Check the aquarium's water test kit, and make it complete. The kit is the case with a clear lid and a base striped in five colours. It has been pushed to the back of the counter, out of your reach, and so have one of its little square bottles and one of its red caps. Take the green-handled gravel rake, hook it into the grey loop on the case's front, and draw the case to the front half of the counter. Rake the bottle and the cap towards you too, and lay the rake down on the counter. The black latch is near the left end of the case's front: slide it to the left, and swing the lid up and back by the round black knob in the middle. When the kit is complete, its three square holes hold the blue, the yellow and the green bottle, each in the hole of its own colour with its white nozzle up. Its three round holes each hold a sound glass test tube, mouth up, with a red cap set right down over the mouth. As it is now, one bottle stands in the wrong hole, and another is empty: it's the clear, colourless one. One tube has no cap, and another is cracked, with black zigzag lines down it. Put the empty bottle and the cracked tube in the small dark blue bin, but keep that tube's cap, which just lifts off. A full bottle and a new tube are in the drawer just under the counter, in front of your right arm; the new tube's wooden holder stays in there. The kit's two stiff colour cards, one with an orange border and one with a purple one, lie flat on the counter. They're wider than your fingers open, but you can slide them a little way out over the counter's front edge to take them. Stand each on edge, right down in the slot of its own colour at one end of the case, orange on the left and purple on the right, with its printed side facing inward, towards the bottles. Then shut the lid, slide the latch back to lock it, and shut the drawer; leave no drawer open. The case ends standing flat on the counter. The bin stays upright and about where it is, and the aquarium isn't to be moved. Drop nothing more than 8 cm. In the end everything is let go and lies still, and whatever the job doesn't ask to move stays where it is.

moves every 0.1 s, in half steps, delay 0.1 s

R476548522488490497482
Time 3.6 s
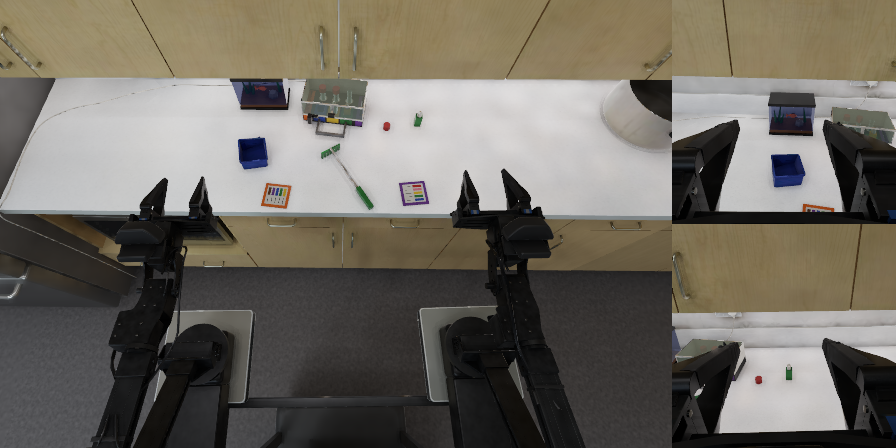C566 R571644338501496600600497498067 L424646338498497600600497502068

R451594544475482494482
R432628557465476491490
R422632558465474491500
R422632558467474490500
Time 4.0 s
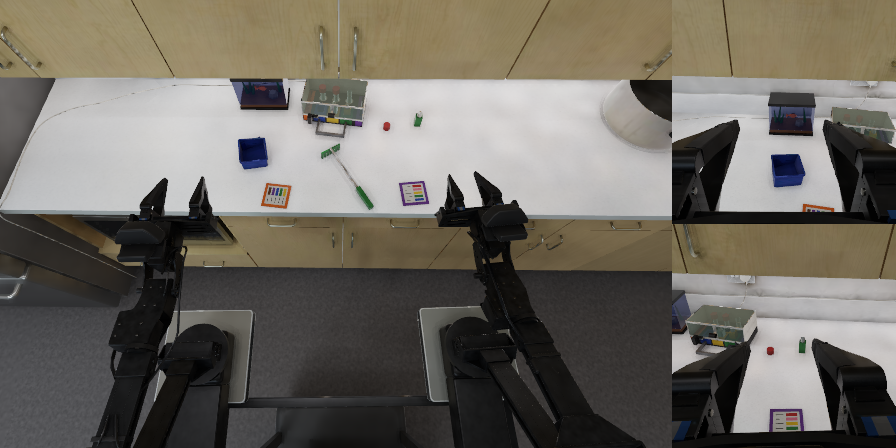C566 R565657344494509599600495506050 L424646338498497600600497502068

R424628560469474490500
R426618564473476492500
R424614564478476496500
R423614564484476497500
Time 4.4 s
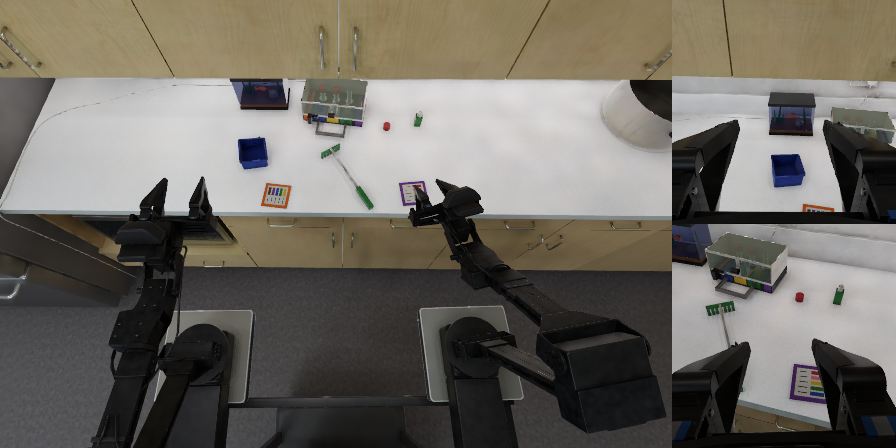C566 R552686355480534592597492524050 L424646338498497600600497502068

R420614562486478499500
R421612564490478501500
R420614562494478502500
R421612564500480506500
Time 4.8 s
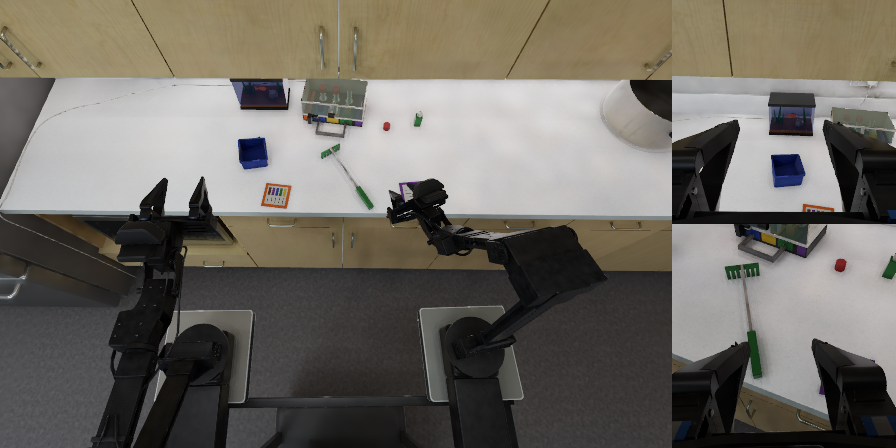C566 R540709366469545584593494537050 L424646338498497600600497502068

R421610564503480508500
R419608564507480510500
R419606564511480511500
R443558542511486509500
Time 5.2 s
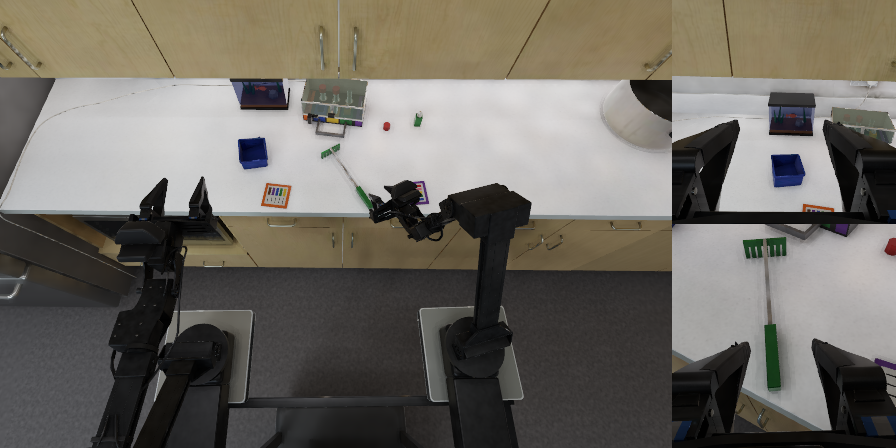C566 R528732377459545580588497547050 L424646338498497600600497502068

R466514523506492506500
R483482513506496506500
R487476509506498504500
R489476509506498502500
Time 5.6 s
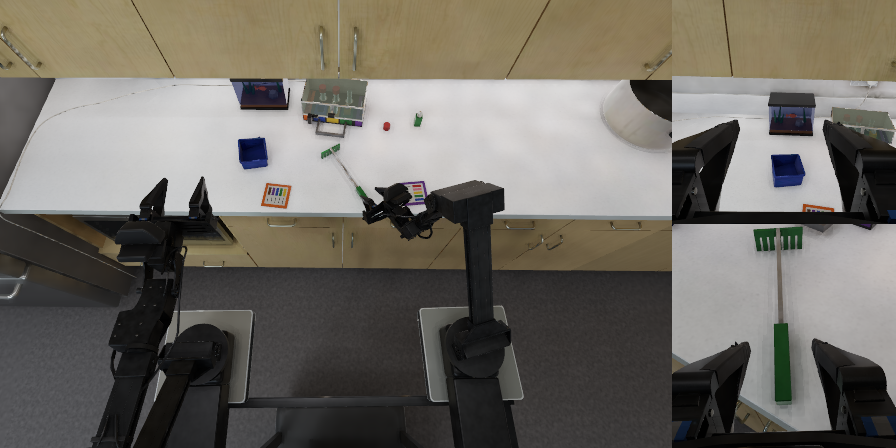C566 R524740380455543578586499551050 L424646338498497600600497502068

R489476509506498502500
R489476509506498502500
R493478509
R494482506
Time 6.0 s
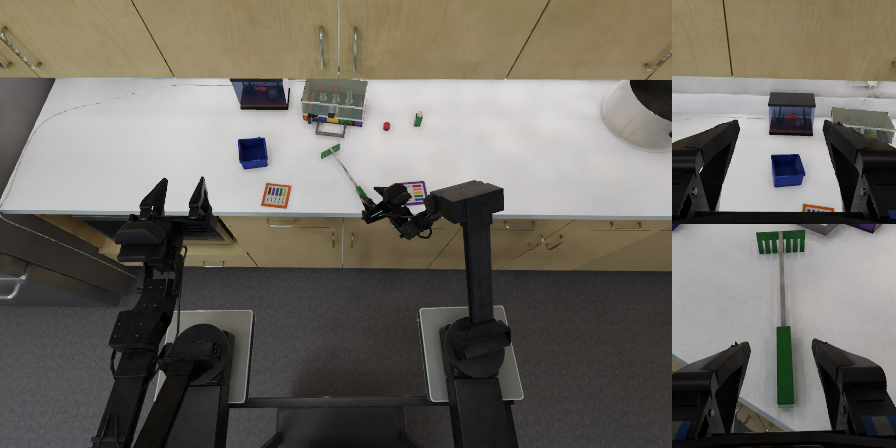C566 R523739380454542578586499551050 L424646338498497600600497502068

R496488504
R498492504
hold
hold
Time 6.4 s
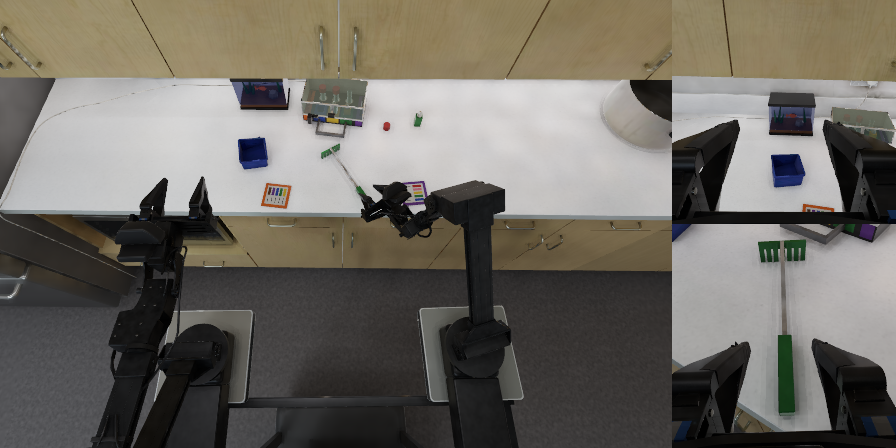C566 R523737381454540579586499551050 L424646338498497600600497502068

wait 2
R511536489
R520574478
R519606481
R517614491
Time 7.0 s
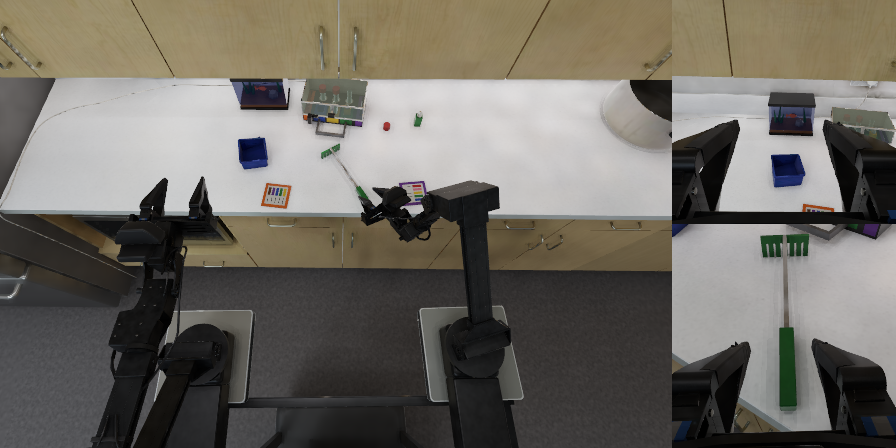C566 R523743380453539579585498552050 L424646338498497600600497502068

R512580495
R510544493
R510524493
R512520493
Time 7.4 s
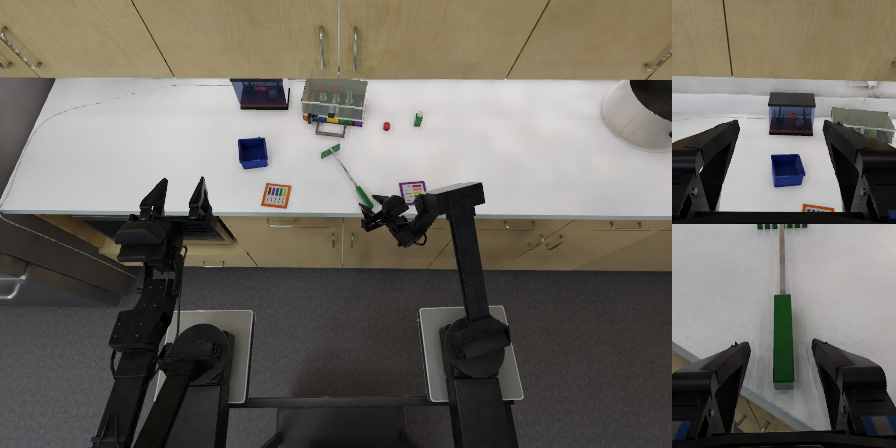C566 R523752380453538579585498552050 L424646338498497600600497502068

R509520489
R509520491
R510516493
R506508496
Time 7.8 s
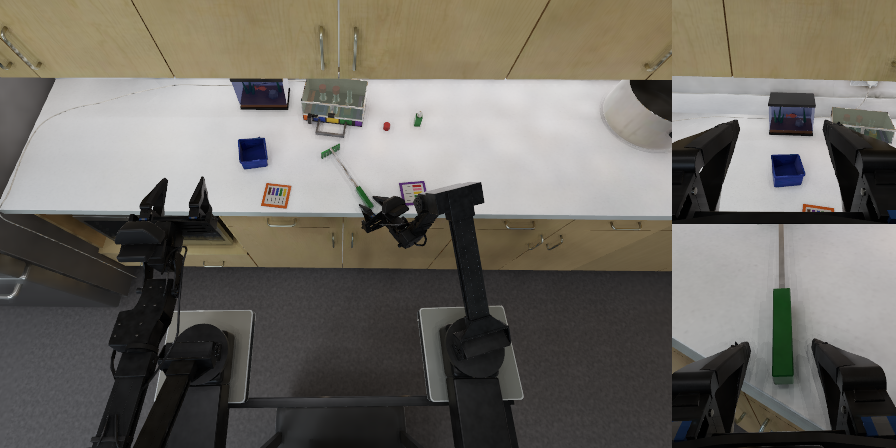C566 R524754379453539579586498552050 L424646338498497600600497502068

R504504498
R502504498
R500502496
hold
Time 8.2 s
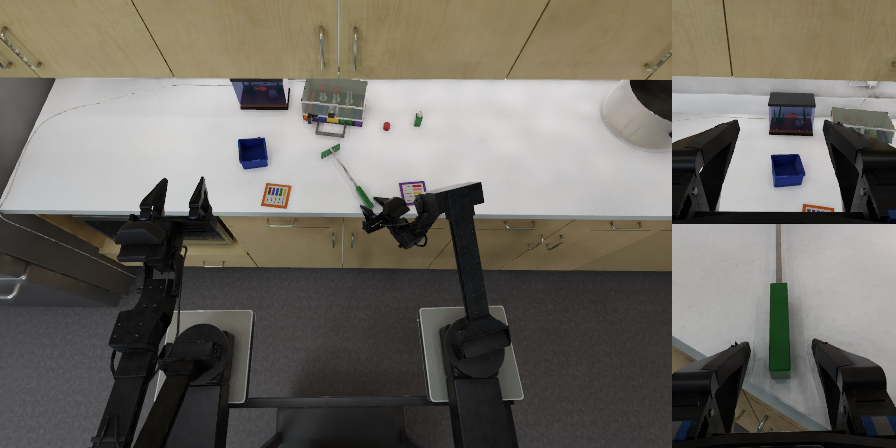C566 R525755379453540579586498551050 L424646338498497600600497502068

hold
R500500498498500500460
R500502498498500500460
R502500500500500500464
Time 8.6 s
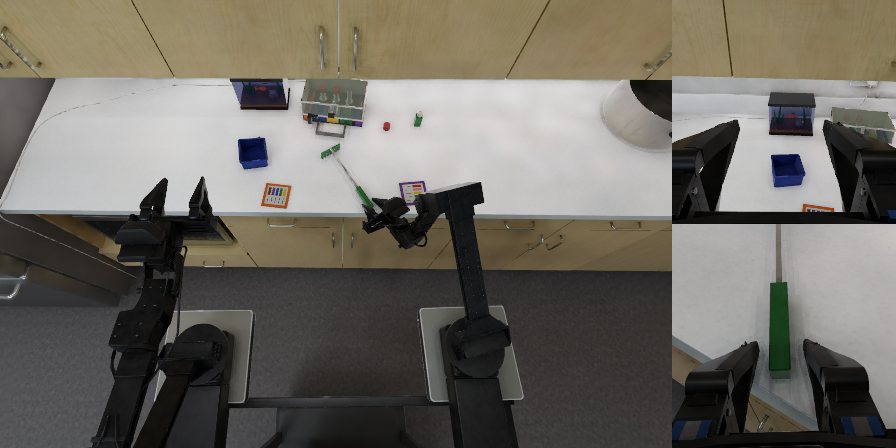C566 R525755379453540579586498551026 L424646338498497600600497502068

R500498500500500500483
R500498500500500500485
R500498500500500502485
R500500500500500500485
R500464502
R500432500
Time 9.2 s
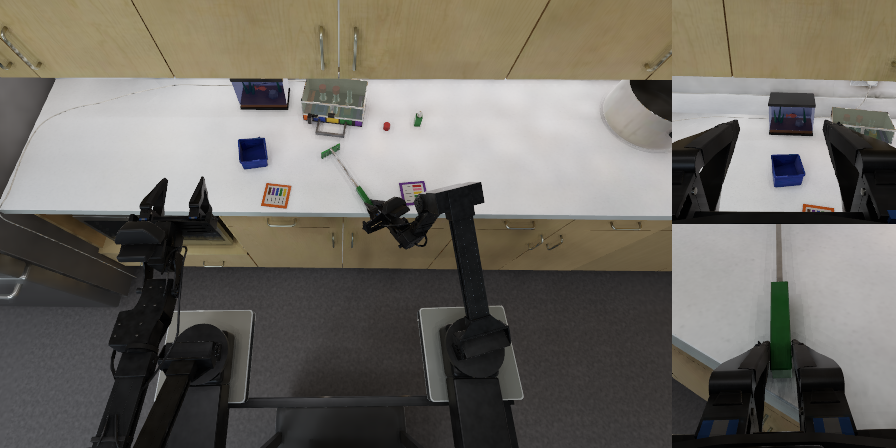C566 R525754379453540579586498551016 L424646338498497600600497502068

R492406507502502500490
R487396511502504500490
R451428522502522500490
R414462528500536500490
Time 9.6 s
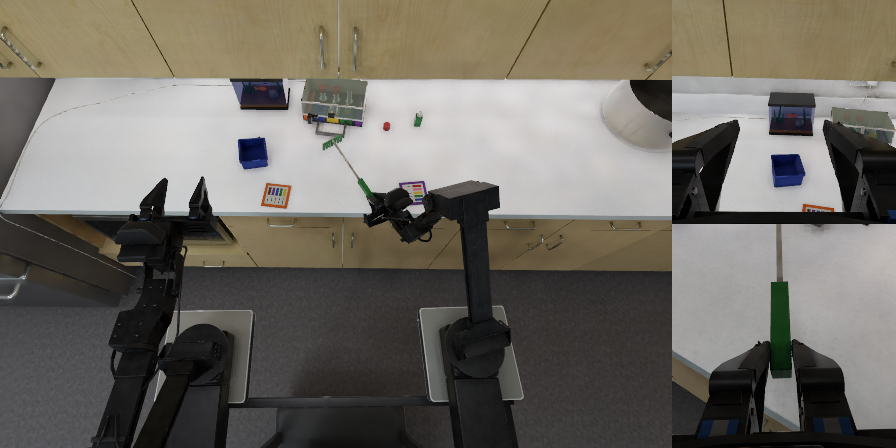C566 R525742380458541581588498547016 L424646338498497600600497502068

R384482529500542500490
R380482535502544502490
R394488536500548504490
R404498535498550506490
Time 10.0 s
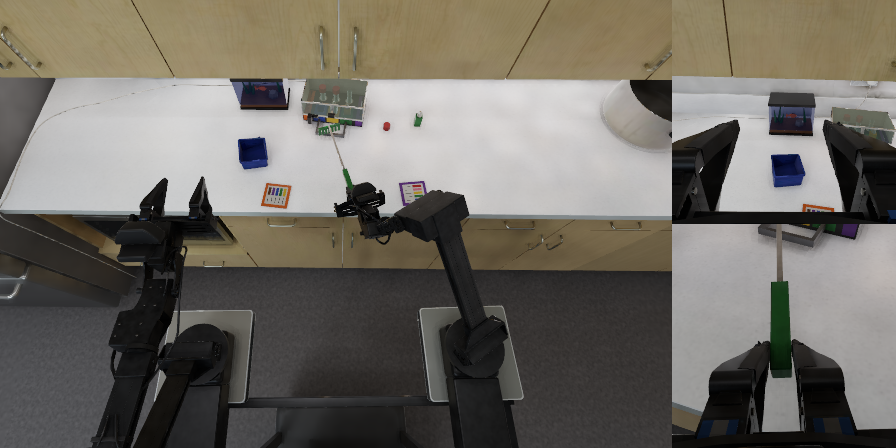C566 R508738385480541589597495524016 L424646338498497600600497502068

R406498533498548506490
R406498529498544506490
R410494525499540508490
R414492524499536508490
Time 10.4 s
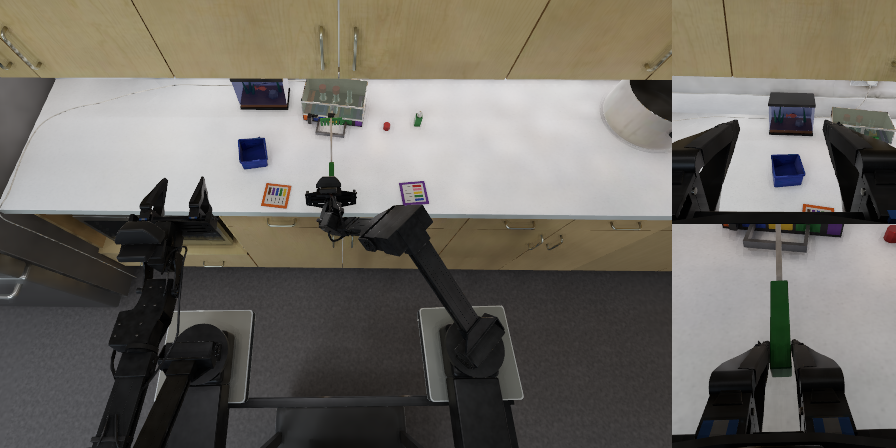C566 R493739390506542590600495496015 L424646338498497600600497502068

R443490516501524508490
R467488508501510508490
R480486505
R482486507
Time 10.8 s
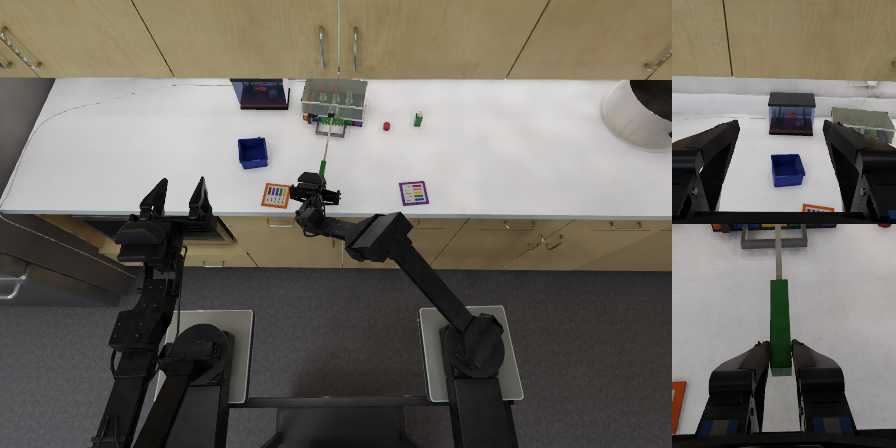C566 R486739392517544588598497483016 L424646338498497600600497502068

R484486507
R484486507
R488490505
R488492501
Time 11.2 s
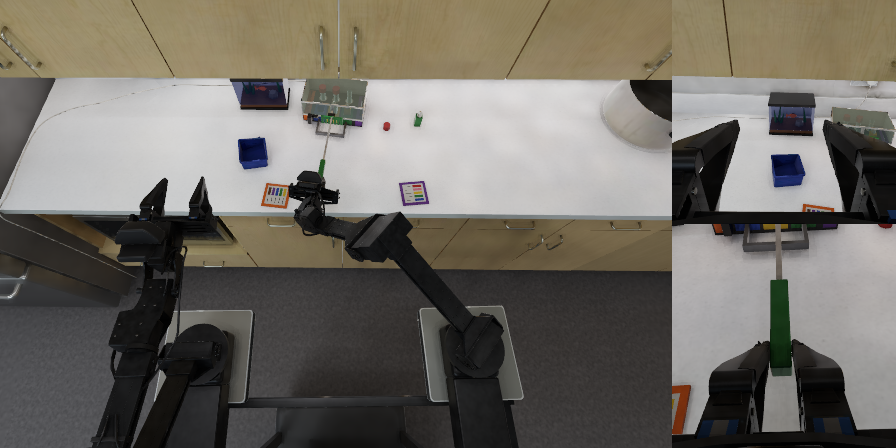C566 R485739393517544588598498482016 L424646338498497600600497502068

R492494501
R494496498
R496498498
R496498498
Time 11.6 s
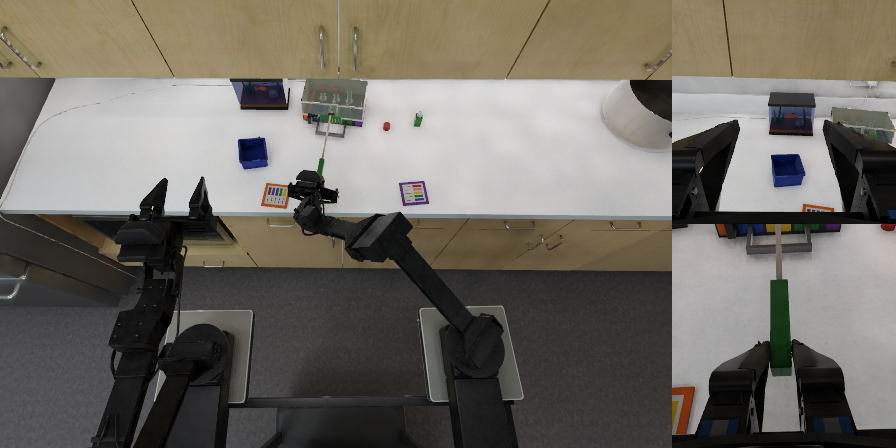C566 R484738393516543589599498483016 L424646338498497600600497502068

hold
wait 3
R500524502
R496550504498502500490
R500570502
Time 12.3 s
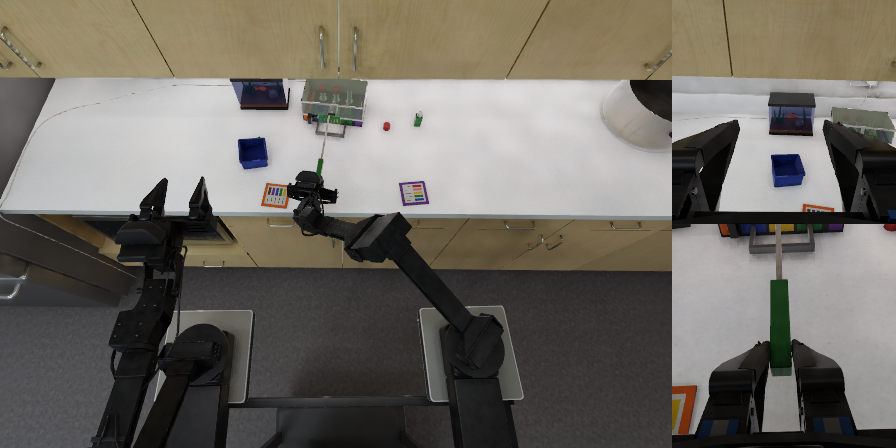C566 R483740393516543589599498484016 L424646338498497600600497502068

R502568502
R504560500
R504552500
R503534492
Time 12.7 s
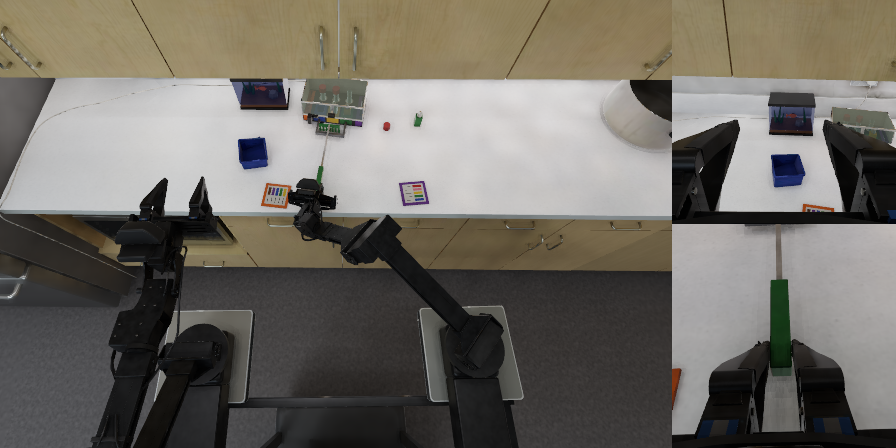C566 R483750393516544588599498483016 L424646338498497600600497502068

R503518484
R510508469500496500490
R523510458498490498490
R538500447498484498490
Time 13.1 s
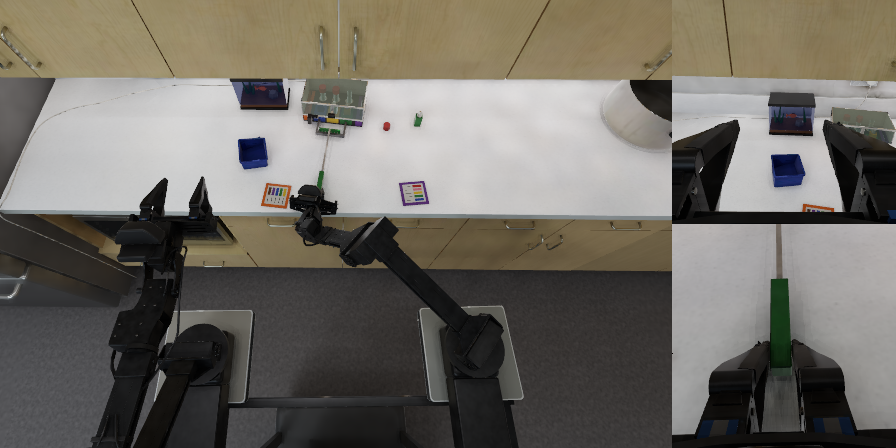C566 R484754390515544589599498484016 L424646338498497600600497502068

R547498436498478498490
R551496426498474498490
R552498422498472498490
R552498420498476496490
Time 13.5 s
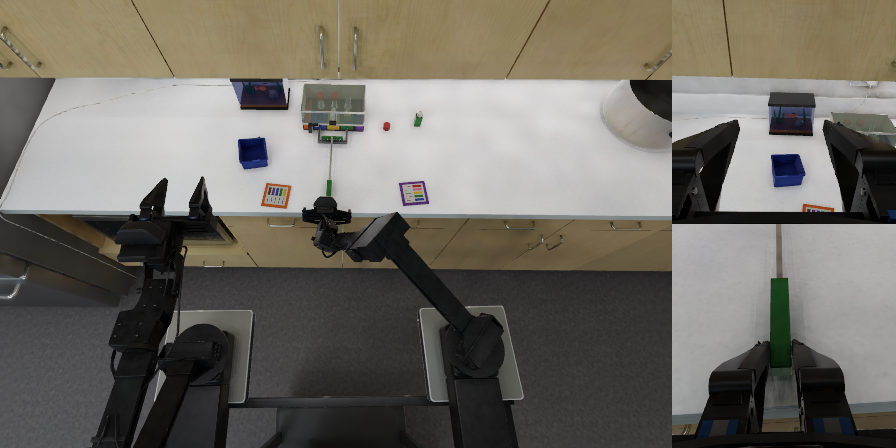C566 R493754381504544590600499496016 L424646338498497600600497502068

R550498416498478496490
R544498411500484496490
R541498407500490496490
R531498401498494498490
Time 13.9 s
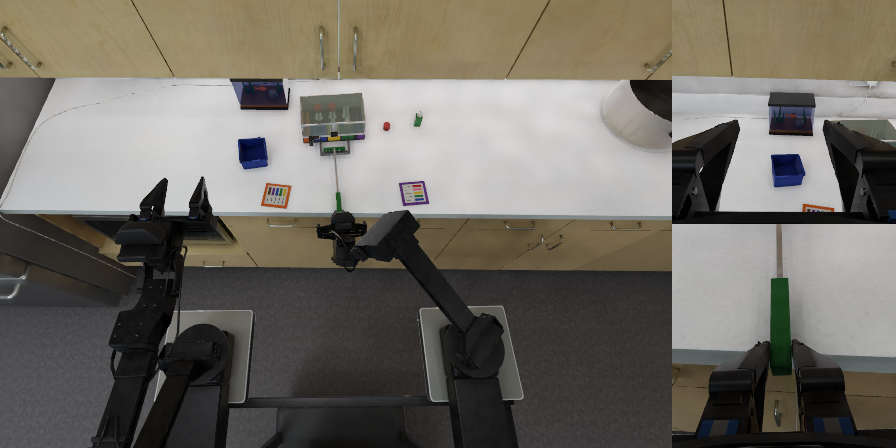C566 R501754368495544590600499506016 L424646338498497600600497502068

R527502398
R520502396498502496490
R518502394498504496490
R516502395498506496490
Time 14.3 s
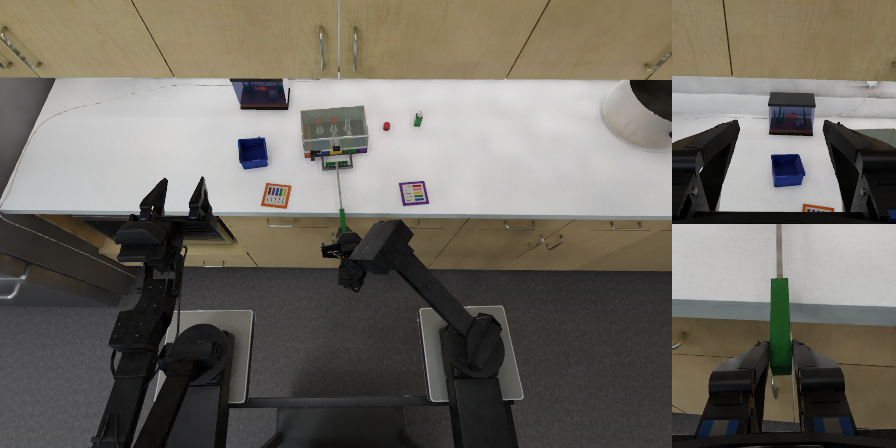C566 R504753353493544590600499508016 L424646338498497600600497502068

R518502394498508496490
R518502396500510496490
R518502396500510496490
R521504398500510494490
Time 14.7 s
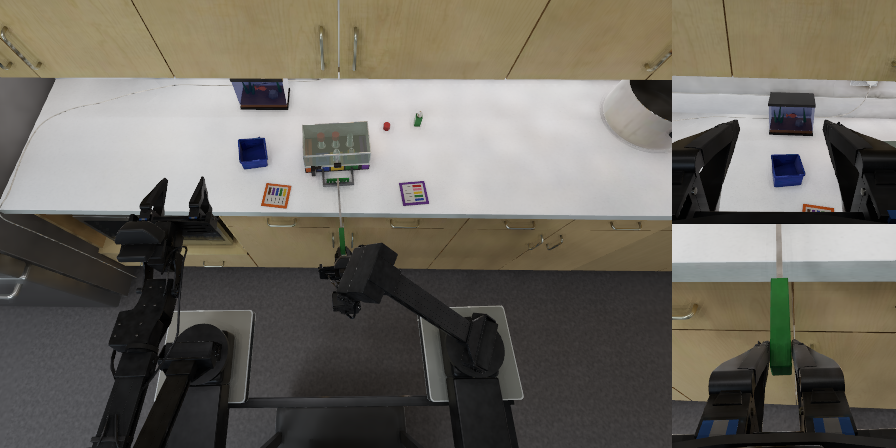C566 R502753336496544590600500504016 L424646338498497600600497502068

R519504400498508494490
R521506400498508494490
R519506402498510494490
R517506400500510494490
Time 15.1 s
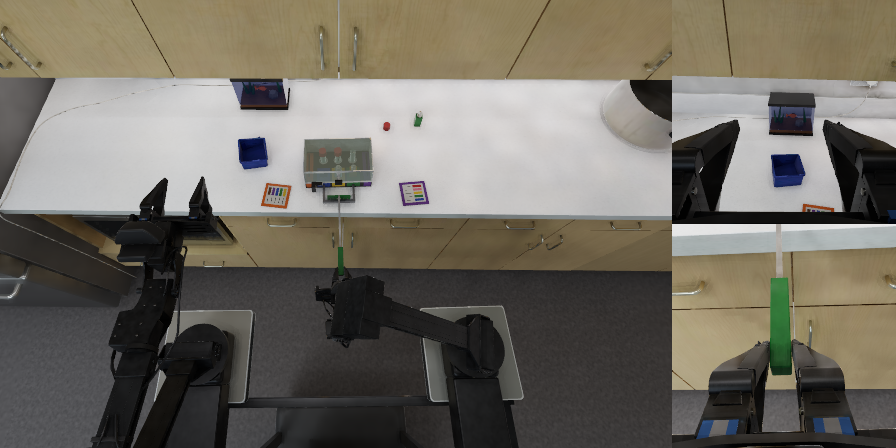C566 R501753319499544590600500500016 L424646338498497600600497502068

R517506402500510494490
R517506437500508494490
R520506470500504494490
R524506496500504494490
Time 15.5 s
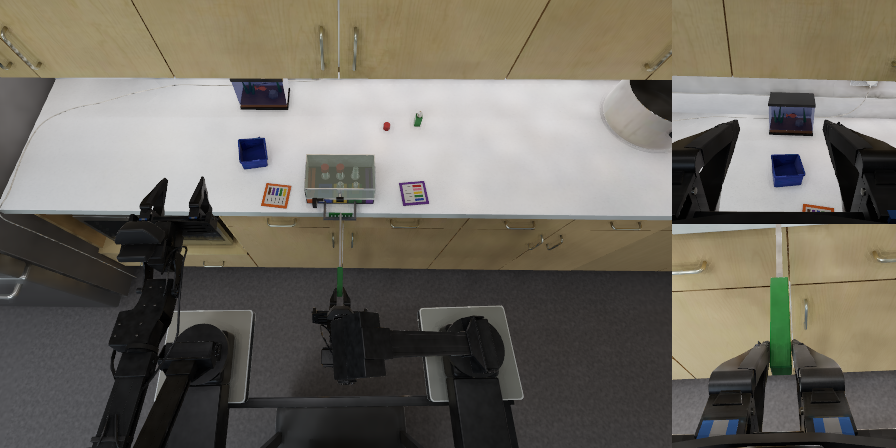C566 R500753305502544590600500497016 L424646338498497600600497502068

R522506502502504494490
R522506502502504494490
R524506500500504494490
R520506501
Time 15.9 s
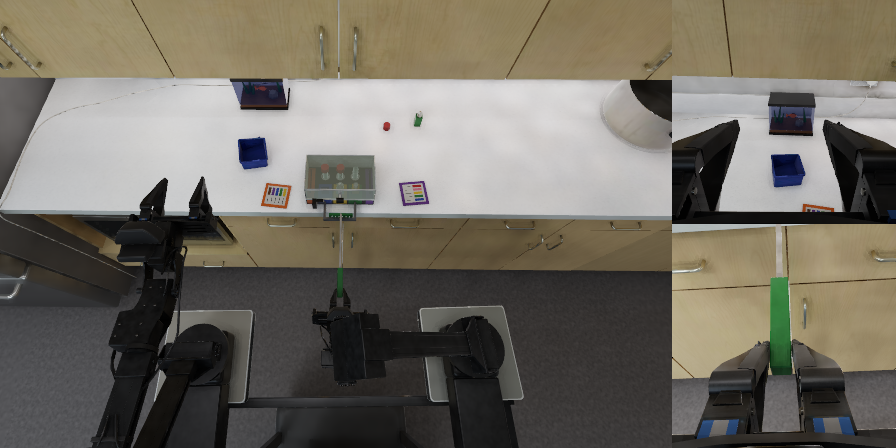C566 R500753305503544590600500497016 L424646338498497600600497502068

R518504501
R514504501
R510502501
R510502501
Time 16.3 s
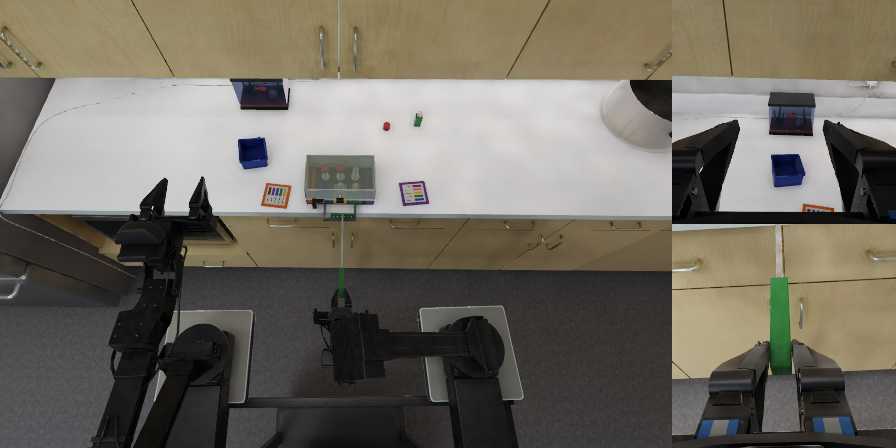C566 R501753305504545589600499496016 L424646338498497600600497502068

R508500501
R506500502
R504500502
hold
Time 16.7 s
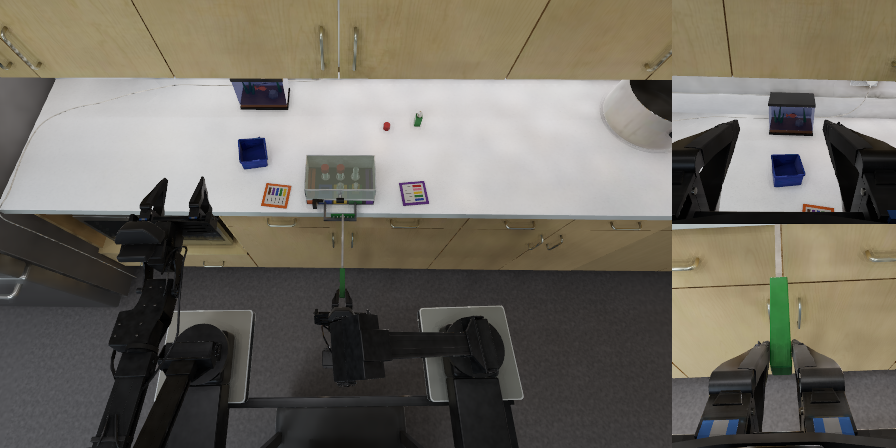C566 R502753305504545589600498496016 L424646338498497600600497502068

R504500502
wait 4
R501464508
R503432514
R497406518
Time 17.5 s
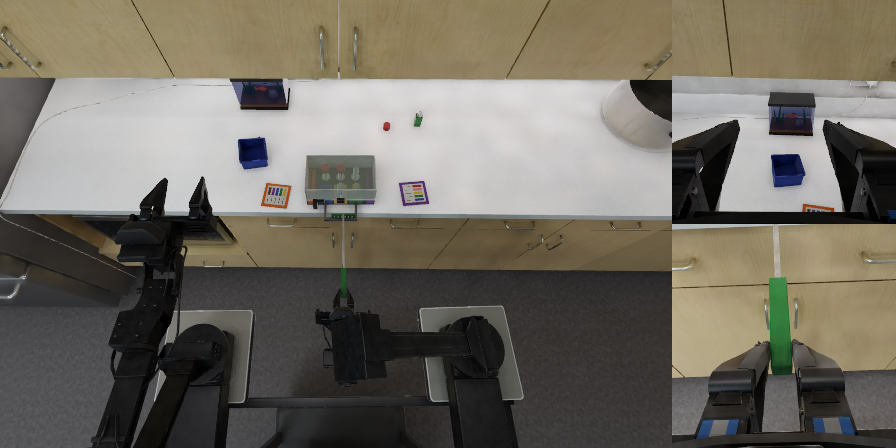C566 R503751305505545589600497496016 L424646338498497600600497502068

R495398520
R534424503500514504490
R573452485496526504490
R600474493496524502490
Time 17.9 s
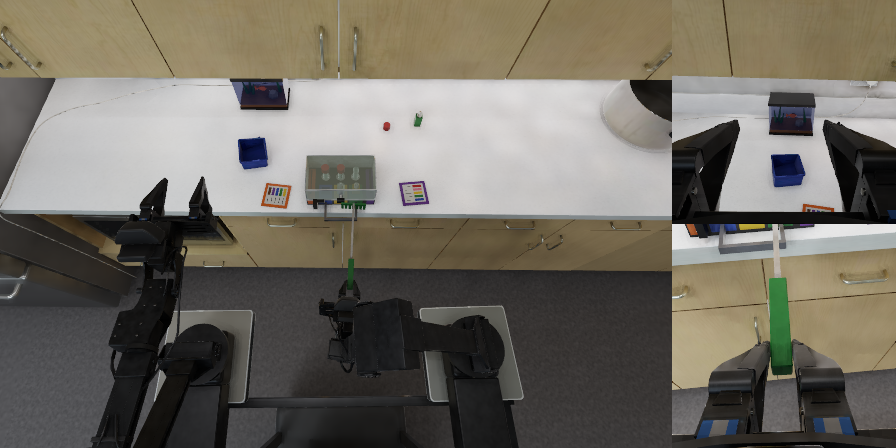C566 R510738307513546588599497487016 L424646338498497600600497502068

R603482508496516504490
R601488535496504502490
R596492555
R591496567498492500490
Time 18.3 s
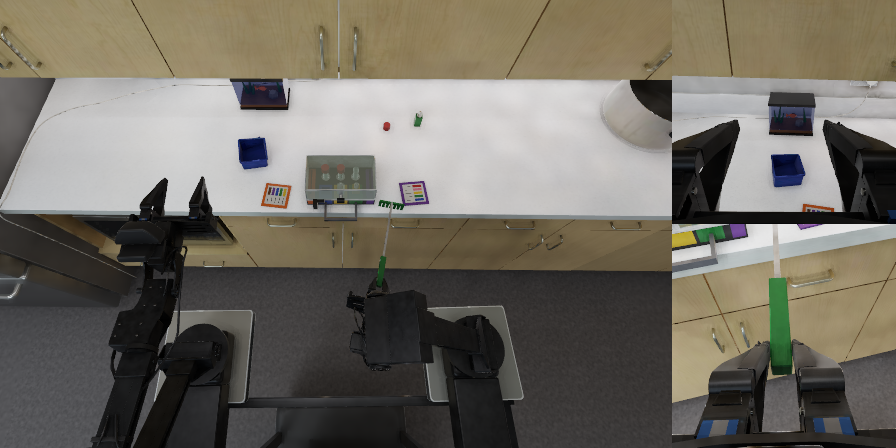C566 R530735309522547585597498476016 L424646338498497600600497502068

R586498574498488500490
R572500573498486498490
R559502570496486496490
R541502569496484498490
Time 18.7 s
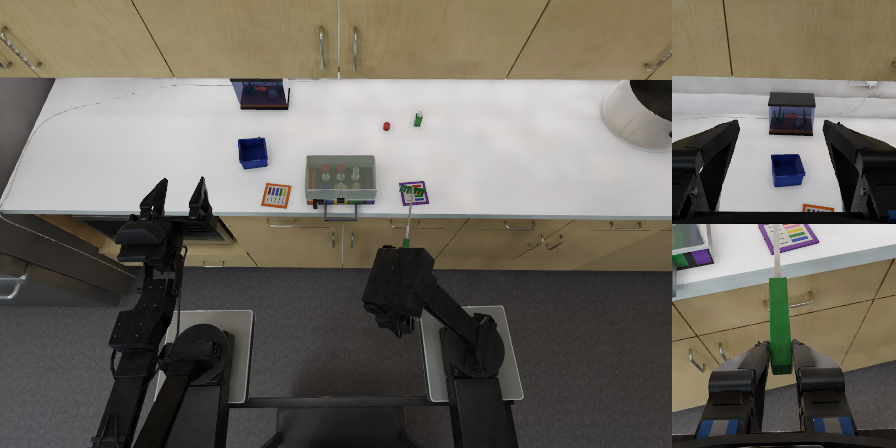C566 R547734322520548585597498478016 L424646338498497600600497502068

R529500572498482500490
R518500583500480502490
R509496594500480504490
R498492614502476504490
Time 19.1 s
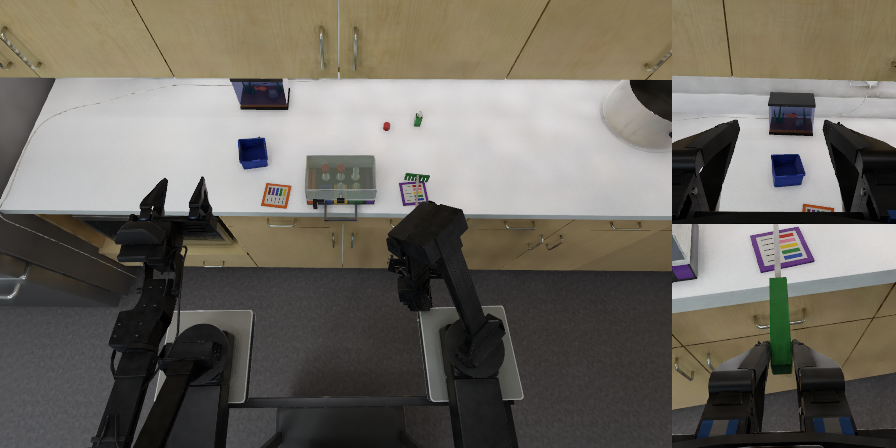C566 R555735335515551585599496484016 L424646338498497600600497502068

R490488631504472504490
R490484641504472504490
R491482645506470502490
R491478647506470502490
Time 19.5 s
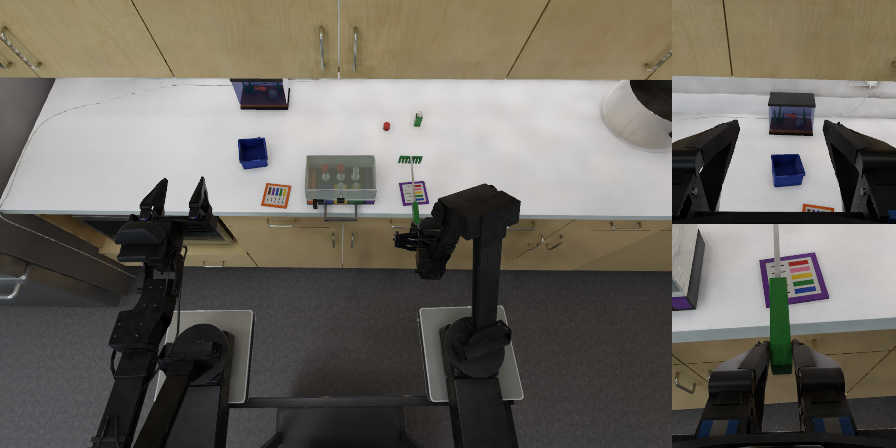C566 R558736354505553585600498496016 L424646338498497600600497502068

R493476647506470500490
R495472649508470499490
R497472649508472499490
R499478646506472498490
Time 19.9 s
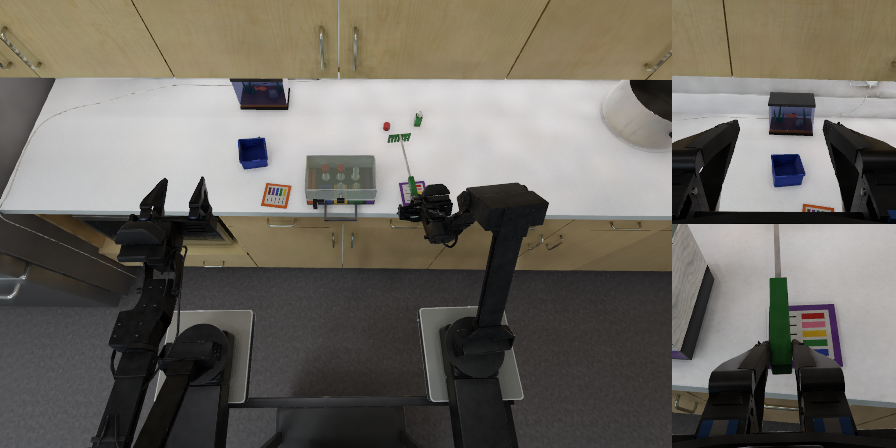C566 R559735377492553584599500510016 L424646338498497600600497502068

R501480646506472496490
R503480646506472496490
R505476648506472494490
R501476600507478491490
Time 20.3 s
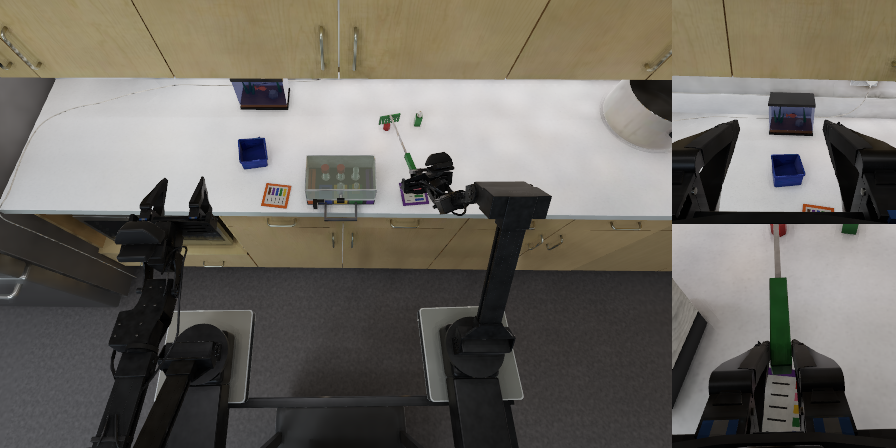C566 R561736400480554581597503523016 L424646338498497600600497502068

R500474556509486491490
R494474529508492493490
R492472525508494495490
R494470527510494495490
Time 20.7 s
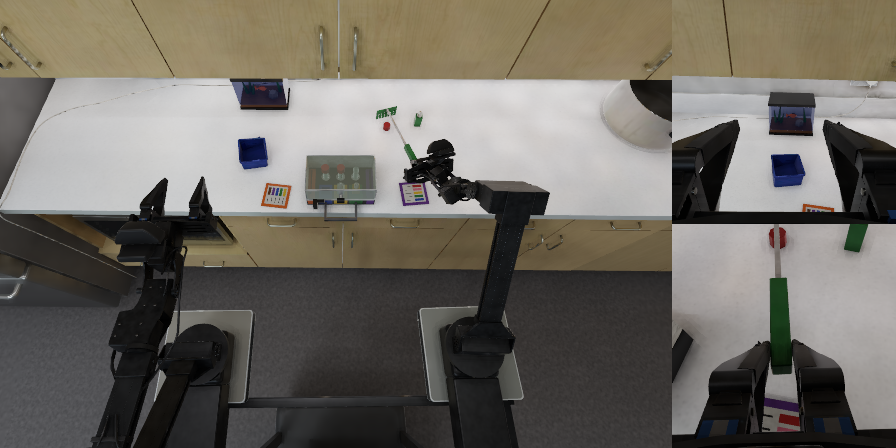C566 R562736407477555580596501528016 L424646338498497600600497502068

R492468527510494497490
R493474521508496497490
R495482512506498498490
R496486506
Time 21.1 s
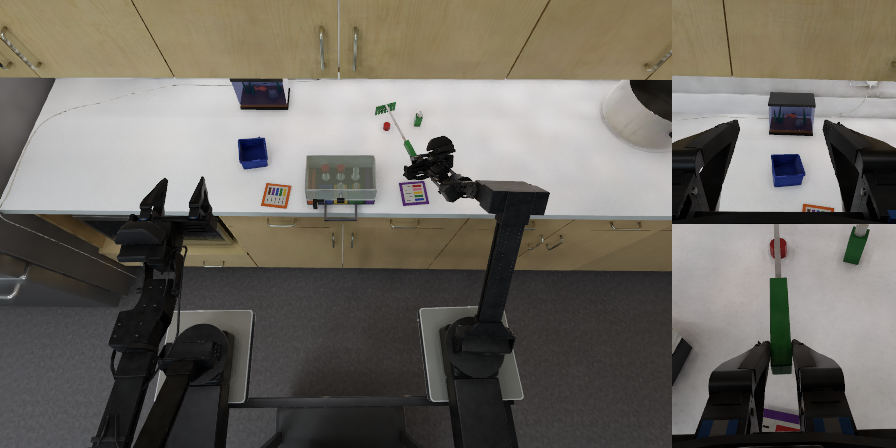C566 R562734409476554581596498529016 L424646338498498600600497502068

R494490504
R494490504
R498490504
R500492502
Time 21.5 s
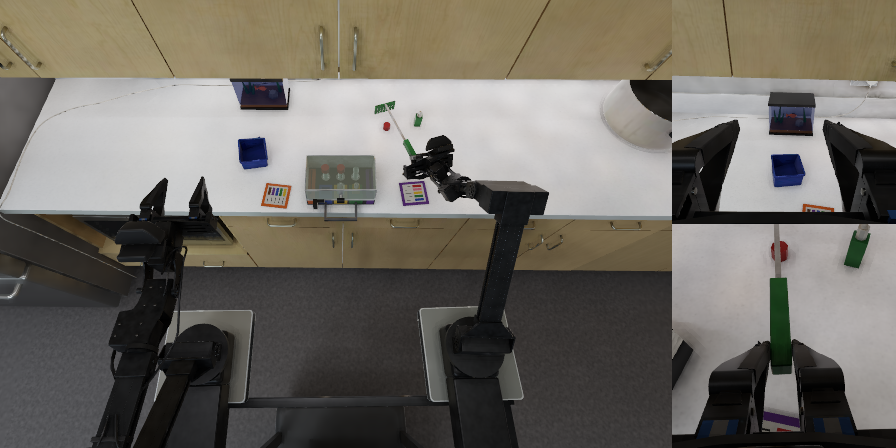C566 R561734409476553581595498530016 L424646338498498600600497502068

R500492502
R502494502
R500496502
hold
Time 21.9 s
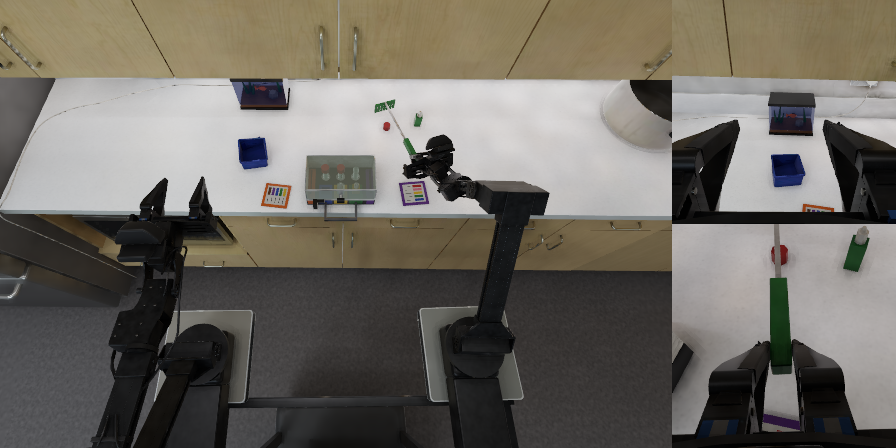C566 R561733410476553582595498530016 L424646338498498600600497502068

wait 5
R500528504496500500490
R498558506492500499490
R496590502488502497490
R494606498486502497490
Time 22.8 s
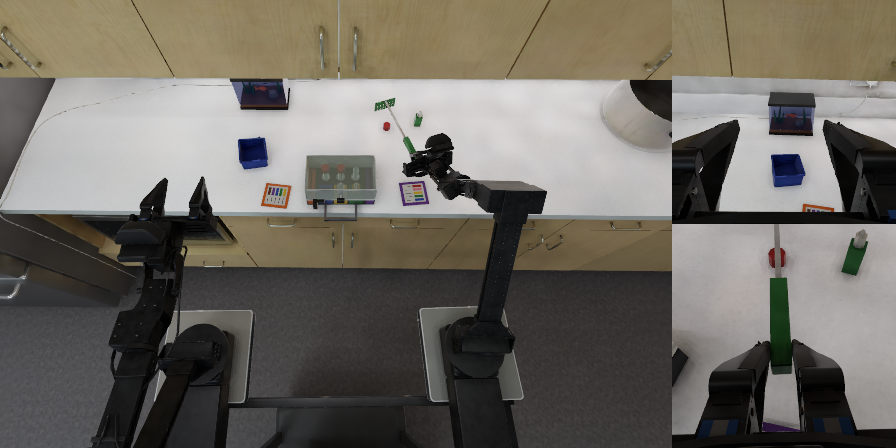C566 R561735412477553582596497529016 L424646338498498600600497502068

R496580494488500499490
R499550492492500501490
R501530490
R503528490
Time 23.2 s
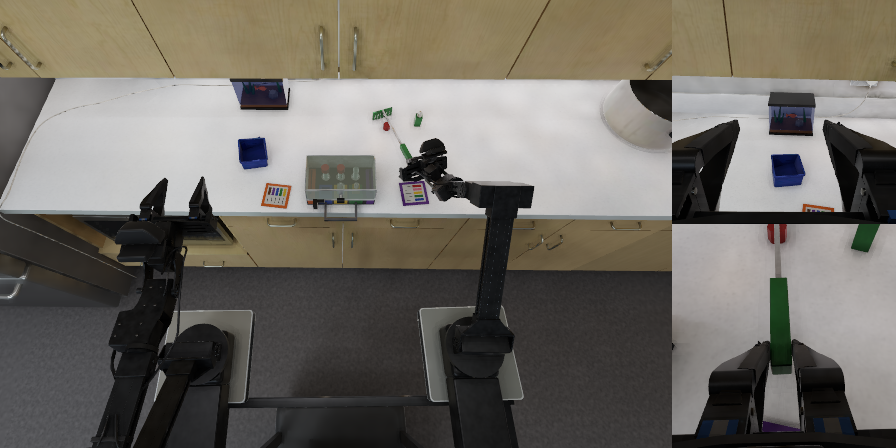C566 R560743413477556580595497530016 L424646338498498600600497502068

R506526473
R513526455
R520524442
R526512442
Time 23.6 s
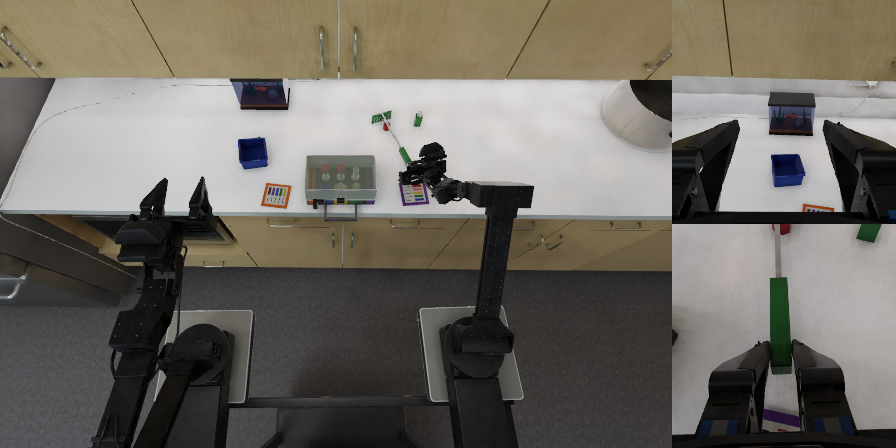C566 R560746409476556579595497531016 L424646338498498600600497502068

R530506442
R530502442
R531502434
R531502426
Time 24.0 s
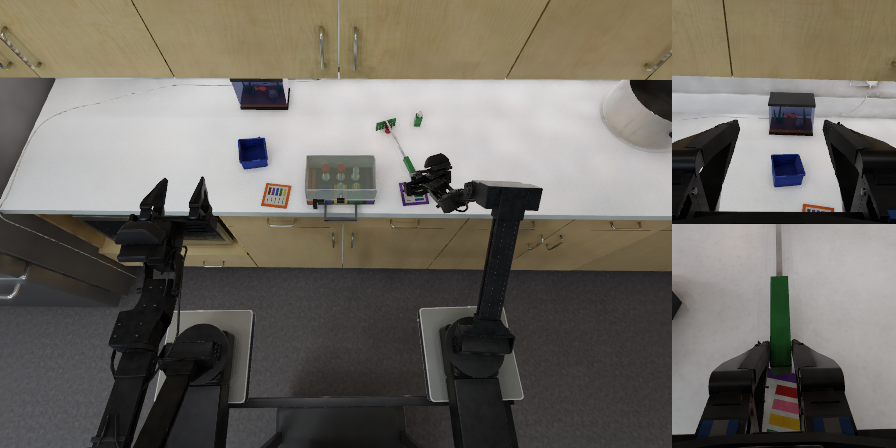C566 R563747400476557579595498531016 L424646338498498600600497502068

R532502421
R532502419
R532502419
R530502420
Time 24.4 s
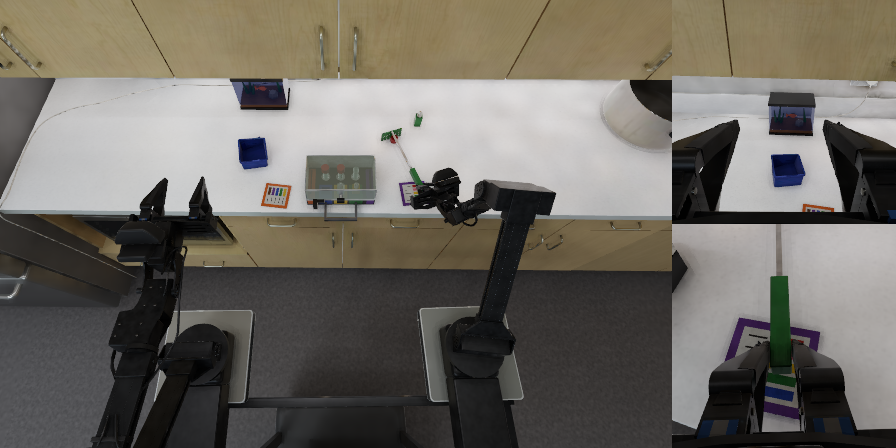C566 R568747388476557579595497531016 L424646338498498600600497502068

R530504418
R530504416
R528504416
R526504416
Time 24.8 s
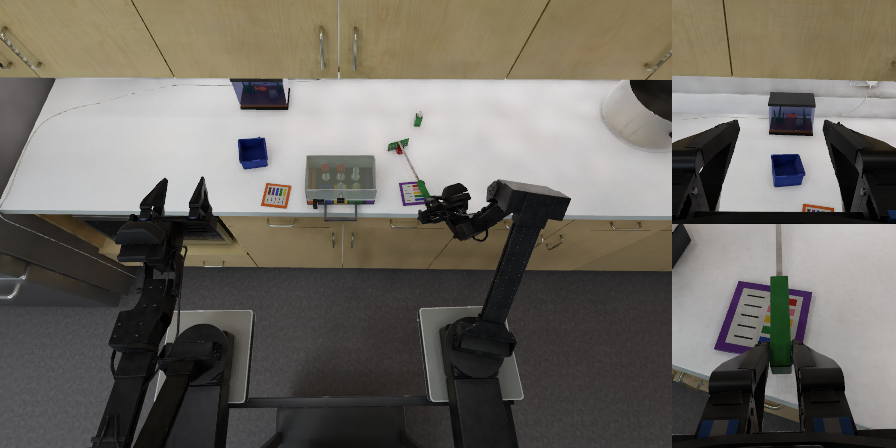C566 R573746376477556579595497530016 L424646338498498600600497502068

R516506439
R507506463
R498506476
R496506478
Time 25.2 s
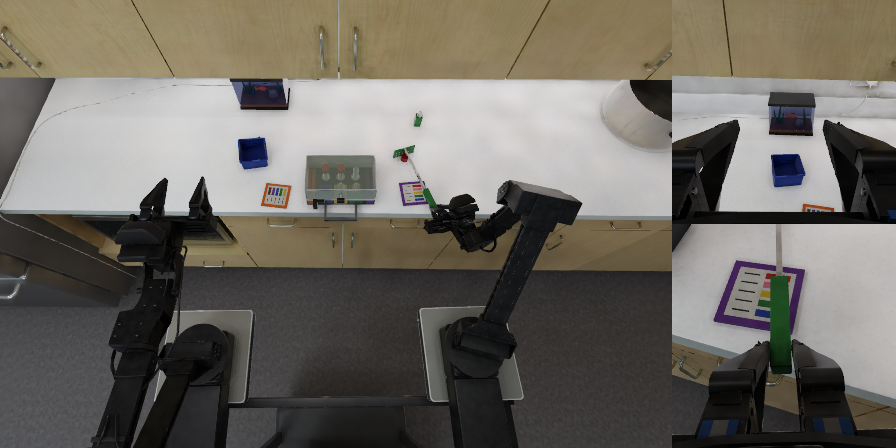C566 R576746370477556580596497529016 L424646338498498600600497502068

R497476484
R498442494
R498418504
R496416504
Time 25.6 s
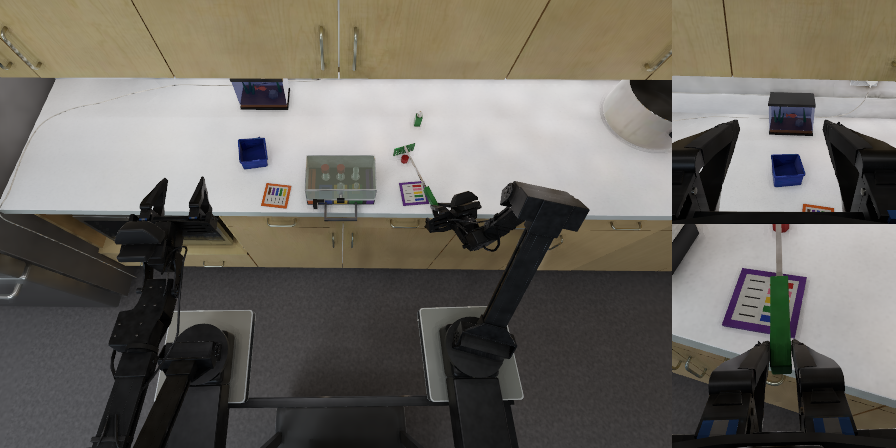C566 R575739369477556579596497529016 L424646338498498600600497502068

R497424514496502500490
R498430526
R509462562498506498490
R517486599500510498490
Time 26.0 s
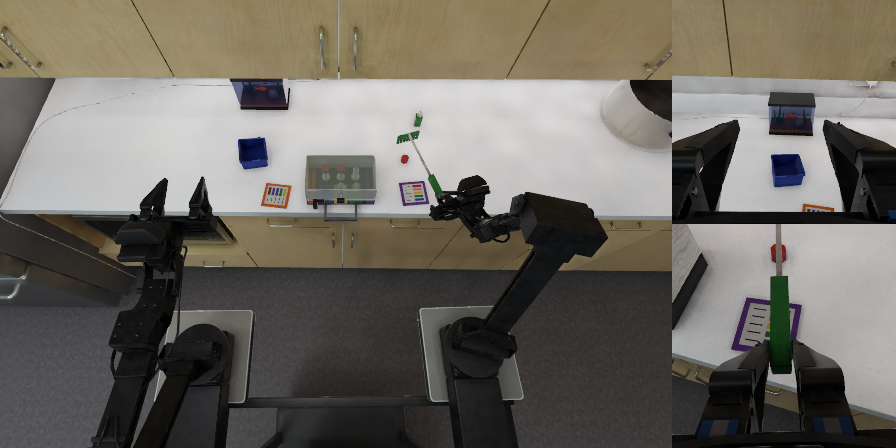C566 R576725372478557579596498528016 L424646338498498600600497502068

R525502616500514500490
R525512618498516500490
R529514620498516500490
R527516620498516502490
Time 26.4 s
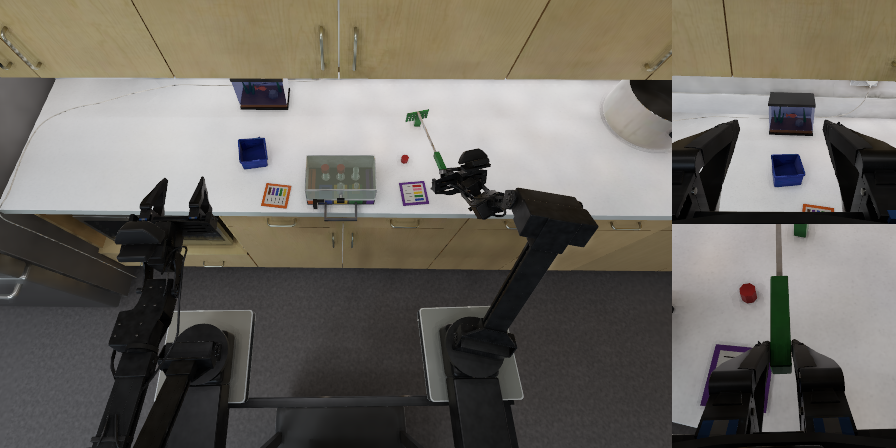C566 R580723392485557581598497520016 L424646338498498600600497502068

R527514620498516500490
R527514620498516500490
R514508581500510500490
R505506538
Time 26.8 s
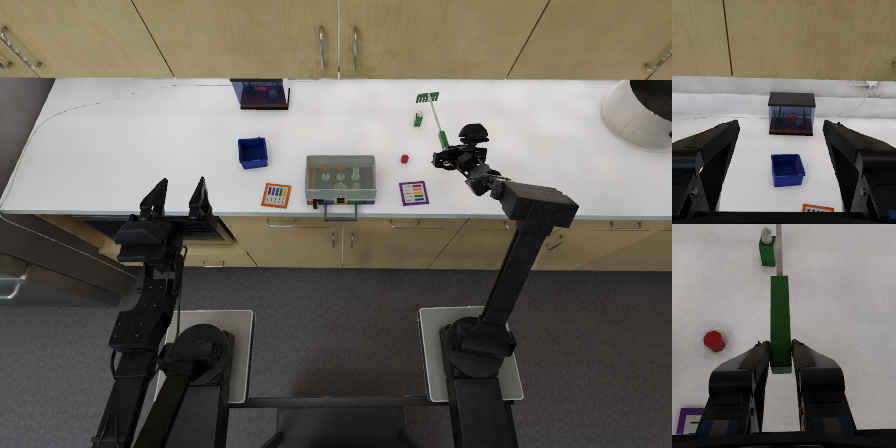C566 R586725411493557582599498510016 L424646338498498600600497502068

R499504514
R499504508
R495506508
R496506506
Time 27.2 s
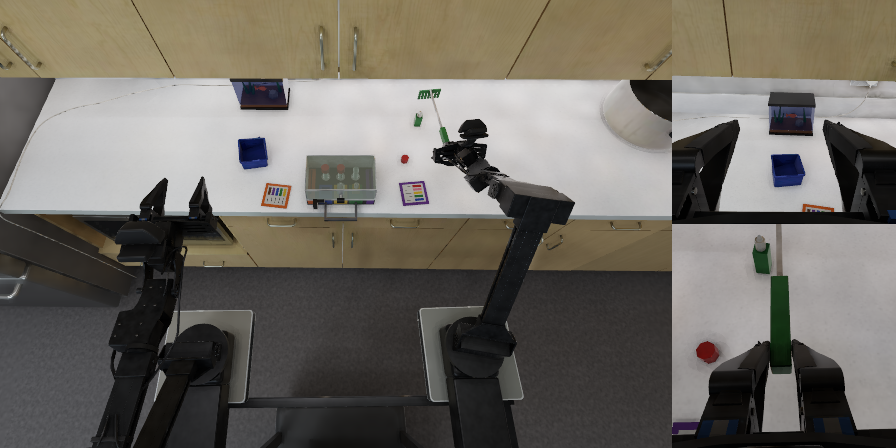C566 R586725414494557582600497509016 L424646338498498600600497502068

R496502504
R498498504
hold
hold
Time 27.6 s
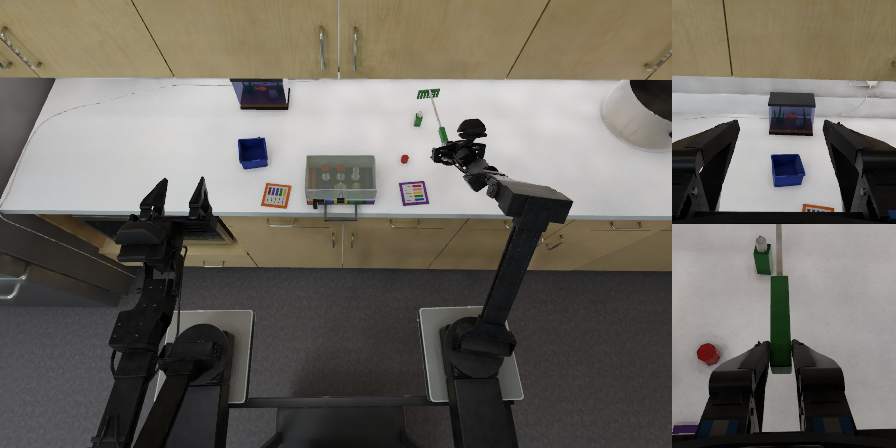C566 R586725414494557582600498509016 L424646338498498600600497502068

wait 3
R500522500498498500490
R500542500
R500556498
R504556498498498500490
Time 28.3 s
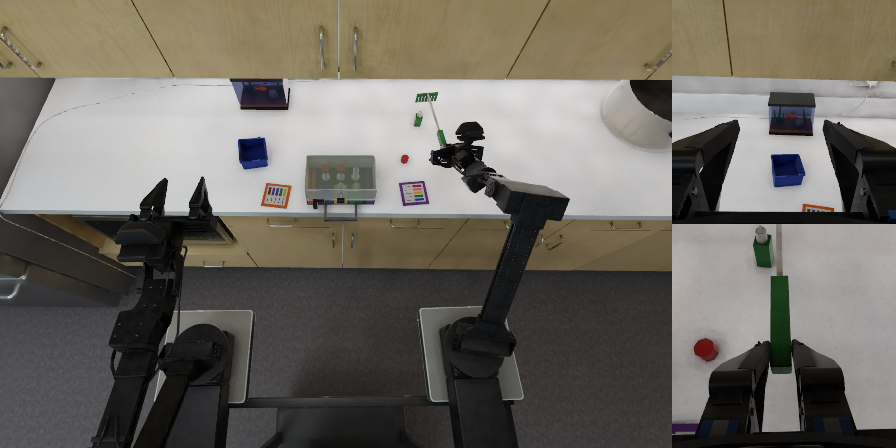C566 R585730414493558581600498510016 L424646338498498600600497502068

R504558498
R506560498
R508558499498500498490
R508556499
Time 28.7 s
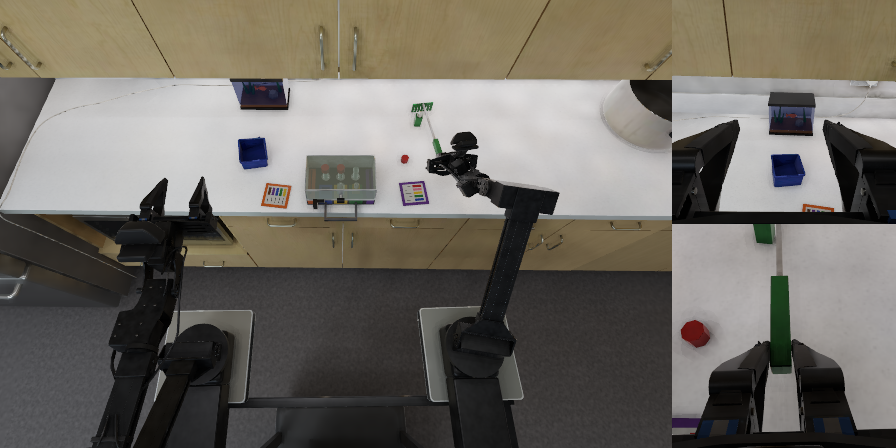C566 R585741414492559580599498511016 L424646338498498600600497502068

R506536500
R506514500
R506506496
R506506496
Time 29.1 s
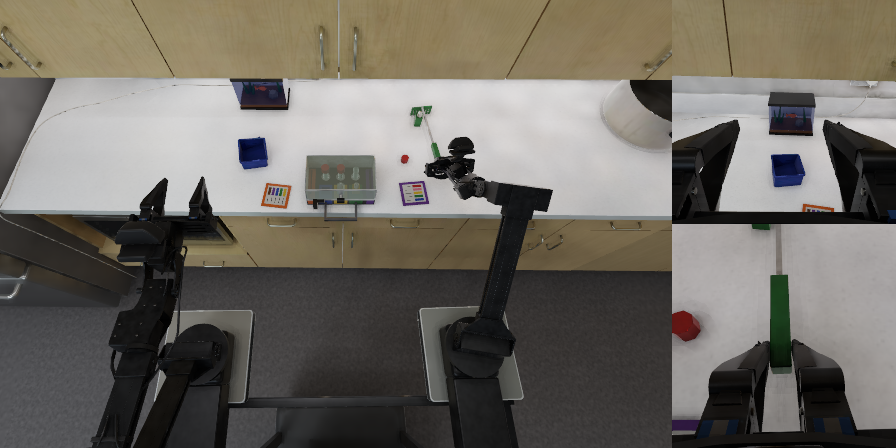C566 R585746414492559580599498511016 L424646338498498600600497502068

R508506475
R511504457
R510502443
R512492441
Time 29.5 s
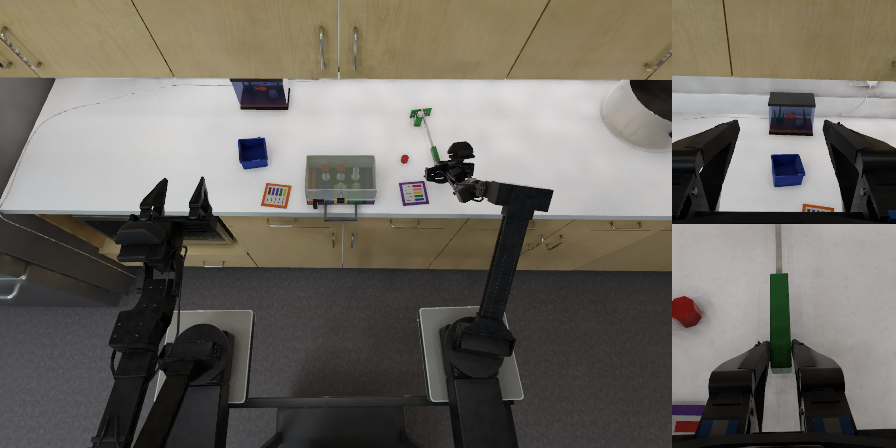C566 R585748410492560580599498512016 L424646338498498600600497502068

R516488441
R516486441
R518486439
R513484435
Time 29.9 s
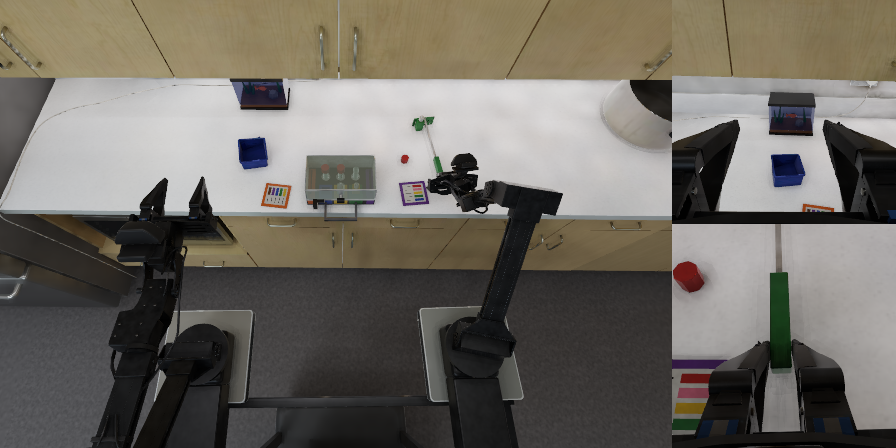C566 R586749400492561579599498511016 L424646338498498600600497502068

R513484433
R515486431
R515486433
R513486433
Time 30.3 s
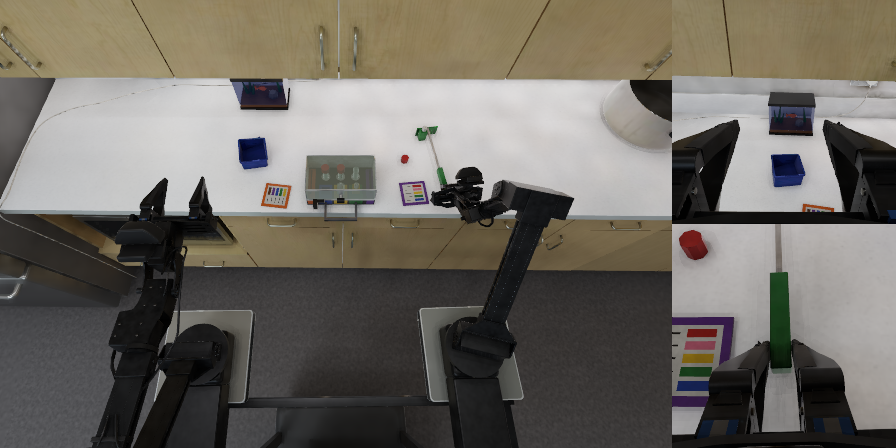C566 R588749389492560579599498511016 L424646338498498600600497502068

R513486433
R511490429
R511490431
R509490429
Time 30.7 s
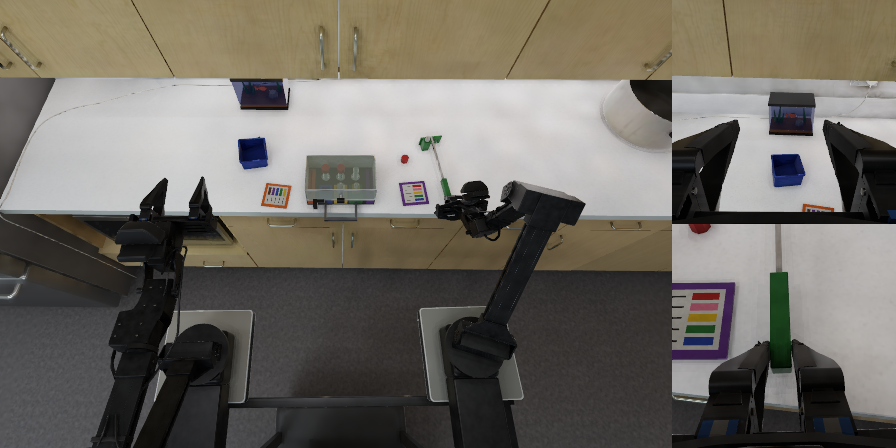C566 R590748378492560580599498511016 L424646338498498600600497502068

R509490427
R509490427
R504494450
R502494472
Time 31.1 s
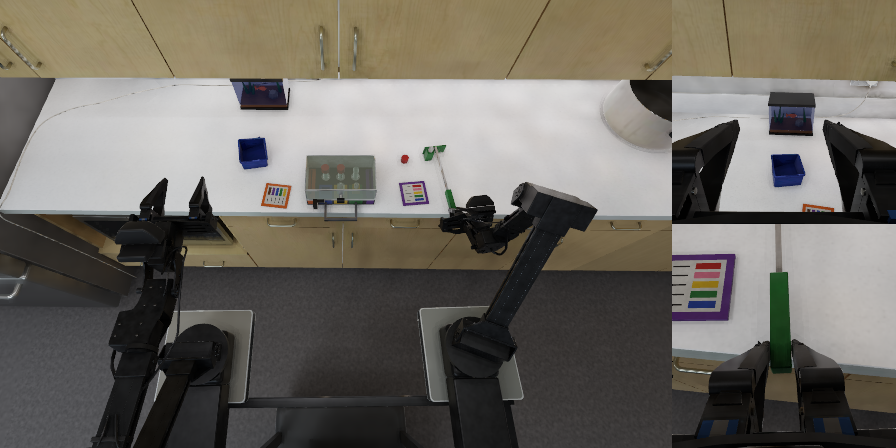C566 R592747367493560580599498510016 L424646338498498600600497502068

R497494486
R495494488
R494466494
R496436498
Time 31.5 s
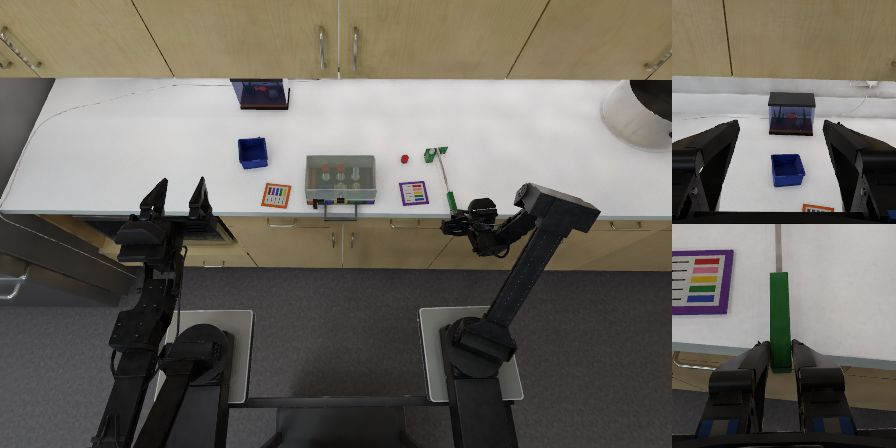C566 R592746366493559580599498510016 L424646338498498600600497502068

R497418510
R497416512
R524456528502516500490
R555494544506534500490
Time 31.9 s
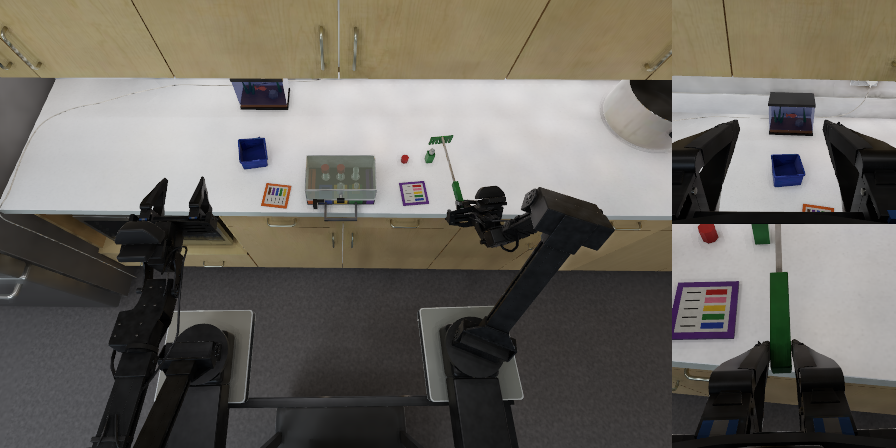C566 R593734368495559581600498508016 L424646338498498600600497502068

R579520558508546501490
R587534564510550501490
R555526540506532502490
R519514519502514502490
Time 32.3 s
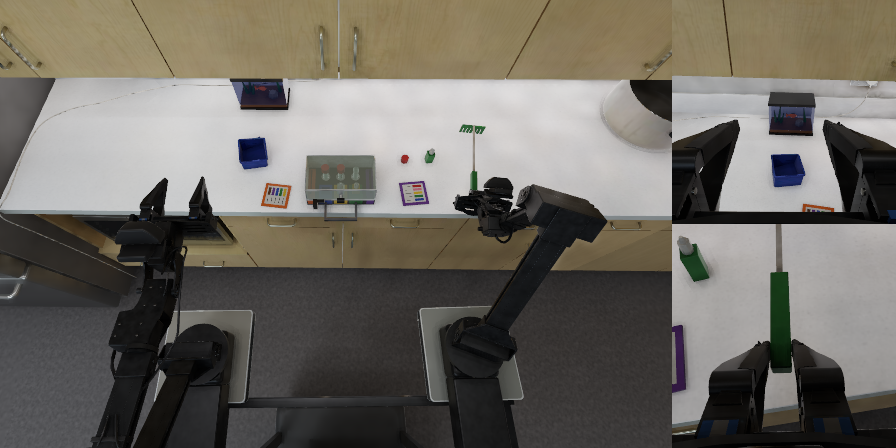C566 R606735377515555582598498483016 L424646338498498600600497502068

R502508506
R496508502
R494508502
R494508500
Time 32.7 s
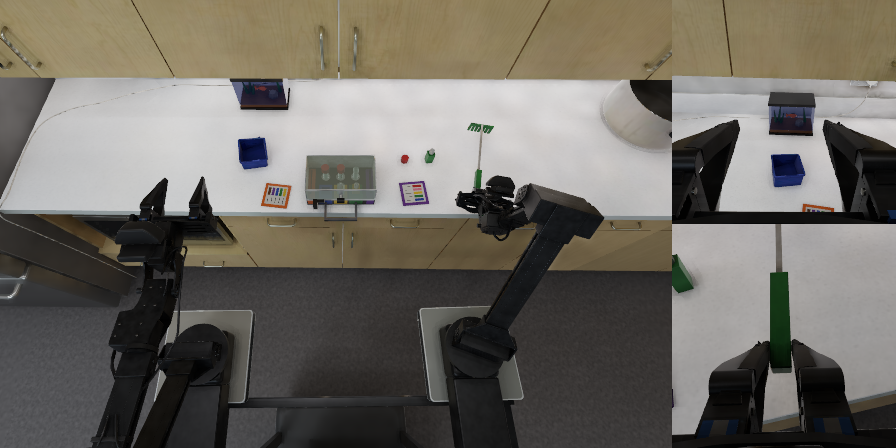C566 R608736379519554582598499479016 L424646338498498600600497502068

R496506500
R498504500
hold
hold
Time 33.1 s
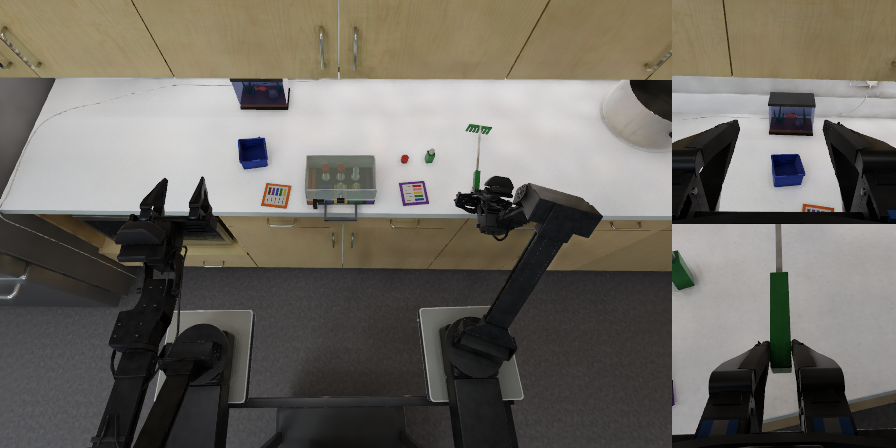C566 R607737379518554582598499479016 L424646338498498600600497502068

hold
R500536498498500500490 L527548516487508493472
R500572498496500500490 L556598530475516484472
R498578498494500500490 L579632538465520483484
R498562500 L583642538461518483500
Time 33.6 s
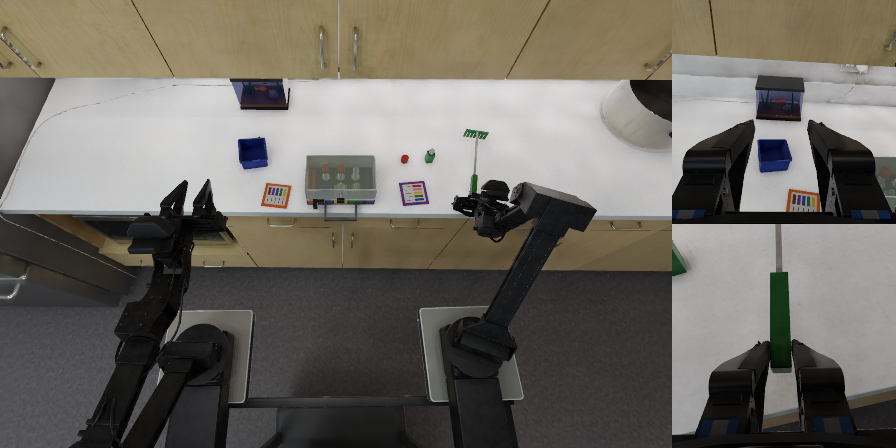C566 R607744379518556581598498479016 L430656341503507600600491497042

R498544500 L581640536461514489500
R500530500498500500490 L577640534462510495500
R500520500 L577634536466508499500
R500516498 L579626540470506502500
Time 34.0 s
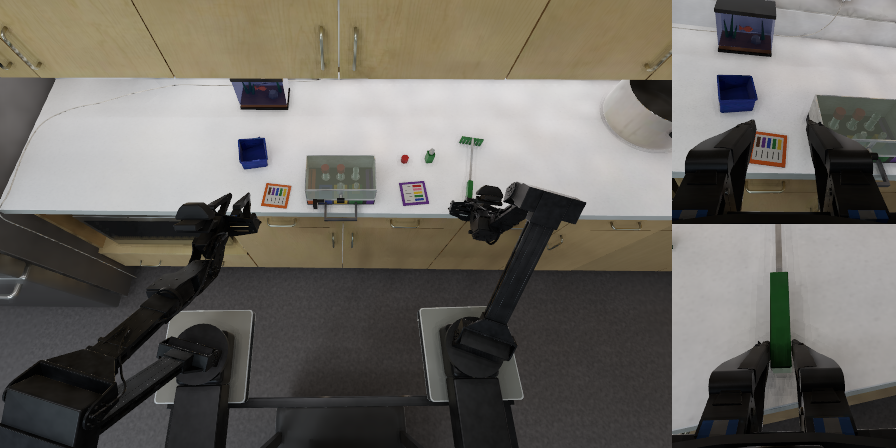C566 R607752379518557580598498480016 L443682347512532594598483493041

R500516496 L579624542476502506500
R500516496 L579624542481500509500
R498512494 L579622542487498511500
R498508494 L579620542489498513500
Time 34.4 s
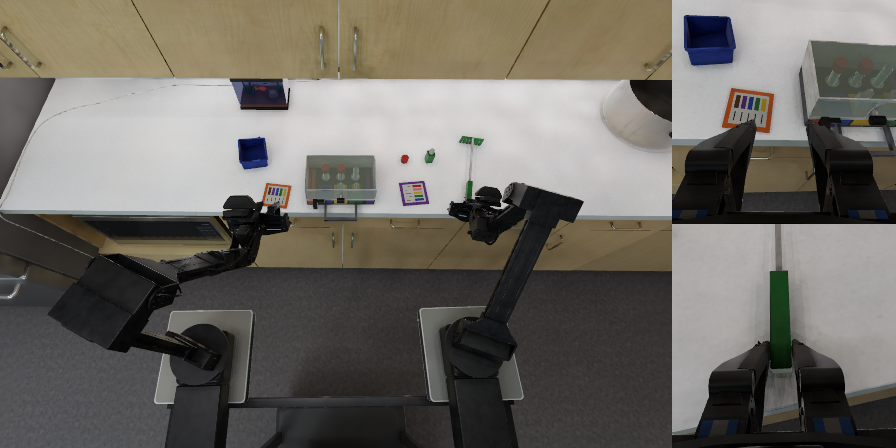C566 R607754379518557580598498479016 L456707354511548587599486495041

R500504496 L581618542497496512500
R500504496 L581616544501494512500
R498506494496500502530 L581616544507492512500
R500504494498500502530 L581616544513490511500
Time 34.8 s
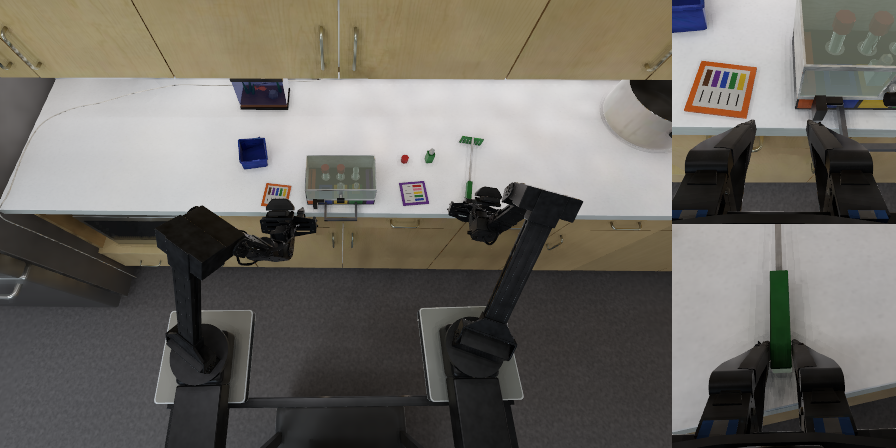C566 R607754379518557580598498479019 L469731362503553585600495499041

R500504496498500502523 L556566528510494505500
L531516514508498501500
R495460480 L513486509
R489416465 L507478510
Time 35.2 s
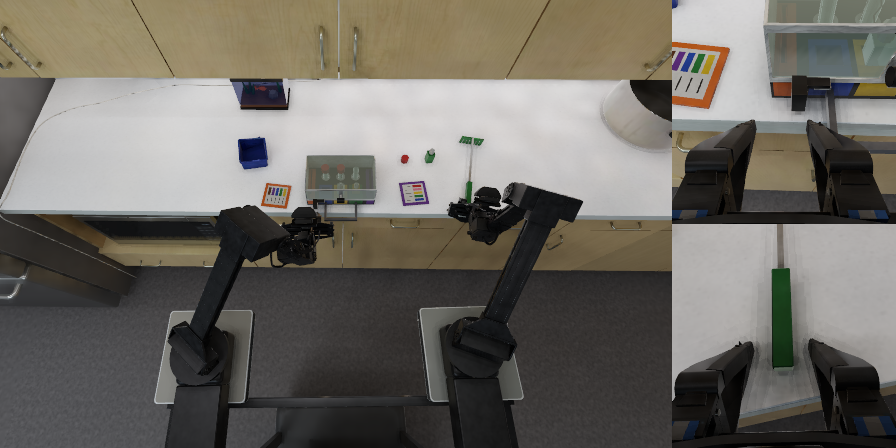C566 R606754378517558579598498480044 L477745366498550587600500502041

R452412449498500504500 L509478507
R417436438494498506500 L507478508
R381478431490492507500 L506480506
R362502430490488507500 L509480507
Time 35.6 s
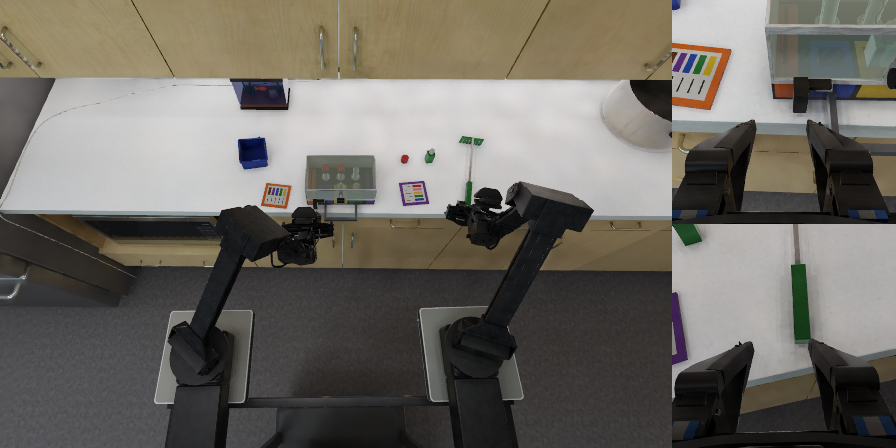C566 R597744369515561578598500480044 L477745366498550587600500502041

R365528438488486503480 L506486504
R371546443488484501480 L504492500
R391586466488484499489 L502494500
R410618481486486497500
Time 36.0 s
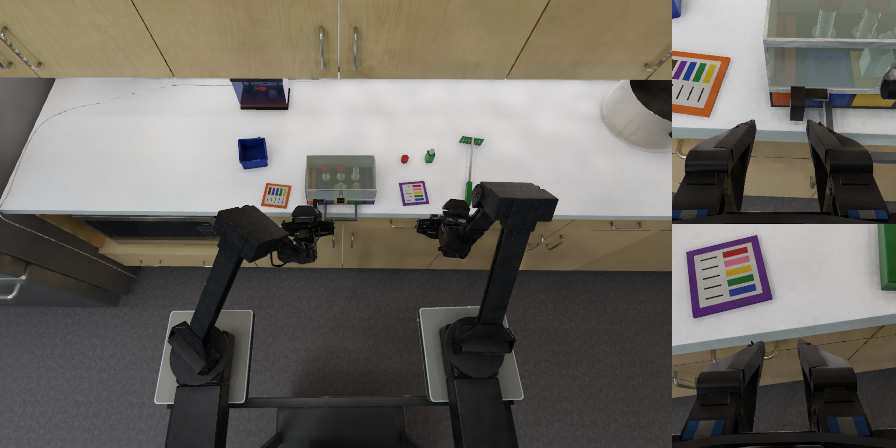C566 R574749360507566575599502489025 L478743367498548588600499503041

R426632501490488495500
R431634511496490494500
R455586509500492496500
R478538502
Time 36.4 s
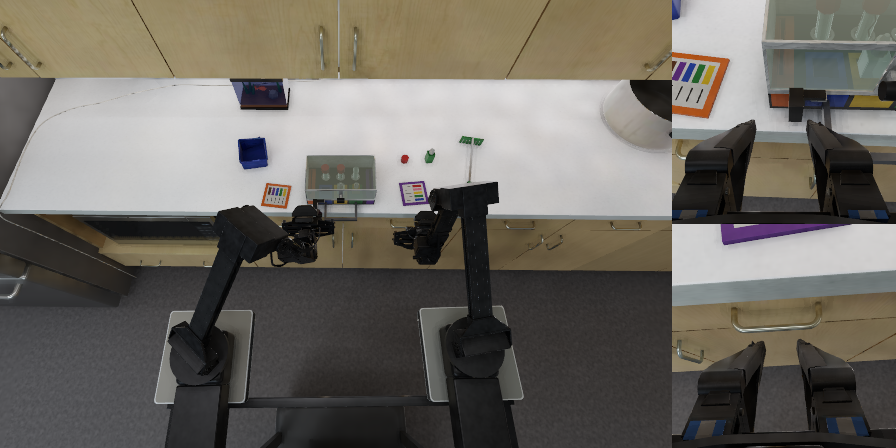C566 R560771360503570571600499496025 L478743367498548588600499502041

R498508502
hold
R504500500
R504502498
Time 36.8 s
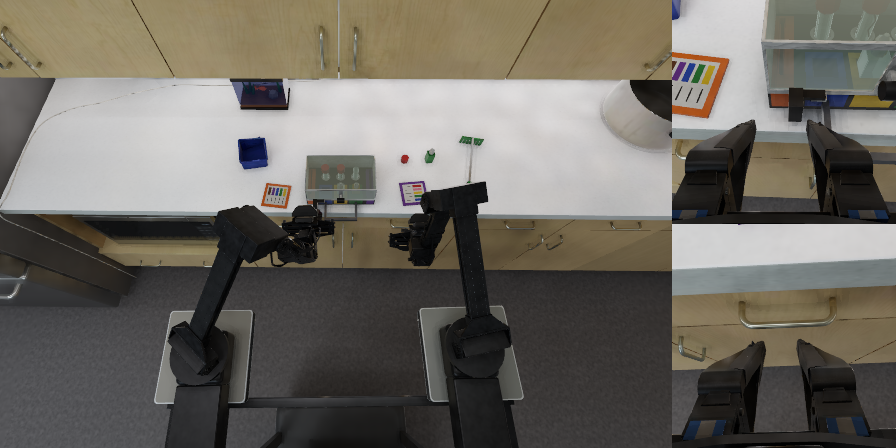C566 R559773360503570571600499498025 L478743367498548588600499502041

hold
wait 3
L505518512498502500500
L512534525500504498500
L510538529
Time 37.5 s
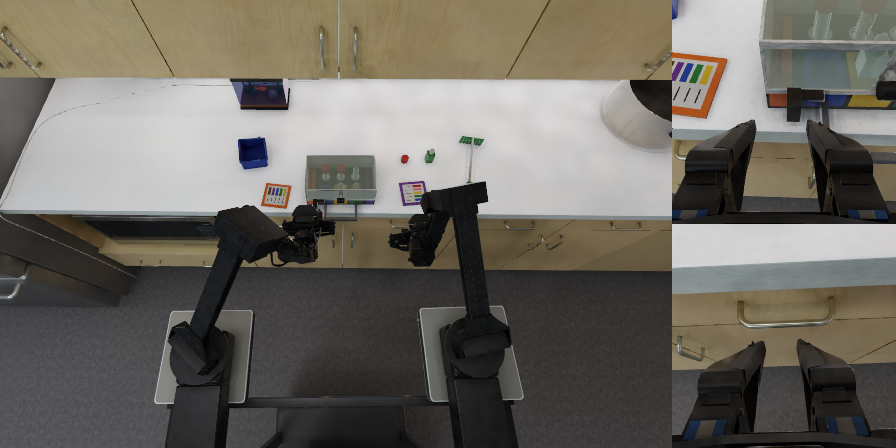C566 R559774360503570571600499497025 L479743367500548588600499501041

L498532532
L494522529
L494520523
L493518519
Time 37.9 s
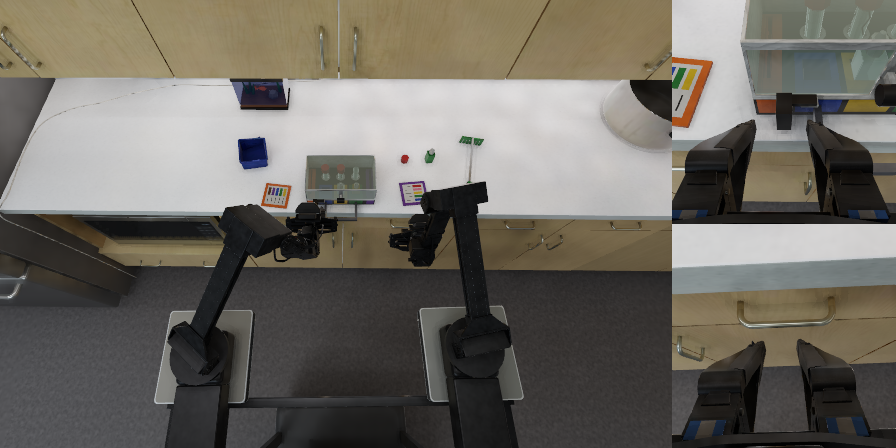C566 R559774360503570571600499497025 L481747371501548588600498500041

L491516517
L493514515
L491512511
L482512507
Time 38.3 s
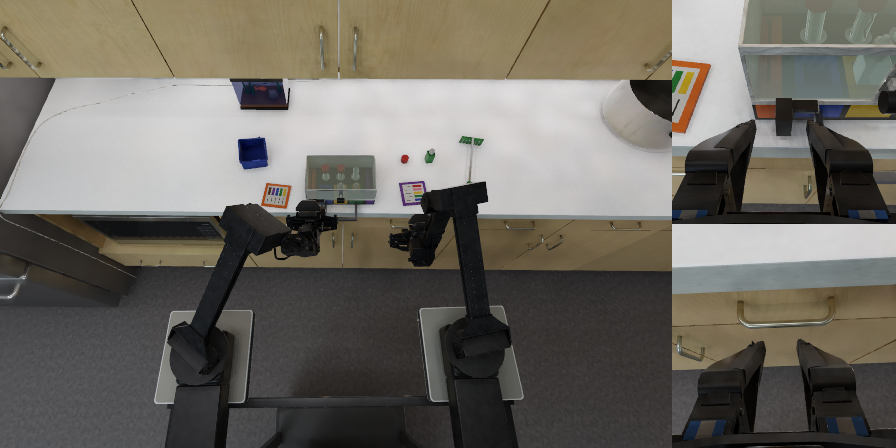C566 R559774360503570571600499497025 L481748373501548588600498500041

L472512506
L462512507
L458512505
L460510503
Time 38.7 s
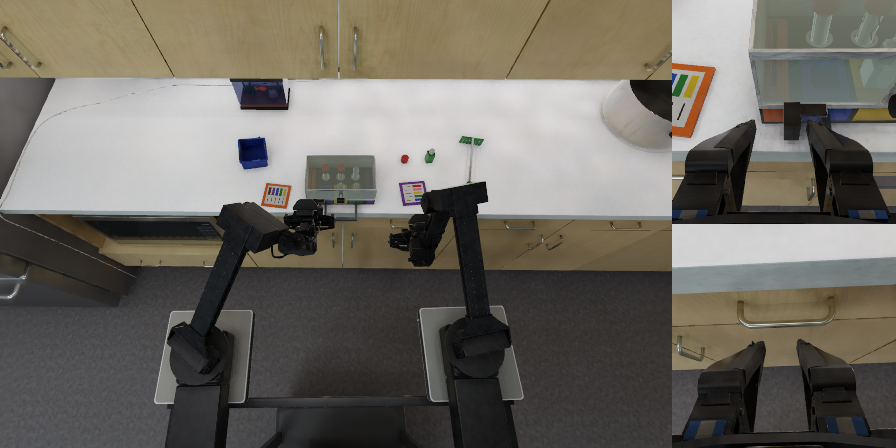C566 R559774360503570571600499497025 L479748374502548588600498499041

L460508503
L466506505
L474504504
L482504503
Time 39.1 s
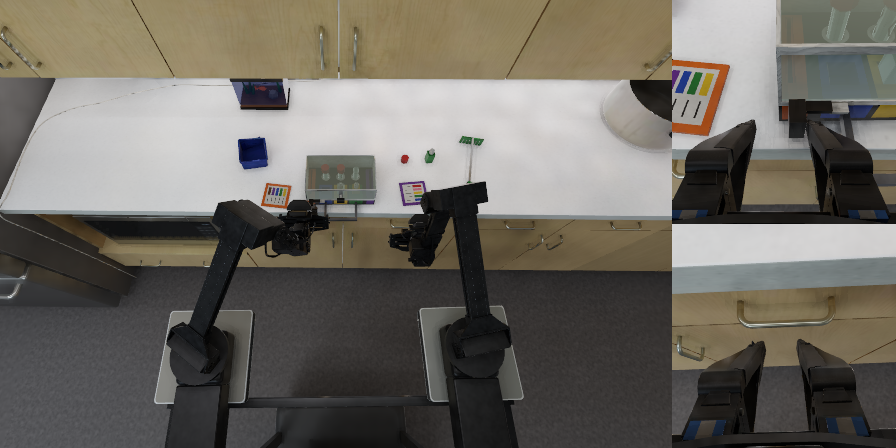C566 R559774360503570571600499497025 L475748374502548588600499499041

L484504503
L486504505
L484506503
L489500483
L495494464
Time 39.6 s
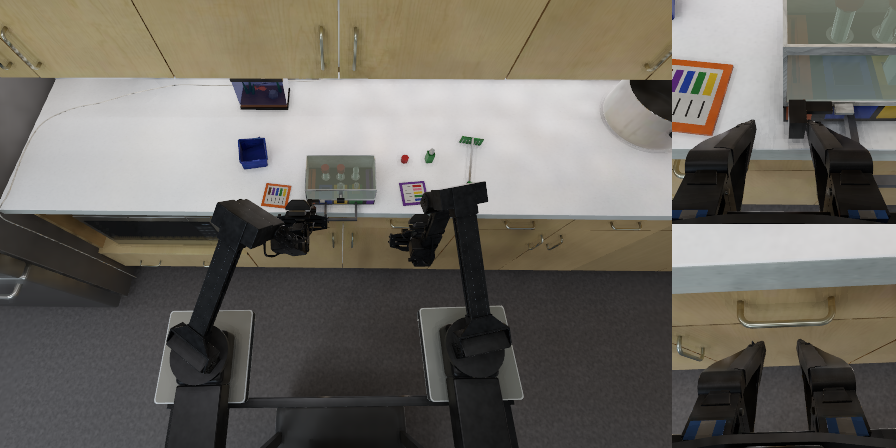C566 R559774360503570571600499497025 L473749374501548588600499499041

L529480460500502504518
L563468463502504504518
L606458474502506504510
L629454484
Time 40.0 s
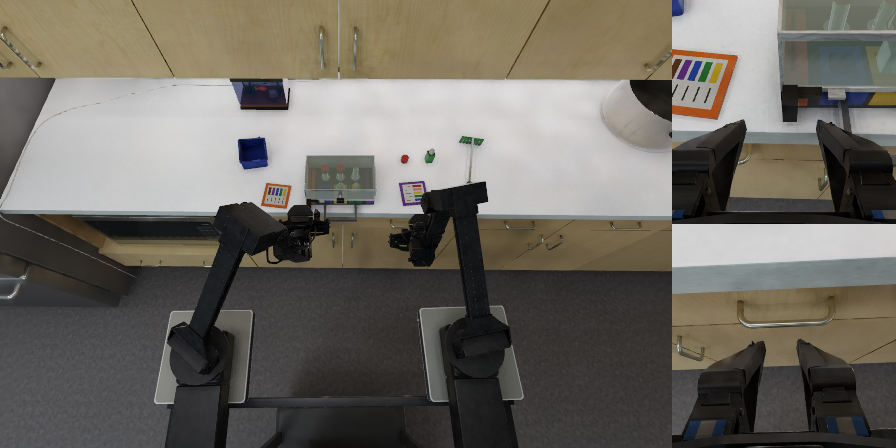C566 R559774360503570571600499497025 L476746368499548587600502501058

L642450494502502494500
L644446495499500490500
L600460499499500490500
L558474500501500492500
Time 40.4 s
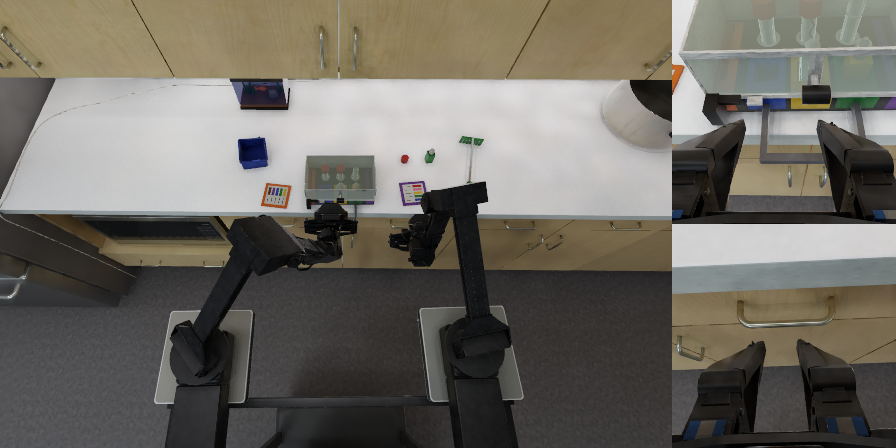C566 R559774360503570571600499497025 L496740366499549587600502500058

L526484504
L520484505
L520484505
L520486505
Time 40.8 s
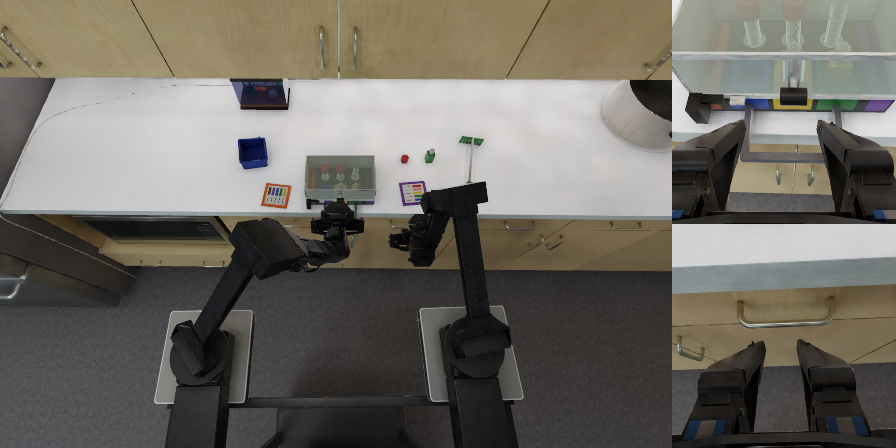C566 R559774360503570571600499497025 L499739366499550587600500501058

L518488503
L514492501
L510494499
L506498498
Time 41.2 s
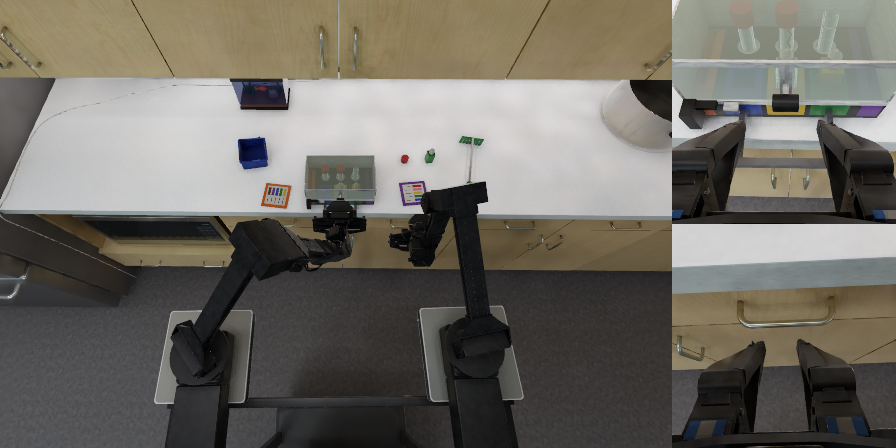C566 R559774360503570571600499497025 L501738367500549587600499501058

hold
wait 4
L501508516
L502516532
L497524534
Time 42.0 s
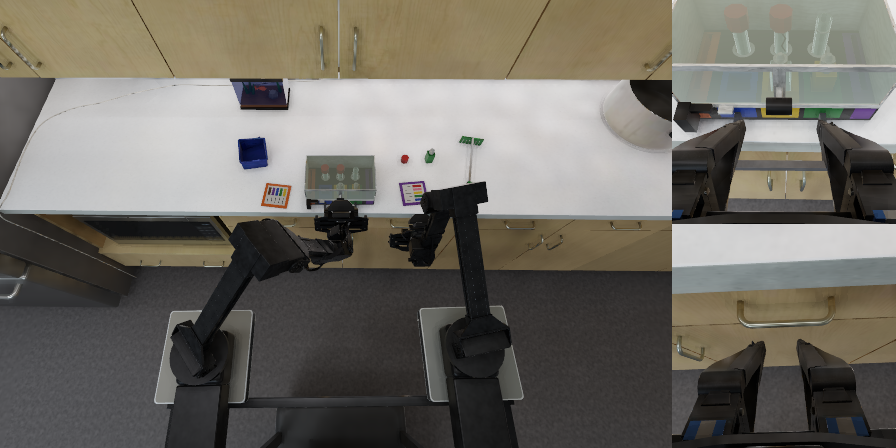C566 R559774360503570571600499497025 L503736368501548588600498500058

L486532531
L484530523
L485528517
L487526515496500504500
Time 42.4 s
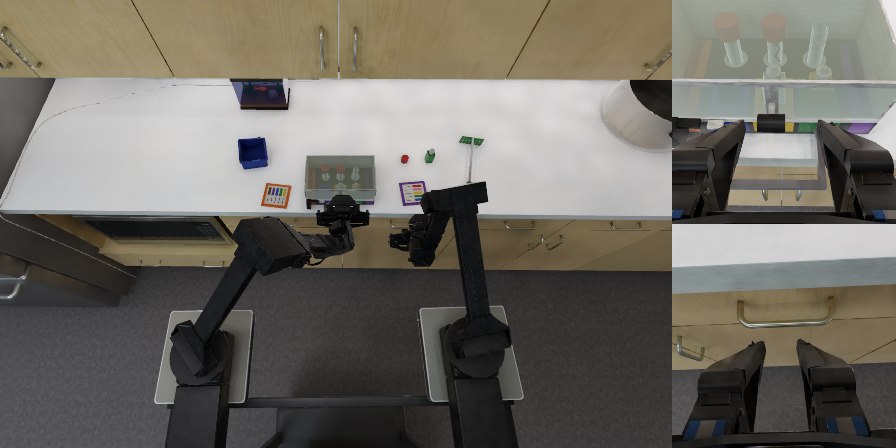C566 R559774360503570571600499497025 L504738372502547588600497499058

L485524515
L485522511
L484520507
L484520503
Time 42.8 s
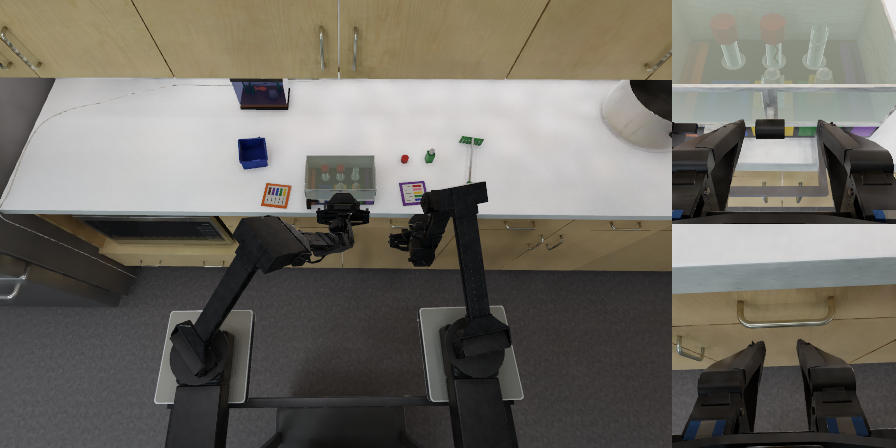C566 R559774360503570571600499497025 L504739374502548588600498499058

L484520503
L484518503
L488514503
L492508503500500500460
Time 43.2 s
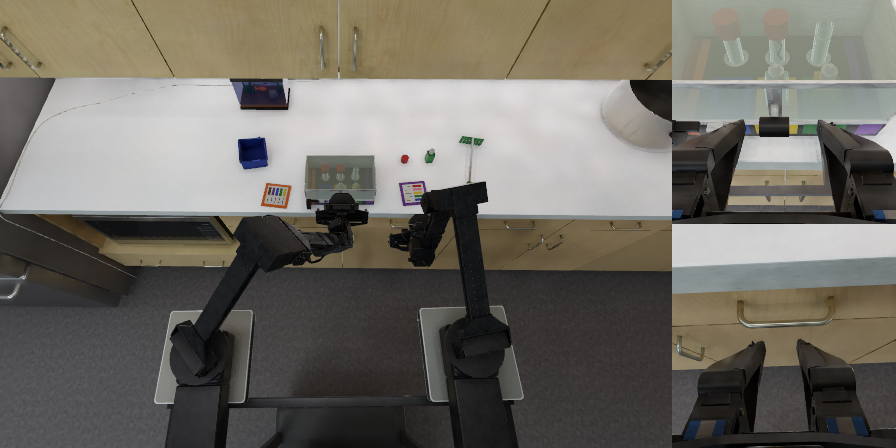C566 R559774360503570571600499497025 L503740374501548587600499499058

L496506500500500500460
L500502500500500500460
L500502498500500500475
L502502496500500498477
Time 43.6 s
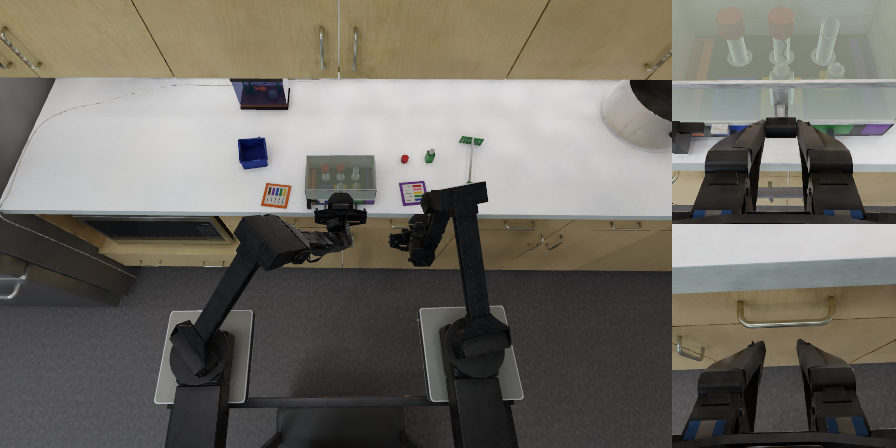C566 R559774360503570571600499497025 L502741375501548587600499499024

L502500498500500498477
L502500498500500500477
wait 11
L502482502
L500464504
L501440512
L501420520
L501410534
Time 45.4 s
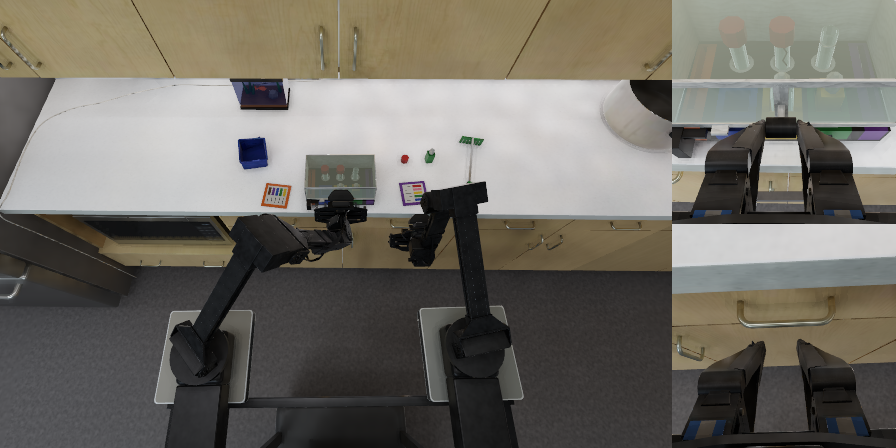C566 R559774360503570571600499497025 L502737375500550587600499500024

L501410542
L504410554
L507408564
L506412576
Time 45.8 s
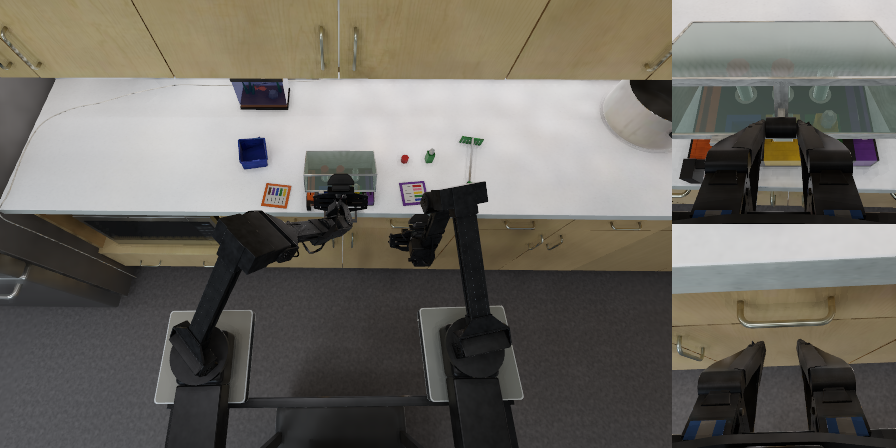C566 R559774360503570571600499497025 L502727380500551586600500500024

L506418582
L506428584
L503436588
L504450588
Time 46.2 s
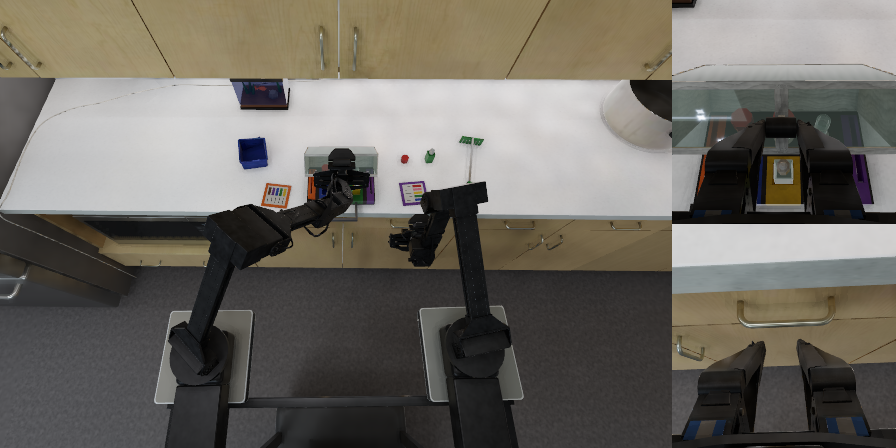C566 R559774360503570571600499497025 L502717393500550586600500500024

L505458590
L507470590
L507480590
L506492588
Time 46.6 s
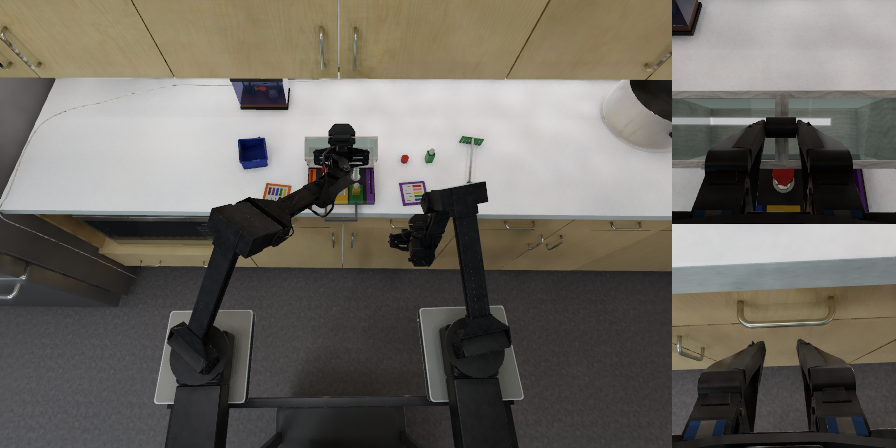C566 R559774360503570571600499497025 L503712407500549587600500500024

L504502586
L503510572
L502514558
L505510540
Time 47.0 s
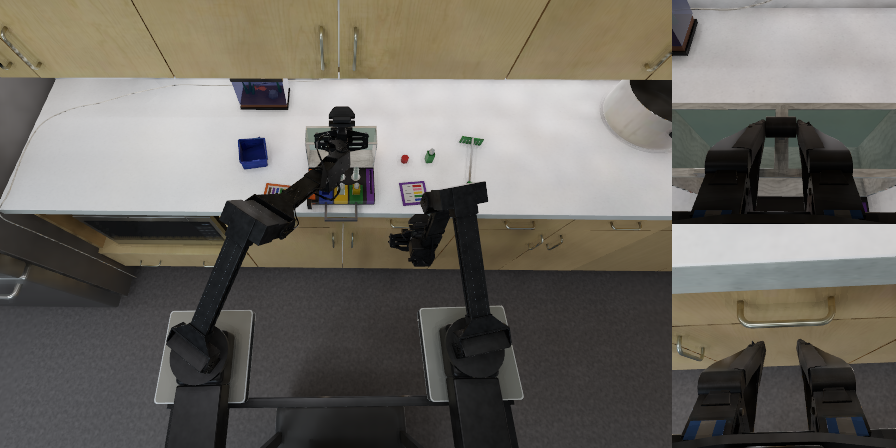C566 R559774360503570571600499497025 L503713421500549587600500500024

L502512528
L503510520
L503508516
L505506510
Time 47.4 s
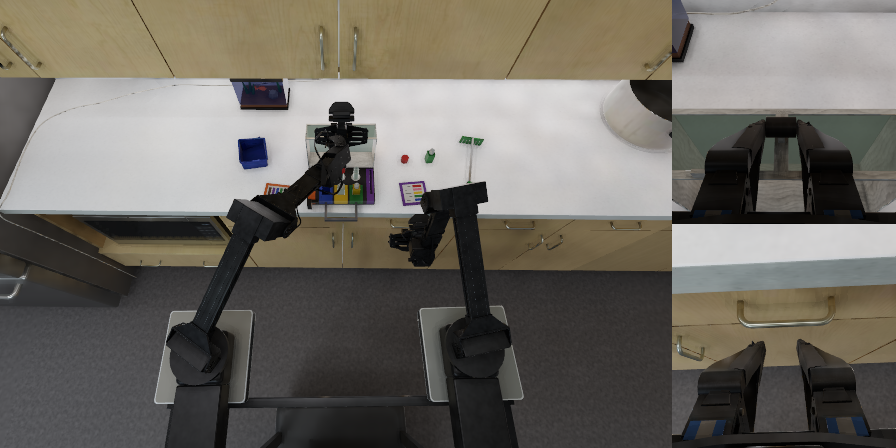C566 R559774360503570571600499497025 L503714426500548588600499500024

L504504504
L504500502
L504500502
L504500502500502498523
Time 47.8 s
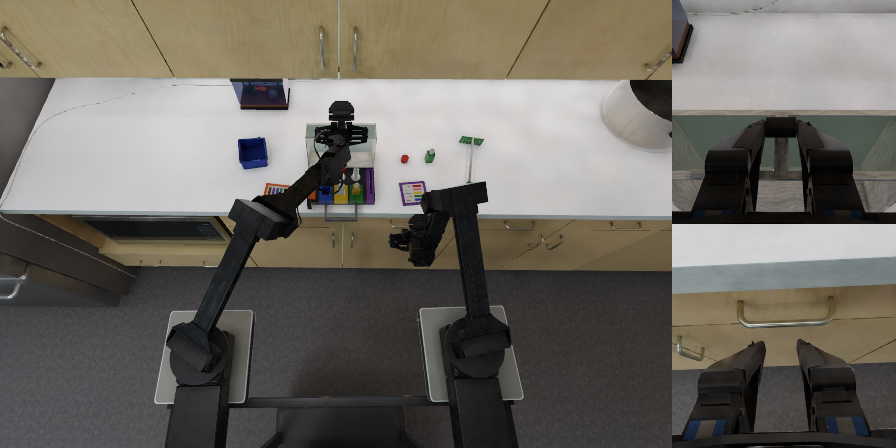C566 R559774360503570571600499497025 L503715427500548588600499500024

L504502502500502498523
L504498502500502500519
L502484504
L502484504
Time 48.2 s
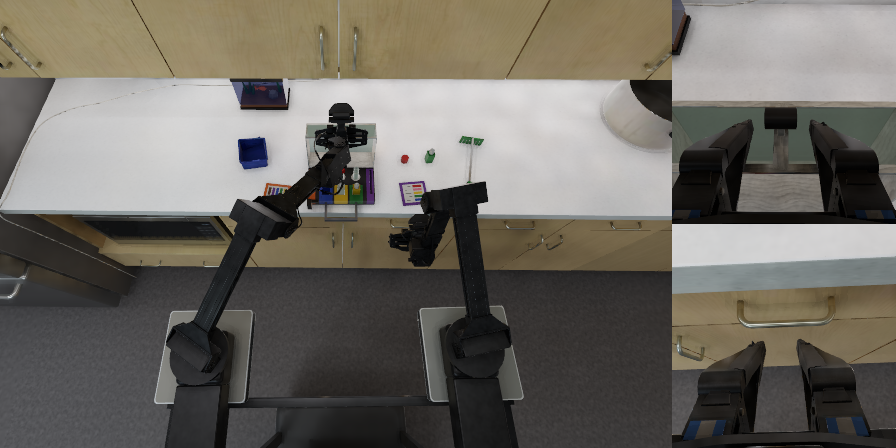C566 R559774360503570571600499497025 L503717426500550586600499500046

L502482506
L504484504
L502466478
L498450452
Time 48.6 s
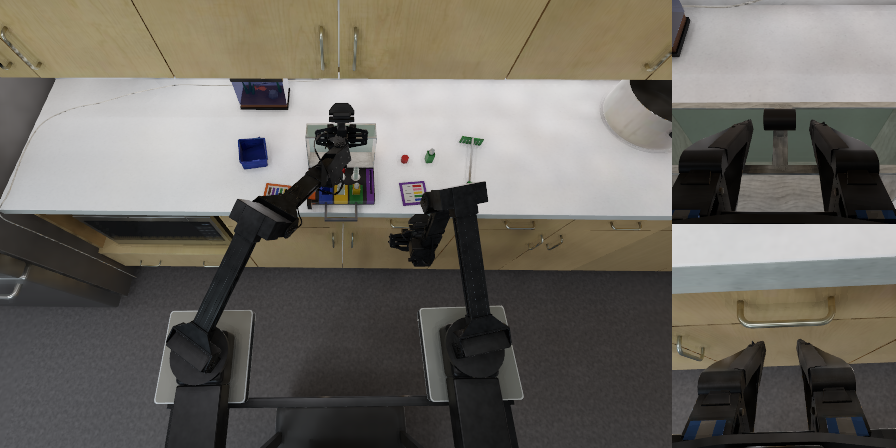C566 R559774360503570571600499497025 L503717426501550587600500500046

L502466420496500498500
L505494399492502501500
L501534384486502503500
L499546380486504505500
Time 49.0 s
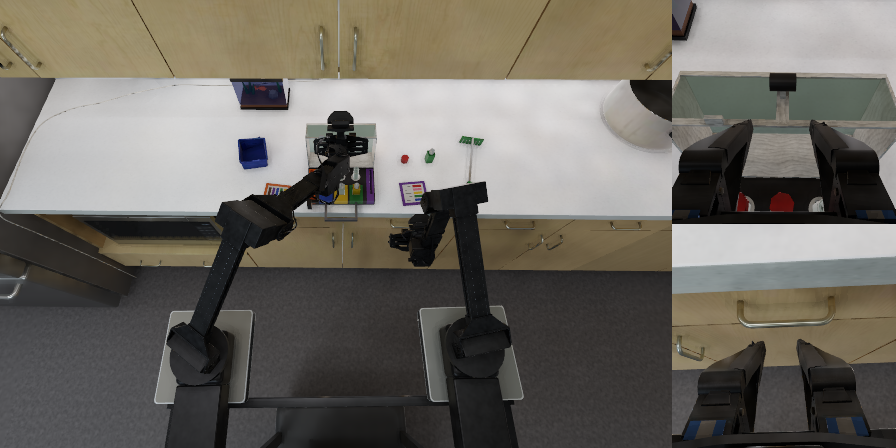C566 R559774360503570571600499497025 L503715412501553585600498501046

L495558382486504505500
L493564382486502503500
L494582398486502503494
L494600412486500503494
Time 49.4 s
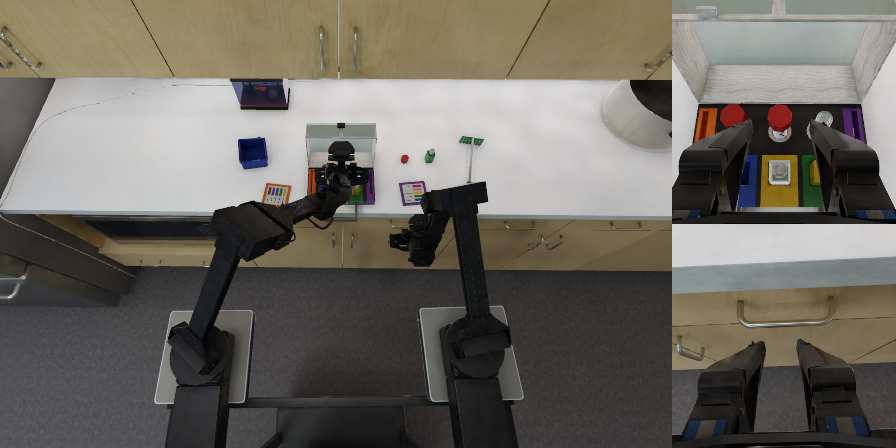C566 R559774360503570571600499497025 L503725392502560580600498499045

L490570447492500503500
L488550469494500506500
L485532483496500506500
L485528489496498506500
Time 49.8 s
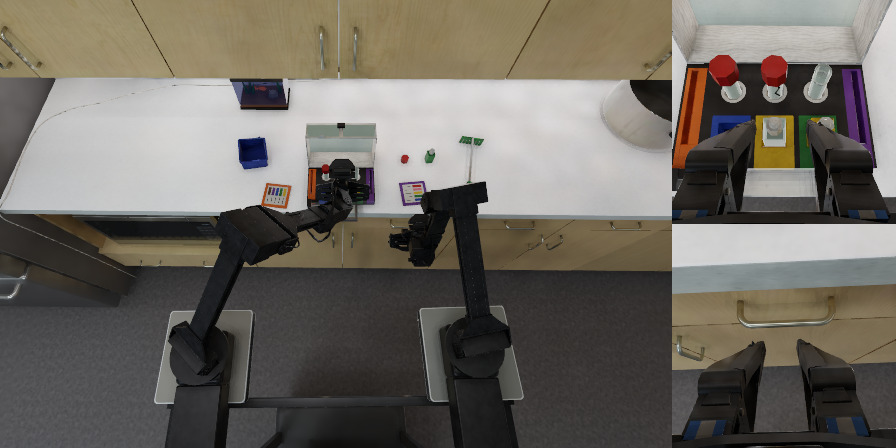C566 R559774360503570571600499497025 L504732385503562579600497499041

L487528487494498504500
L489524489496498504500
L491518491
L494512494
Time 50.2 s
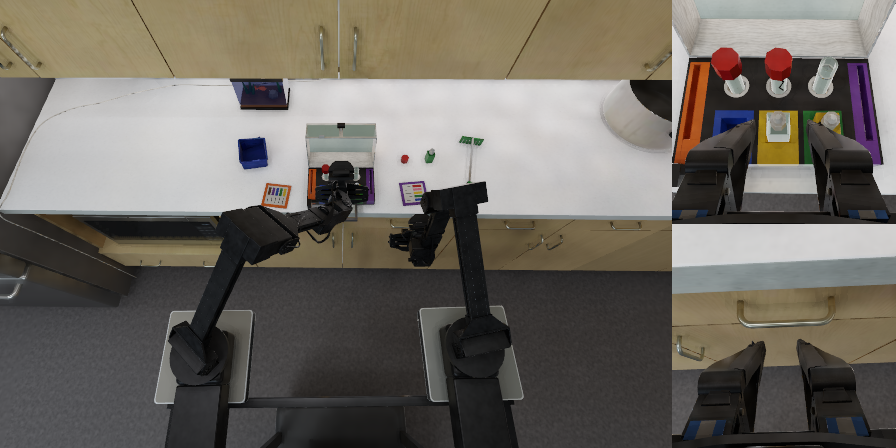C566 R559774360503570571600499497025 L503734384501563578600498500041

L496508496
L498502498
hold
hold
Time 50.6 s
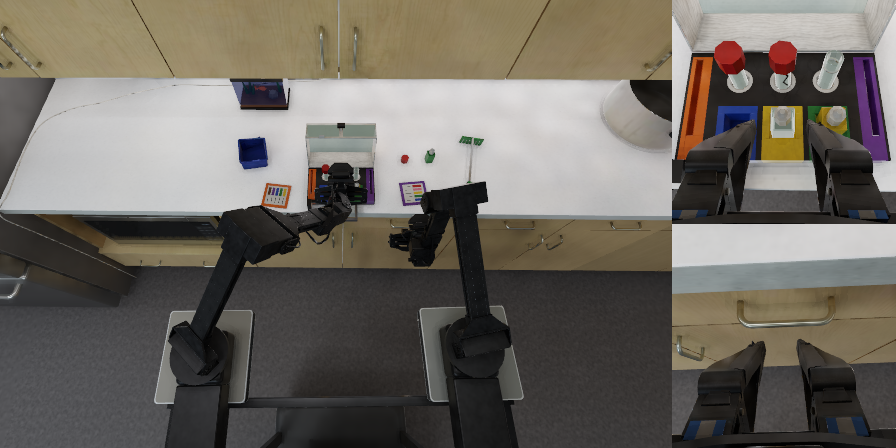C566 R559774360503570571600499497025 L502735384501563578600499500041

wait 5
L501522512
L502542522
L502556532
L503556538
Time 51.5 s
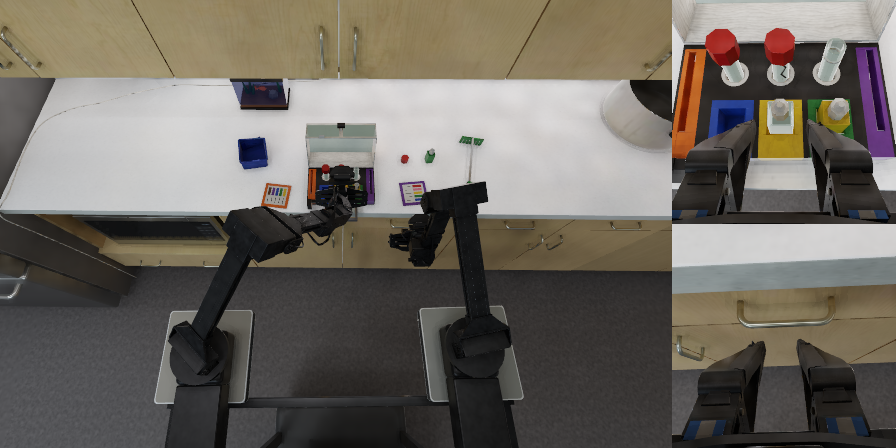C566 R559774360503570571600499497025 L503741384501564577600500499041

L498532532
L496510524
L497494518
L495494516
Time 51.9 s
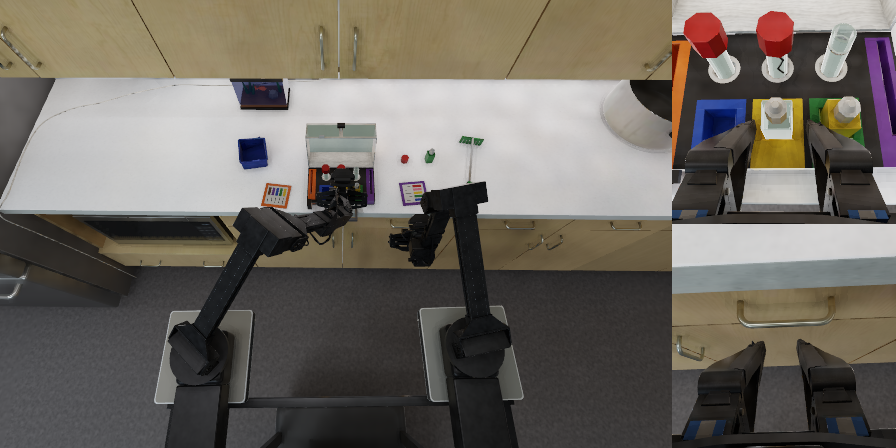C566 R559774360503570571600499497025 L503747387501564577600500499041

L497494514
L495496512
L497494512
L496496506
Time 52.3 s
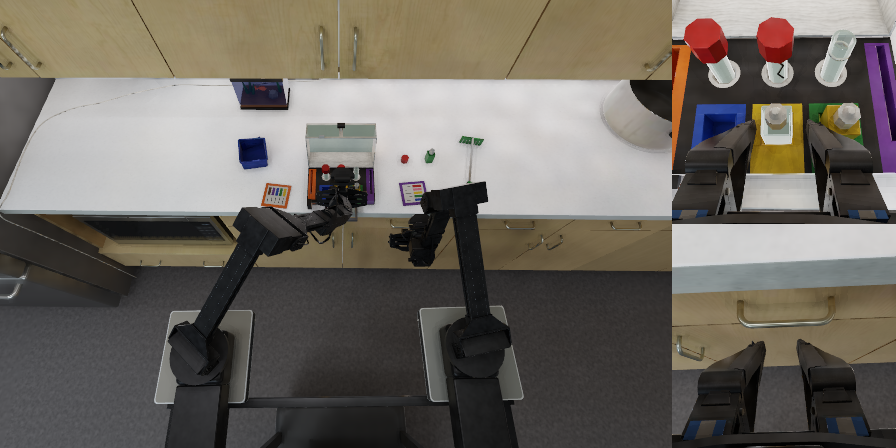C566 R559774360503570571600499497025 L503747388501563577600500499041

hold
hold
hold
L500498500500500500460
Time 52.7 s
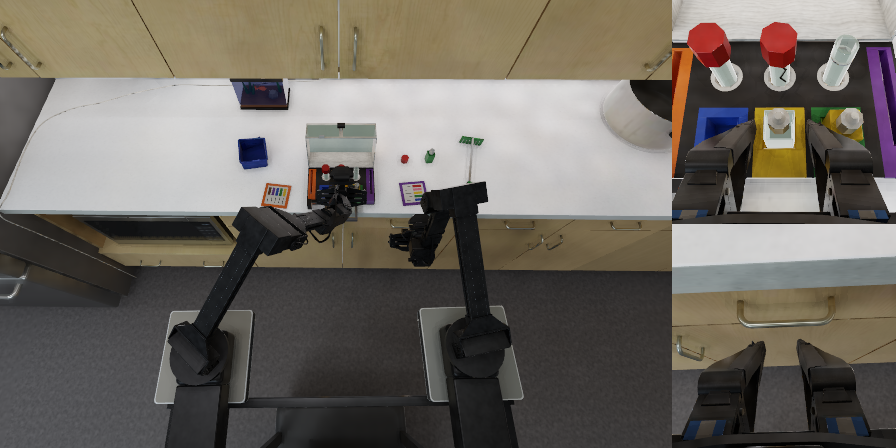C566 R559774360503570571600499497025 L503747388501563578600499499041

L500498500500500500460
L500498500500500500475
L502498500500500500477
L502498500500500500477
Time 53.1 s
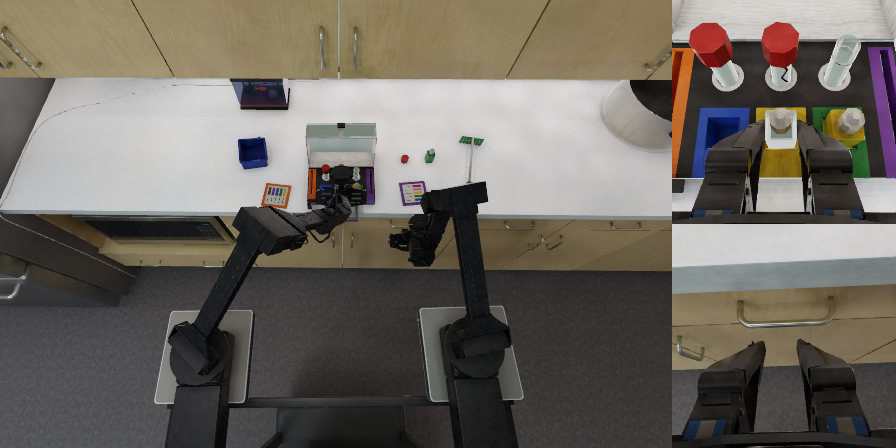C566 R559774360503570571600499497025 L503747388501563578600499500024

L500498500500500500477
L502476500
L502452500
L502434500
L502424500
L504420500
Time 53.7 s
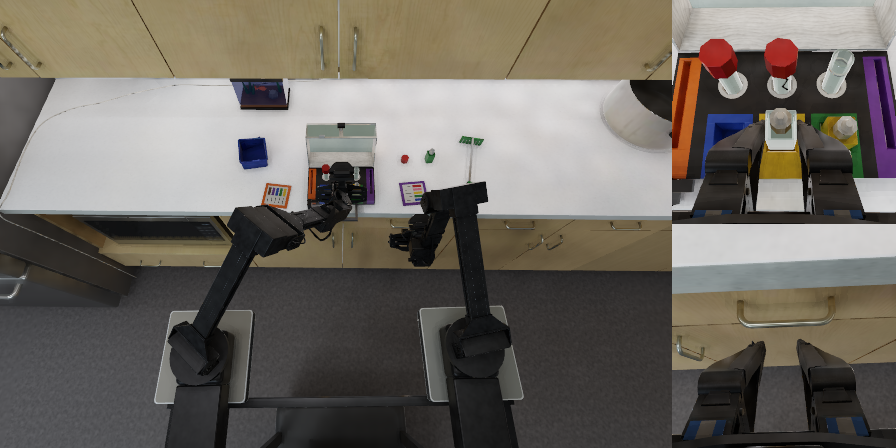C566 R559774360503570571600499497025 L503741389500564577600500500024

L504422498
L492426499
L480428501
L431444517506500498490
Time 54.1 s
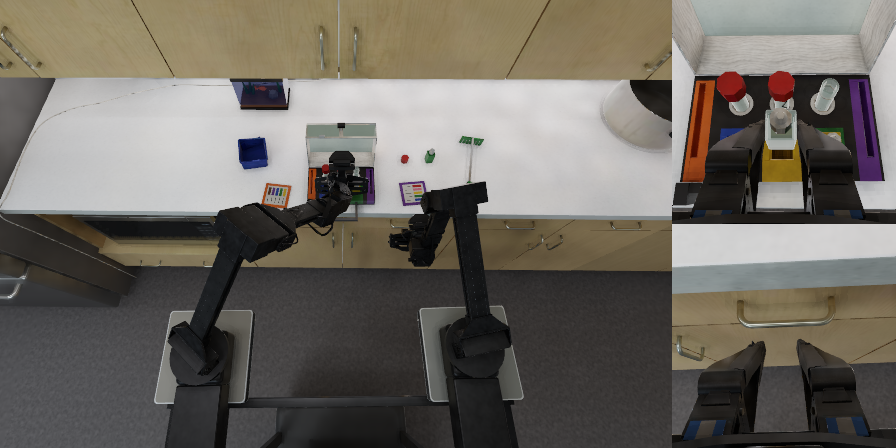C566 R559774360503570571600499497025 L503729389501563577600500499024

L382458535512498495490
L347470549512498493490
L341476552510500495490
L352480559506504494490
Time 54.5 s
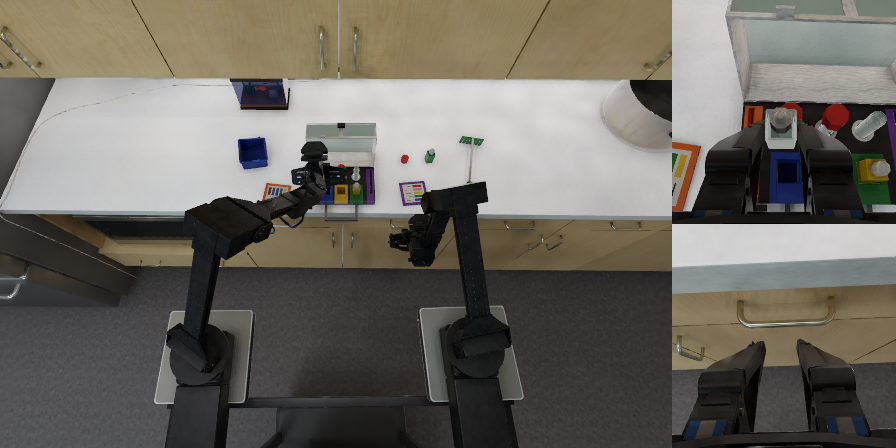C566 R559774360503570571600499497025 L484723395502559581600495501024

L365486566506506494490
L371490574502508496490
L372492580502508500490
L372496588500506506490
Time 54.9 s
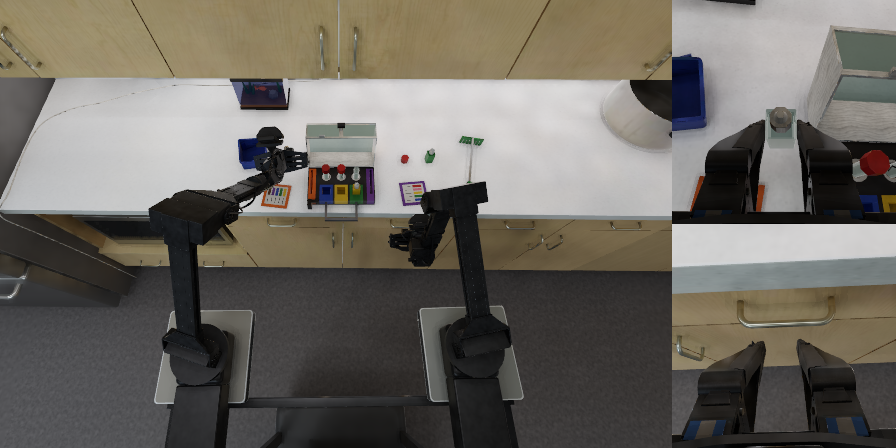C566 R559774360503570571600499497025 L459720408507556583599487500024

L372504588499506512490
L374512588497502518490
L372518588498498524490
L410556563499498516490
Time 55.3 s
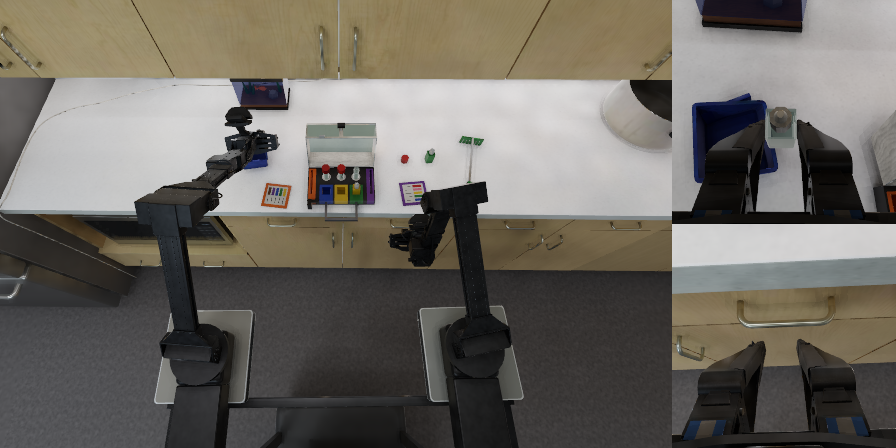C566 R559774360503570571600499497025 L437720423505557582600493499024

L449594536499498508490
L483606515
L501596508
L504568506
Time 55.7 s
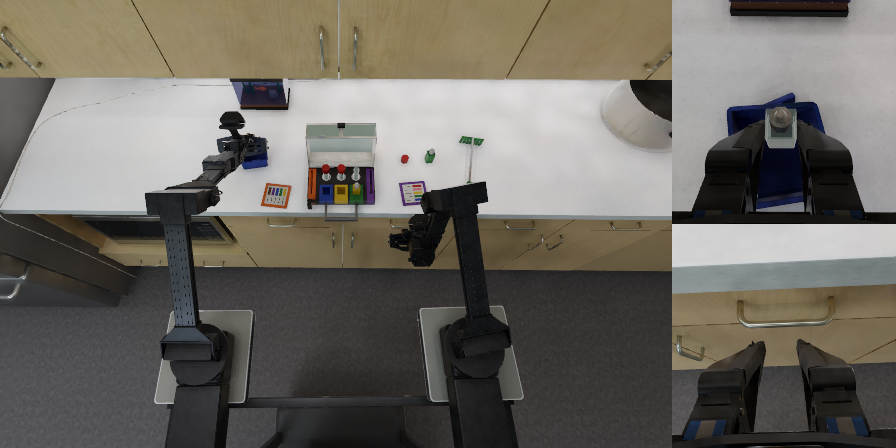C566 R559774360503570571600499497025 L427736429501559581600499500024

L502546506504500500490
L500528506
L500518506
L504512504504498502490
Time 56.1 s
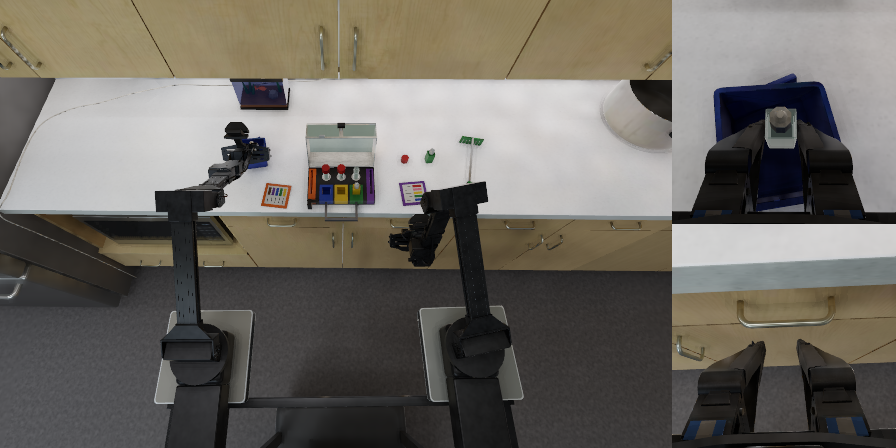C566 R559774360503570571600499497025 L427745429501559581600499500024

L504510504
L504504504
L506502504
L506500504
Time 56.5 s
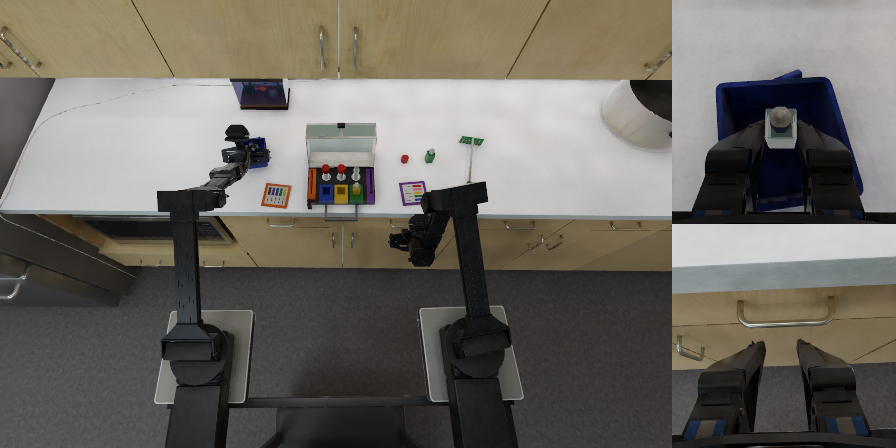C566 R559774360503570571600499497025 L426746429499558582600500501024

L508498503
L508498503
L508498503
L506498502
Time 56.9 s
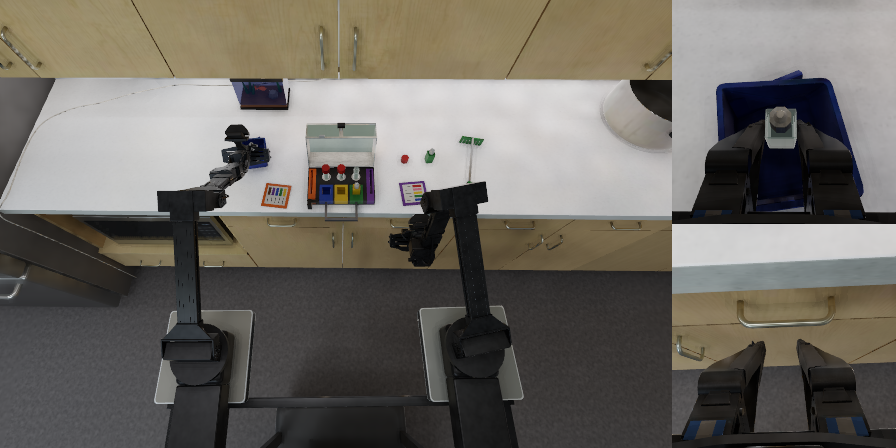C566 R559774360503570571600499497025 L426746429499558582600500501024

L506500502
L504502500
hold
hold
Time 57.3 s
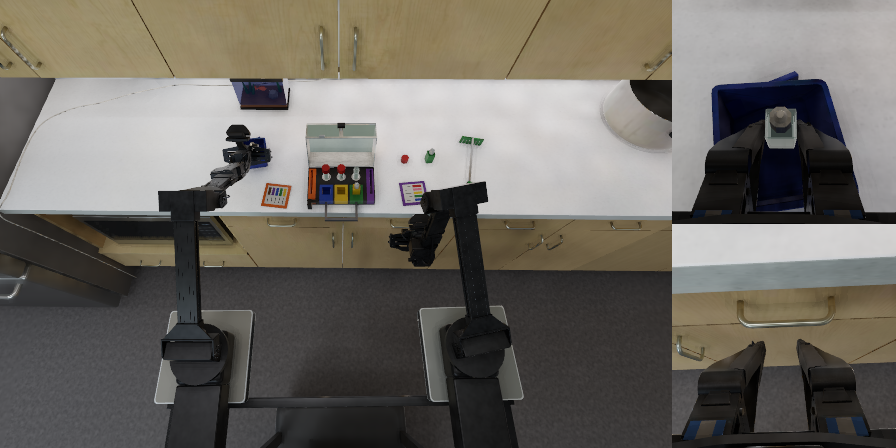C566 R559774360503570571600499497025 L427746430499557582600500501024

hold
hold
L500502500500500500514
L500498502500500500512
L500500500500500500510
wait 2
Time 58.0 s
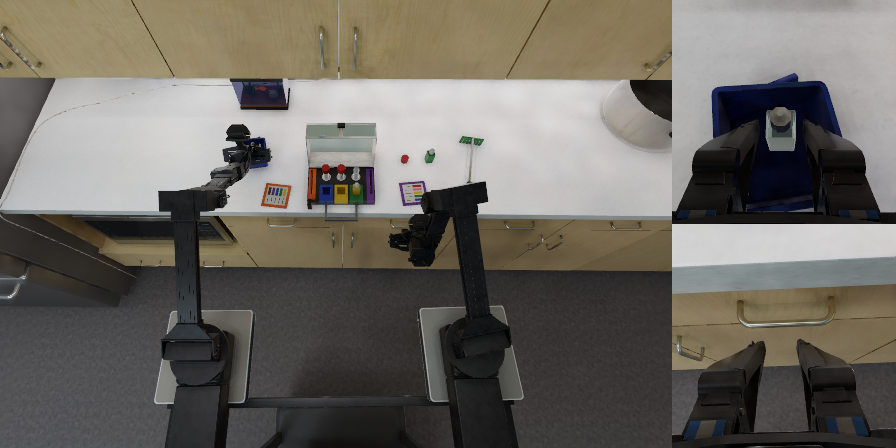C566 R559774360503570571600499497025 L427746430499557582600500501035

hold
L501452484
L500402470
L537382457502502498500
L573390451504504494500
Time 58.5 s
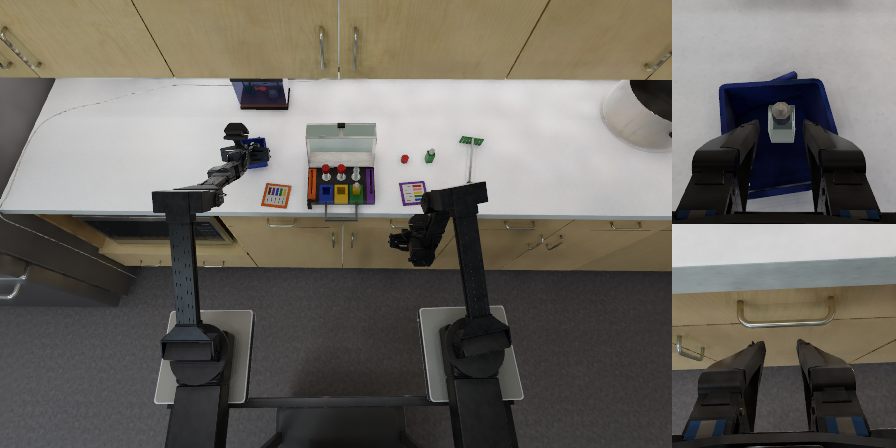C566 R559774360503570571600499497025 L427739426499558582600500501035

L614436439502506494500
L632464436500506494500
L638478436500504494500
L634480436
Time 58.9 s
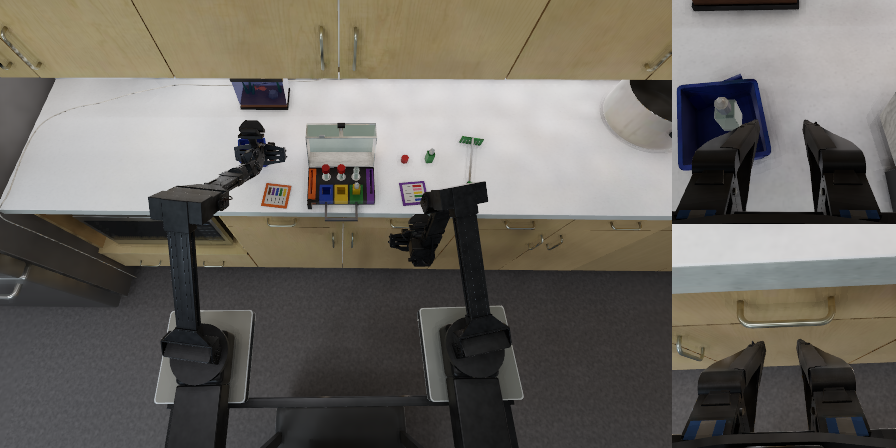C566 R559774360503570571600499497025 L447729417504557582600499496035

L628478438500500498500
L626480437500500500500
L626482435
L626482437498498500500
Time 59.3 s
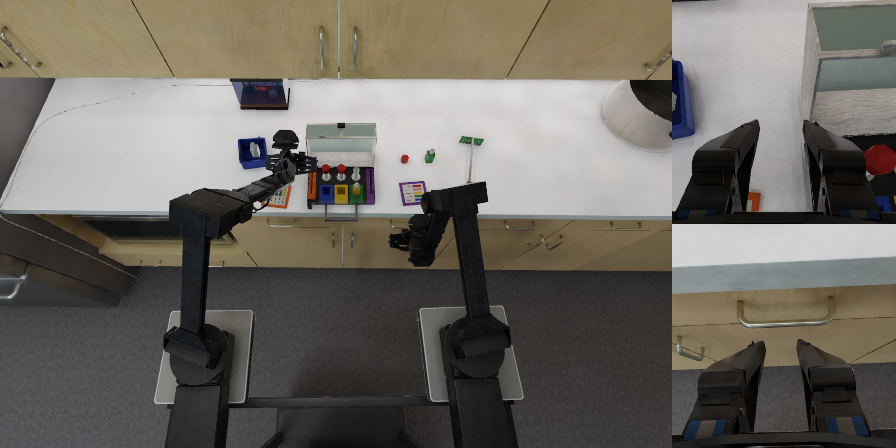C566 R559774360503570571600499497025 L470727407505557582600499494035

L628482436494500500500
L630480440494498498500
L612498472492490495506
L594524499490484495506
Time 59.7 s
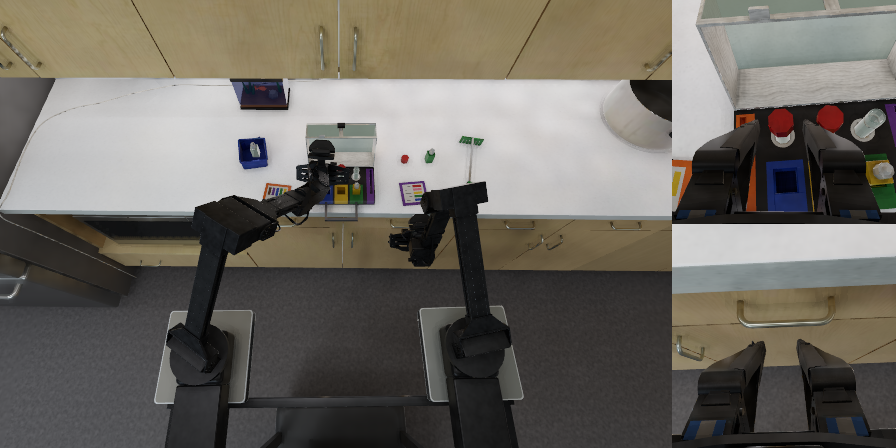C566 R559774360503570571600499497025 L493725397504560580600501494036

L551532506490486495500
L514520505494492496500
L500506504
L500504502
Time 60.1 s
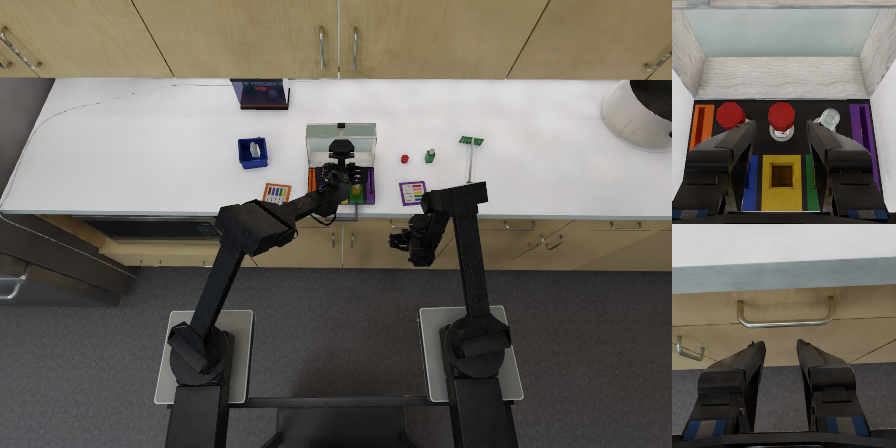C566 R559774360503570571600499497025 L503728397501563577600499500041

L498504502
L496502502
L496502502
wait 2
L496502502
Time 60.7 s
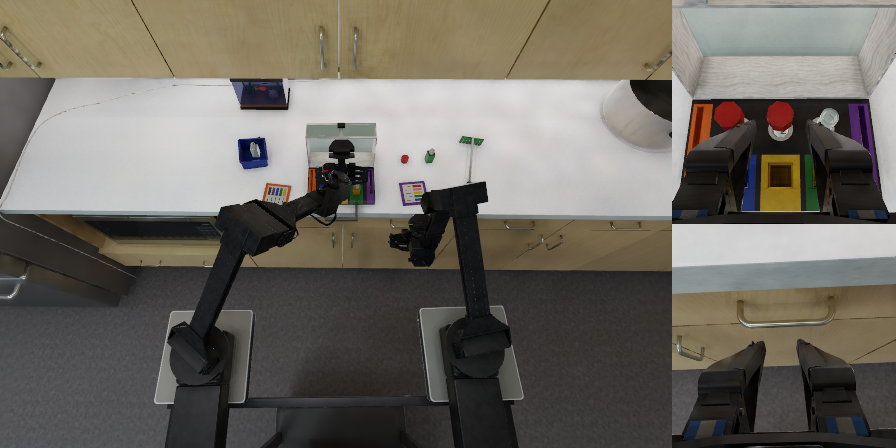C566 R559774360503570571600499497025 L503729397501563577600499499041

L496502502
hold
hold
hold
hold
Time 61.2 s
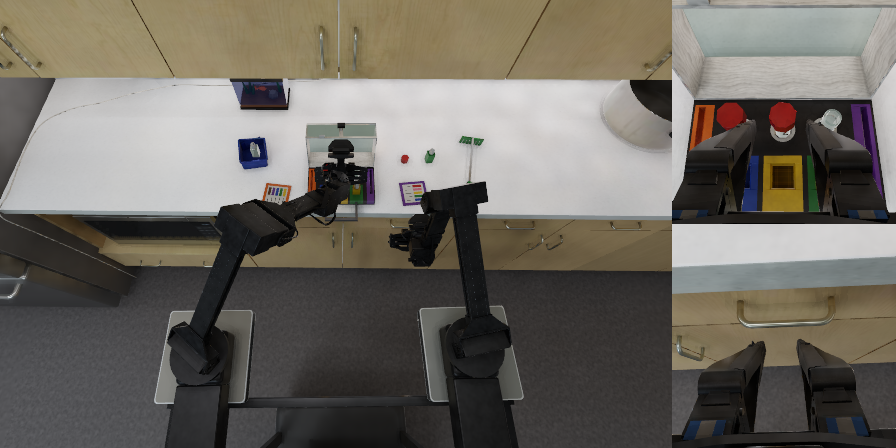C566 R559774360503570571600499497025 L503729397501563577600499499041

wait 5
L503520512
L500542522
L502552530
L498554532
L502532522
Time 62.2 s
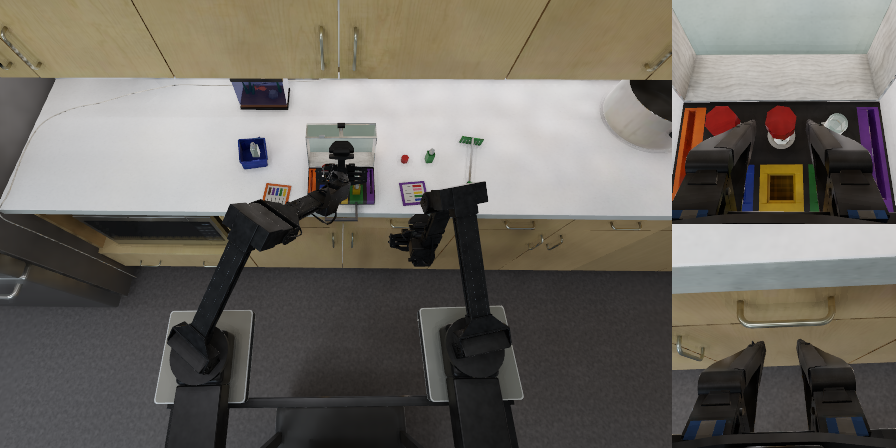C566 R559774360503570571600499497025 L503736401501564577600499499041

L499514510
L504500504
L504498500
L504498500
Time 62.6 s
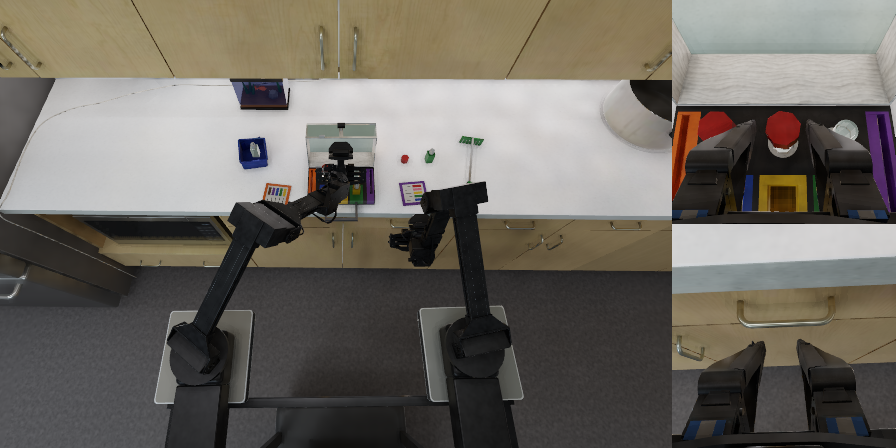C566 R559774360503570571600499497025 L502739403501564577600499500041

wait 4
L504498500
hold
hold
L500500500500498500460
L502496500500498500460
L502498500500498500475
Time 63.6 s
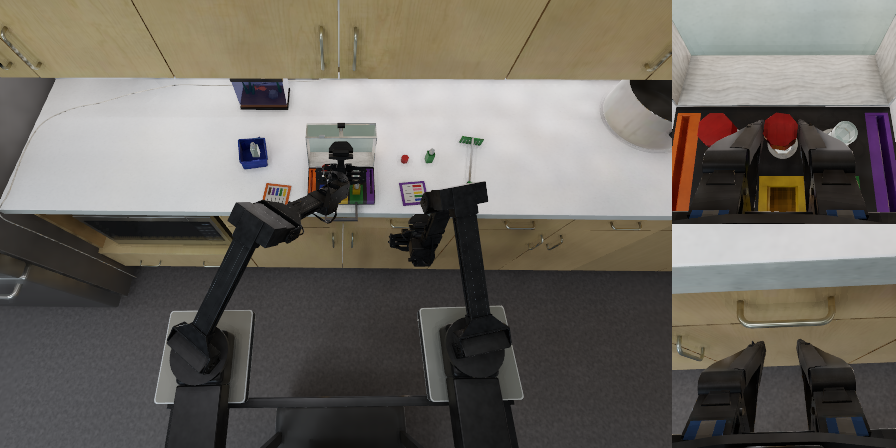C566 R559774360503570571600499497025 L502739403500563577600499500026

L500502500500500500476
L502502498500500500476
hold
L500484498
L502464498
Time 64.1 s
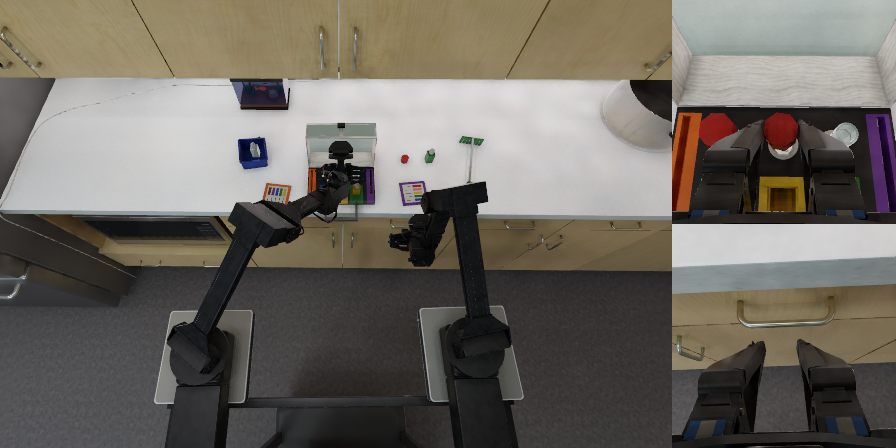C566 R559774360503570571600499497025 L502739403500563577600499501026

L504446500
L506432500
L540440493
L573454487502502498490
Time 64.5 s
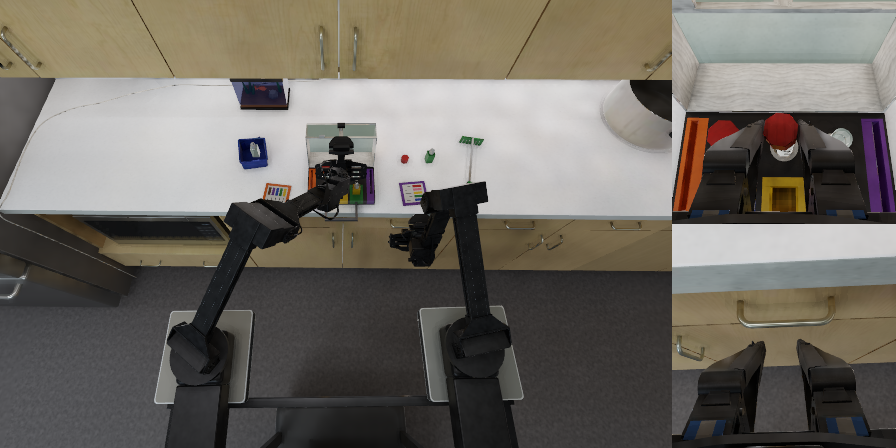C566 R559774360503570571600499497025 L502734403499564577600500501026

L579486486
L567526485
L533534492
L510516499
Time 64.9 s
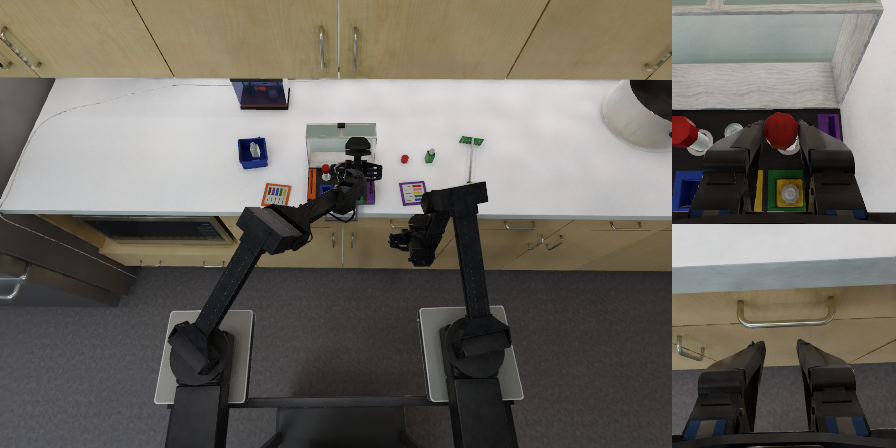C566 R559774360503570571600499497025 L514732401501563577600500499026

L500498504
L498496504
L500496504
hold
hold
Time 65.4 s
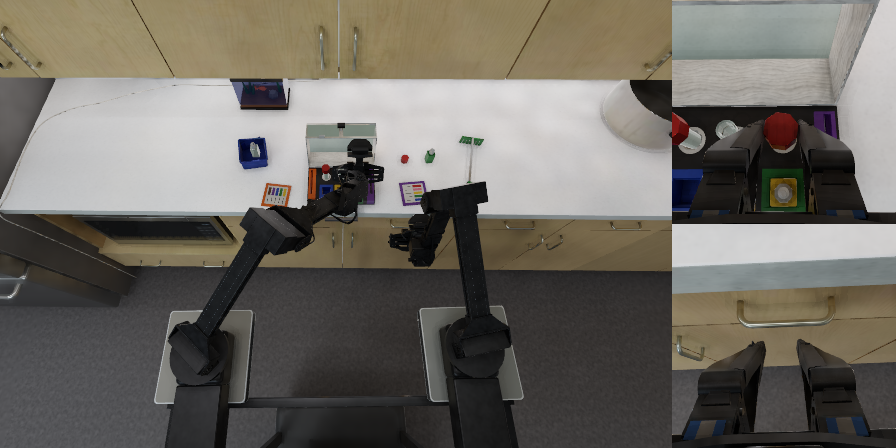C566 R559774360503570571600499497025 L515734401501563577600499499026

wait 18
L500508500
L498514500
L500516500
L500516504
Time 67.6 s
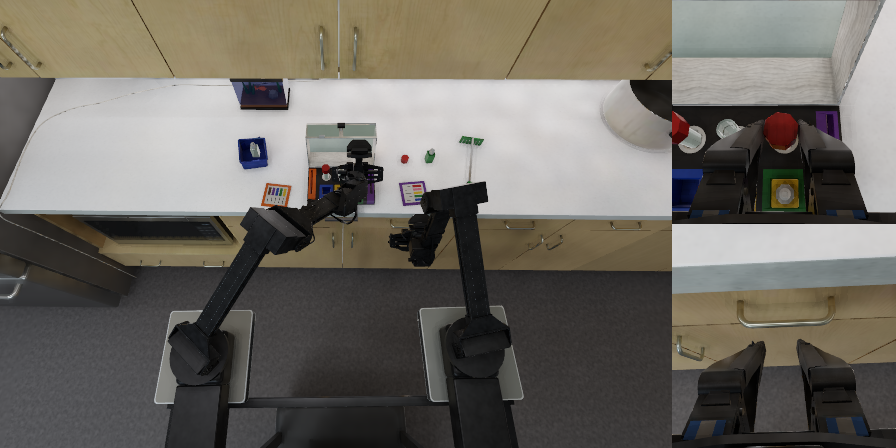C566 R559774360503570571600499497025 L515735401500564577600499500026

L502510504
L500510504
L498518502
L498516500
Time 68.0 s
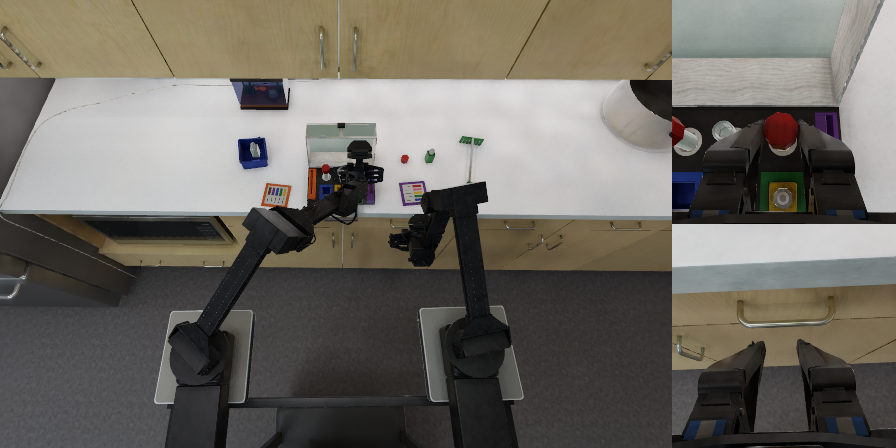C566 R559774360503570571600499497025 L515736402501563578600499500026

L498522500
L500528500
L498528496
L498516498
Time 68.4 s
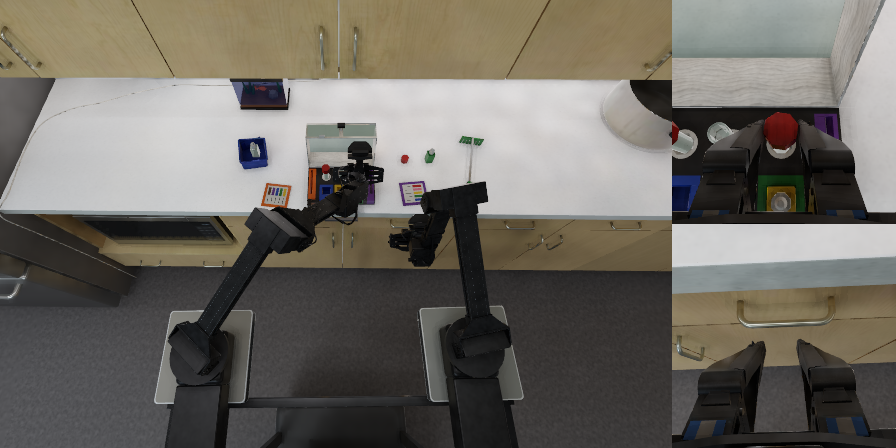C566 R559774360503570571600499497025 L515738402501563578600499500026

L498506500
L498504500
L500506498
L500506498
L498506498
L500504498
L498504498
L498504498
L498504498
L498504498
L498504498
L498504498
L498504498
L500504496
L498504498
L498504498
L498504498
L498504498498500500516
L498504498498500502516
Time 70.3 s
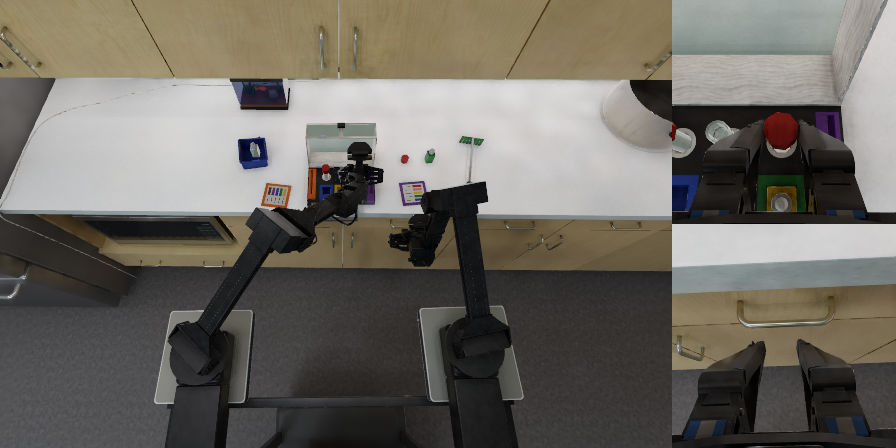C566 R559774360503570571600499497025 L515739402501563578600499500027

L498504498500500502513
L502494502
L500494502
L502496500
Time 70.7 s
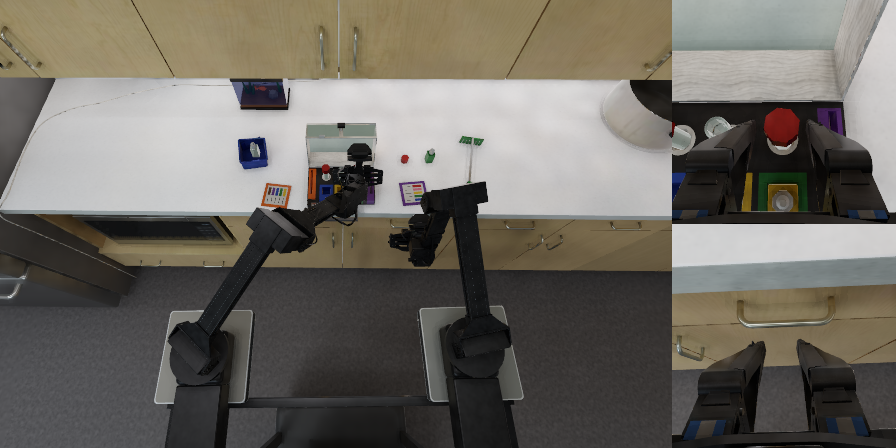C566 R559774360503570571600499497025 L515740402501564577600500500041

L500496500
L501466492
L501436484
L507404481
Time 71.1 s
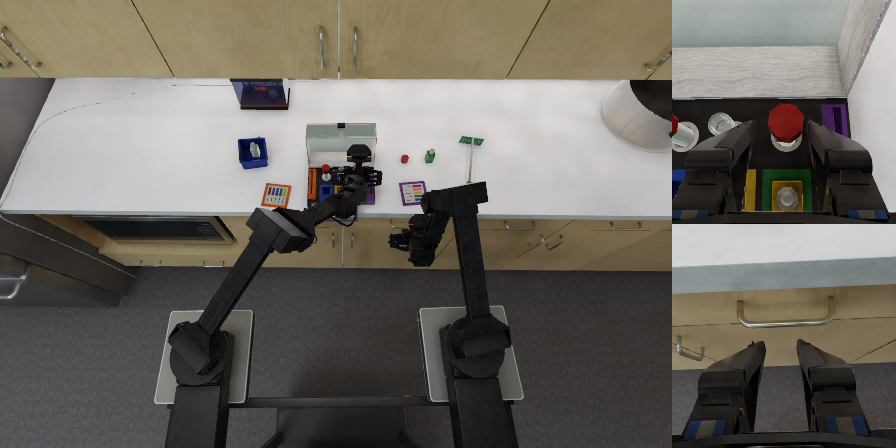C566 R559774360503570571600499497025 L514740401499564577600501500041

L511390481
L494422478502502498494
L476452478502502498494
L447506488
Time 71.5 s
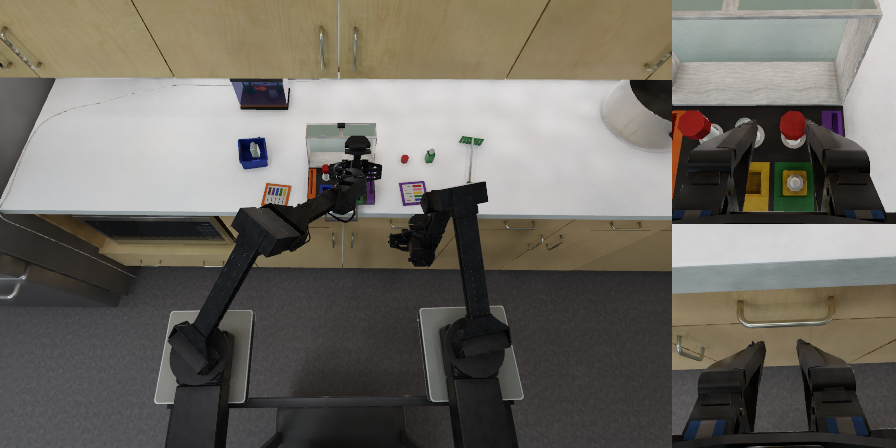C566 R559774360503570571600499497025 L512728398499564577600501500037

L430540497502502496500
L442534504
L469508508
L496490504
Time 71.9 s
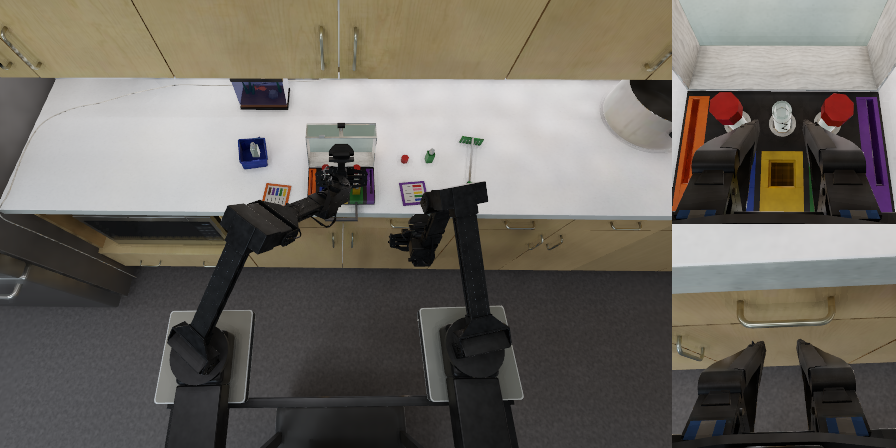C566 R559774360503570571600499497025 L502734397500564577600500501035

L506488500
L508488497
L508488497
L506488500
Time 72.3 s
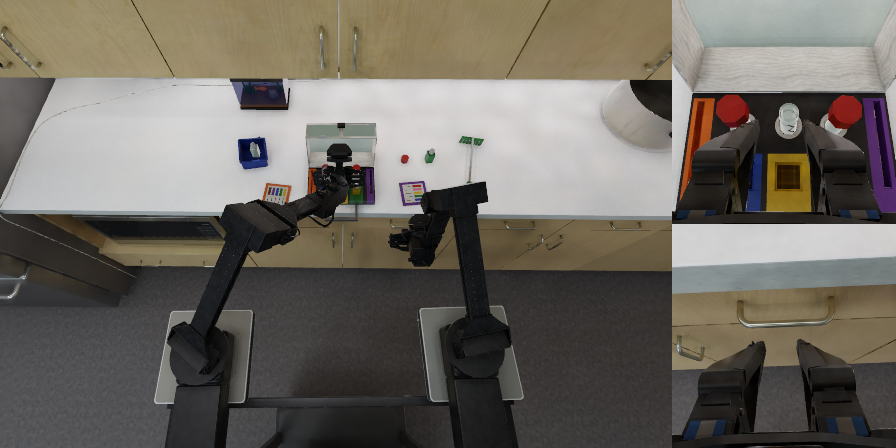C566 R559774360503570571600499497025 L501734397500564577600500500035

L506490500
L508492497
L504498498
hold
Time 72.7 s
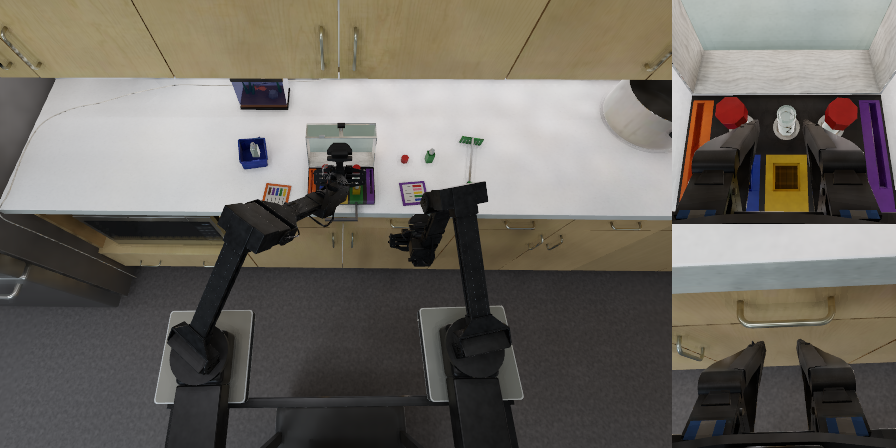C566 R559774360503570571600499497025 L502733397501564577600499500035

hold
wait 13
L501518512
L504538522
L504560528
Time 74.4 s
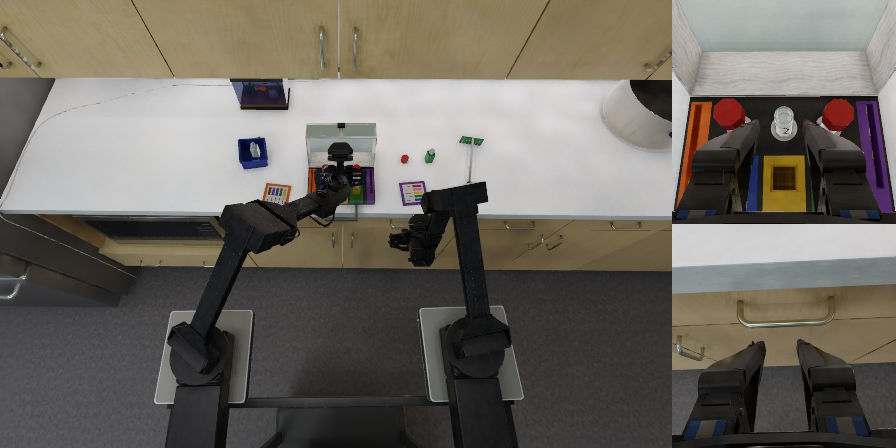C566 R559774360503570571600499497025 L503733398501563577600499499035

L500570530
L496548522
L491530515
L492518507
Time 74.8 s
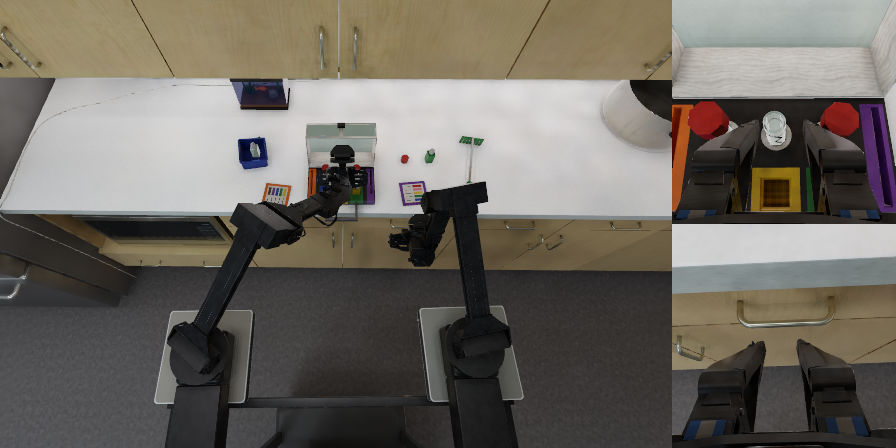C566 R559774360503570571600499497025 L504740401501563577600498499035

L494516504
L492516505
L494516504
L492512505
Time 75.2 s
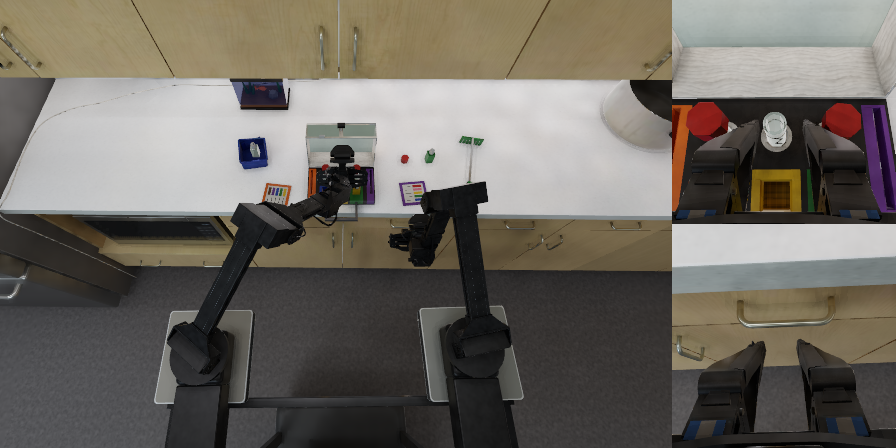C566 R559774360503570571600499497025 L504741402501563577600499499035

L494508502
L498504500
hold
hold
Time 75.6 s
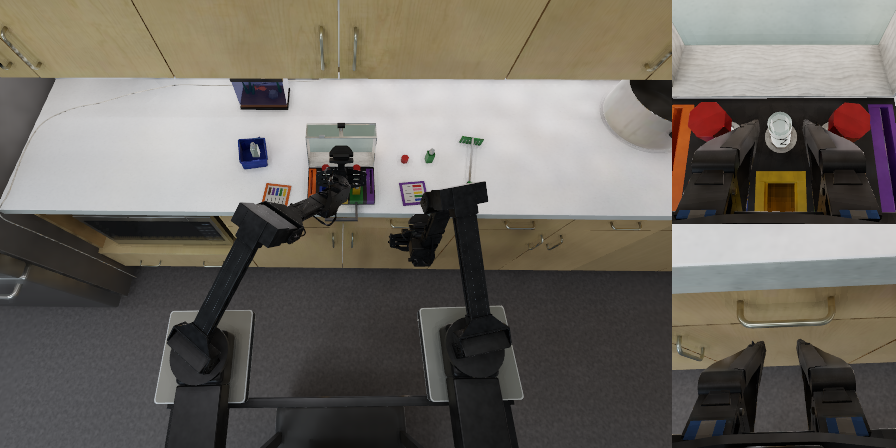C566 R559774360503570571600499497025 L503742402501564577600499500035

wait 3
L502500500498500502465
L498500500498500502465
L502500498500500500480
L500498500500500500483
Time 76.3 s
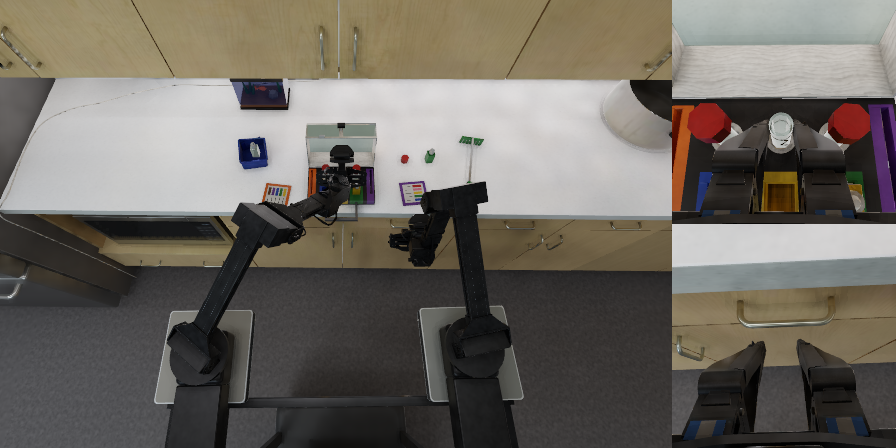C566 R559774360503570571600499497025 L503742402501564577600500500018

L500500500500500500483
L500500500500500500483
L502476498
L500454500
L502434500
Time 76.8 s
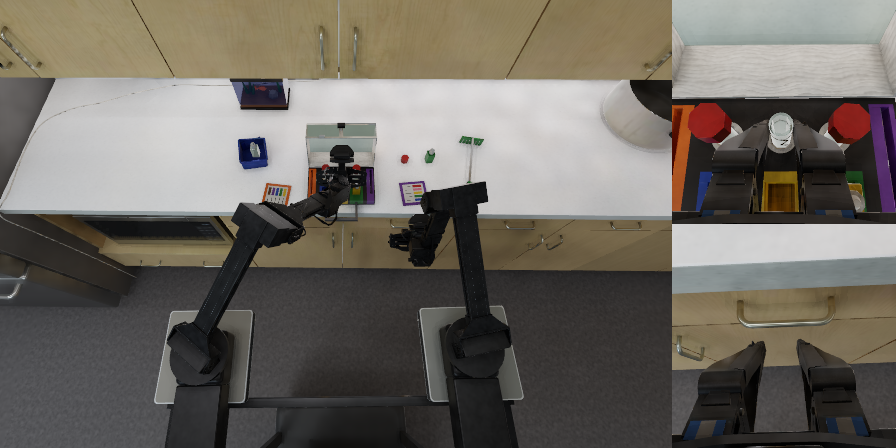C566 R559774360503570571600499497025 L503742402500564577600500499018

L500422500
L500416502
L502418500
L496416498
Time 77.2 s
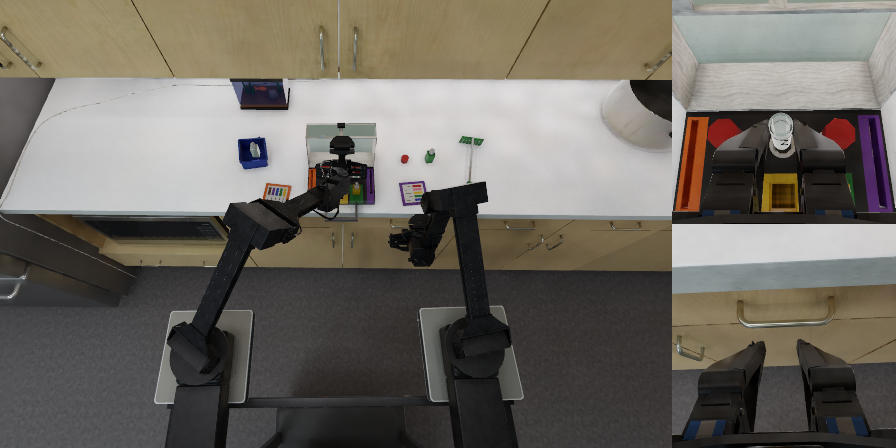C566 R559774360503570571600499497025 L503732402500564577600501499018

L490418497
L443428484504500502490
L394436476508500505490
L356446479508500505490
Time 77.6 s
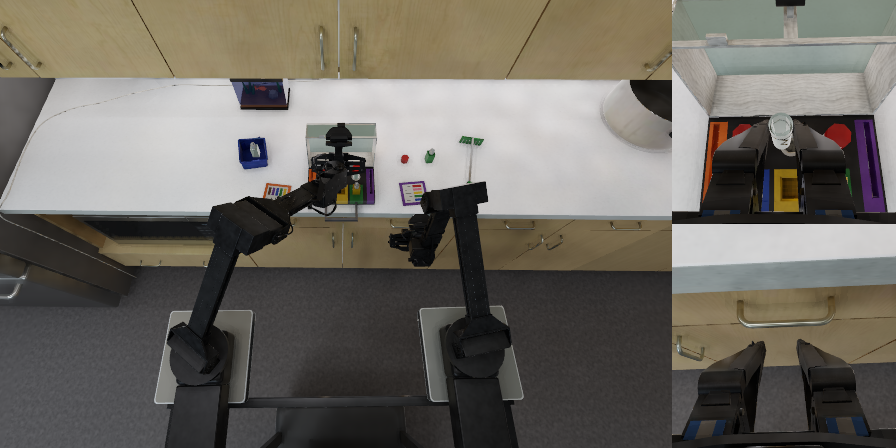C566 R559774360503570571600499497025 L498721400500564577600502499018

L346452481508502503490
L346466501508502499490
L351478519508504497490
L357494543506504498490
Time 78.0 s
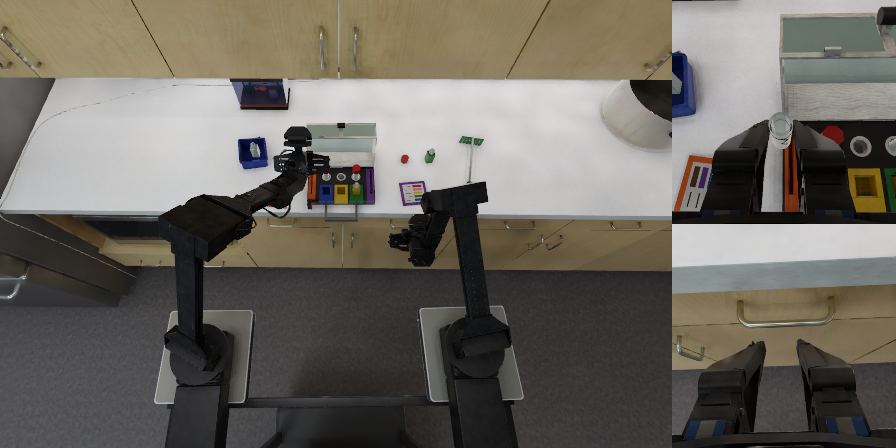C566 R559774360503570571600499497025 L472714399500559580600500500018

L360502558504504498490
L363506566
L367512572500502500490
L371522574498500504490
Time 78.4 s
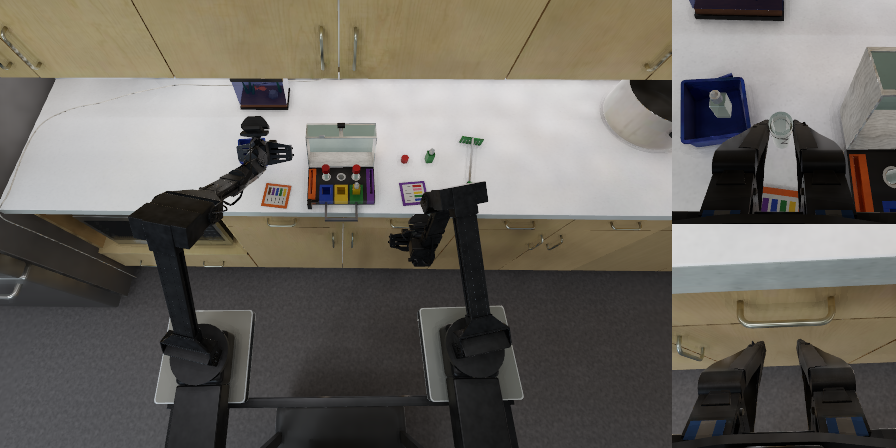C566 R559774360503570571600499497025 L448714409502557582600496500018

L373534572495500510490
L411568551497500510490
L452598528
L485604511
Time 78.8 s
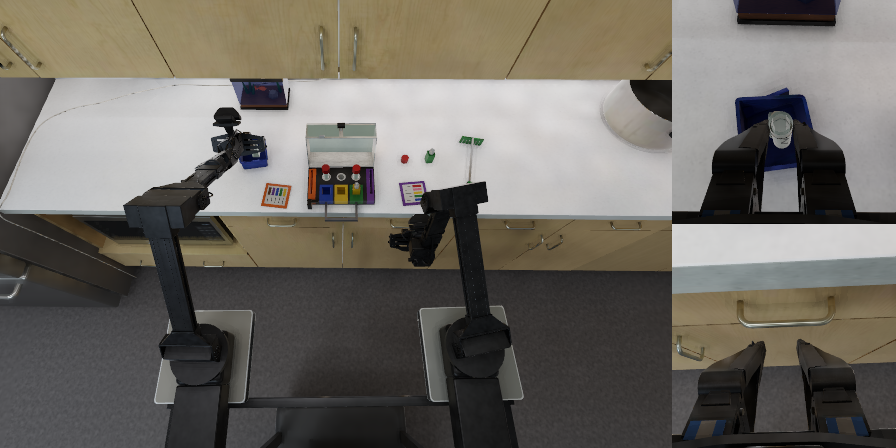C566 R559774360503570571600499497025 L428722420499559581600498502018

L503592508502506504490
L502566506
L498548504
L498528504
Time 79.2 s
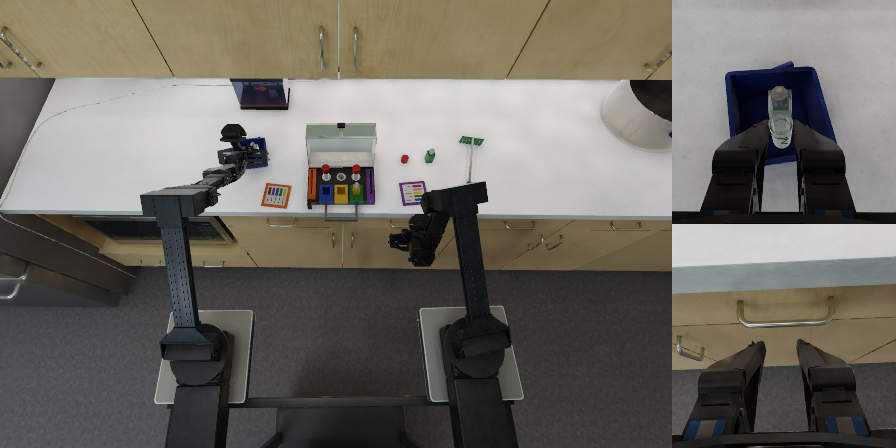C566 R559774360503570571600499497025 L428738420500559581600500500018

L498518504
L496514504
L498512504
L496510502
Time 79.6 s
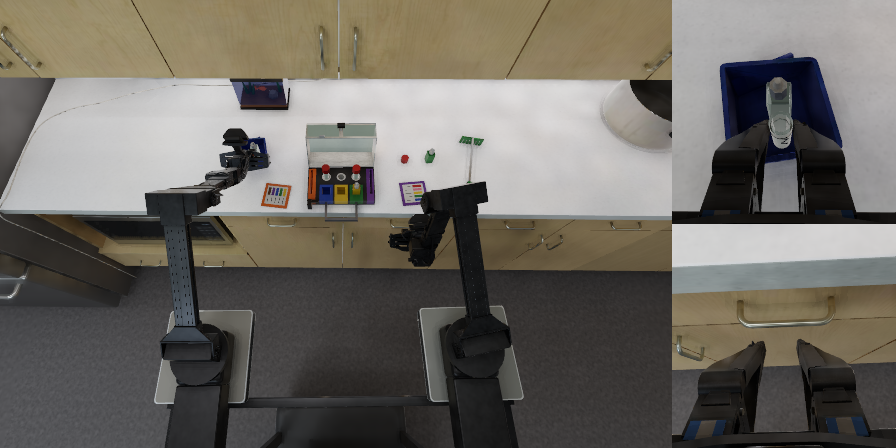C566 R559774360503570571600499497025 L428741420500559581600500499018

L496502502
L496500504
L498498504
hold
L496500502
L496498502
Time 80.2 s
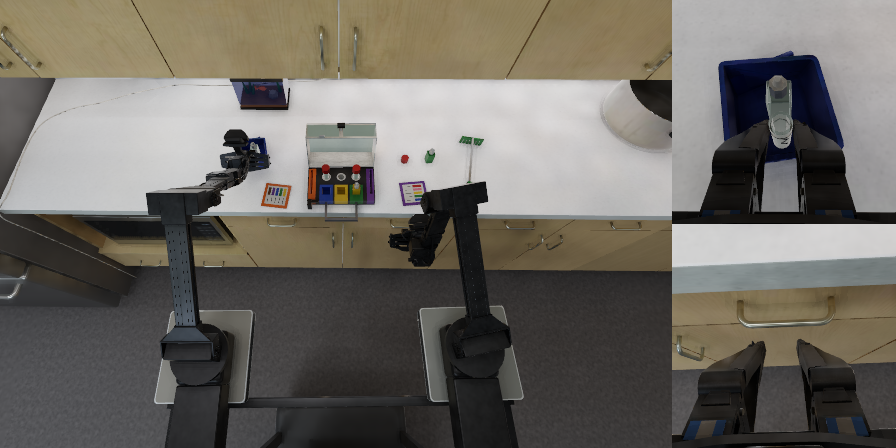C566 R559774360503570571600499497025 L428742421500559581600500500018

hold
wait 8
L500500500500500500514
L500498502500500500512
L502500500500500500509
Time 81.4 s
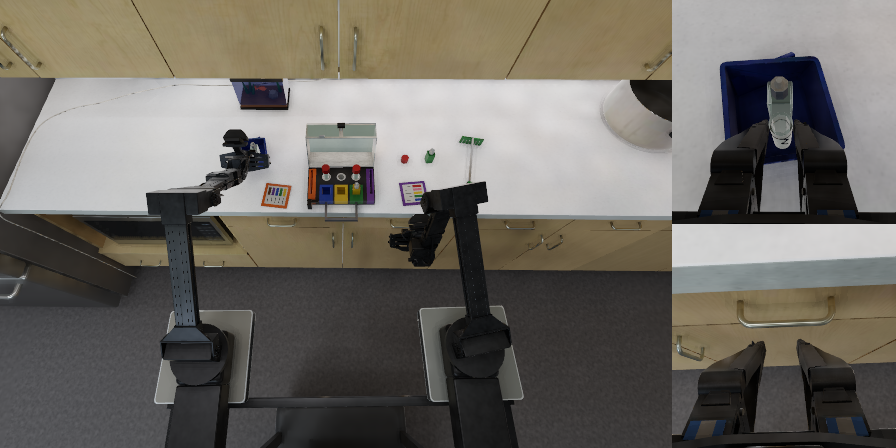C566 R559774360503570571600499497025 L427742421500558581600500500024

hold
hold
hold
R501516518496500500500 L501466490
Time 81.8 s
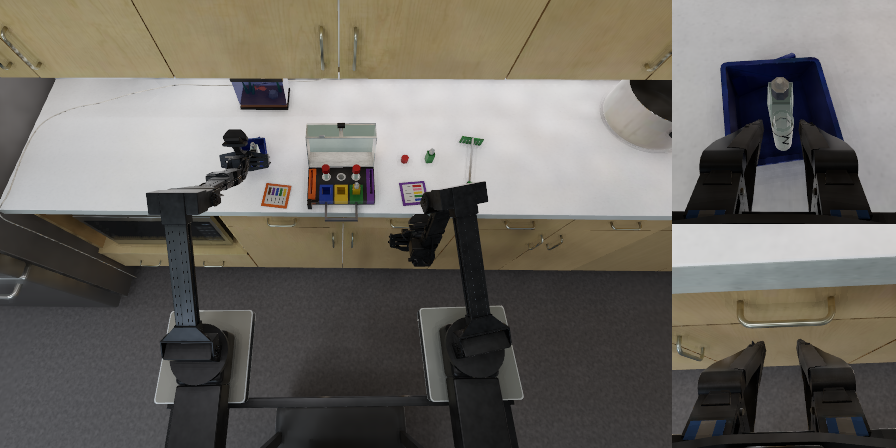C566 R559774360503570571600499497025 L427742421500558581600500501029

R507532536 L499430480
R508542552496500500500 L500396474
R510548551494500500500 L498386472
R505542544 L501420480
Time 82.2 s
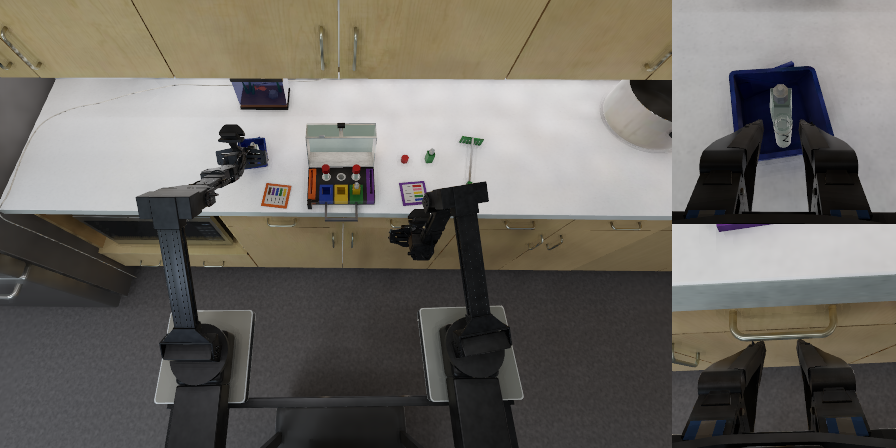C566 R560779366503572569600499497025 L427732418500559581600500500029

R501534536496500498500 L501460488
R500530530 L501488492
R498528530 L500490494
R497518520 L502492494
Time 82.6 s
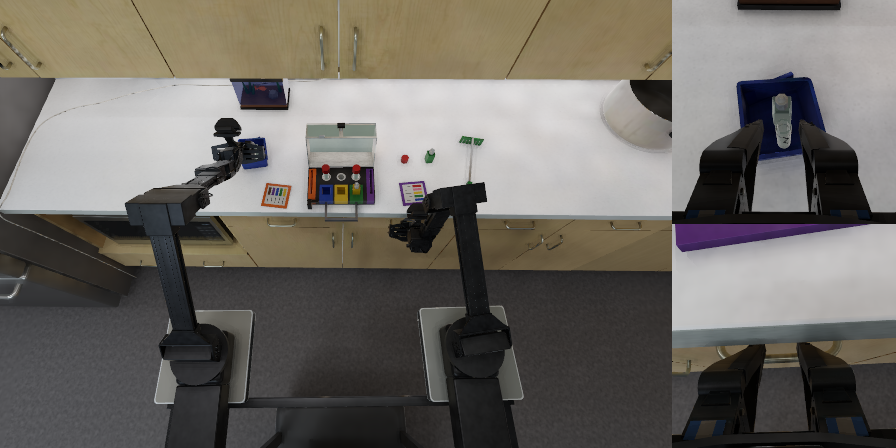C566 R561785372504574568600498497025 L427726417500558581600500500029

R499510510 L500490496
R499510492490498501500 L502490498
R500510476480498501500 L502494498
R499514464472500500500
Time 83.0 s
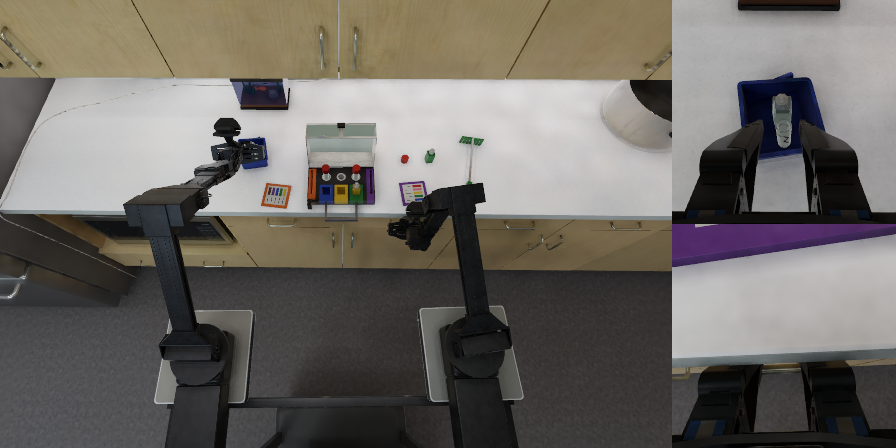C566 R561786373503575566600498497025 L427725416500558581600500500029

R499514456470500500500
R497514438472500500500
R500514424472500500500
R497514410474500500500
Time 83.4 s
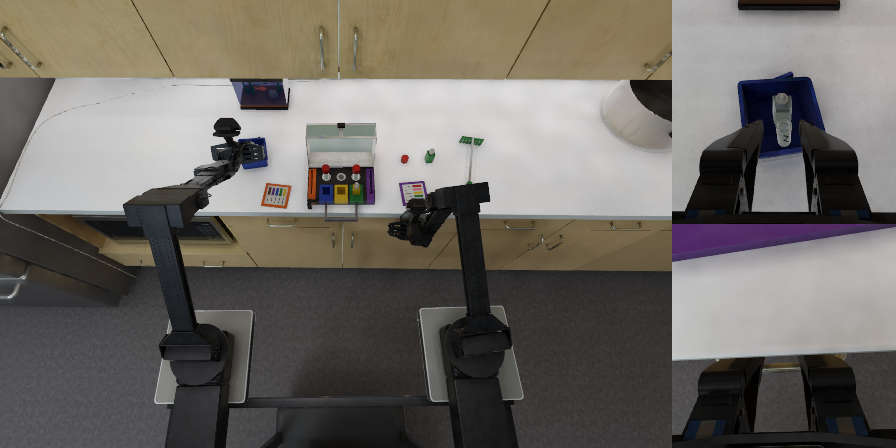C566 R561786369503583556600499497025 L427725416500558581600500500029

R497514400474498500500
R496514396476498500500
R498514394476500500500
R496512388480500499500
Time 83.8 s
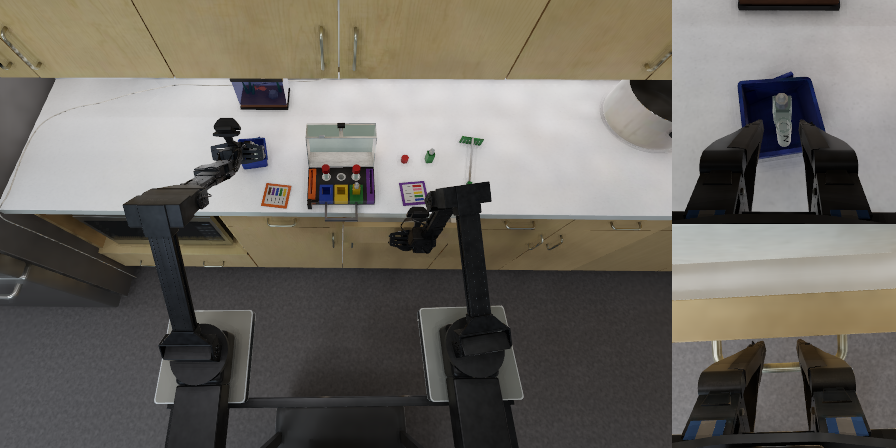C566 R560786356503588546600498497025 L427725416500558581600500500029

R495510382482498501500
R495510378484498501500
R495510378484498499500
R495510378486498499500
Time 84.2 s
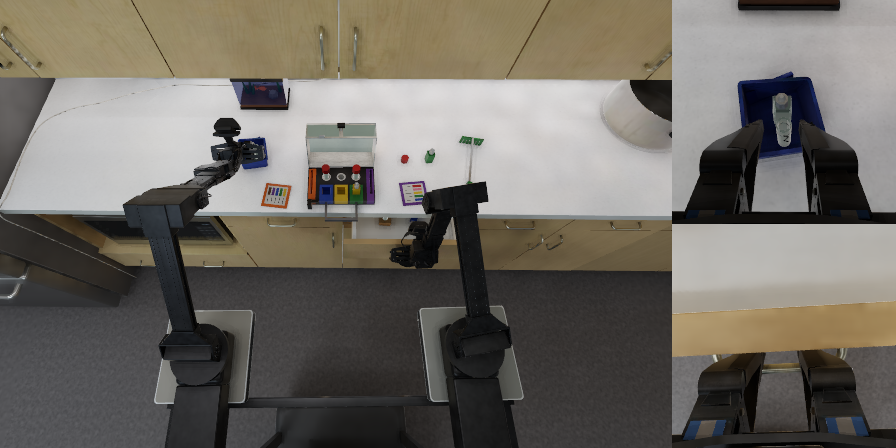C566 R560787340502591541600499497025 L427725416500558581600500500029

R495510374484498499500
R495510372484498499500
R495508372484496499500
R497508406486496499500
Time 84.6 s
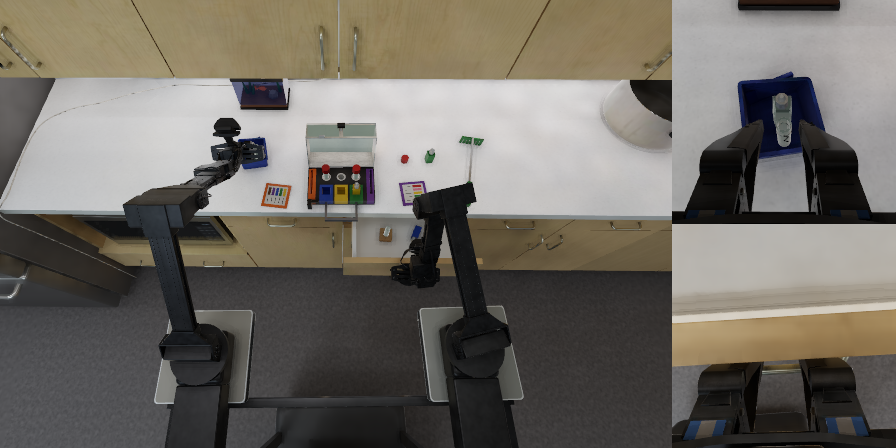C566 R559787324502593537600499496025 L427725416500558581600500500029

R500506440490496499500
R501504466492498499500
R504504474494500498500
R502504476494500498500
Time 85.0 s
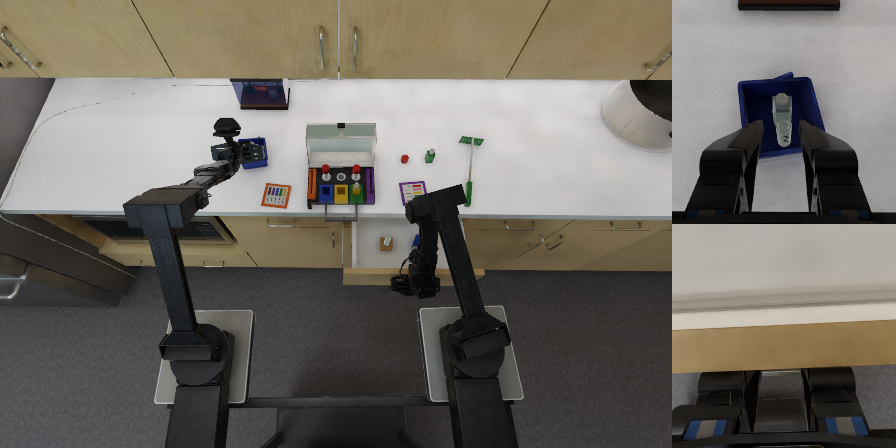C566 R559787317502594535600499497024 L427725416500558581600500500029

R502504476494500498500
R502504476494498498500
R503504482
R503504486
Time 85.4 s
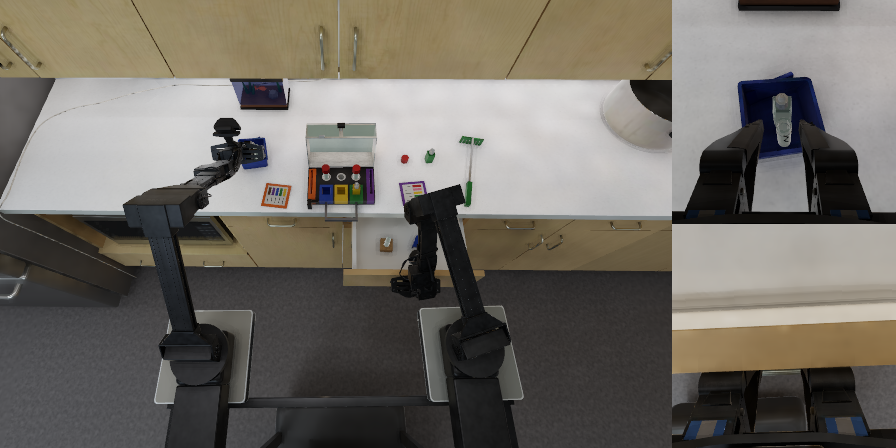C566 R559787316502594534600499498024 L427725416500558581600500500029

R501504486
R501504486
R501504488
R503504488
R503504486
R503480492
R502456496
R500438504
R497428518
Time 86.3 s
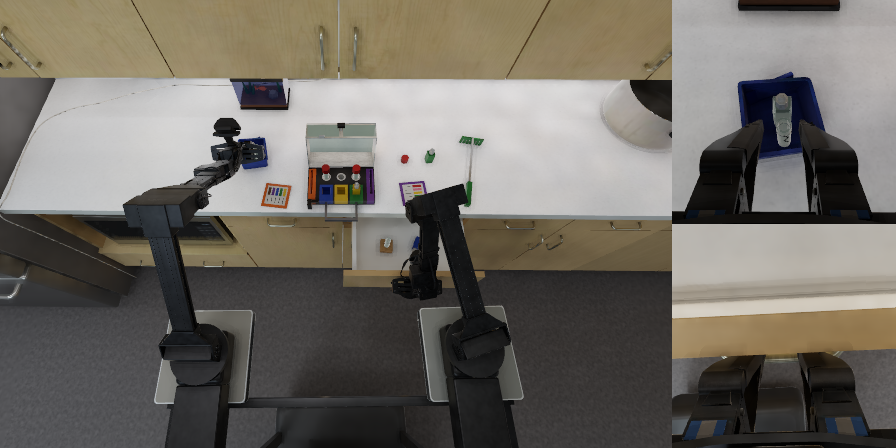C566 R559783314503595530600498498024 L427725416500558581600500500029

R498416522510500501500
R499406520514498501500
R499398516520496503500
R497396512524494502500
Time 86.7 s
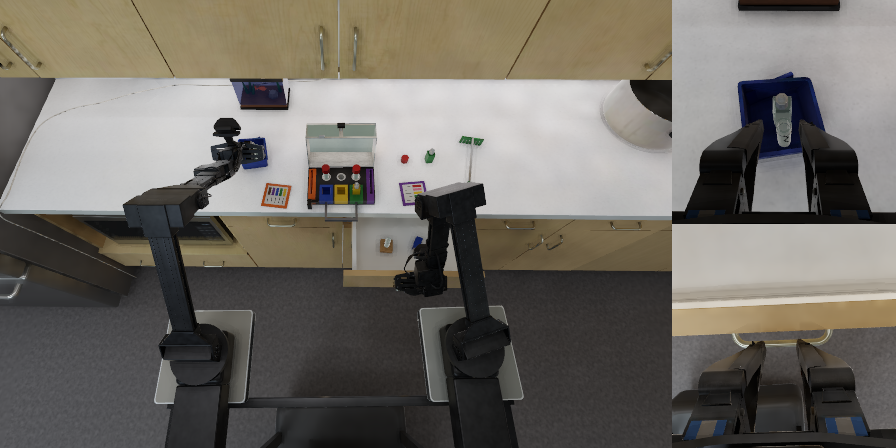C566 R559769314502594533600498498024 L427725416500558581600500500029

R498400522530494502515
R497404534536494503515
R499444564538500501508
R501484590536504499500
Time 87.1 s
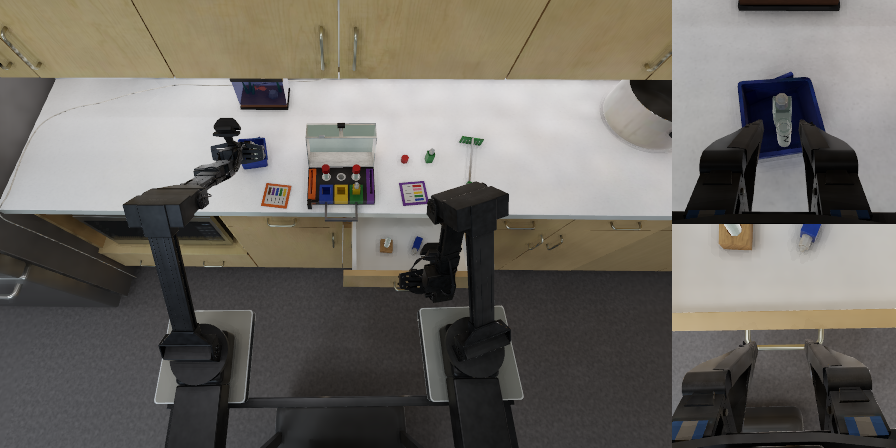C566 R559754316500588547600500500038 L427725416500558581600500500029

R498512606536504497500
R502526610536506497500
R502516578526504498500
R504504548516502499500
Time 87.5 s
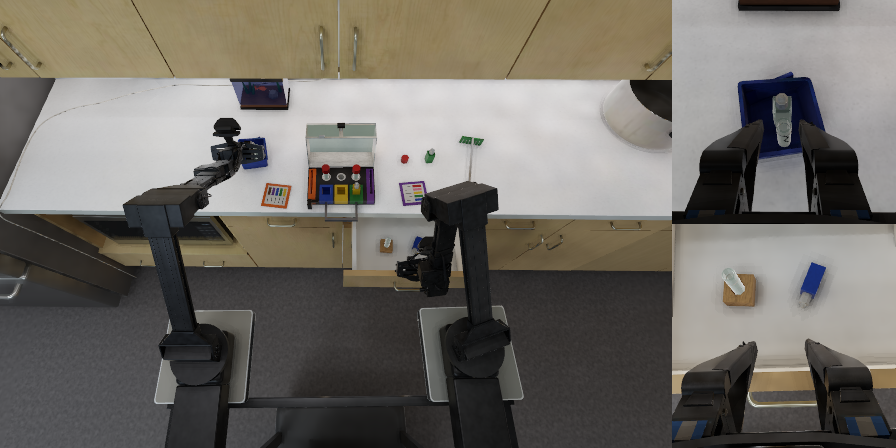C566 R559757330502578562600498498038 L427725416500558581600500500029

R500496526508500499500
R500494522506500500500
R502494522506502502500
R502494522508502501500
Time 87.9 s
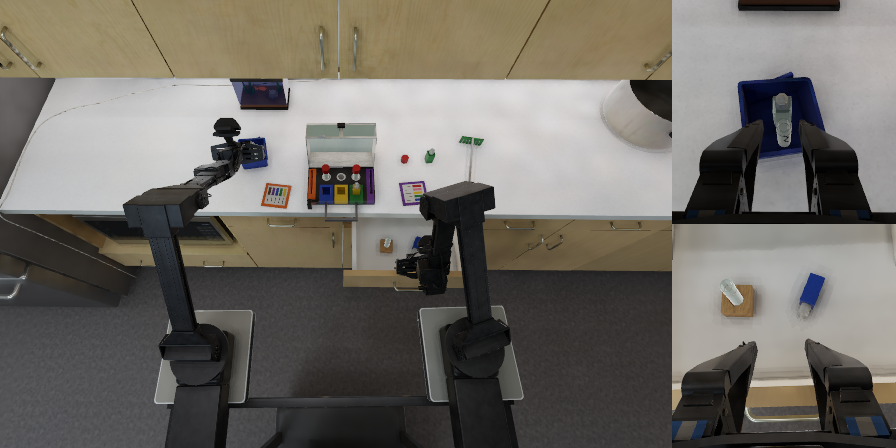C566 R559758332503577564600498498038 L427725416500558581600500500029

R501494518506502500500
R499496512
R498498504
R496498502
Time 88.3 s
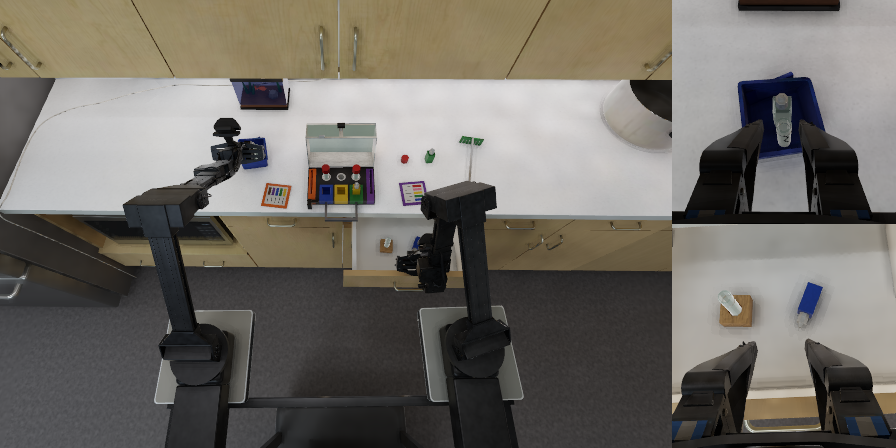C566 R560757334504575566600498496038 L427725416500558581600500500029

hold
hold
hold
hold
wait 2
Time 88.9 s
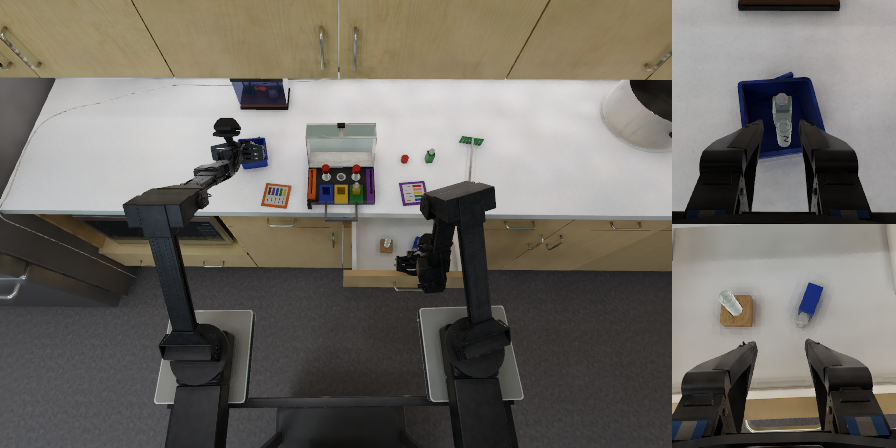C566 R560757334504575566600498497038 L427725416500558581600500500029

R466530533488484503495
R435562565476468504495
R418582580470454498500
R418590582467446492500
R451564548477464492500
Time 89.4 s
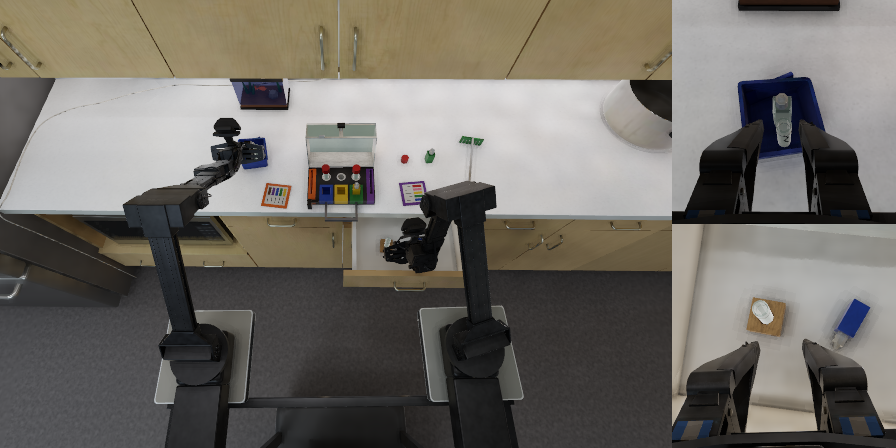C566 R548767346491583555598499518034 L427725416500558581600500500029

R483532519488484495500
R498514502496496498500
R500510498
R502508498
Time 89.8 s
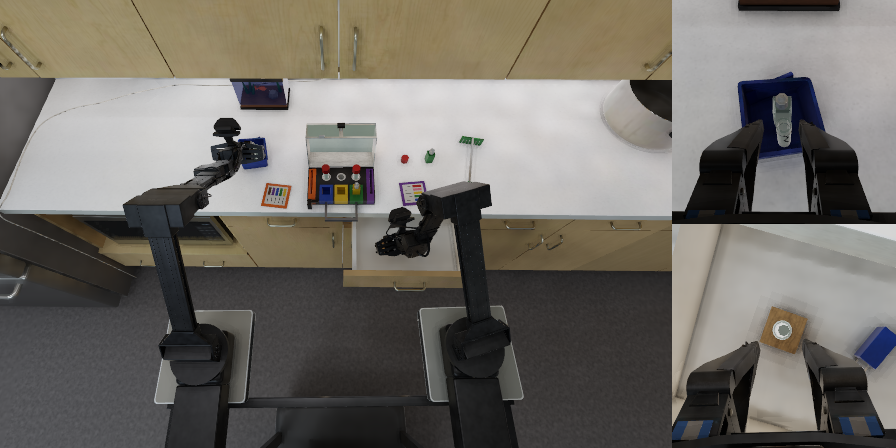C566 R544771350487587548596498529034 L427725416500558581600500500029

R502508498
R500504500
hold
hold
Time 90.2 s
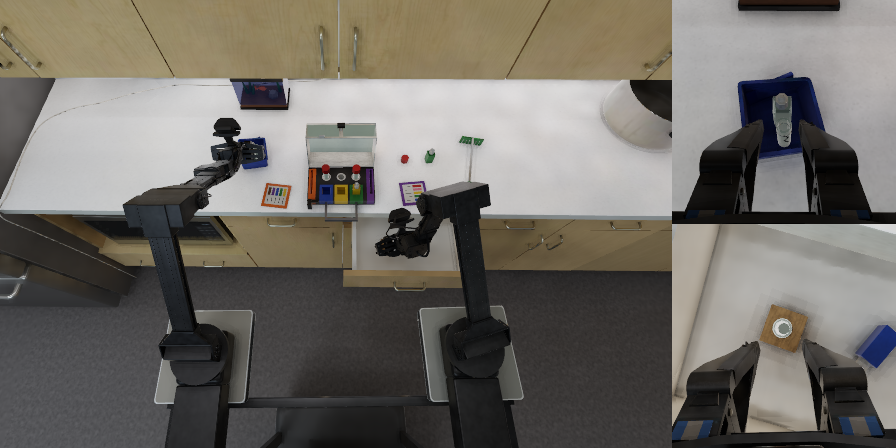C566 R544772350487587547596498529034 L427725416500558581600500500029

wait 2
R499520510
R495542520
R494554527
R494554529
R495534518
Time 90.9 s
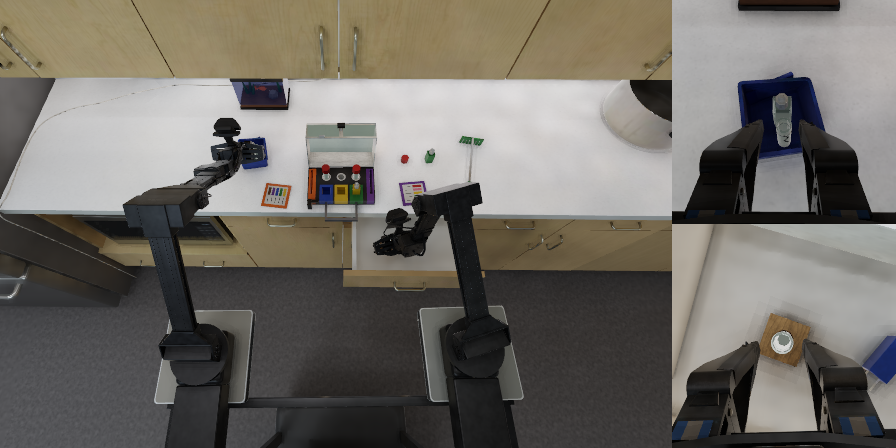C566 R543779354487587547596498529034 L427725416500558581600500500029

R499514508
R502504502
hold
hold
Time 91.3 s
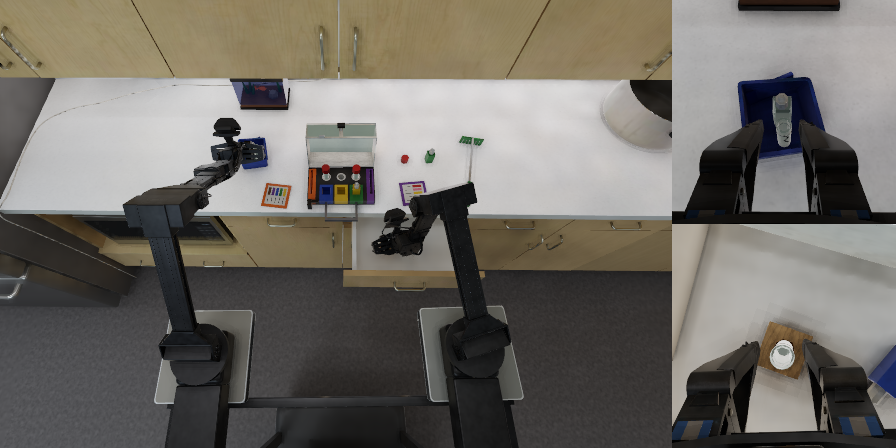C566 R543783355487587547596498529034 L427725416500558581600500500029

R502498504
hold
R502500500500500500465
R500500500500500500465
R500500502500500500480
R500500502500500500483
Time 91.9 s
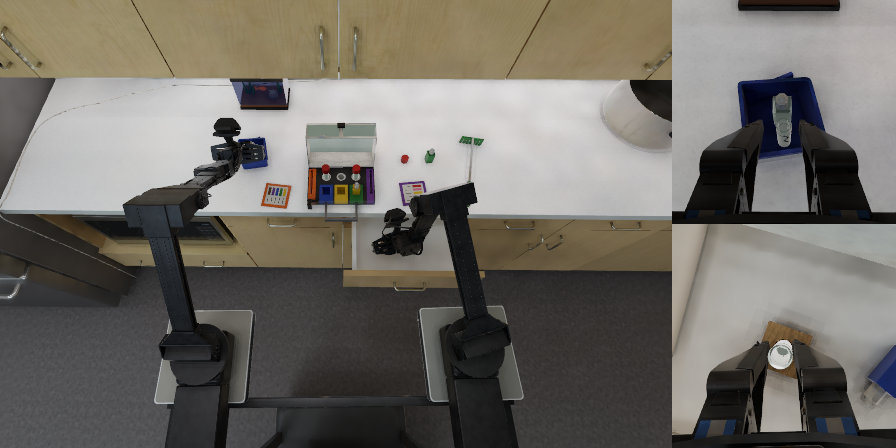C566 R543783355487587547596498529017 L427725416500558581600500500029

R500498500500500500483
R500500500500500500483
R500476500
R500452502
R494426498500498500490
R491412493498498500490
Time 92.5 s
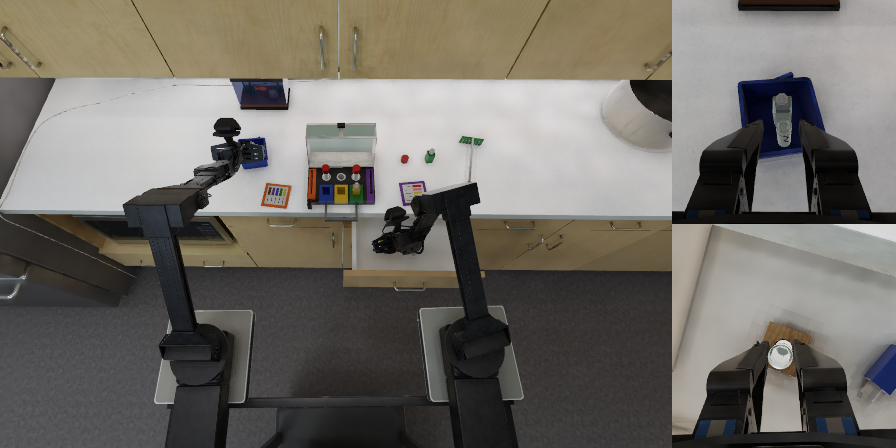C566 R543779355487587547596498529017 L427725416500558581600500500029

R480386477492492499490
R465366462488488497490
R446354474492484497490
R435354487496482498490
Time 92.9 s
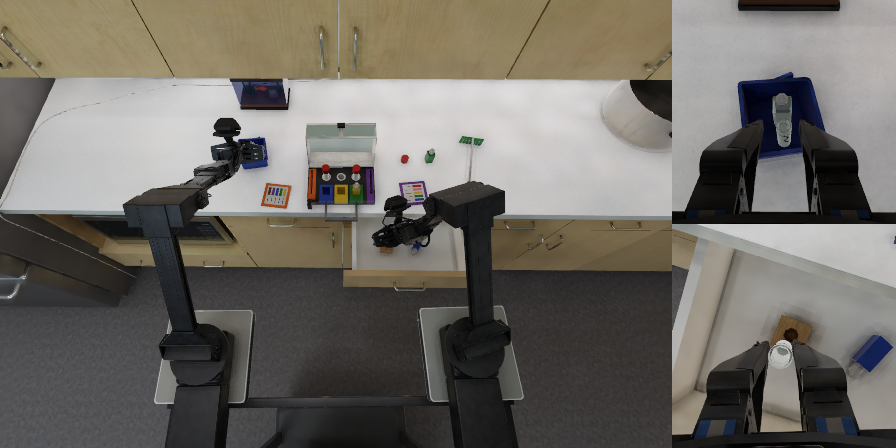C566 R540759353486590542594498533017 L427725416500558581600500500029

R425364516500482500490
R421376540502484502490
R415380566506486504490
R410380579508488503490
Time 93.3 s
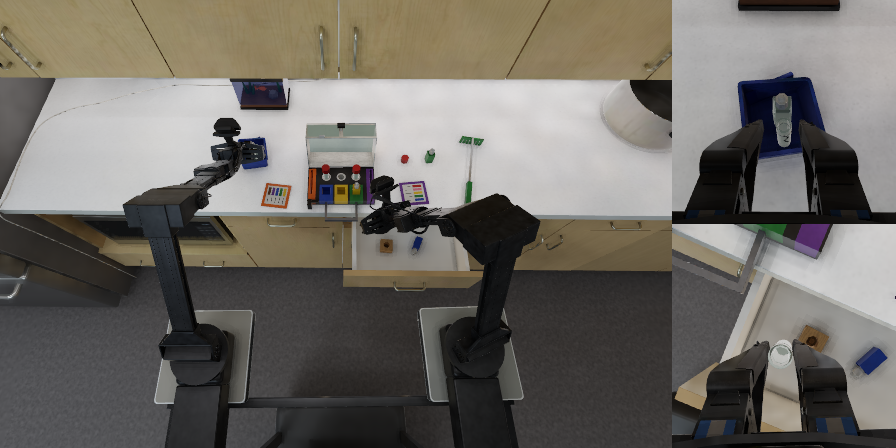C566 R528737356483590540591498542017 L427725416500558581600500500029

R410384589510492505490
R411386595512492505490
R420416610510496505490
R427448622506500504490
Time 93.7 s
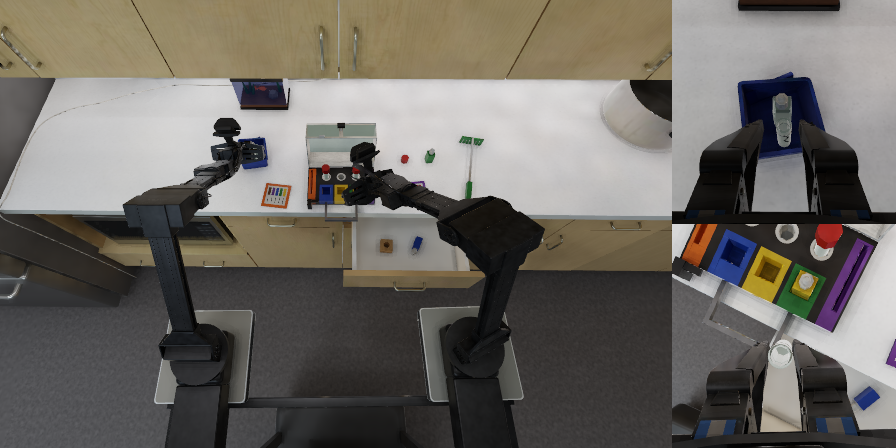C566 R515720372480588543588498547017 L427725416500558581600500500029

R439498623
R449526620500504500490
R462548605
R469558593
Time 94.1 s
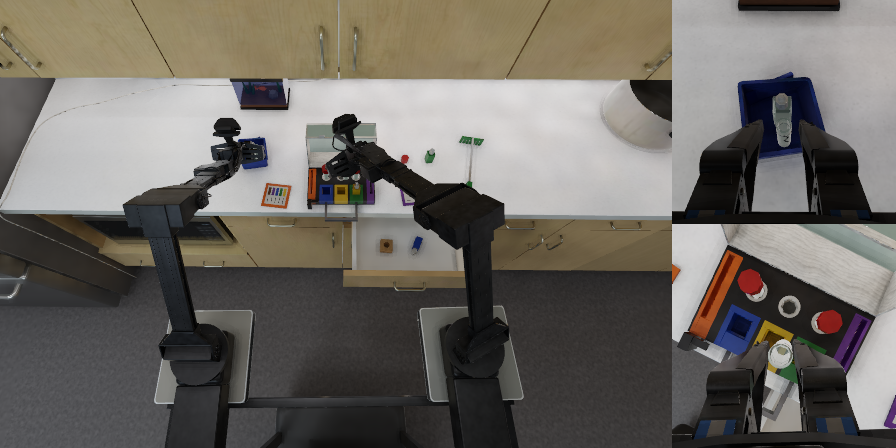C566 R505721392480588543589497546017 L427725416500558581600500500029

R480566562
R488566533
R491538515
R489504513
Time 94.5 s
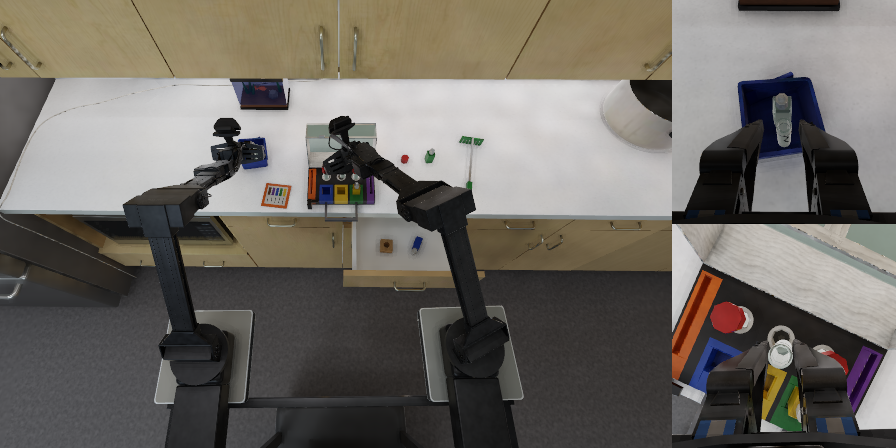C566 R503735400481588543589497545017 L427725416500558581600500500029

R489484513
R491482511
R491484509
R491482511
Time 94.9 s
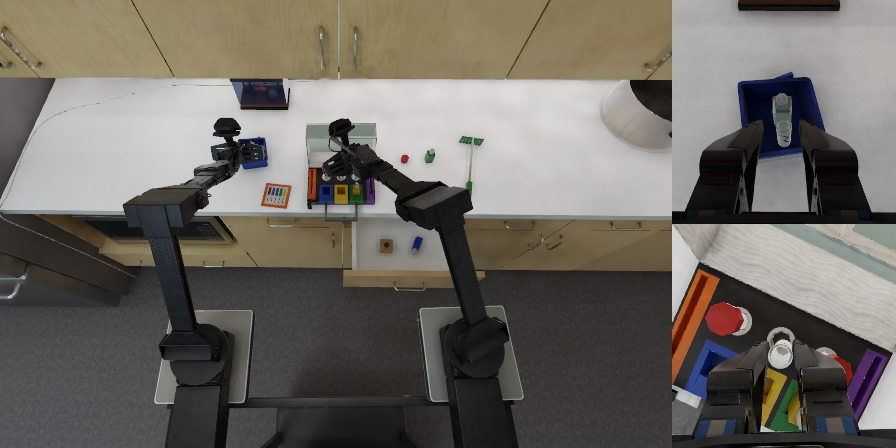C566 R503737401481588543589497545017 L427725416500558581600500500029

R493484509
R494488504
R496490502
R496490502
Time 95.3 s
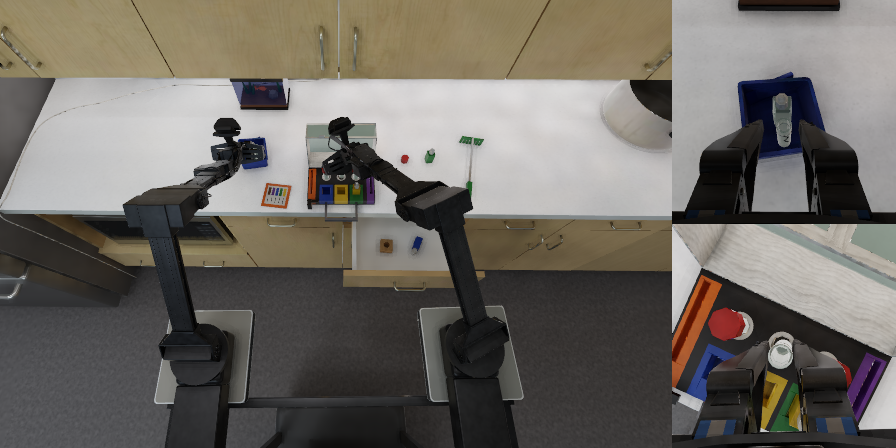C566 R502735402480588544589497545017 L427725416500558581600500500029

R496494502
R496494500
R498494502
R498496500
R496494500
R498496500
R496494500
R496496500
R498498500
R498496500
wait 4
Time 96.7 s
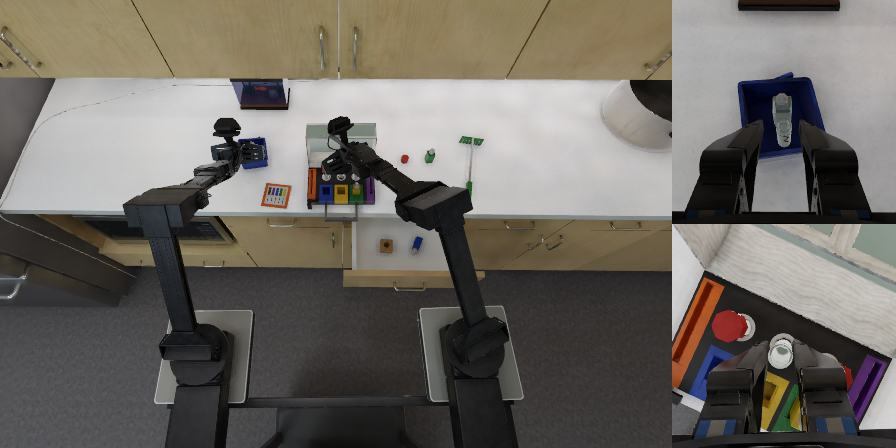C566 R502735402480587544589497545017 L427725416500558581600500500029

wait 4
R504504496
R506506494500496502490
R507512491
R510512493
R512510497
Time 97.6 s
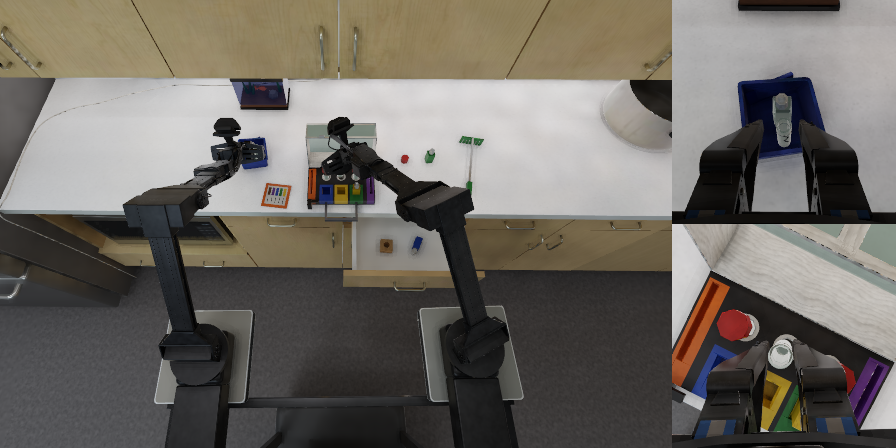C566 R501735402478587545588498547017 L427725416500558581600500500029

R512510497
R512510497
R508506497
R508506497
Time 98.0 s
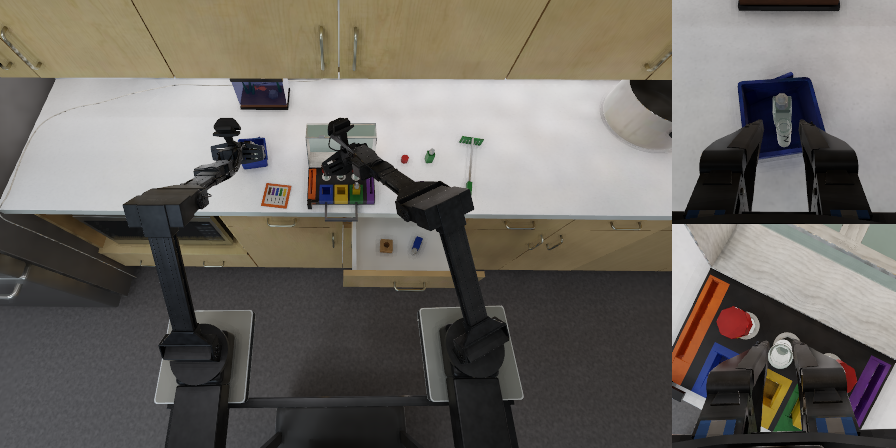C566 R502735401478587544588498547017 L427725416500558581600500500029

R506502500
hold
hold
hold
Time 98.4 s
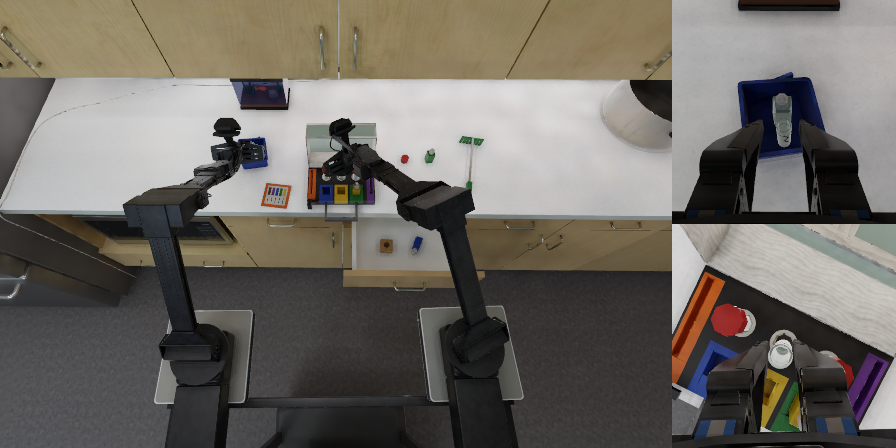C566 R502736401478587544588498547017 L427725416500558581600500500029

hold
R500508500
R500514500
R500522500
R502530498
R504530496
R504538494
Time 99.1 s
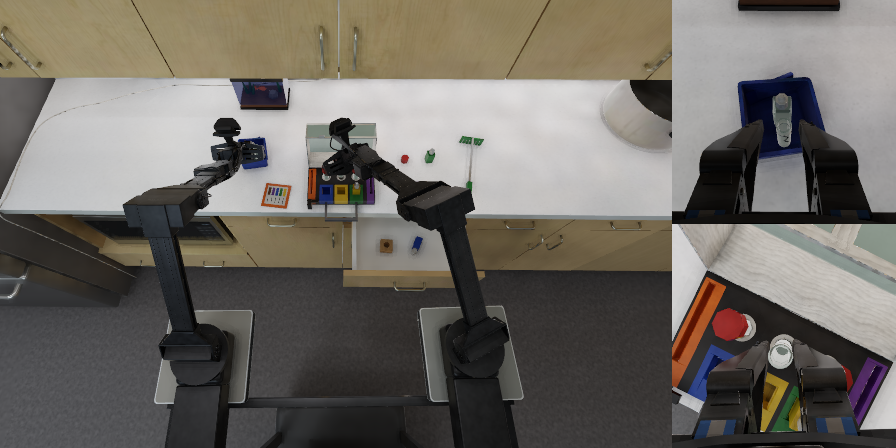C566 R502735402478586546588498547017 L427725416500558581600500500029

R504544494
R506544494
R504542498
R502542500
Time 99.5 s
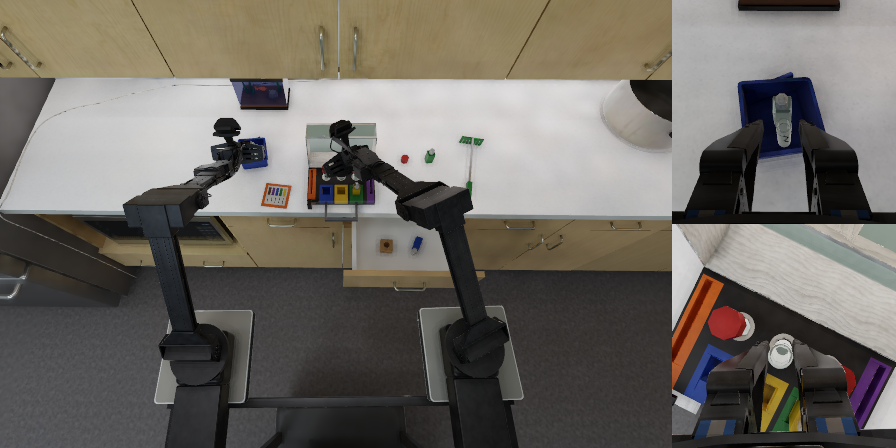C566 R502738402478586545588498547017 L427725416500558581600500500029

R500538502
R500530502
R500524500
R500522500
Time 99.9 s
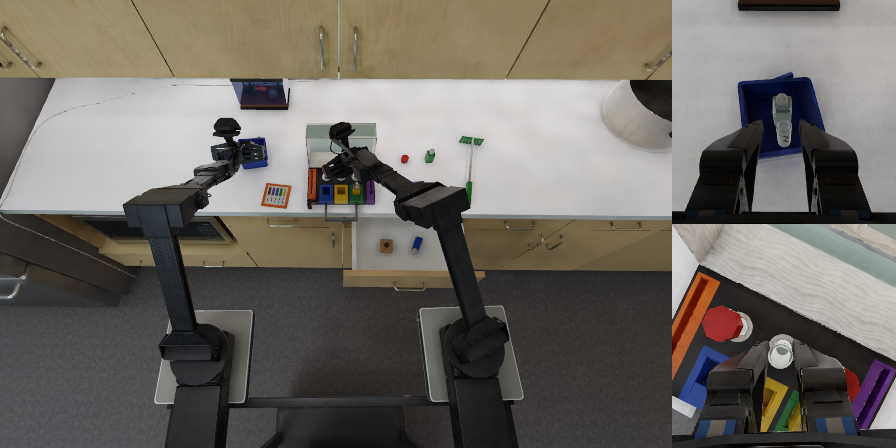C566 R502740402478587545588498547017 L427725416500558581600500500029

R500522500
R500518500
R500510500
R502506500
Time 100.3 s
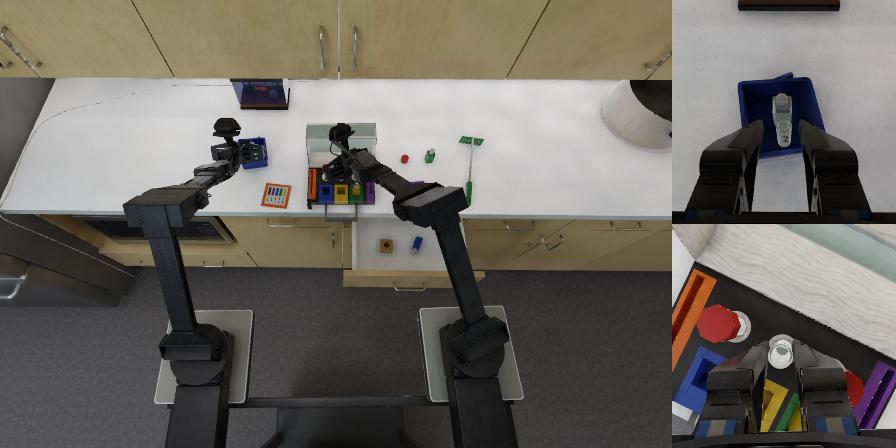C566 R502742402478587544588498547017 L427725416500558581600500500029

R502504498
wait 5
R500500500500498498514
R500500500500498498511
R498500498500500500508
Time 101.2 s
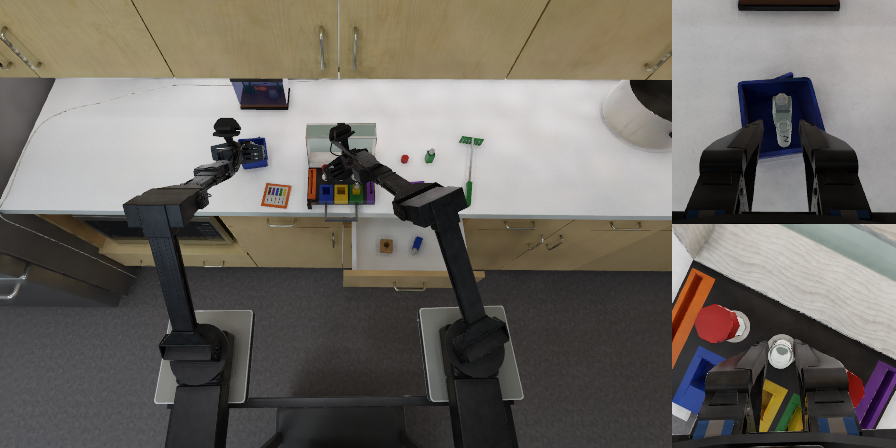C566 R502743402478587544588498547023 L427725416500558581600500500029

hold
hold
hold
R505462490
R511424481
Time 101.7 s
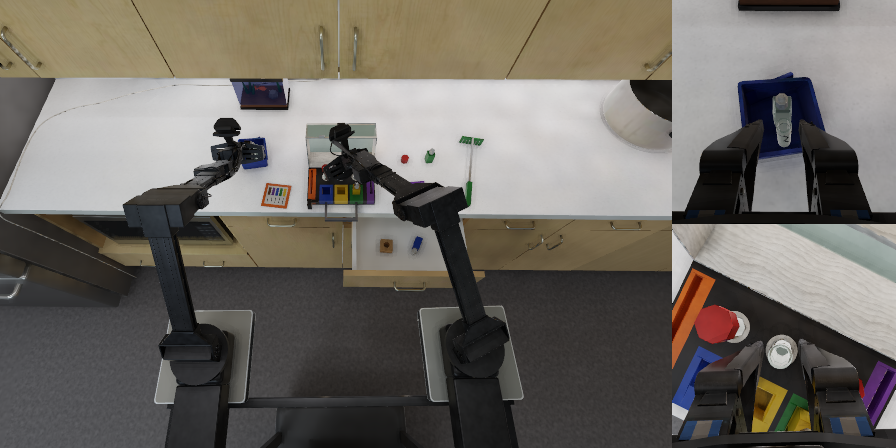C566 R503743402479587544588498547027 L427725416500558581600500500029

R514392475502498498500
R518374475504496498500
R559414452505472482500
R595450429507446463500
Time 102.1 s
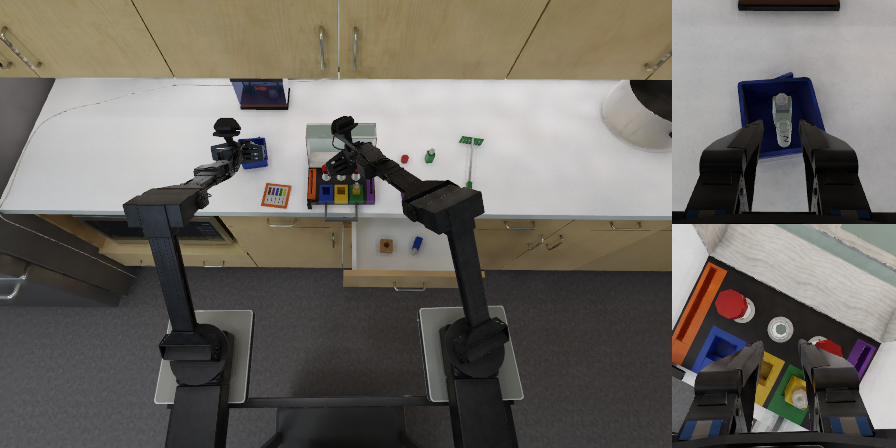C566 R506729397480588543586495551027 L427725416500558581600500500029

R626484414507434455500
R636496412505432454500
R634504408503432454500
R631506406503430456500
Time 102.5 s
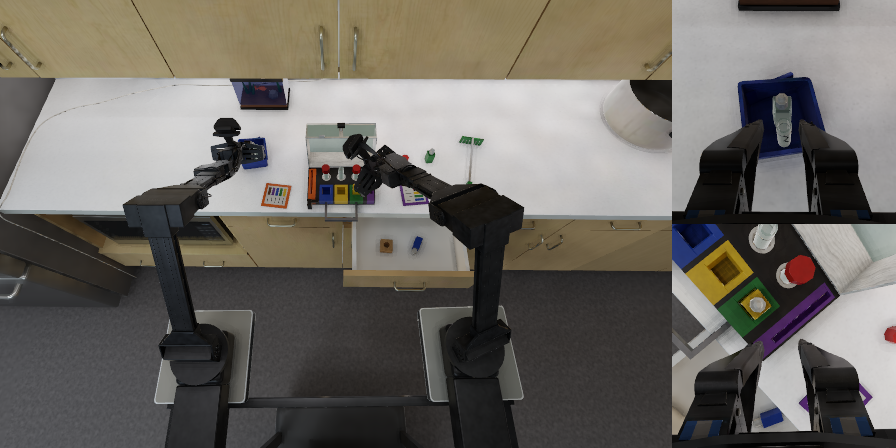C566 R527726383487591539553473581027 L427725416500558581600500500029

R624524409499426458512
R620542409495424458512
R601580422487424461507
R581610432481422461500
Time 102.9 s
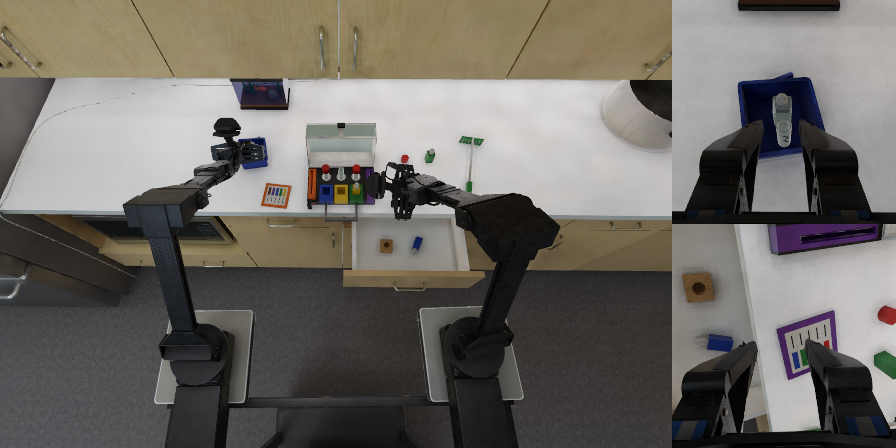C566 R548730370494594534499465594039 L427725416500558581600500500029

R568642437475418466500
R560656437472416470500
R558660440472418474500
R556656444472420478500
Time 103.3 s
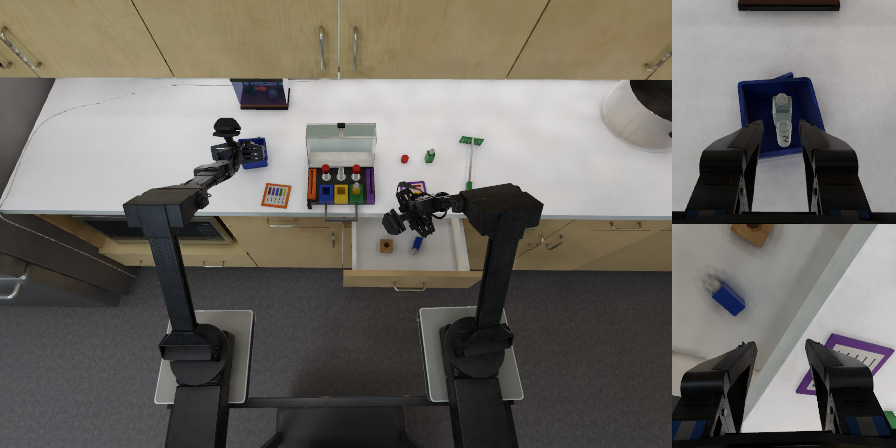C566 R559752363499598522444482581039 L427725416500558581600500500029

R554654448475418484500
R556654446477418488500
R539602459483452493500
R518550471490482497500
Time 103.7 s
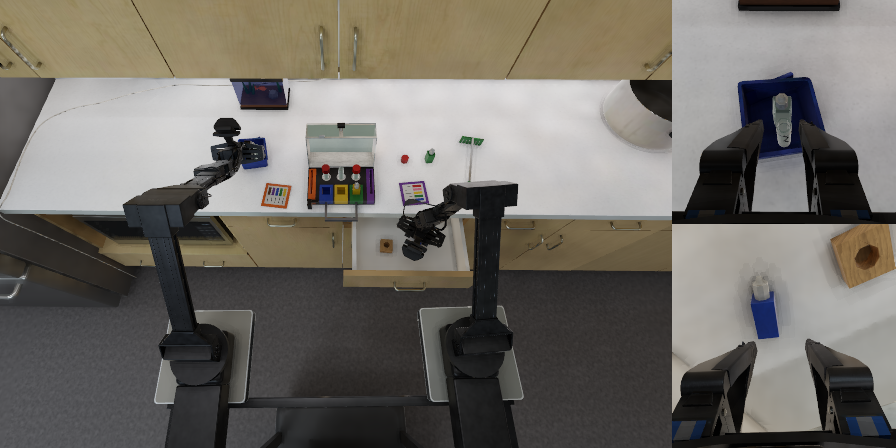C566 R567777358501599510410497544039 L427725416500558581600500500029

R501518480494496498500
R498510478494498498500
R499508480
R498510478494498500500
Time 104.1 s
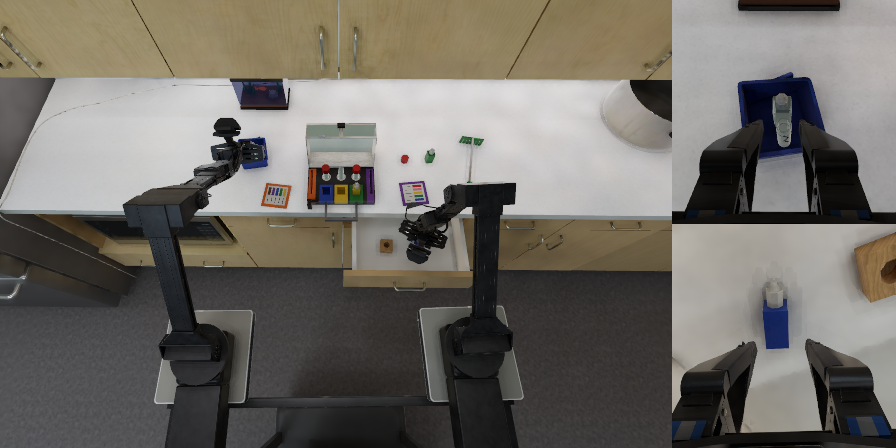C566 R568780357502600509408498540039 L427725416500558581600500500029

R499508480
R499506484
R499502490
R499502490
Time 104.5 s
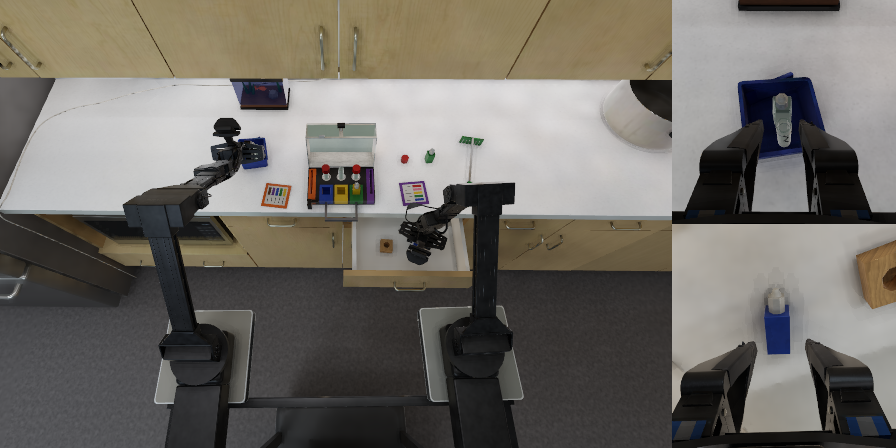C566 R568781356502600508408498540039 L427725416500558581600500500029

R499502492
hold
hold
hold
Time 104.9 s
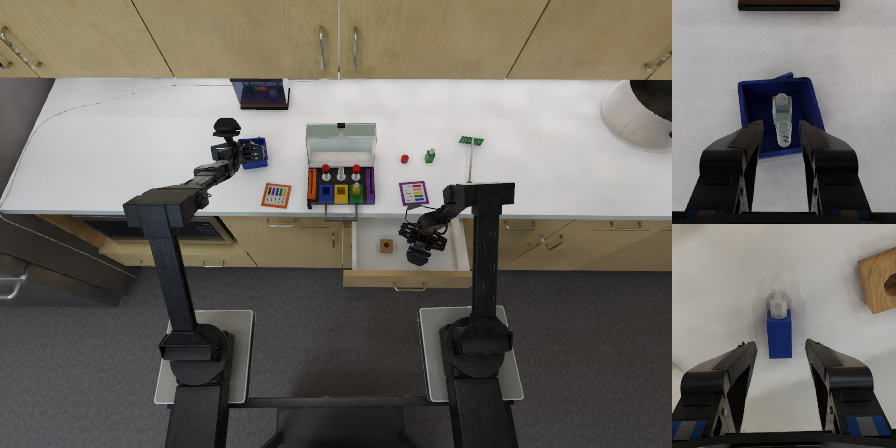C566 R568781355502600507408499540039 L427725416500558581600500500029

hold
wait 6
R502524502
R502548502
R503562508
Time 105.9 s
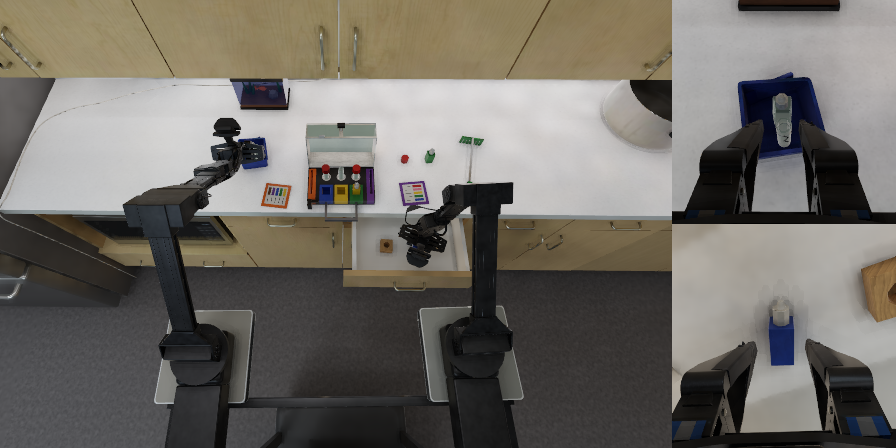C566 R568784353502600506408499539039 L427725416500558581600500500029

R505566514
R505542514
R505516512
R505502512
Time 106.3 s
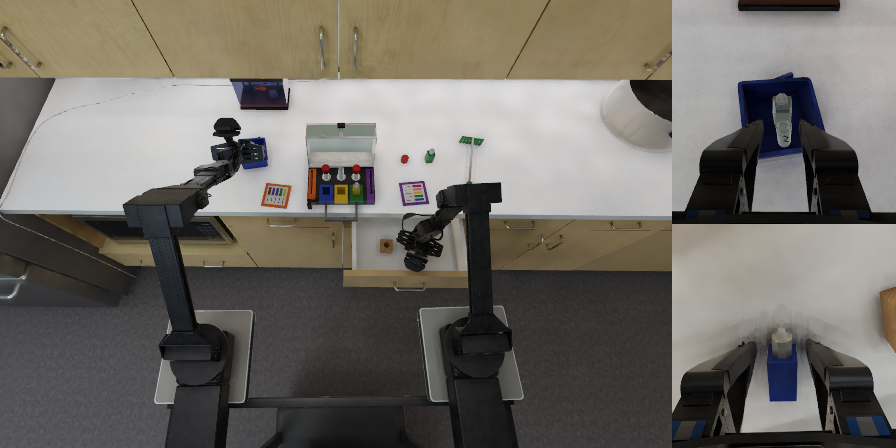C566 R568793353501600506408499538039 L427725416500558581600500500029

R503498514
R505498514
R503498514
R505500510
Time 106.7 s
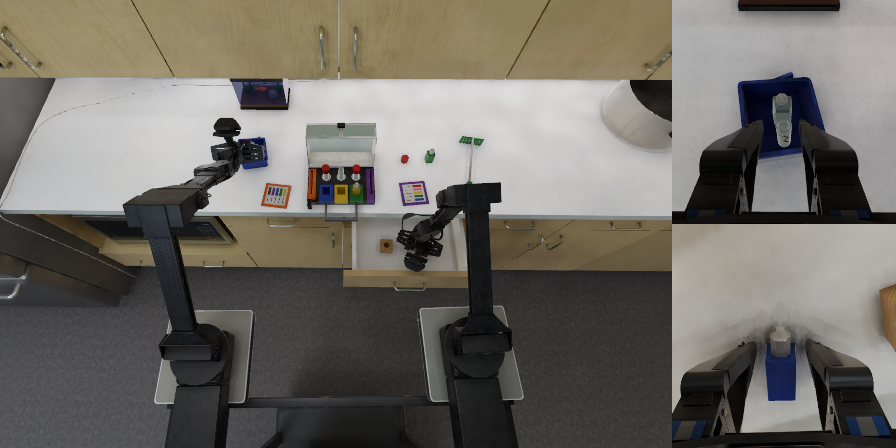C566 R568793354501600506408499539039 L427725416500558581600500500029

R502500506
hold
hold
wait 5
R500500502500500500460
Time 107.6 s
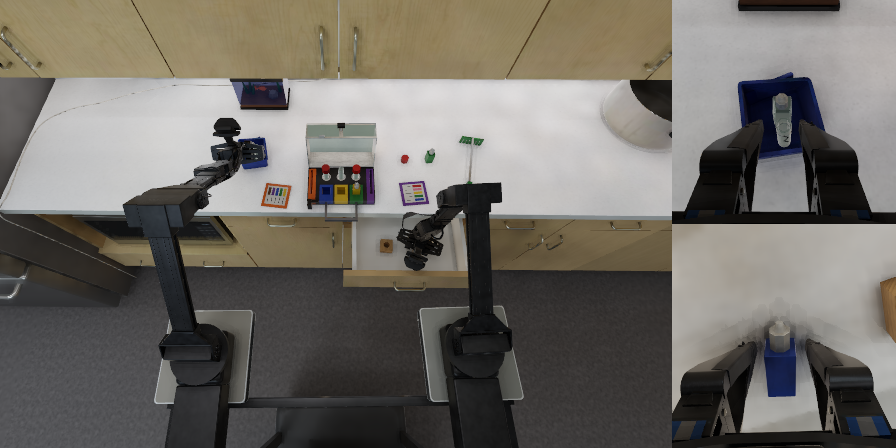C566 R568793355502600507408499539039 L427725416500558581600500500029

R500500500500500500460
R502500500500500500475
R500500498500500500477
R500500498500500500477
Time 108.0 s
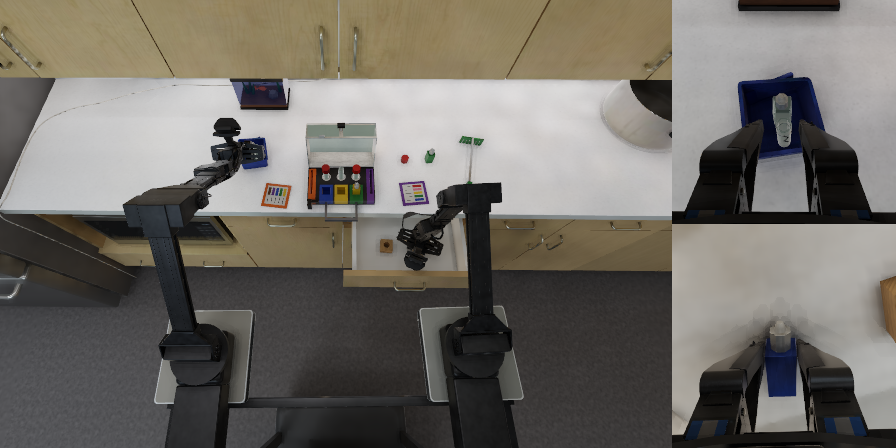C566 R568793355502600507408499540023 L427725416500558581600500500029

R500500500500500500477
R500470498
R498440498500502500490
R484396497511528507490
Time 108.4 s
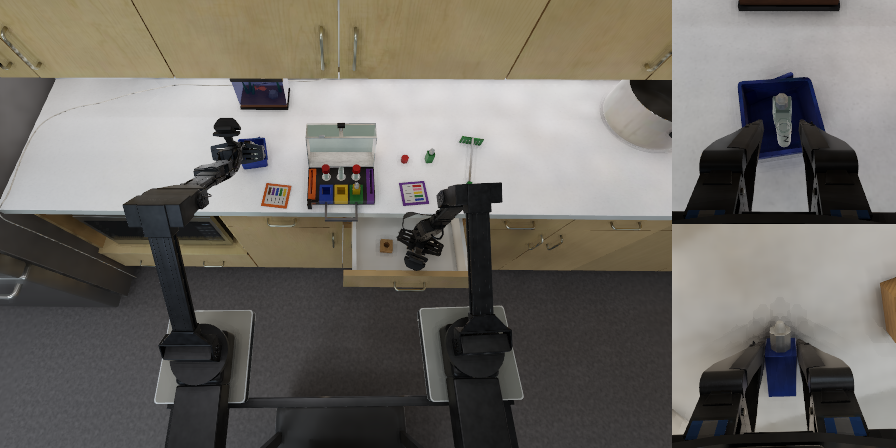C566 R568792354502600506408499540023 L427725416500558581600500500029

R472372496521552512490
R459358493532570520490
R451354488536576523490
R441356488540576529490
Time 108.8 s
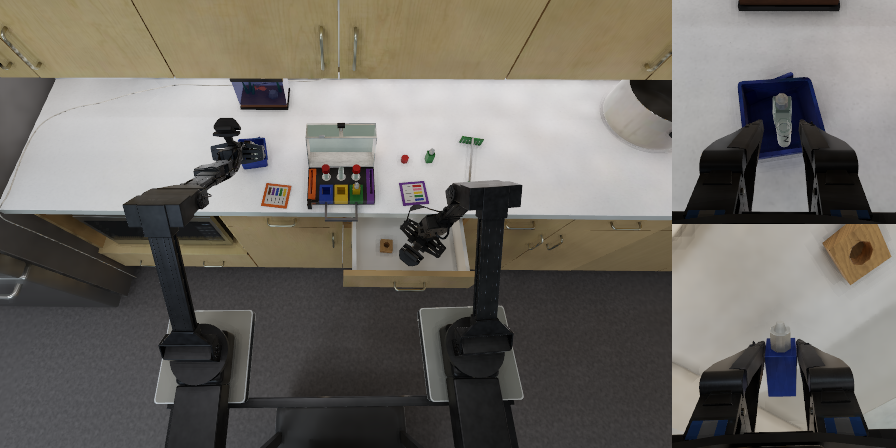C566 R565771353498598519428485568023 L427725416500558581600500500029

R435358495543572533490
R420370506545568539490
R407380517545566545490
R392394528546560553490
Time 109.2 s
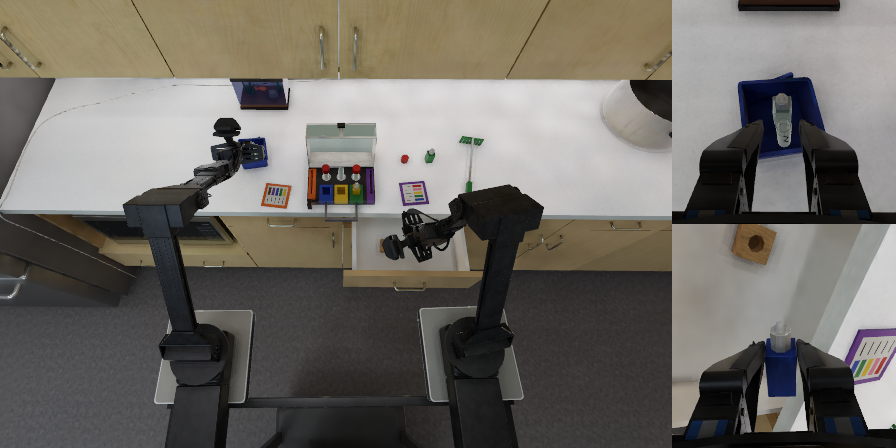C566 R554747352493589546472454585023 L427725416500558581600500500029

R384402537544556557490
R383408541543554563490
R381410543541552567490
R381420551539550569490
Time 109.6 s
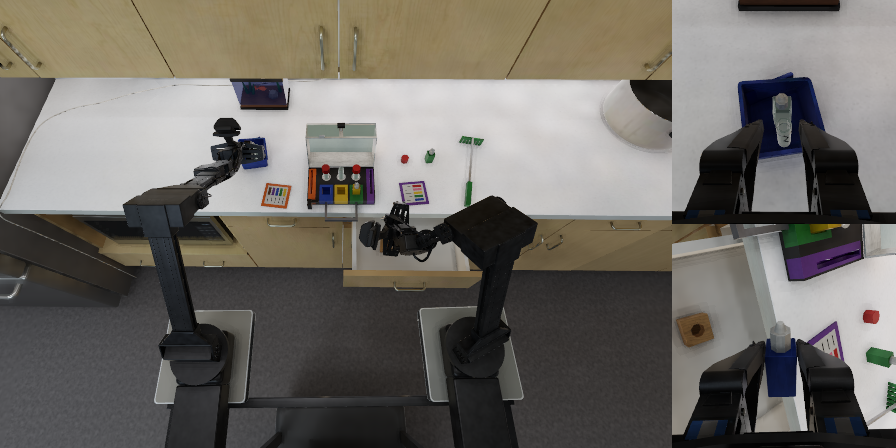C566 R536733356487570570523434571023 L427725416500558581600500500029

R380426563540550573490
R385458573536548576490
R386482581534548576490
R390504588534546574490
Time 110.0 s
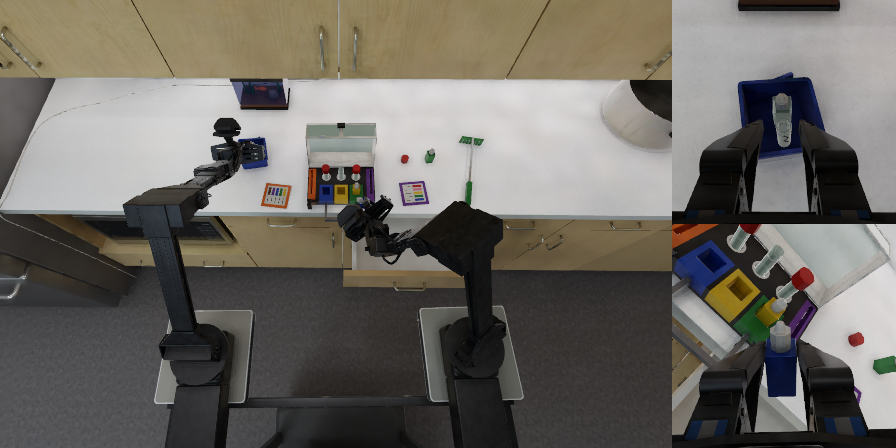C566 R516725367486547587571443542023 L427725416500558581600500500029

R392516590534544574490
R402520583533540572490
R409520577535536570490
R430532557530526554490
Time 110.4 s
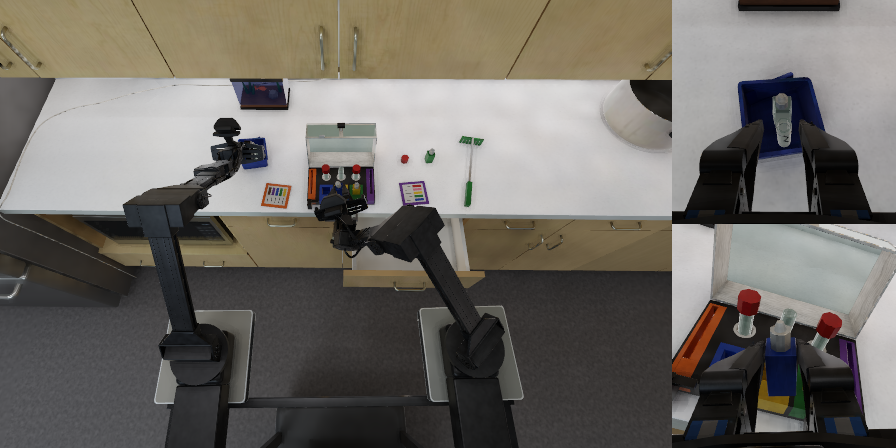C566 R499731382497525597597476510023 L427725416500558581600500500029

R447548540525516540490
R465528521516508523490
R477502510509502511490
R480484503506500506490
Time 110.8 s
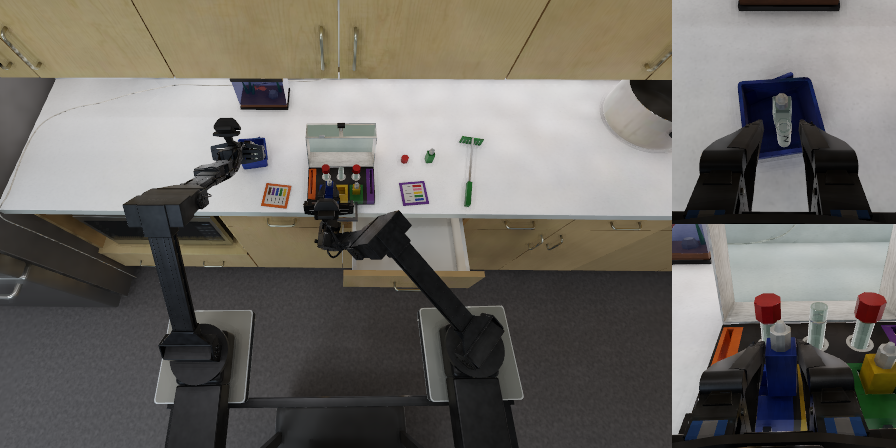C566 R493740389503515599600496497023 L427725416500558581600500500029

R484482501506498504490
R482482499506498504490
R482482499504498504490
R486486501
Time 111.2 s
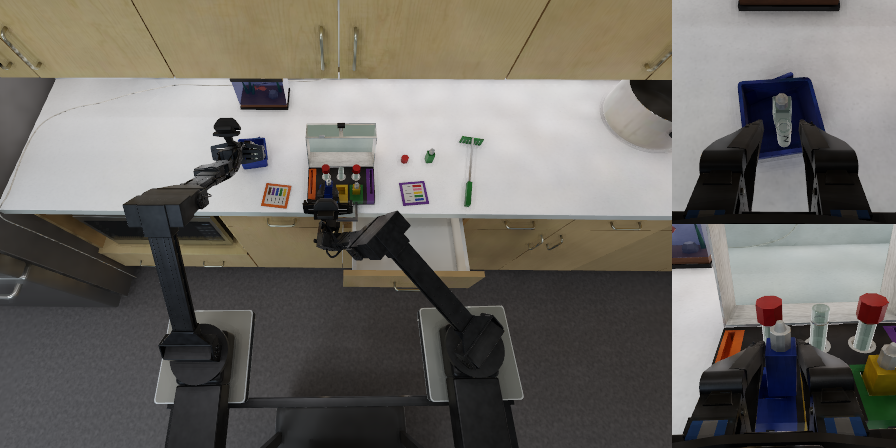C566 R492739389503513599600497497023 L427725416500558581600500500029

R488488501
R496490502
R496492502
R498492502
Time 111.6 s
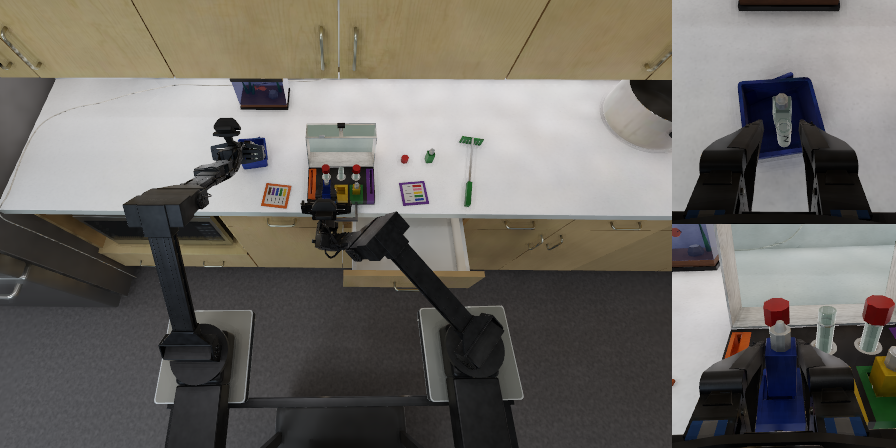C566 R491739389503513599600498498023 L427725416500558581600500500029

R498492500
R498494500
R500494502
R500496502
R500494502
R500494502
R500496500
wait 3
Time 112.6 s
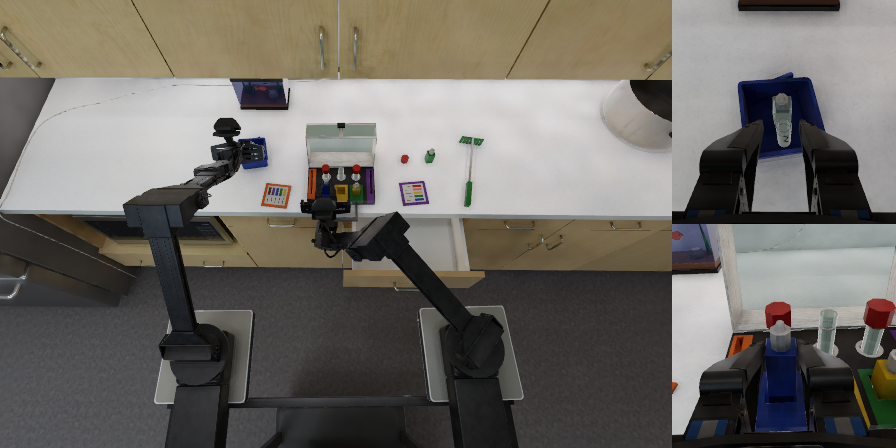C566 R490738389503512599600498498023 L427725416500558581600500500029

hold
R500506500
R500514500
R500520500
R502526500
R504528498
R504534498
R504538498
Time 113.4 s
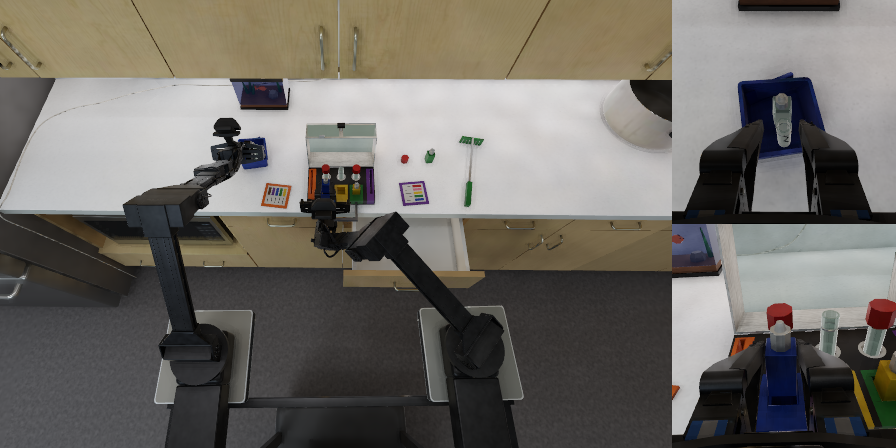C566 R490738389503512599600500497023 L427725416500558581600500500029

R504534498
R504534498
R502536500
R504532500
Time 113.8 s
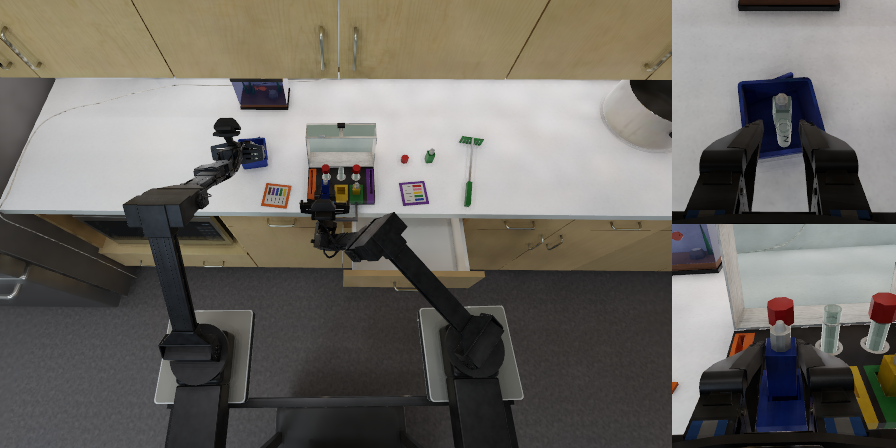C566 R489740390503511599600500497023 L427725416500558581600500500029

R504528498
R506526498
R504526496
R506526498
R506526498
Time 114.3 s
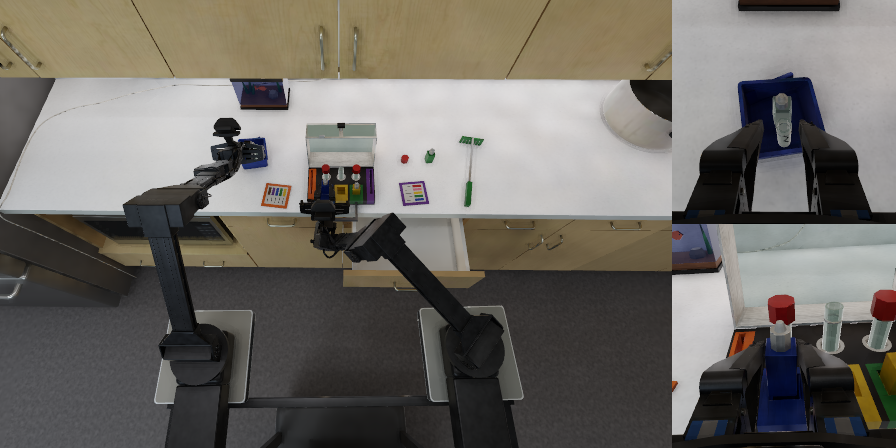C566 R489741390503511599600500497023 L427725416500558581600500500029

R506524496
R506522496
R506524496
R504524496
R506522496
R506524494
R504524496
R506522496
R508524495
R510518493
R509512489
R511512491
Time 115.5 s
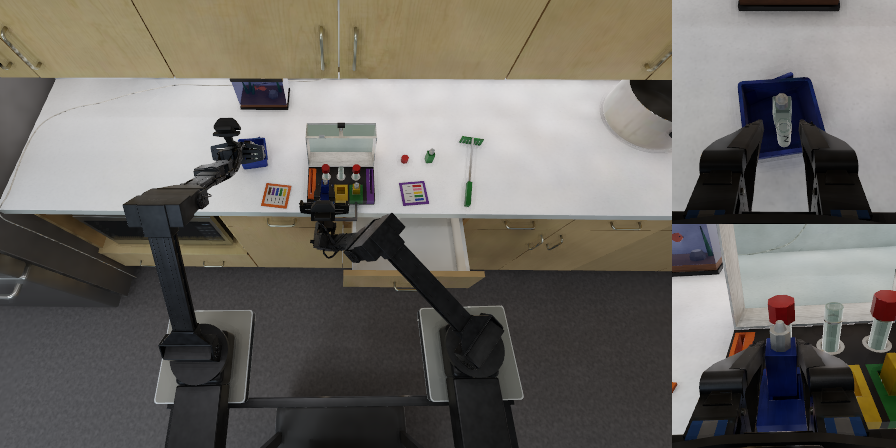C566 R489741390503510599600499497023 L427725416500558581600500500029

R510510493
R504504496
R504504496
R504506496
R500508498
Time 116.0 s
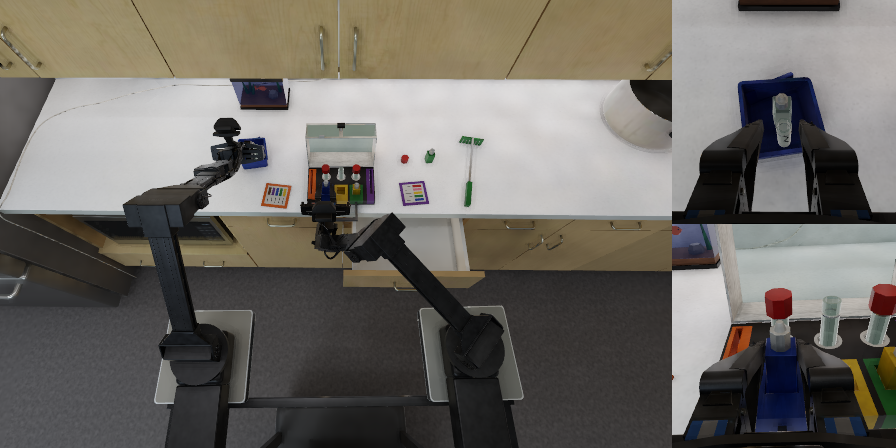C566 R490742389502512599600499498023 L427725416500558581600500500029

R500508502
R500514502
R498512500
R498510500
R500510500
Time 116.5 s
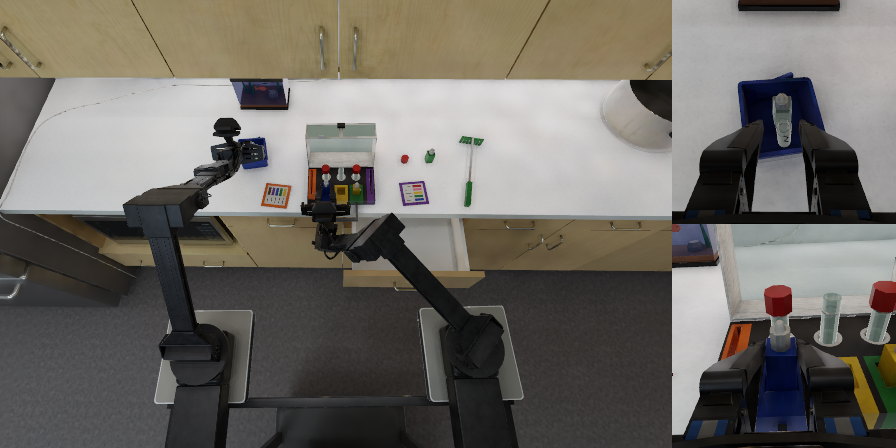C566 R490743389502512599600499498023 L427725416500558581600500500029

R500508500
R498508500
R500508502
R498504500
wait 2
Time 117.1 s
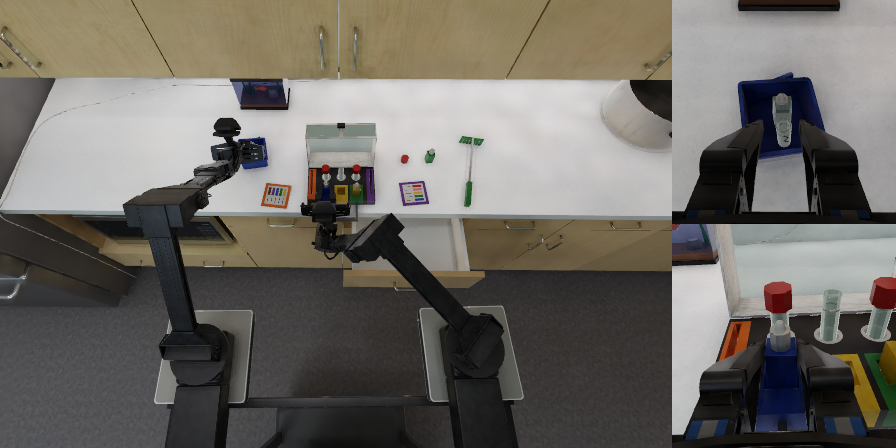C566 R490744389503512599600499498023 L427725416500558581600500500029

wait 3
R500500502502500500514
R500500500502500500512
R500500500500500500509
hold
hold
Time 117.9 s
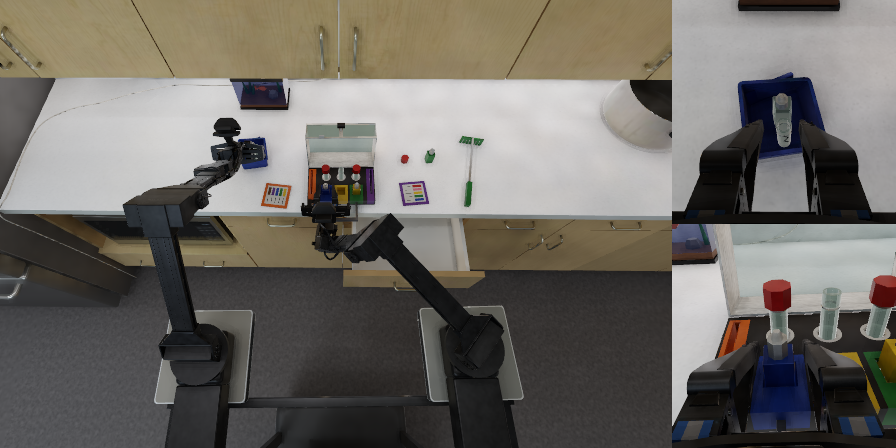C566 R490744389503512599600498497034 L427725416500558581600500500029

hold
R499462490
R499426480
R496392474
R496382468500498502500
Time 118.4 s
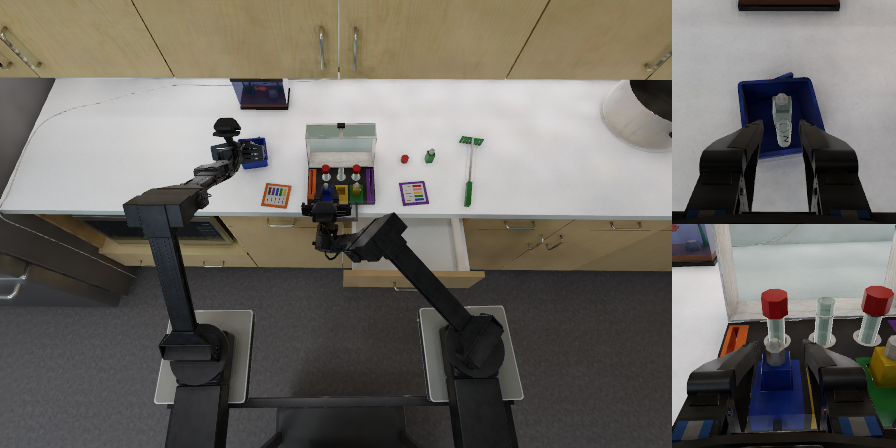C566 R491739387503513599600497497034 L427725416500558581600500500029

R524426444490490495500
R553472424477484488500
R579512406467480486500
R593530399461480487500
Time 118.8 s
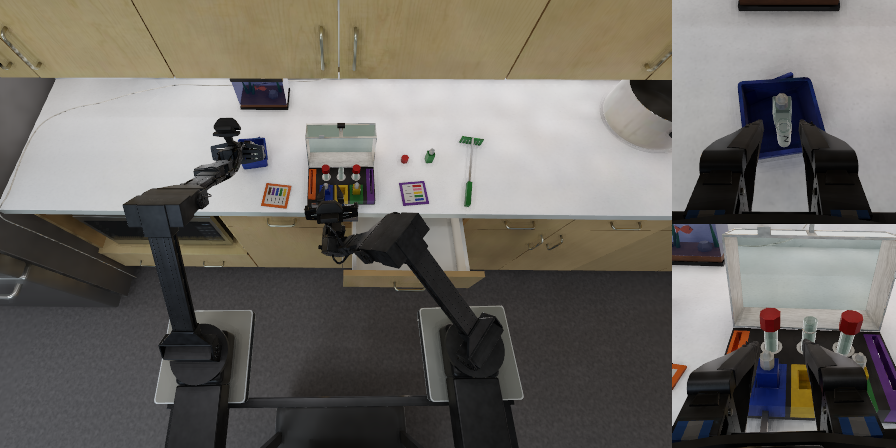C566 R495729377497522598600493505034 L427725416500558581600500500029

R602538394457482489500
R608542394457486489500
R608544388455488489500
R608546386455492491500
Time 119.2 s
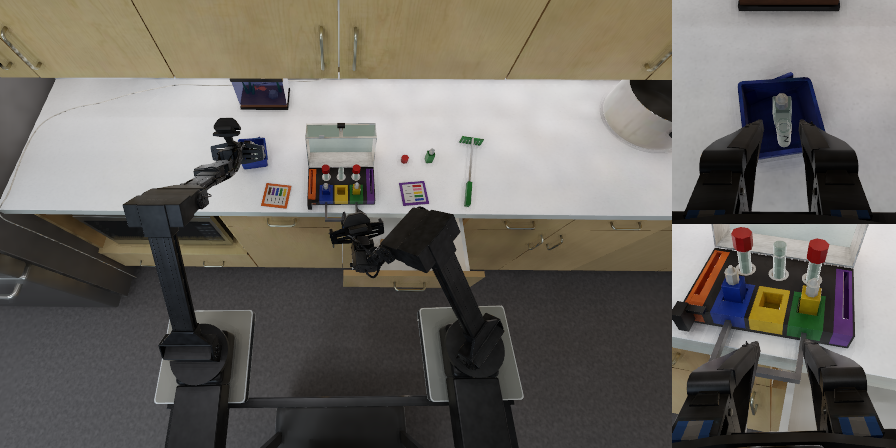C566 R512735358488546588598489519034 L427725416500558581600500500029

R608548386453496491500
R610548384453500491500
R614550381451506494500
R613550379449508494500
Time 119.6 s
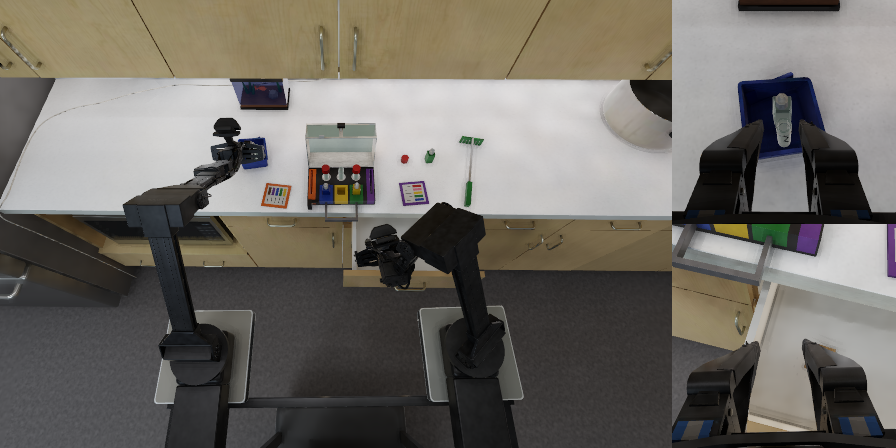C566 R527741341488565575597491524034 L427725416500558581600500500029

R611558379447514494495
R609564380445520492495
R602586384439526492500
R596606387435530495500
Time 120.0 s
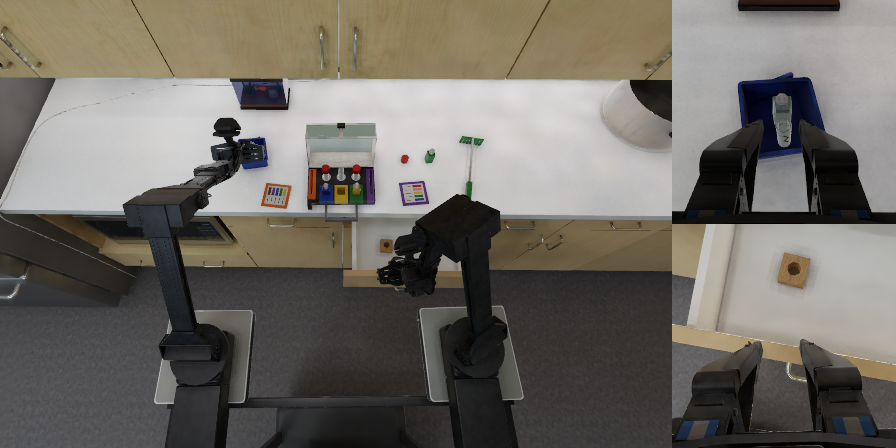C566 R545751321494586550598496518030 L427725416500558581600500500029

R581616406442530496500
R565618425452528498500
R538612451468518498500
R522604470482510499500
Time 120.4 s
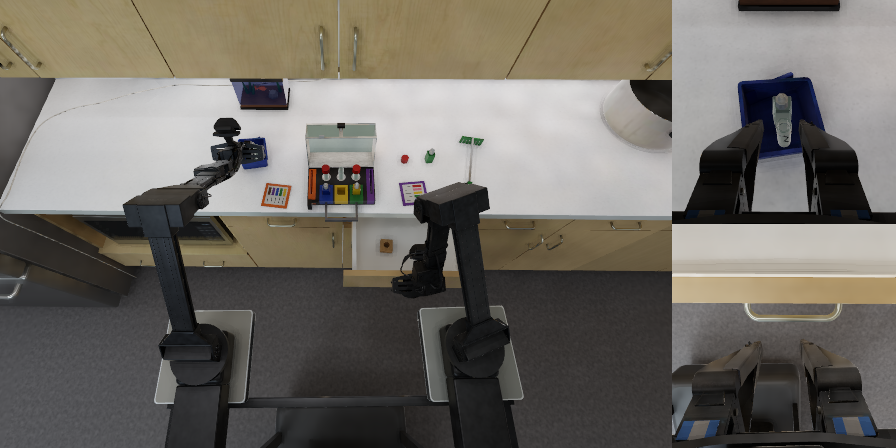C566 R557770309501597522600498502030 L427725416500558581600500500029

R513600483490506499500
R511598489494504498500
R511564483494504498500
R511528483
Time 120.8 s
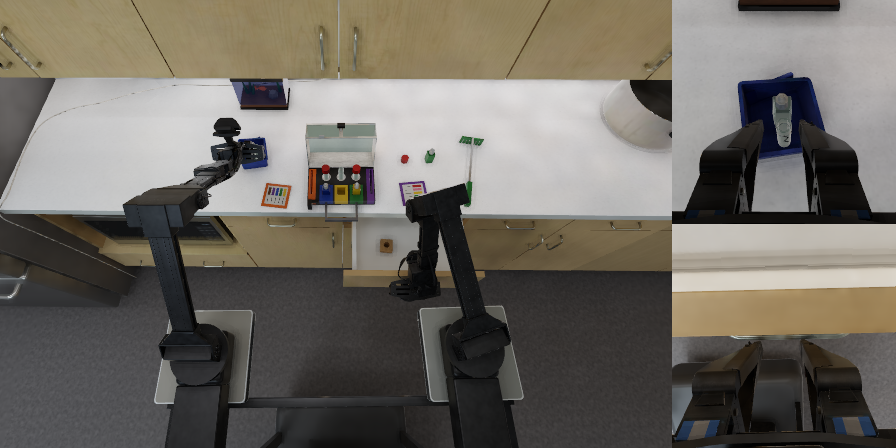C566 R558786308501598518600499501030 L427725416500558581600500500029

R509508489
R509504489
R511504489
R511504487
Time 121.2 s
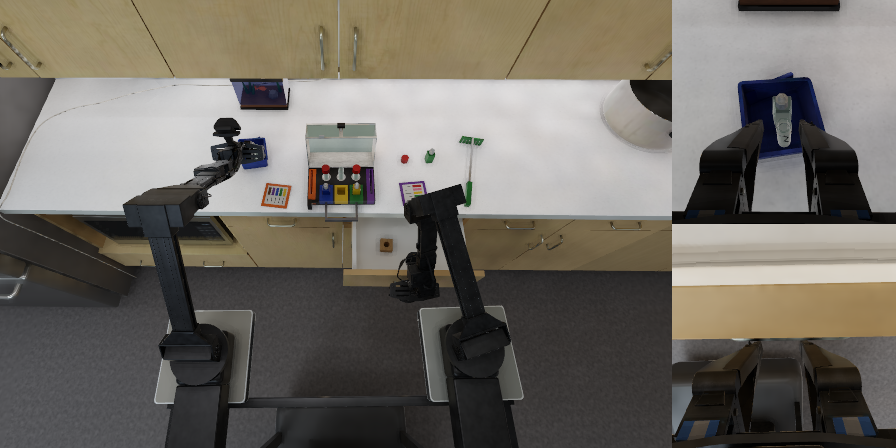C566 R558788308501598517600499501029 L427725416500558581600500500029

R509502487
R505500492
R503500492
R501500492
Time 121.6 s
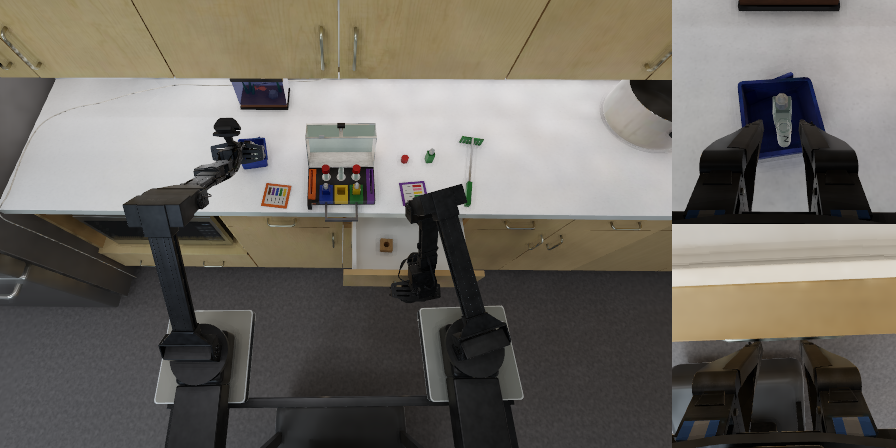C566 R559789308502599517600498498029 L427725416500558581600500500029

R502500494
R500500494
hold
R502500494
R502500496
R500498498
hold
R499500520502498500500
R501500544506498500500
R501500566510500501500
R498498582514502501500
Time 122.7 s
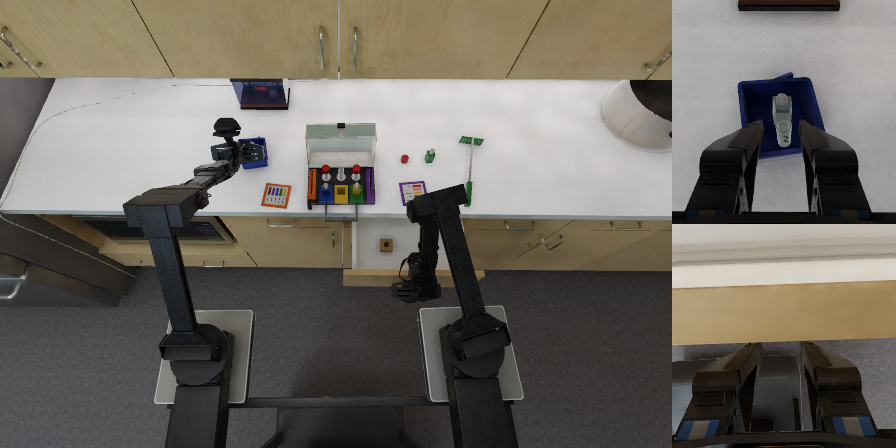C566 R559789308503599515600497499029 L427725416500558581600500500029

R494496615524502502500
R494492639532502502500
R495488653538502501500
R496486657542502503500
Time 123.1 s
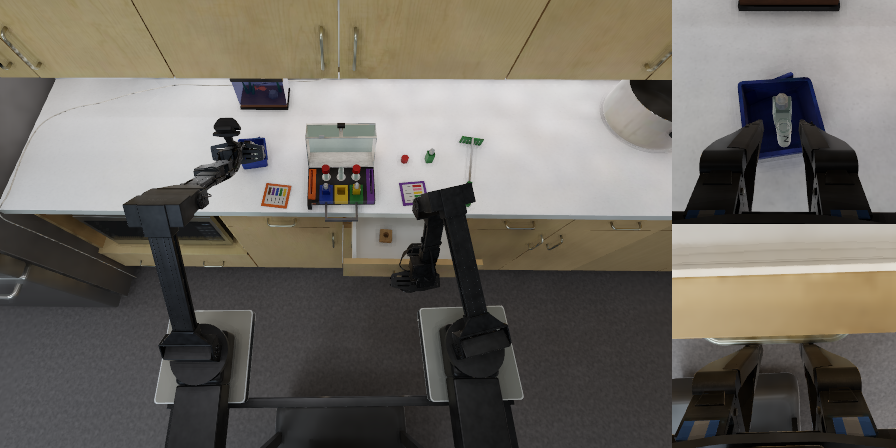C566 R560791319503597523600497500029 L427725416500558581600500500029

R496484659542502503500
R496482659542502501500
R498482657540502501500
R499482652540502501500
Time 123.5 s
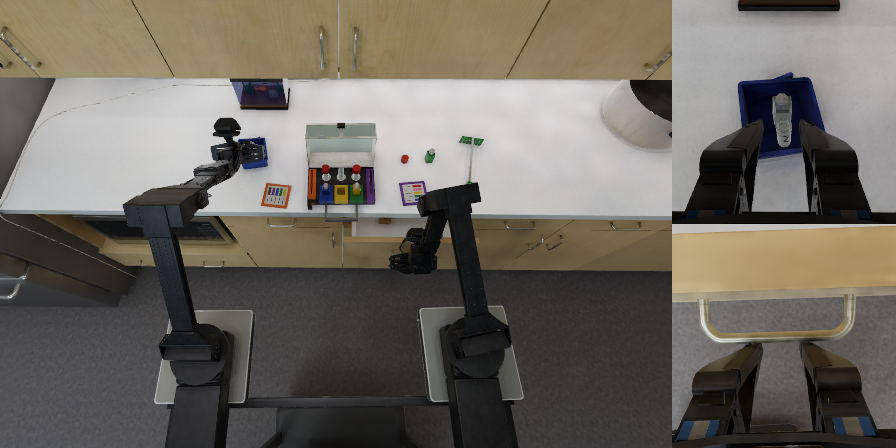C566 R560791340503592540600497499029 L427725416500558581600500500029

R499484628530502502500
R500484608522500500500
R501486592514500501500
R502488582510502501500
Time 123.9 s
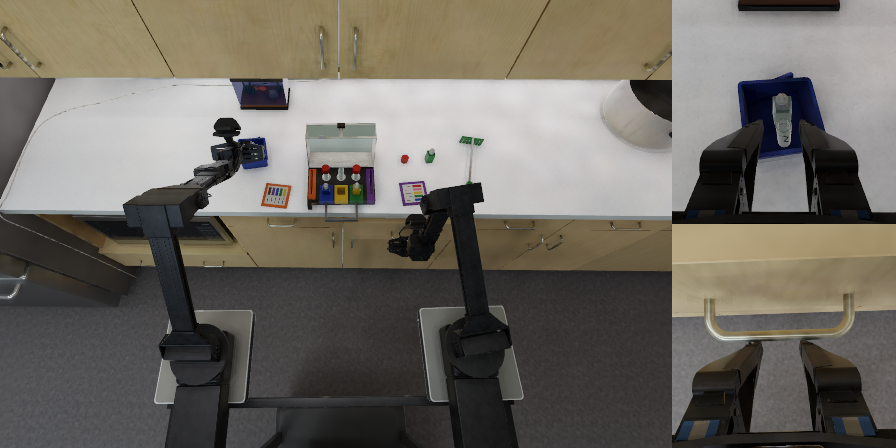C566 R560791356503586551600497499029 L427725416500558581600500500029

R500486582510502501500
R500486584510500501500
R500484584510500501500
R500484586510500501500
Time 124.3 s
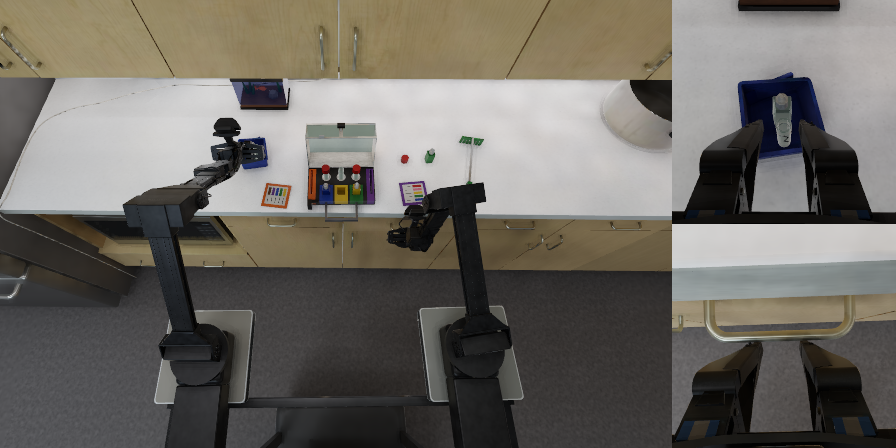C566 R560791364503586551600498498029 L427725416500558581600500500029

R501482570510500501500
R500480556510502501500
R502474554514502501500
R502474552514502501500
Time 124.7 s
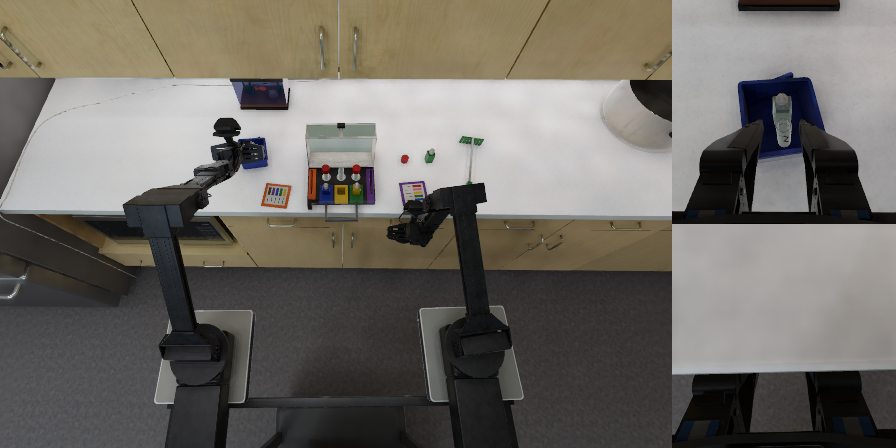C566 R560792367503587549600498499029 L427725416500558581600500500029

R502474554514502501500
R500474552514502501500
R500474552514502501500
R500474554514502501500
R499470508514502501500
R497468460514502501500
R498436444518502501500
R490406451520498501500
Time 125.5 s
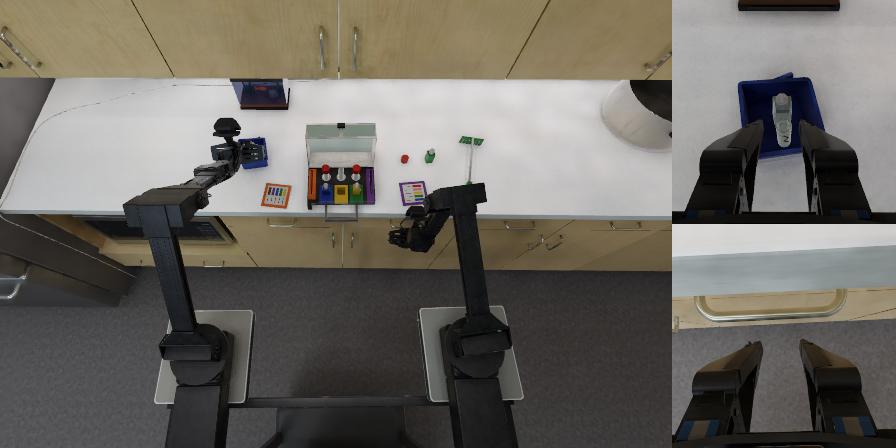C566 R562791361504586552600497497029 L427725416500558581600500500029

R487374481526496500500
R488360497526498502500
R490348521528498504500
R493344537528500504500
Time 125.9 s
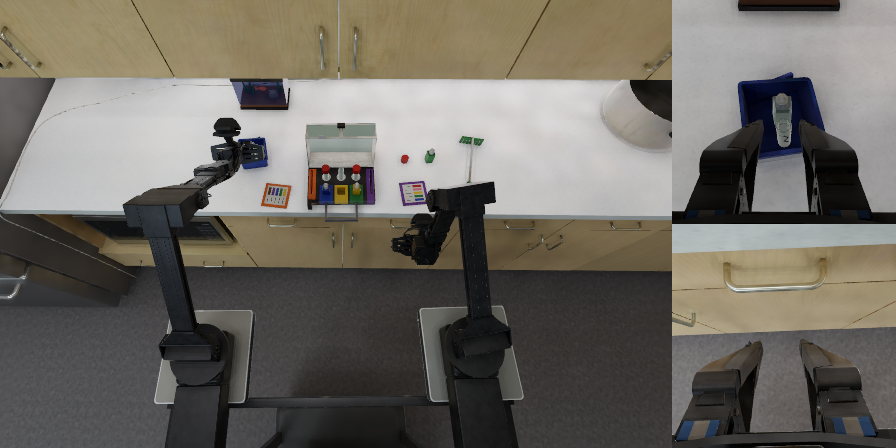C566 R561775353504580559600497497029 L427725416500558581600500500029

R495344563527500506500
R494346581527500508500
R494386615521498507524
R497426643516496505524
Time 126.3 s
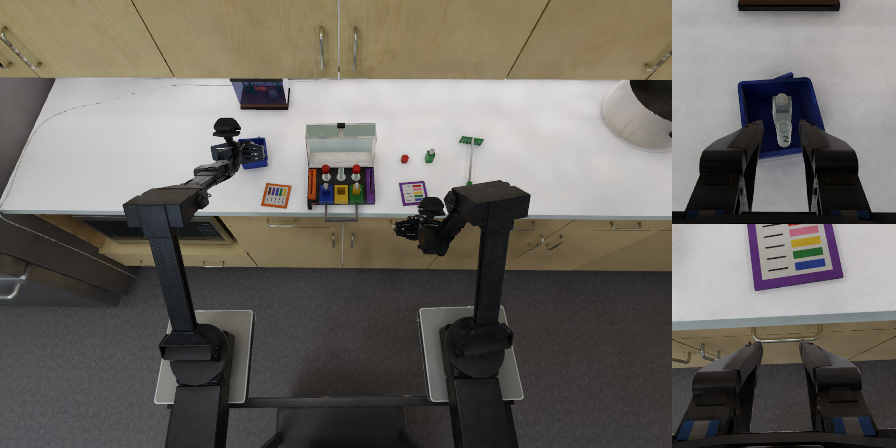C566 R560749362501571570600501497035 L427725416500558581600500500029

R492458667514492503513
R493472679512490499500
R495490675508490497500
R493490675508490495500
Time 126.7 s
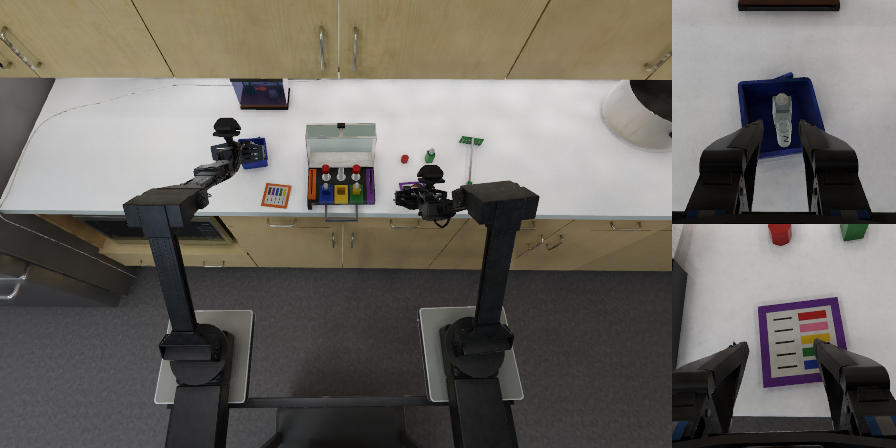C566 R559745387497569573600502502053 L427725416500558581600500500029

R492488669510490493500
R494484665512492493500
R496478615512494495500
R501472564510496497500
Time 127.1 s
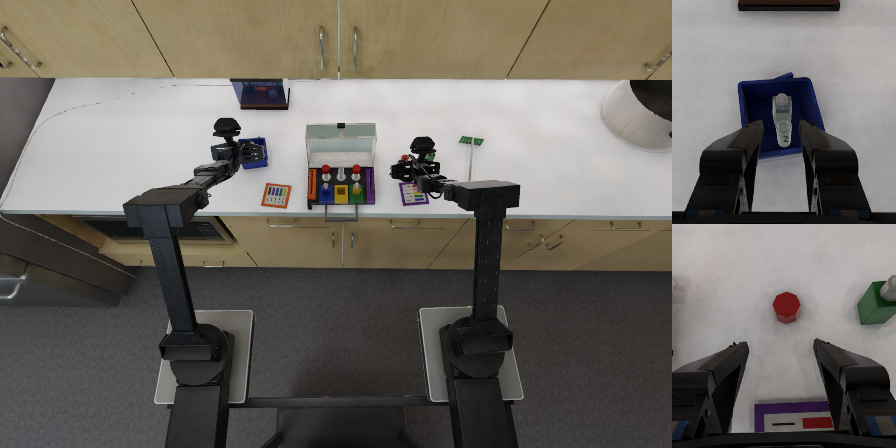C566 R558748411495568573600499507053 L427725416500558581600500500029

R501468536508498499500
R502466532510500499500
R500468530510500501500
R500466530510500501500
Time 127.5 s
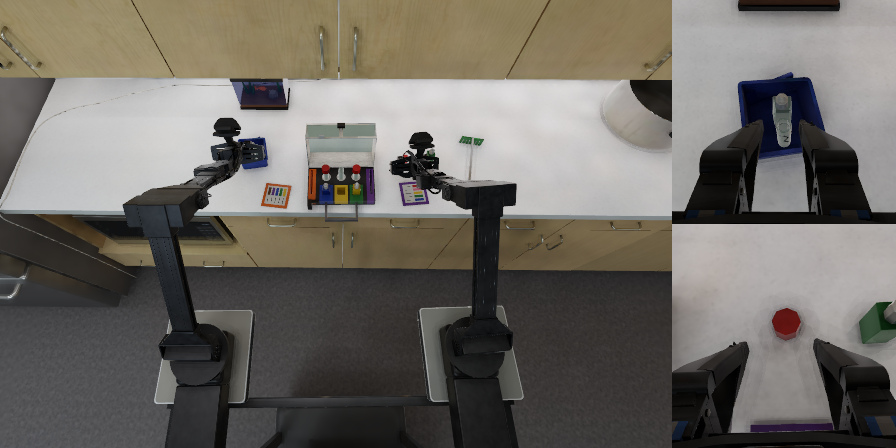C566 R558748414495568573600498508053 L427725416500558581600500500029

R502472524508500499500
R501480514
R499484510
R498486506
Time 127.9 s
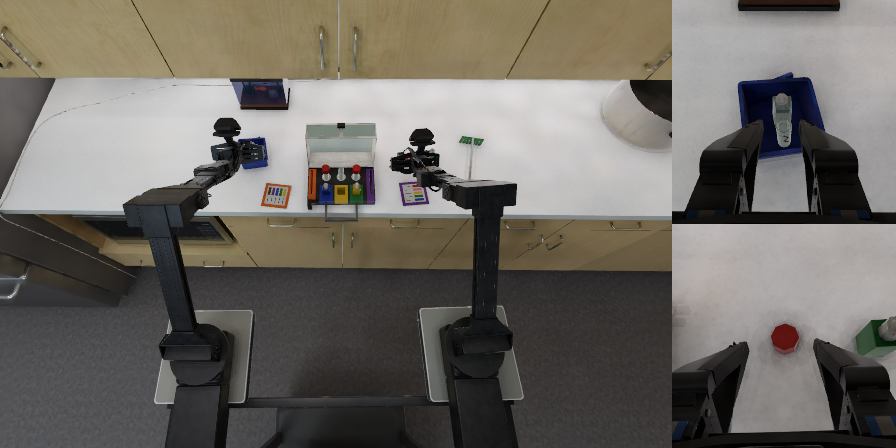C566 R558746417495566575600498508053 L427725416500558581600500500029

R500488506
R498492502
R500490504
R500492504
R498494502
R500496502
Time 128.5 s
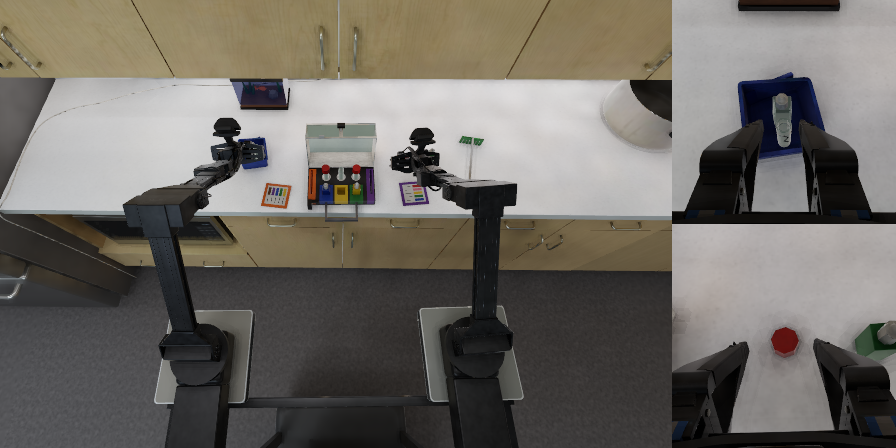C566 R558745417495566575600498508053 L427725416500558581600500500029

hold
hold
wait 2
R500508504500494500500
R498514506500488500500
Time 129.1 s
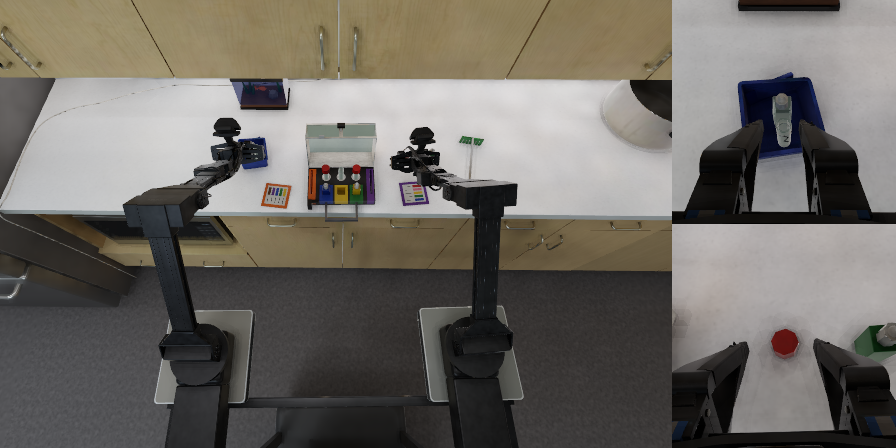C566 R558744418495565576600498509053 L427725416500558581600500500029

R500526506498482500500
R504542504496478496500
R504556500496474494500
R500560500496472494500
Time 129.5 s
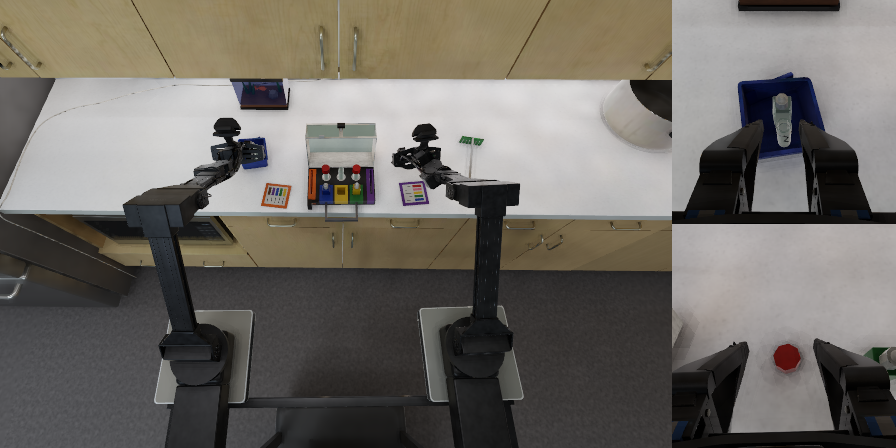C566 R558744421487563576599500517053 L427725416500558581600500500029

R500566500496468496500
R500570502496464496500
R502558496494474494500
R503544490494488496500
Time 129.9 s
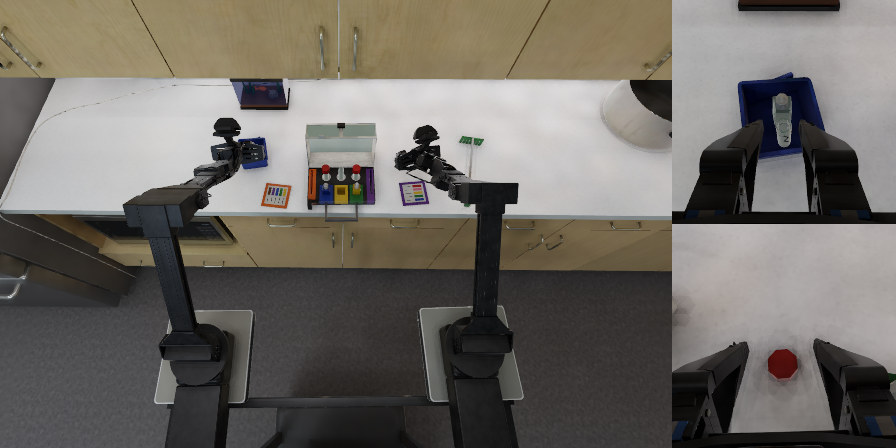C566 R559750424474563573594498534053 L427725416500558581600500500029

R499530490496496498500
R497530488
R499530488
R497530488
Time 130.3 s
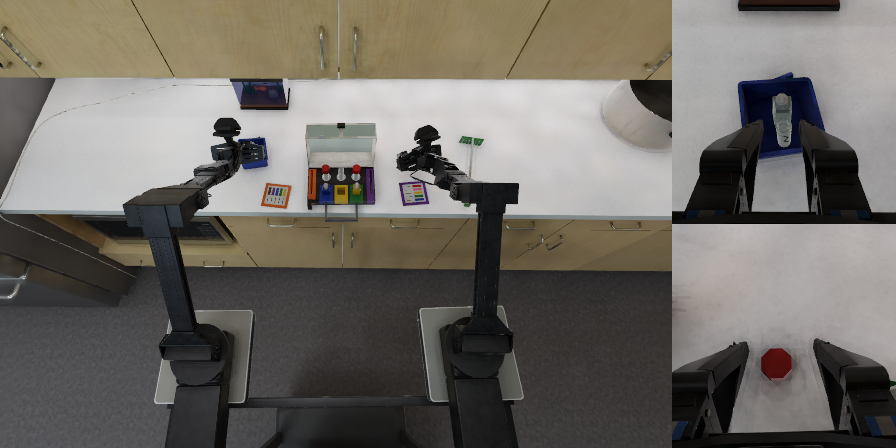C566 R559751424472564572593497538053 L427725416500558581600500500029

R499522490
R499516492
R500506496
R498504498
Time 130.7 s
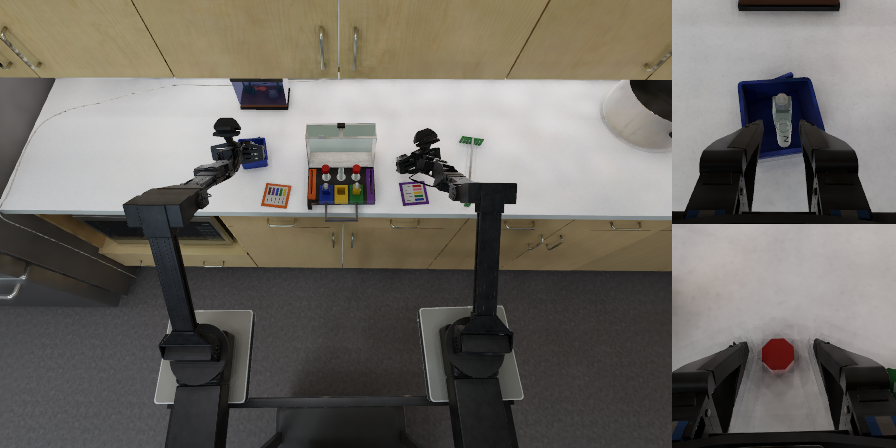C566 R559754423473565571593498538053 L427725416500558581600500500029

R498504498
hold
R496502498
hold
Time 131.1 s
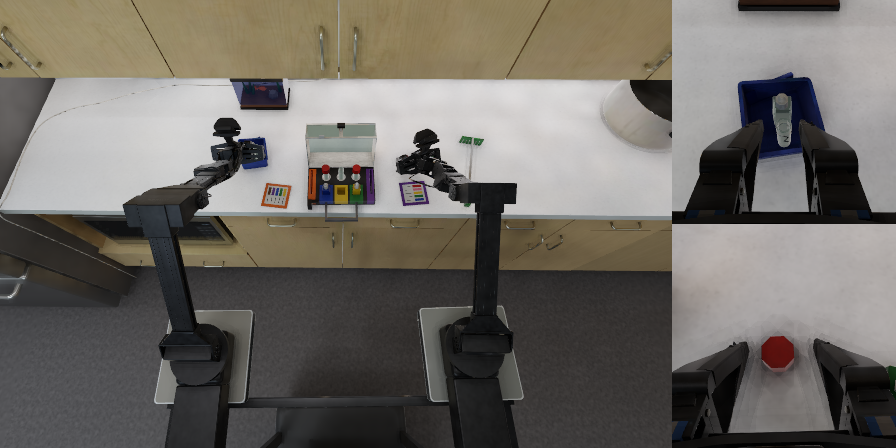C566 R559754423473565571593498538053 L427725416500558581600500500029

hold
R496502496
R494504494
R495506492
R497506492
R498506494
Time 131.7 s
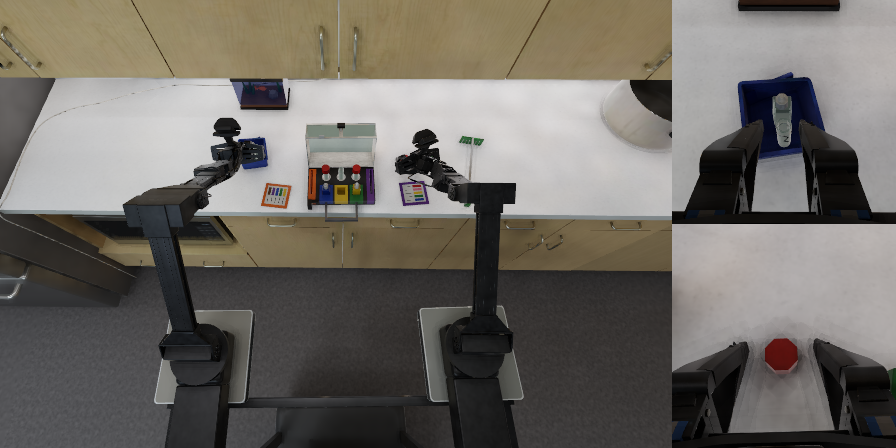C566 R558754423473564572593498538053 L427725416500558581600500500029

R500506494
R500506494
R500506494
R500504494498500500460
R500504496498500500460
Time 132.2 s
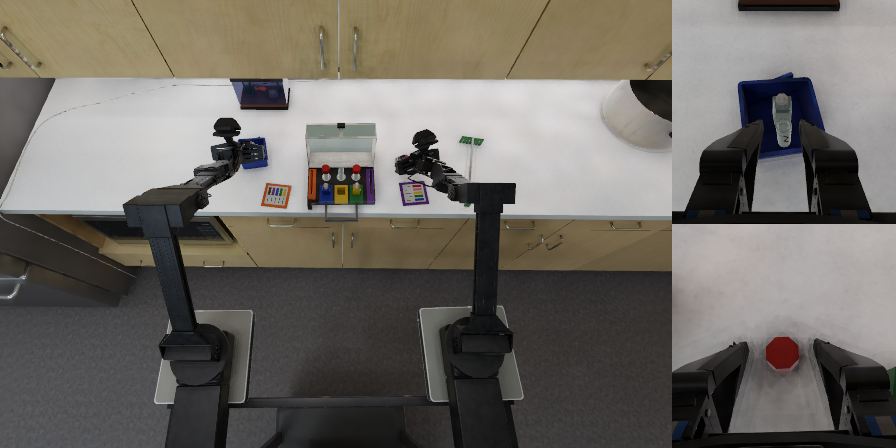C566 R558755423473565571593498538046 L427725416500558581600500500029

R500500498498500500461
R500500500500500500476
R500498502500500500476
R502500500500500500476
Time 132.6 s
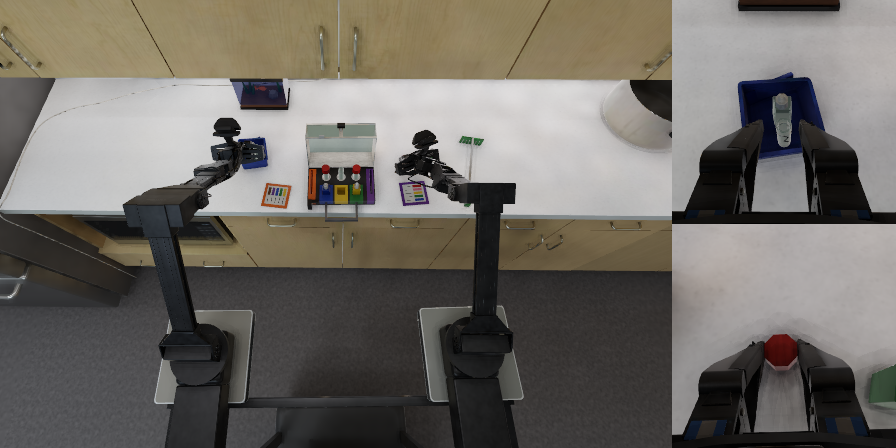C566 R558755422473565571593498538024 L427725416500558581600500500029

R500468500
R500440498
R473404482496510498490
R443376468496516496490
R412366452498520494490
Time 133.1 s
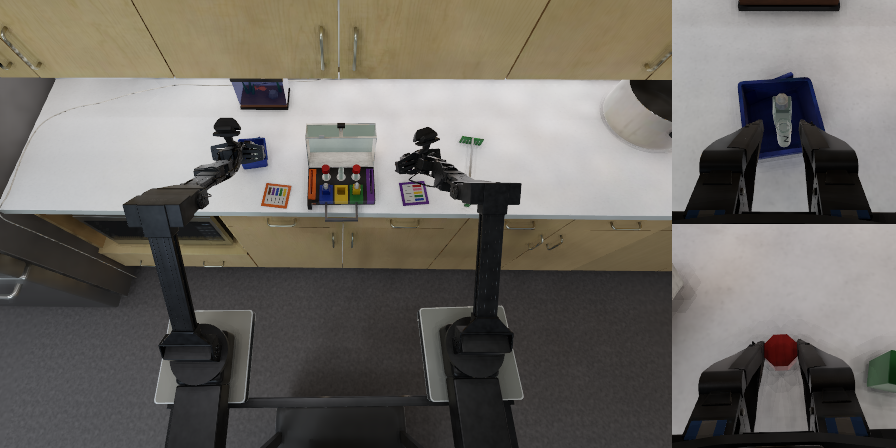C566 R557748418476568569594500533024 L427725416500558581600500500029

R397370441500520494490
R397380437502524496490
R401386437504524498490
R388418450508524497490
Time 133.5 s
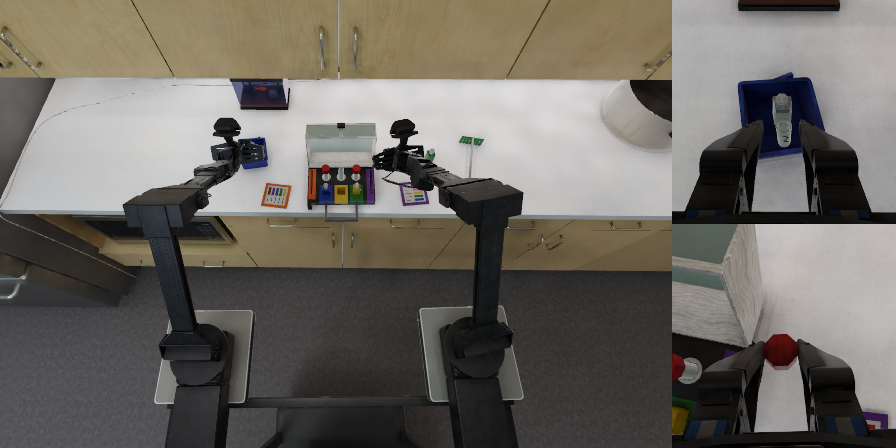C566 R538729407487571569598498521024 L427725416500558581600500500029

R373448461510524497490
R360492474512520495490
R355512493514520499490
R394550502510516499490
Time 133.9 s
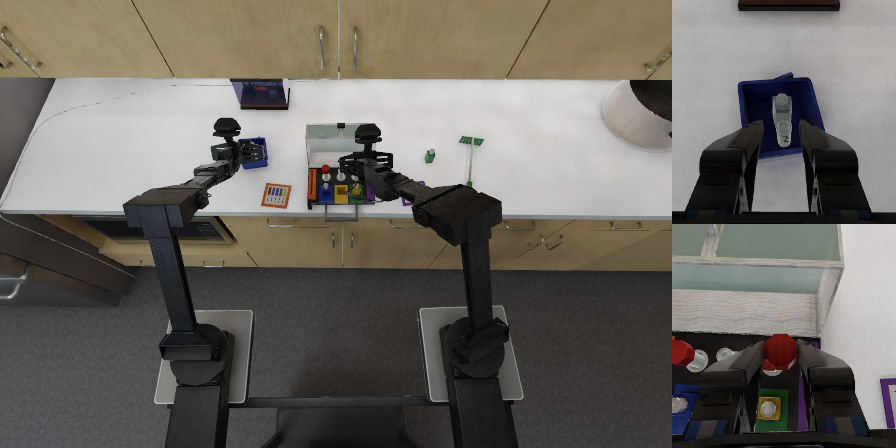C566 R515724400498568573600497506024 L427725416500558581600500500029

R430568505508512499490
R473544510506506500490
R495516514506502498490
R501492516
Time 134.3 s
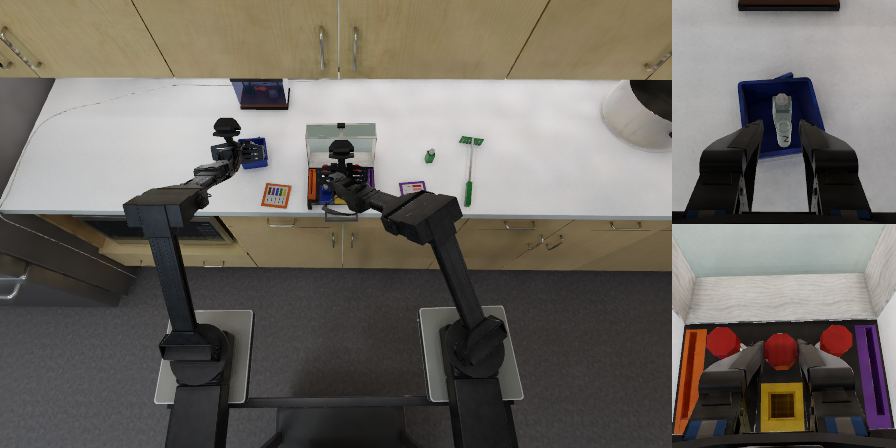C566 R503734399503566575600496500024 L427725416500558581600500500029

R499490512
R501492510
R501492512
R501494508
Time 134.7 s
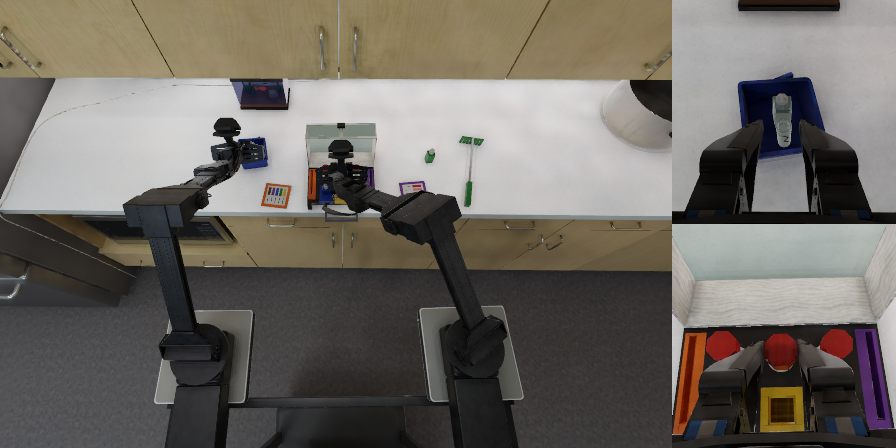C566 R502734399503565576600496500024 L427725416500558581600500500029

R502496506
R502498504
R504498504
hold
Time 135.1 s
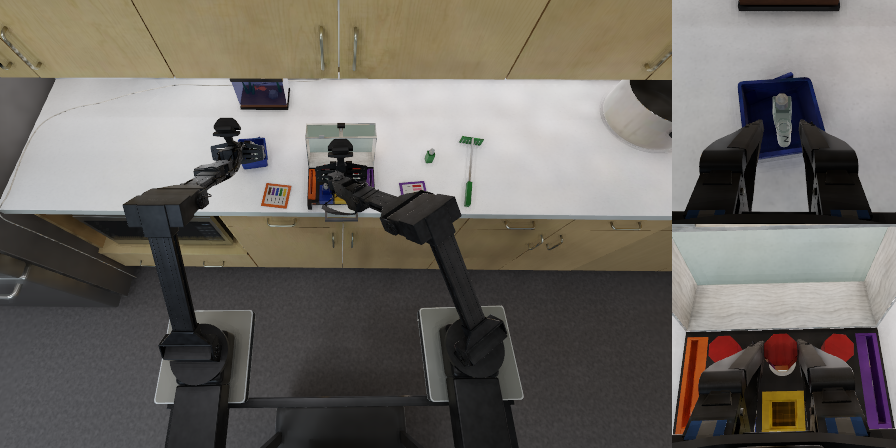C566 R502733400503564576600496500024 L427725416500558581600500500029

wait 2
R502506500
R502512502
R504518500
R502518502
R500512500
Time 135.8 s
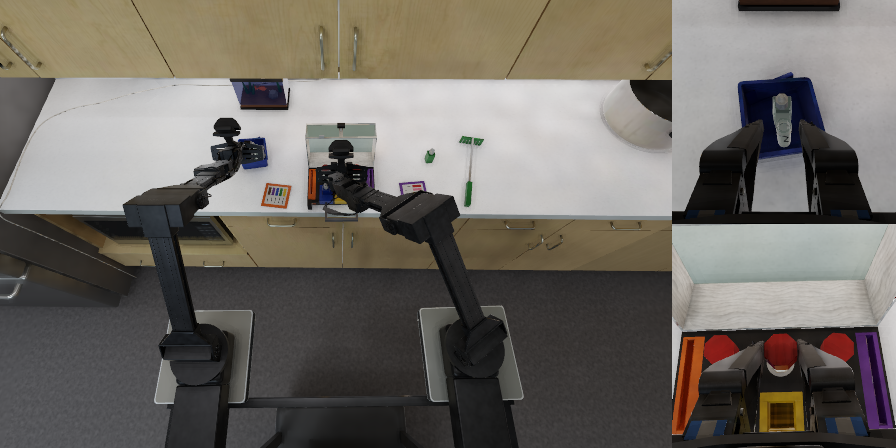C566 R503735400503564577600496500024 L427725416500558581600500500029

R500512500
R500518500
R502516498
R502520498
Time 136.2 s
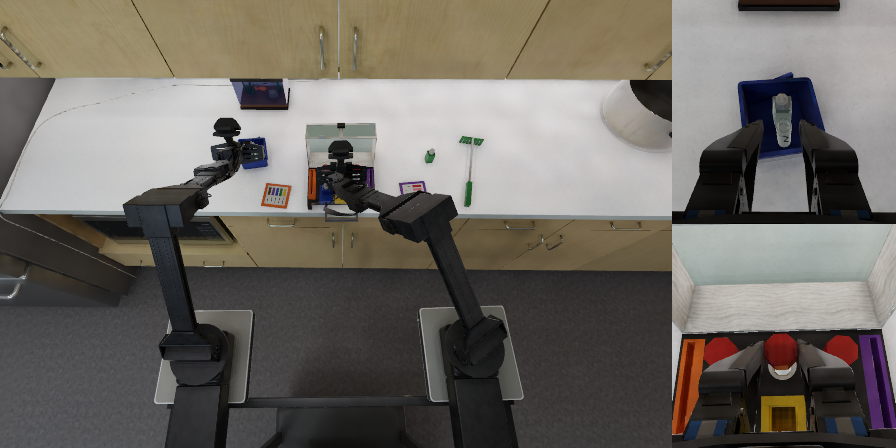C566 R502736401503563577600496500024 L427725416500558581600500500029

R502526498
R504526498
R502512500
R502504500
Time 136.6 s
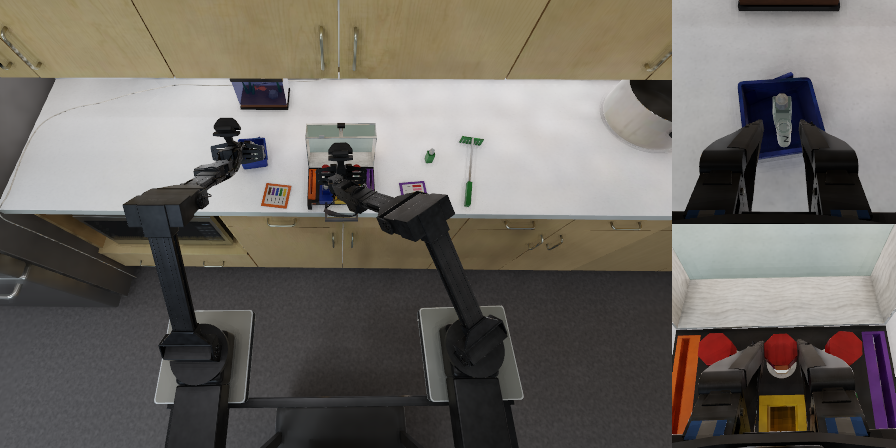C566 R502738401503564577600496500024 L427725416500558581600500500029

hold
R500506496
R502506498
R500506496
R500504498
R500504498
R502504498
R502504498
R500504498
R502504496
R502504496
R502504498
R502504498
R502502498
R502504498
R502502498
R502504498
R502504498
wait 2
R502504498
hold
R500502498498500500517
R500502498498500500517
R500500498500500500514
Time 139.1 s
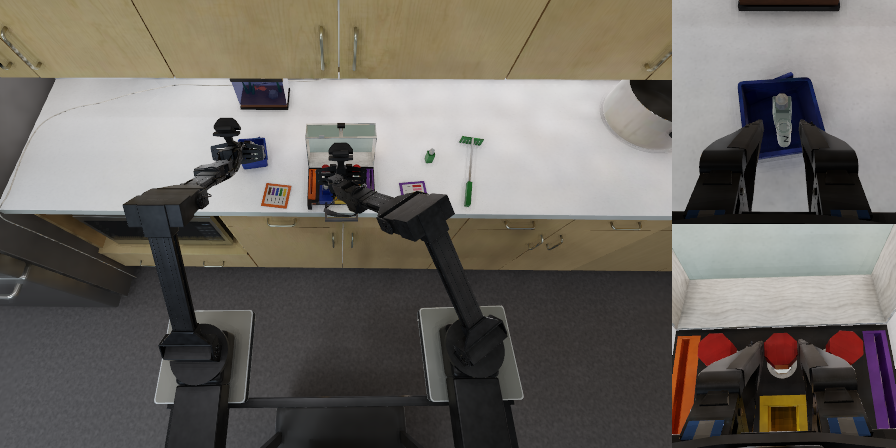C566 R502739401503565576600496499032 L427725416500558581600500500029

R500490504
R498490504
R498488504
R498490504
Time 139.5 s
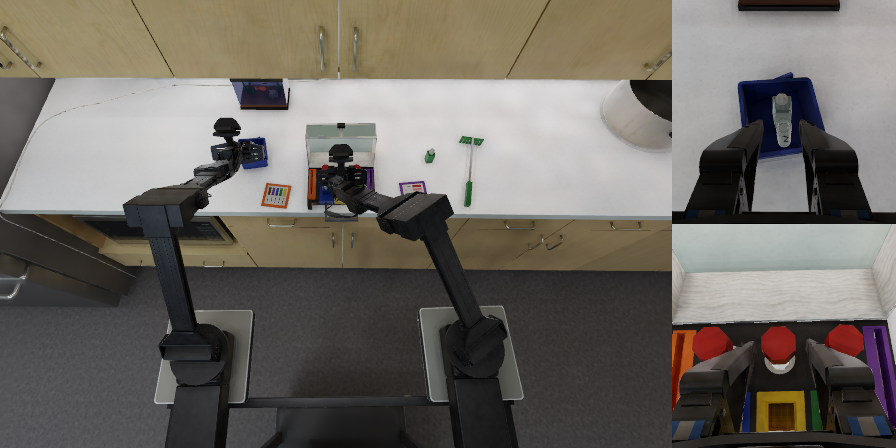C566 R503740401503565576600496500040 L427725416500558581600500500029

R499454492
R498418476
R515416457
R523440438504500502500
R546502418502498502500
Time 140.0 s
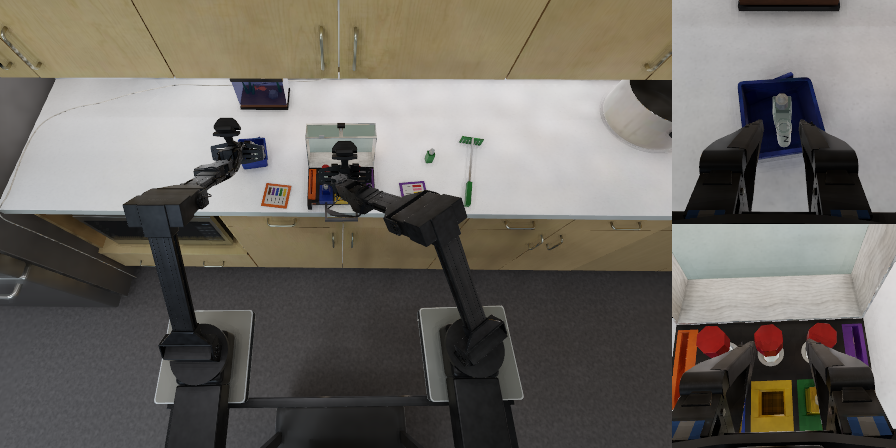C566 R506732396504565576600496498040 L427725416500558581600500500029

R565548409500496504500
R546540438500494502500
R520514474500494498500
R504492498
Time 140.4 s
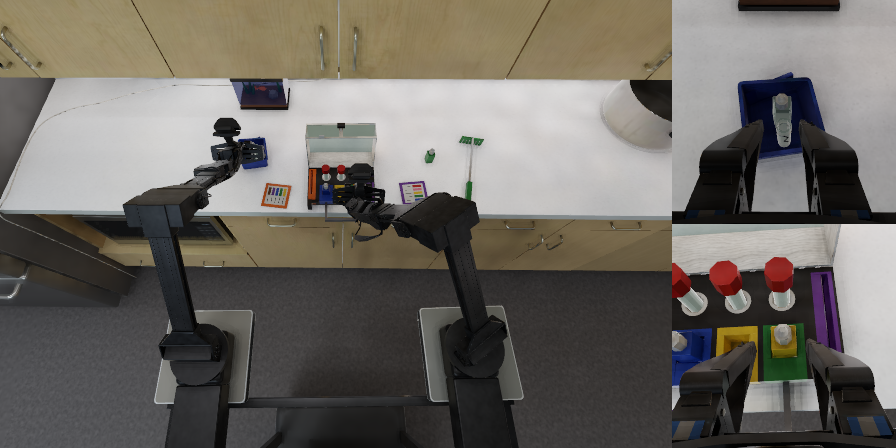C566 R515738383502566575600499498040 L427725416500558581600500500029

R500492502
R500492502
R498492500
R498494500
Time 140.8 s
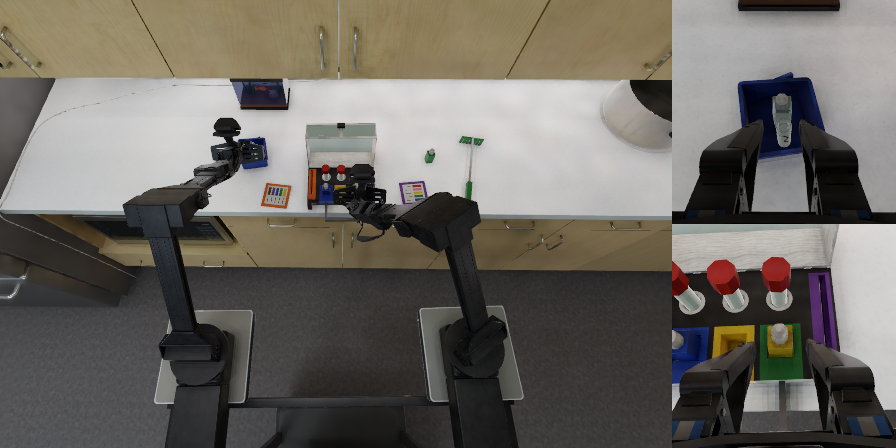C566 R515737383502565576600498499040 L427725416500558581600500500029

hold
hold
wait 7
R499522512
R498544522
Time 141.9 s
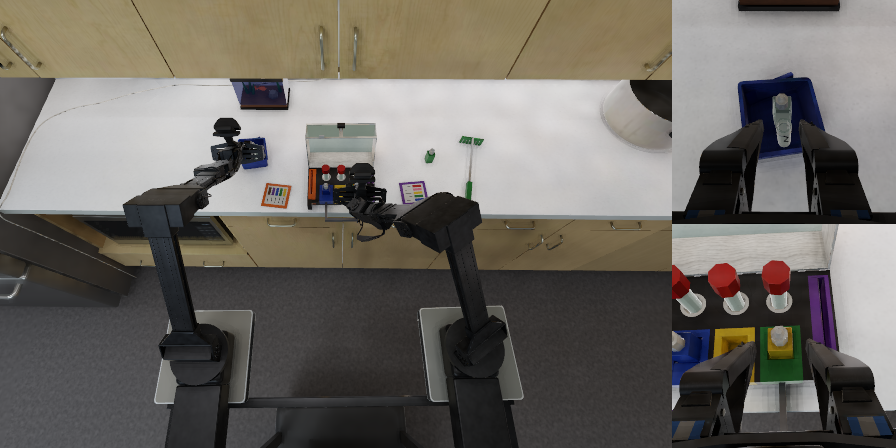C566 R515736383502565576600498499040 L427725416500558581600500500029

R498566528
R502574532
R506554526
R507532516
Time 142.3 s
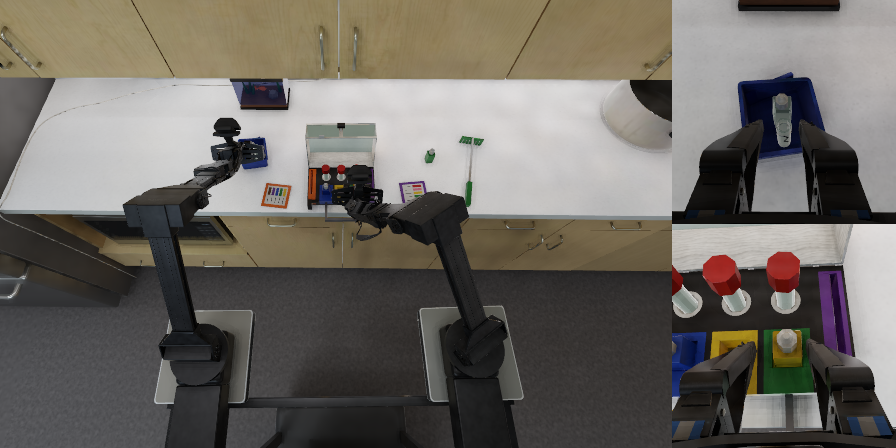C566 R514744387501565576600499499040 L427725416500558581600500500029

R505518508
R506516504
R506514504
R506510504
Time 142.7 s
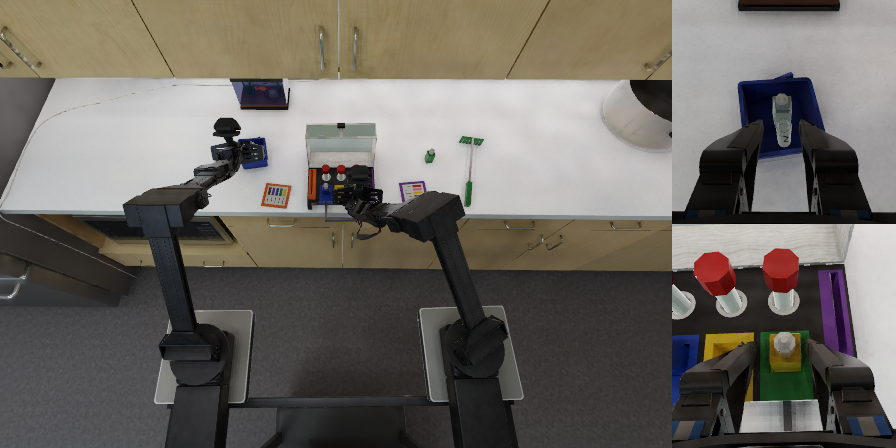C566 R514746388502565576600499499040 L427725416500558581600500500029

R504506504
hold
hold
hold
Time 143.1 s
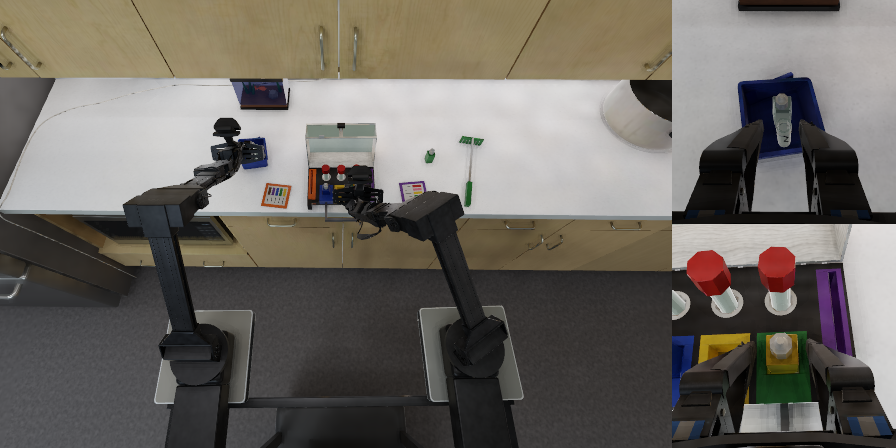C566 R515747388502565576600498499040 L427725416500558581600500500029

hold
R500502498500498500460
R498500498500498500460
R500500498500498500474
R502500498500500500477
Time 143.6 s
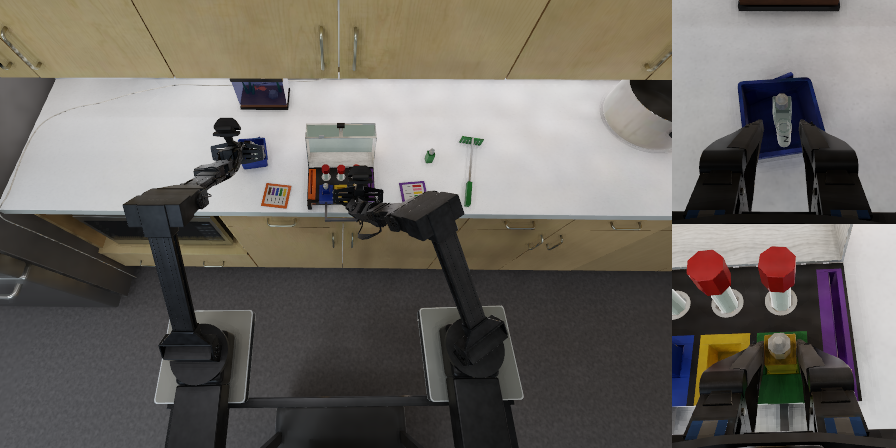C566 R514747389501565576600499499023 L427725416500558581600500500029

R502500498500500498477
R502500498500500498477
R502480498
R500460498
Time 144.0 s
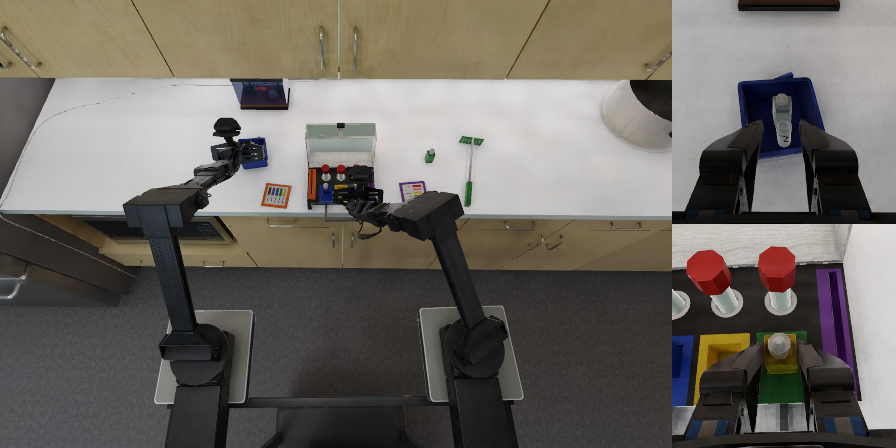C566 R515747388502565576600498499023 L427725416500558581600500500029

R498438500
R498428502
R468434500
R436444497500502504490
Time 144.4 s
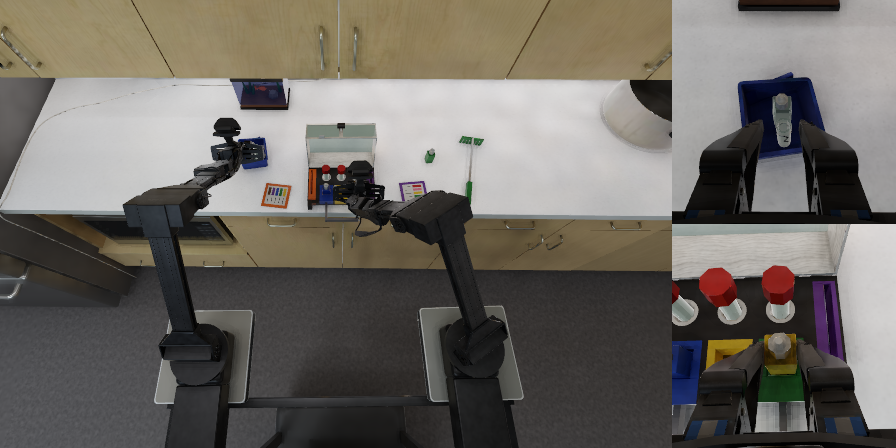C566 R515741388503566575600496499024 L427725416500558581600500500029

R421480496
R418508498504500506490
R450518500
R476510502
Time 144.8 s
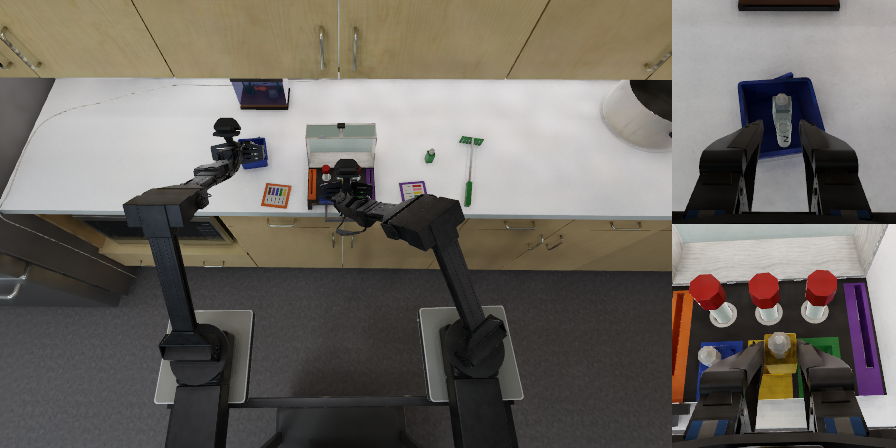C566 R505739387503566575600497499023 L427725416500558581600500500029

R490498505
R490494505
R492496505
R490496503
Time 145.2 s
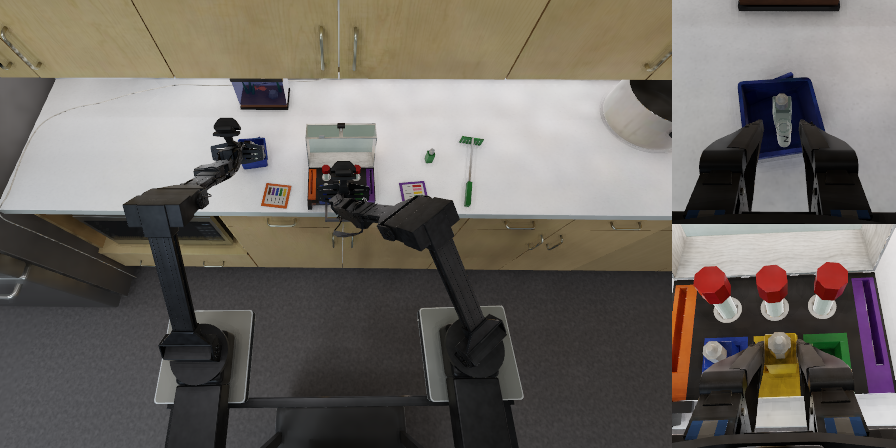C566 R504740387503565576600497499023 L427725416500558581600500500029

R494496502
R494498500
R496500498
hold
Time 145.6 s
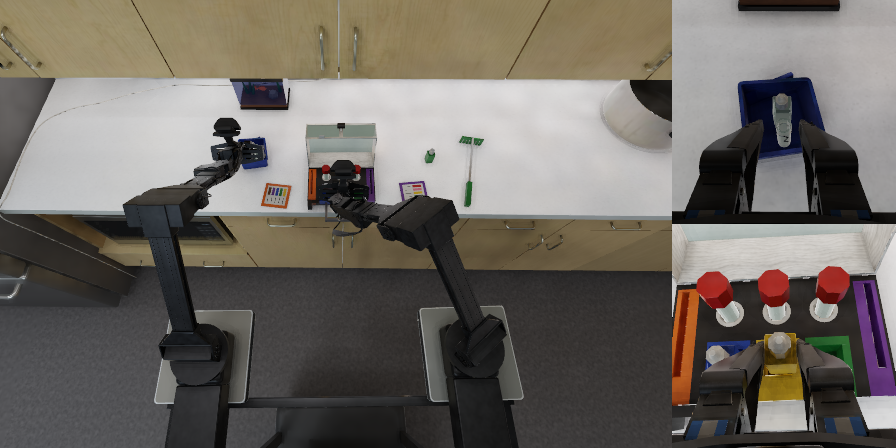C566 R503740388503565576600498498023 L427725416500558581600500500029

R496498498
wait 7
R500506500
R500514500
R500518500
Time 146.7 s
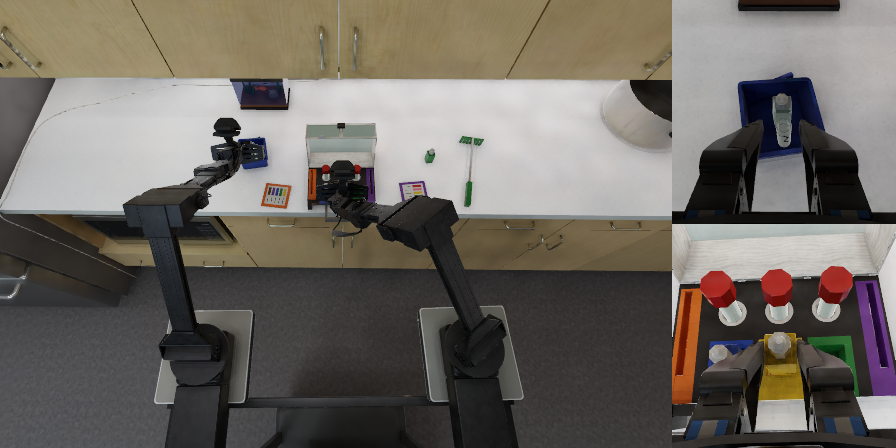C566 R503740387502565576600498499023 L427725416500558581600500500029

R498520500
R498520500
R500522502
R500524500
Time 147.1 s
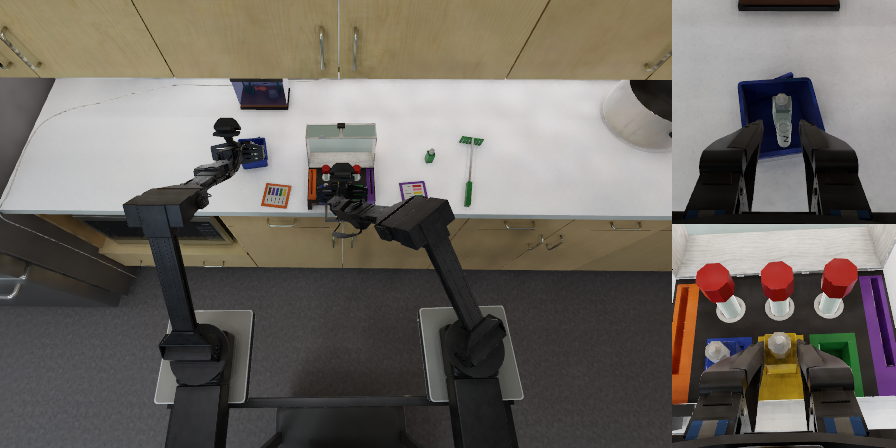C566 R502743388502565576600498499023 L427725416500558581600500500029

R500524502
R500516502
R500516504
R500516506
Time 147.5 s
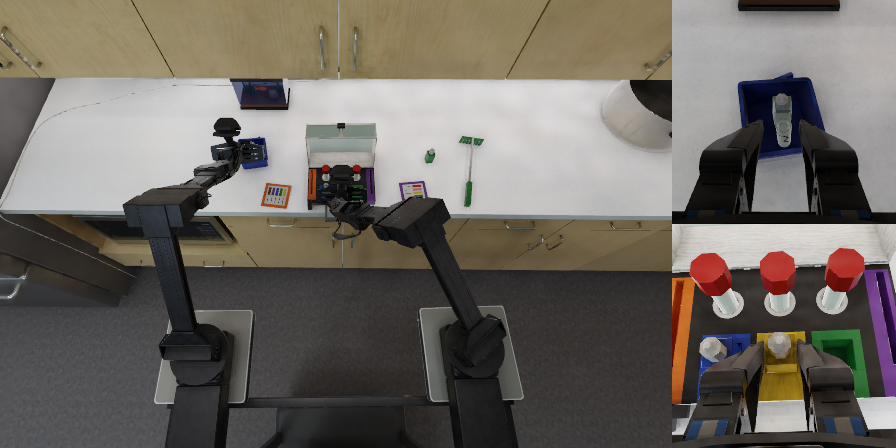C566 R502746388502565576600497499023 L427725416500558581600500500029

R500512504
R500508502
R502504502
R502502504
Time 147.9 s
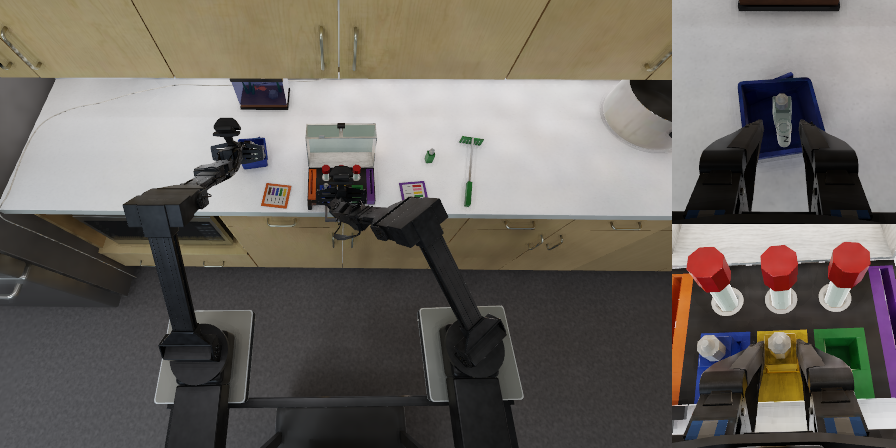C566 R502747388502565576600497499023 L427725416500558581600500500029

R502502504
R502502504
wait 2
R502502502500502502517
R502502502500502502517
R502502502500500500514
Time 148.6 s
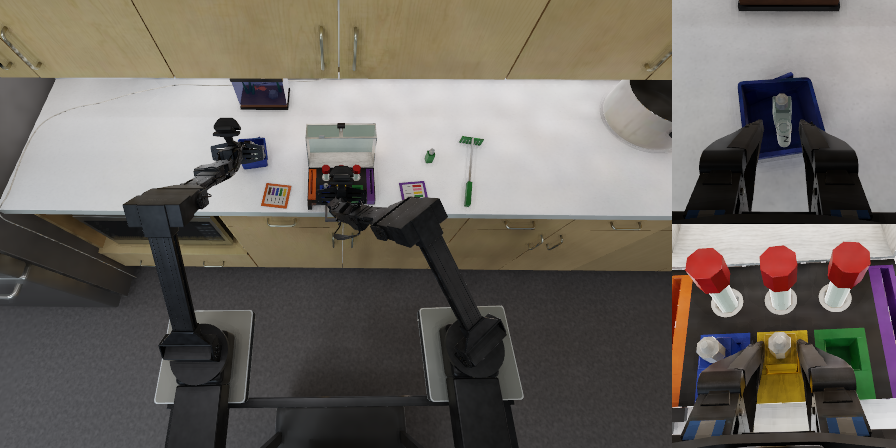C566 R502748388502565576600498498031 L427725416500558581600500500029

hold
hold
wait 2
R503460490
R500424478
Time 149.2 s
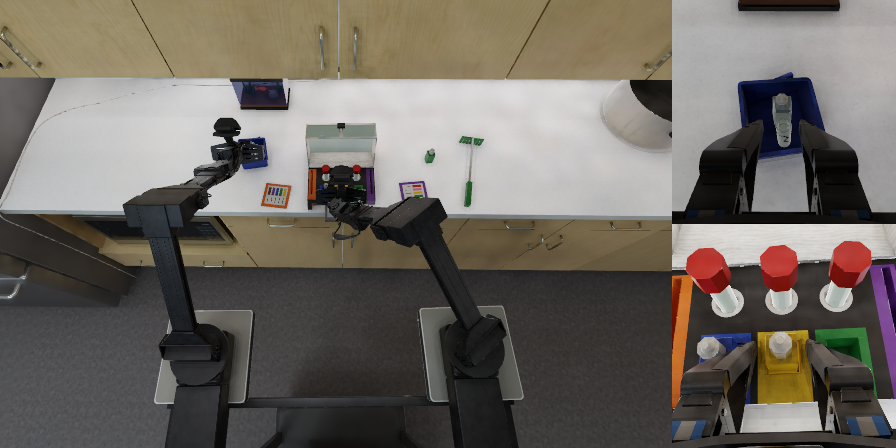C566 R502748388502565576600498498039 L427725416500558581600500500029

R504390476500500502510
R502378474500500502510
R550418502492498501505
R600462527486498499500
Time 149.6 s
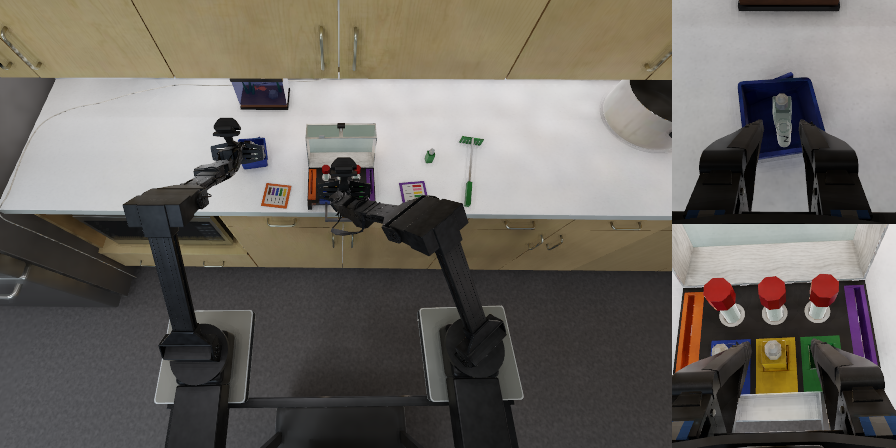C566 R504733385503566575600497499048 L427725416500558581600500500029

R644494551484502499500
R661502564486504501500
R653506561488500505500
R641504560492498507500
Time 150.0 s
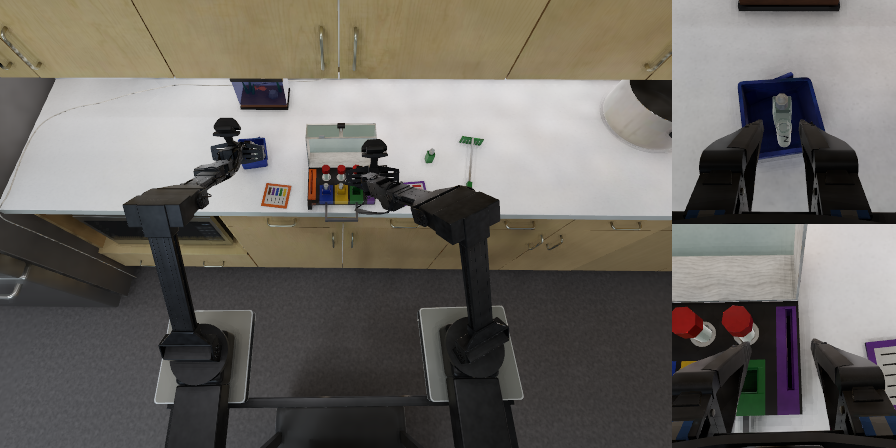C566 R528732394504573568600494501049 L427725416500558581600500500029

R635504562496496506500
R635508564501496508500
R639516562503494508500
R641516562507492508500
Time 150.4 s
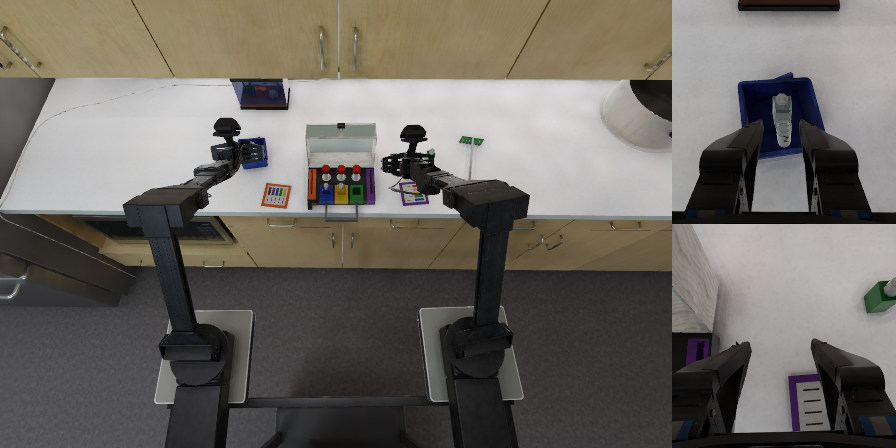C566 R554734405500574567600497504049 L427725416500558581600500500029

R643516564510490503500
R641516564514490503500
R585508542510494503500
R536500519506498506500
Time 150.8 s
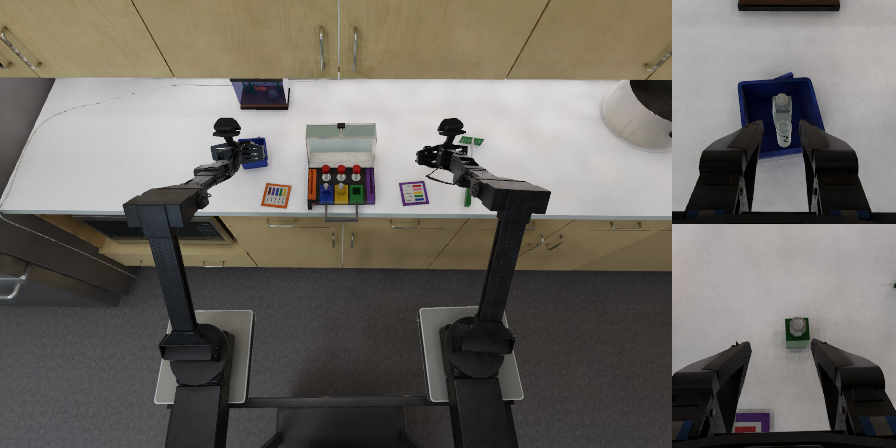C566 R580737415495570571600497509049 L427725416500558581600500500029

R493496509
R482496507
R486496505
R486496503
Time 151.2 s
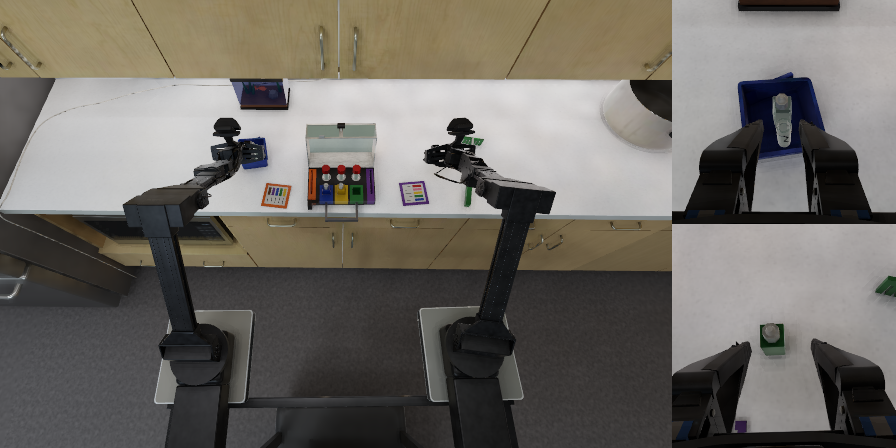C566 R583737417494569572600498510049 L427725416500558581600500500029

R488498503
R494496502
hold
hold
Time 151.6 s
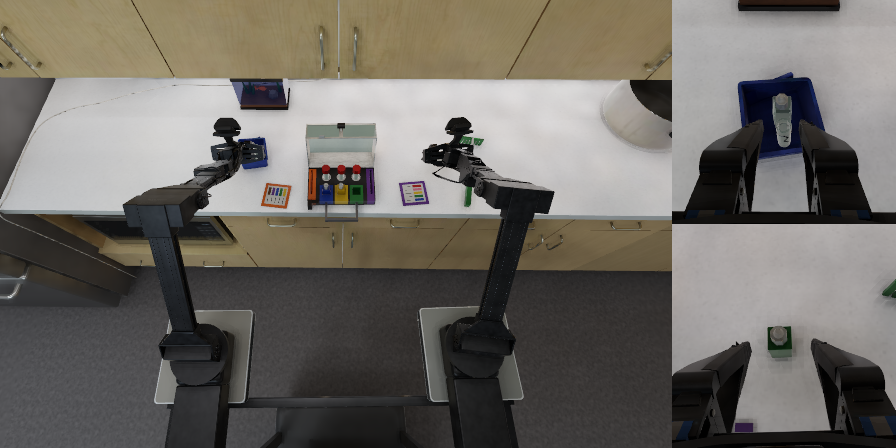C566 R581737417493569572599499510049 L427725416500558581600500500029

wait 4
R499524512
R496548524
R492566529
R490572531
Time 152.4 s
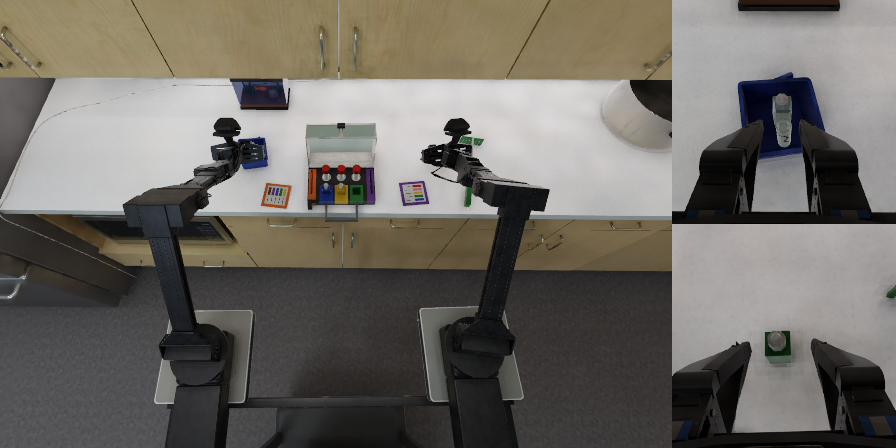C566 R581742420493569572599499510049 L427725416500558581600500500029

R493548519
R497522508
R500504504
hold
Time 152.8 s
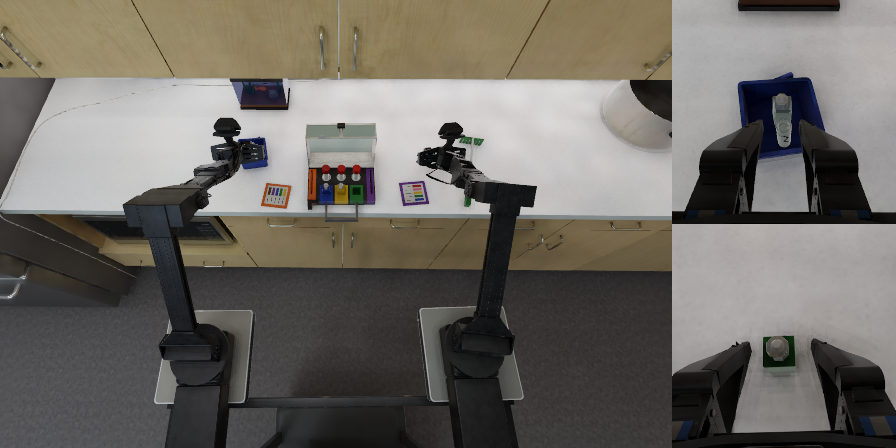C566 R580749423493569572599499510049 L427725416500558581600500500029

hold
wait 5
R500502500500498498460
R500500500500498500460
R500500500500500500465
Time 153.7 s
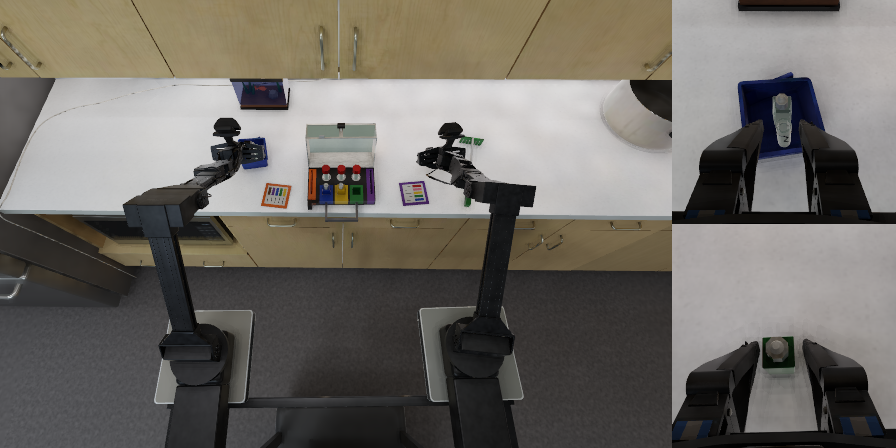C566 R580749423493569572599499511029 L427725416500558581600500500029

R500500500500500500477
R498500500500500500477
R500500500500500500477
R500470498
R500438500
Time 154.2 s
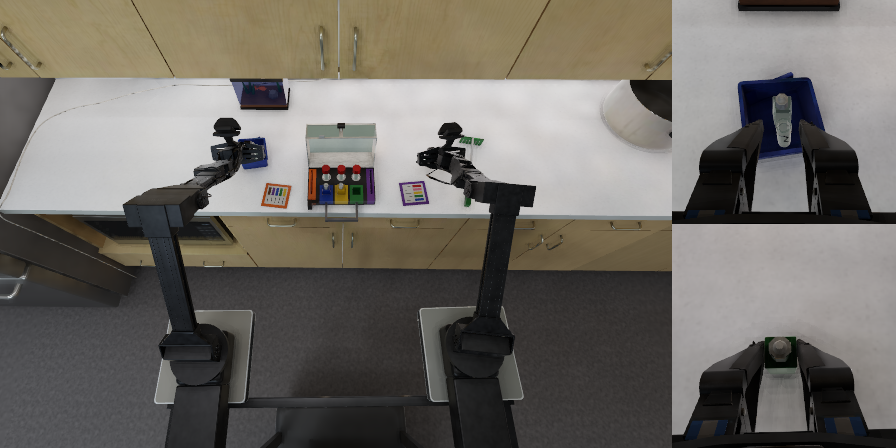C566 R580749423493569572599499511023 L427725416500558581600500500029

R460428479496504500490
R421424462496506496490
R377446441494506496490
R358460430494506496490
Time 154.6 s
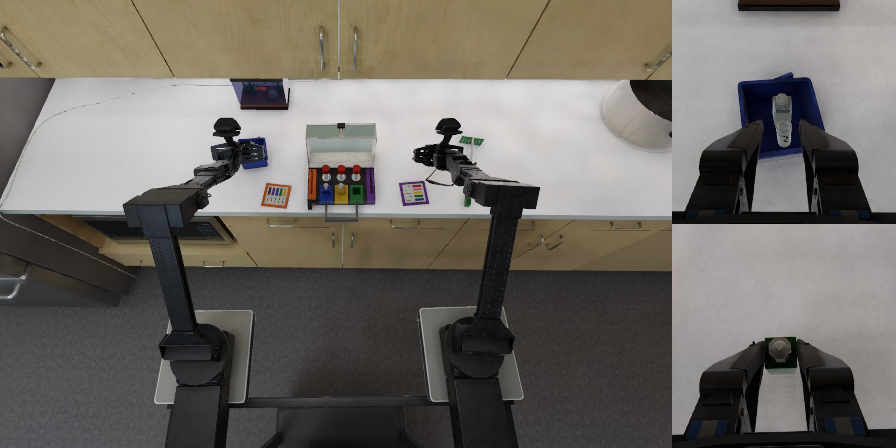C566 R573742418495572570600501505023 L427725416500558581600500500029

R360468424496508496490
R366468424500510498490
R372470425504508498490
R370472423506504496490
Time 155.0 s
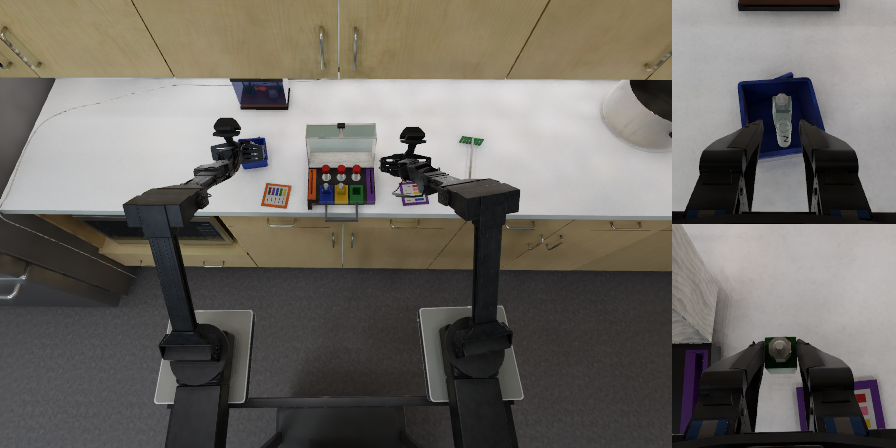C566 R546738405499574567600501500023 L427725416500558581600500500029

R370470425510502495490
R368474424512502497490
R395502440510502497490
R422528454510500499490
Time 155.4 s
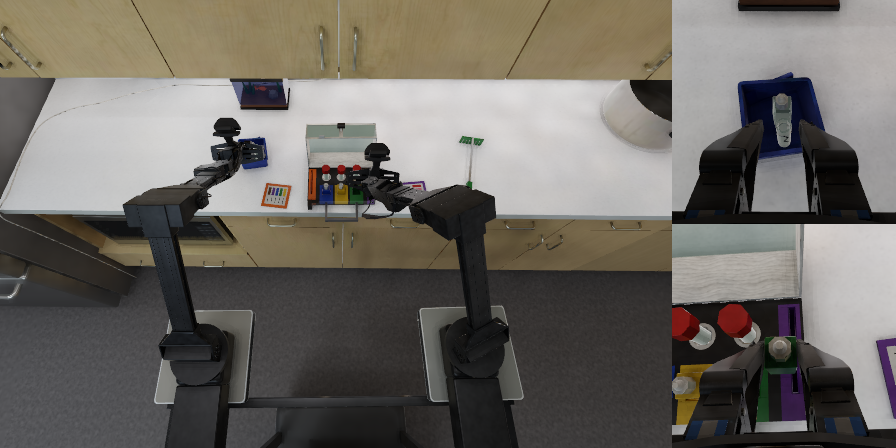C566 R522736392501571571600500499023 L427725416500558581600500500029

R470532474
R501524486
R514512493
R516512495
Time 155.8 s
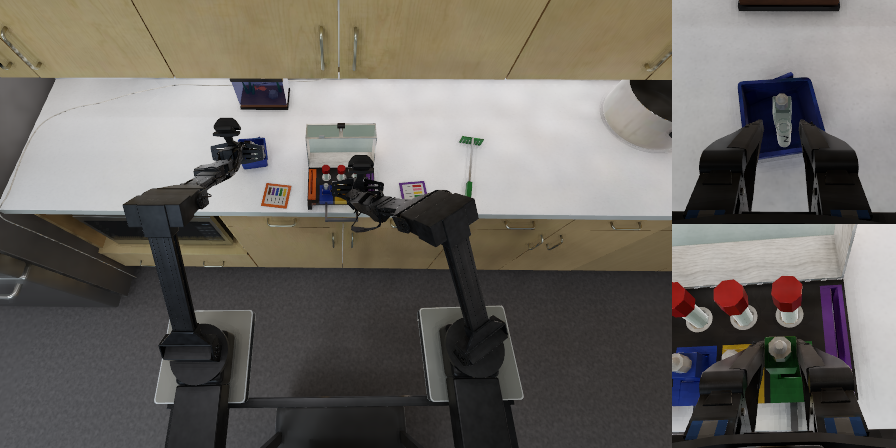C566 R513738388500568574600502499023 L427725416500558581600500500029

R516512495
R516510495
R512508495
R510504497
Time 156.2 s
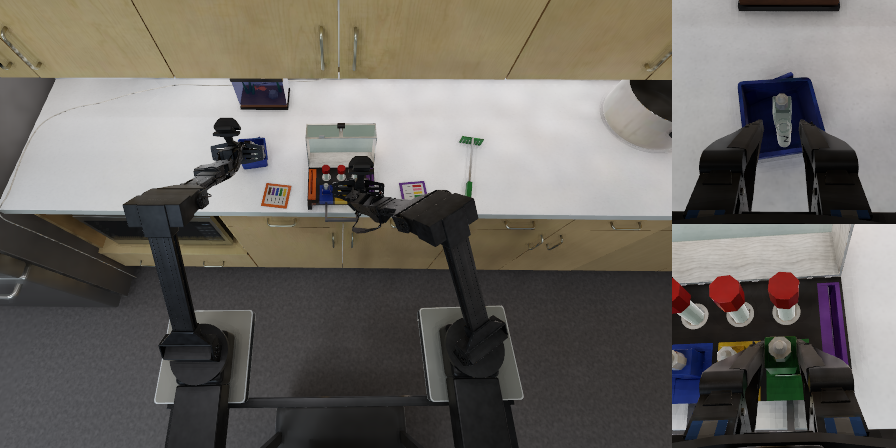C566 R514739388500568573600500499023 L427725416500558581600500500029

R504502500
hold
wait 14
R500506502
R502516500
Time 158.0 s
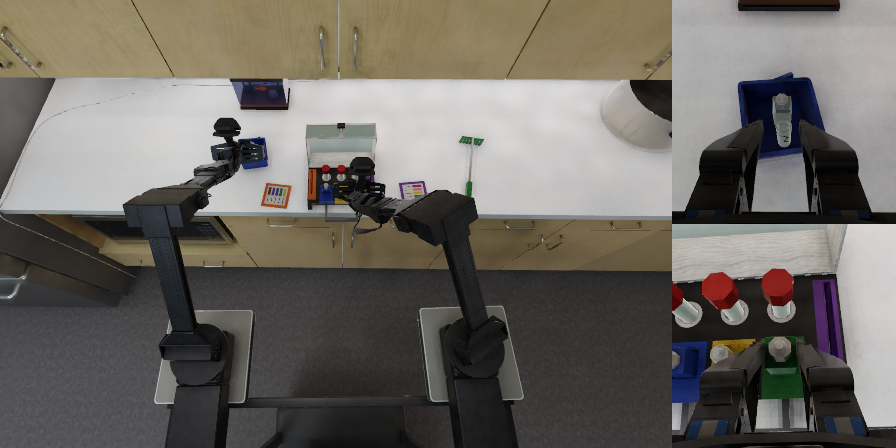C566 R515740388501568573600500499023 L427725416500558581600500500029

R500520500
R502520502
R500518504
R500522502498502500490
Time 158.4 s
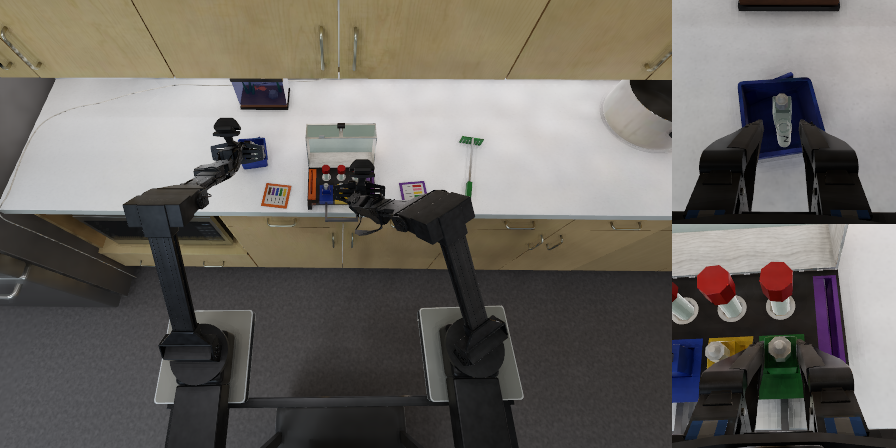C566 R515742388501568574600500499023 L427725416500558581600500500029

R500522500
R500522502
R498520504
R496518504
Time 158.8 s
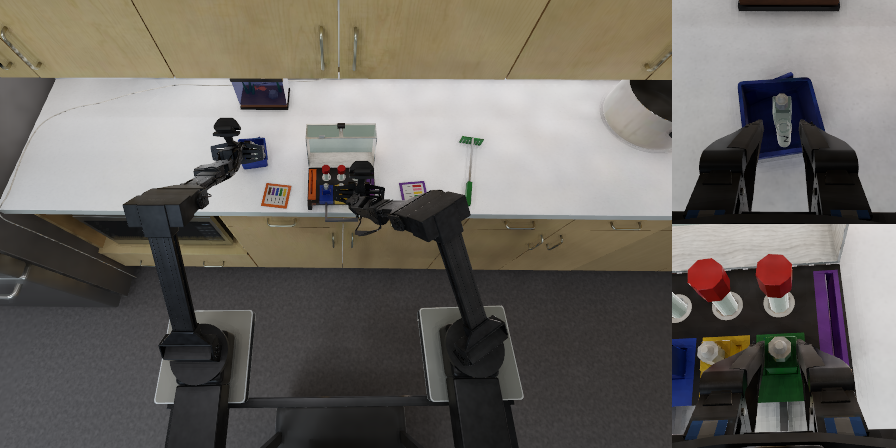C566 R515746388502568573600499498023 L427725416500558581600500500029

R496510504
R494500506
R496496506
R496498504
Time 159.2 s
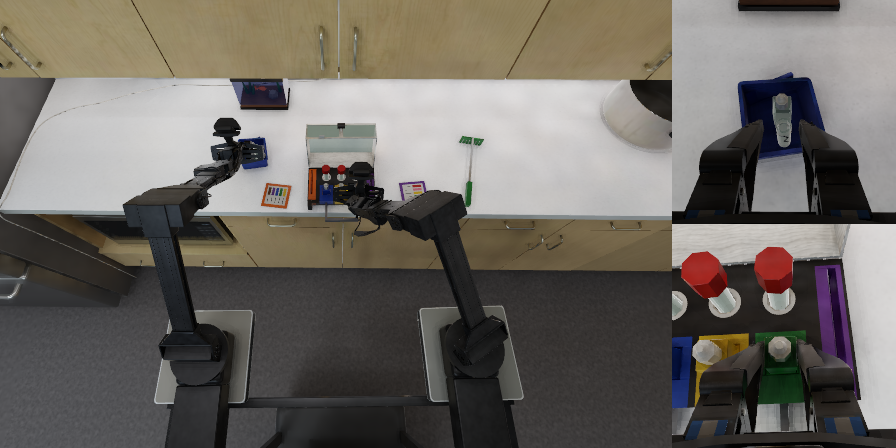C566 R515747388502569573600499498023 L427725416500558581600500500029

R498498502
R498498502
R496496504
R498498502
R498498502500500500517
R498498502500500500517
R498500502500500500514
hold
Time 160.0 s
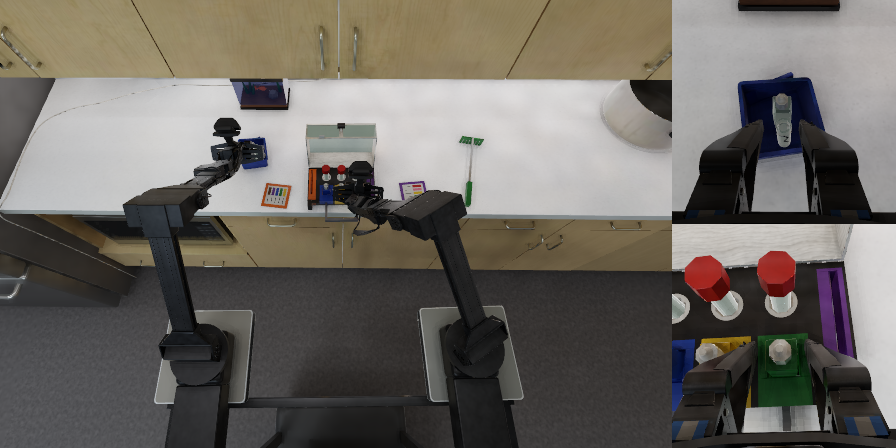C566 R514747389502569573600500498038 L427725416500558581600500500029

hold
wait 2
R501462488
R500424478
R504390474500500498510
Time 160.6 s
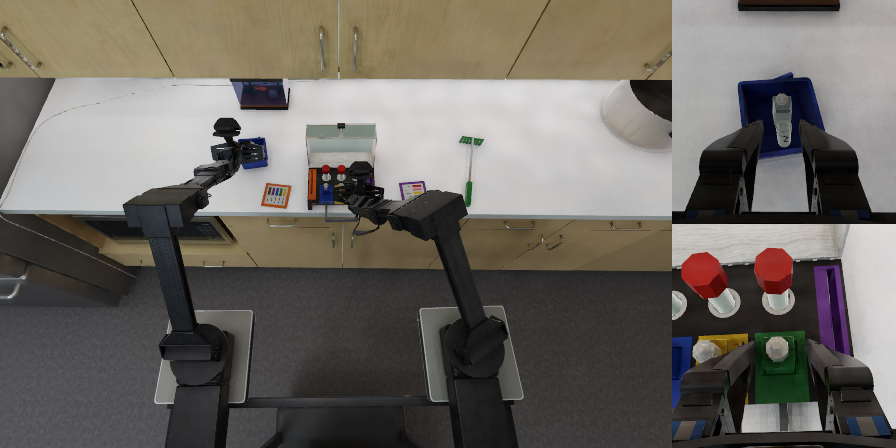C566 R515745388503569572600498498039 L427725416500558581600500500029

R504380474500502498510
R537432487489506485505
R571480505480512471500
R596518517468516472500
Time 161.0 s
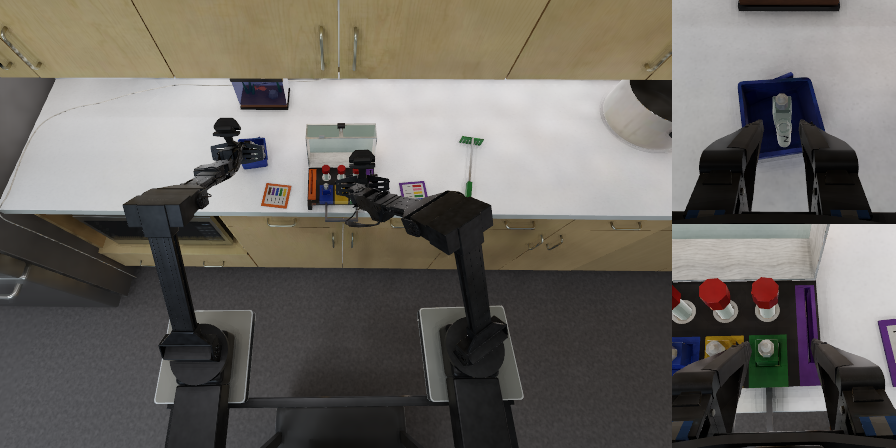C566 R520731385509572569599488499049 L427725416500558581600500500029

R608530528460520477500
R610540528453518489500
R604542526450516500500
R600542527453510516500
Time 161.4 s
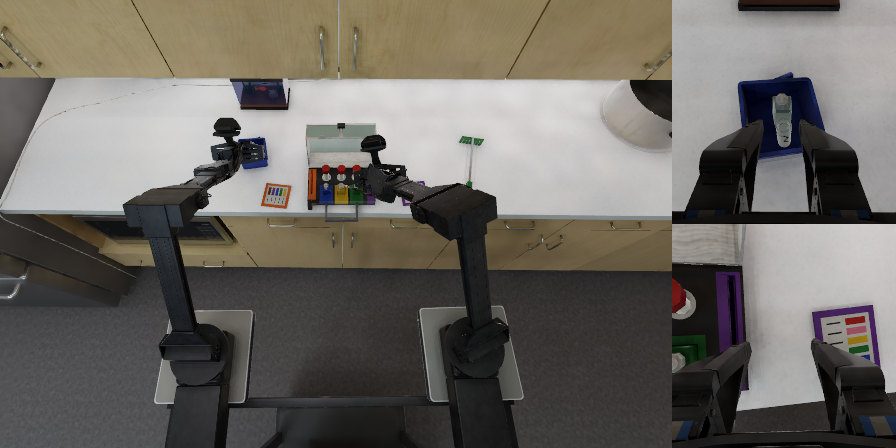C566 R539736389526584547596471499049 L427725416500558581600500500029

R596542527454504525500
R599540531463498539500
R595538531469496548500
R558520524485502537500
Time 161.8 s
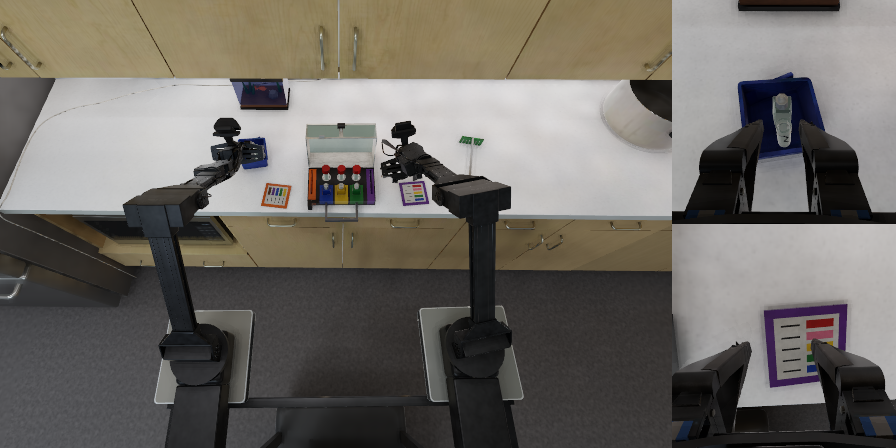C566 R557744393512597521599486509049 L427725416500558581600500500029

R523504514495506520500
R487496509503502508500
R479494508
R484494507
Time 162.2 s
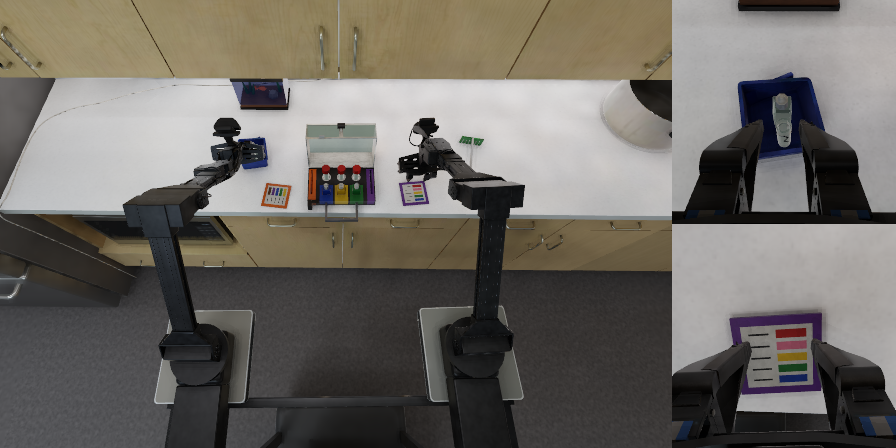C566 R564746395501599515600498507049 L427725416500558581600500500029

R488494507
R492496505
R494494504
R498496502
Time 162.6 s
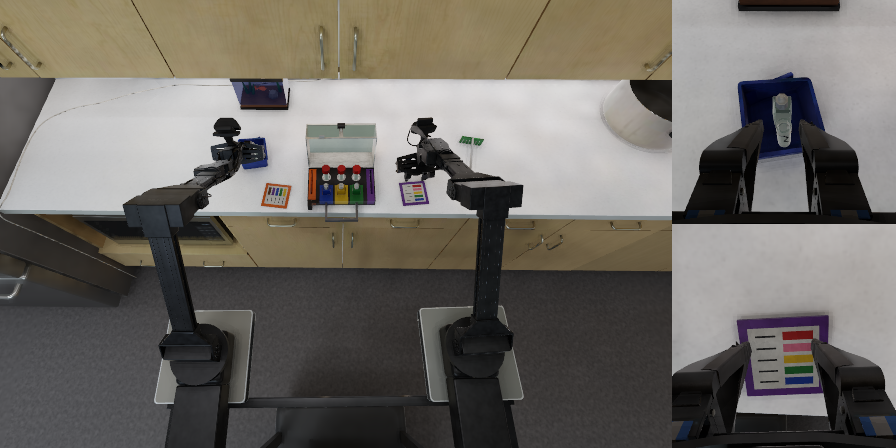C566 R563746395500599516600499507049 L427725416500558581600500500029

R498496502
hold
hold
hold
R500496502
hold
hold
R498496502
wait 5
R500496502
hold
hold
hold
R500504504
R501506510
R501508512
R501516510498498500500
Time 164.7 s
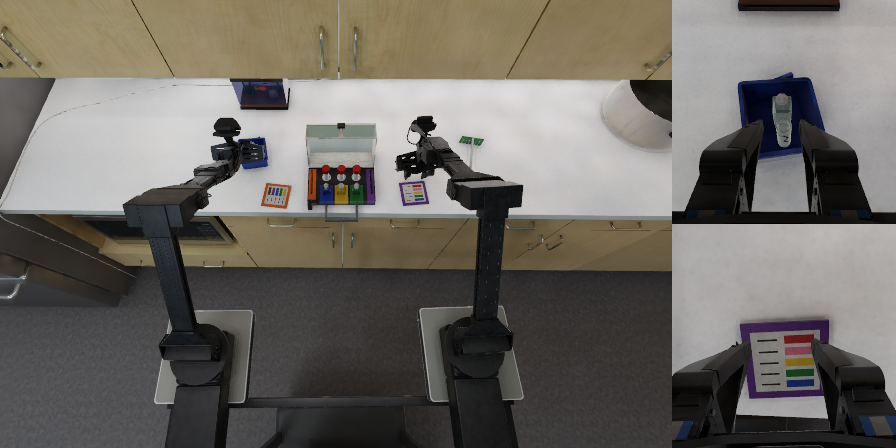C566 R563745397500598518600499508049 L427725416500558581600500500029

R501524508
R502530504
R502532502
R502534504
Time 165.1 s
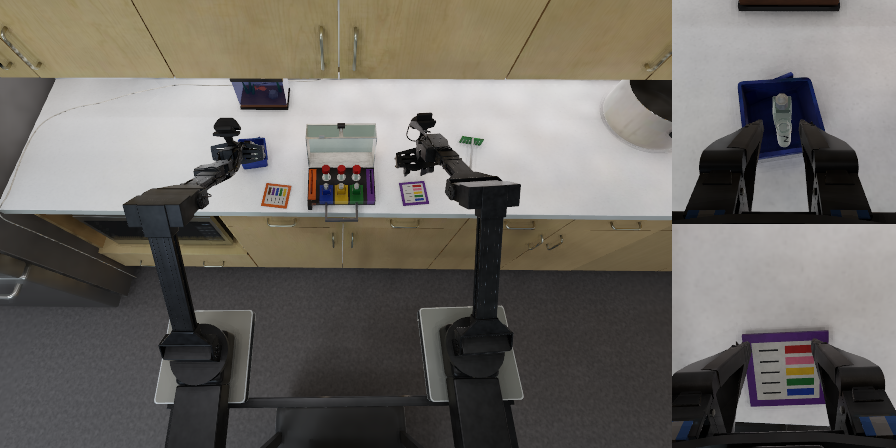C566 R562745400500598519600499508049 L427725416500558581600500500029

R502530504
R504532502
R504532502
R504532504496496498500
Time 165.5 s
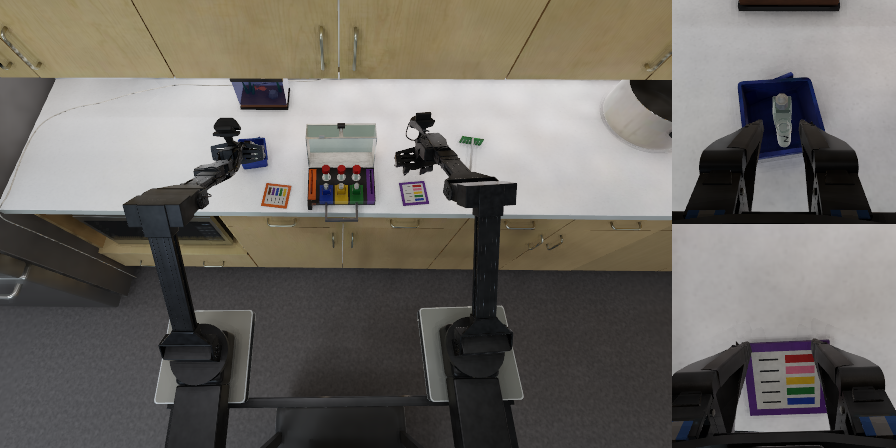C566 R562746401500598519600499508049 L427725416500558581600500500029

R504534502
R504536500
R504534498
R504534496
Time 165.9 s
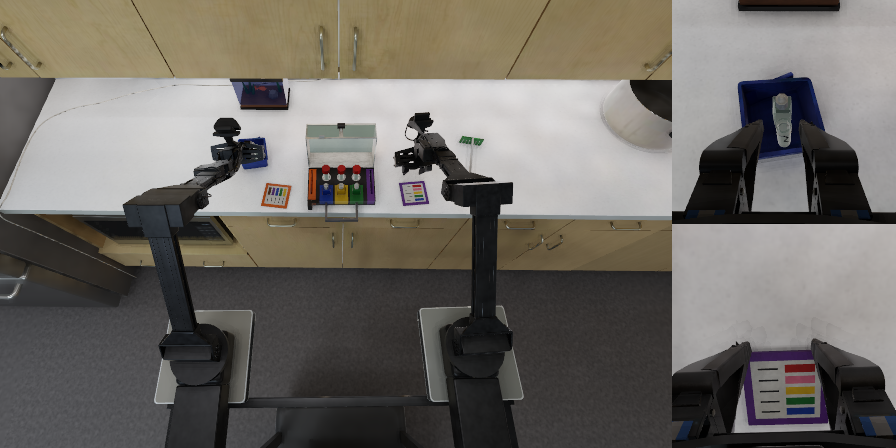C566 R562749403500598518600498509049 L427725416500558581600500500029

R504536496
R504536494
R506534496
R504536494
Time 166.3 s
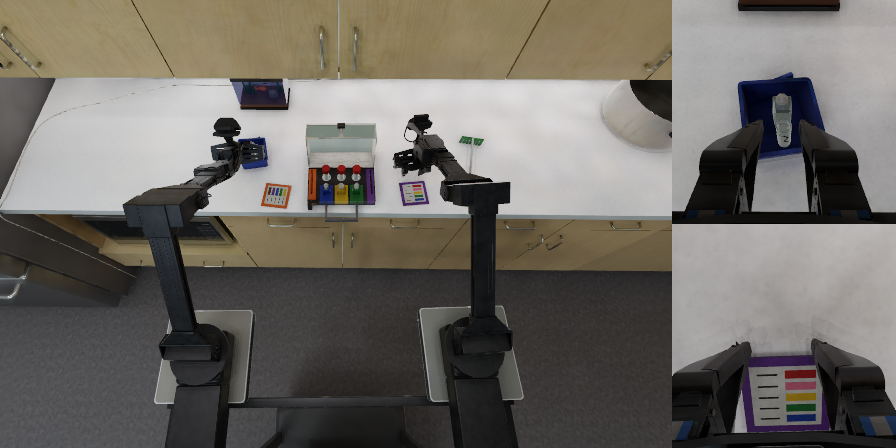C566 R562751403500598518600498509049 L427725416500558581600500500029

R504534494
R506536494
R504536496
R504536494
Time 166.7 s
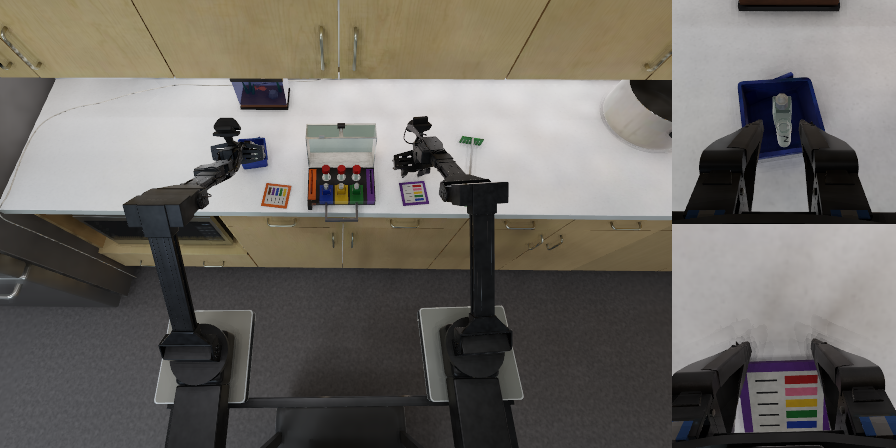C566 R562753403500598518600498509049 L427725416500558581600500500029

R503530492
R505526492
R505524492
R505524490
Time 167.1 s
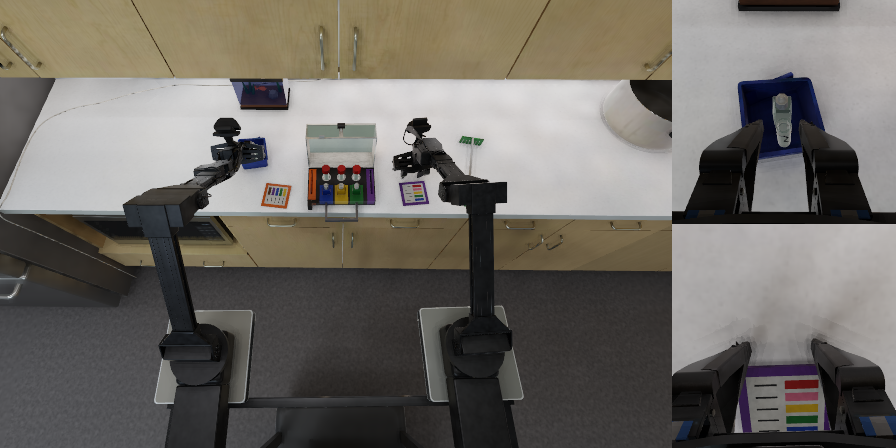C566 R562755403500598518600498509049 L427725416500558581600500500029

R503524492
R505522492
R505522492
R500500500500500500500
R500500500
R500500498
R500498496
R500496496
R500494498
R500494498
R501496488
R502496478
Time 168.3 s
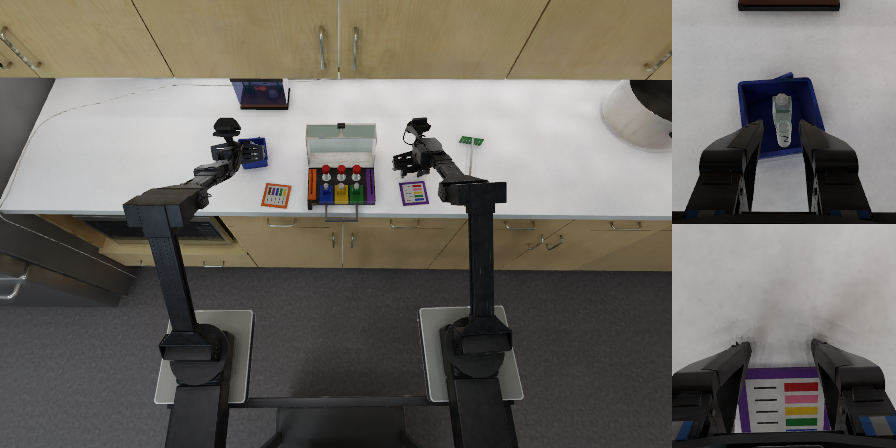C566 R562755404500598519600498510049 L427725416500558581600500500029

R506498467
R505498464
R506498451
R504498446
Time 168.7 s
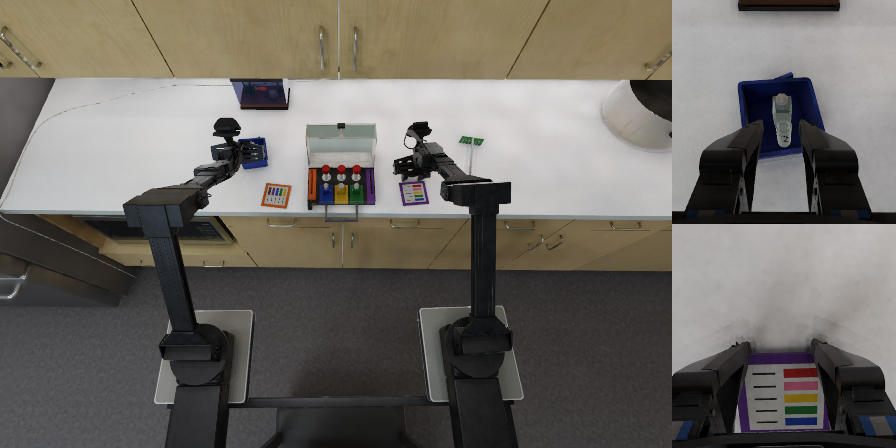C566 R562755399500598519599498510049 L427725416500558581600500500029

R504496442496502500500
R504498440
R502498440494500500500
R502498440
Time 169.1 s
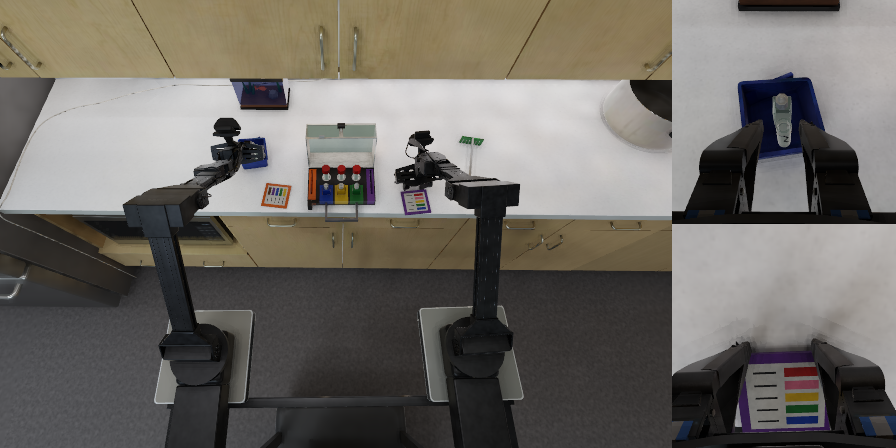C566 R563755391500598518599498510049 L427725416500558581600500500029

R501498458
R500496478
R497498488
R499498490
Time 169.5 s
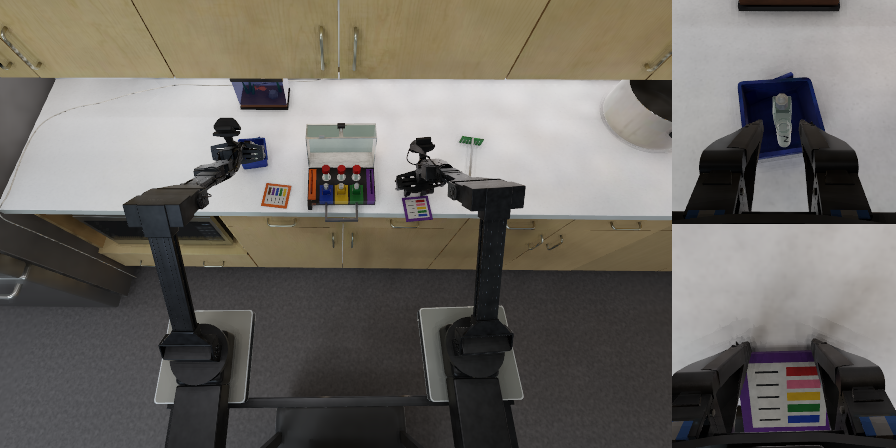C566 R563755385500599517600498510049 L427725416500558581600500500029

R500498494
R498498496
R498468500
R498442500500502502500
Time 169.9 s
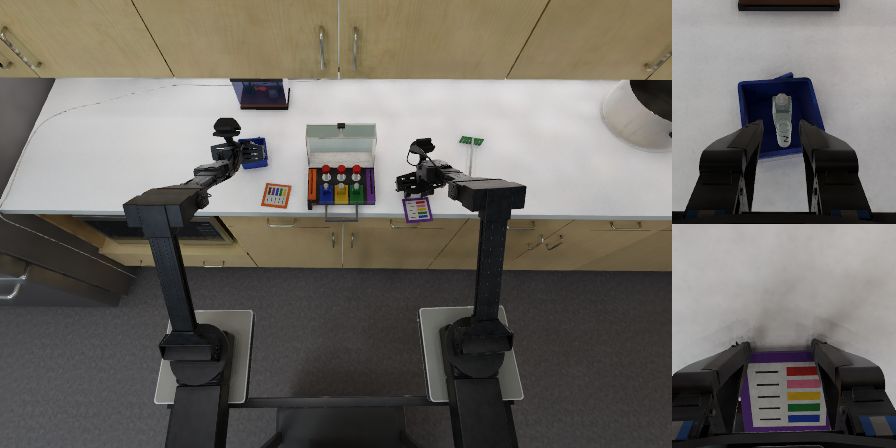C566 R563754384500599516600499510049 L427725416500558581600500500029

R491436493509528513500
R489448481518554523500
R490470469522572528500
R490478467524580530500
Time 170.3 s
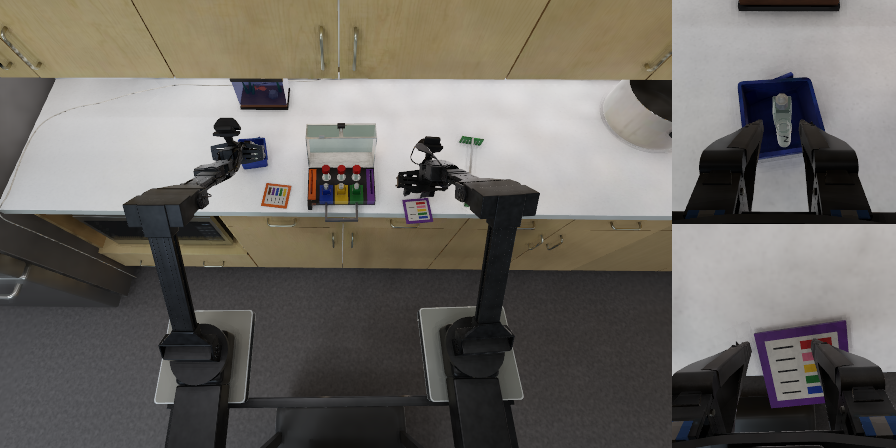C566 R560746380495598521599507490049 L427725416500558581600500500029

R493484462524586530500
R491484463524586528500
R487486459526586524500
R482490453526584522500
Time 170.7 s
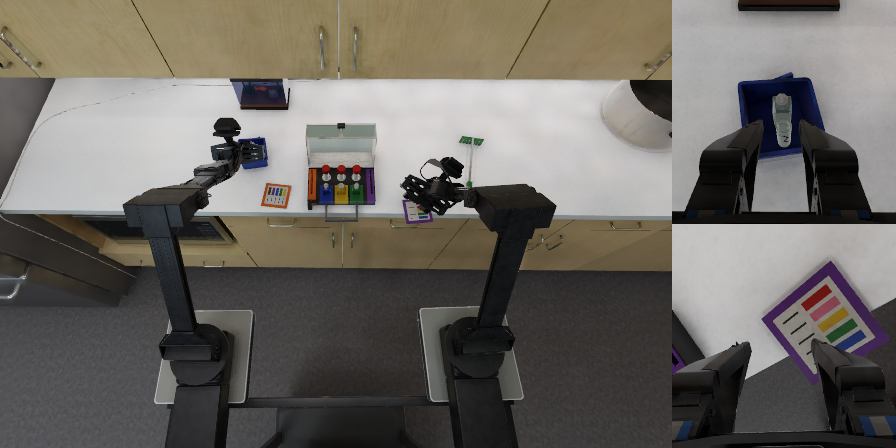C566 R558744372494592538577529443049 L427725416500558581600500500029

R481494455529582518500
R483500459531582516500
R489512465537580509500
R492522469542580505500
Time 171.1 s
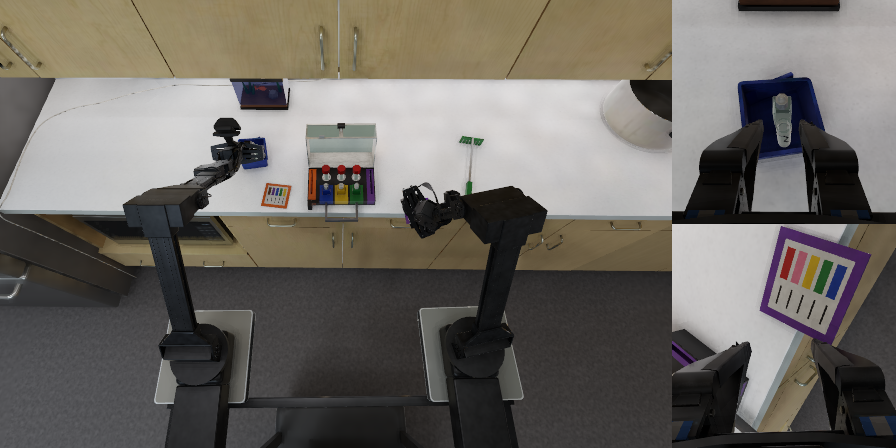C566 R553743366508583555533550420049 L427725416500558581600500500029

R493536464548574498500
R495542462552568494500
R497538466561560489500
R496534472569554489500
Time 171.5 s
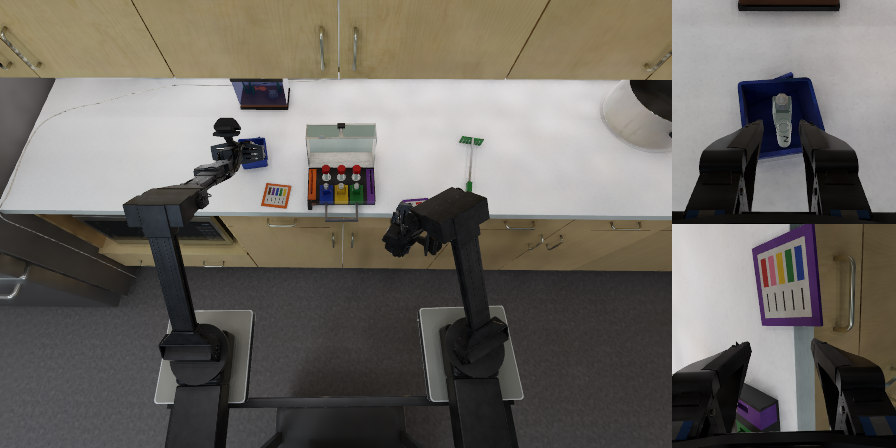C566 R550747362536563569495575434049 L427725416500558581600500500029

R498532474575548488500
R498530474577544490500
R503522480549528490500
R507514485519512491500
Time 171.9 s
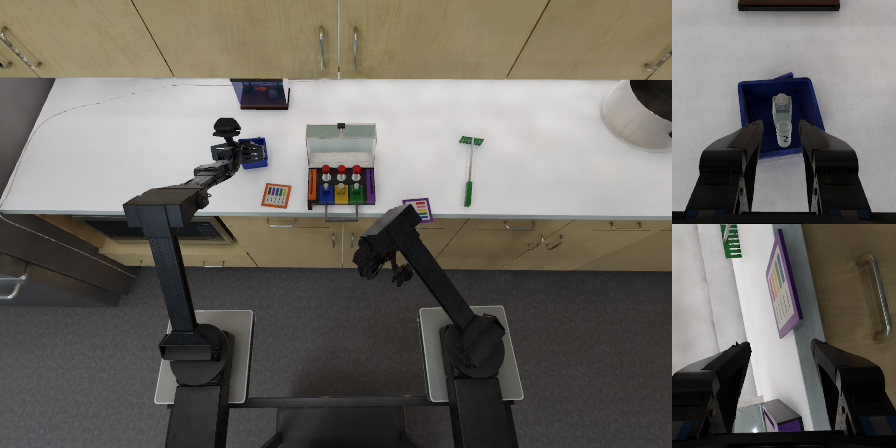C566 R547751360559528576484596477049 L427725416500558581600500500029

R510510493504504494500
R510510495
R510510495
R510512495
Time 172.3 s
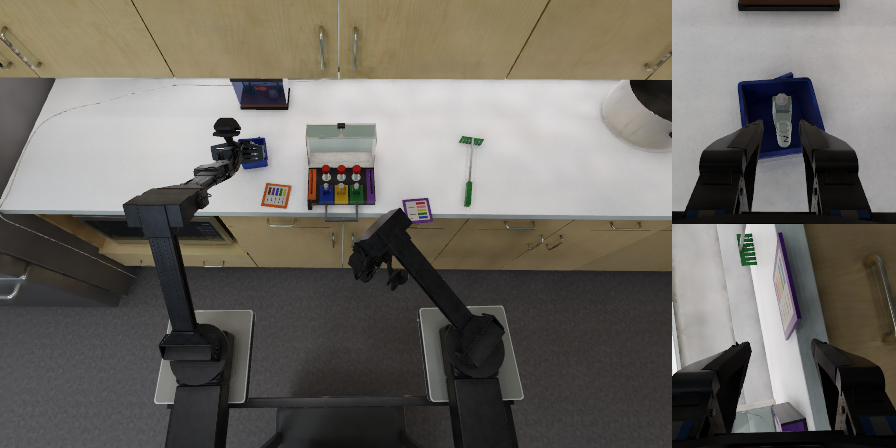C566 R547751359562523575485597483049 L427725416500558581600500500029

R506508498
R504504498
hold
hold
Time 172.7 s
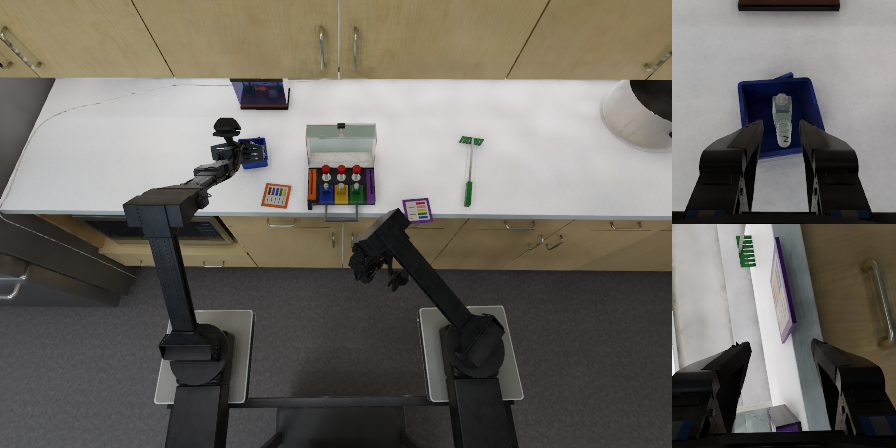C566 R548752359562522575486598483049 L427725416500558581600500500029

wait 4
R513504513
R526506524
R539508533
R539510537500504502500
R535508538
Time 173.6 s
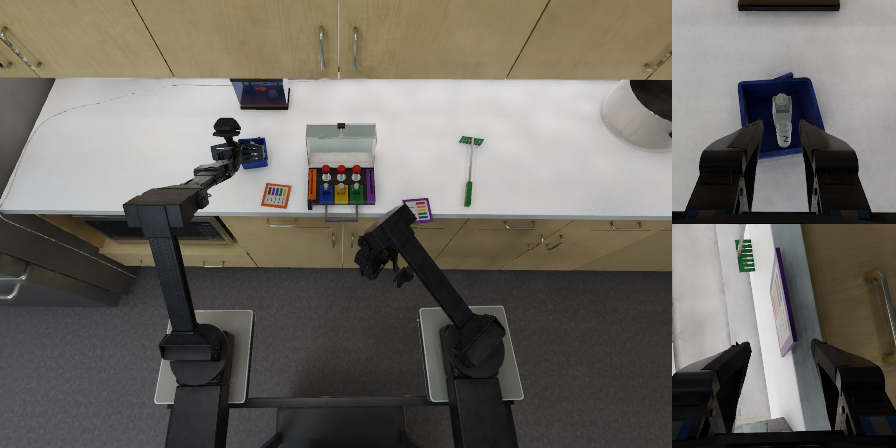C566 R553754363563522575487598482049 L427725416500558581600500500029

R533508538
R520506525
R507504514
R494502506
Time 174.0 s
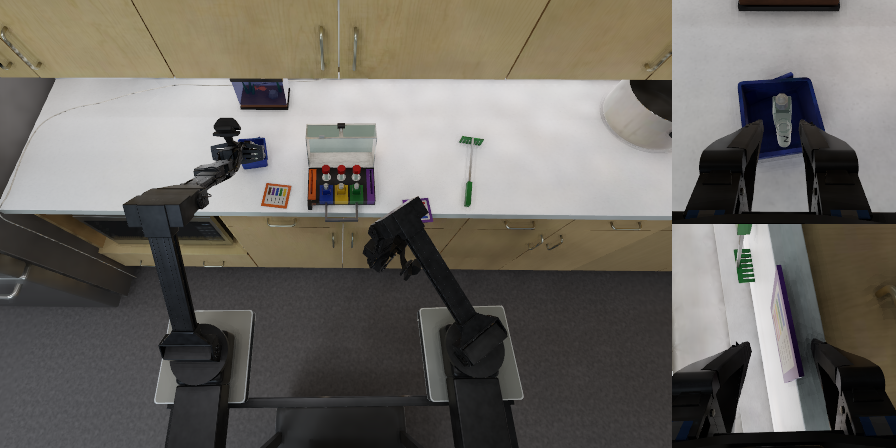C566 R559755368564522574486597483049 L427725416500558581600500500029

R494502502
R494500502
R494500502
R494500502
R494500502
R494498502
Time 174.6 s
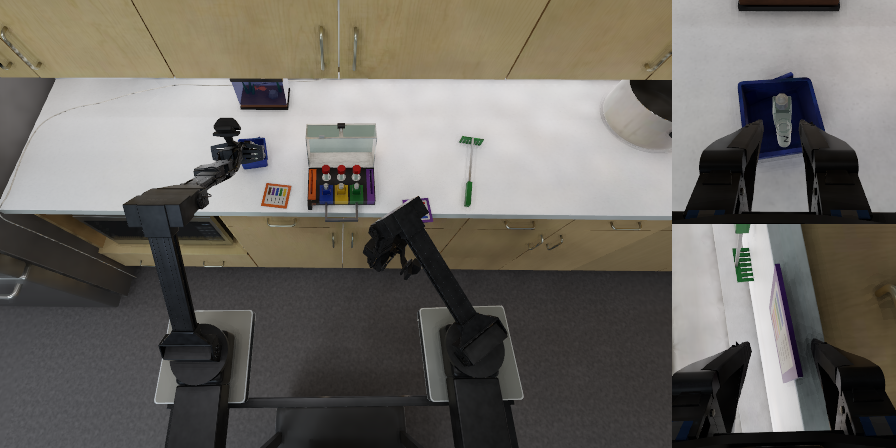C566 R559755368564523574486597483049 L427725416500558581600500500029

R496500500
hold
hold
hold
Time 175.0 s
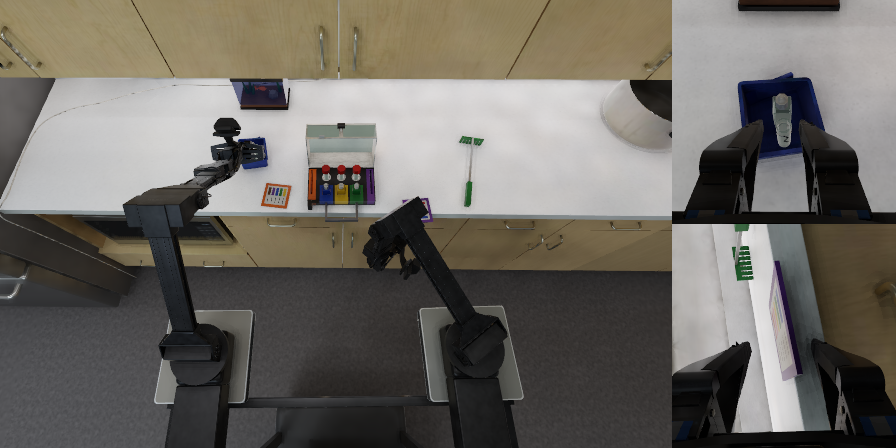C566 R559755368563523574486597482049 L427725416500558581600500500029

hold
R496498494
R489496489
R491496489
R497498492
R504496496
R506496498
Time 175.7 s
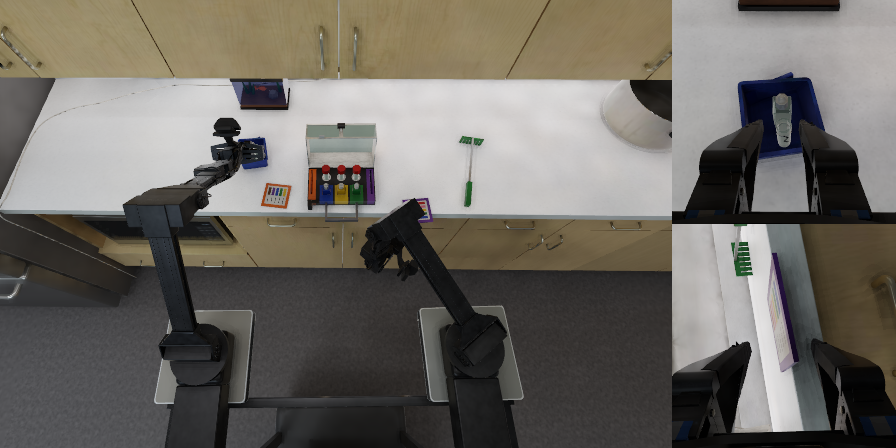C566 R557755367563523575486597482049 L427725416500558581600500500029

R506496498500502500460
R506496498500502500460
R504496498500502500465
R504498498500502500484
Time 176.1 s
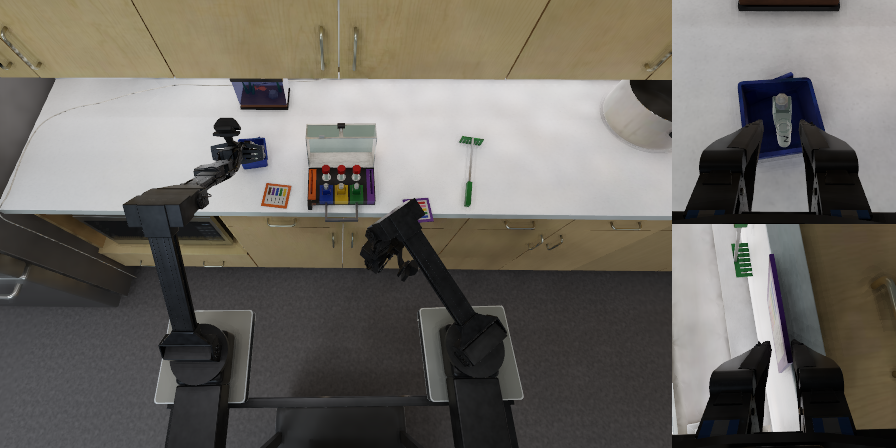C566 R557755367563522574486597483010 L427725416500558581600500500029

R502500500500500500495
R500504498
R502504498
R502504498
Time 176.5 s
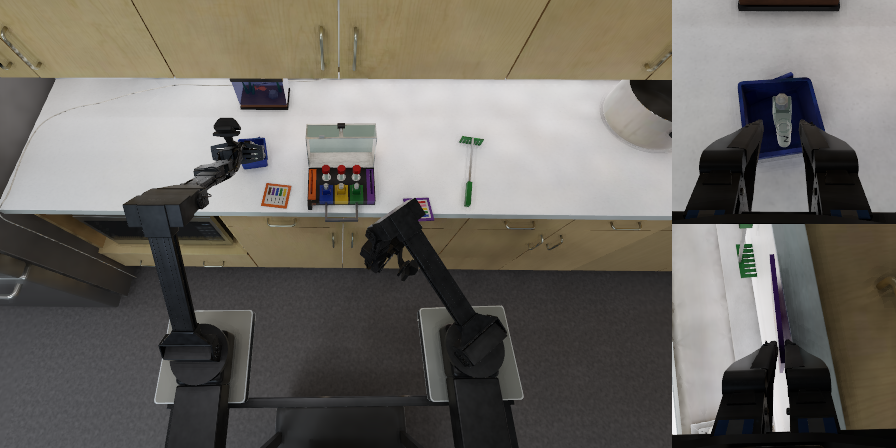C566 R557754367563522574486598483005 L427725416500558581600500500029

R502480498
R504458498
R498440502494498498496
R490430507492494495496
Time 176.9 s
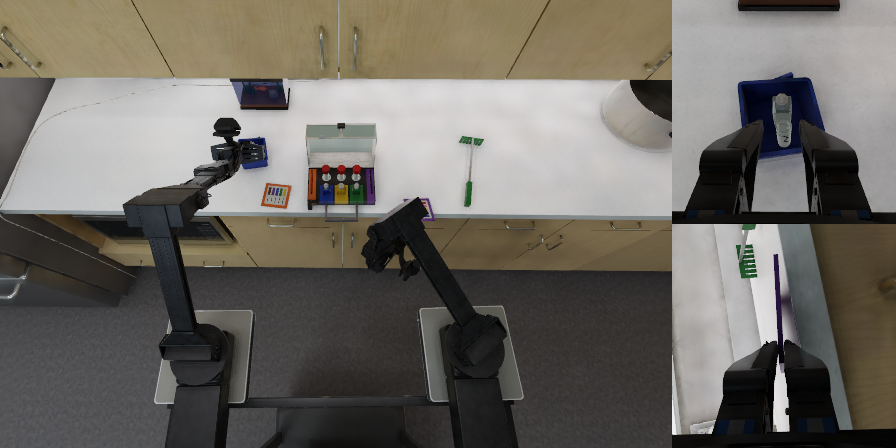C566 R557751366563524574486597481004 L427725416500558581600500500029

R472432524470476480497
R452442536451460465497
R441448544445448458497
R441450546447444456497
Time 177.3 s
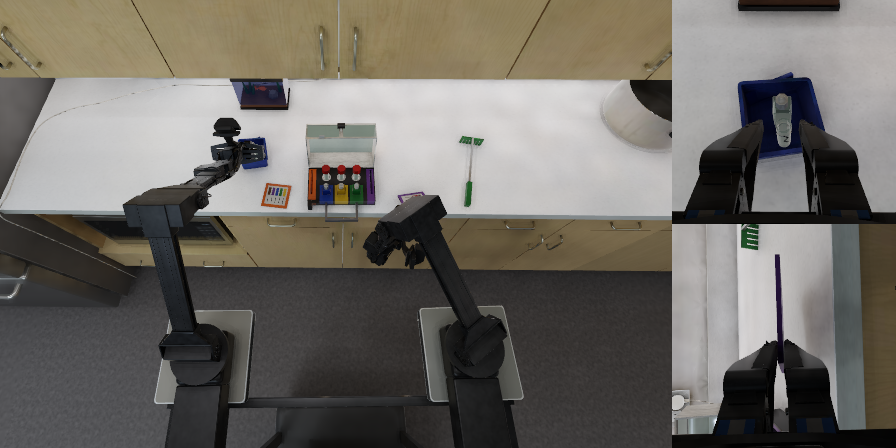C566 R552742369554533577506590457004 L427725416500558581600500500029

R439452547452440453497
R441452546458438453497
R439452549466434450497
R439450549470432450497
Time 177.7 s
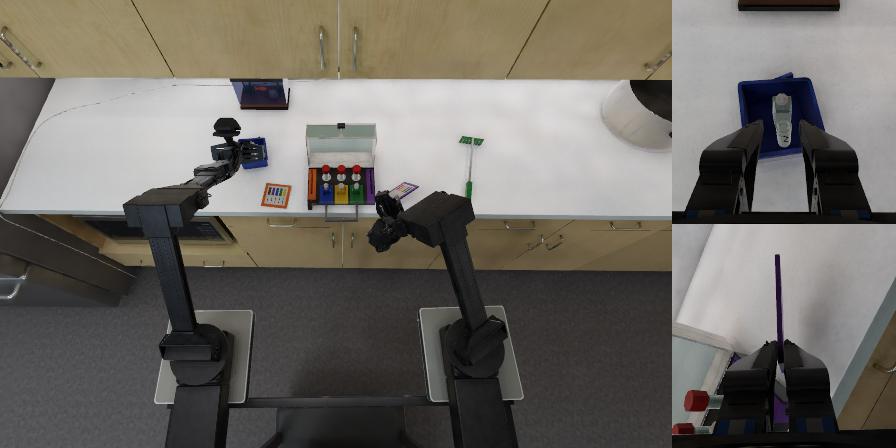C566 R542736374535547581551563441004 L427725416500558581600500500029

R441450548476432448497
R440446553482432447497
R438446557490430447497
R438446557494430446497
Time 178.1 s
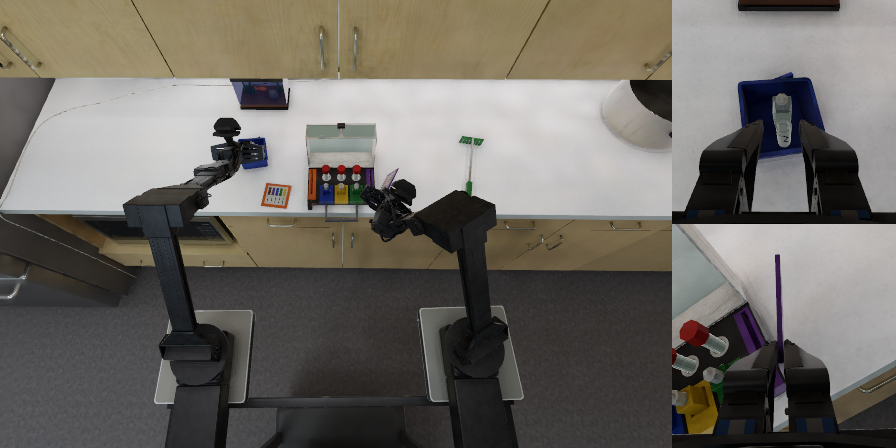C566 R535732379517555582590526464003 L427725416500558581600500500029

R450472552499442456497
R459496547503456466497
R475500536507476481497
R488498525506490494497
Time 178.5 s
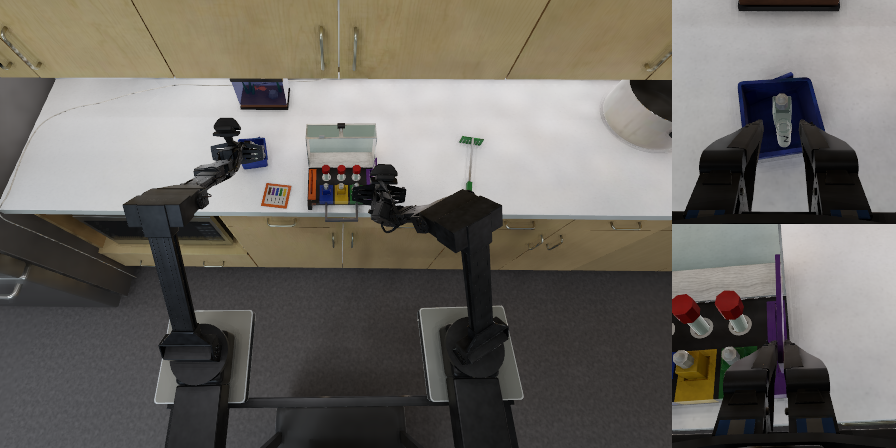C566 R528731384503557582600499497003 L427725416500558581600500500029

R492488521506498502497
R495486520506500502497
R495486520506502502497
R493486521508502501497
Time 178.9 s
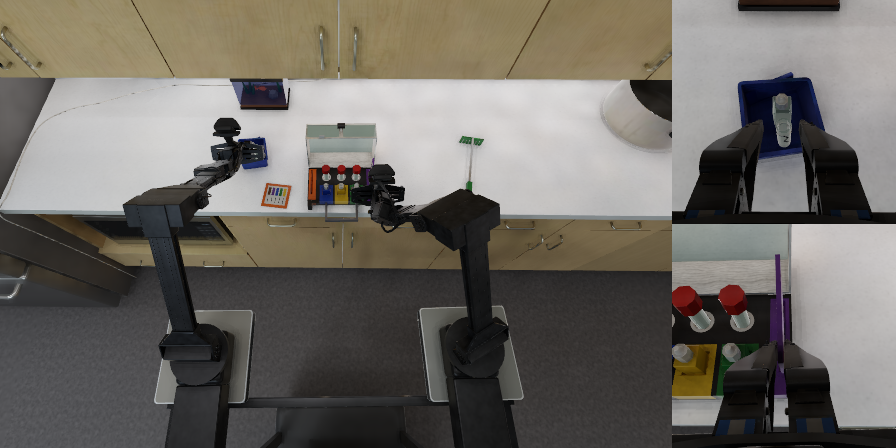C566 R527731384501557582600497500003 L427725416500558581600500500029

R497490514506500502497
R499494508
R498496506
R502498504
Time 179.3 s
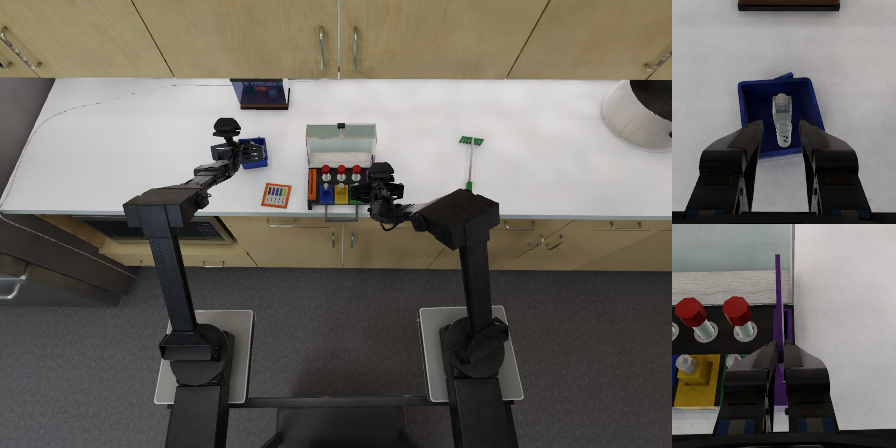C566 R527730386501555584600497501003 L427725416500558581600500500029

hold
hold
hold
R502506498500502500497
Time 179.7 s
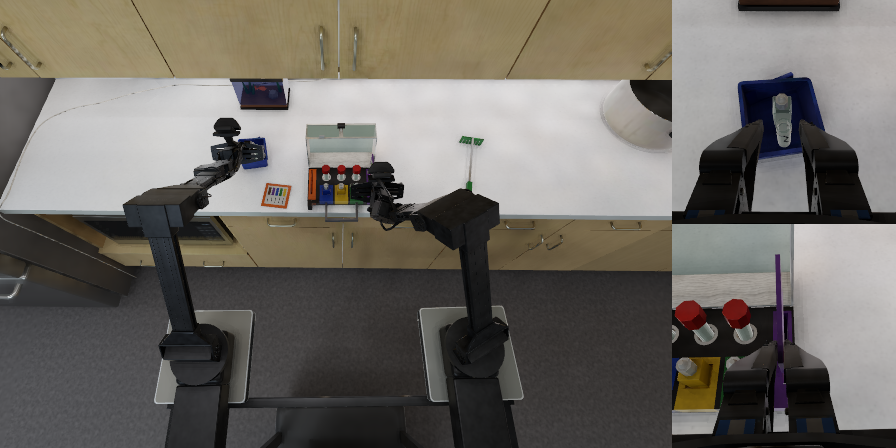C566 R527730387501555584600498500003 L427725416500558581600500500029

R504510496502504500497
R504508498
R502504498
R498504496
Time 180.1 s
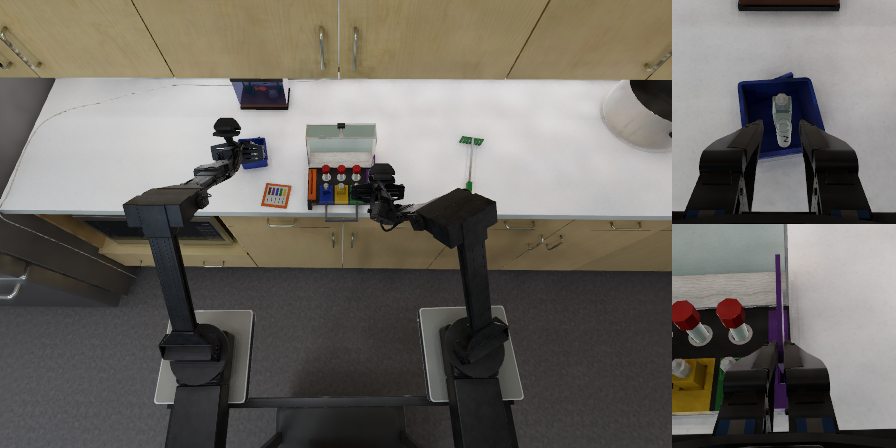C566 R528731387503554584600498498003 L427725416500558581600500500029

R498502496
R498502496
R496500496
R496502496
R496502496
R498502496
R498502496
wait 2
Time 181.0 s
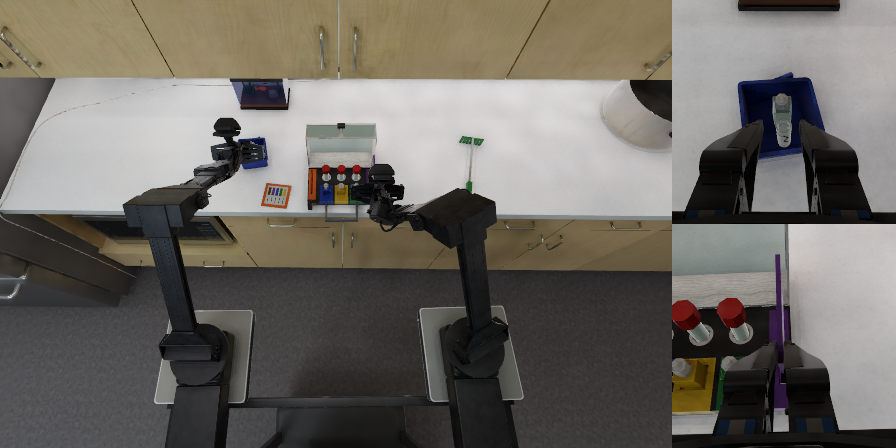C566 R527731387503553584600498498003 L427725416500558581600500500029

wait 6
R500506500
R500510500
R500514500
R498514502
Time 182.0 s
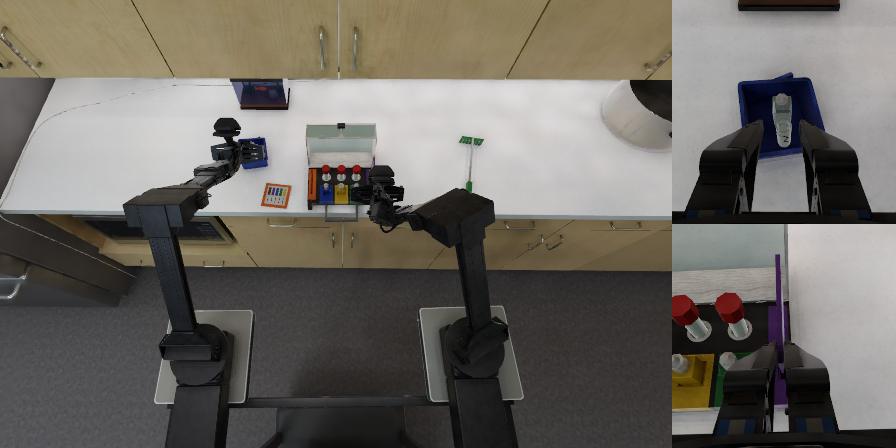C566 R528732386503554584600498498003 L427725416500558581600500500029

R498510500
R500506500
R502502498
R500502494
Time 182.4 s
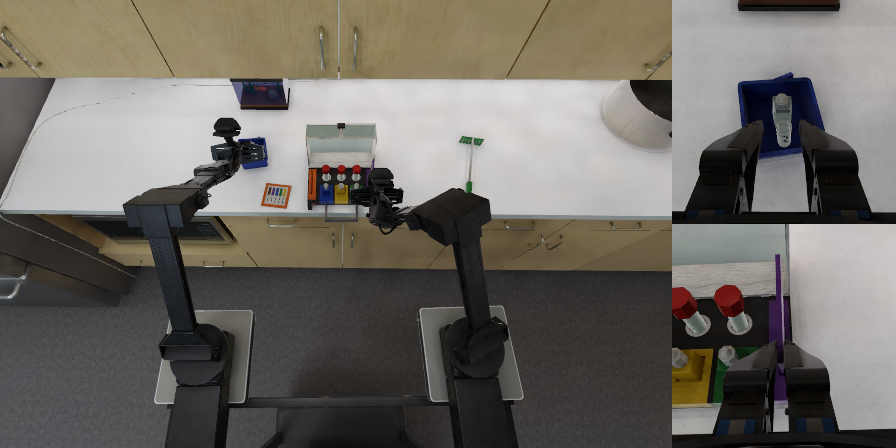C566 R527734385503554584600498498003 L427725416500558581600500500029

R502502498494500500497
R500504504486500501497
R501502510480500501497
R501494516482500501497
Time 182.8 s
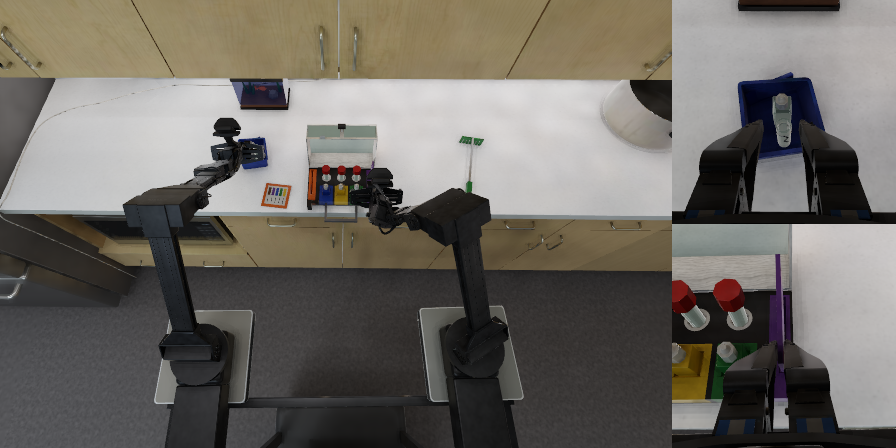C566 R527736385503558581600497499004 L427725416500558581600500500029

R501492516482500503497
R503494516482500501497
R501500514488500503497
R501504510494500502497
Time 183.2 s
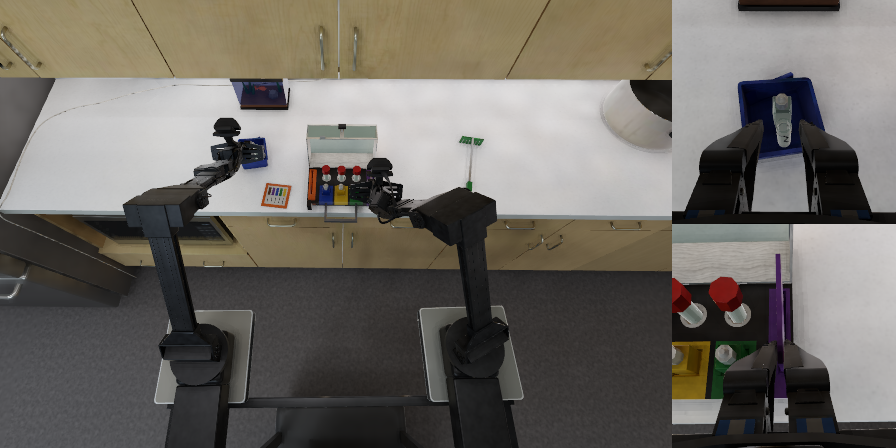C566 R527737386503567574600497499003 L427725416500558581600500500029

R499500510
R501506510
R499510510
R501508510
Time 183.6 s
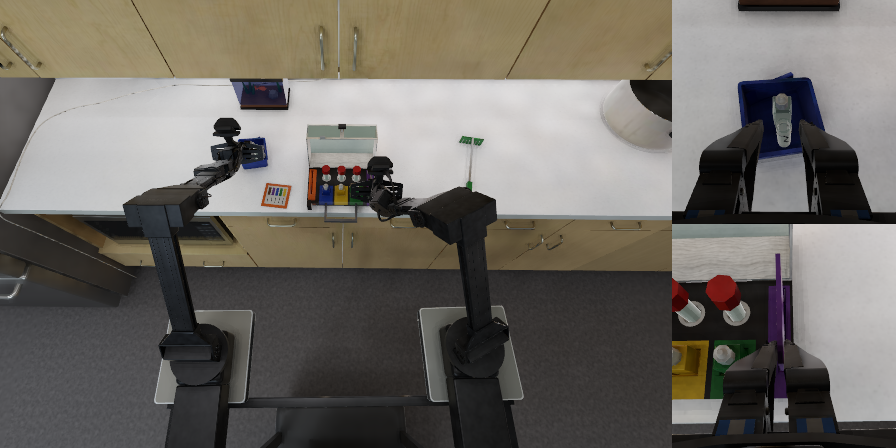C566 R527738386502569573600498499004 L427725416500558581600500500029

R499504508
R501498512
R501500508
R500500500
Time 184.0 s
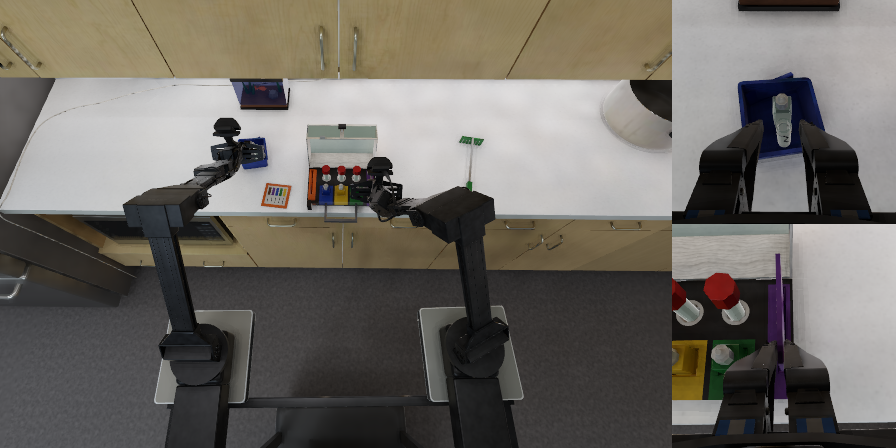C566 R527739386502568573600498499004 L427725416500558581600500500029

R500500500
hold
hold
hold
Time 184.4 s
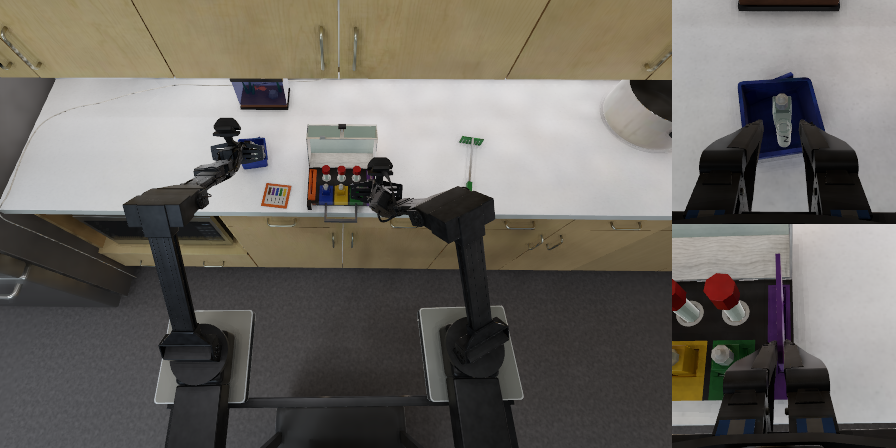C566 R527739386502568573600498499004 L427725416500558581600500500029

R502500500500500500517
R500498500500500500517
R500500502498500500512
hold
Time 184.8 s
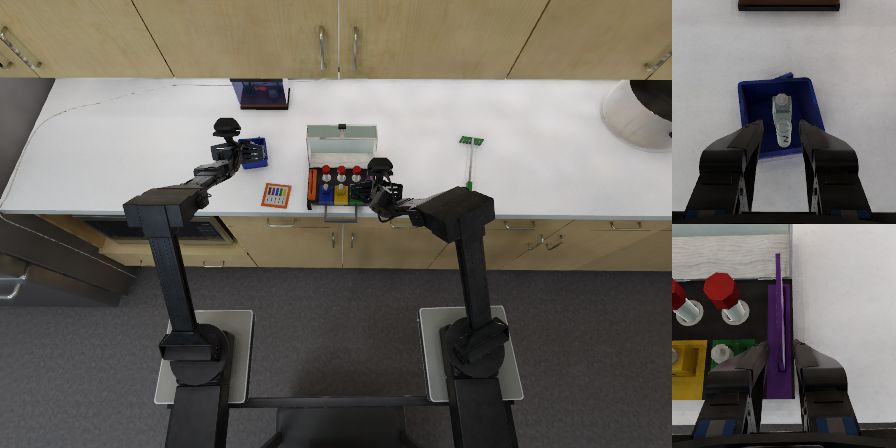C566 R527739386502568573600498499018 L427725416500558581600500500029

hold
hold
R500496504
R500466472 L532530472470506500522
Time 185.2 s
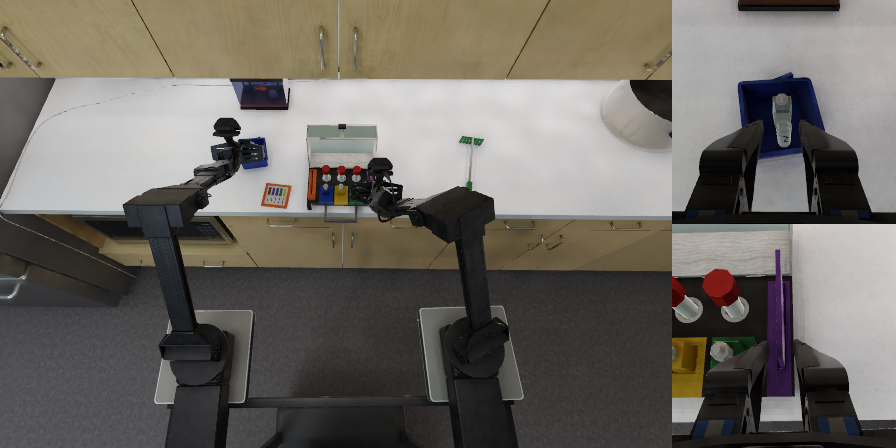C566 R527739386502569572600498499019 L427725416500558581600500500029

R500434442 L562560441440512500522
R531420430508494495500 L585574426424516502512
R561424429513486489500 L597578423420520506500
R604446444515482489500 L594584419419520510500
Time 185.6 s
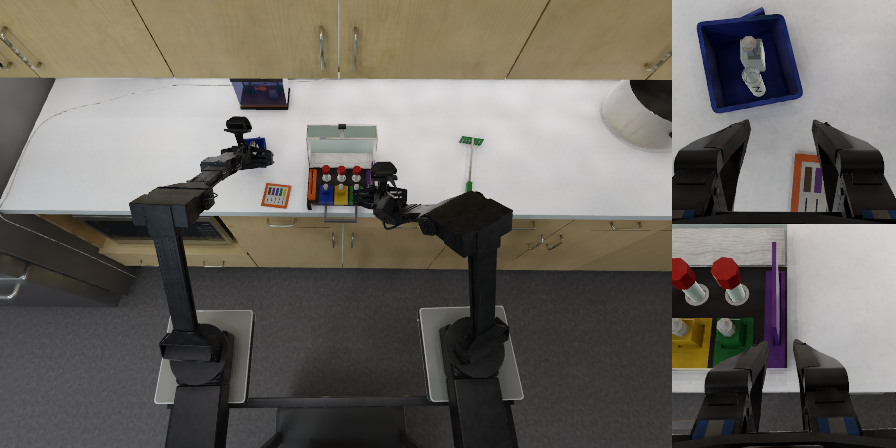C566 R530731376502568573600496502019 L437734406504582557600498494050

R635462456515482491500 L590584415419518514500
R650472461512484497500 L558552446449512510500
R647476457510486501500 L528524474476506506500
R637476456507488508500 L504504500
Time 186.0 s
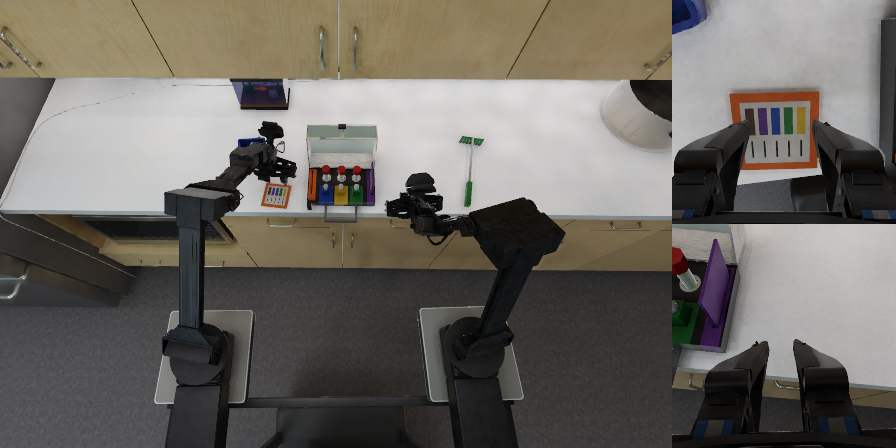C566 R553724369497562579599493510019 L450745393504598519599500484050

R631478456505490514500 L494502504
R582488468503492508500 L496500504
R533496480502494502500 L496502502
R493500488500494500500 L496502502
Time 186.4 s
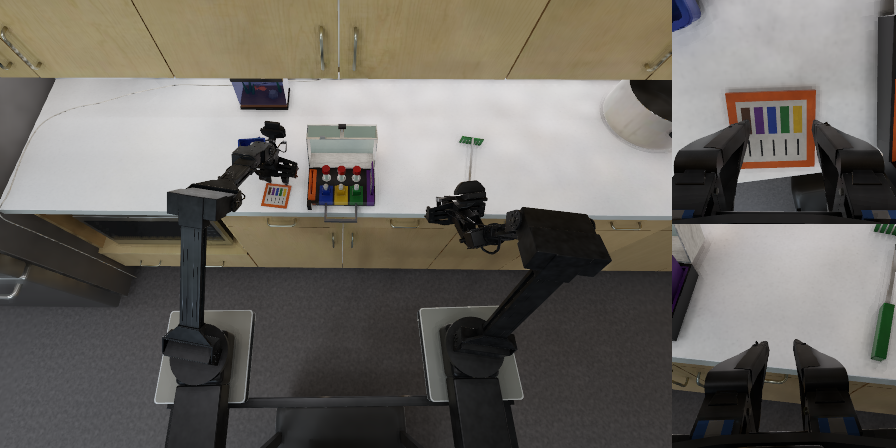C566 R574721364491558581599498512019 L451745393503598518599500484050

R491500493 L496502502
R496502494 L496500502
R495504492
R498500496
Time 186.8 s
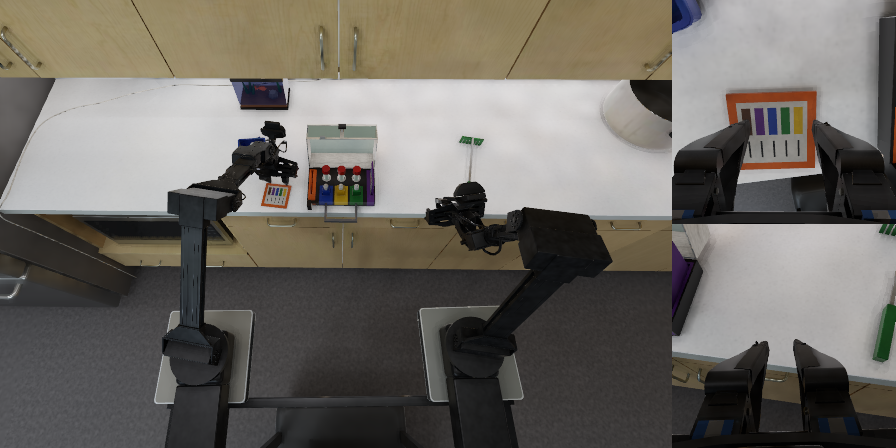C566 R573721363490558580599498514019 L451745393503598518599500484050

hold
hold
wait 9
L498504504
L499506508
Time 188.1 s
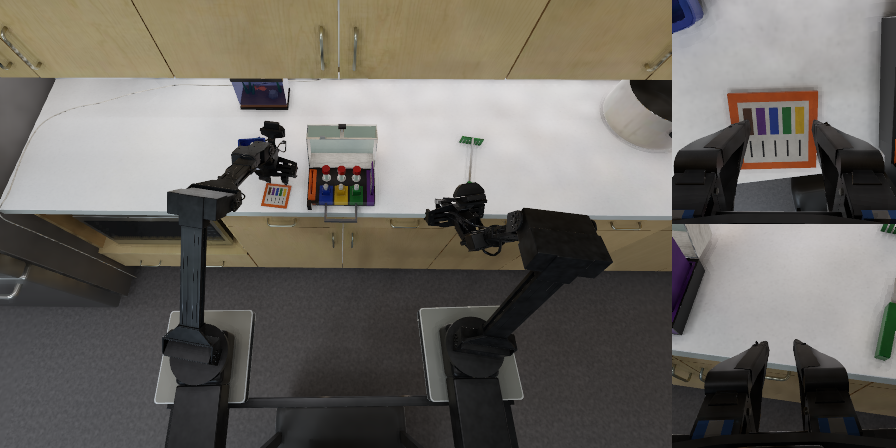C566 R573721363490559580599498514019 L450745393503598518599500484050

L499510510
L499510512500498500500
L497512512
L501510510
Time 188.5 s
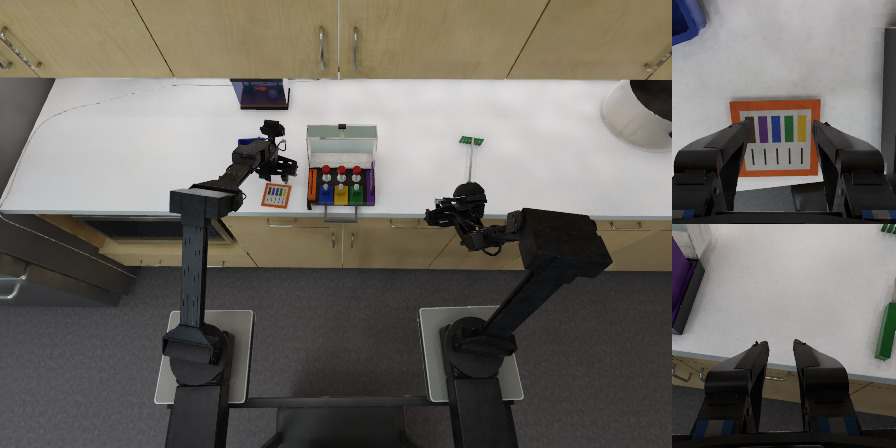C566 R573721363490559580599498514019 L450746396503598518599500485050

L499508512
L499512510
L499510510
L499510512500498500500
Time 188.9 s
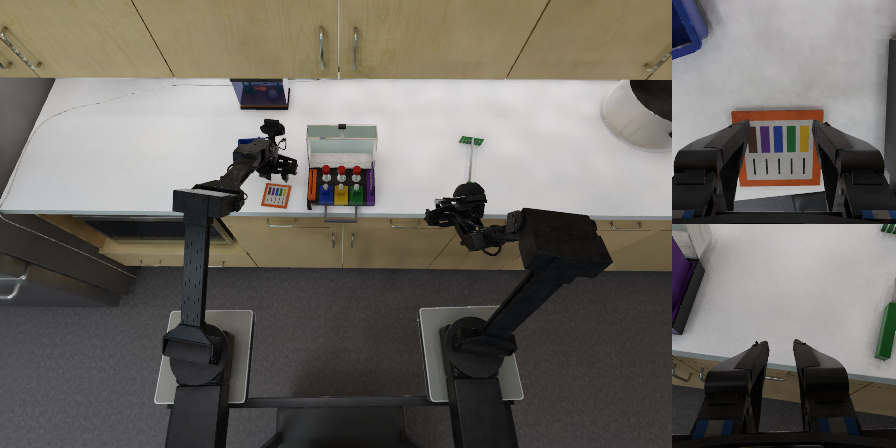C566 R573721363490559580599498514019 L450748398503598518599500485050

L499510512
L499510512
L499512510
L499510510
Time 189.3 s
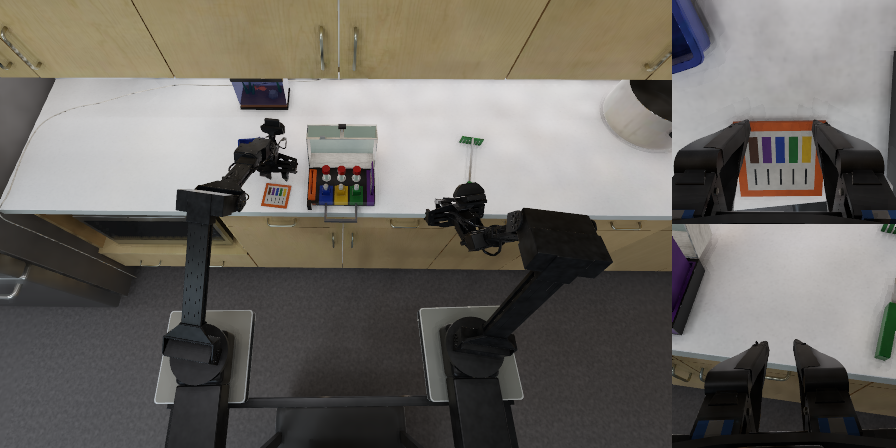C566 R573721363490559580599498514019 L450749400502598518599500486050

L498512506500498500500
L500514506
L500516504
L500514502
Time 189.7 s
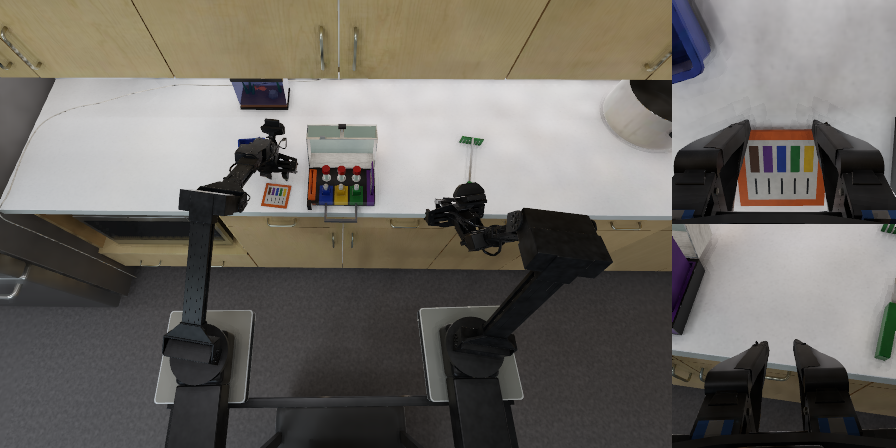C566 R573721363490559580599498514019 L449752401502598518599500487050

L500514502
L500516504
L500514504
L500514502
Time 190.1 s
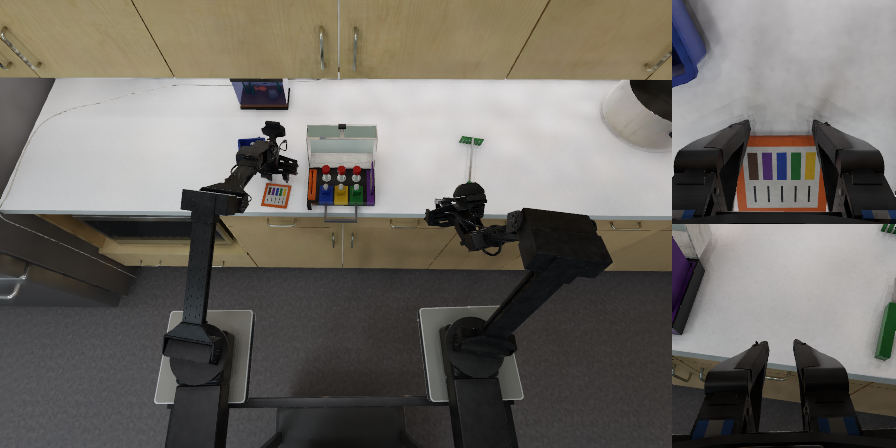C566 R573721363490559580599498514019 L449754401502598518599500487050

L500514502
L500500500
L500500500
hold
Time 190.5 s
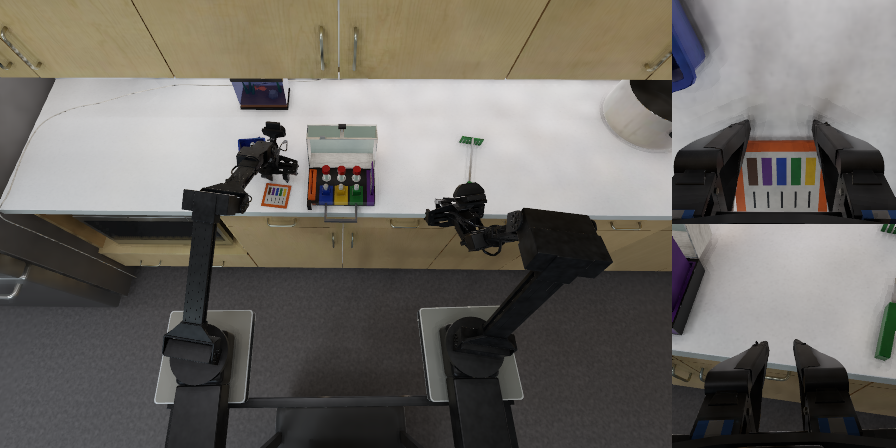C566 R573721363490559580599498514019 L450755402502598519599500487050

hold
L497504490
L497506480
L495506466
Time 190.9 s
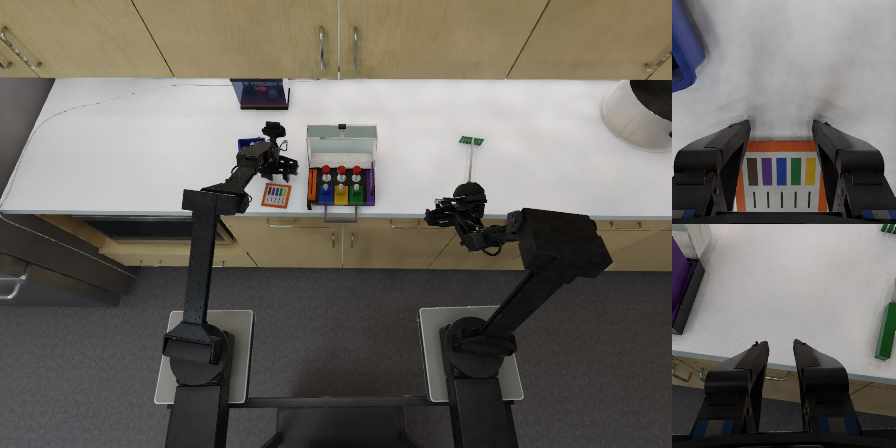C566 R573721363490559580599498514019 L450755402503598519599500487050

L494506450
L496506442
L496504442498498500500
L498506440
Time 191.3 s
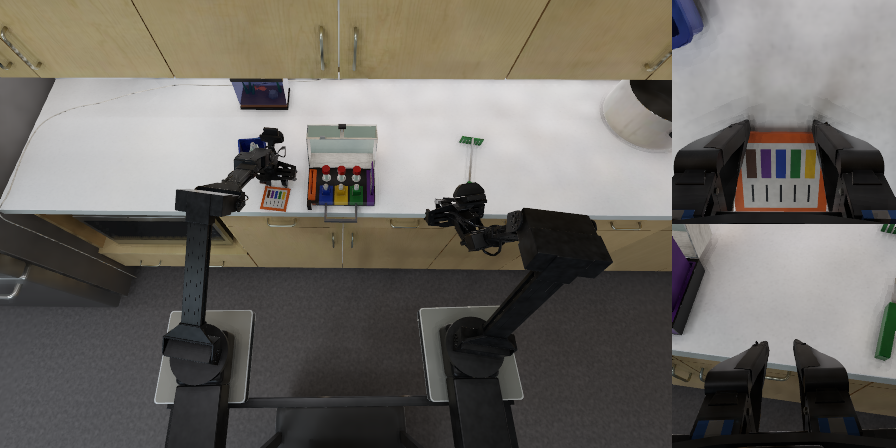C566 R573721363490559580599498514019 L448755396503598520599500488050

L499506438
L503506454
L506504471
L507504479
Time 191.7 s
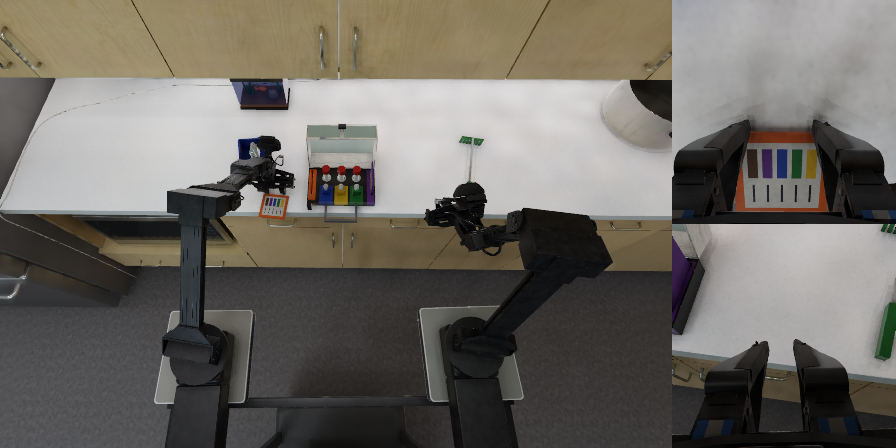C566 R573721363490559580599498514019 L447755389502598520599500490050

L507504483
L507506483
L507504485
L507476487
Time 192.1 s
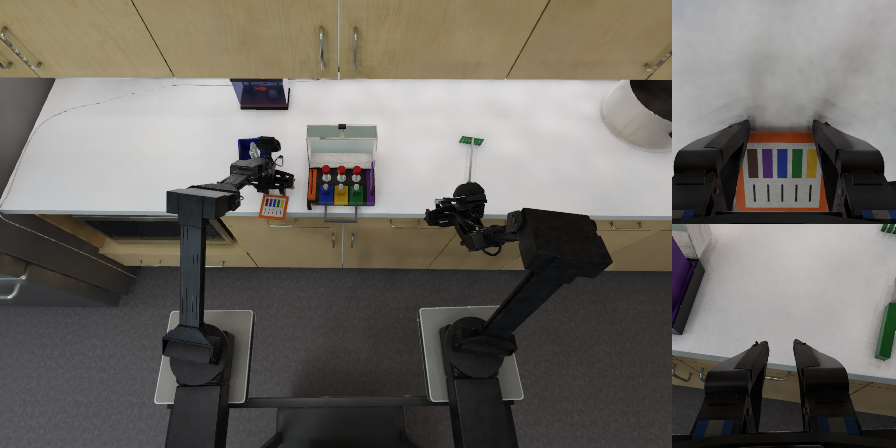C566 R573721363490559580599498514019 L447755389502598520599500490050

L505448490
L513442481507476485500
L520442476516452471500
L520458468519432462500
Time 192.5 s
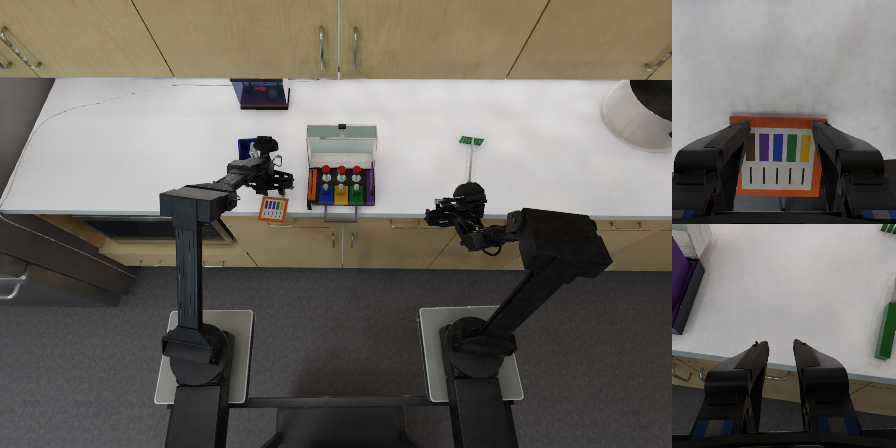C566 R573721363490559580599498514019 L448750384505598520600496498050

L515470463521422462500
L509476461521418464500
L509478459522416466500
L513480455524416468500
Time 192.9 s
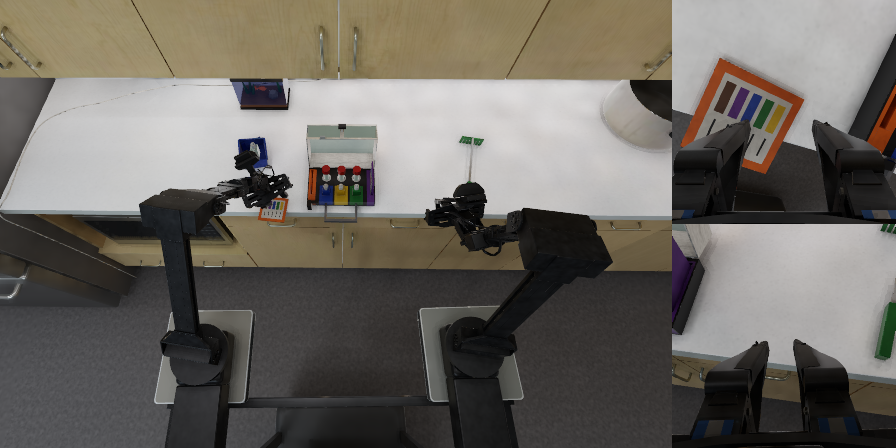C566 R573721363490559580599498514019 L452746378512593536586472542050

L518484451526418472500
L521490452530420478500
L519496454531420482500
L513506463537420485500
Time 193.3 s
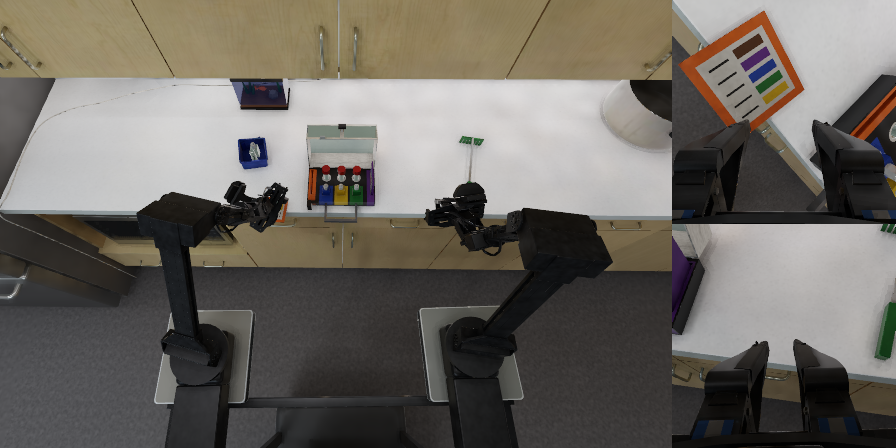C566 R573721363490559580599498514019 L455743371503583555548450572050

L510518467541420491500
L505532466546426497500
L501536462550430502500
L501532466559436506500
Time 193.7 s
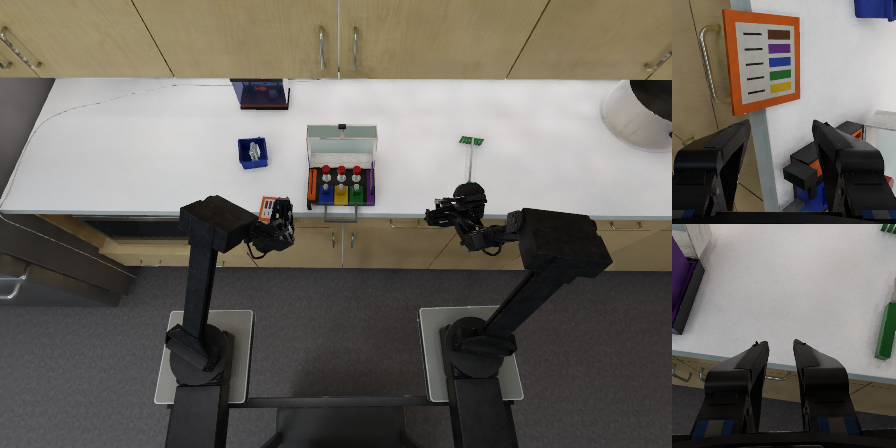C566 R573721363490559580599498514019 L457744368477566572506428569050

L502530470565438507500
L504526472571444505500
L502524472572446503500
L498518478544466505500
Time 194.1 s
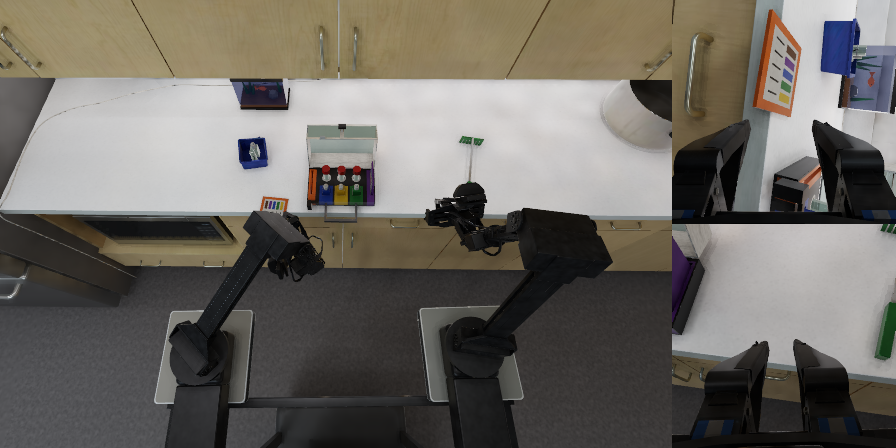C566 R573721363490559580599498514019 L459748365448534578486406531050

L495512484519484507500
L493508492502494504500
L493508492
L494508494
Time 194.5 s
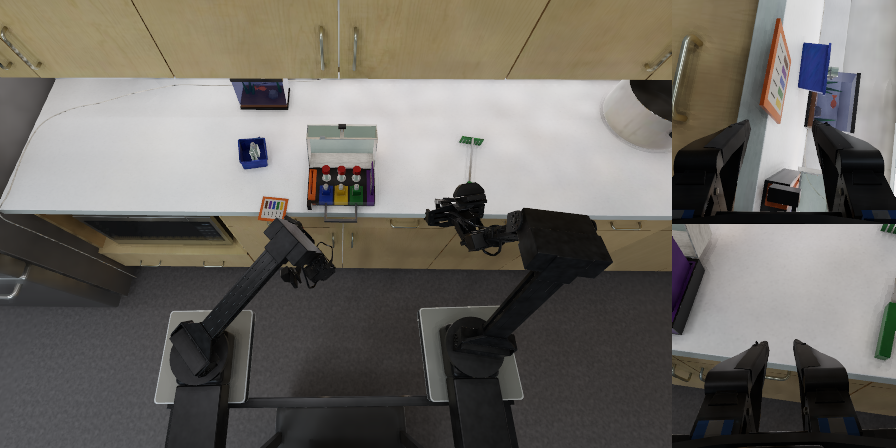C566 R573721363490559580599498514019 L459749363439522576484403516050

L496508494
L496506494
L498504496
hold
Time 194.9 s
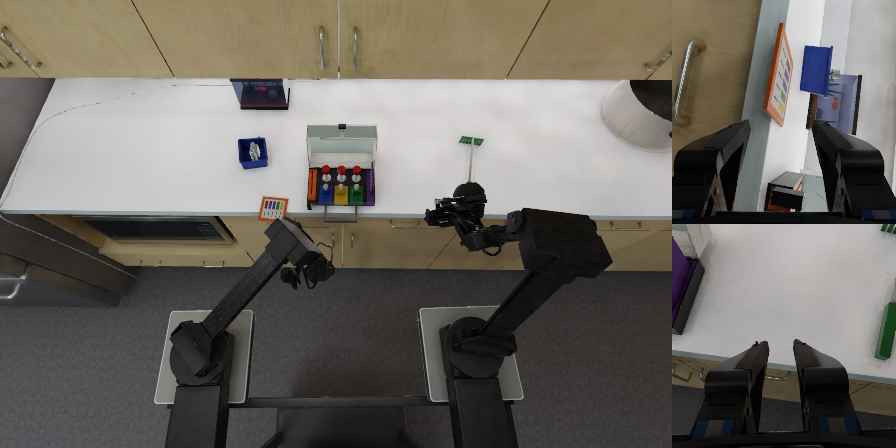C566 R573721363490559580599498514019 L458749362439522576484403516050

hold
hold
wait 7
L487506515
L474514532
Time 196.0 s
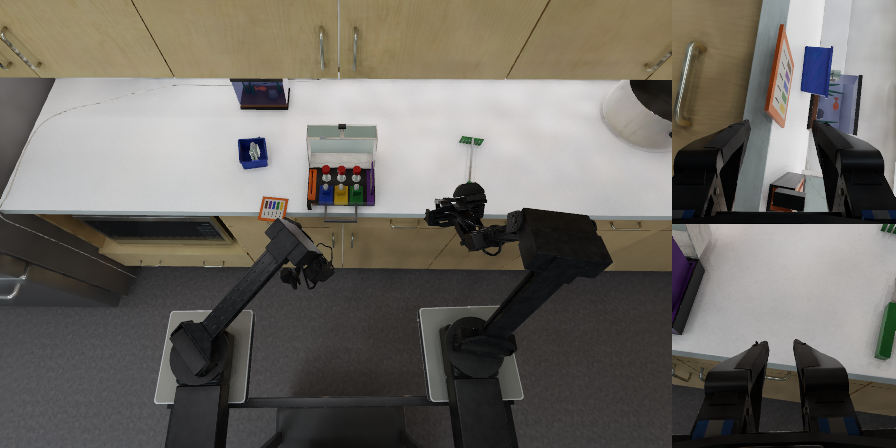C566 R573721363490559580599498514019 L458750362439522576485403517050

L461518543
L453520548
L468512530
L485506515
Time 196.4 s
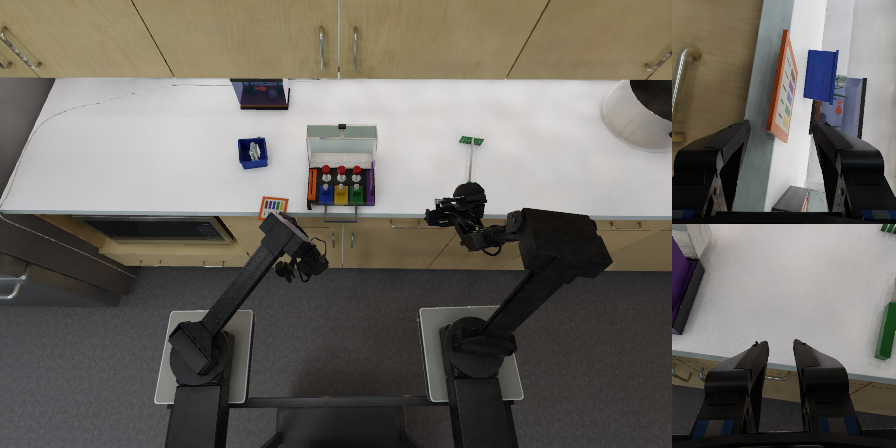C566 R573721363490559580599498514019 L453753369439522576485402517050

L496502504
hold
hold
hold
L498502502500500500460
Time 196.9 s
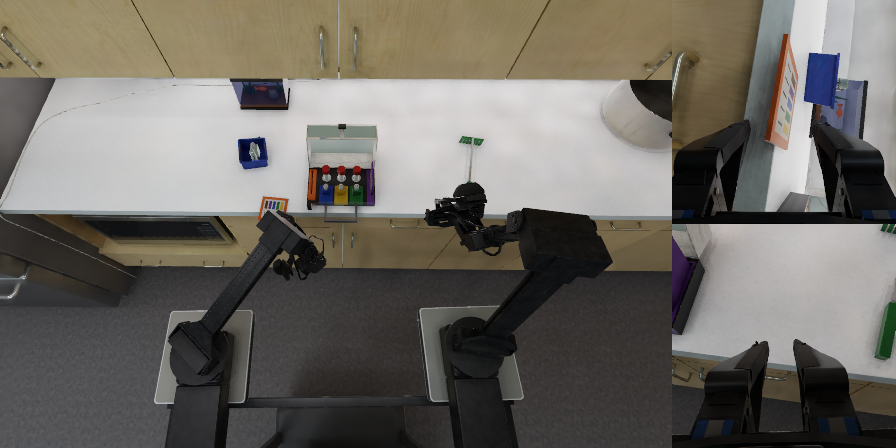C566 R573721363490559580599498514019 L452753370439522576485402517050

L498500500500500500460
L498500500500500500464
L498500500500500500483
L498500500500500500494
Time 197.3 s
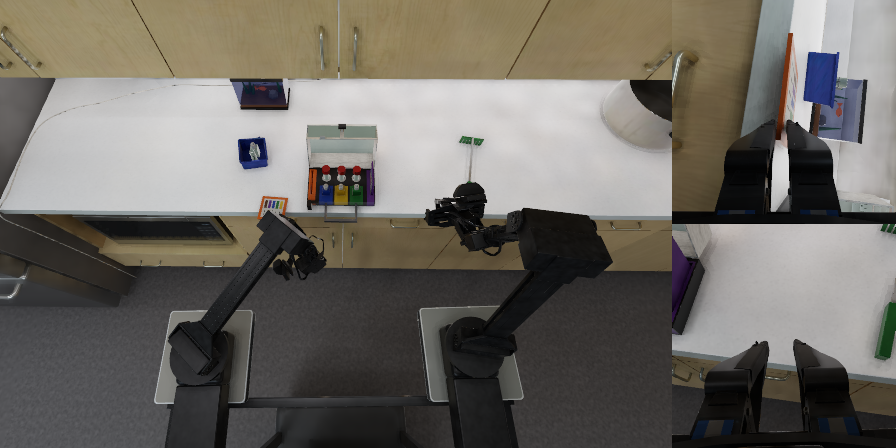C566 R573721363490559580599498514019 L452753370439522576486402516007

L498502500500500500494
L498502500500500500494
L498480498
L498458498
L504436502496502502494
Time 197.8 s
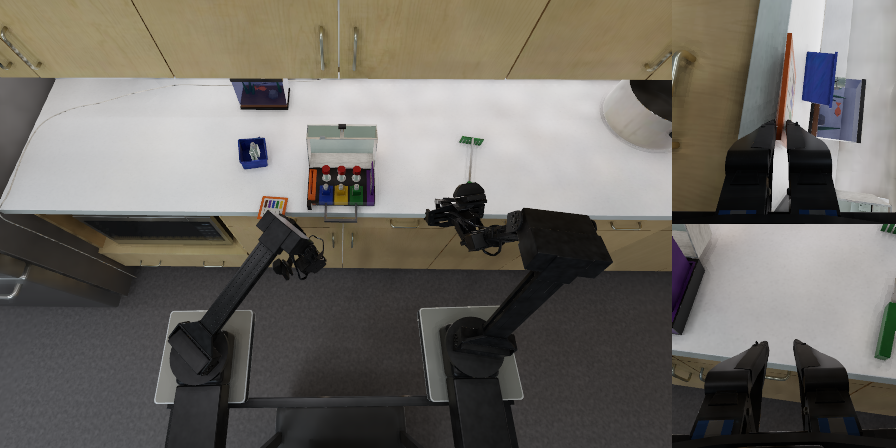C566 R573721363490559580599498514019 L452751370439521576486402516006

L508432501490506507500
L523436514470522522500
L538440525452536536500
L544444531447546544500
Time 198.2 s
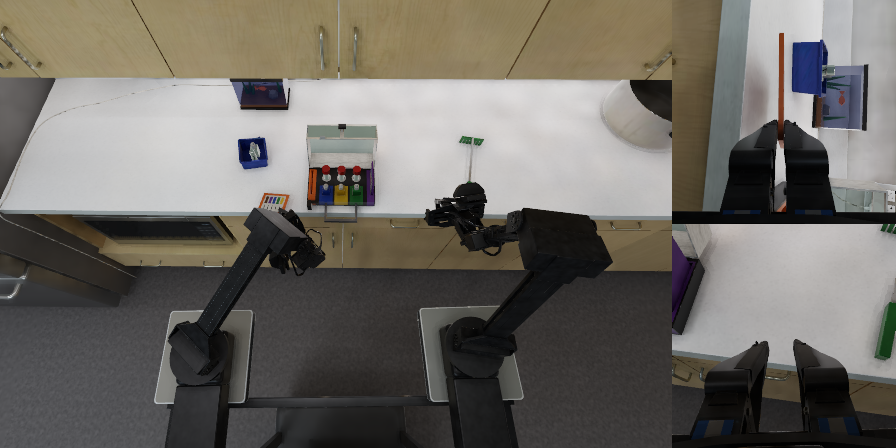C566 R573721363490559580599498514019 L455743371443527578497405531004

L547448533449552546497
L549450533453556548497
L547450535458558549497
L547450533464560551497
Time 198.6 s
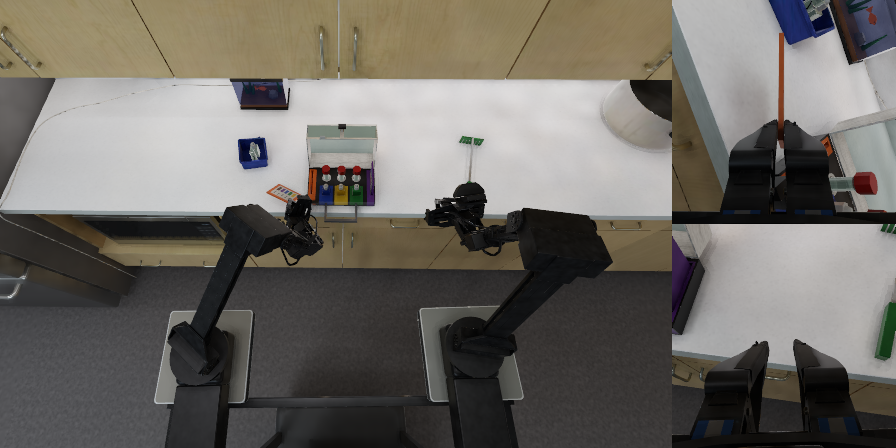C566 R573721363490559580599498514019 L463737376460540582539427555004

L547448533470562552497
L547448535476564552497
L549448535480566552497
L555446534484568553497
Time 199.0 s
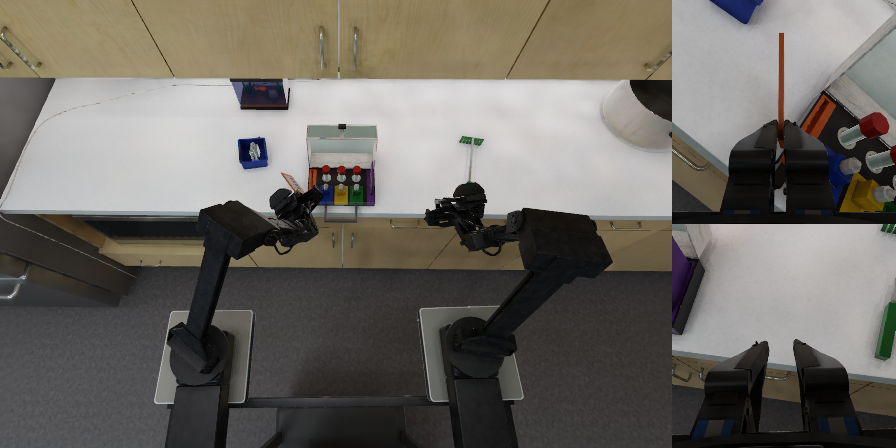C566 R573721363490559580599498514019 L469733380477549584580461545004

L559444536490570553497
L557470532495558540497
L544496531500544530497
L522498524503524516497
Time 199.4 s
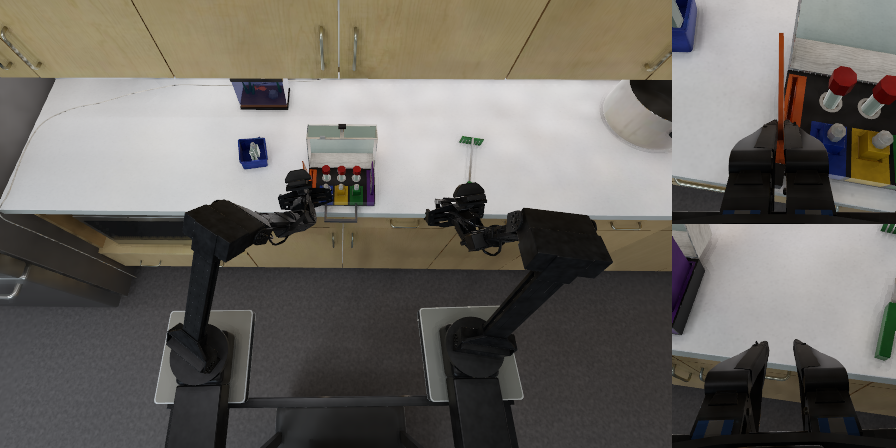C566 R573721363490559580599498514019 L476731383495554584599493510004

L509498515504510506497
L507492512
L505490512
L505490510
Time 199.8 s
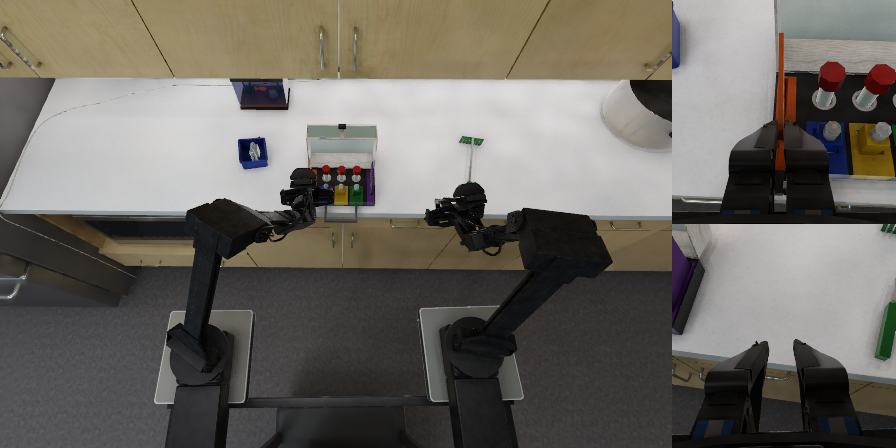C566 R573721363490559580599498514019 L478732384498553585600499502004

L505490510
L505492508
L502494506
L502496502
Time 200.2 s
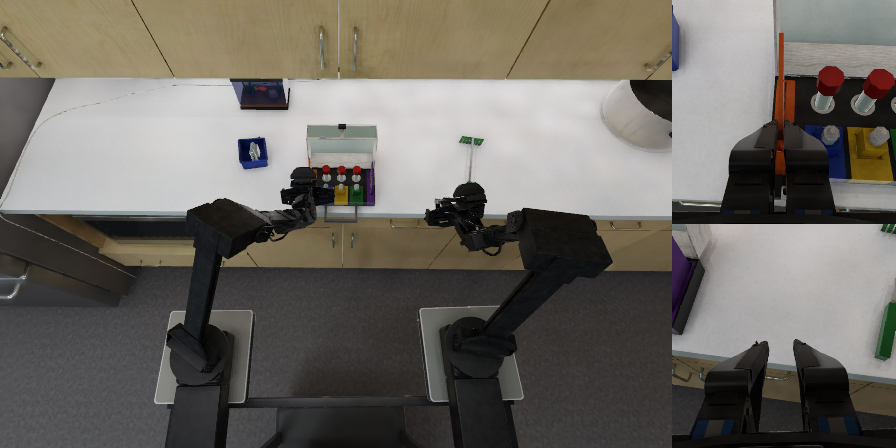C566 R573721363490559580599498514019 L478731385498553585600498503004

hold
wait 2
L498496504498504500497
L498494506498510500497
L497492508498508500497
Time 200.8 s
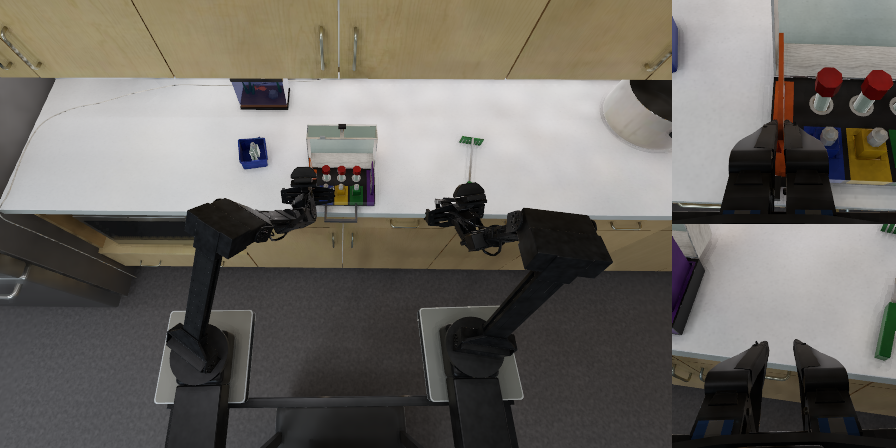C566 R573721363490559580599498514019 L478731386500553585600498501004

L496490506
L500490502
L502488502
L502486502
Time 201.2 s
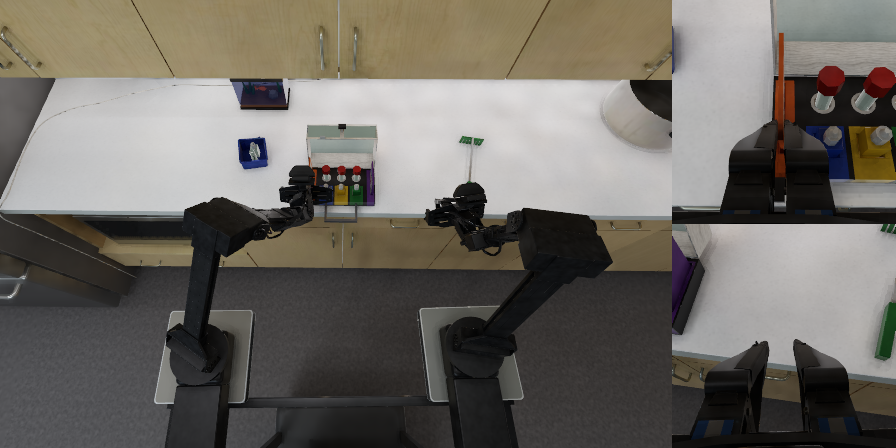C566 R573721363490559580599498514019 L478732386502554584600499499004

L502488502
L500488502
L500492500
L500496500
hold
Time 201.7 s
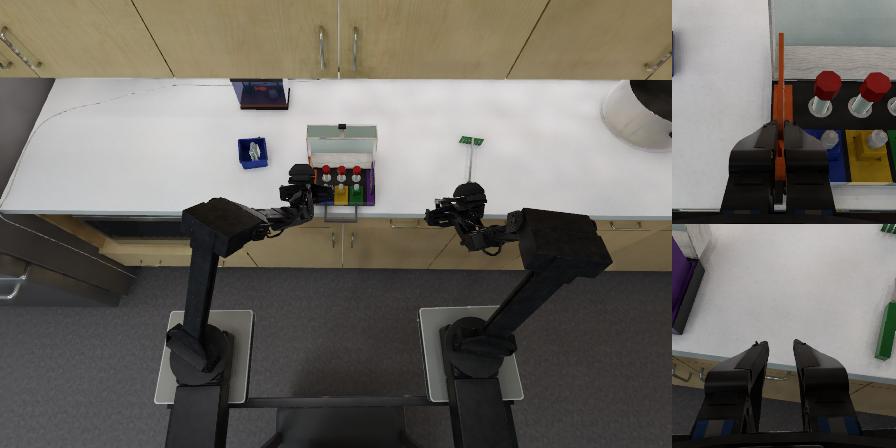C566 R573721363490559580599498514019 L478730387502553585600498499004

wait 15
L498500500
L496500500502502500497
hold
hold
hold
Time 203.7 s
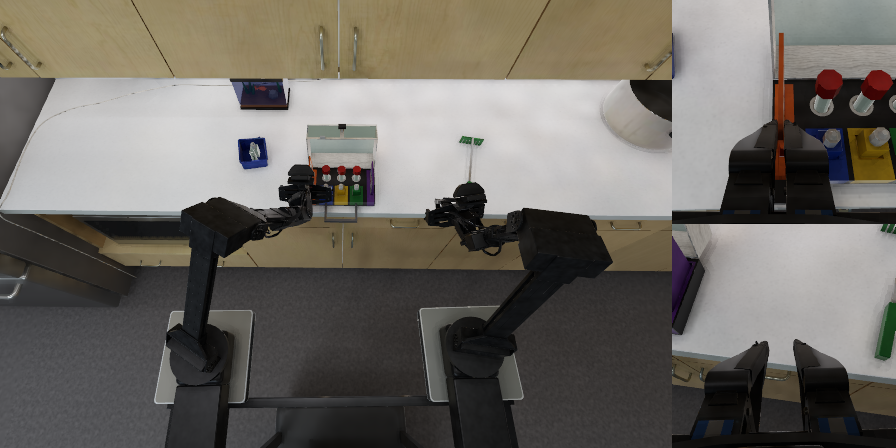C566 R573721363490559580599498514019 L478730386503553585600499497004

hold
hold
hold
hold
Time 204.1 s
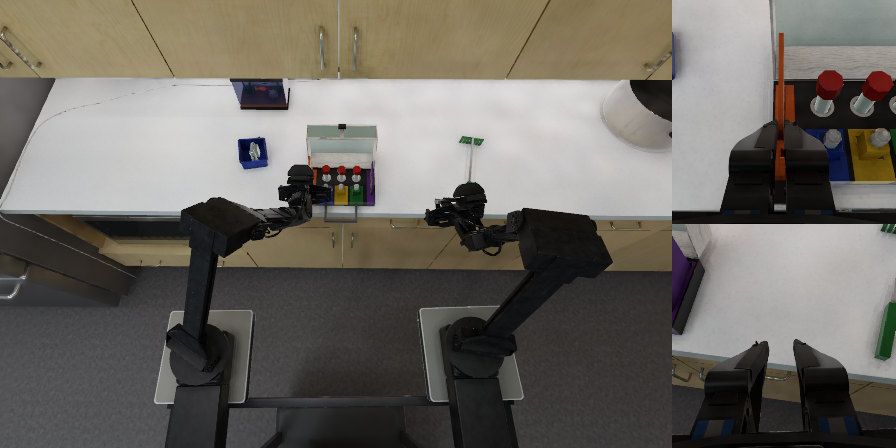C566 R573721363490559580599498514019 L477730386503553585600499498004

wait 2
L502506500
L502512500
L502514498
L502520498
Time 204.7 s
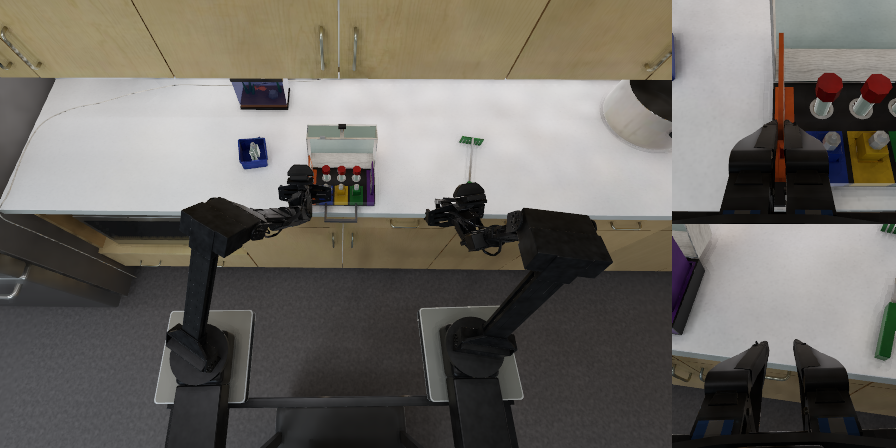C566 R573721363490559580599498514019 L477730387503552586600498498004

L502528496
L502530494
L501526488
L501522486
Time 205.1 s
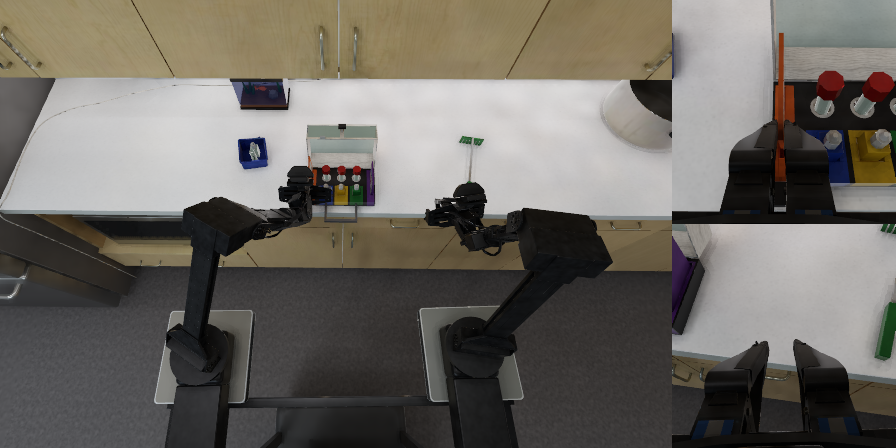C566 R573721363490559580599498514019 L477731387503551586600498498004

L503522488490502503497
L504522496482502503497
L506520502478502502497
L503512510480498499497
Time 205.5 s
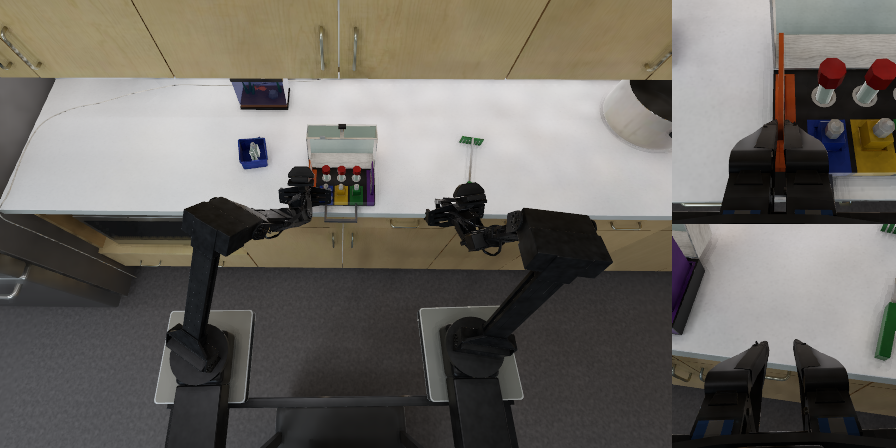C566 R573721363490559580599498514019 L477733385503556583600499497004

L505508510480498497497
L507508510480498497497
L503514508484498497497
L504518506492498497497
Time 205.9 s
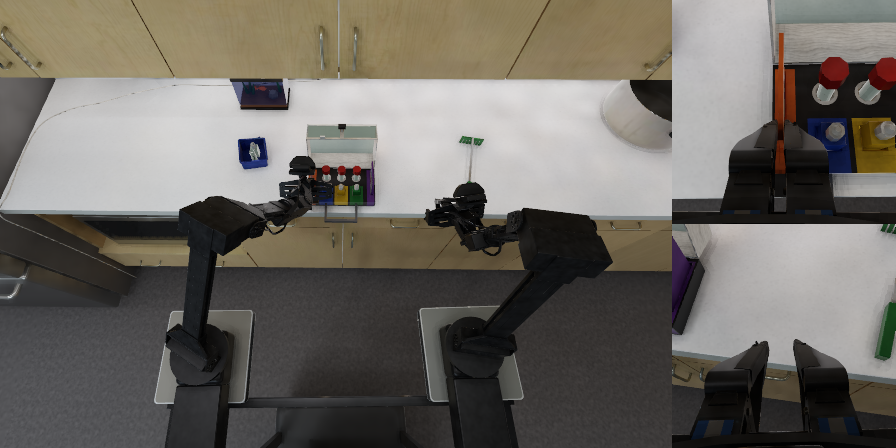C566 R573721363490559580599498514019 L477733387502565576600500498004

L504520502
L504526500
L506528502
L504526502
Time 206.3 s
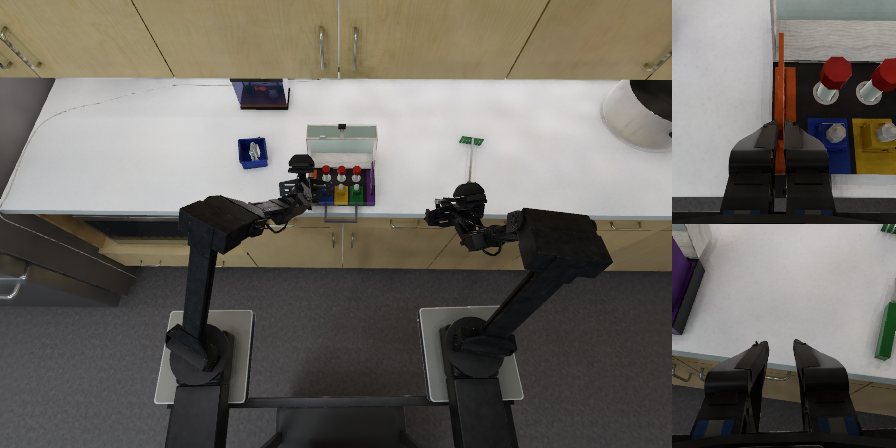C566 R573721363490559580599498514019 L477735387502566575600498499004

L504520502
L504516502
L504516500
L504514502
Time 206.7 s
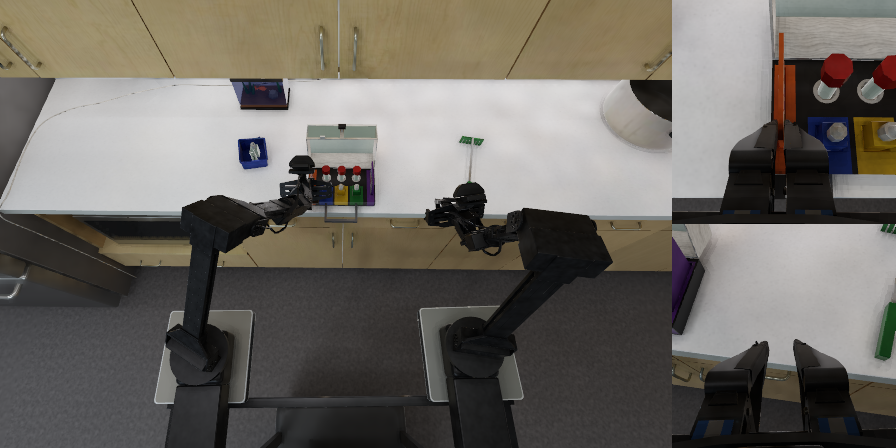C566 R573721363490559580599498514019 L478736387502566575600498499004

L502514502
L504510500
L504506500
L502504500
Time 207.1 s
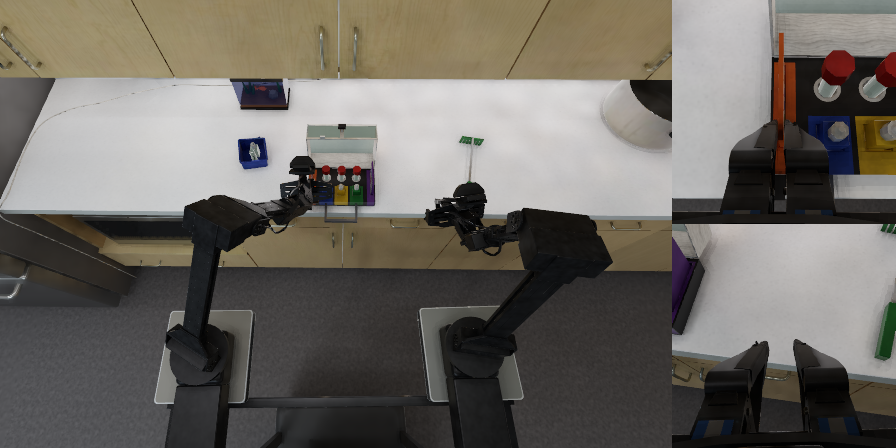C566 R573721363490559580599498514019 L478737387502567574600498499004

hold
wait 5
L502500500500502500517
L504500498500502500517
L500500500500500500512
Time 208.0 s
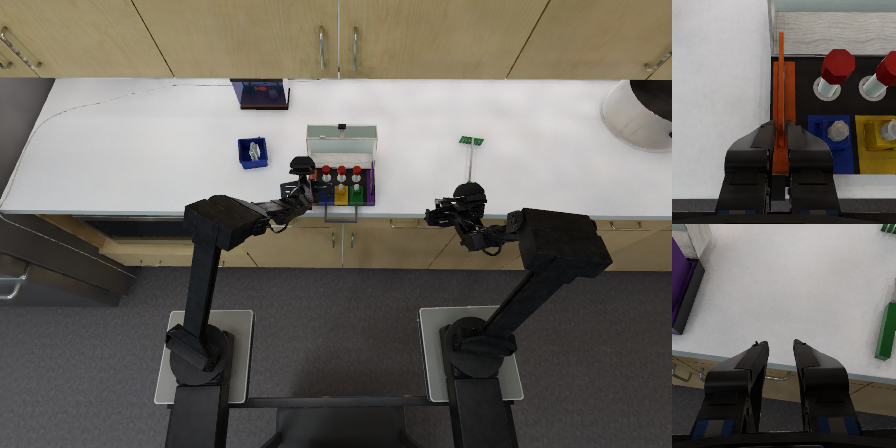C566 R573721363490559580599498514019 L478738387502567574600498498013

hold
hold
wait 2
L497462480
L501426460
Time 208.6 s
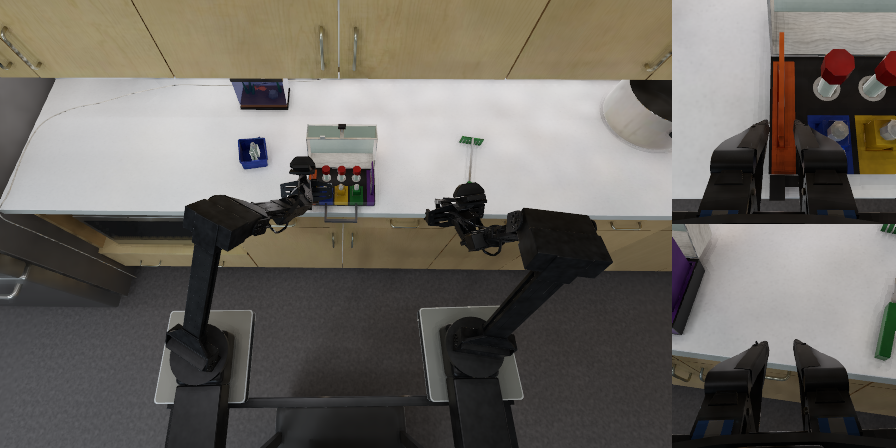C566 R573721363490559580599498514019 L477737387502567574600498499020

L502392448
L504382444
L532408496506502500539
L554430552512500501539
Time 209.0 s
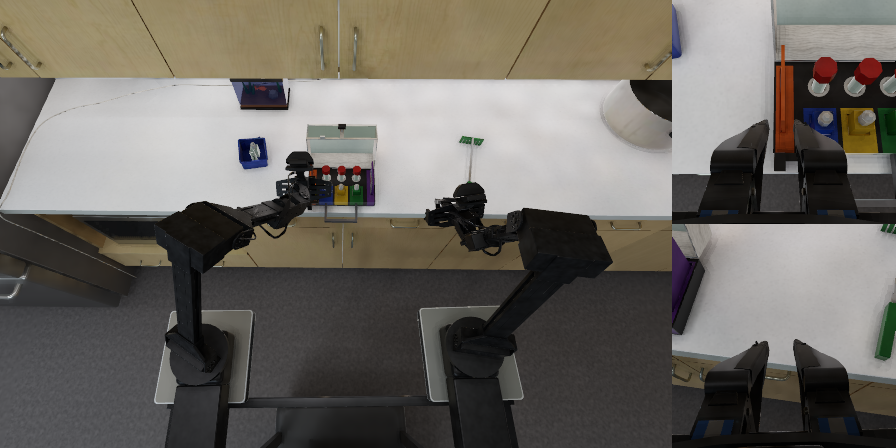C566 R573721363490559580599498514019 L477723381502567574600499499020

L577452597516500501525
L585470612518500501506
L585478614518500499500
L583478612518500497500
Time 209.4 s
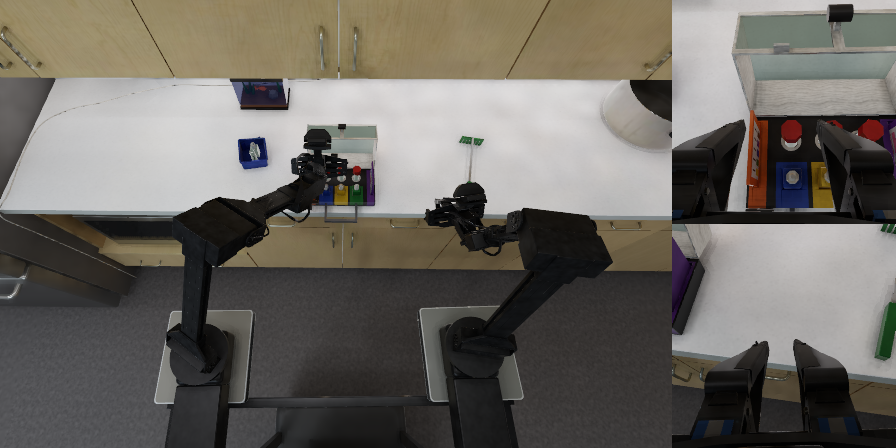C566 R573721363490559580599498514019 L489713398501559581600501498058

L578478605518500495500
L575476599518500493500
L549482561512500495500
L528486524506502498500
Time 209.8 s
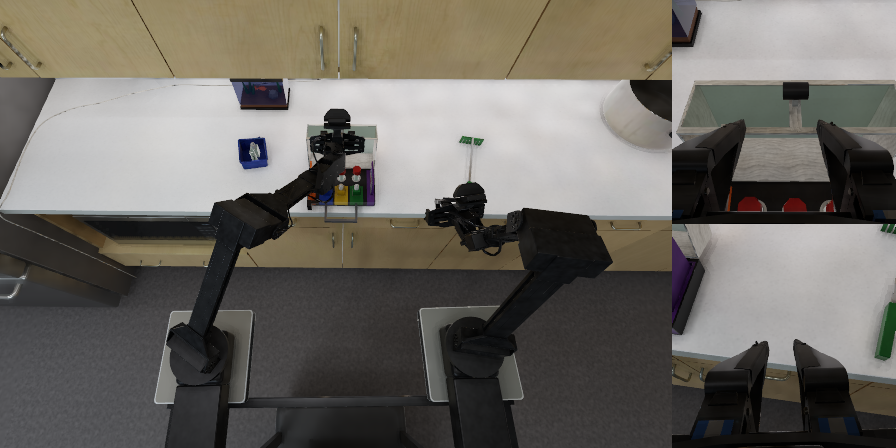C566 R573721363490559580599498514019 L501711416501551586600500499058

L516486505
L512488501
L514490499
L512490501
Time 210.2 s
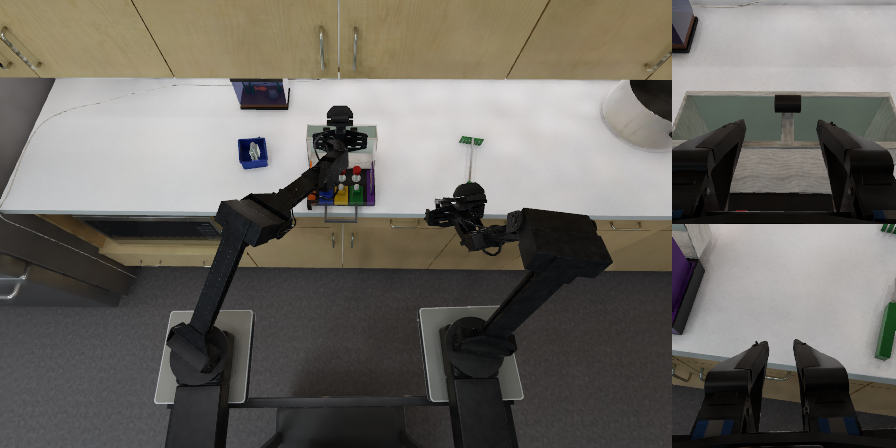C566 R573721363490559580599498514019 L502711418501550587600499499058

L510490501
L506496500
L504496500
hold
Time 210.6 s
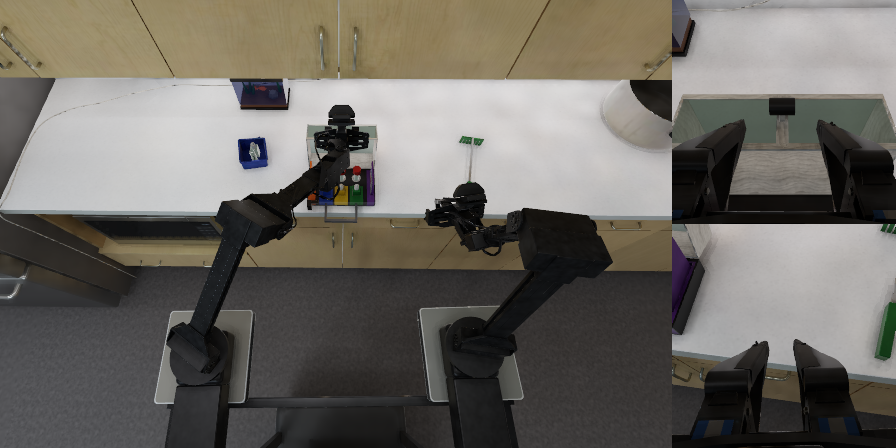C566 R573721363490559580599498514019 L503710418502549587600499498058

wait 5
L501510516
L498520532
L497528534
L490526531
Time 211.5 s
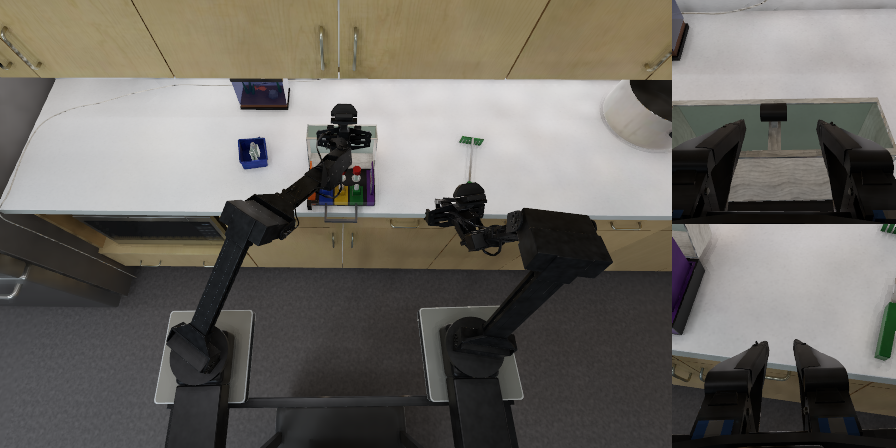C566 R573721363490559580599498514019 L506711420503549587600499496058

L484518527
L484514523
L483510519
L483510517
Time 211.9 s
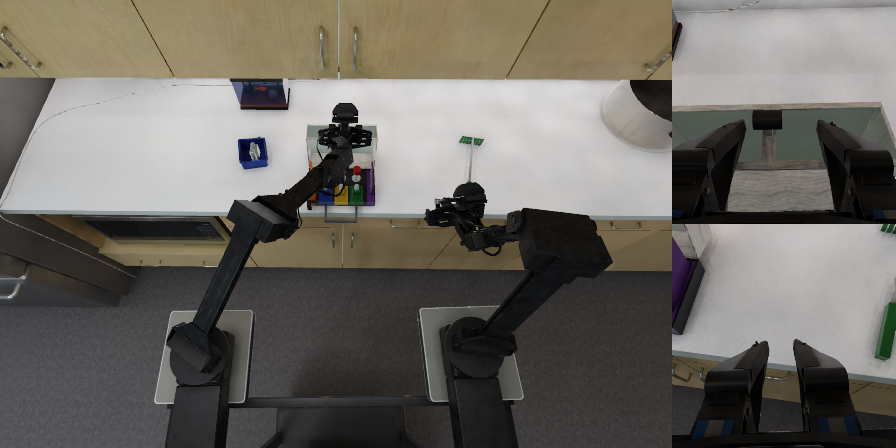C566 R573721363490559580599498514019 L506714424504549587600499496058

L483508513
L483506511
L481504509
L481506509
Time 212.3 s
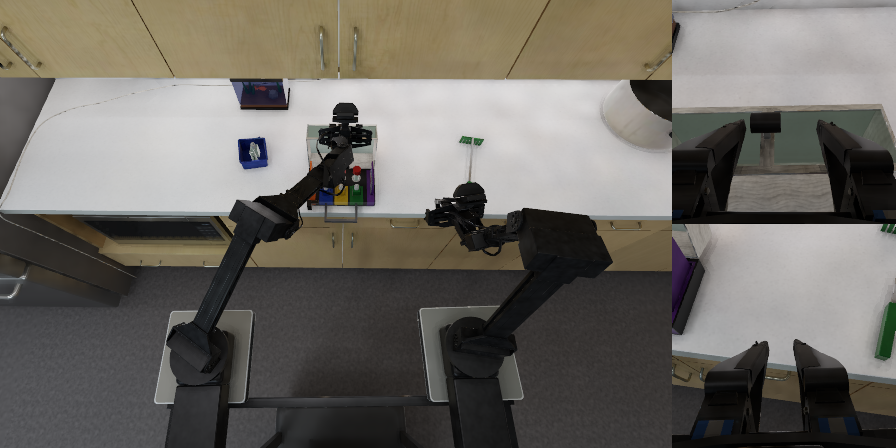C566 R573721363490559580599498514019 L507715424504549587600499496058

L482504507
L482504507
L484502507500496500460
L490504503500498500460
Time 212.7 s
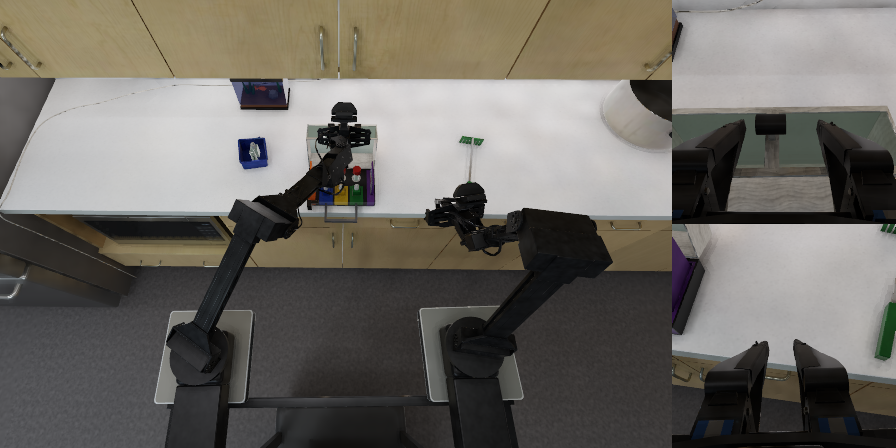C566 R573721363490559580599498514019 L505715425503549587600499497051

L498500502500498498460
L502500500500500500475
L504500500500500498477
L504500500500500498477
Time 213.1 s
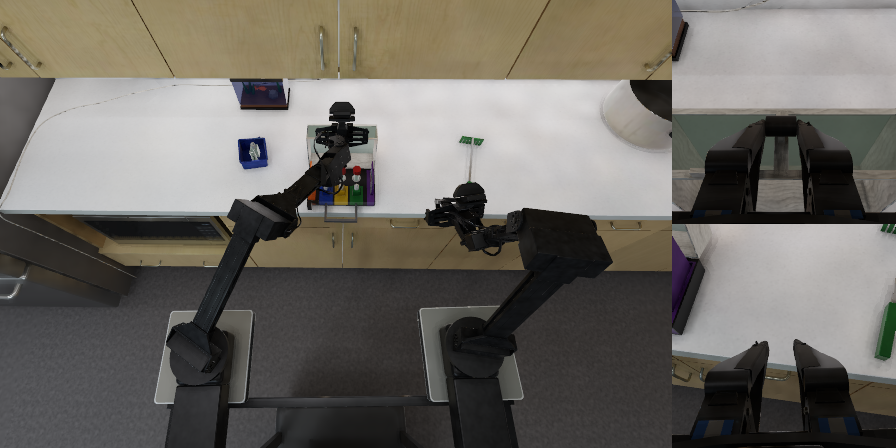C566 R573721363490559580599498514019 L504715426502549587600499498024

L504500498500500500477
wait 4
L501490482
L499482466
L498476444
L499472430
L498476422
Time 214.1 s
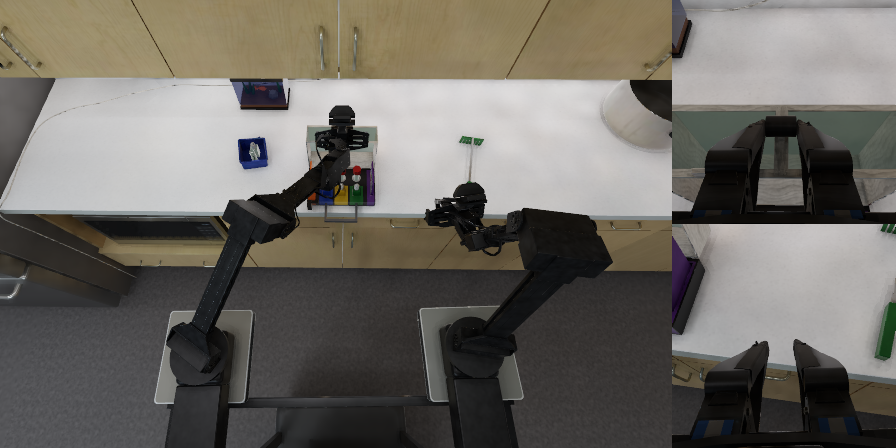C566 R573721363490559580599498514019 L504713420502549587600499498024

L496480416
L496488414
L496492412
L496504412
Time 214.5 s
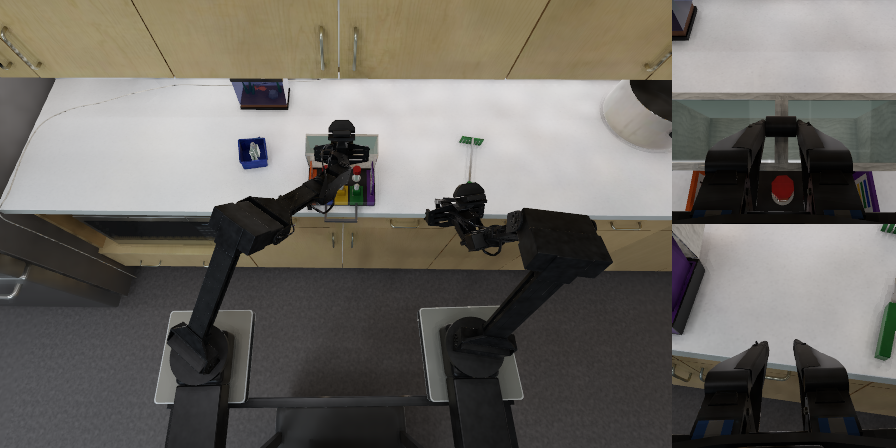C566 R573721363490559580599498514019 L503712406502549587600499499024

L496508414
L494516418
L496522422
L495528426
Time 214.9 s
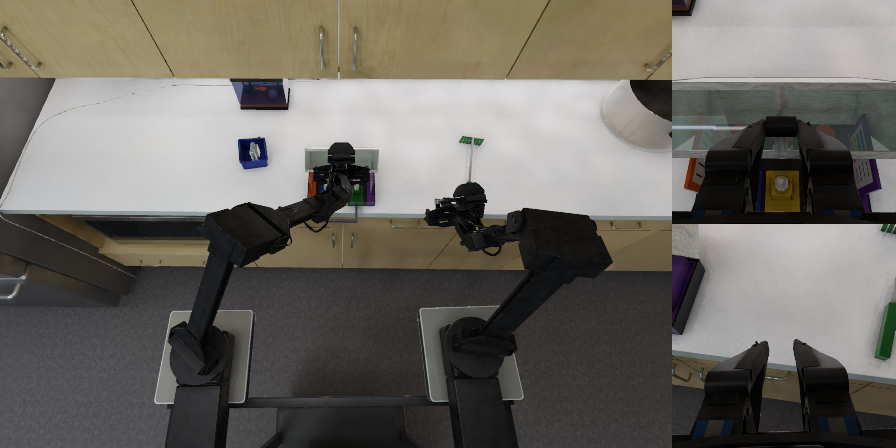C566 R573721363490559580599498514019 L503716392502550587600499499024

L495534430
L493540436
L496548440
L496562446
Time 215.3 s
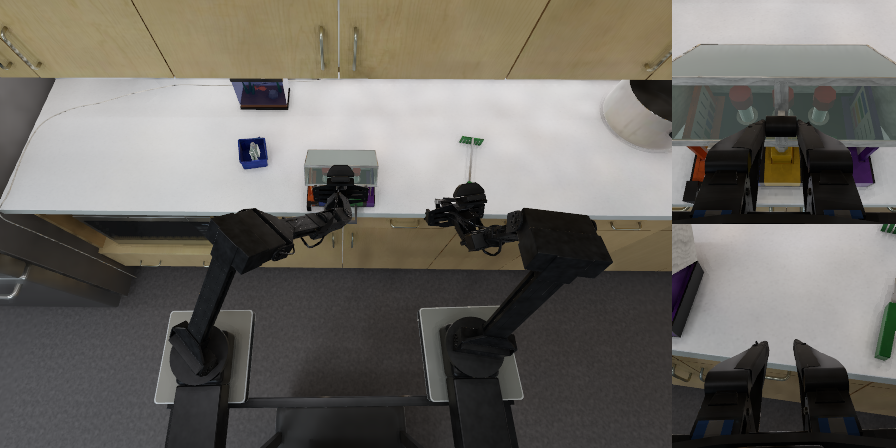C566 R573721363490559580599498514019 L502723382502549587600499499024

L498578448
L497574458
L494570468
L492552479
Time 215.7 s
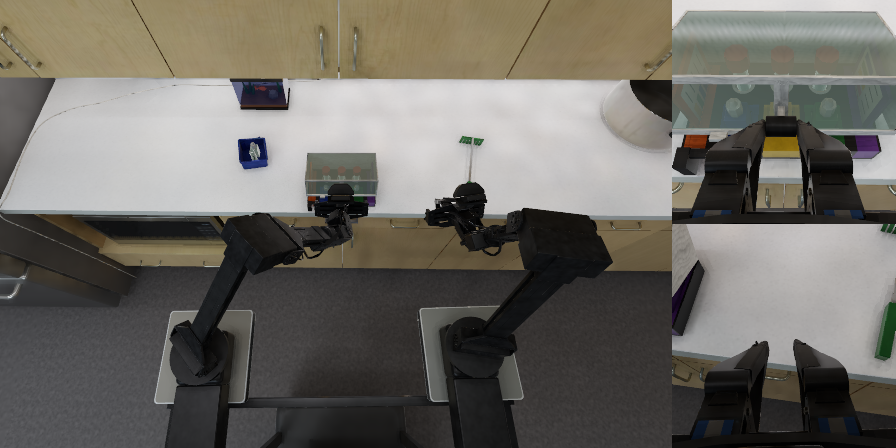C566 R573721363490559580599498514019 L503733376502548588600498499024

L493540484
L491530489
L491526491
L493516492
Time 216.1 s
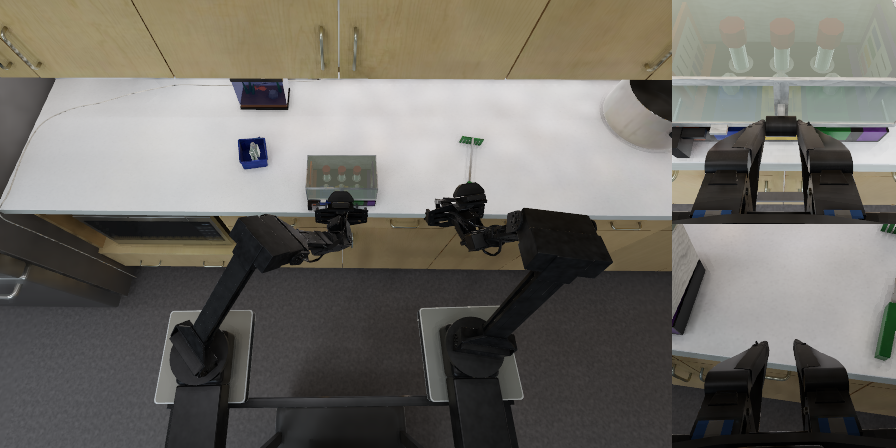C566 R573721363490559580599498514019 L503739374502549587600498499024

L494510494
L494508496
L494508496
L494508496500502504523
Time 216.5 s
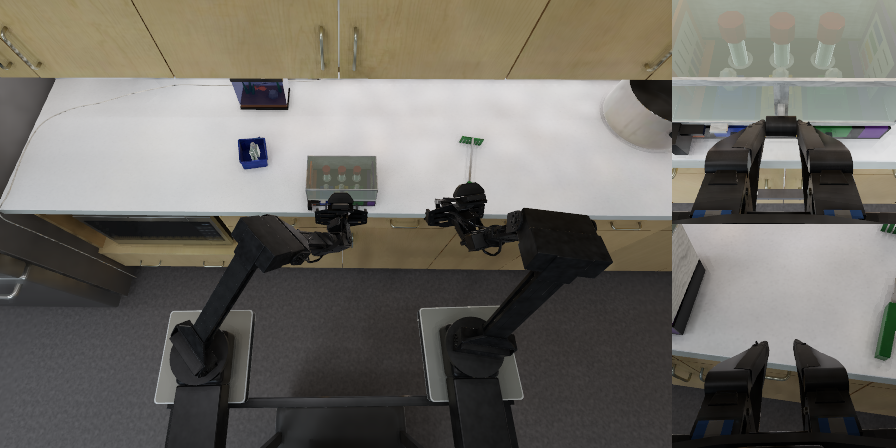C566 R573721363490559580599498514019 L503740374502549587600498499024

L494508494500502504523
L494506496500500502519
L492506495
L494508494
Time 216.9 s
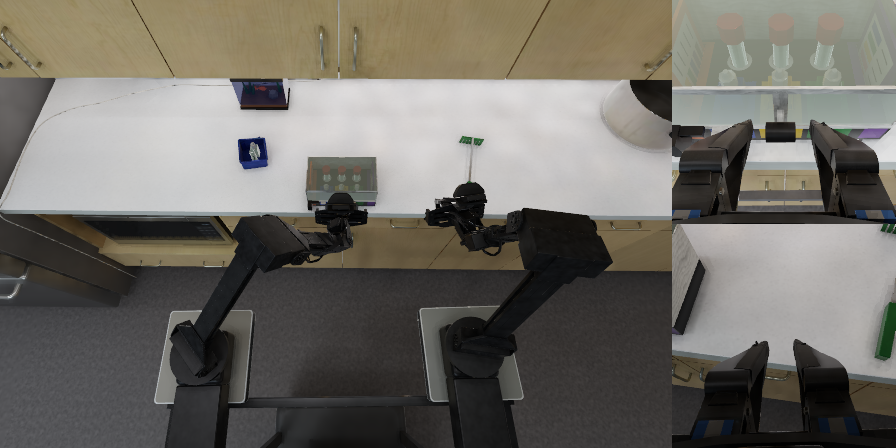C566 R573721363490559580599498514019 L503740374502548588600498498046

L494506496
L496504496
L486488469500500500494
L475474440500500500494
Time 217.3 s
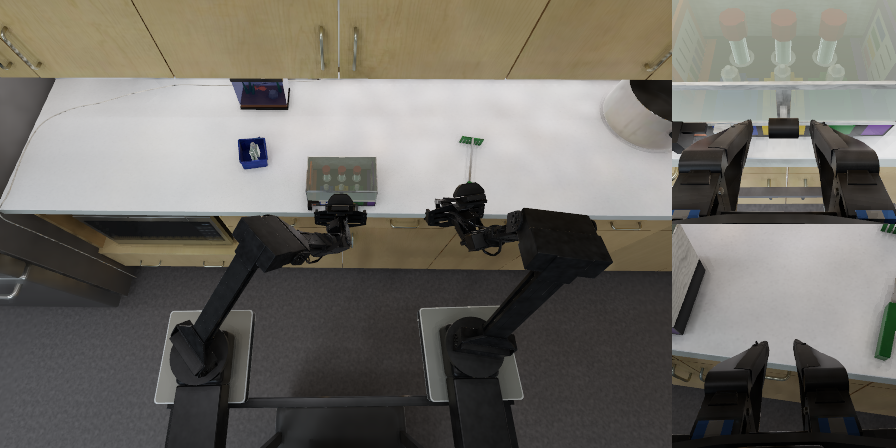C566 R573721363490559580599498514019 L501741372502549587600499499045

L450472454
L422486478
L400502497
L388506508
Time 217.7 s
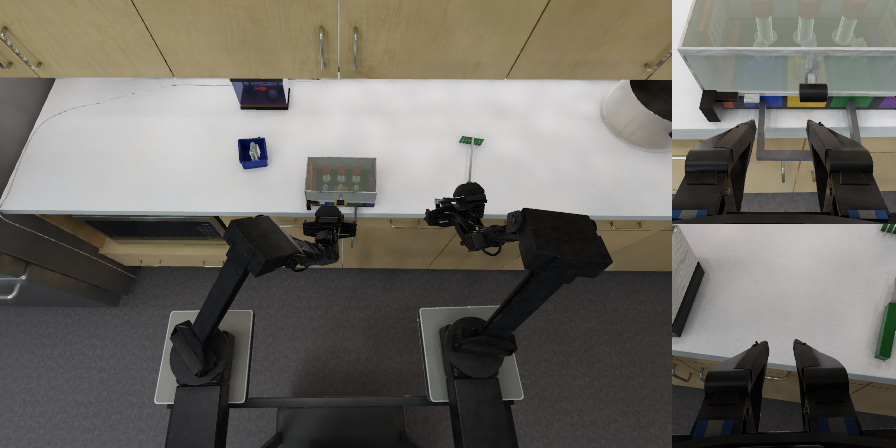C566 R573721363490559580599498514019 L492740364503549587600499498041

L428500507
L470492504
L498488502
L504486504
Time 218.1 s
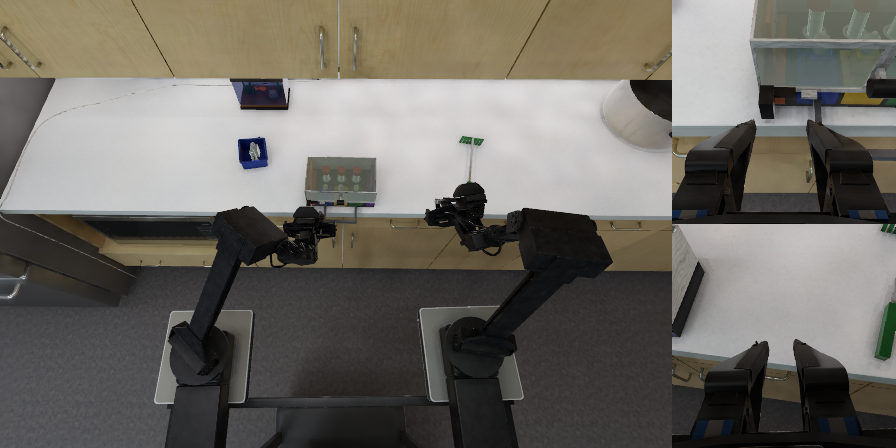C566 R573721363490559580599498514019 L480742365501549587600500499041

L502488502
L504488504
L502490504
L500496500
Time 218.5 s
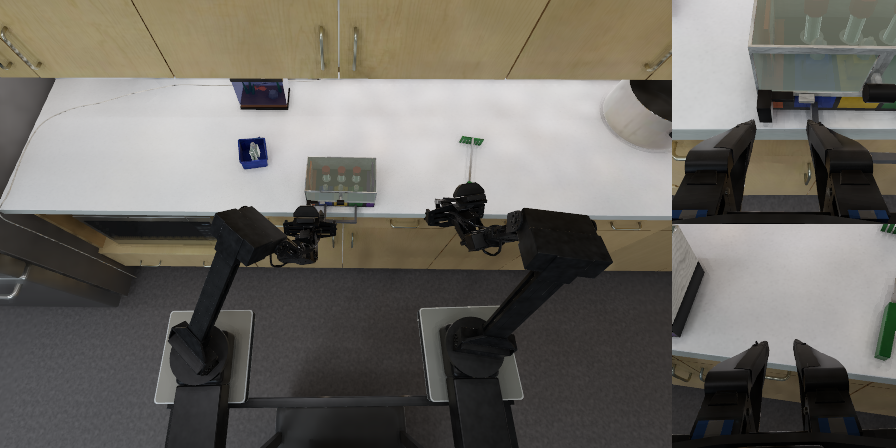C566 R573721363490559580599498514019 L480741365502549587600499498041

hold
hold
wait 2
L491522511498502500500
L482542525500504500500
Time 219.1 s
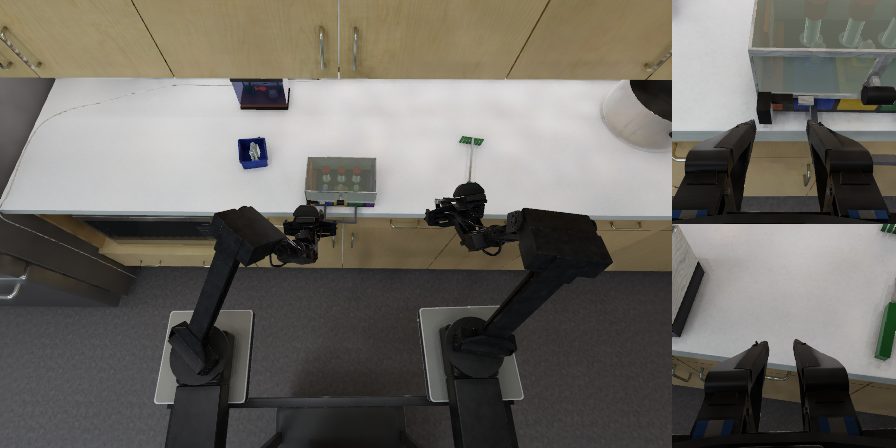C566 R573721363490559580599498514019 L481741365503548588600498498041

L478546532
L479538538
L490524531
L496520524
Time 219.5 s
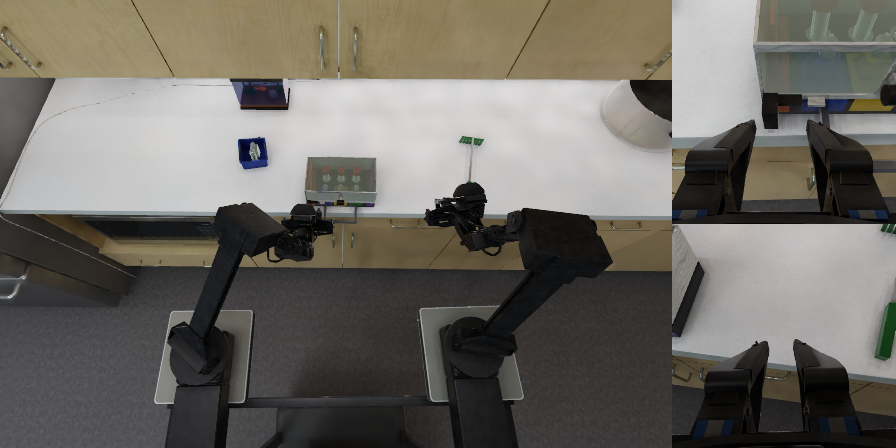C566 R573721363490559580599498514019 L478746369504548588600498496041

L495516520
L493516519
L493514513
L491514509
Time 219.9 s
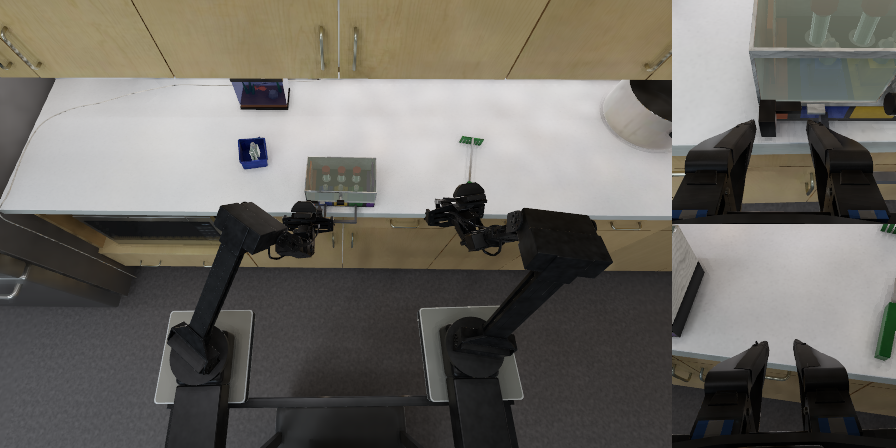C566 R573721363490559580599498514019 L479747372504548588600498496041

L500514506
L511512507
L520512505
L528512500
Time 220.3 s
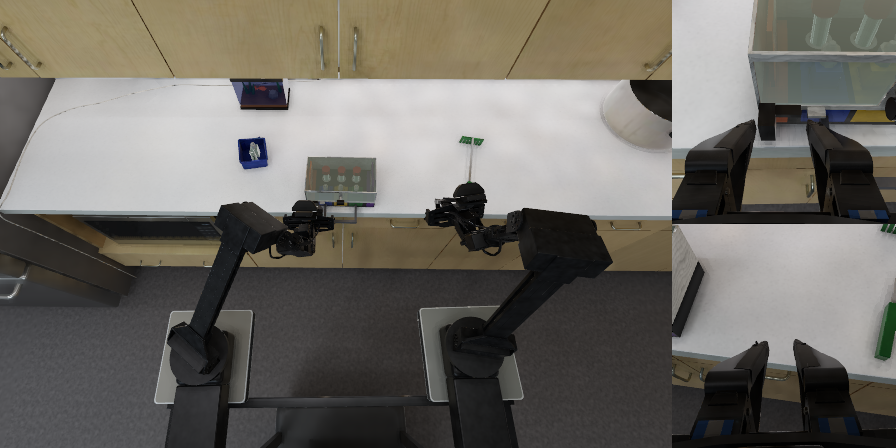C566 R573721363490559580599498514019 L479747373503548588600498497041

L534510497
L536510499
L526510498
L514510501
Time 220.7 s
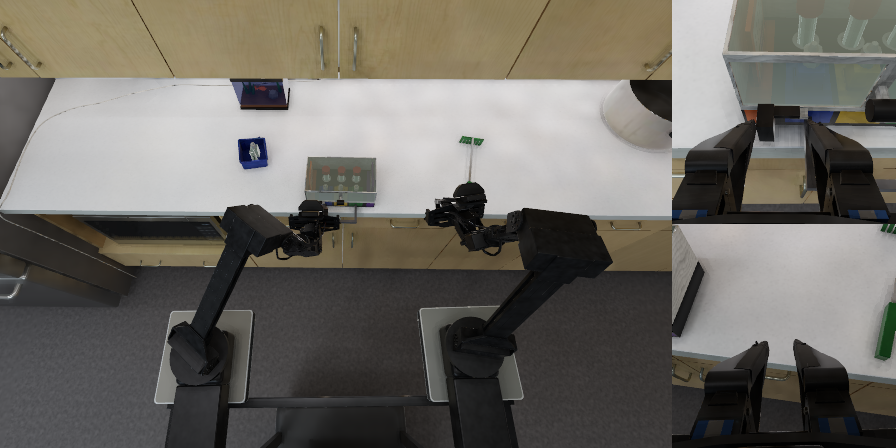C566 R573721363490559580599498514019 L483747373503548588600498498041

L508510499
L506512500
L506510502
L506510502
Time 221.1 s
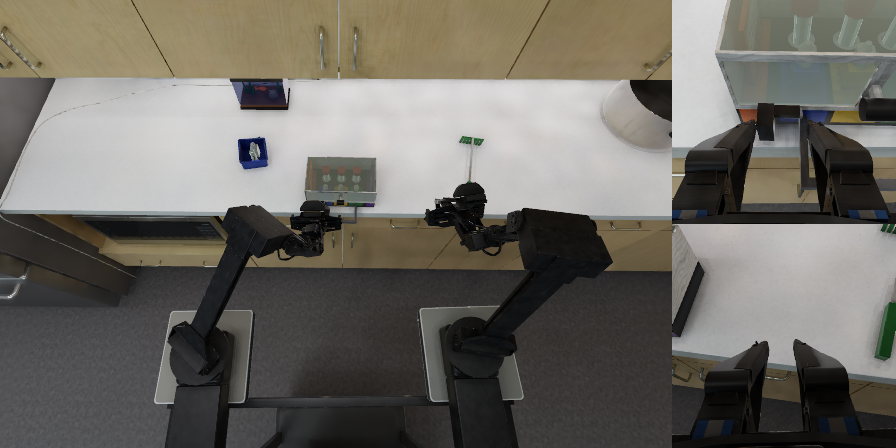C566 R573721363490559580599498514019 L484747373503548588600498498041

L503502484
L497494466
L502478448
L508460441
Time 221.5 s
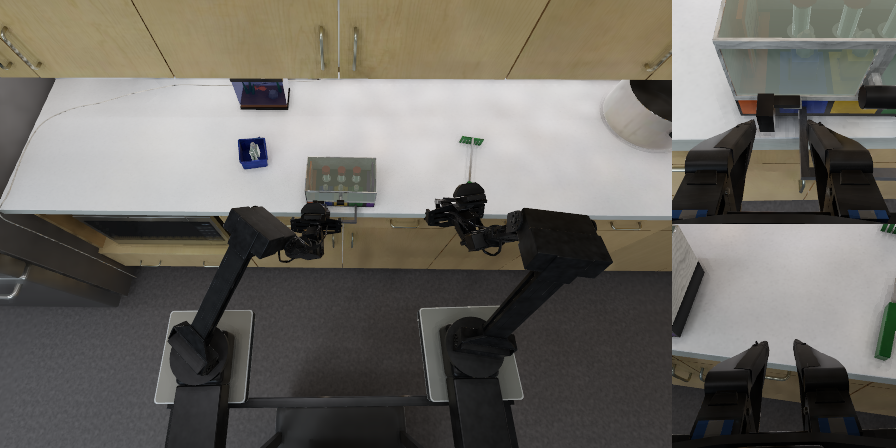C566 R573721363490559580599498514019 L484748369503549587600499497041

L516436441
L520422440500496498500
L523416438
L523418438
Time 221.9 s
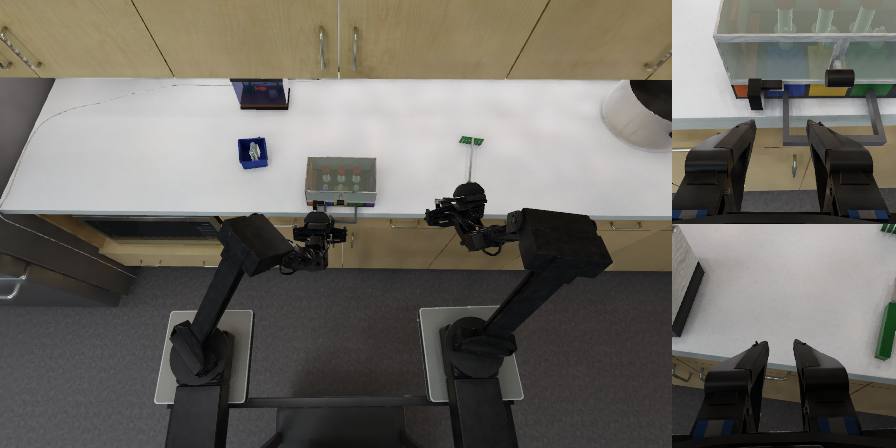C566 R573721363490559580599498514019 L489738359503549587600499497041

L511448459
L499476482
L488494497
L488496501
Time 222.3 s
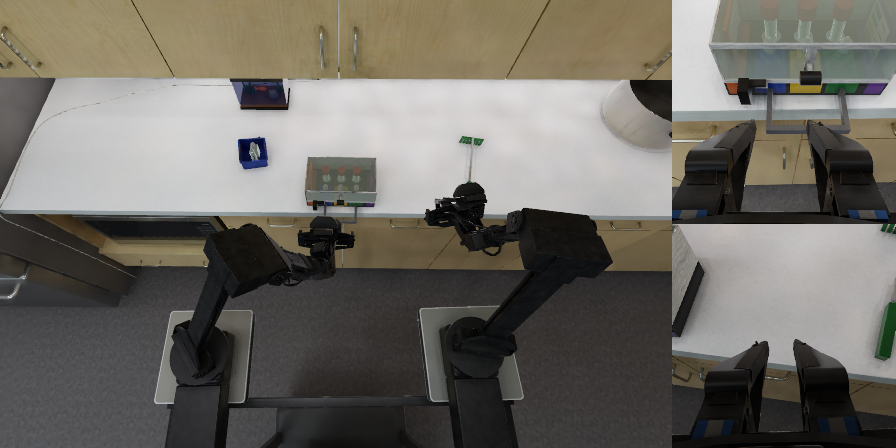C566 R573721363490559580599498514019 L493730352504549587600498497041

L488496501
L490496501
L490496501
L492498503
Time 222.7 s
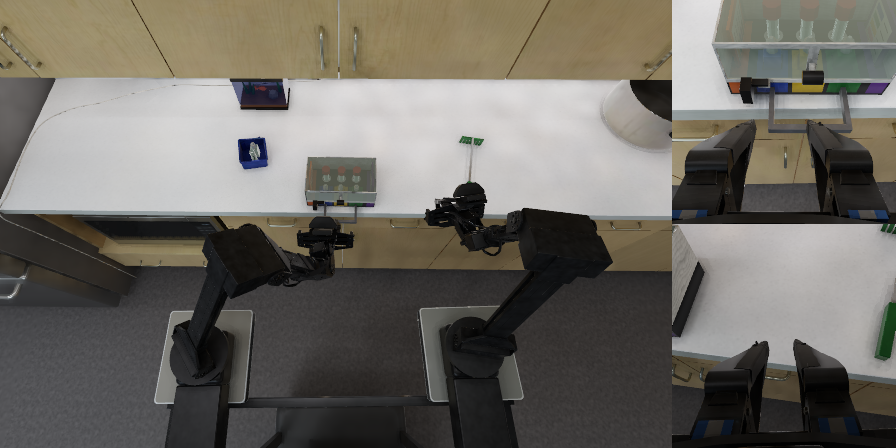C566 R573721363490559580599498514019 L492730352503549587600499497041

L496498502
hold
hold
hold
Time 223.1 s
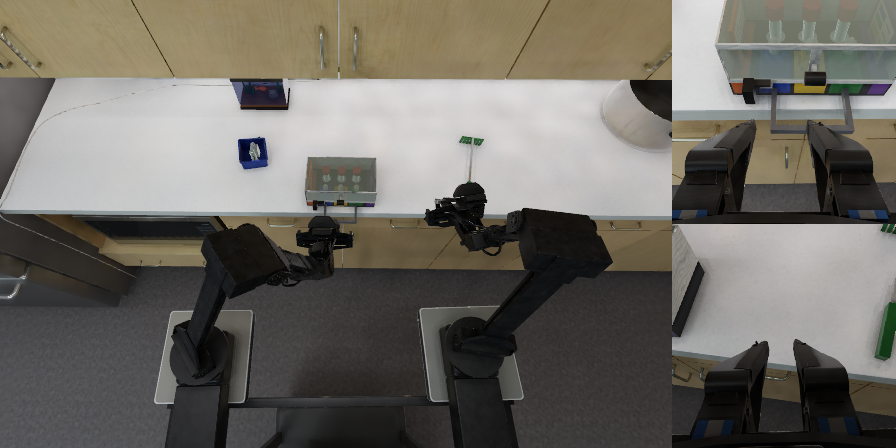C566 R573721363490559580599498514019 L491730352503549587600499497041

hold
hold
hold
hold
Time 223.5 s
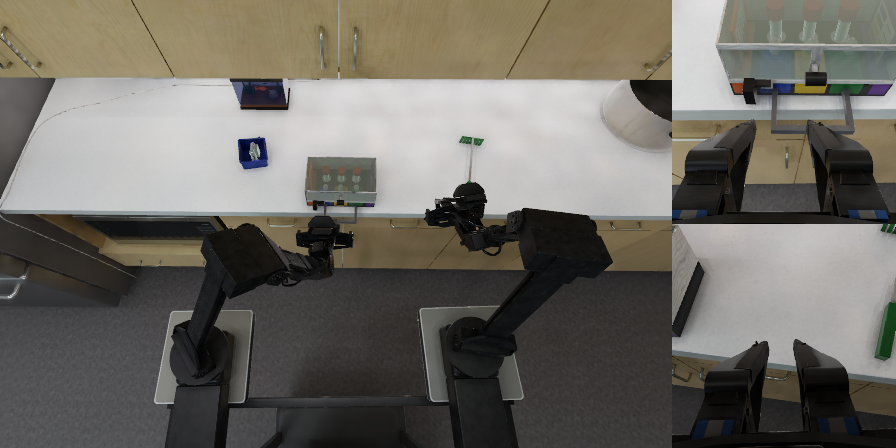C566 R573721363490559580599498514019 L491730352503549587600499498041

hold
hold
hold
hold
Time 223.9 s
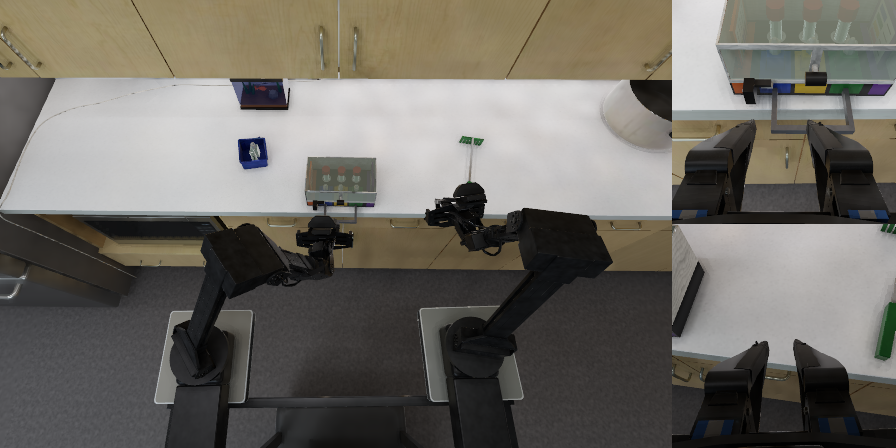C566 R573721363490559580599498514019 L491730352503549587600499498041

hold
hold
hold
hold
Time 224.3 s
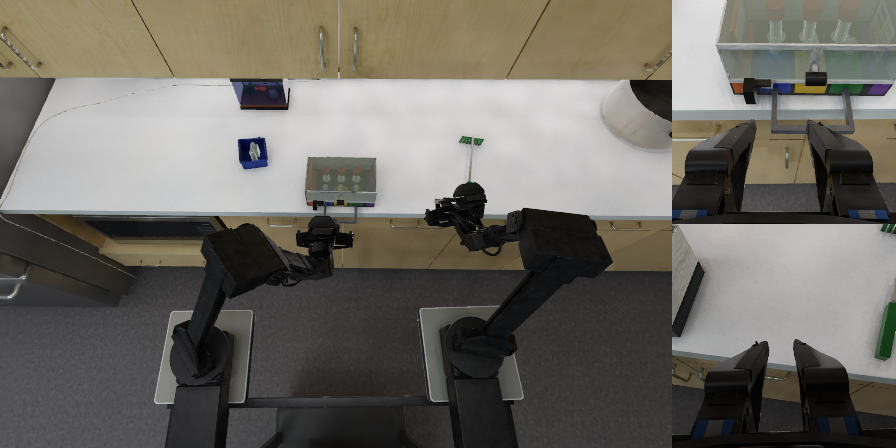C566 R573721363490559580599498514019 L491730352503549587600499498041

done
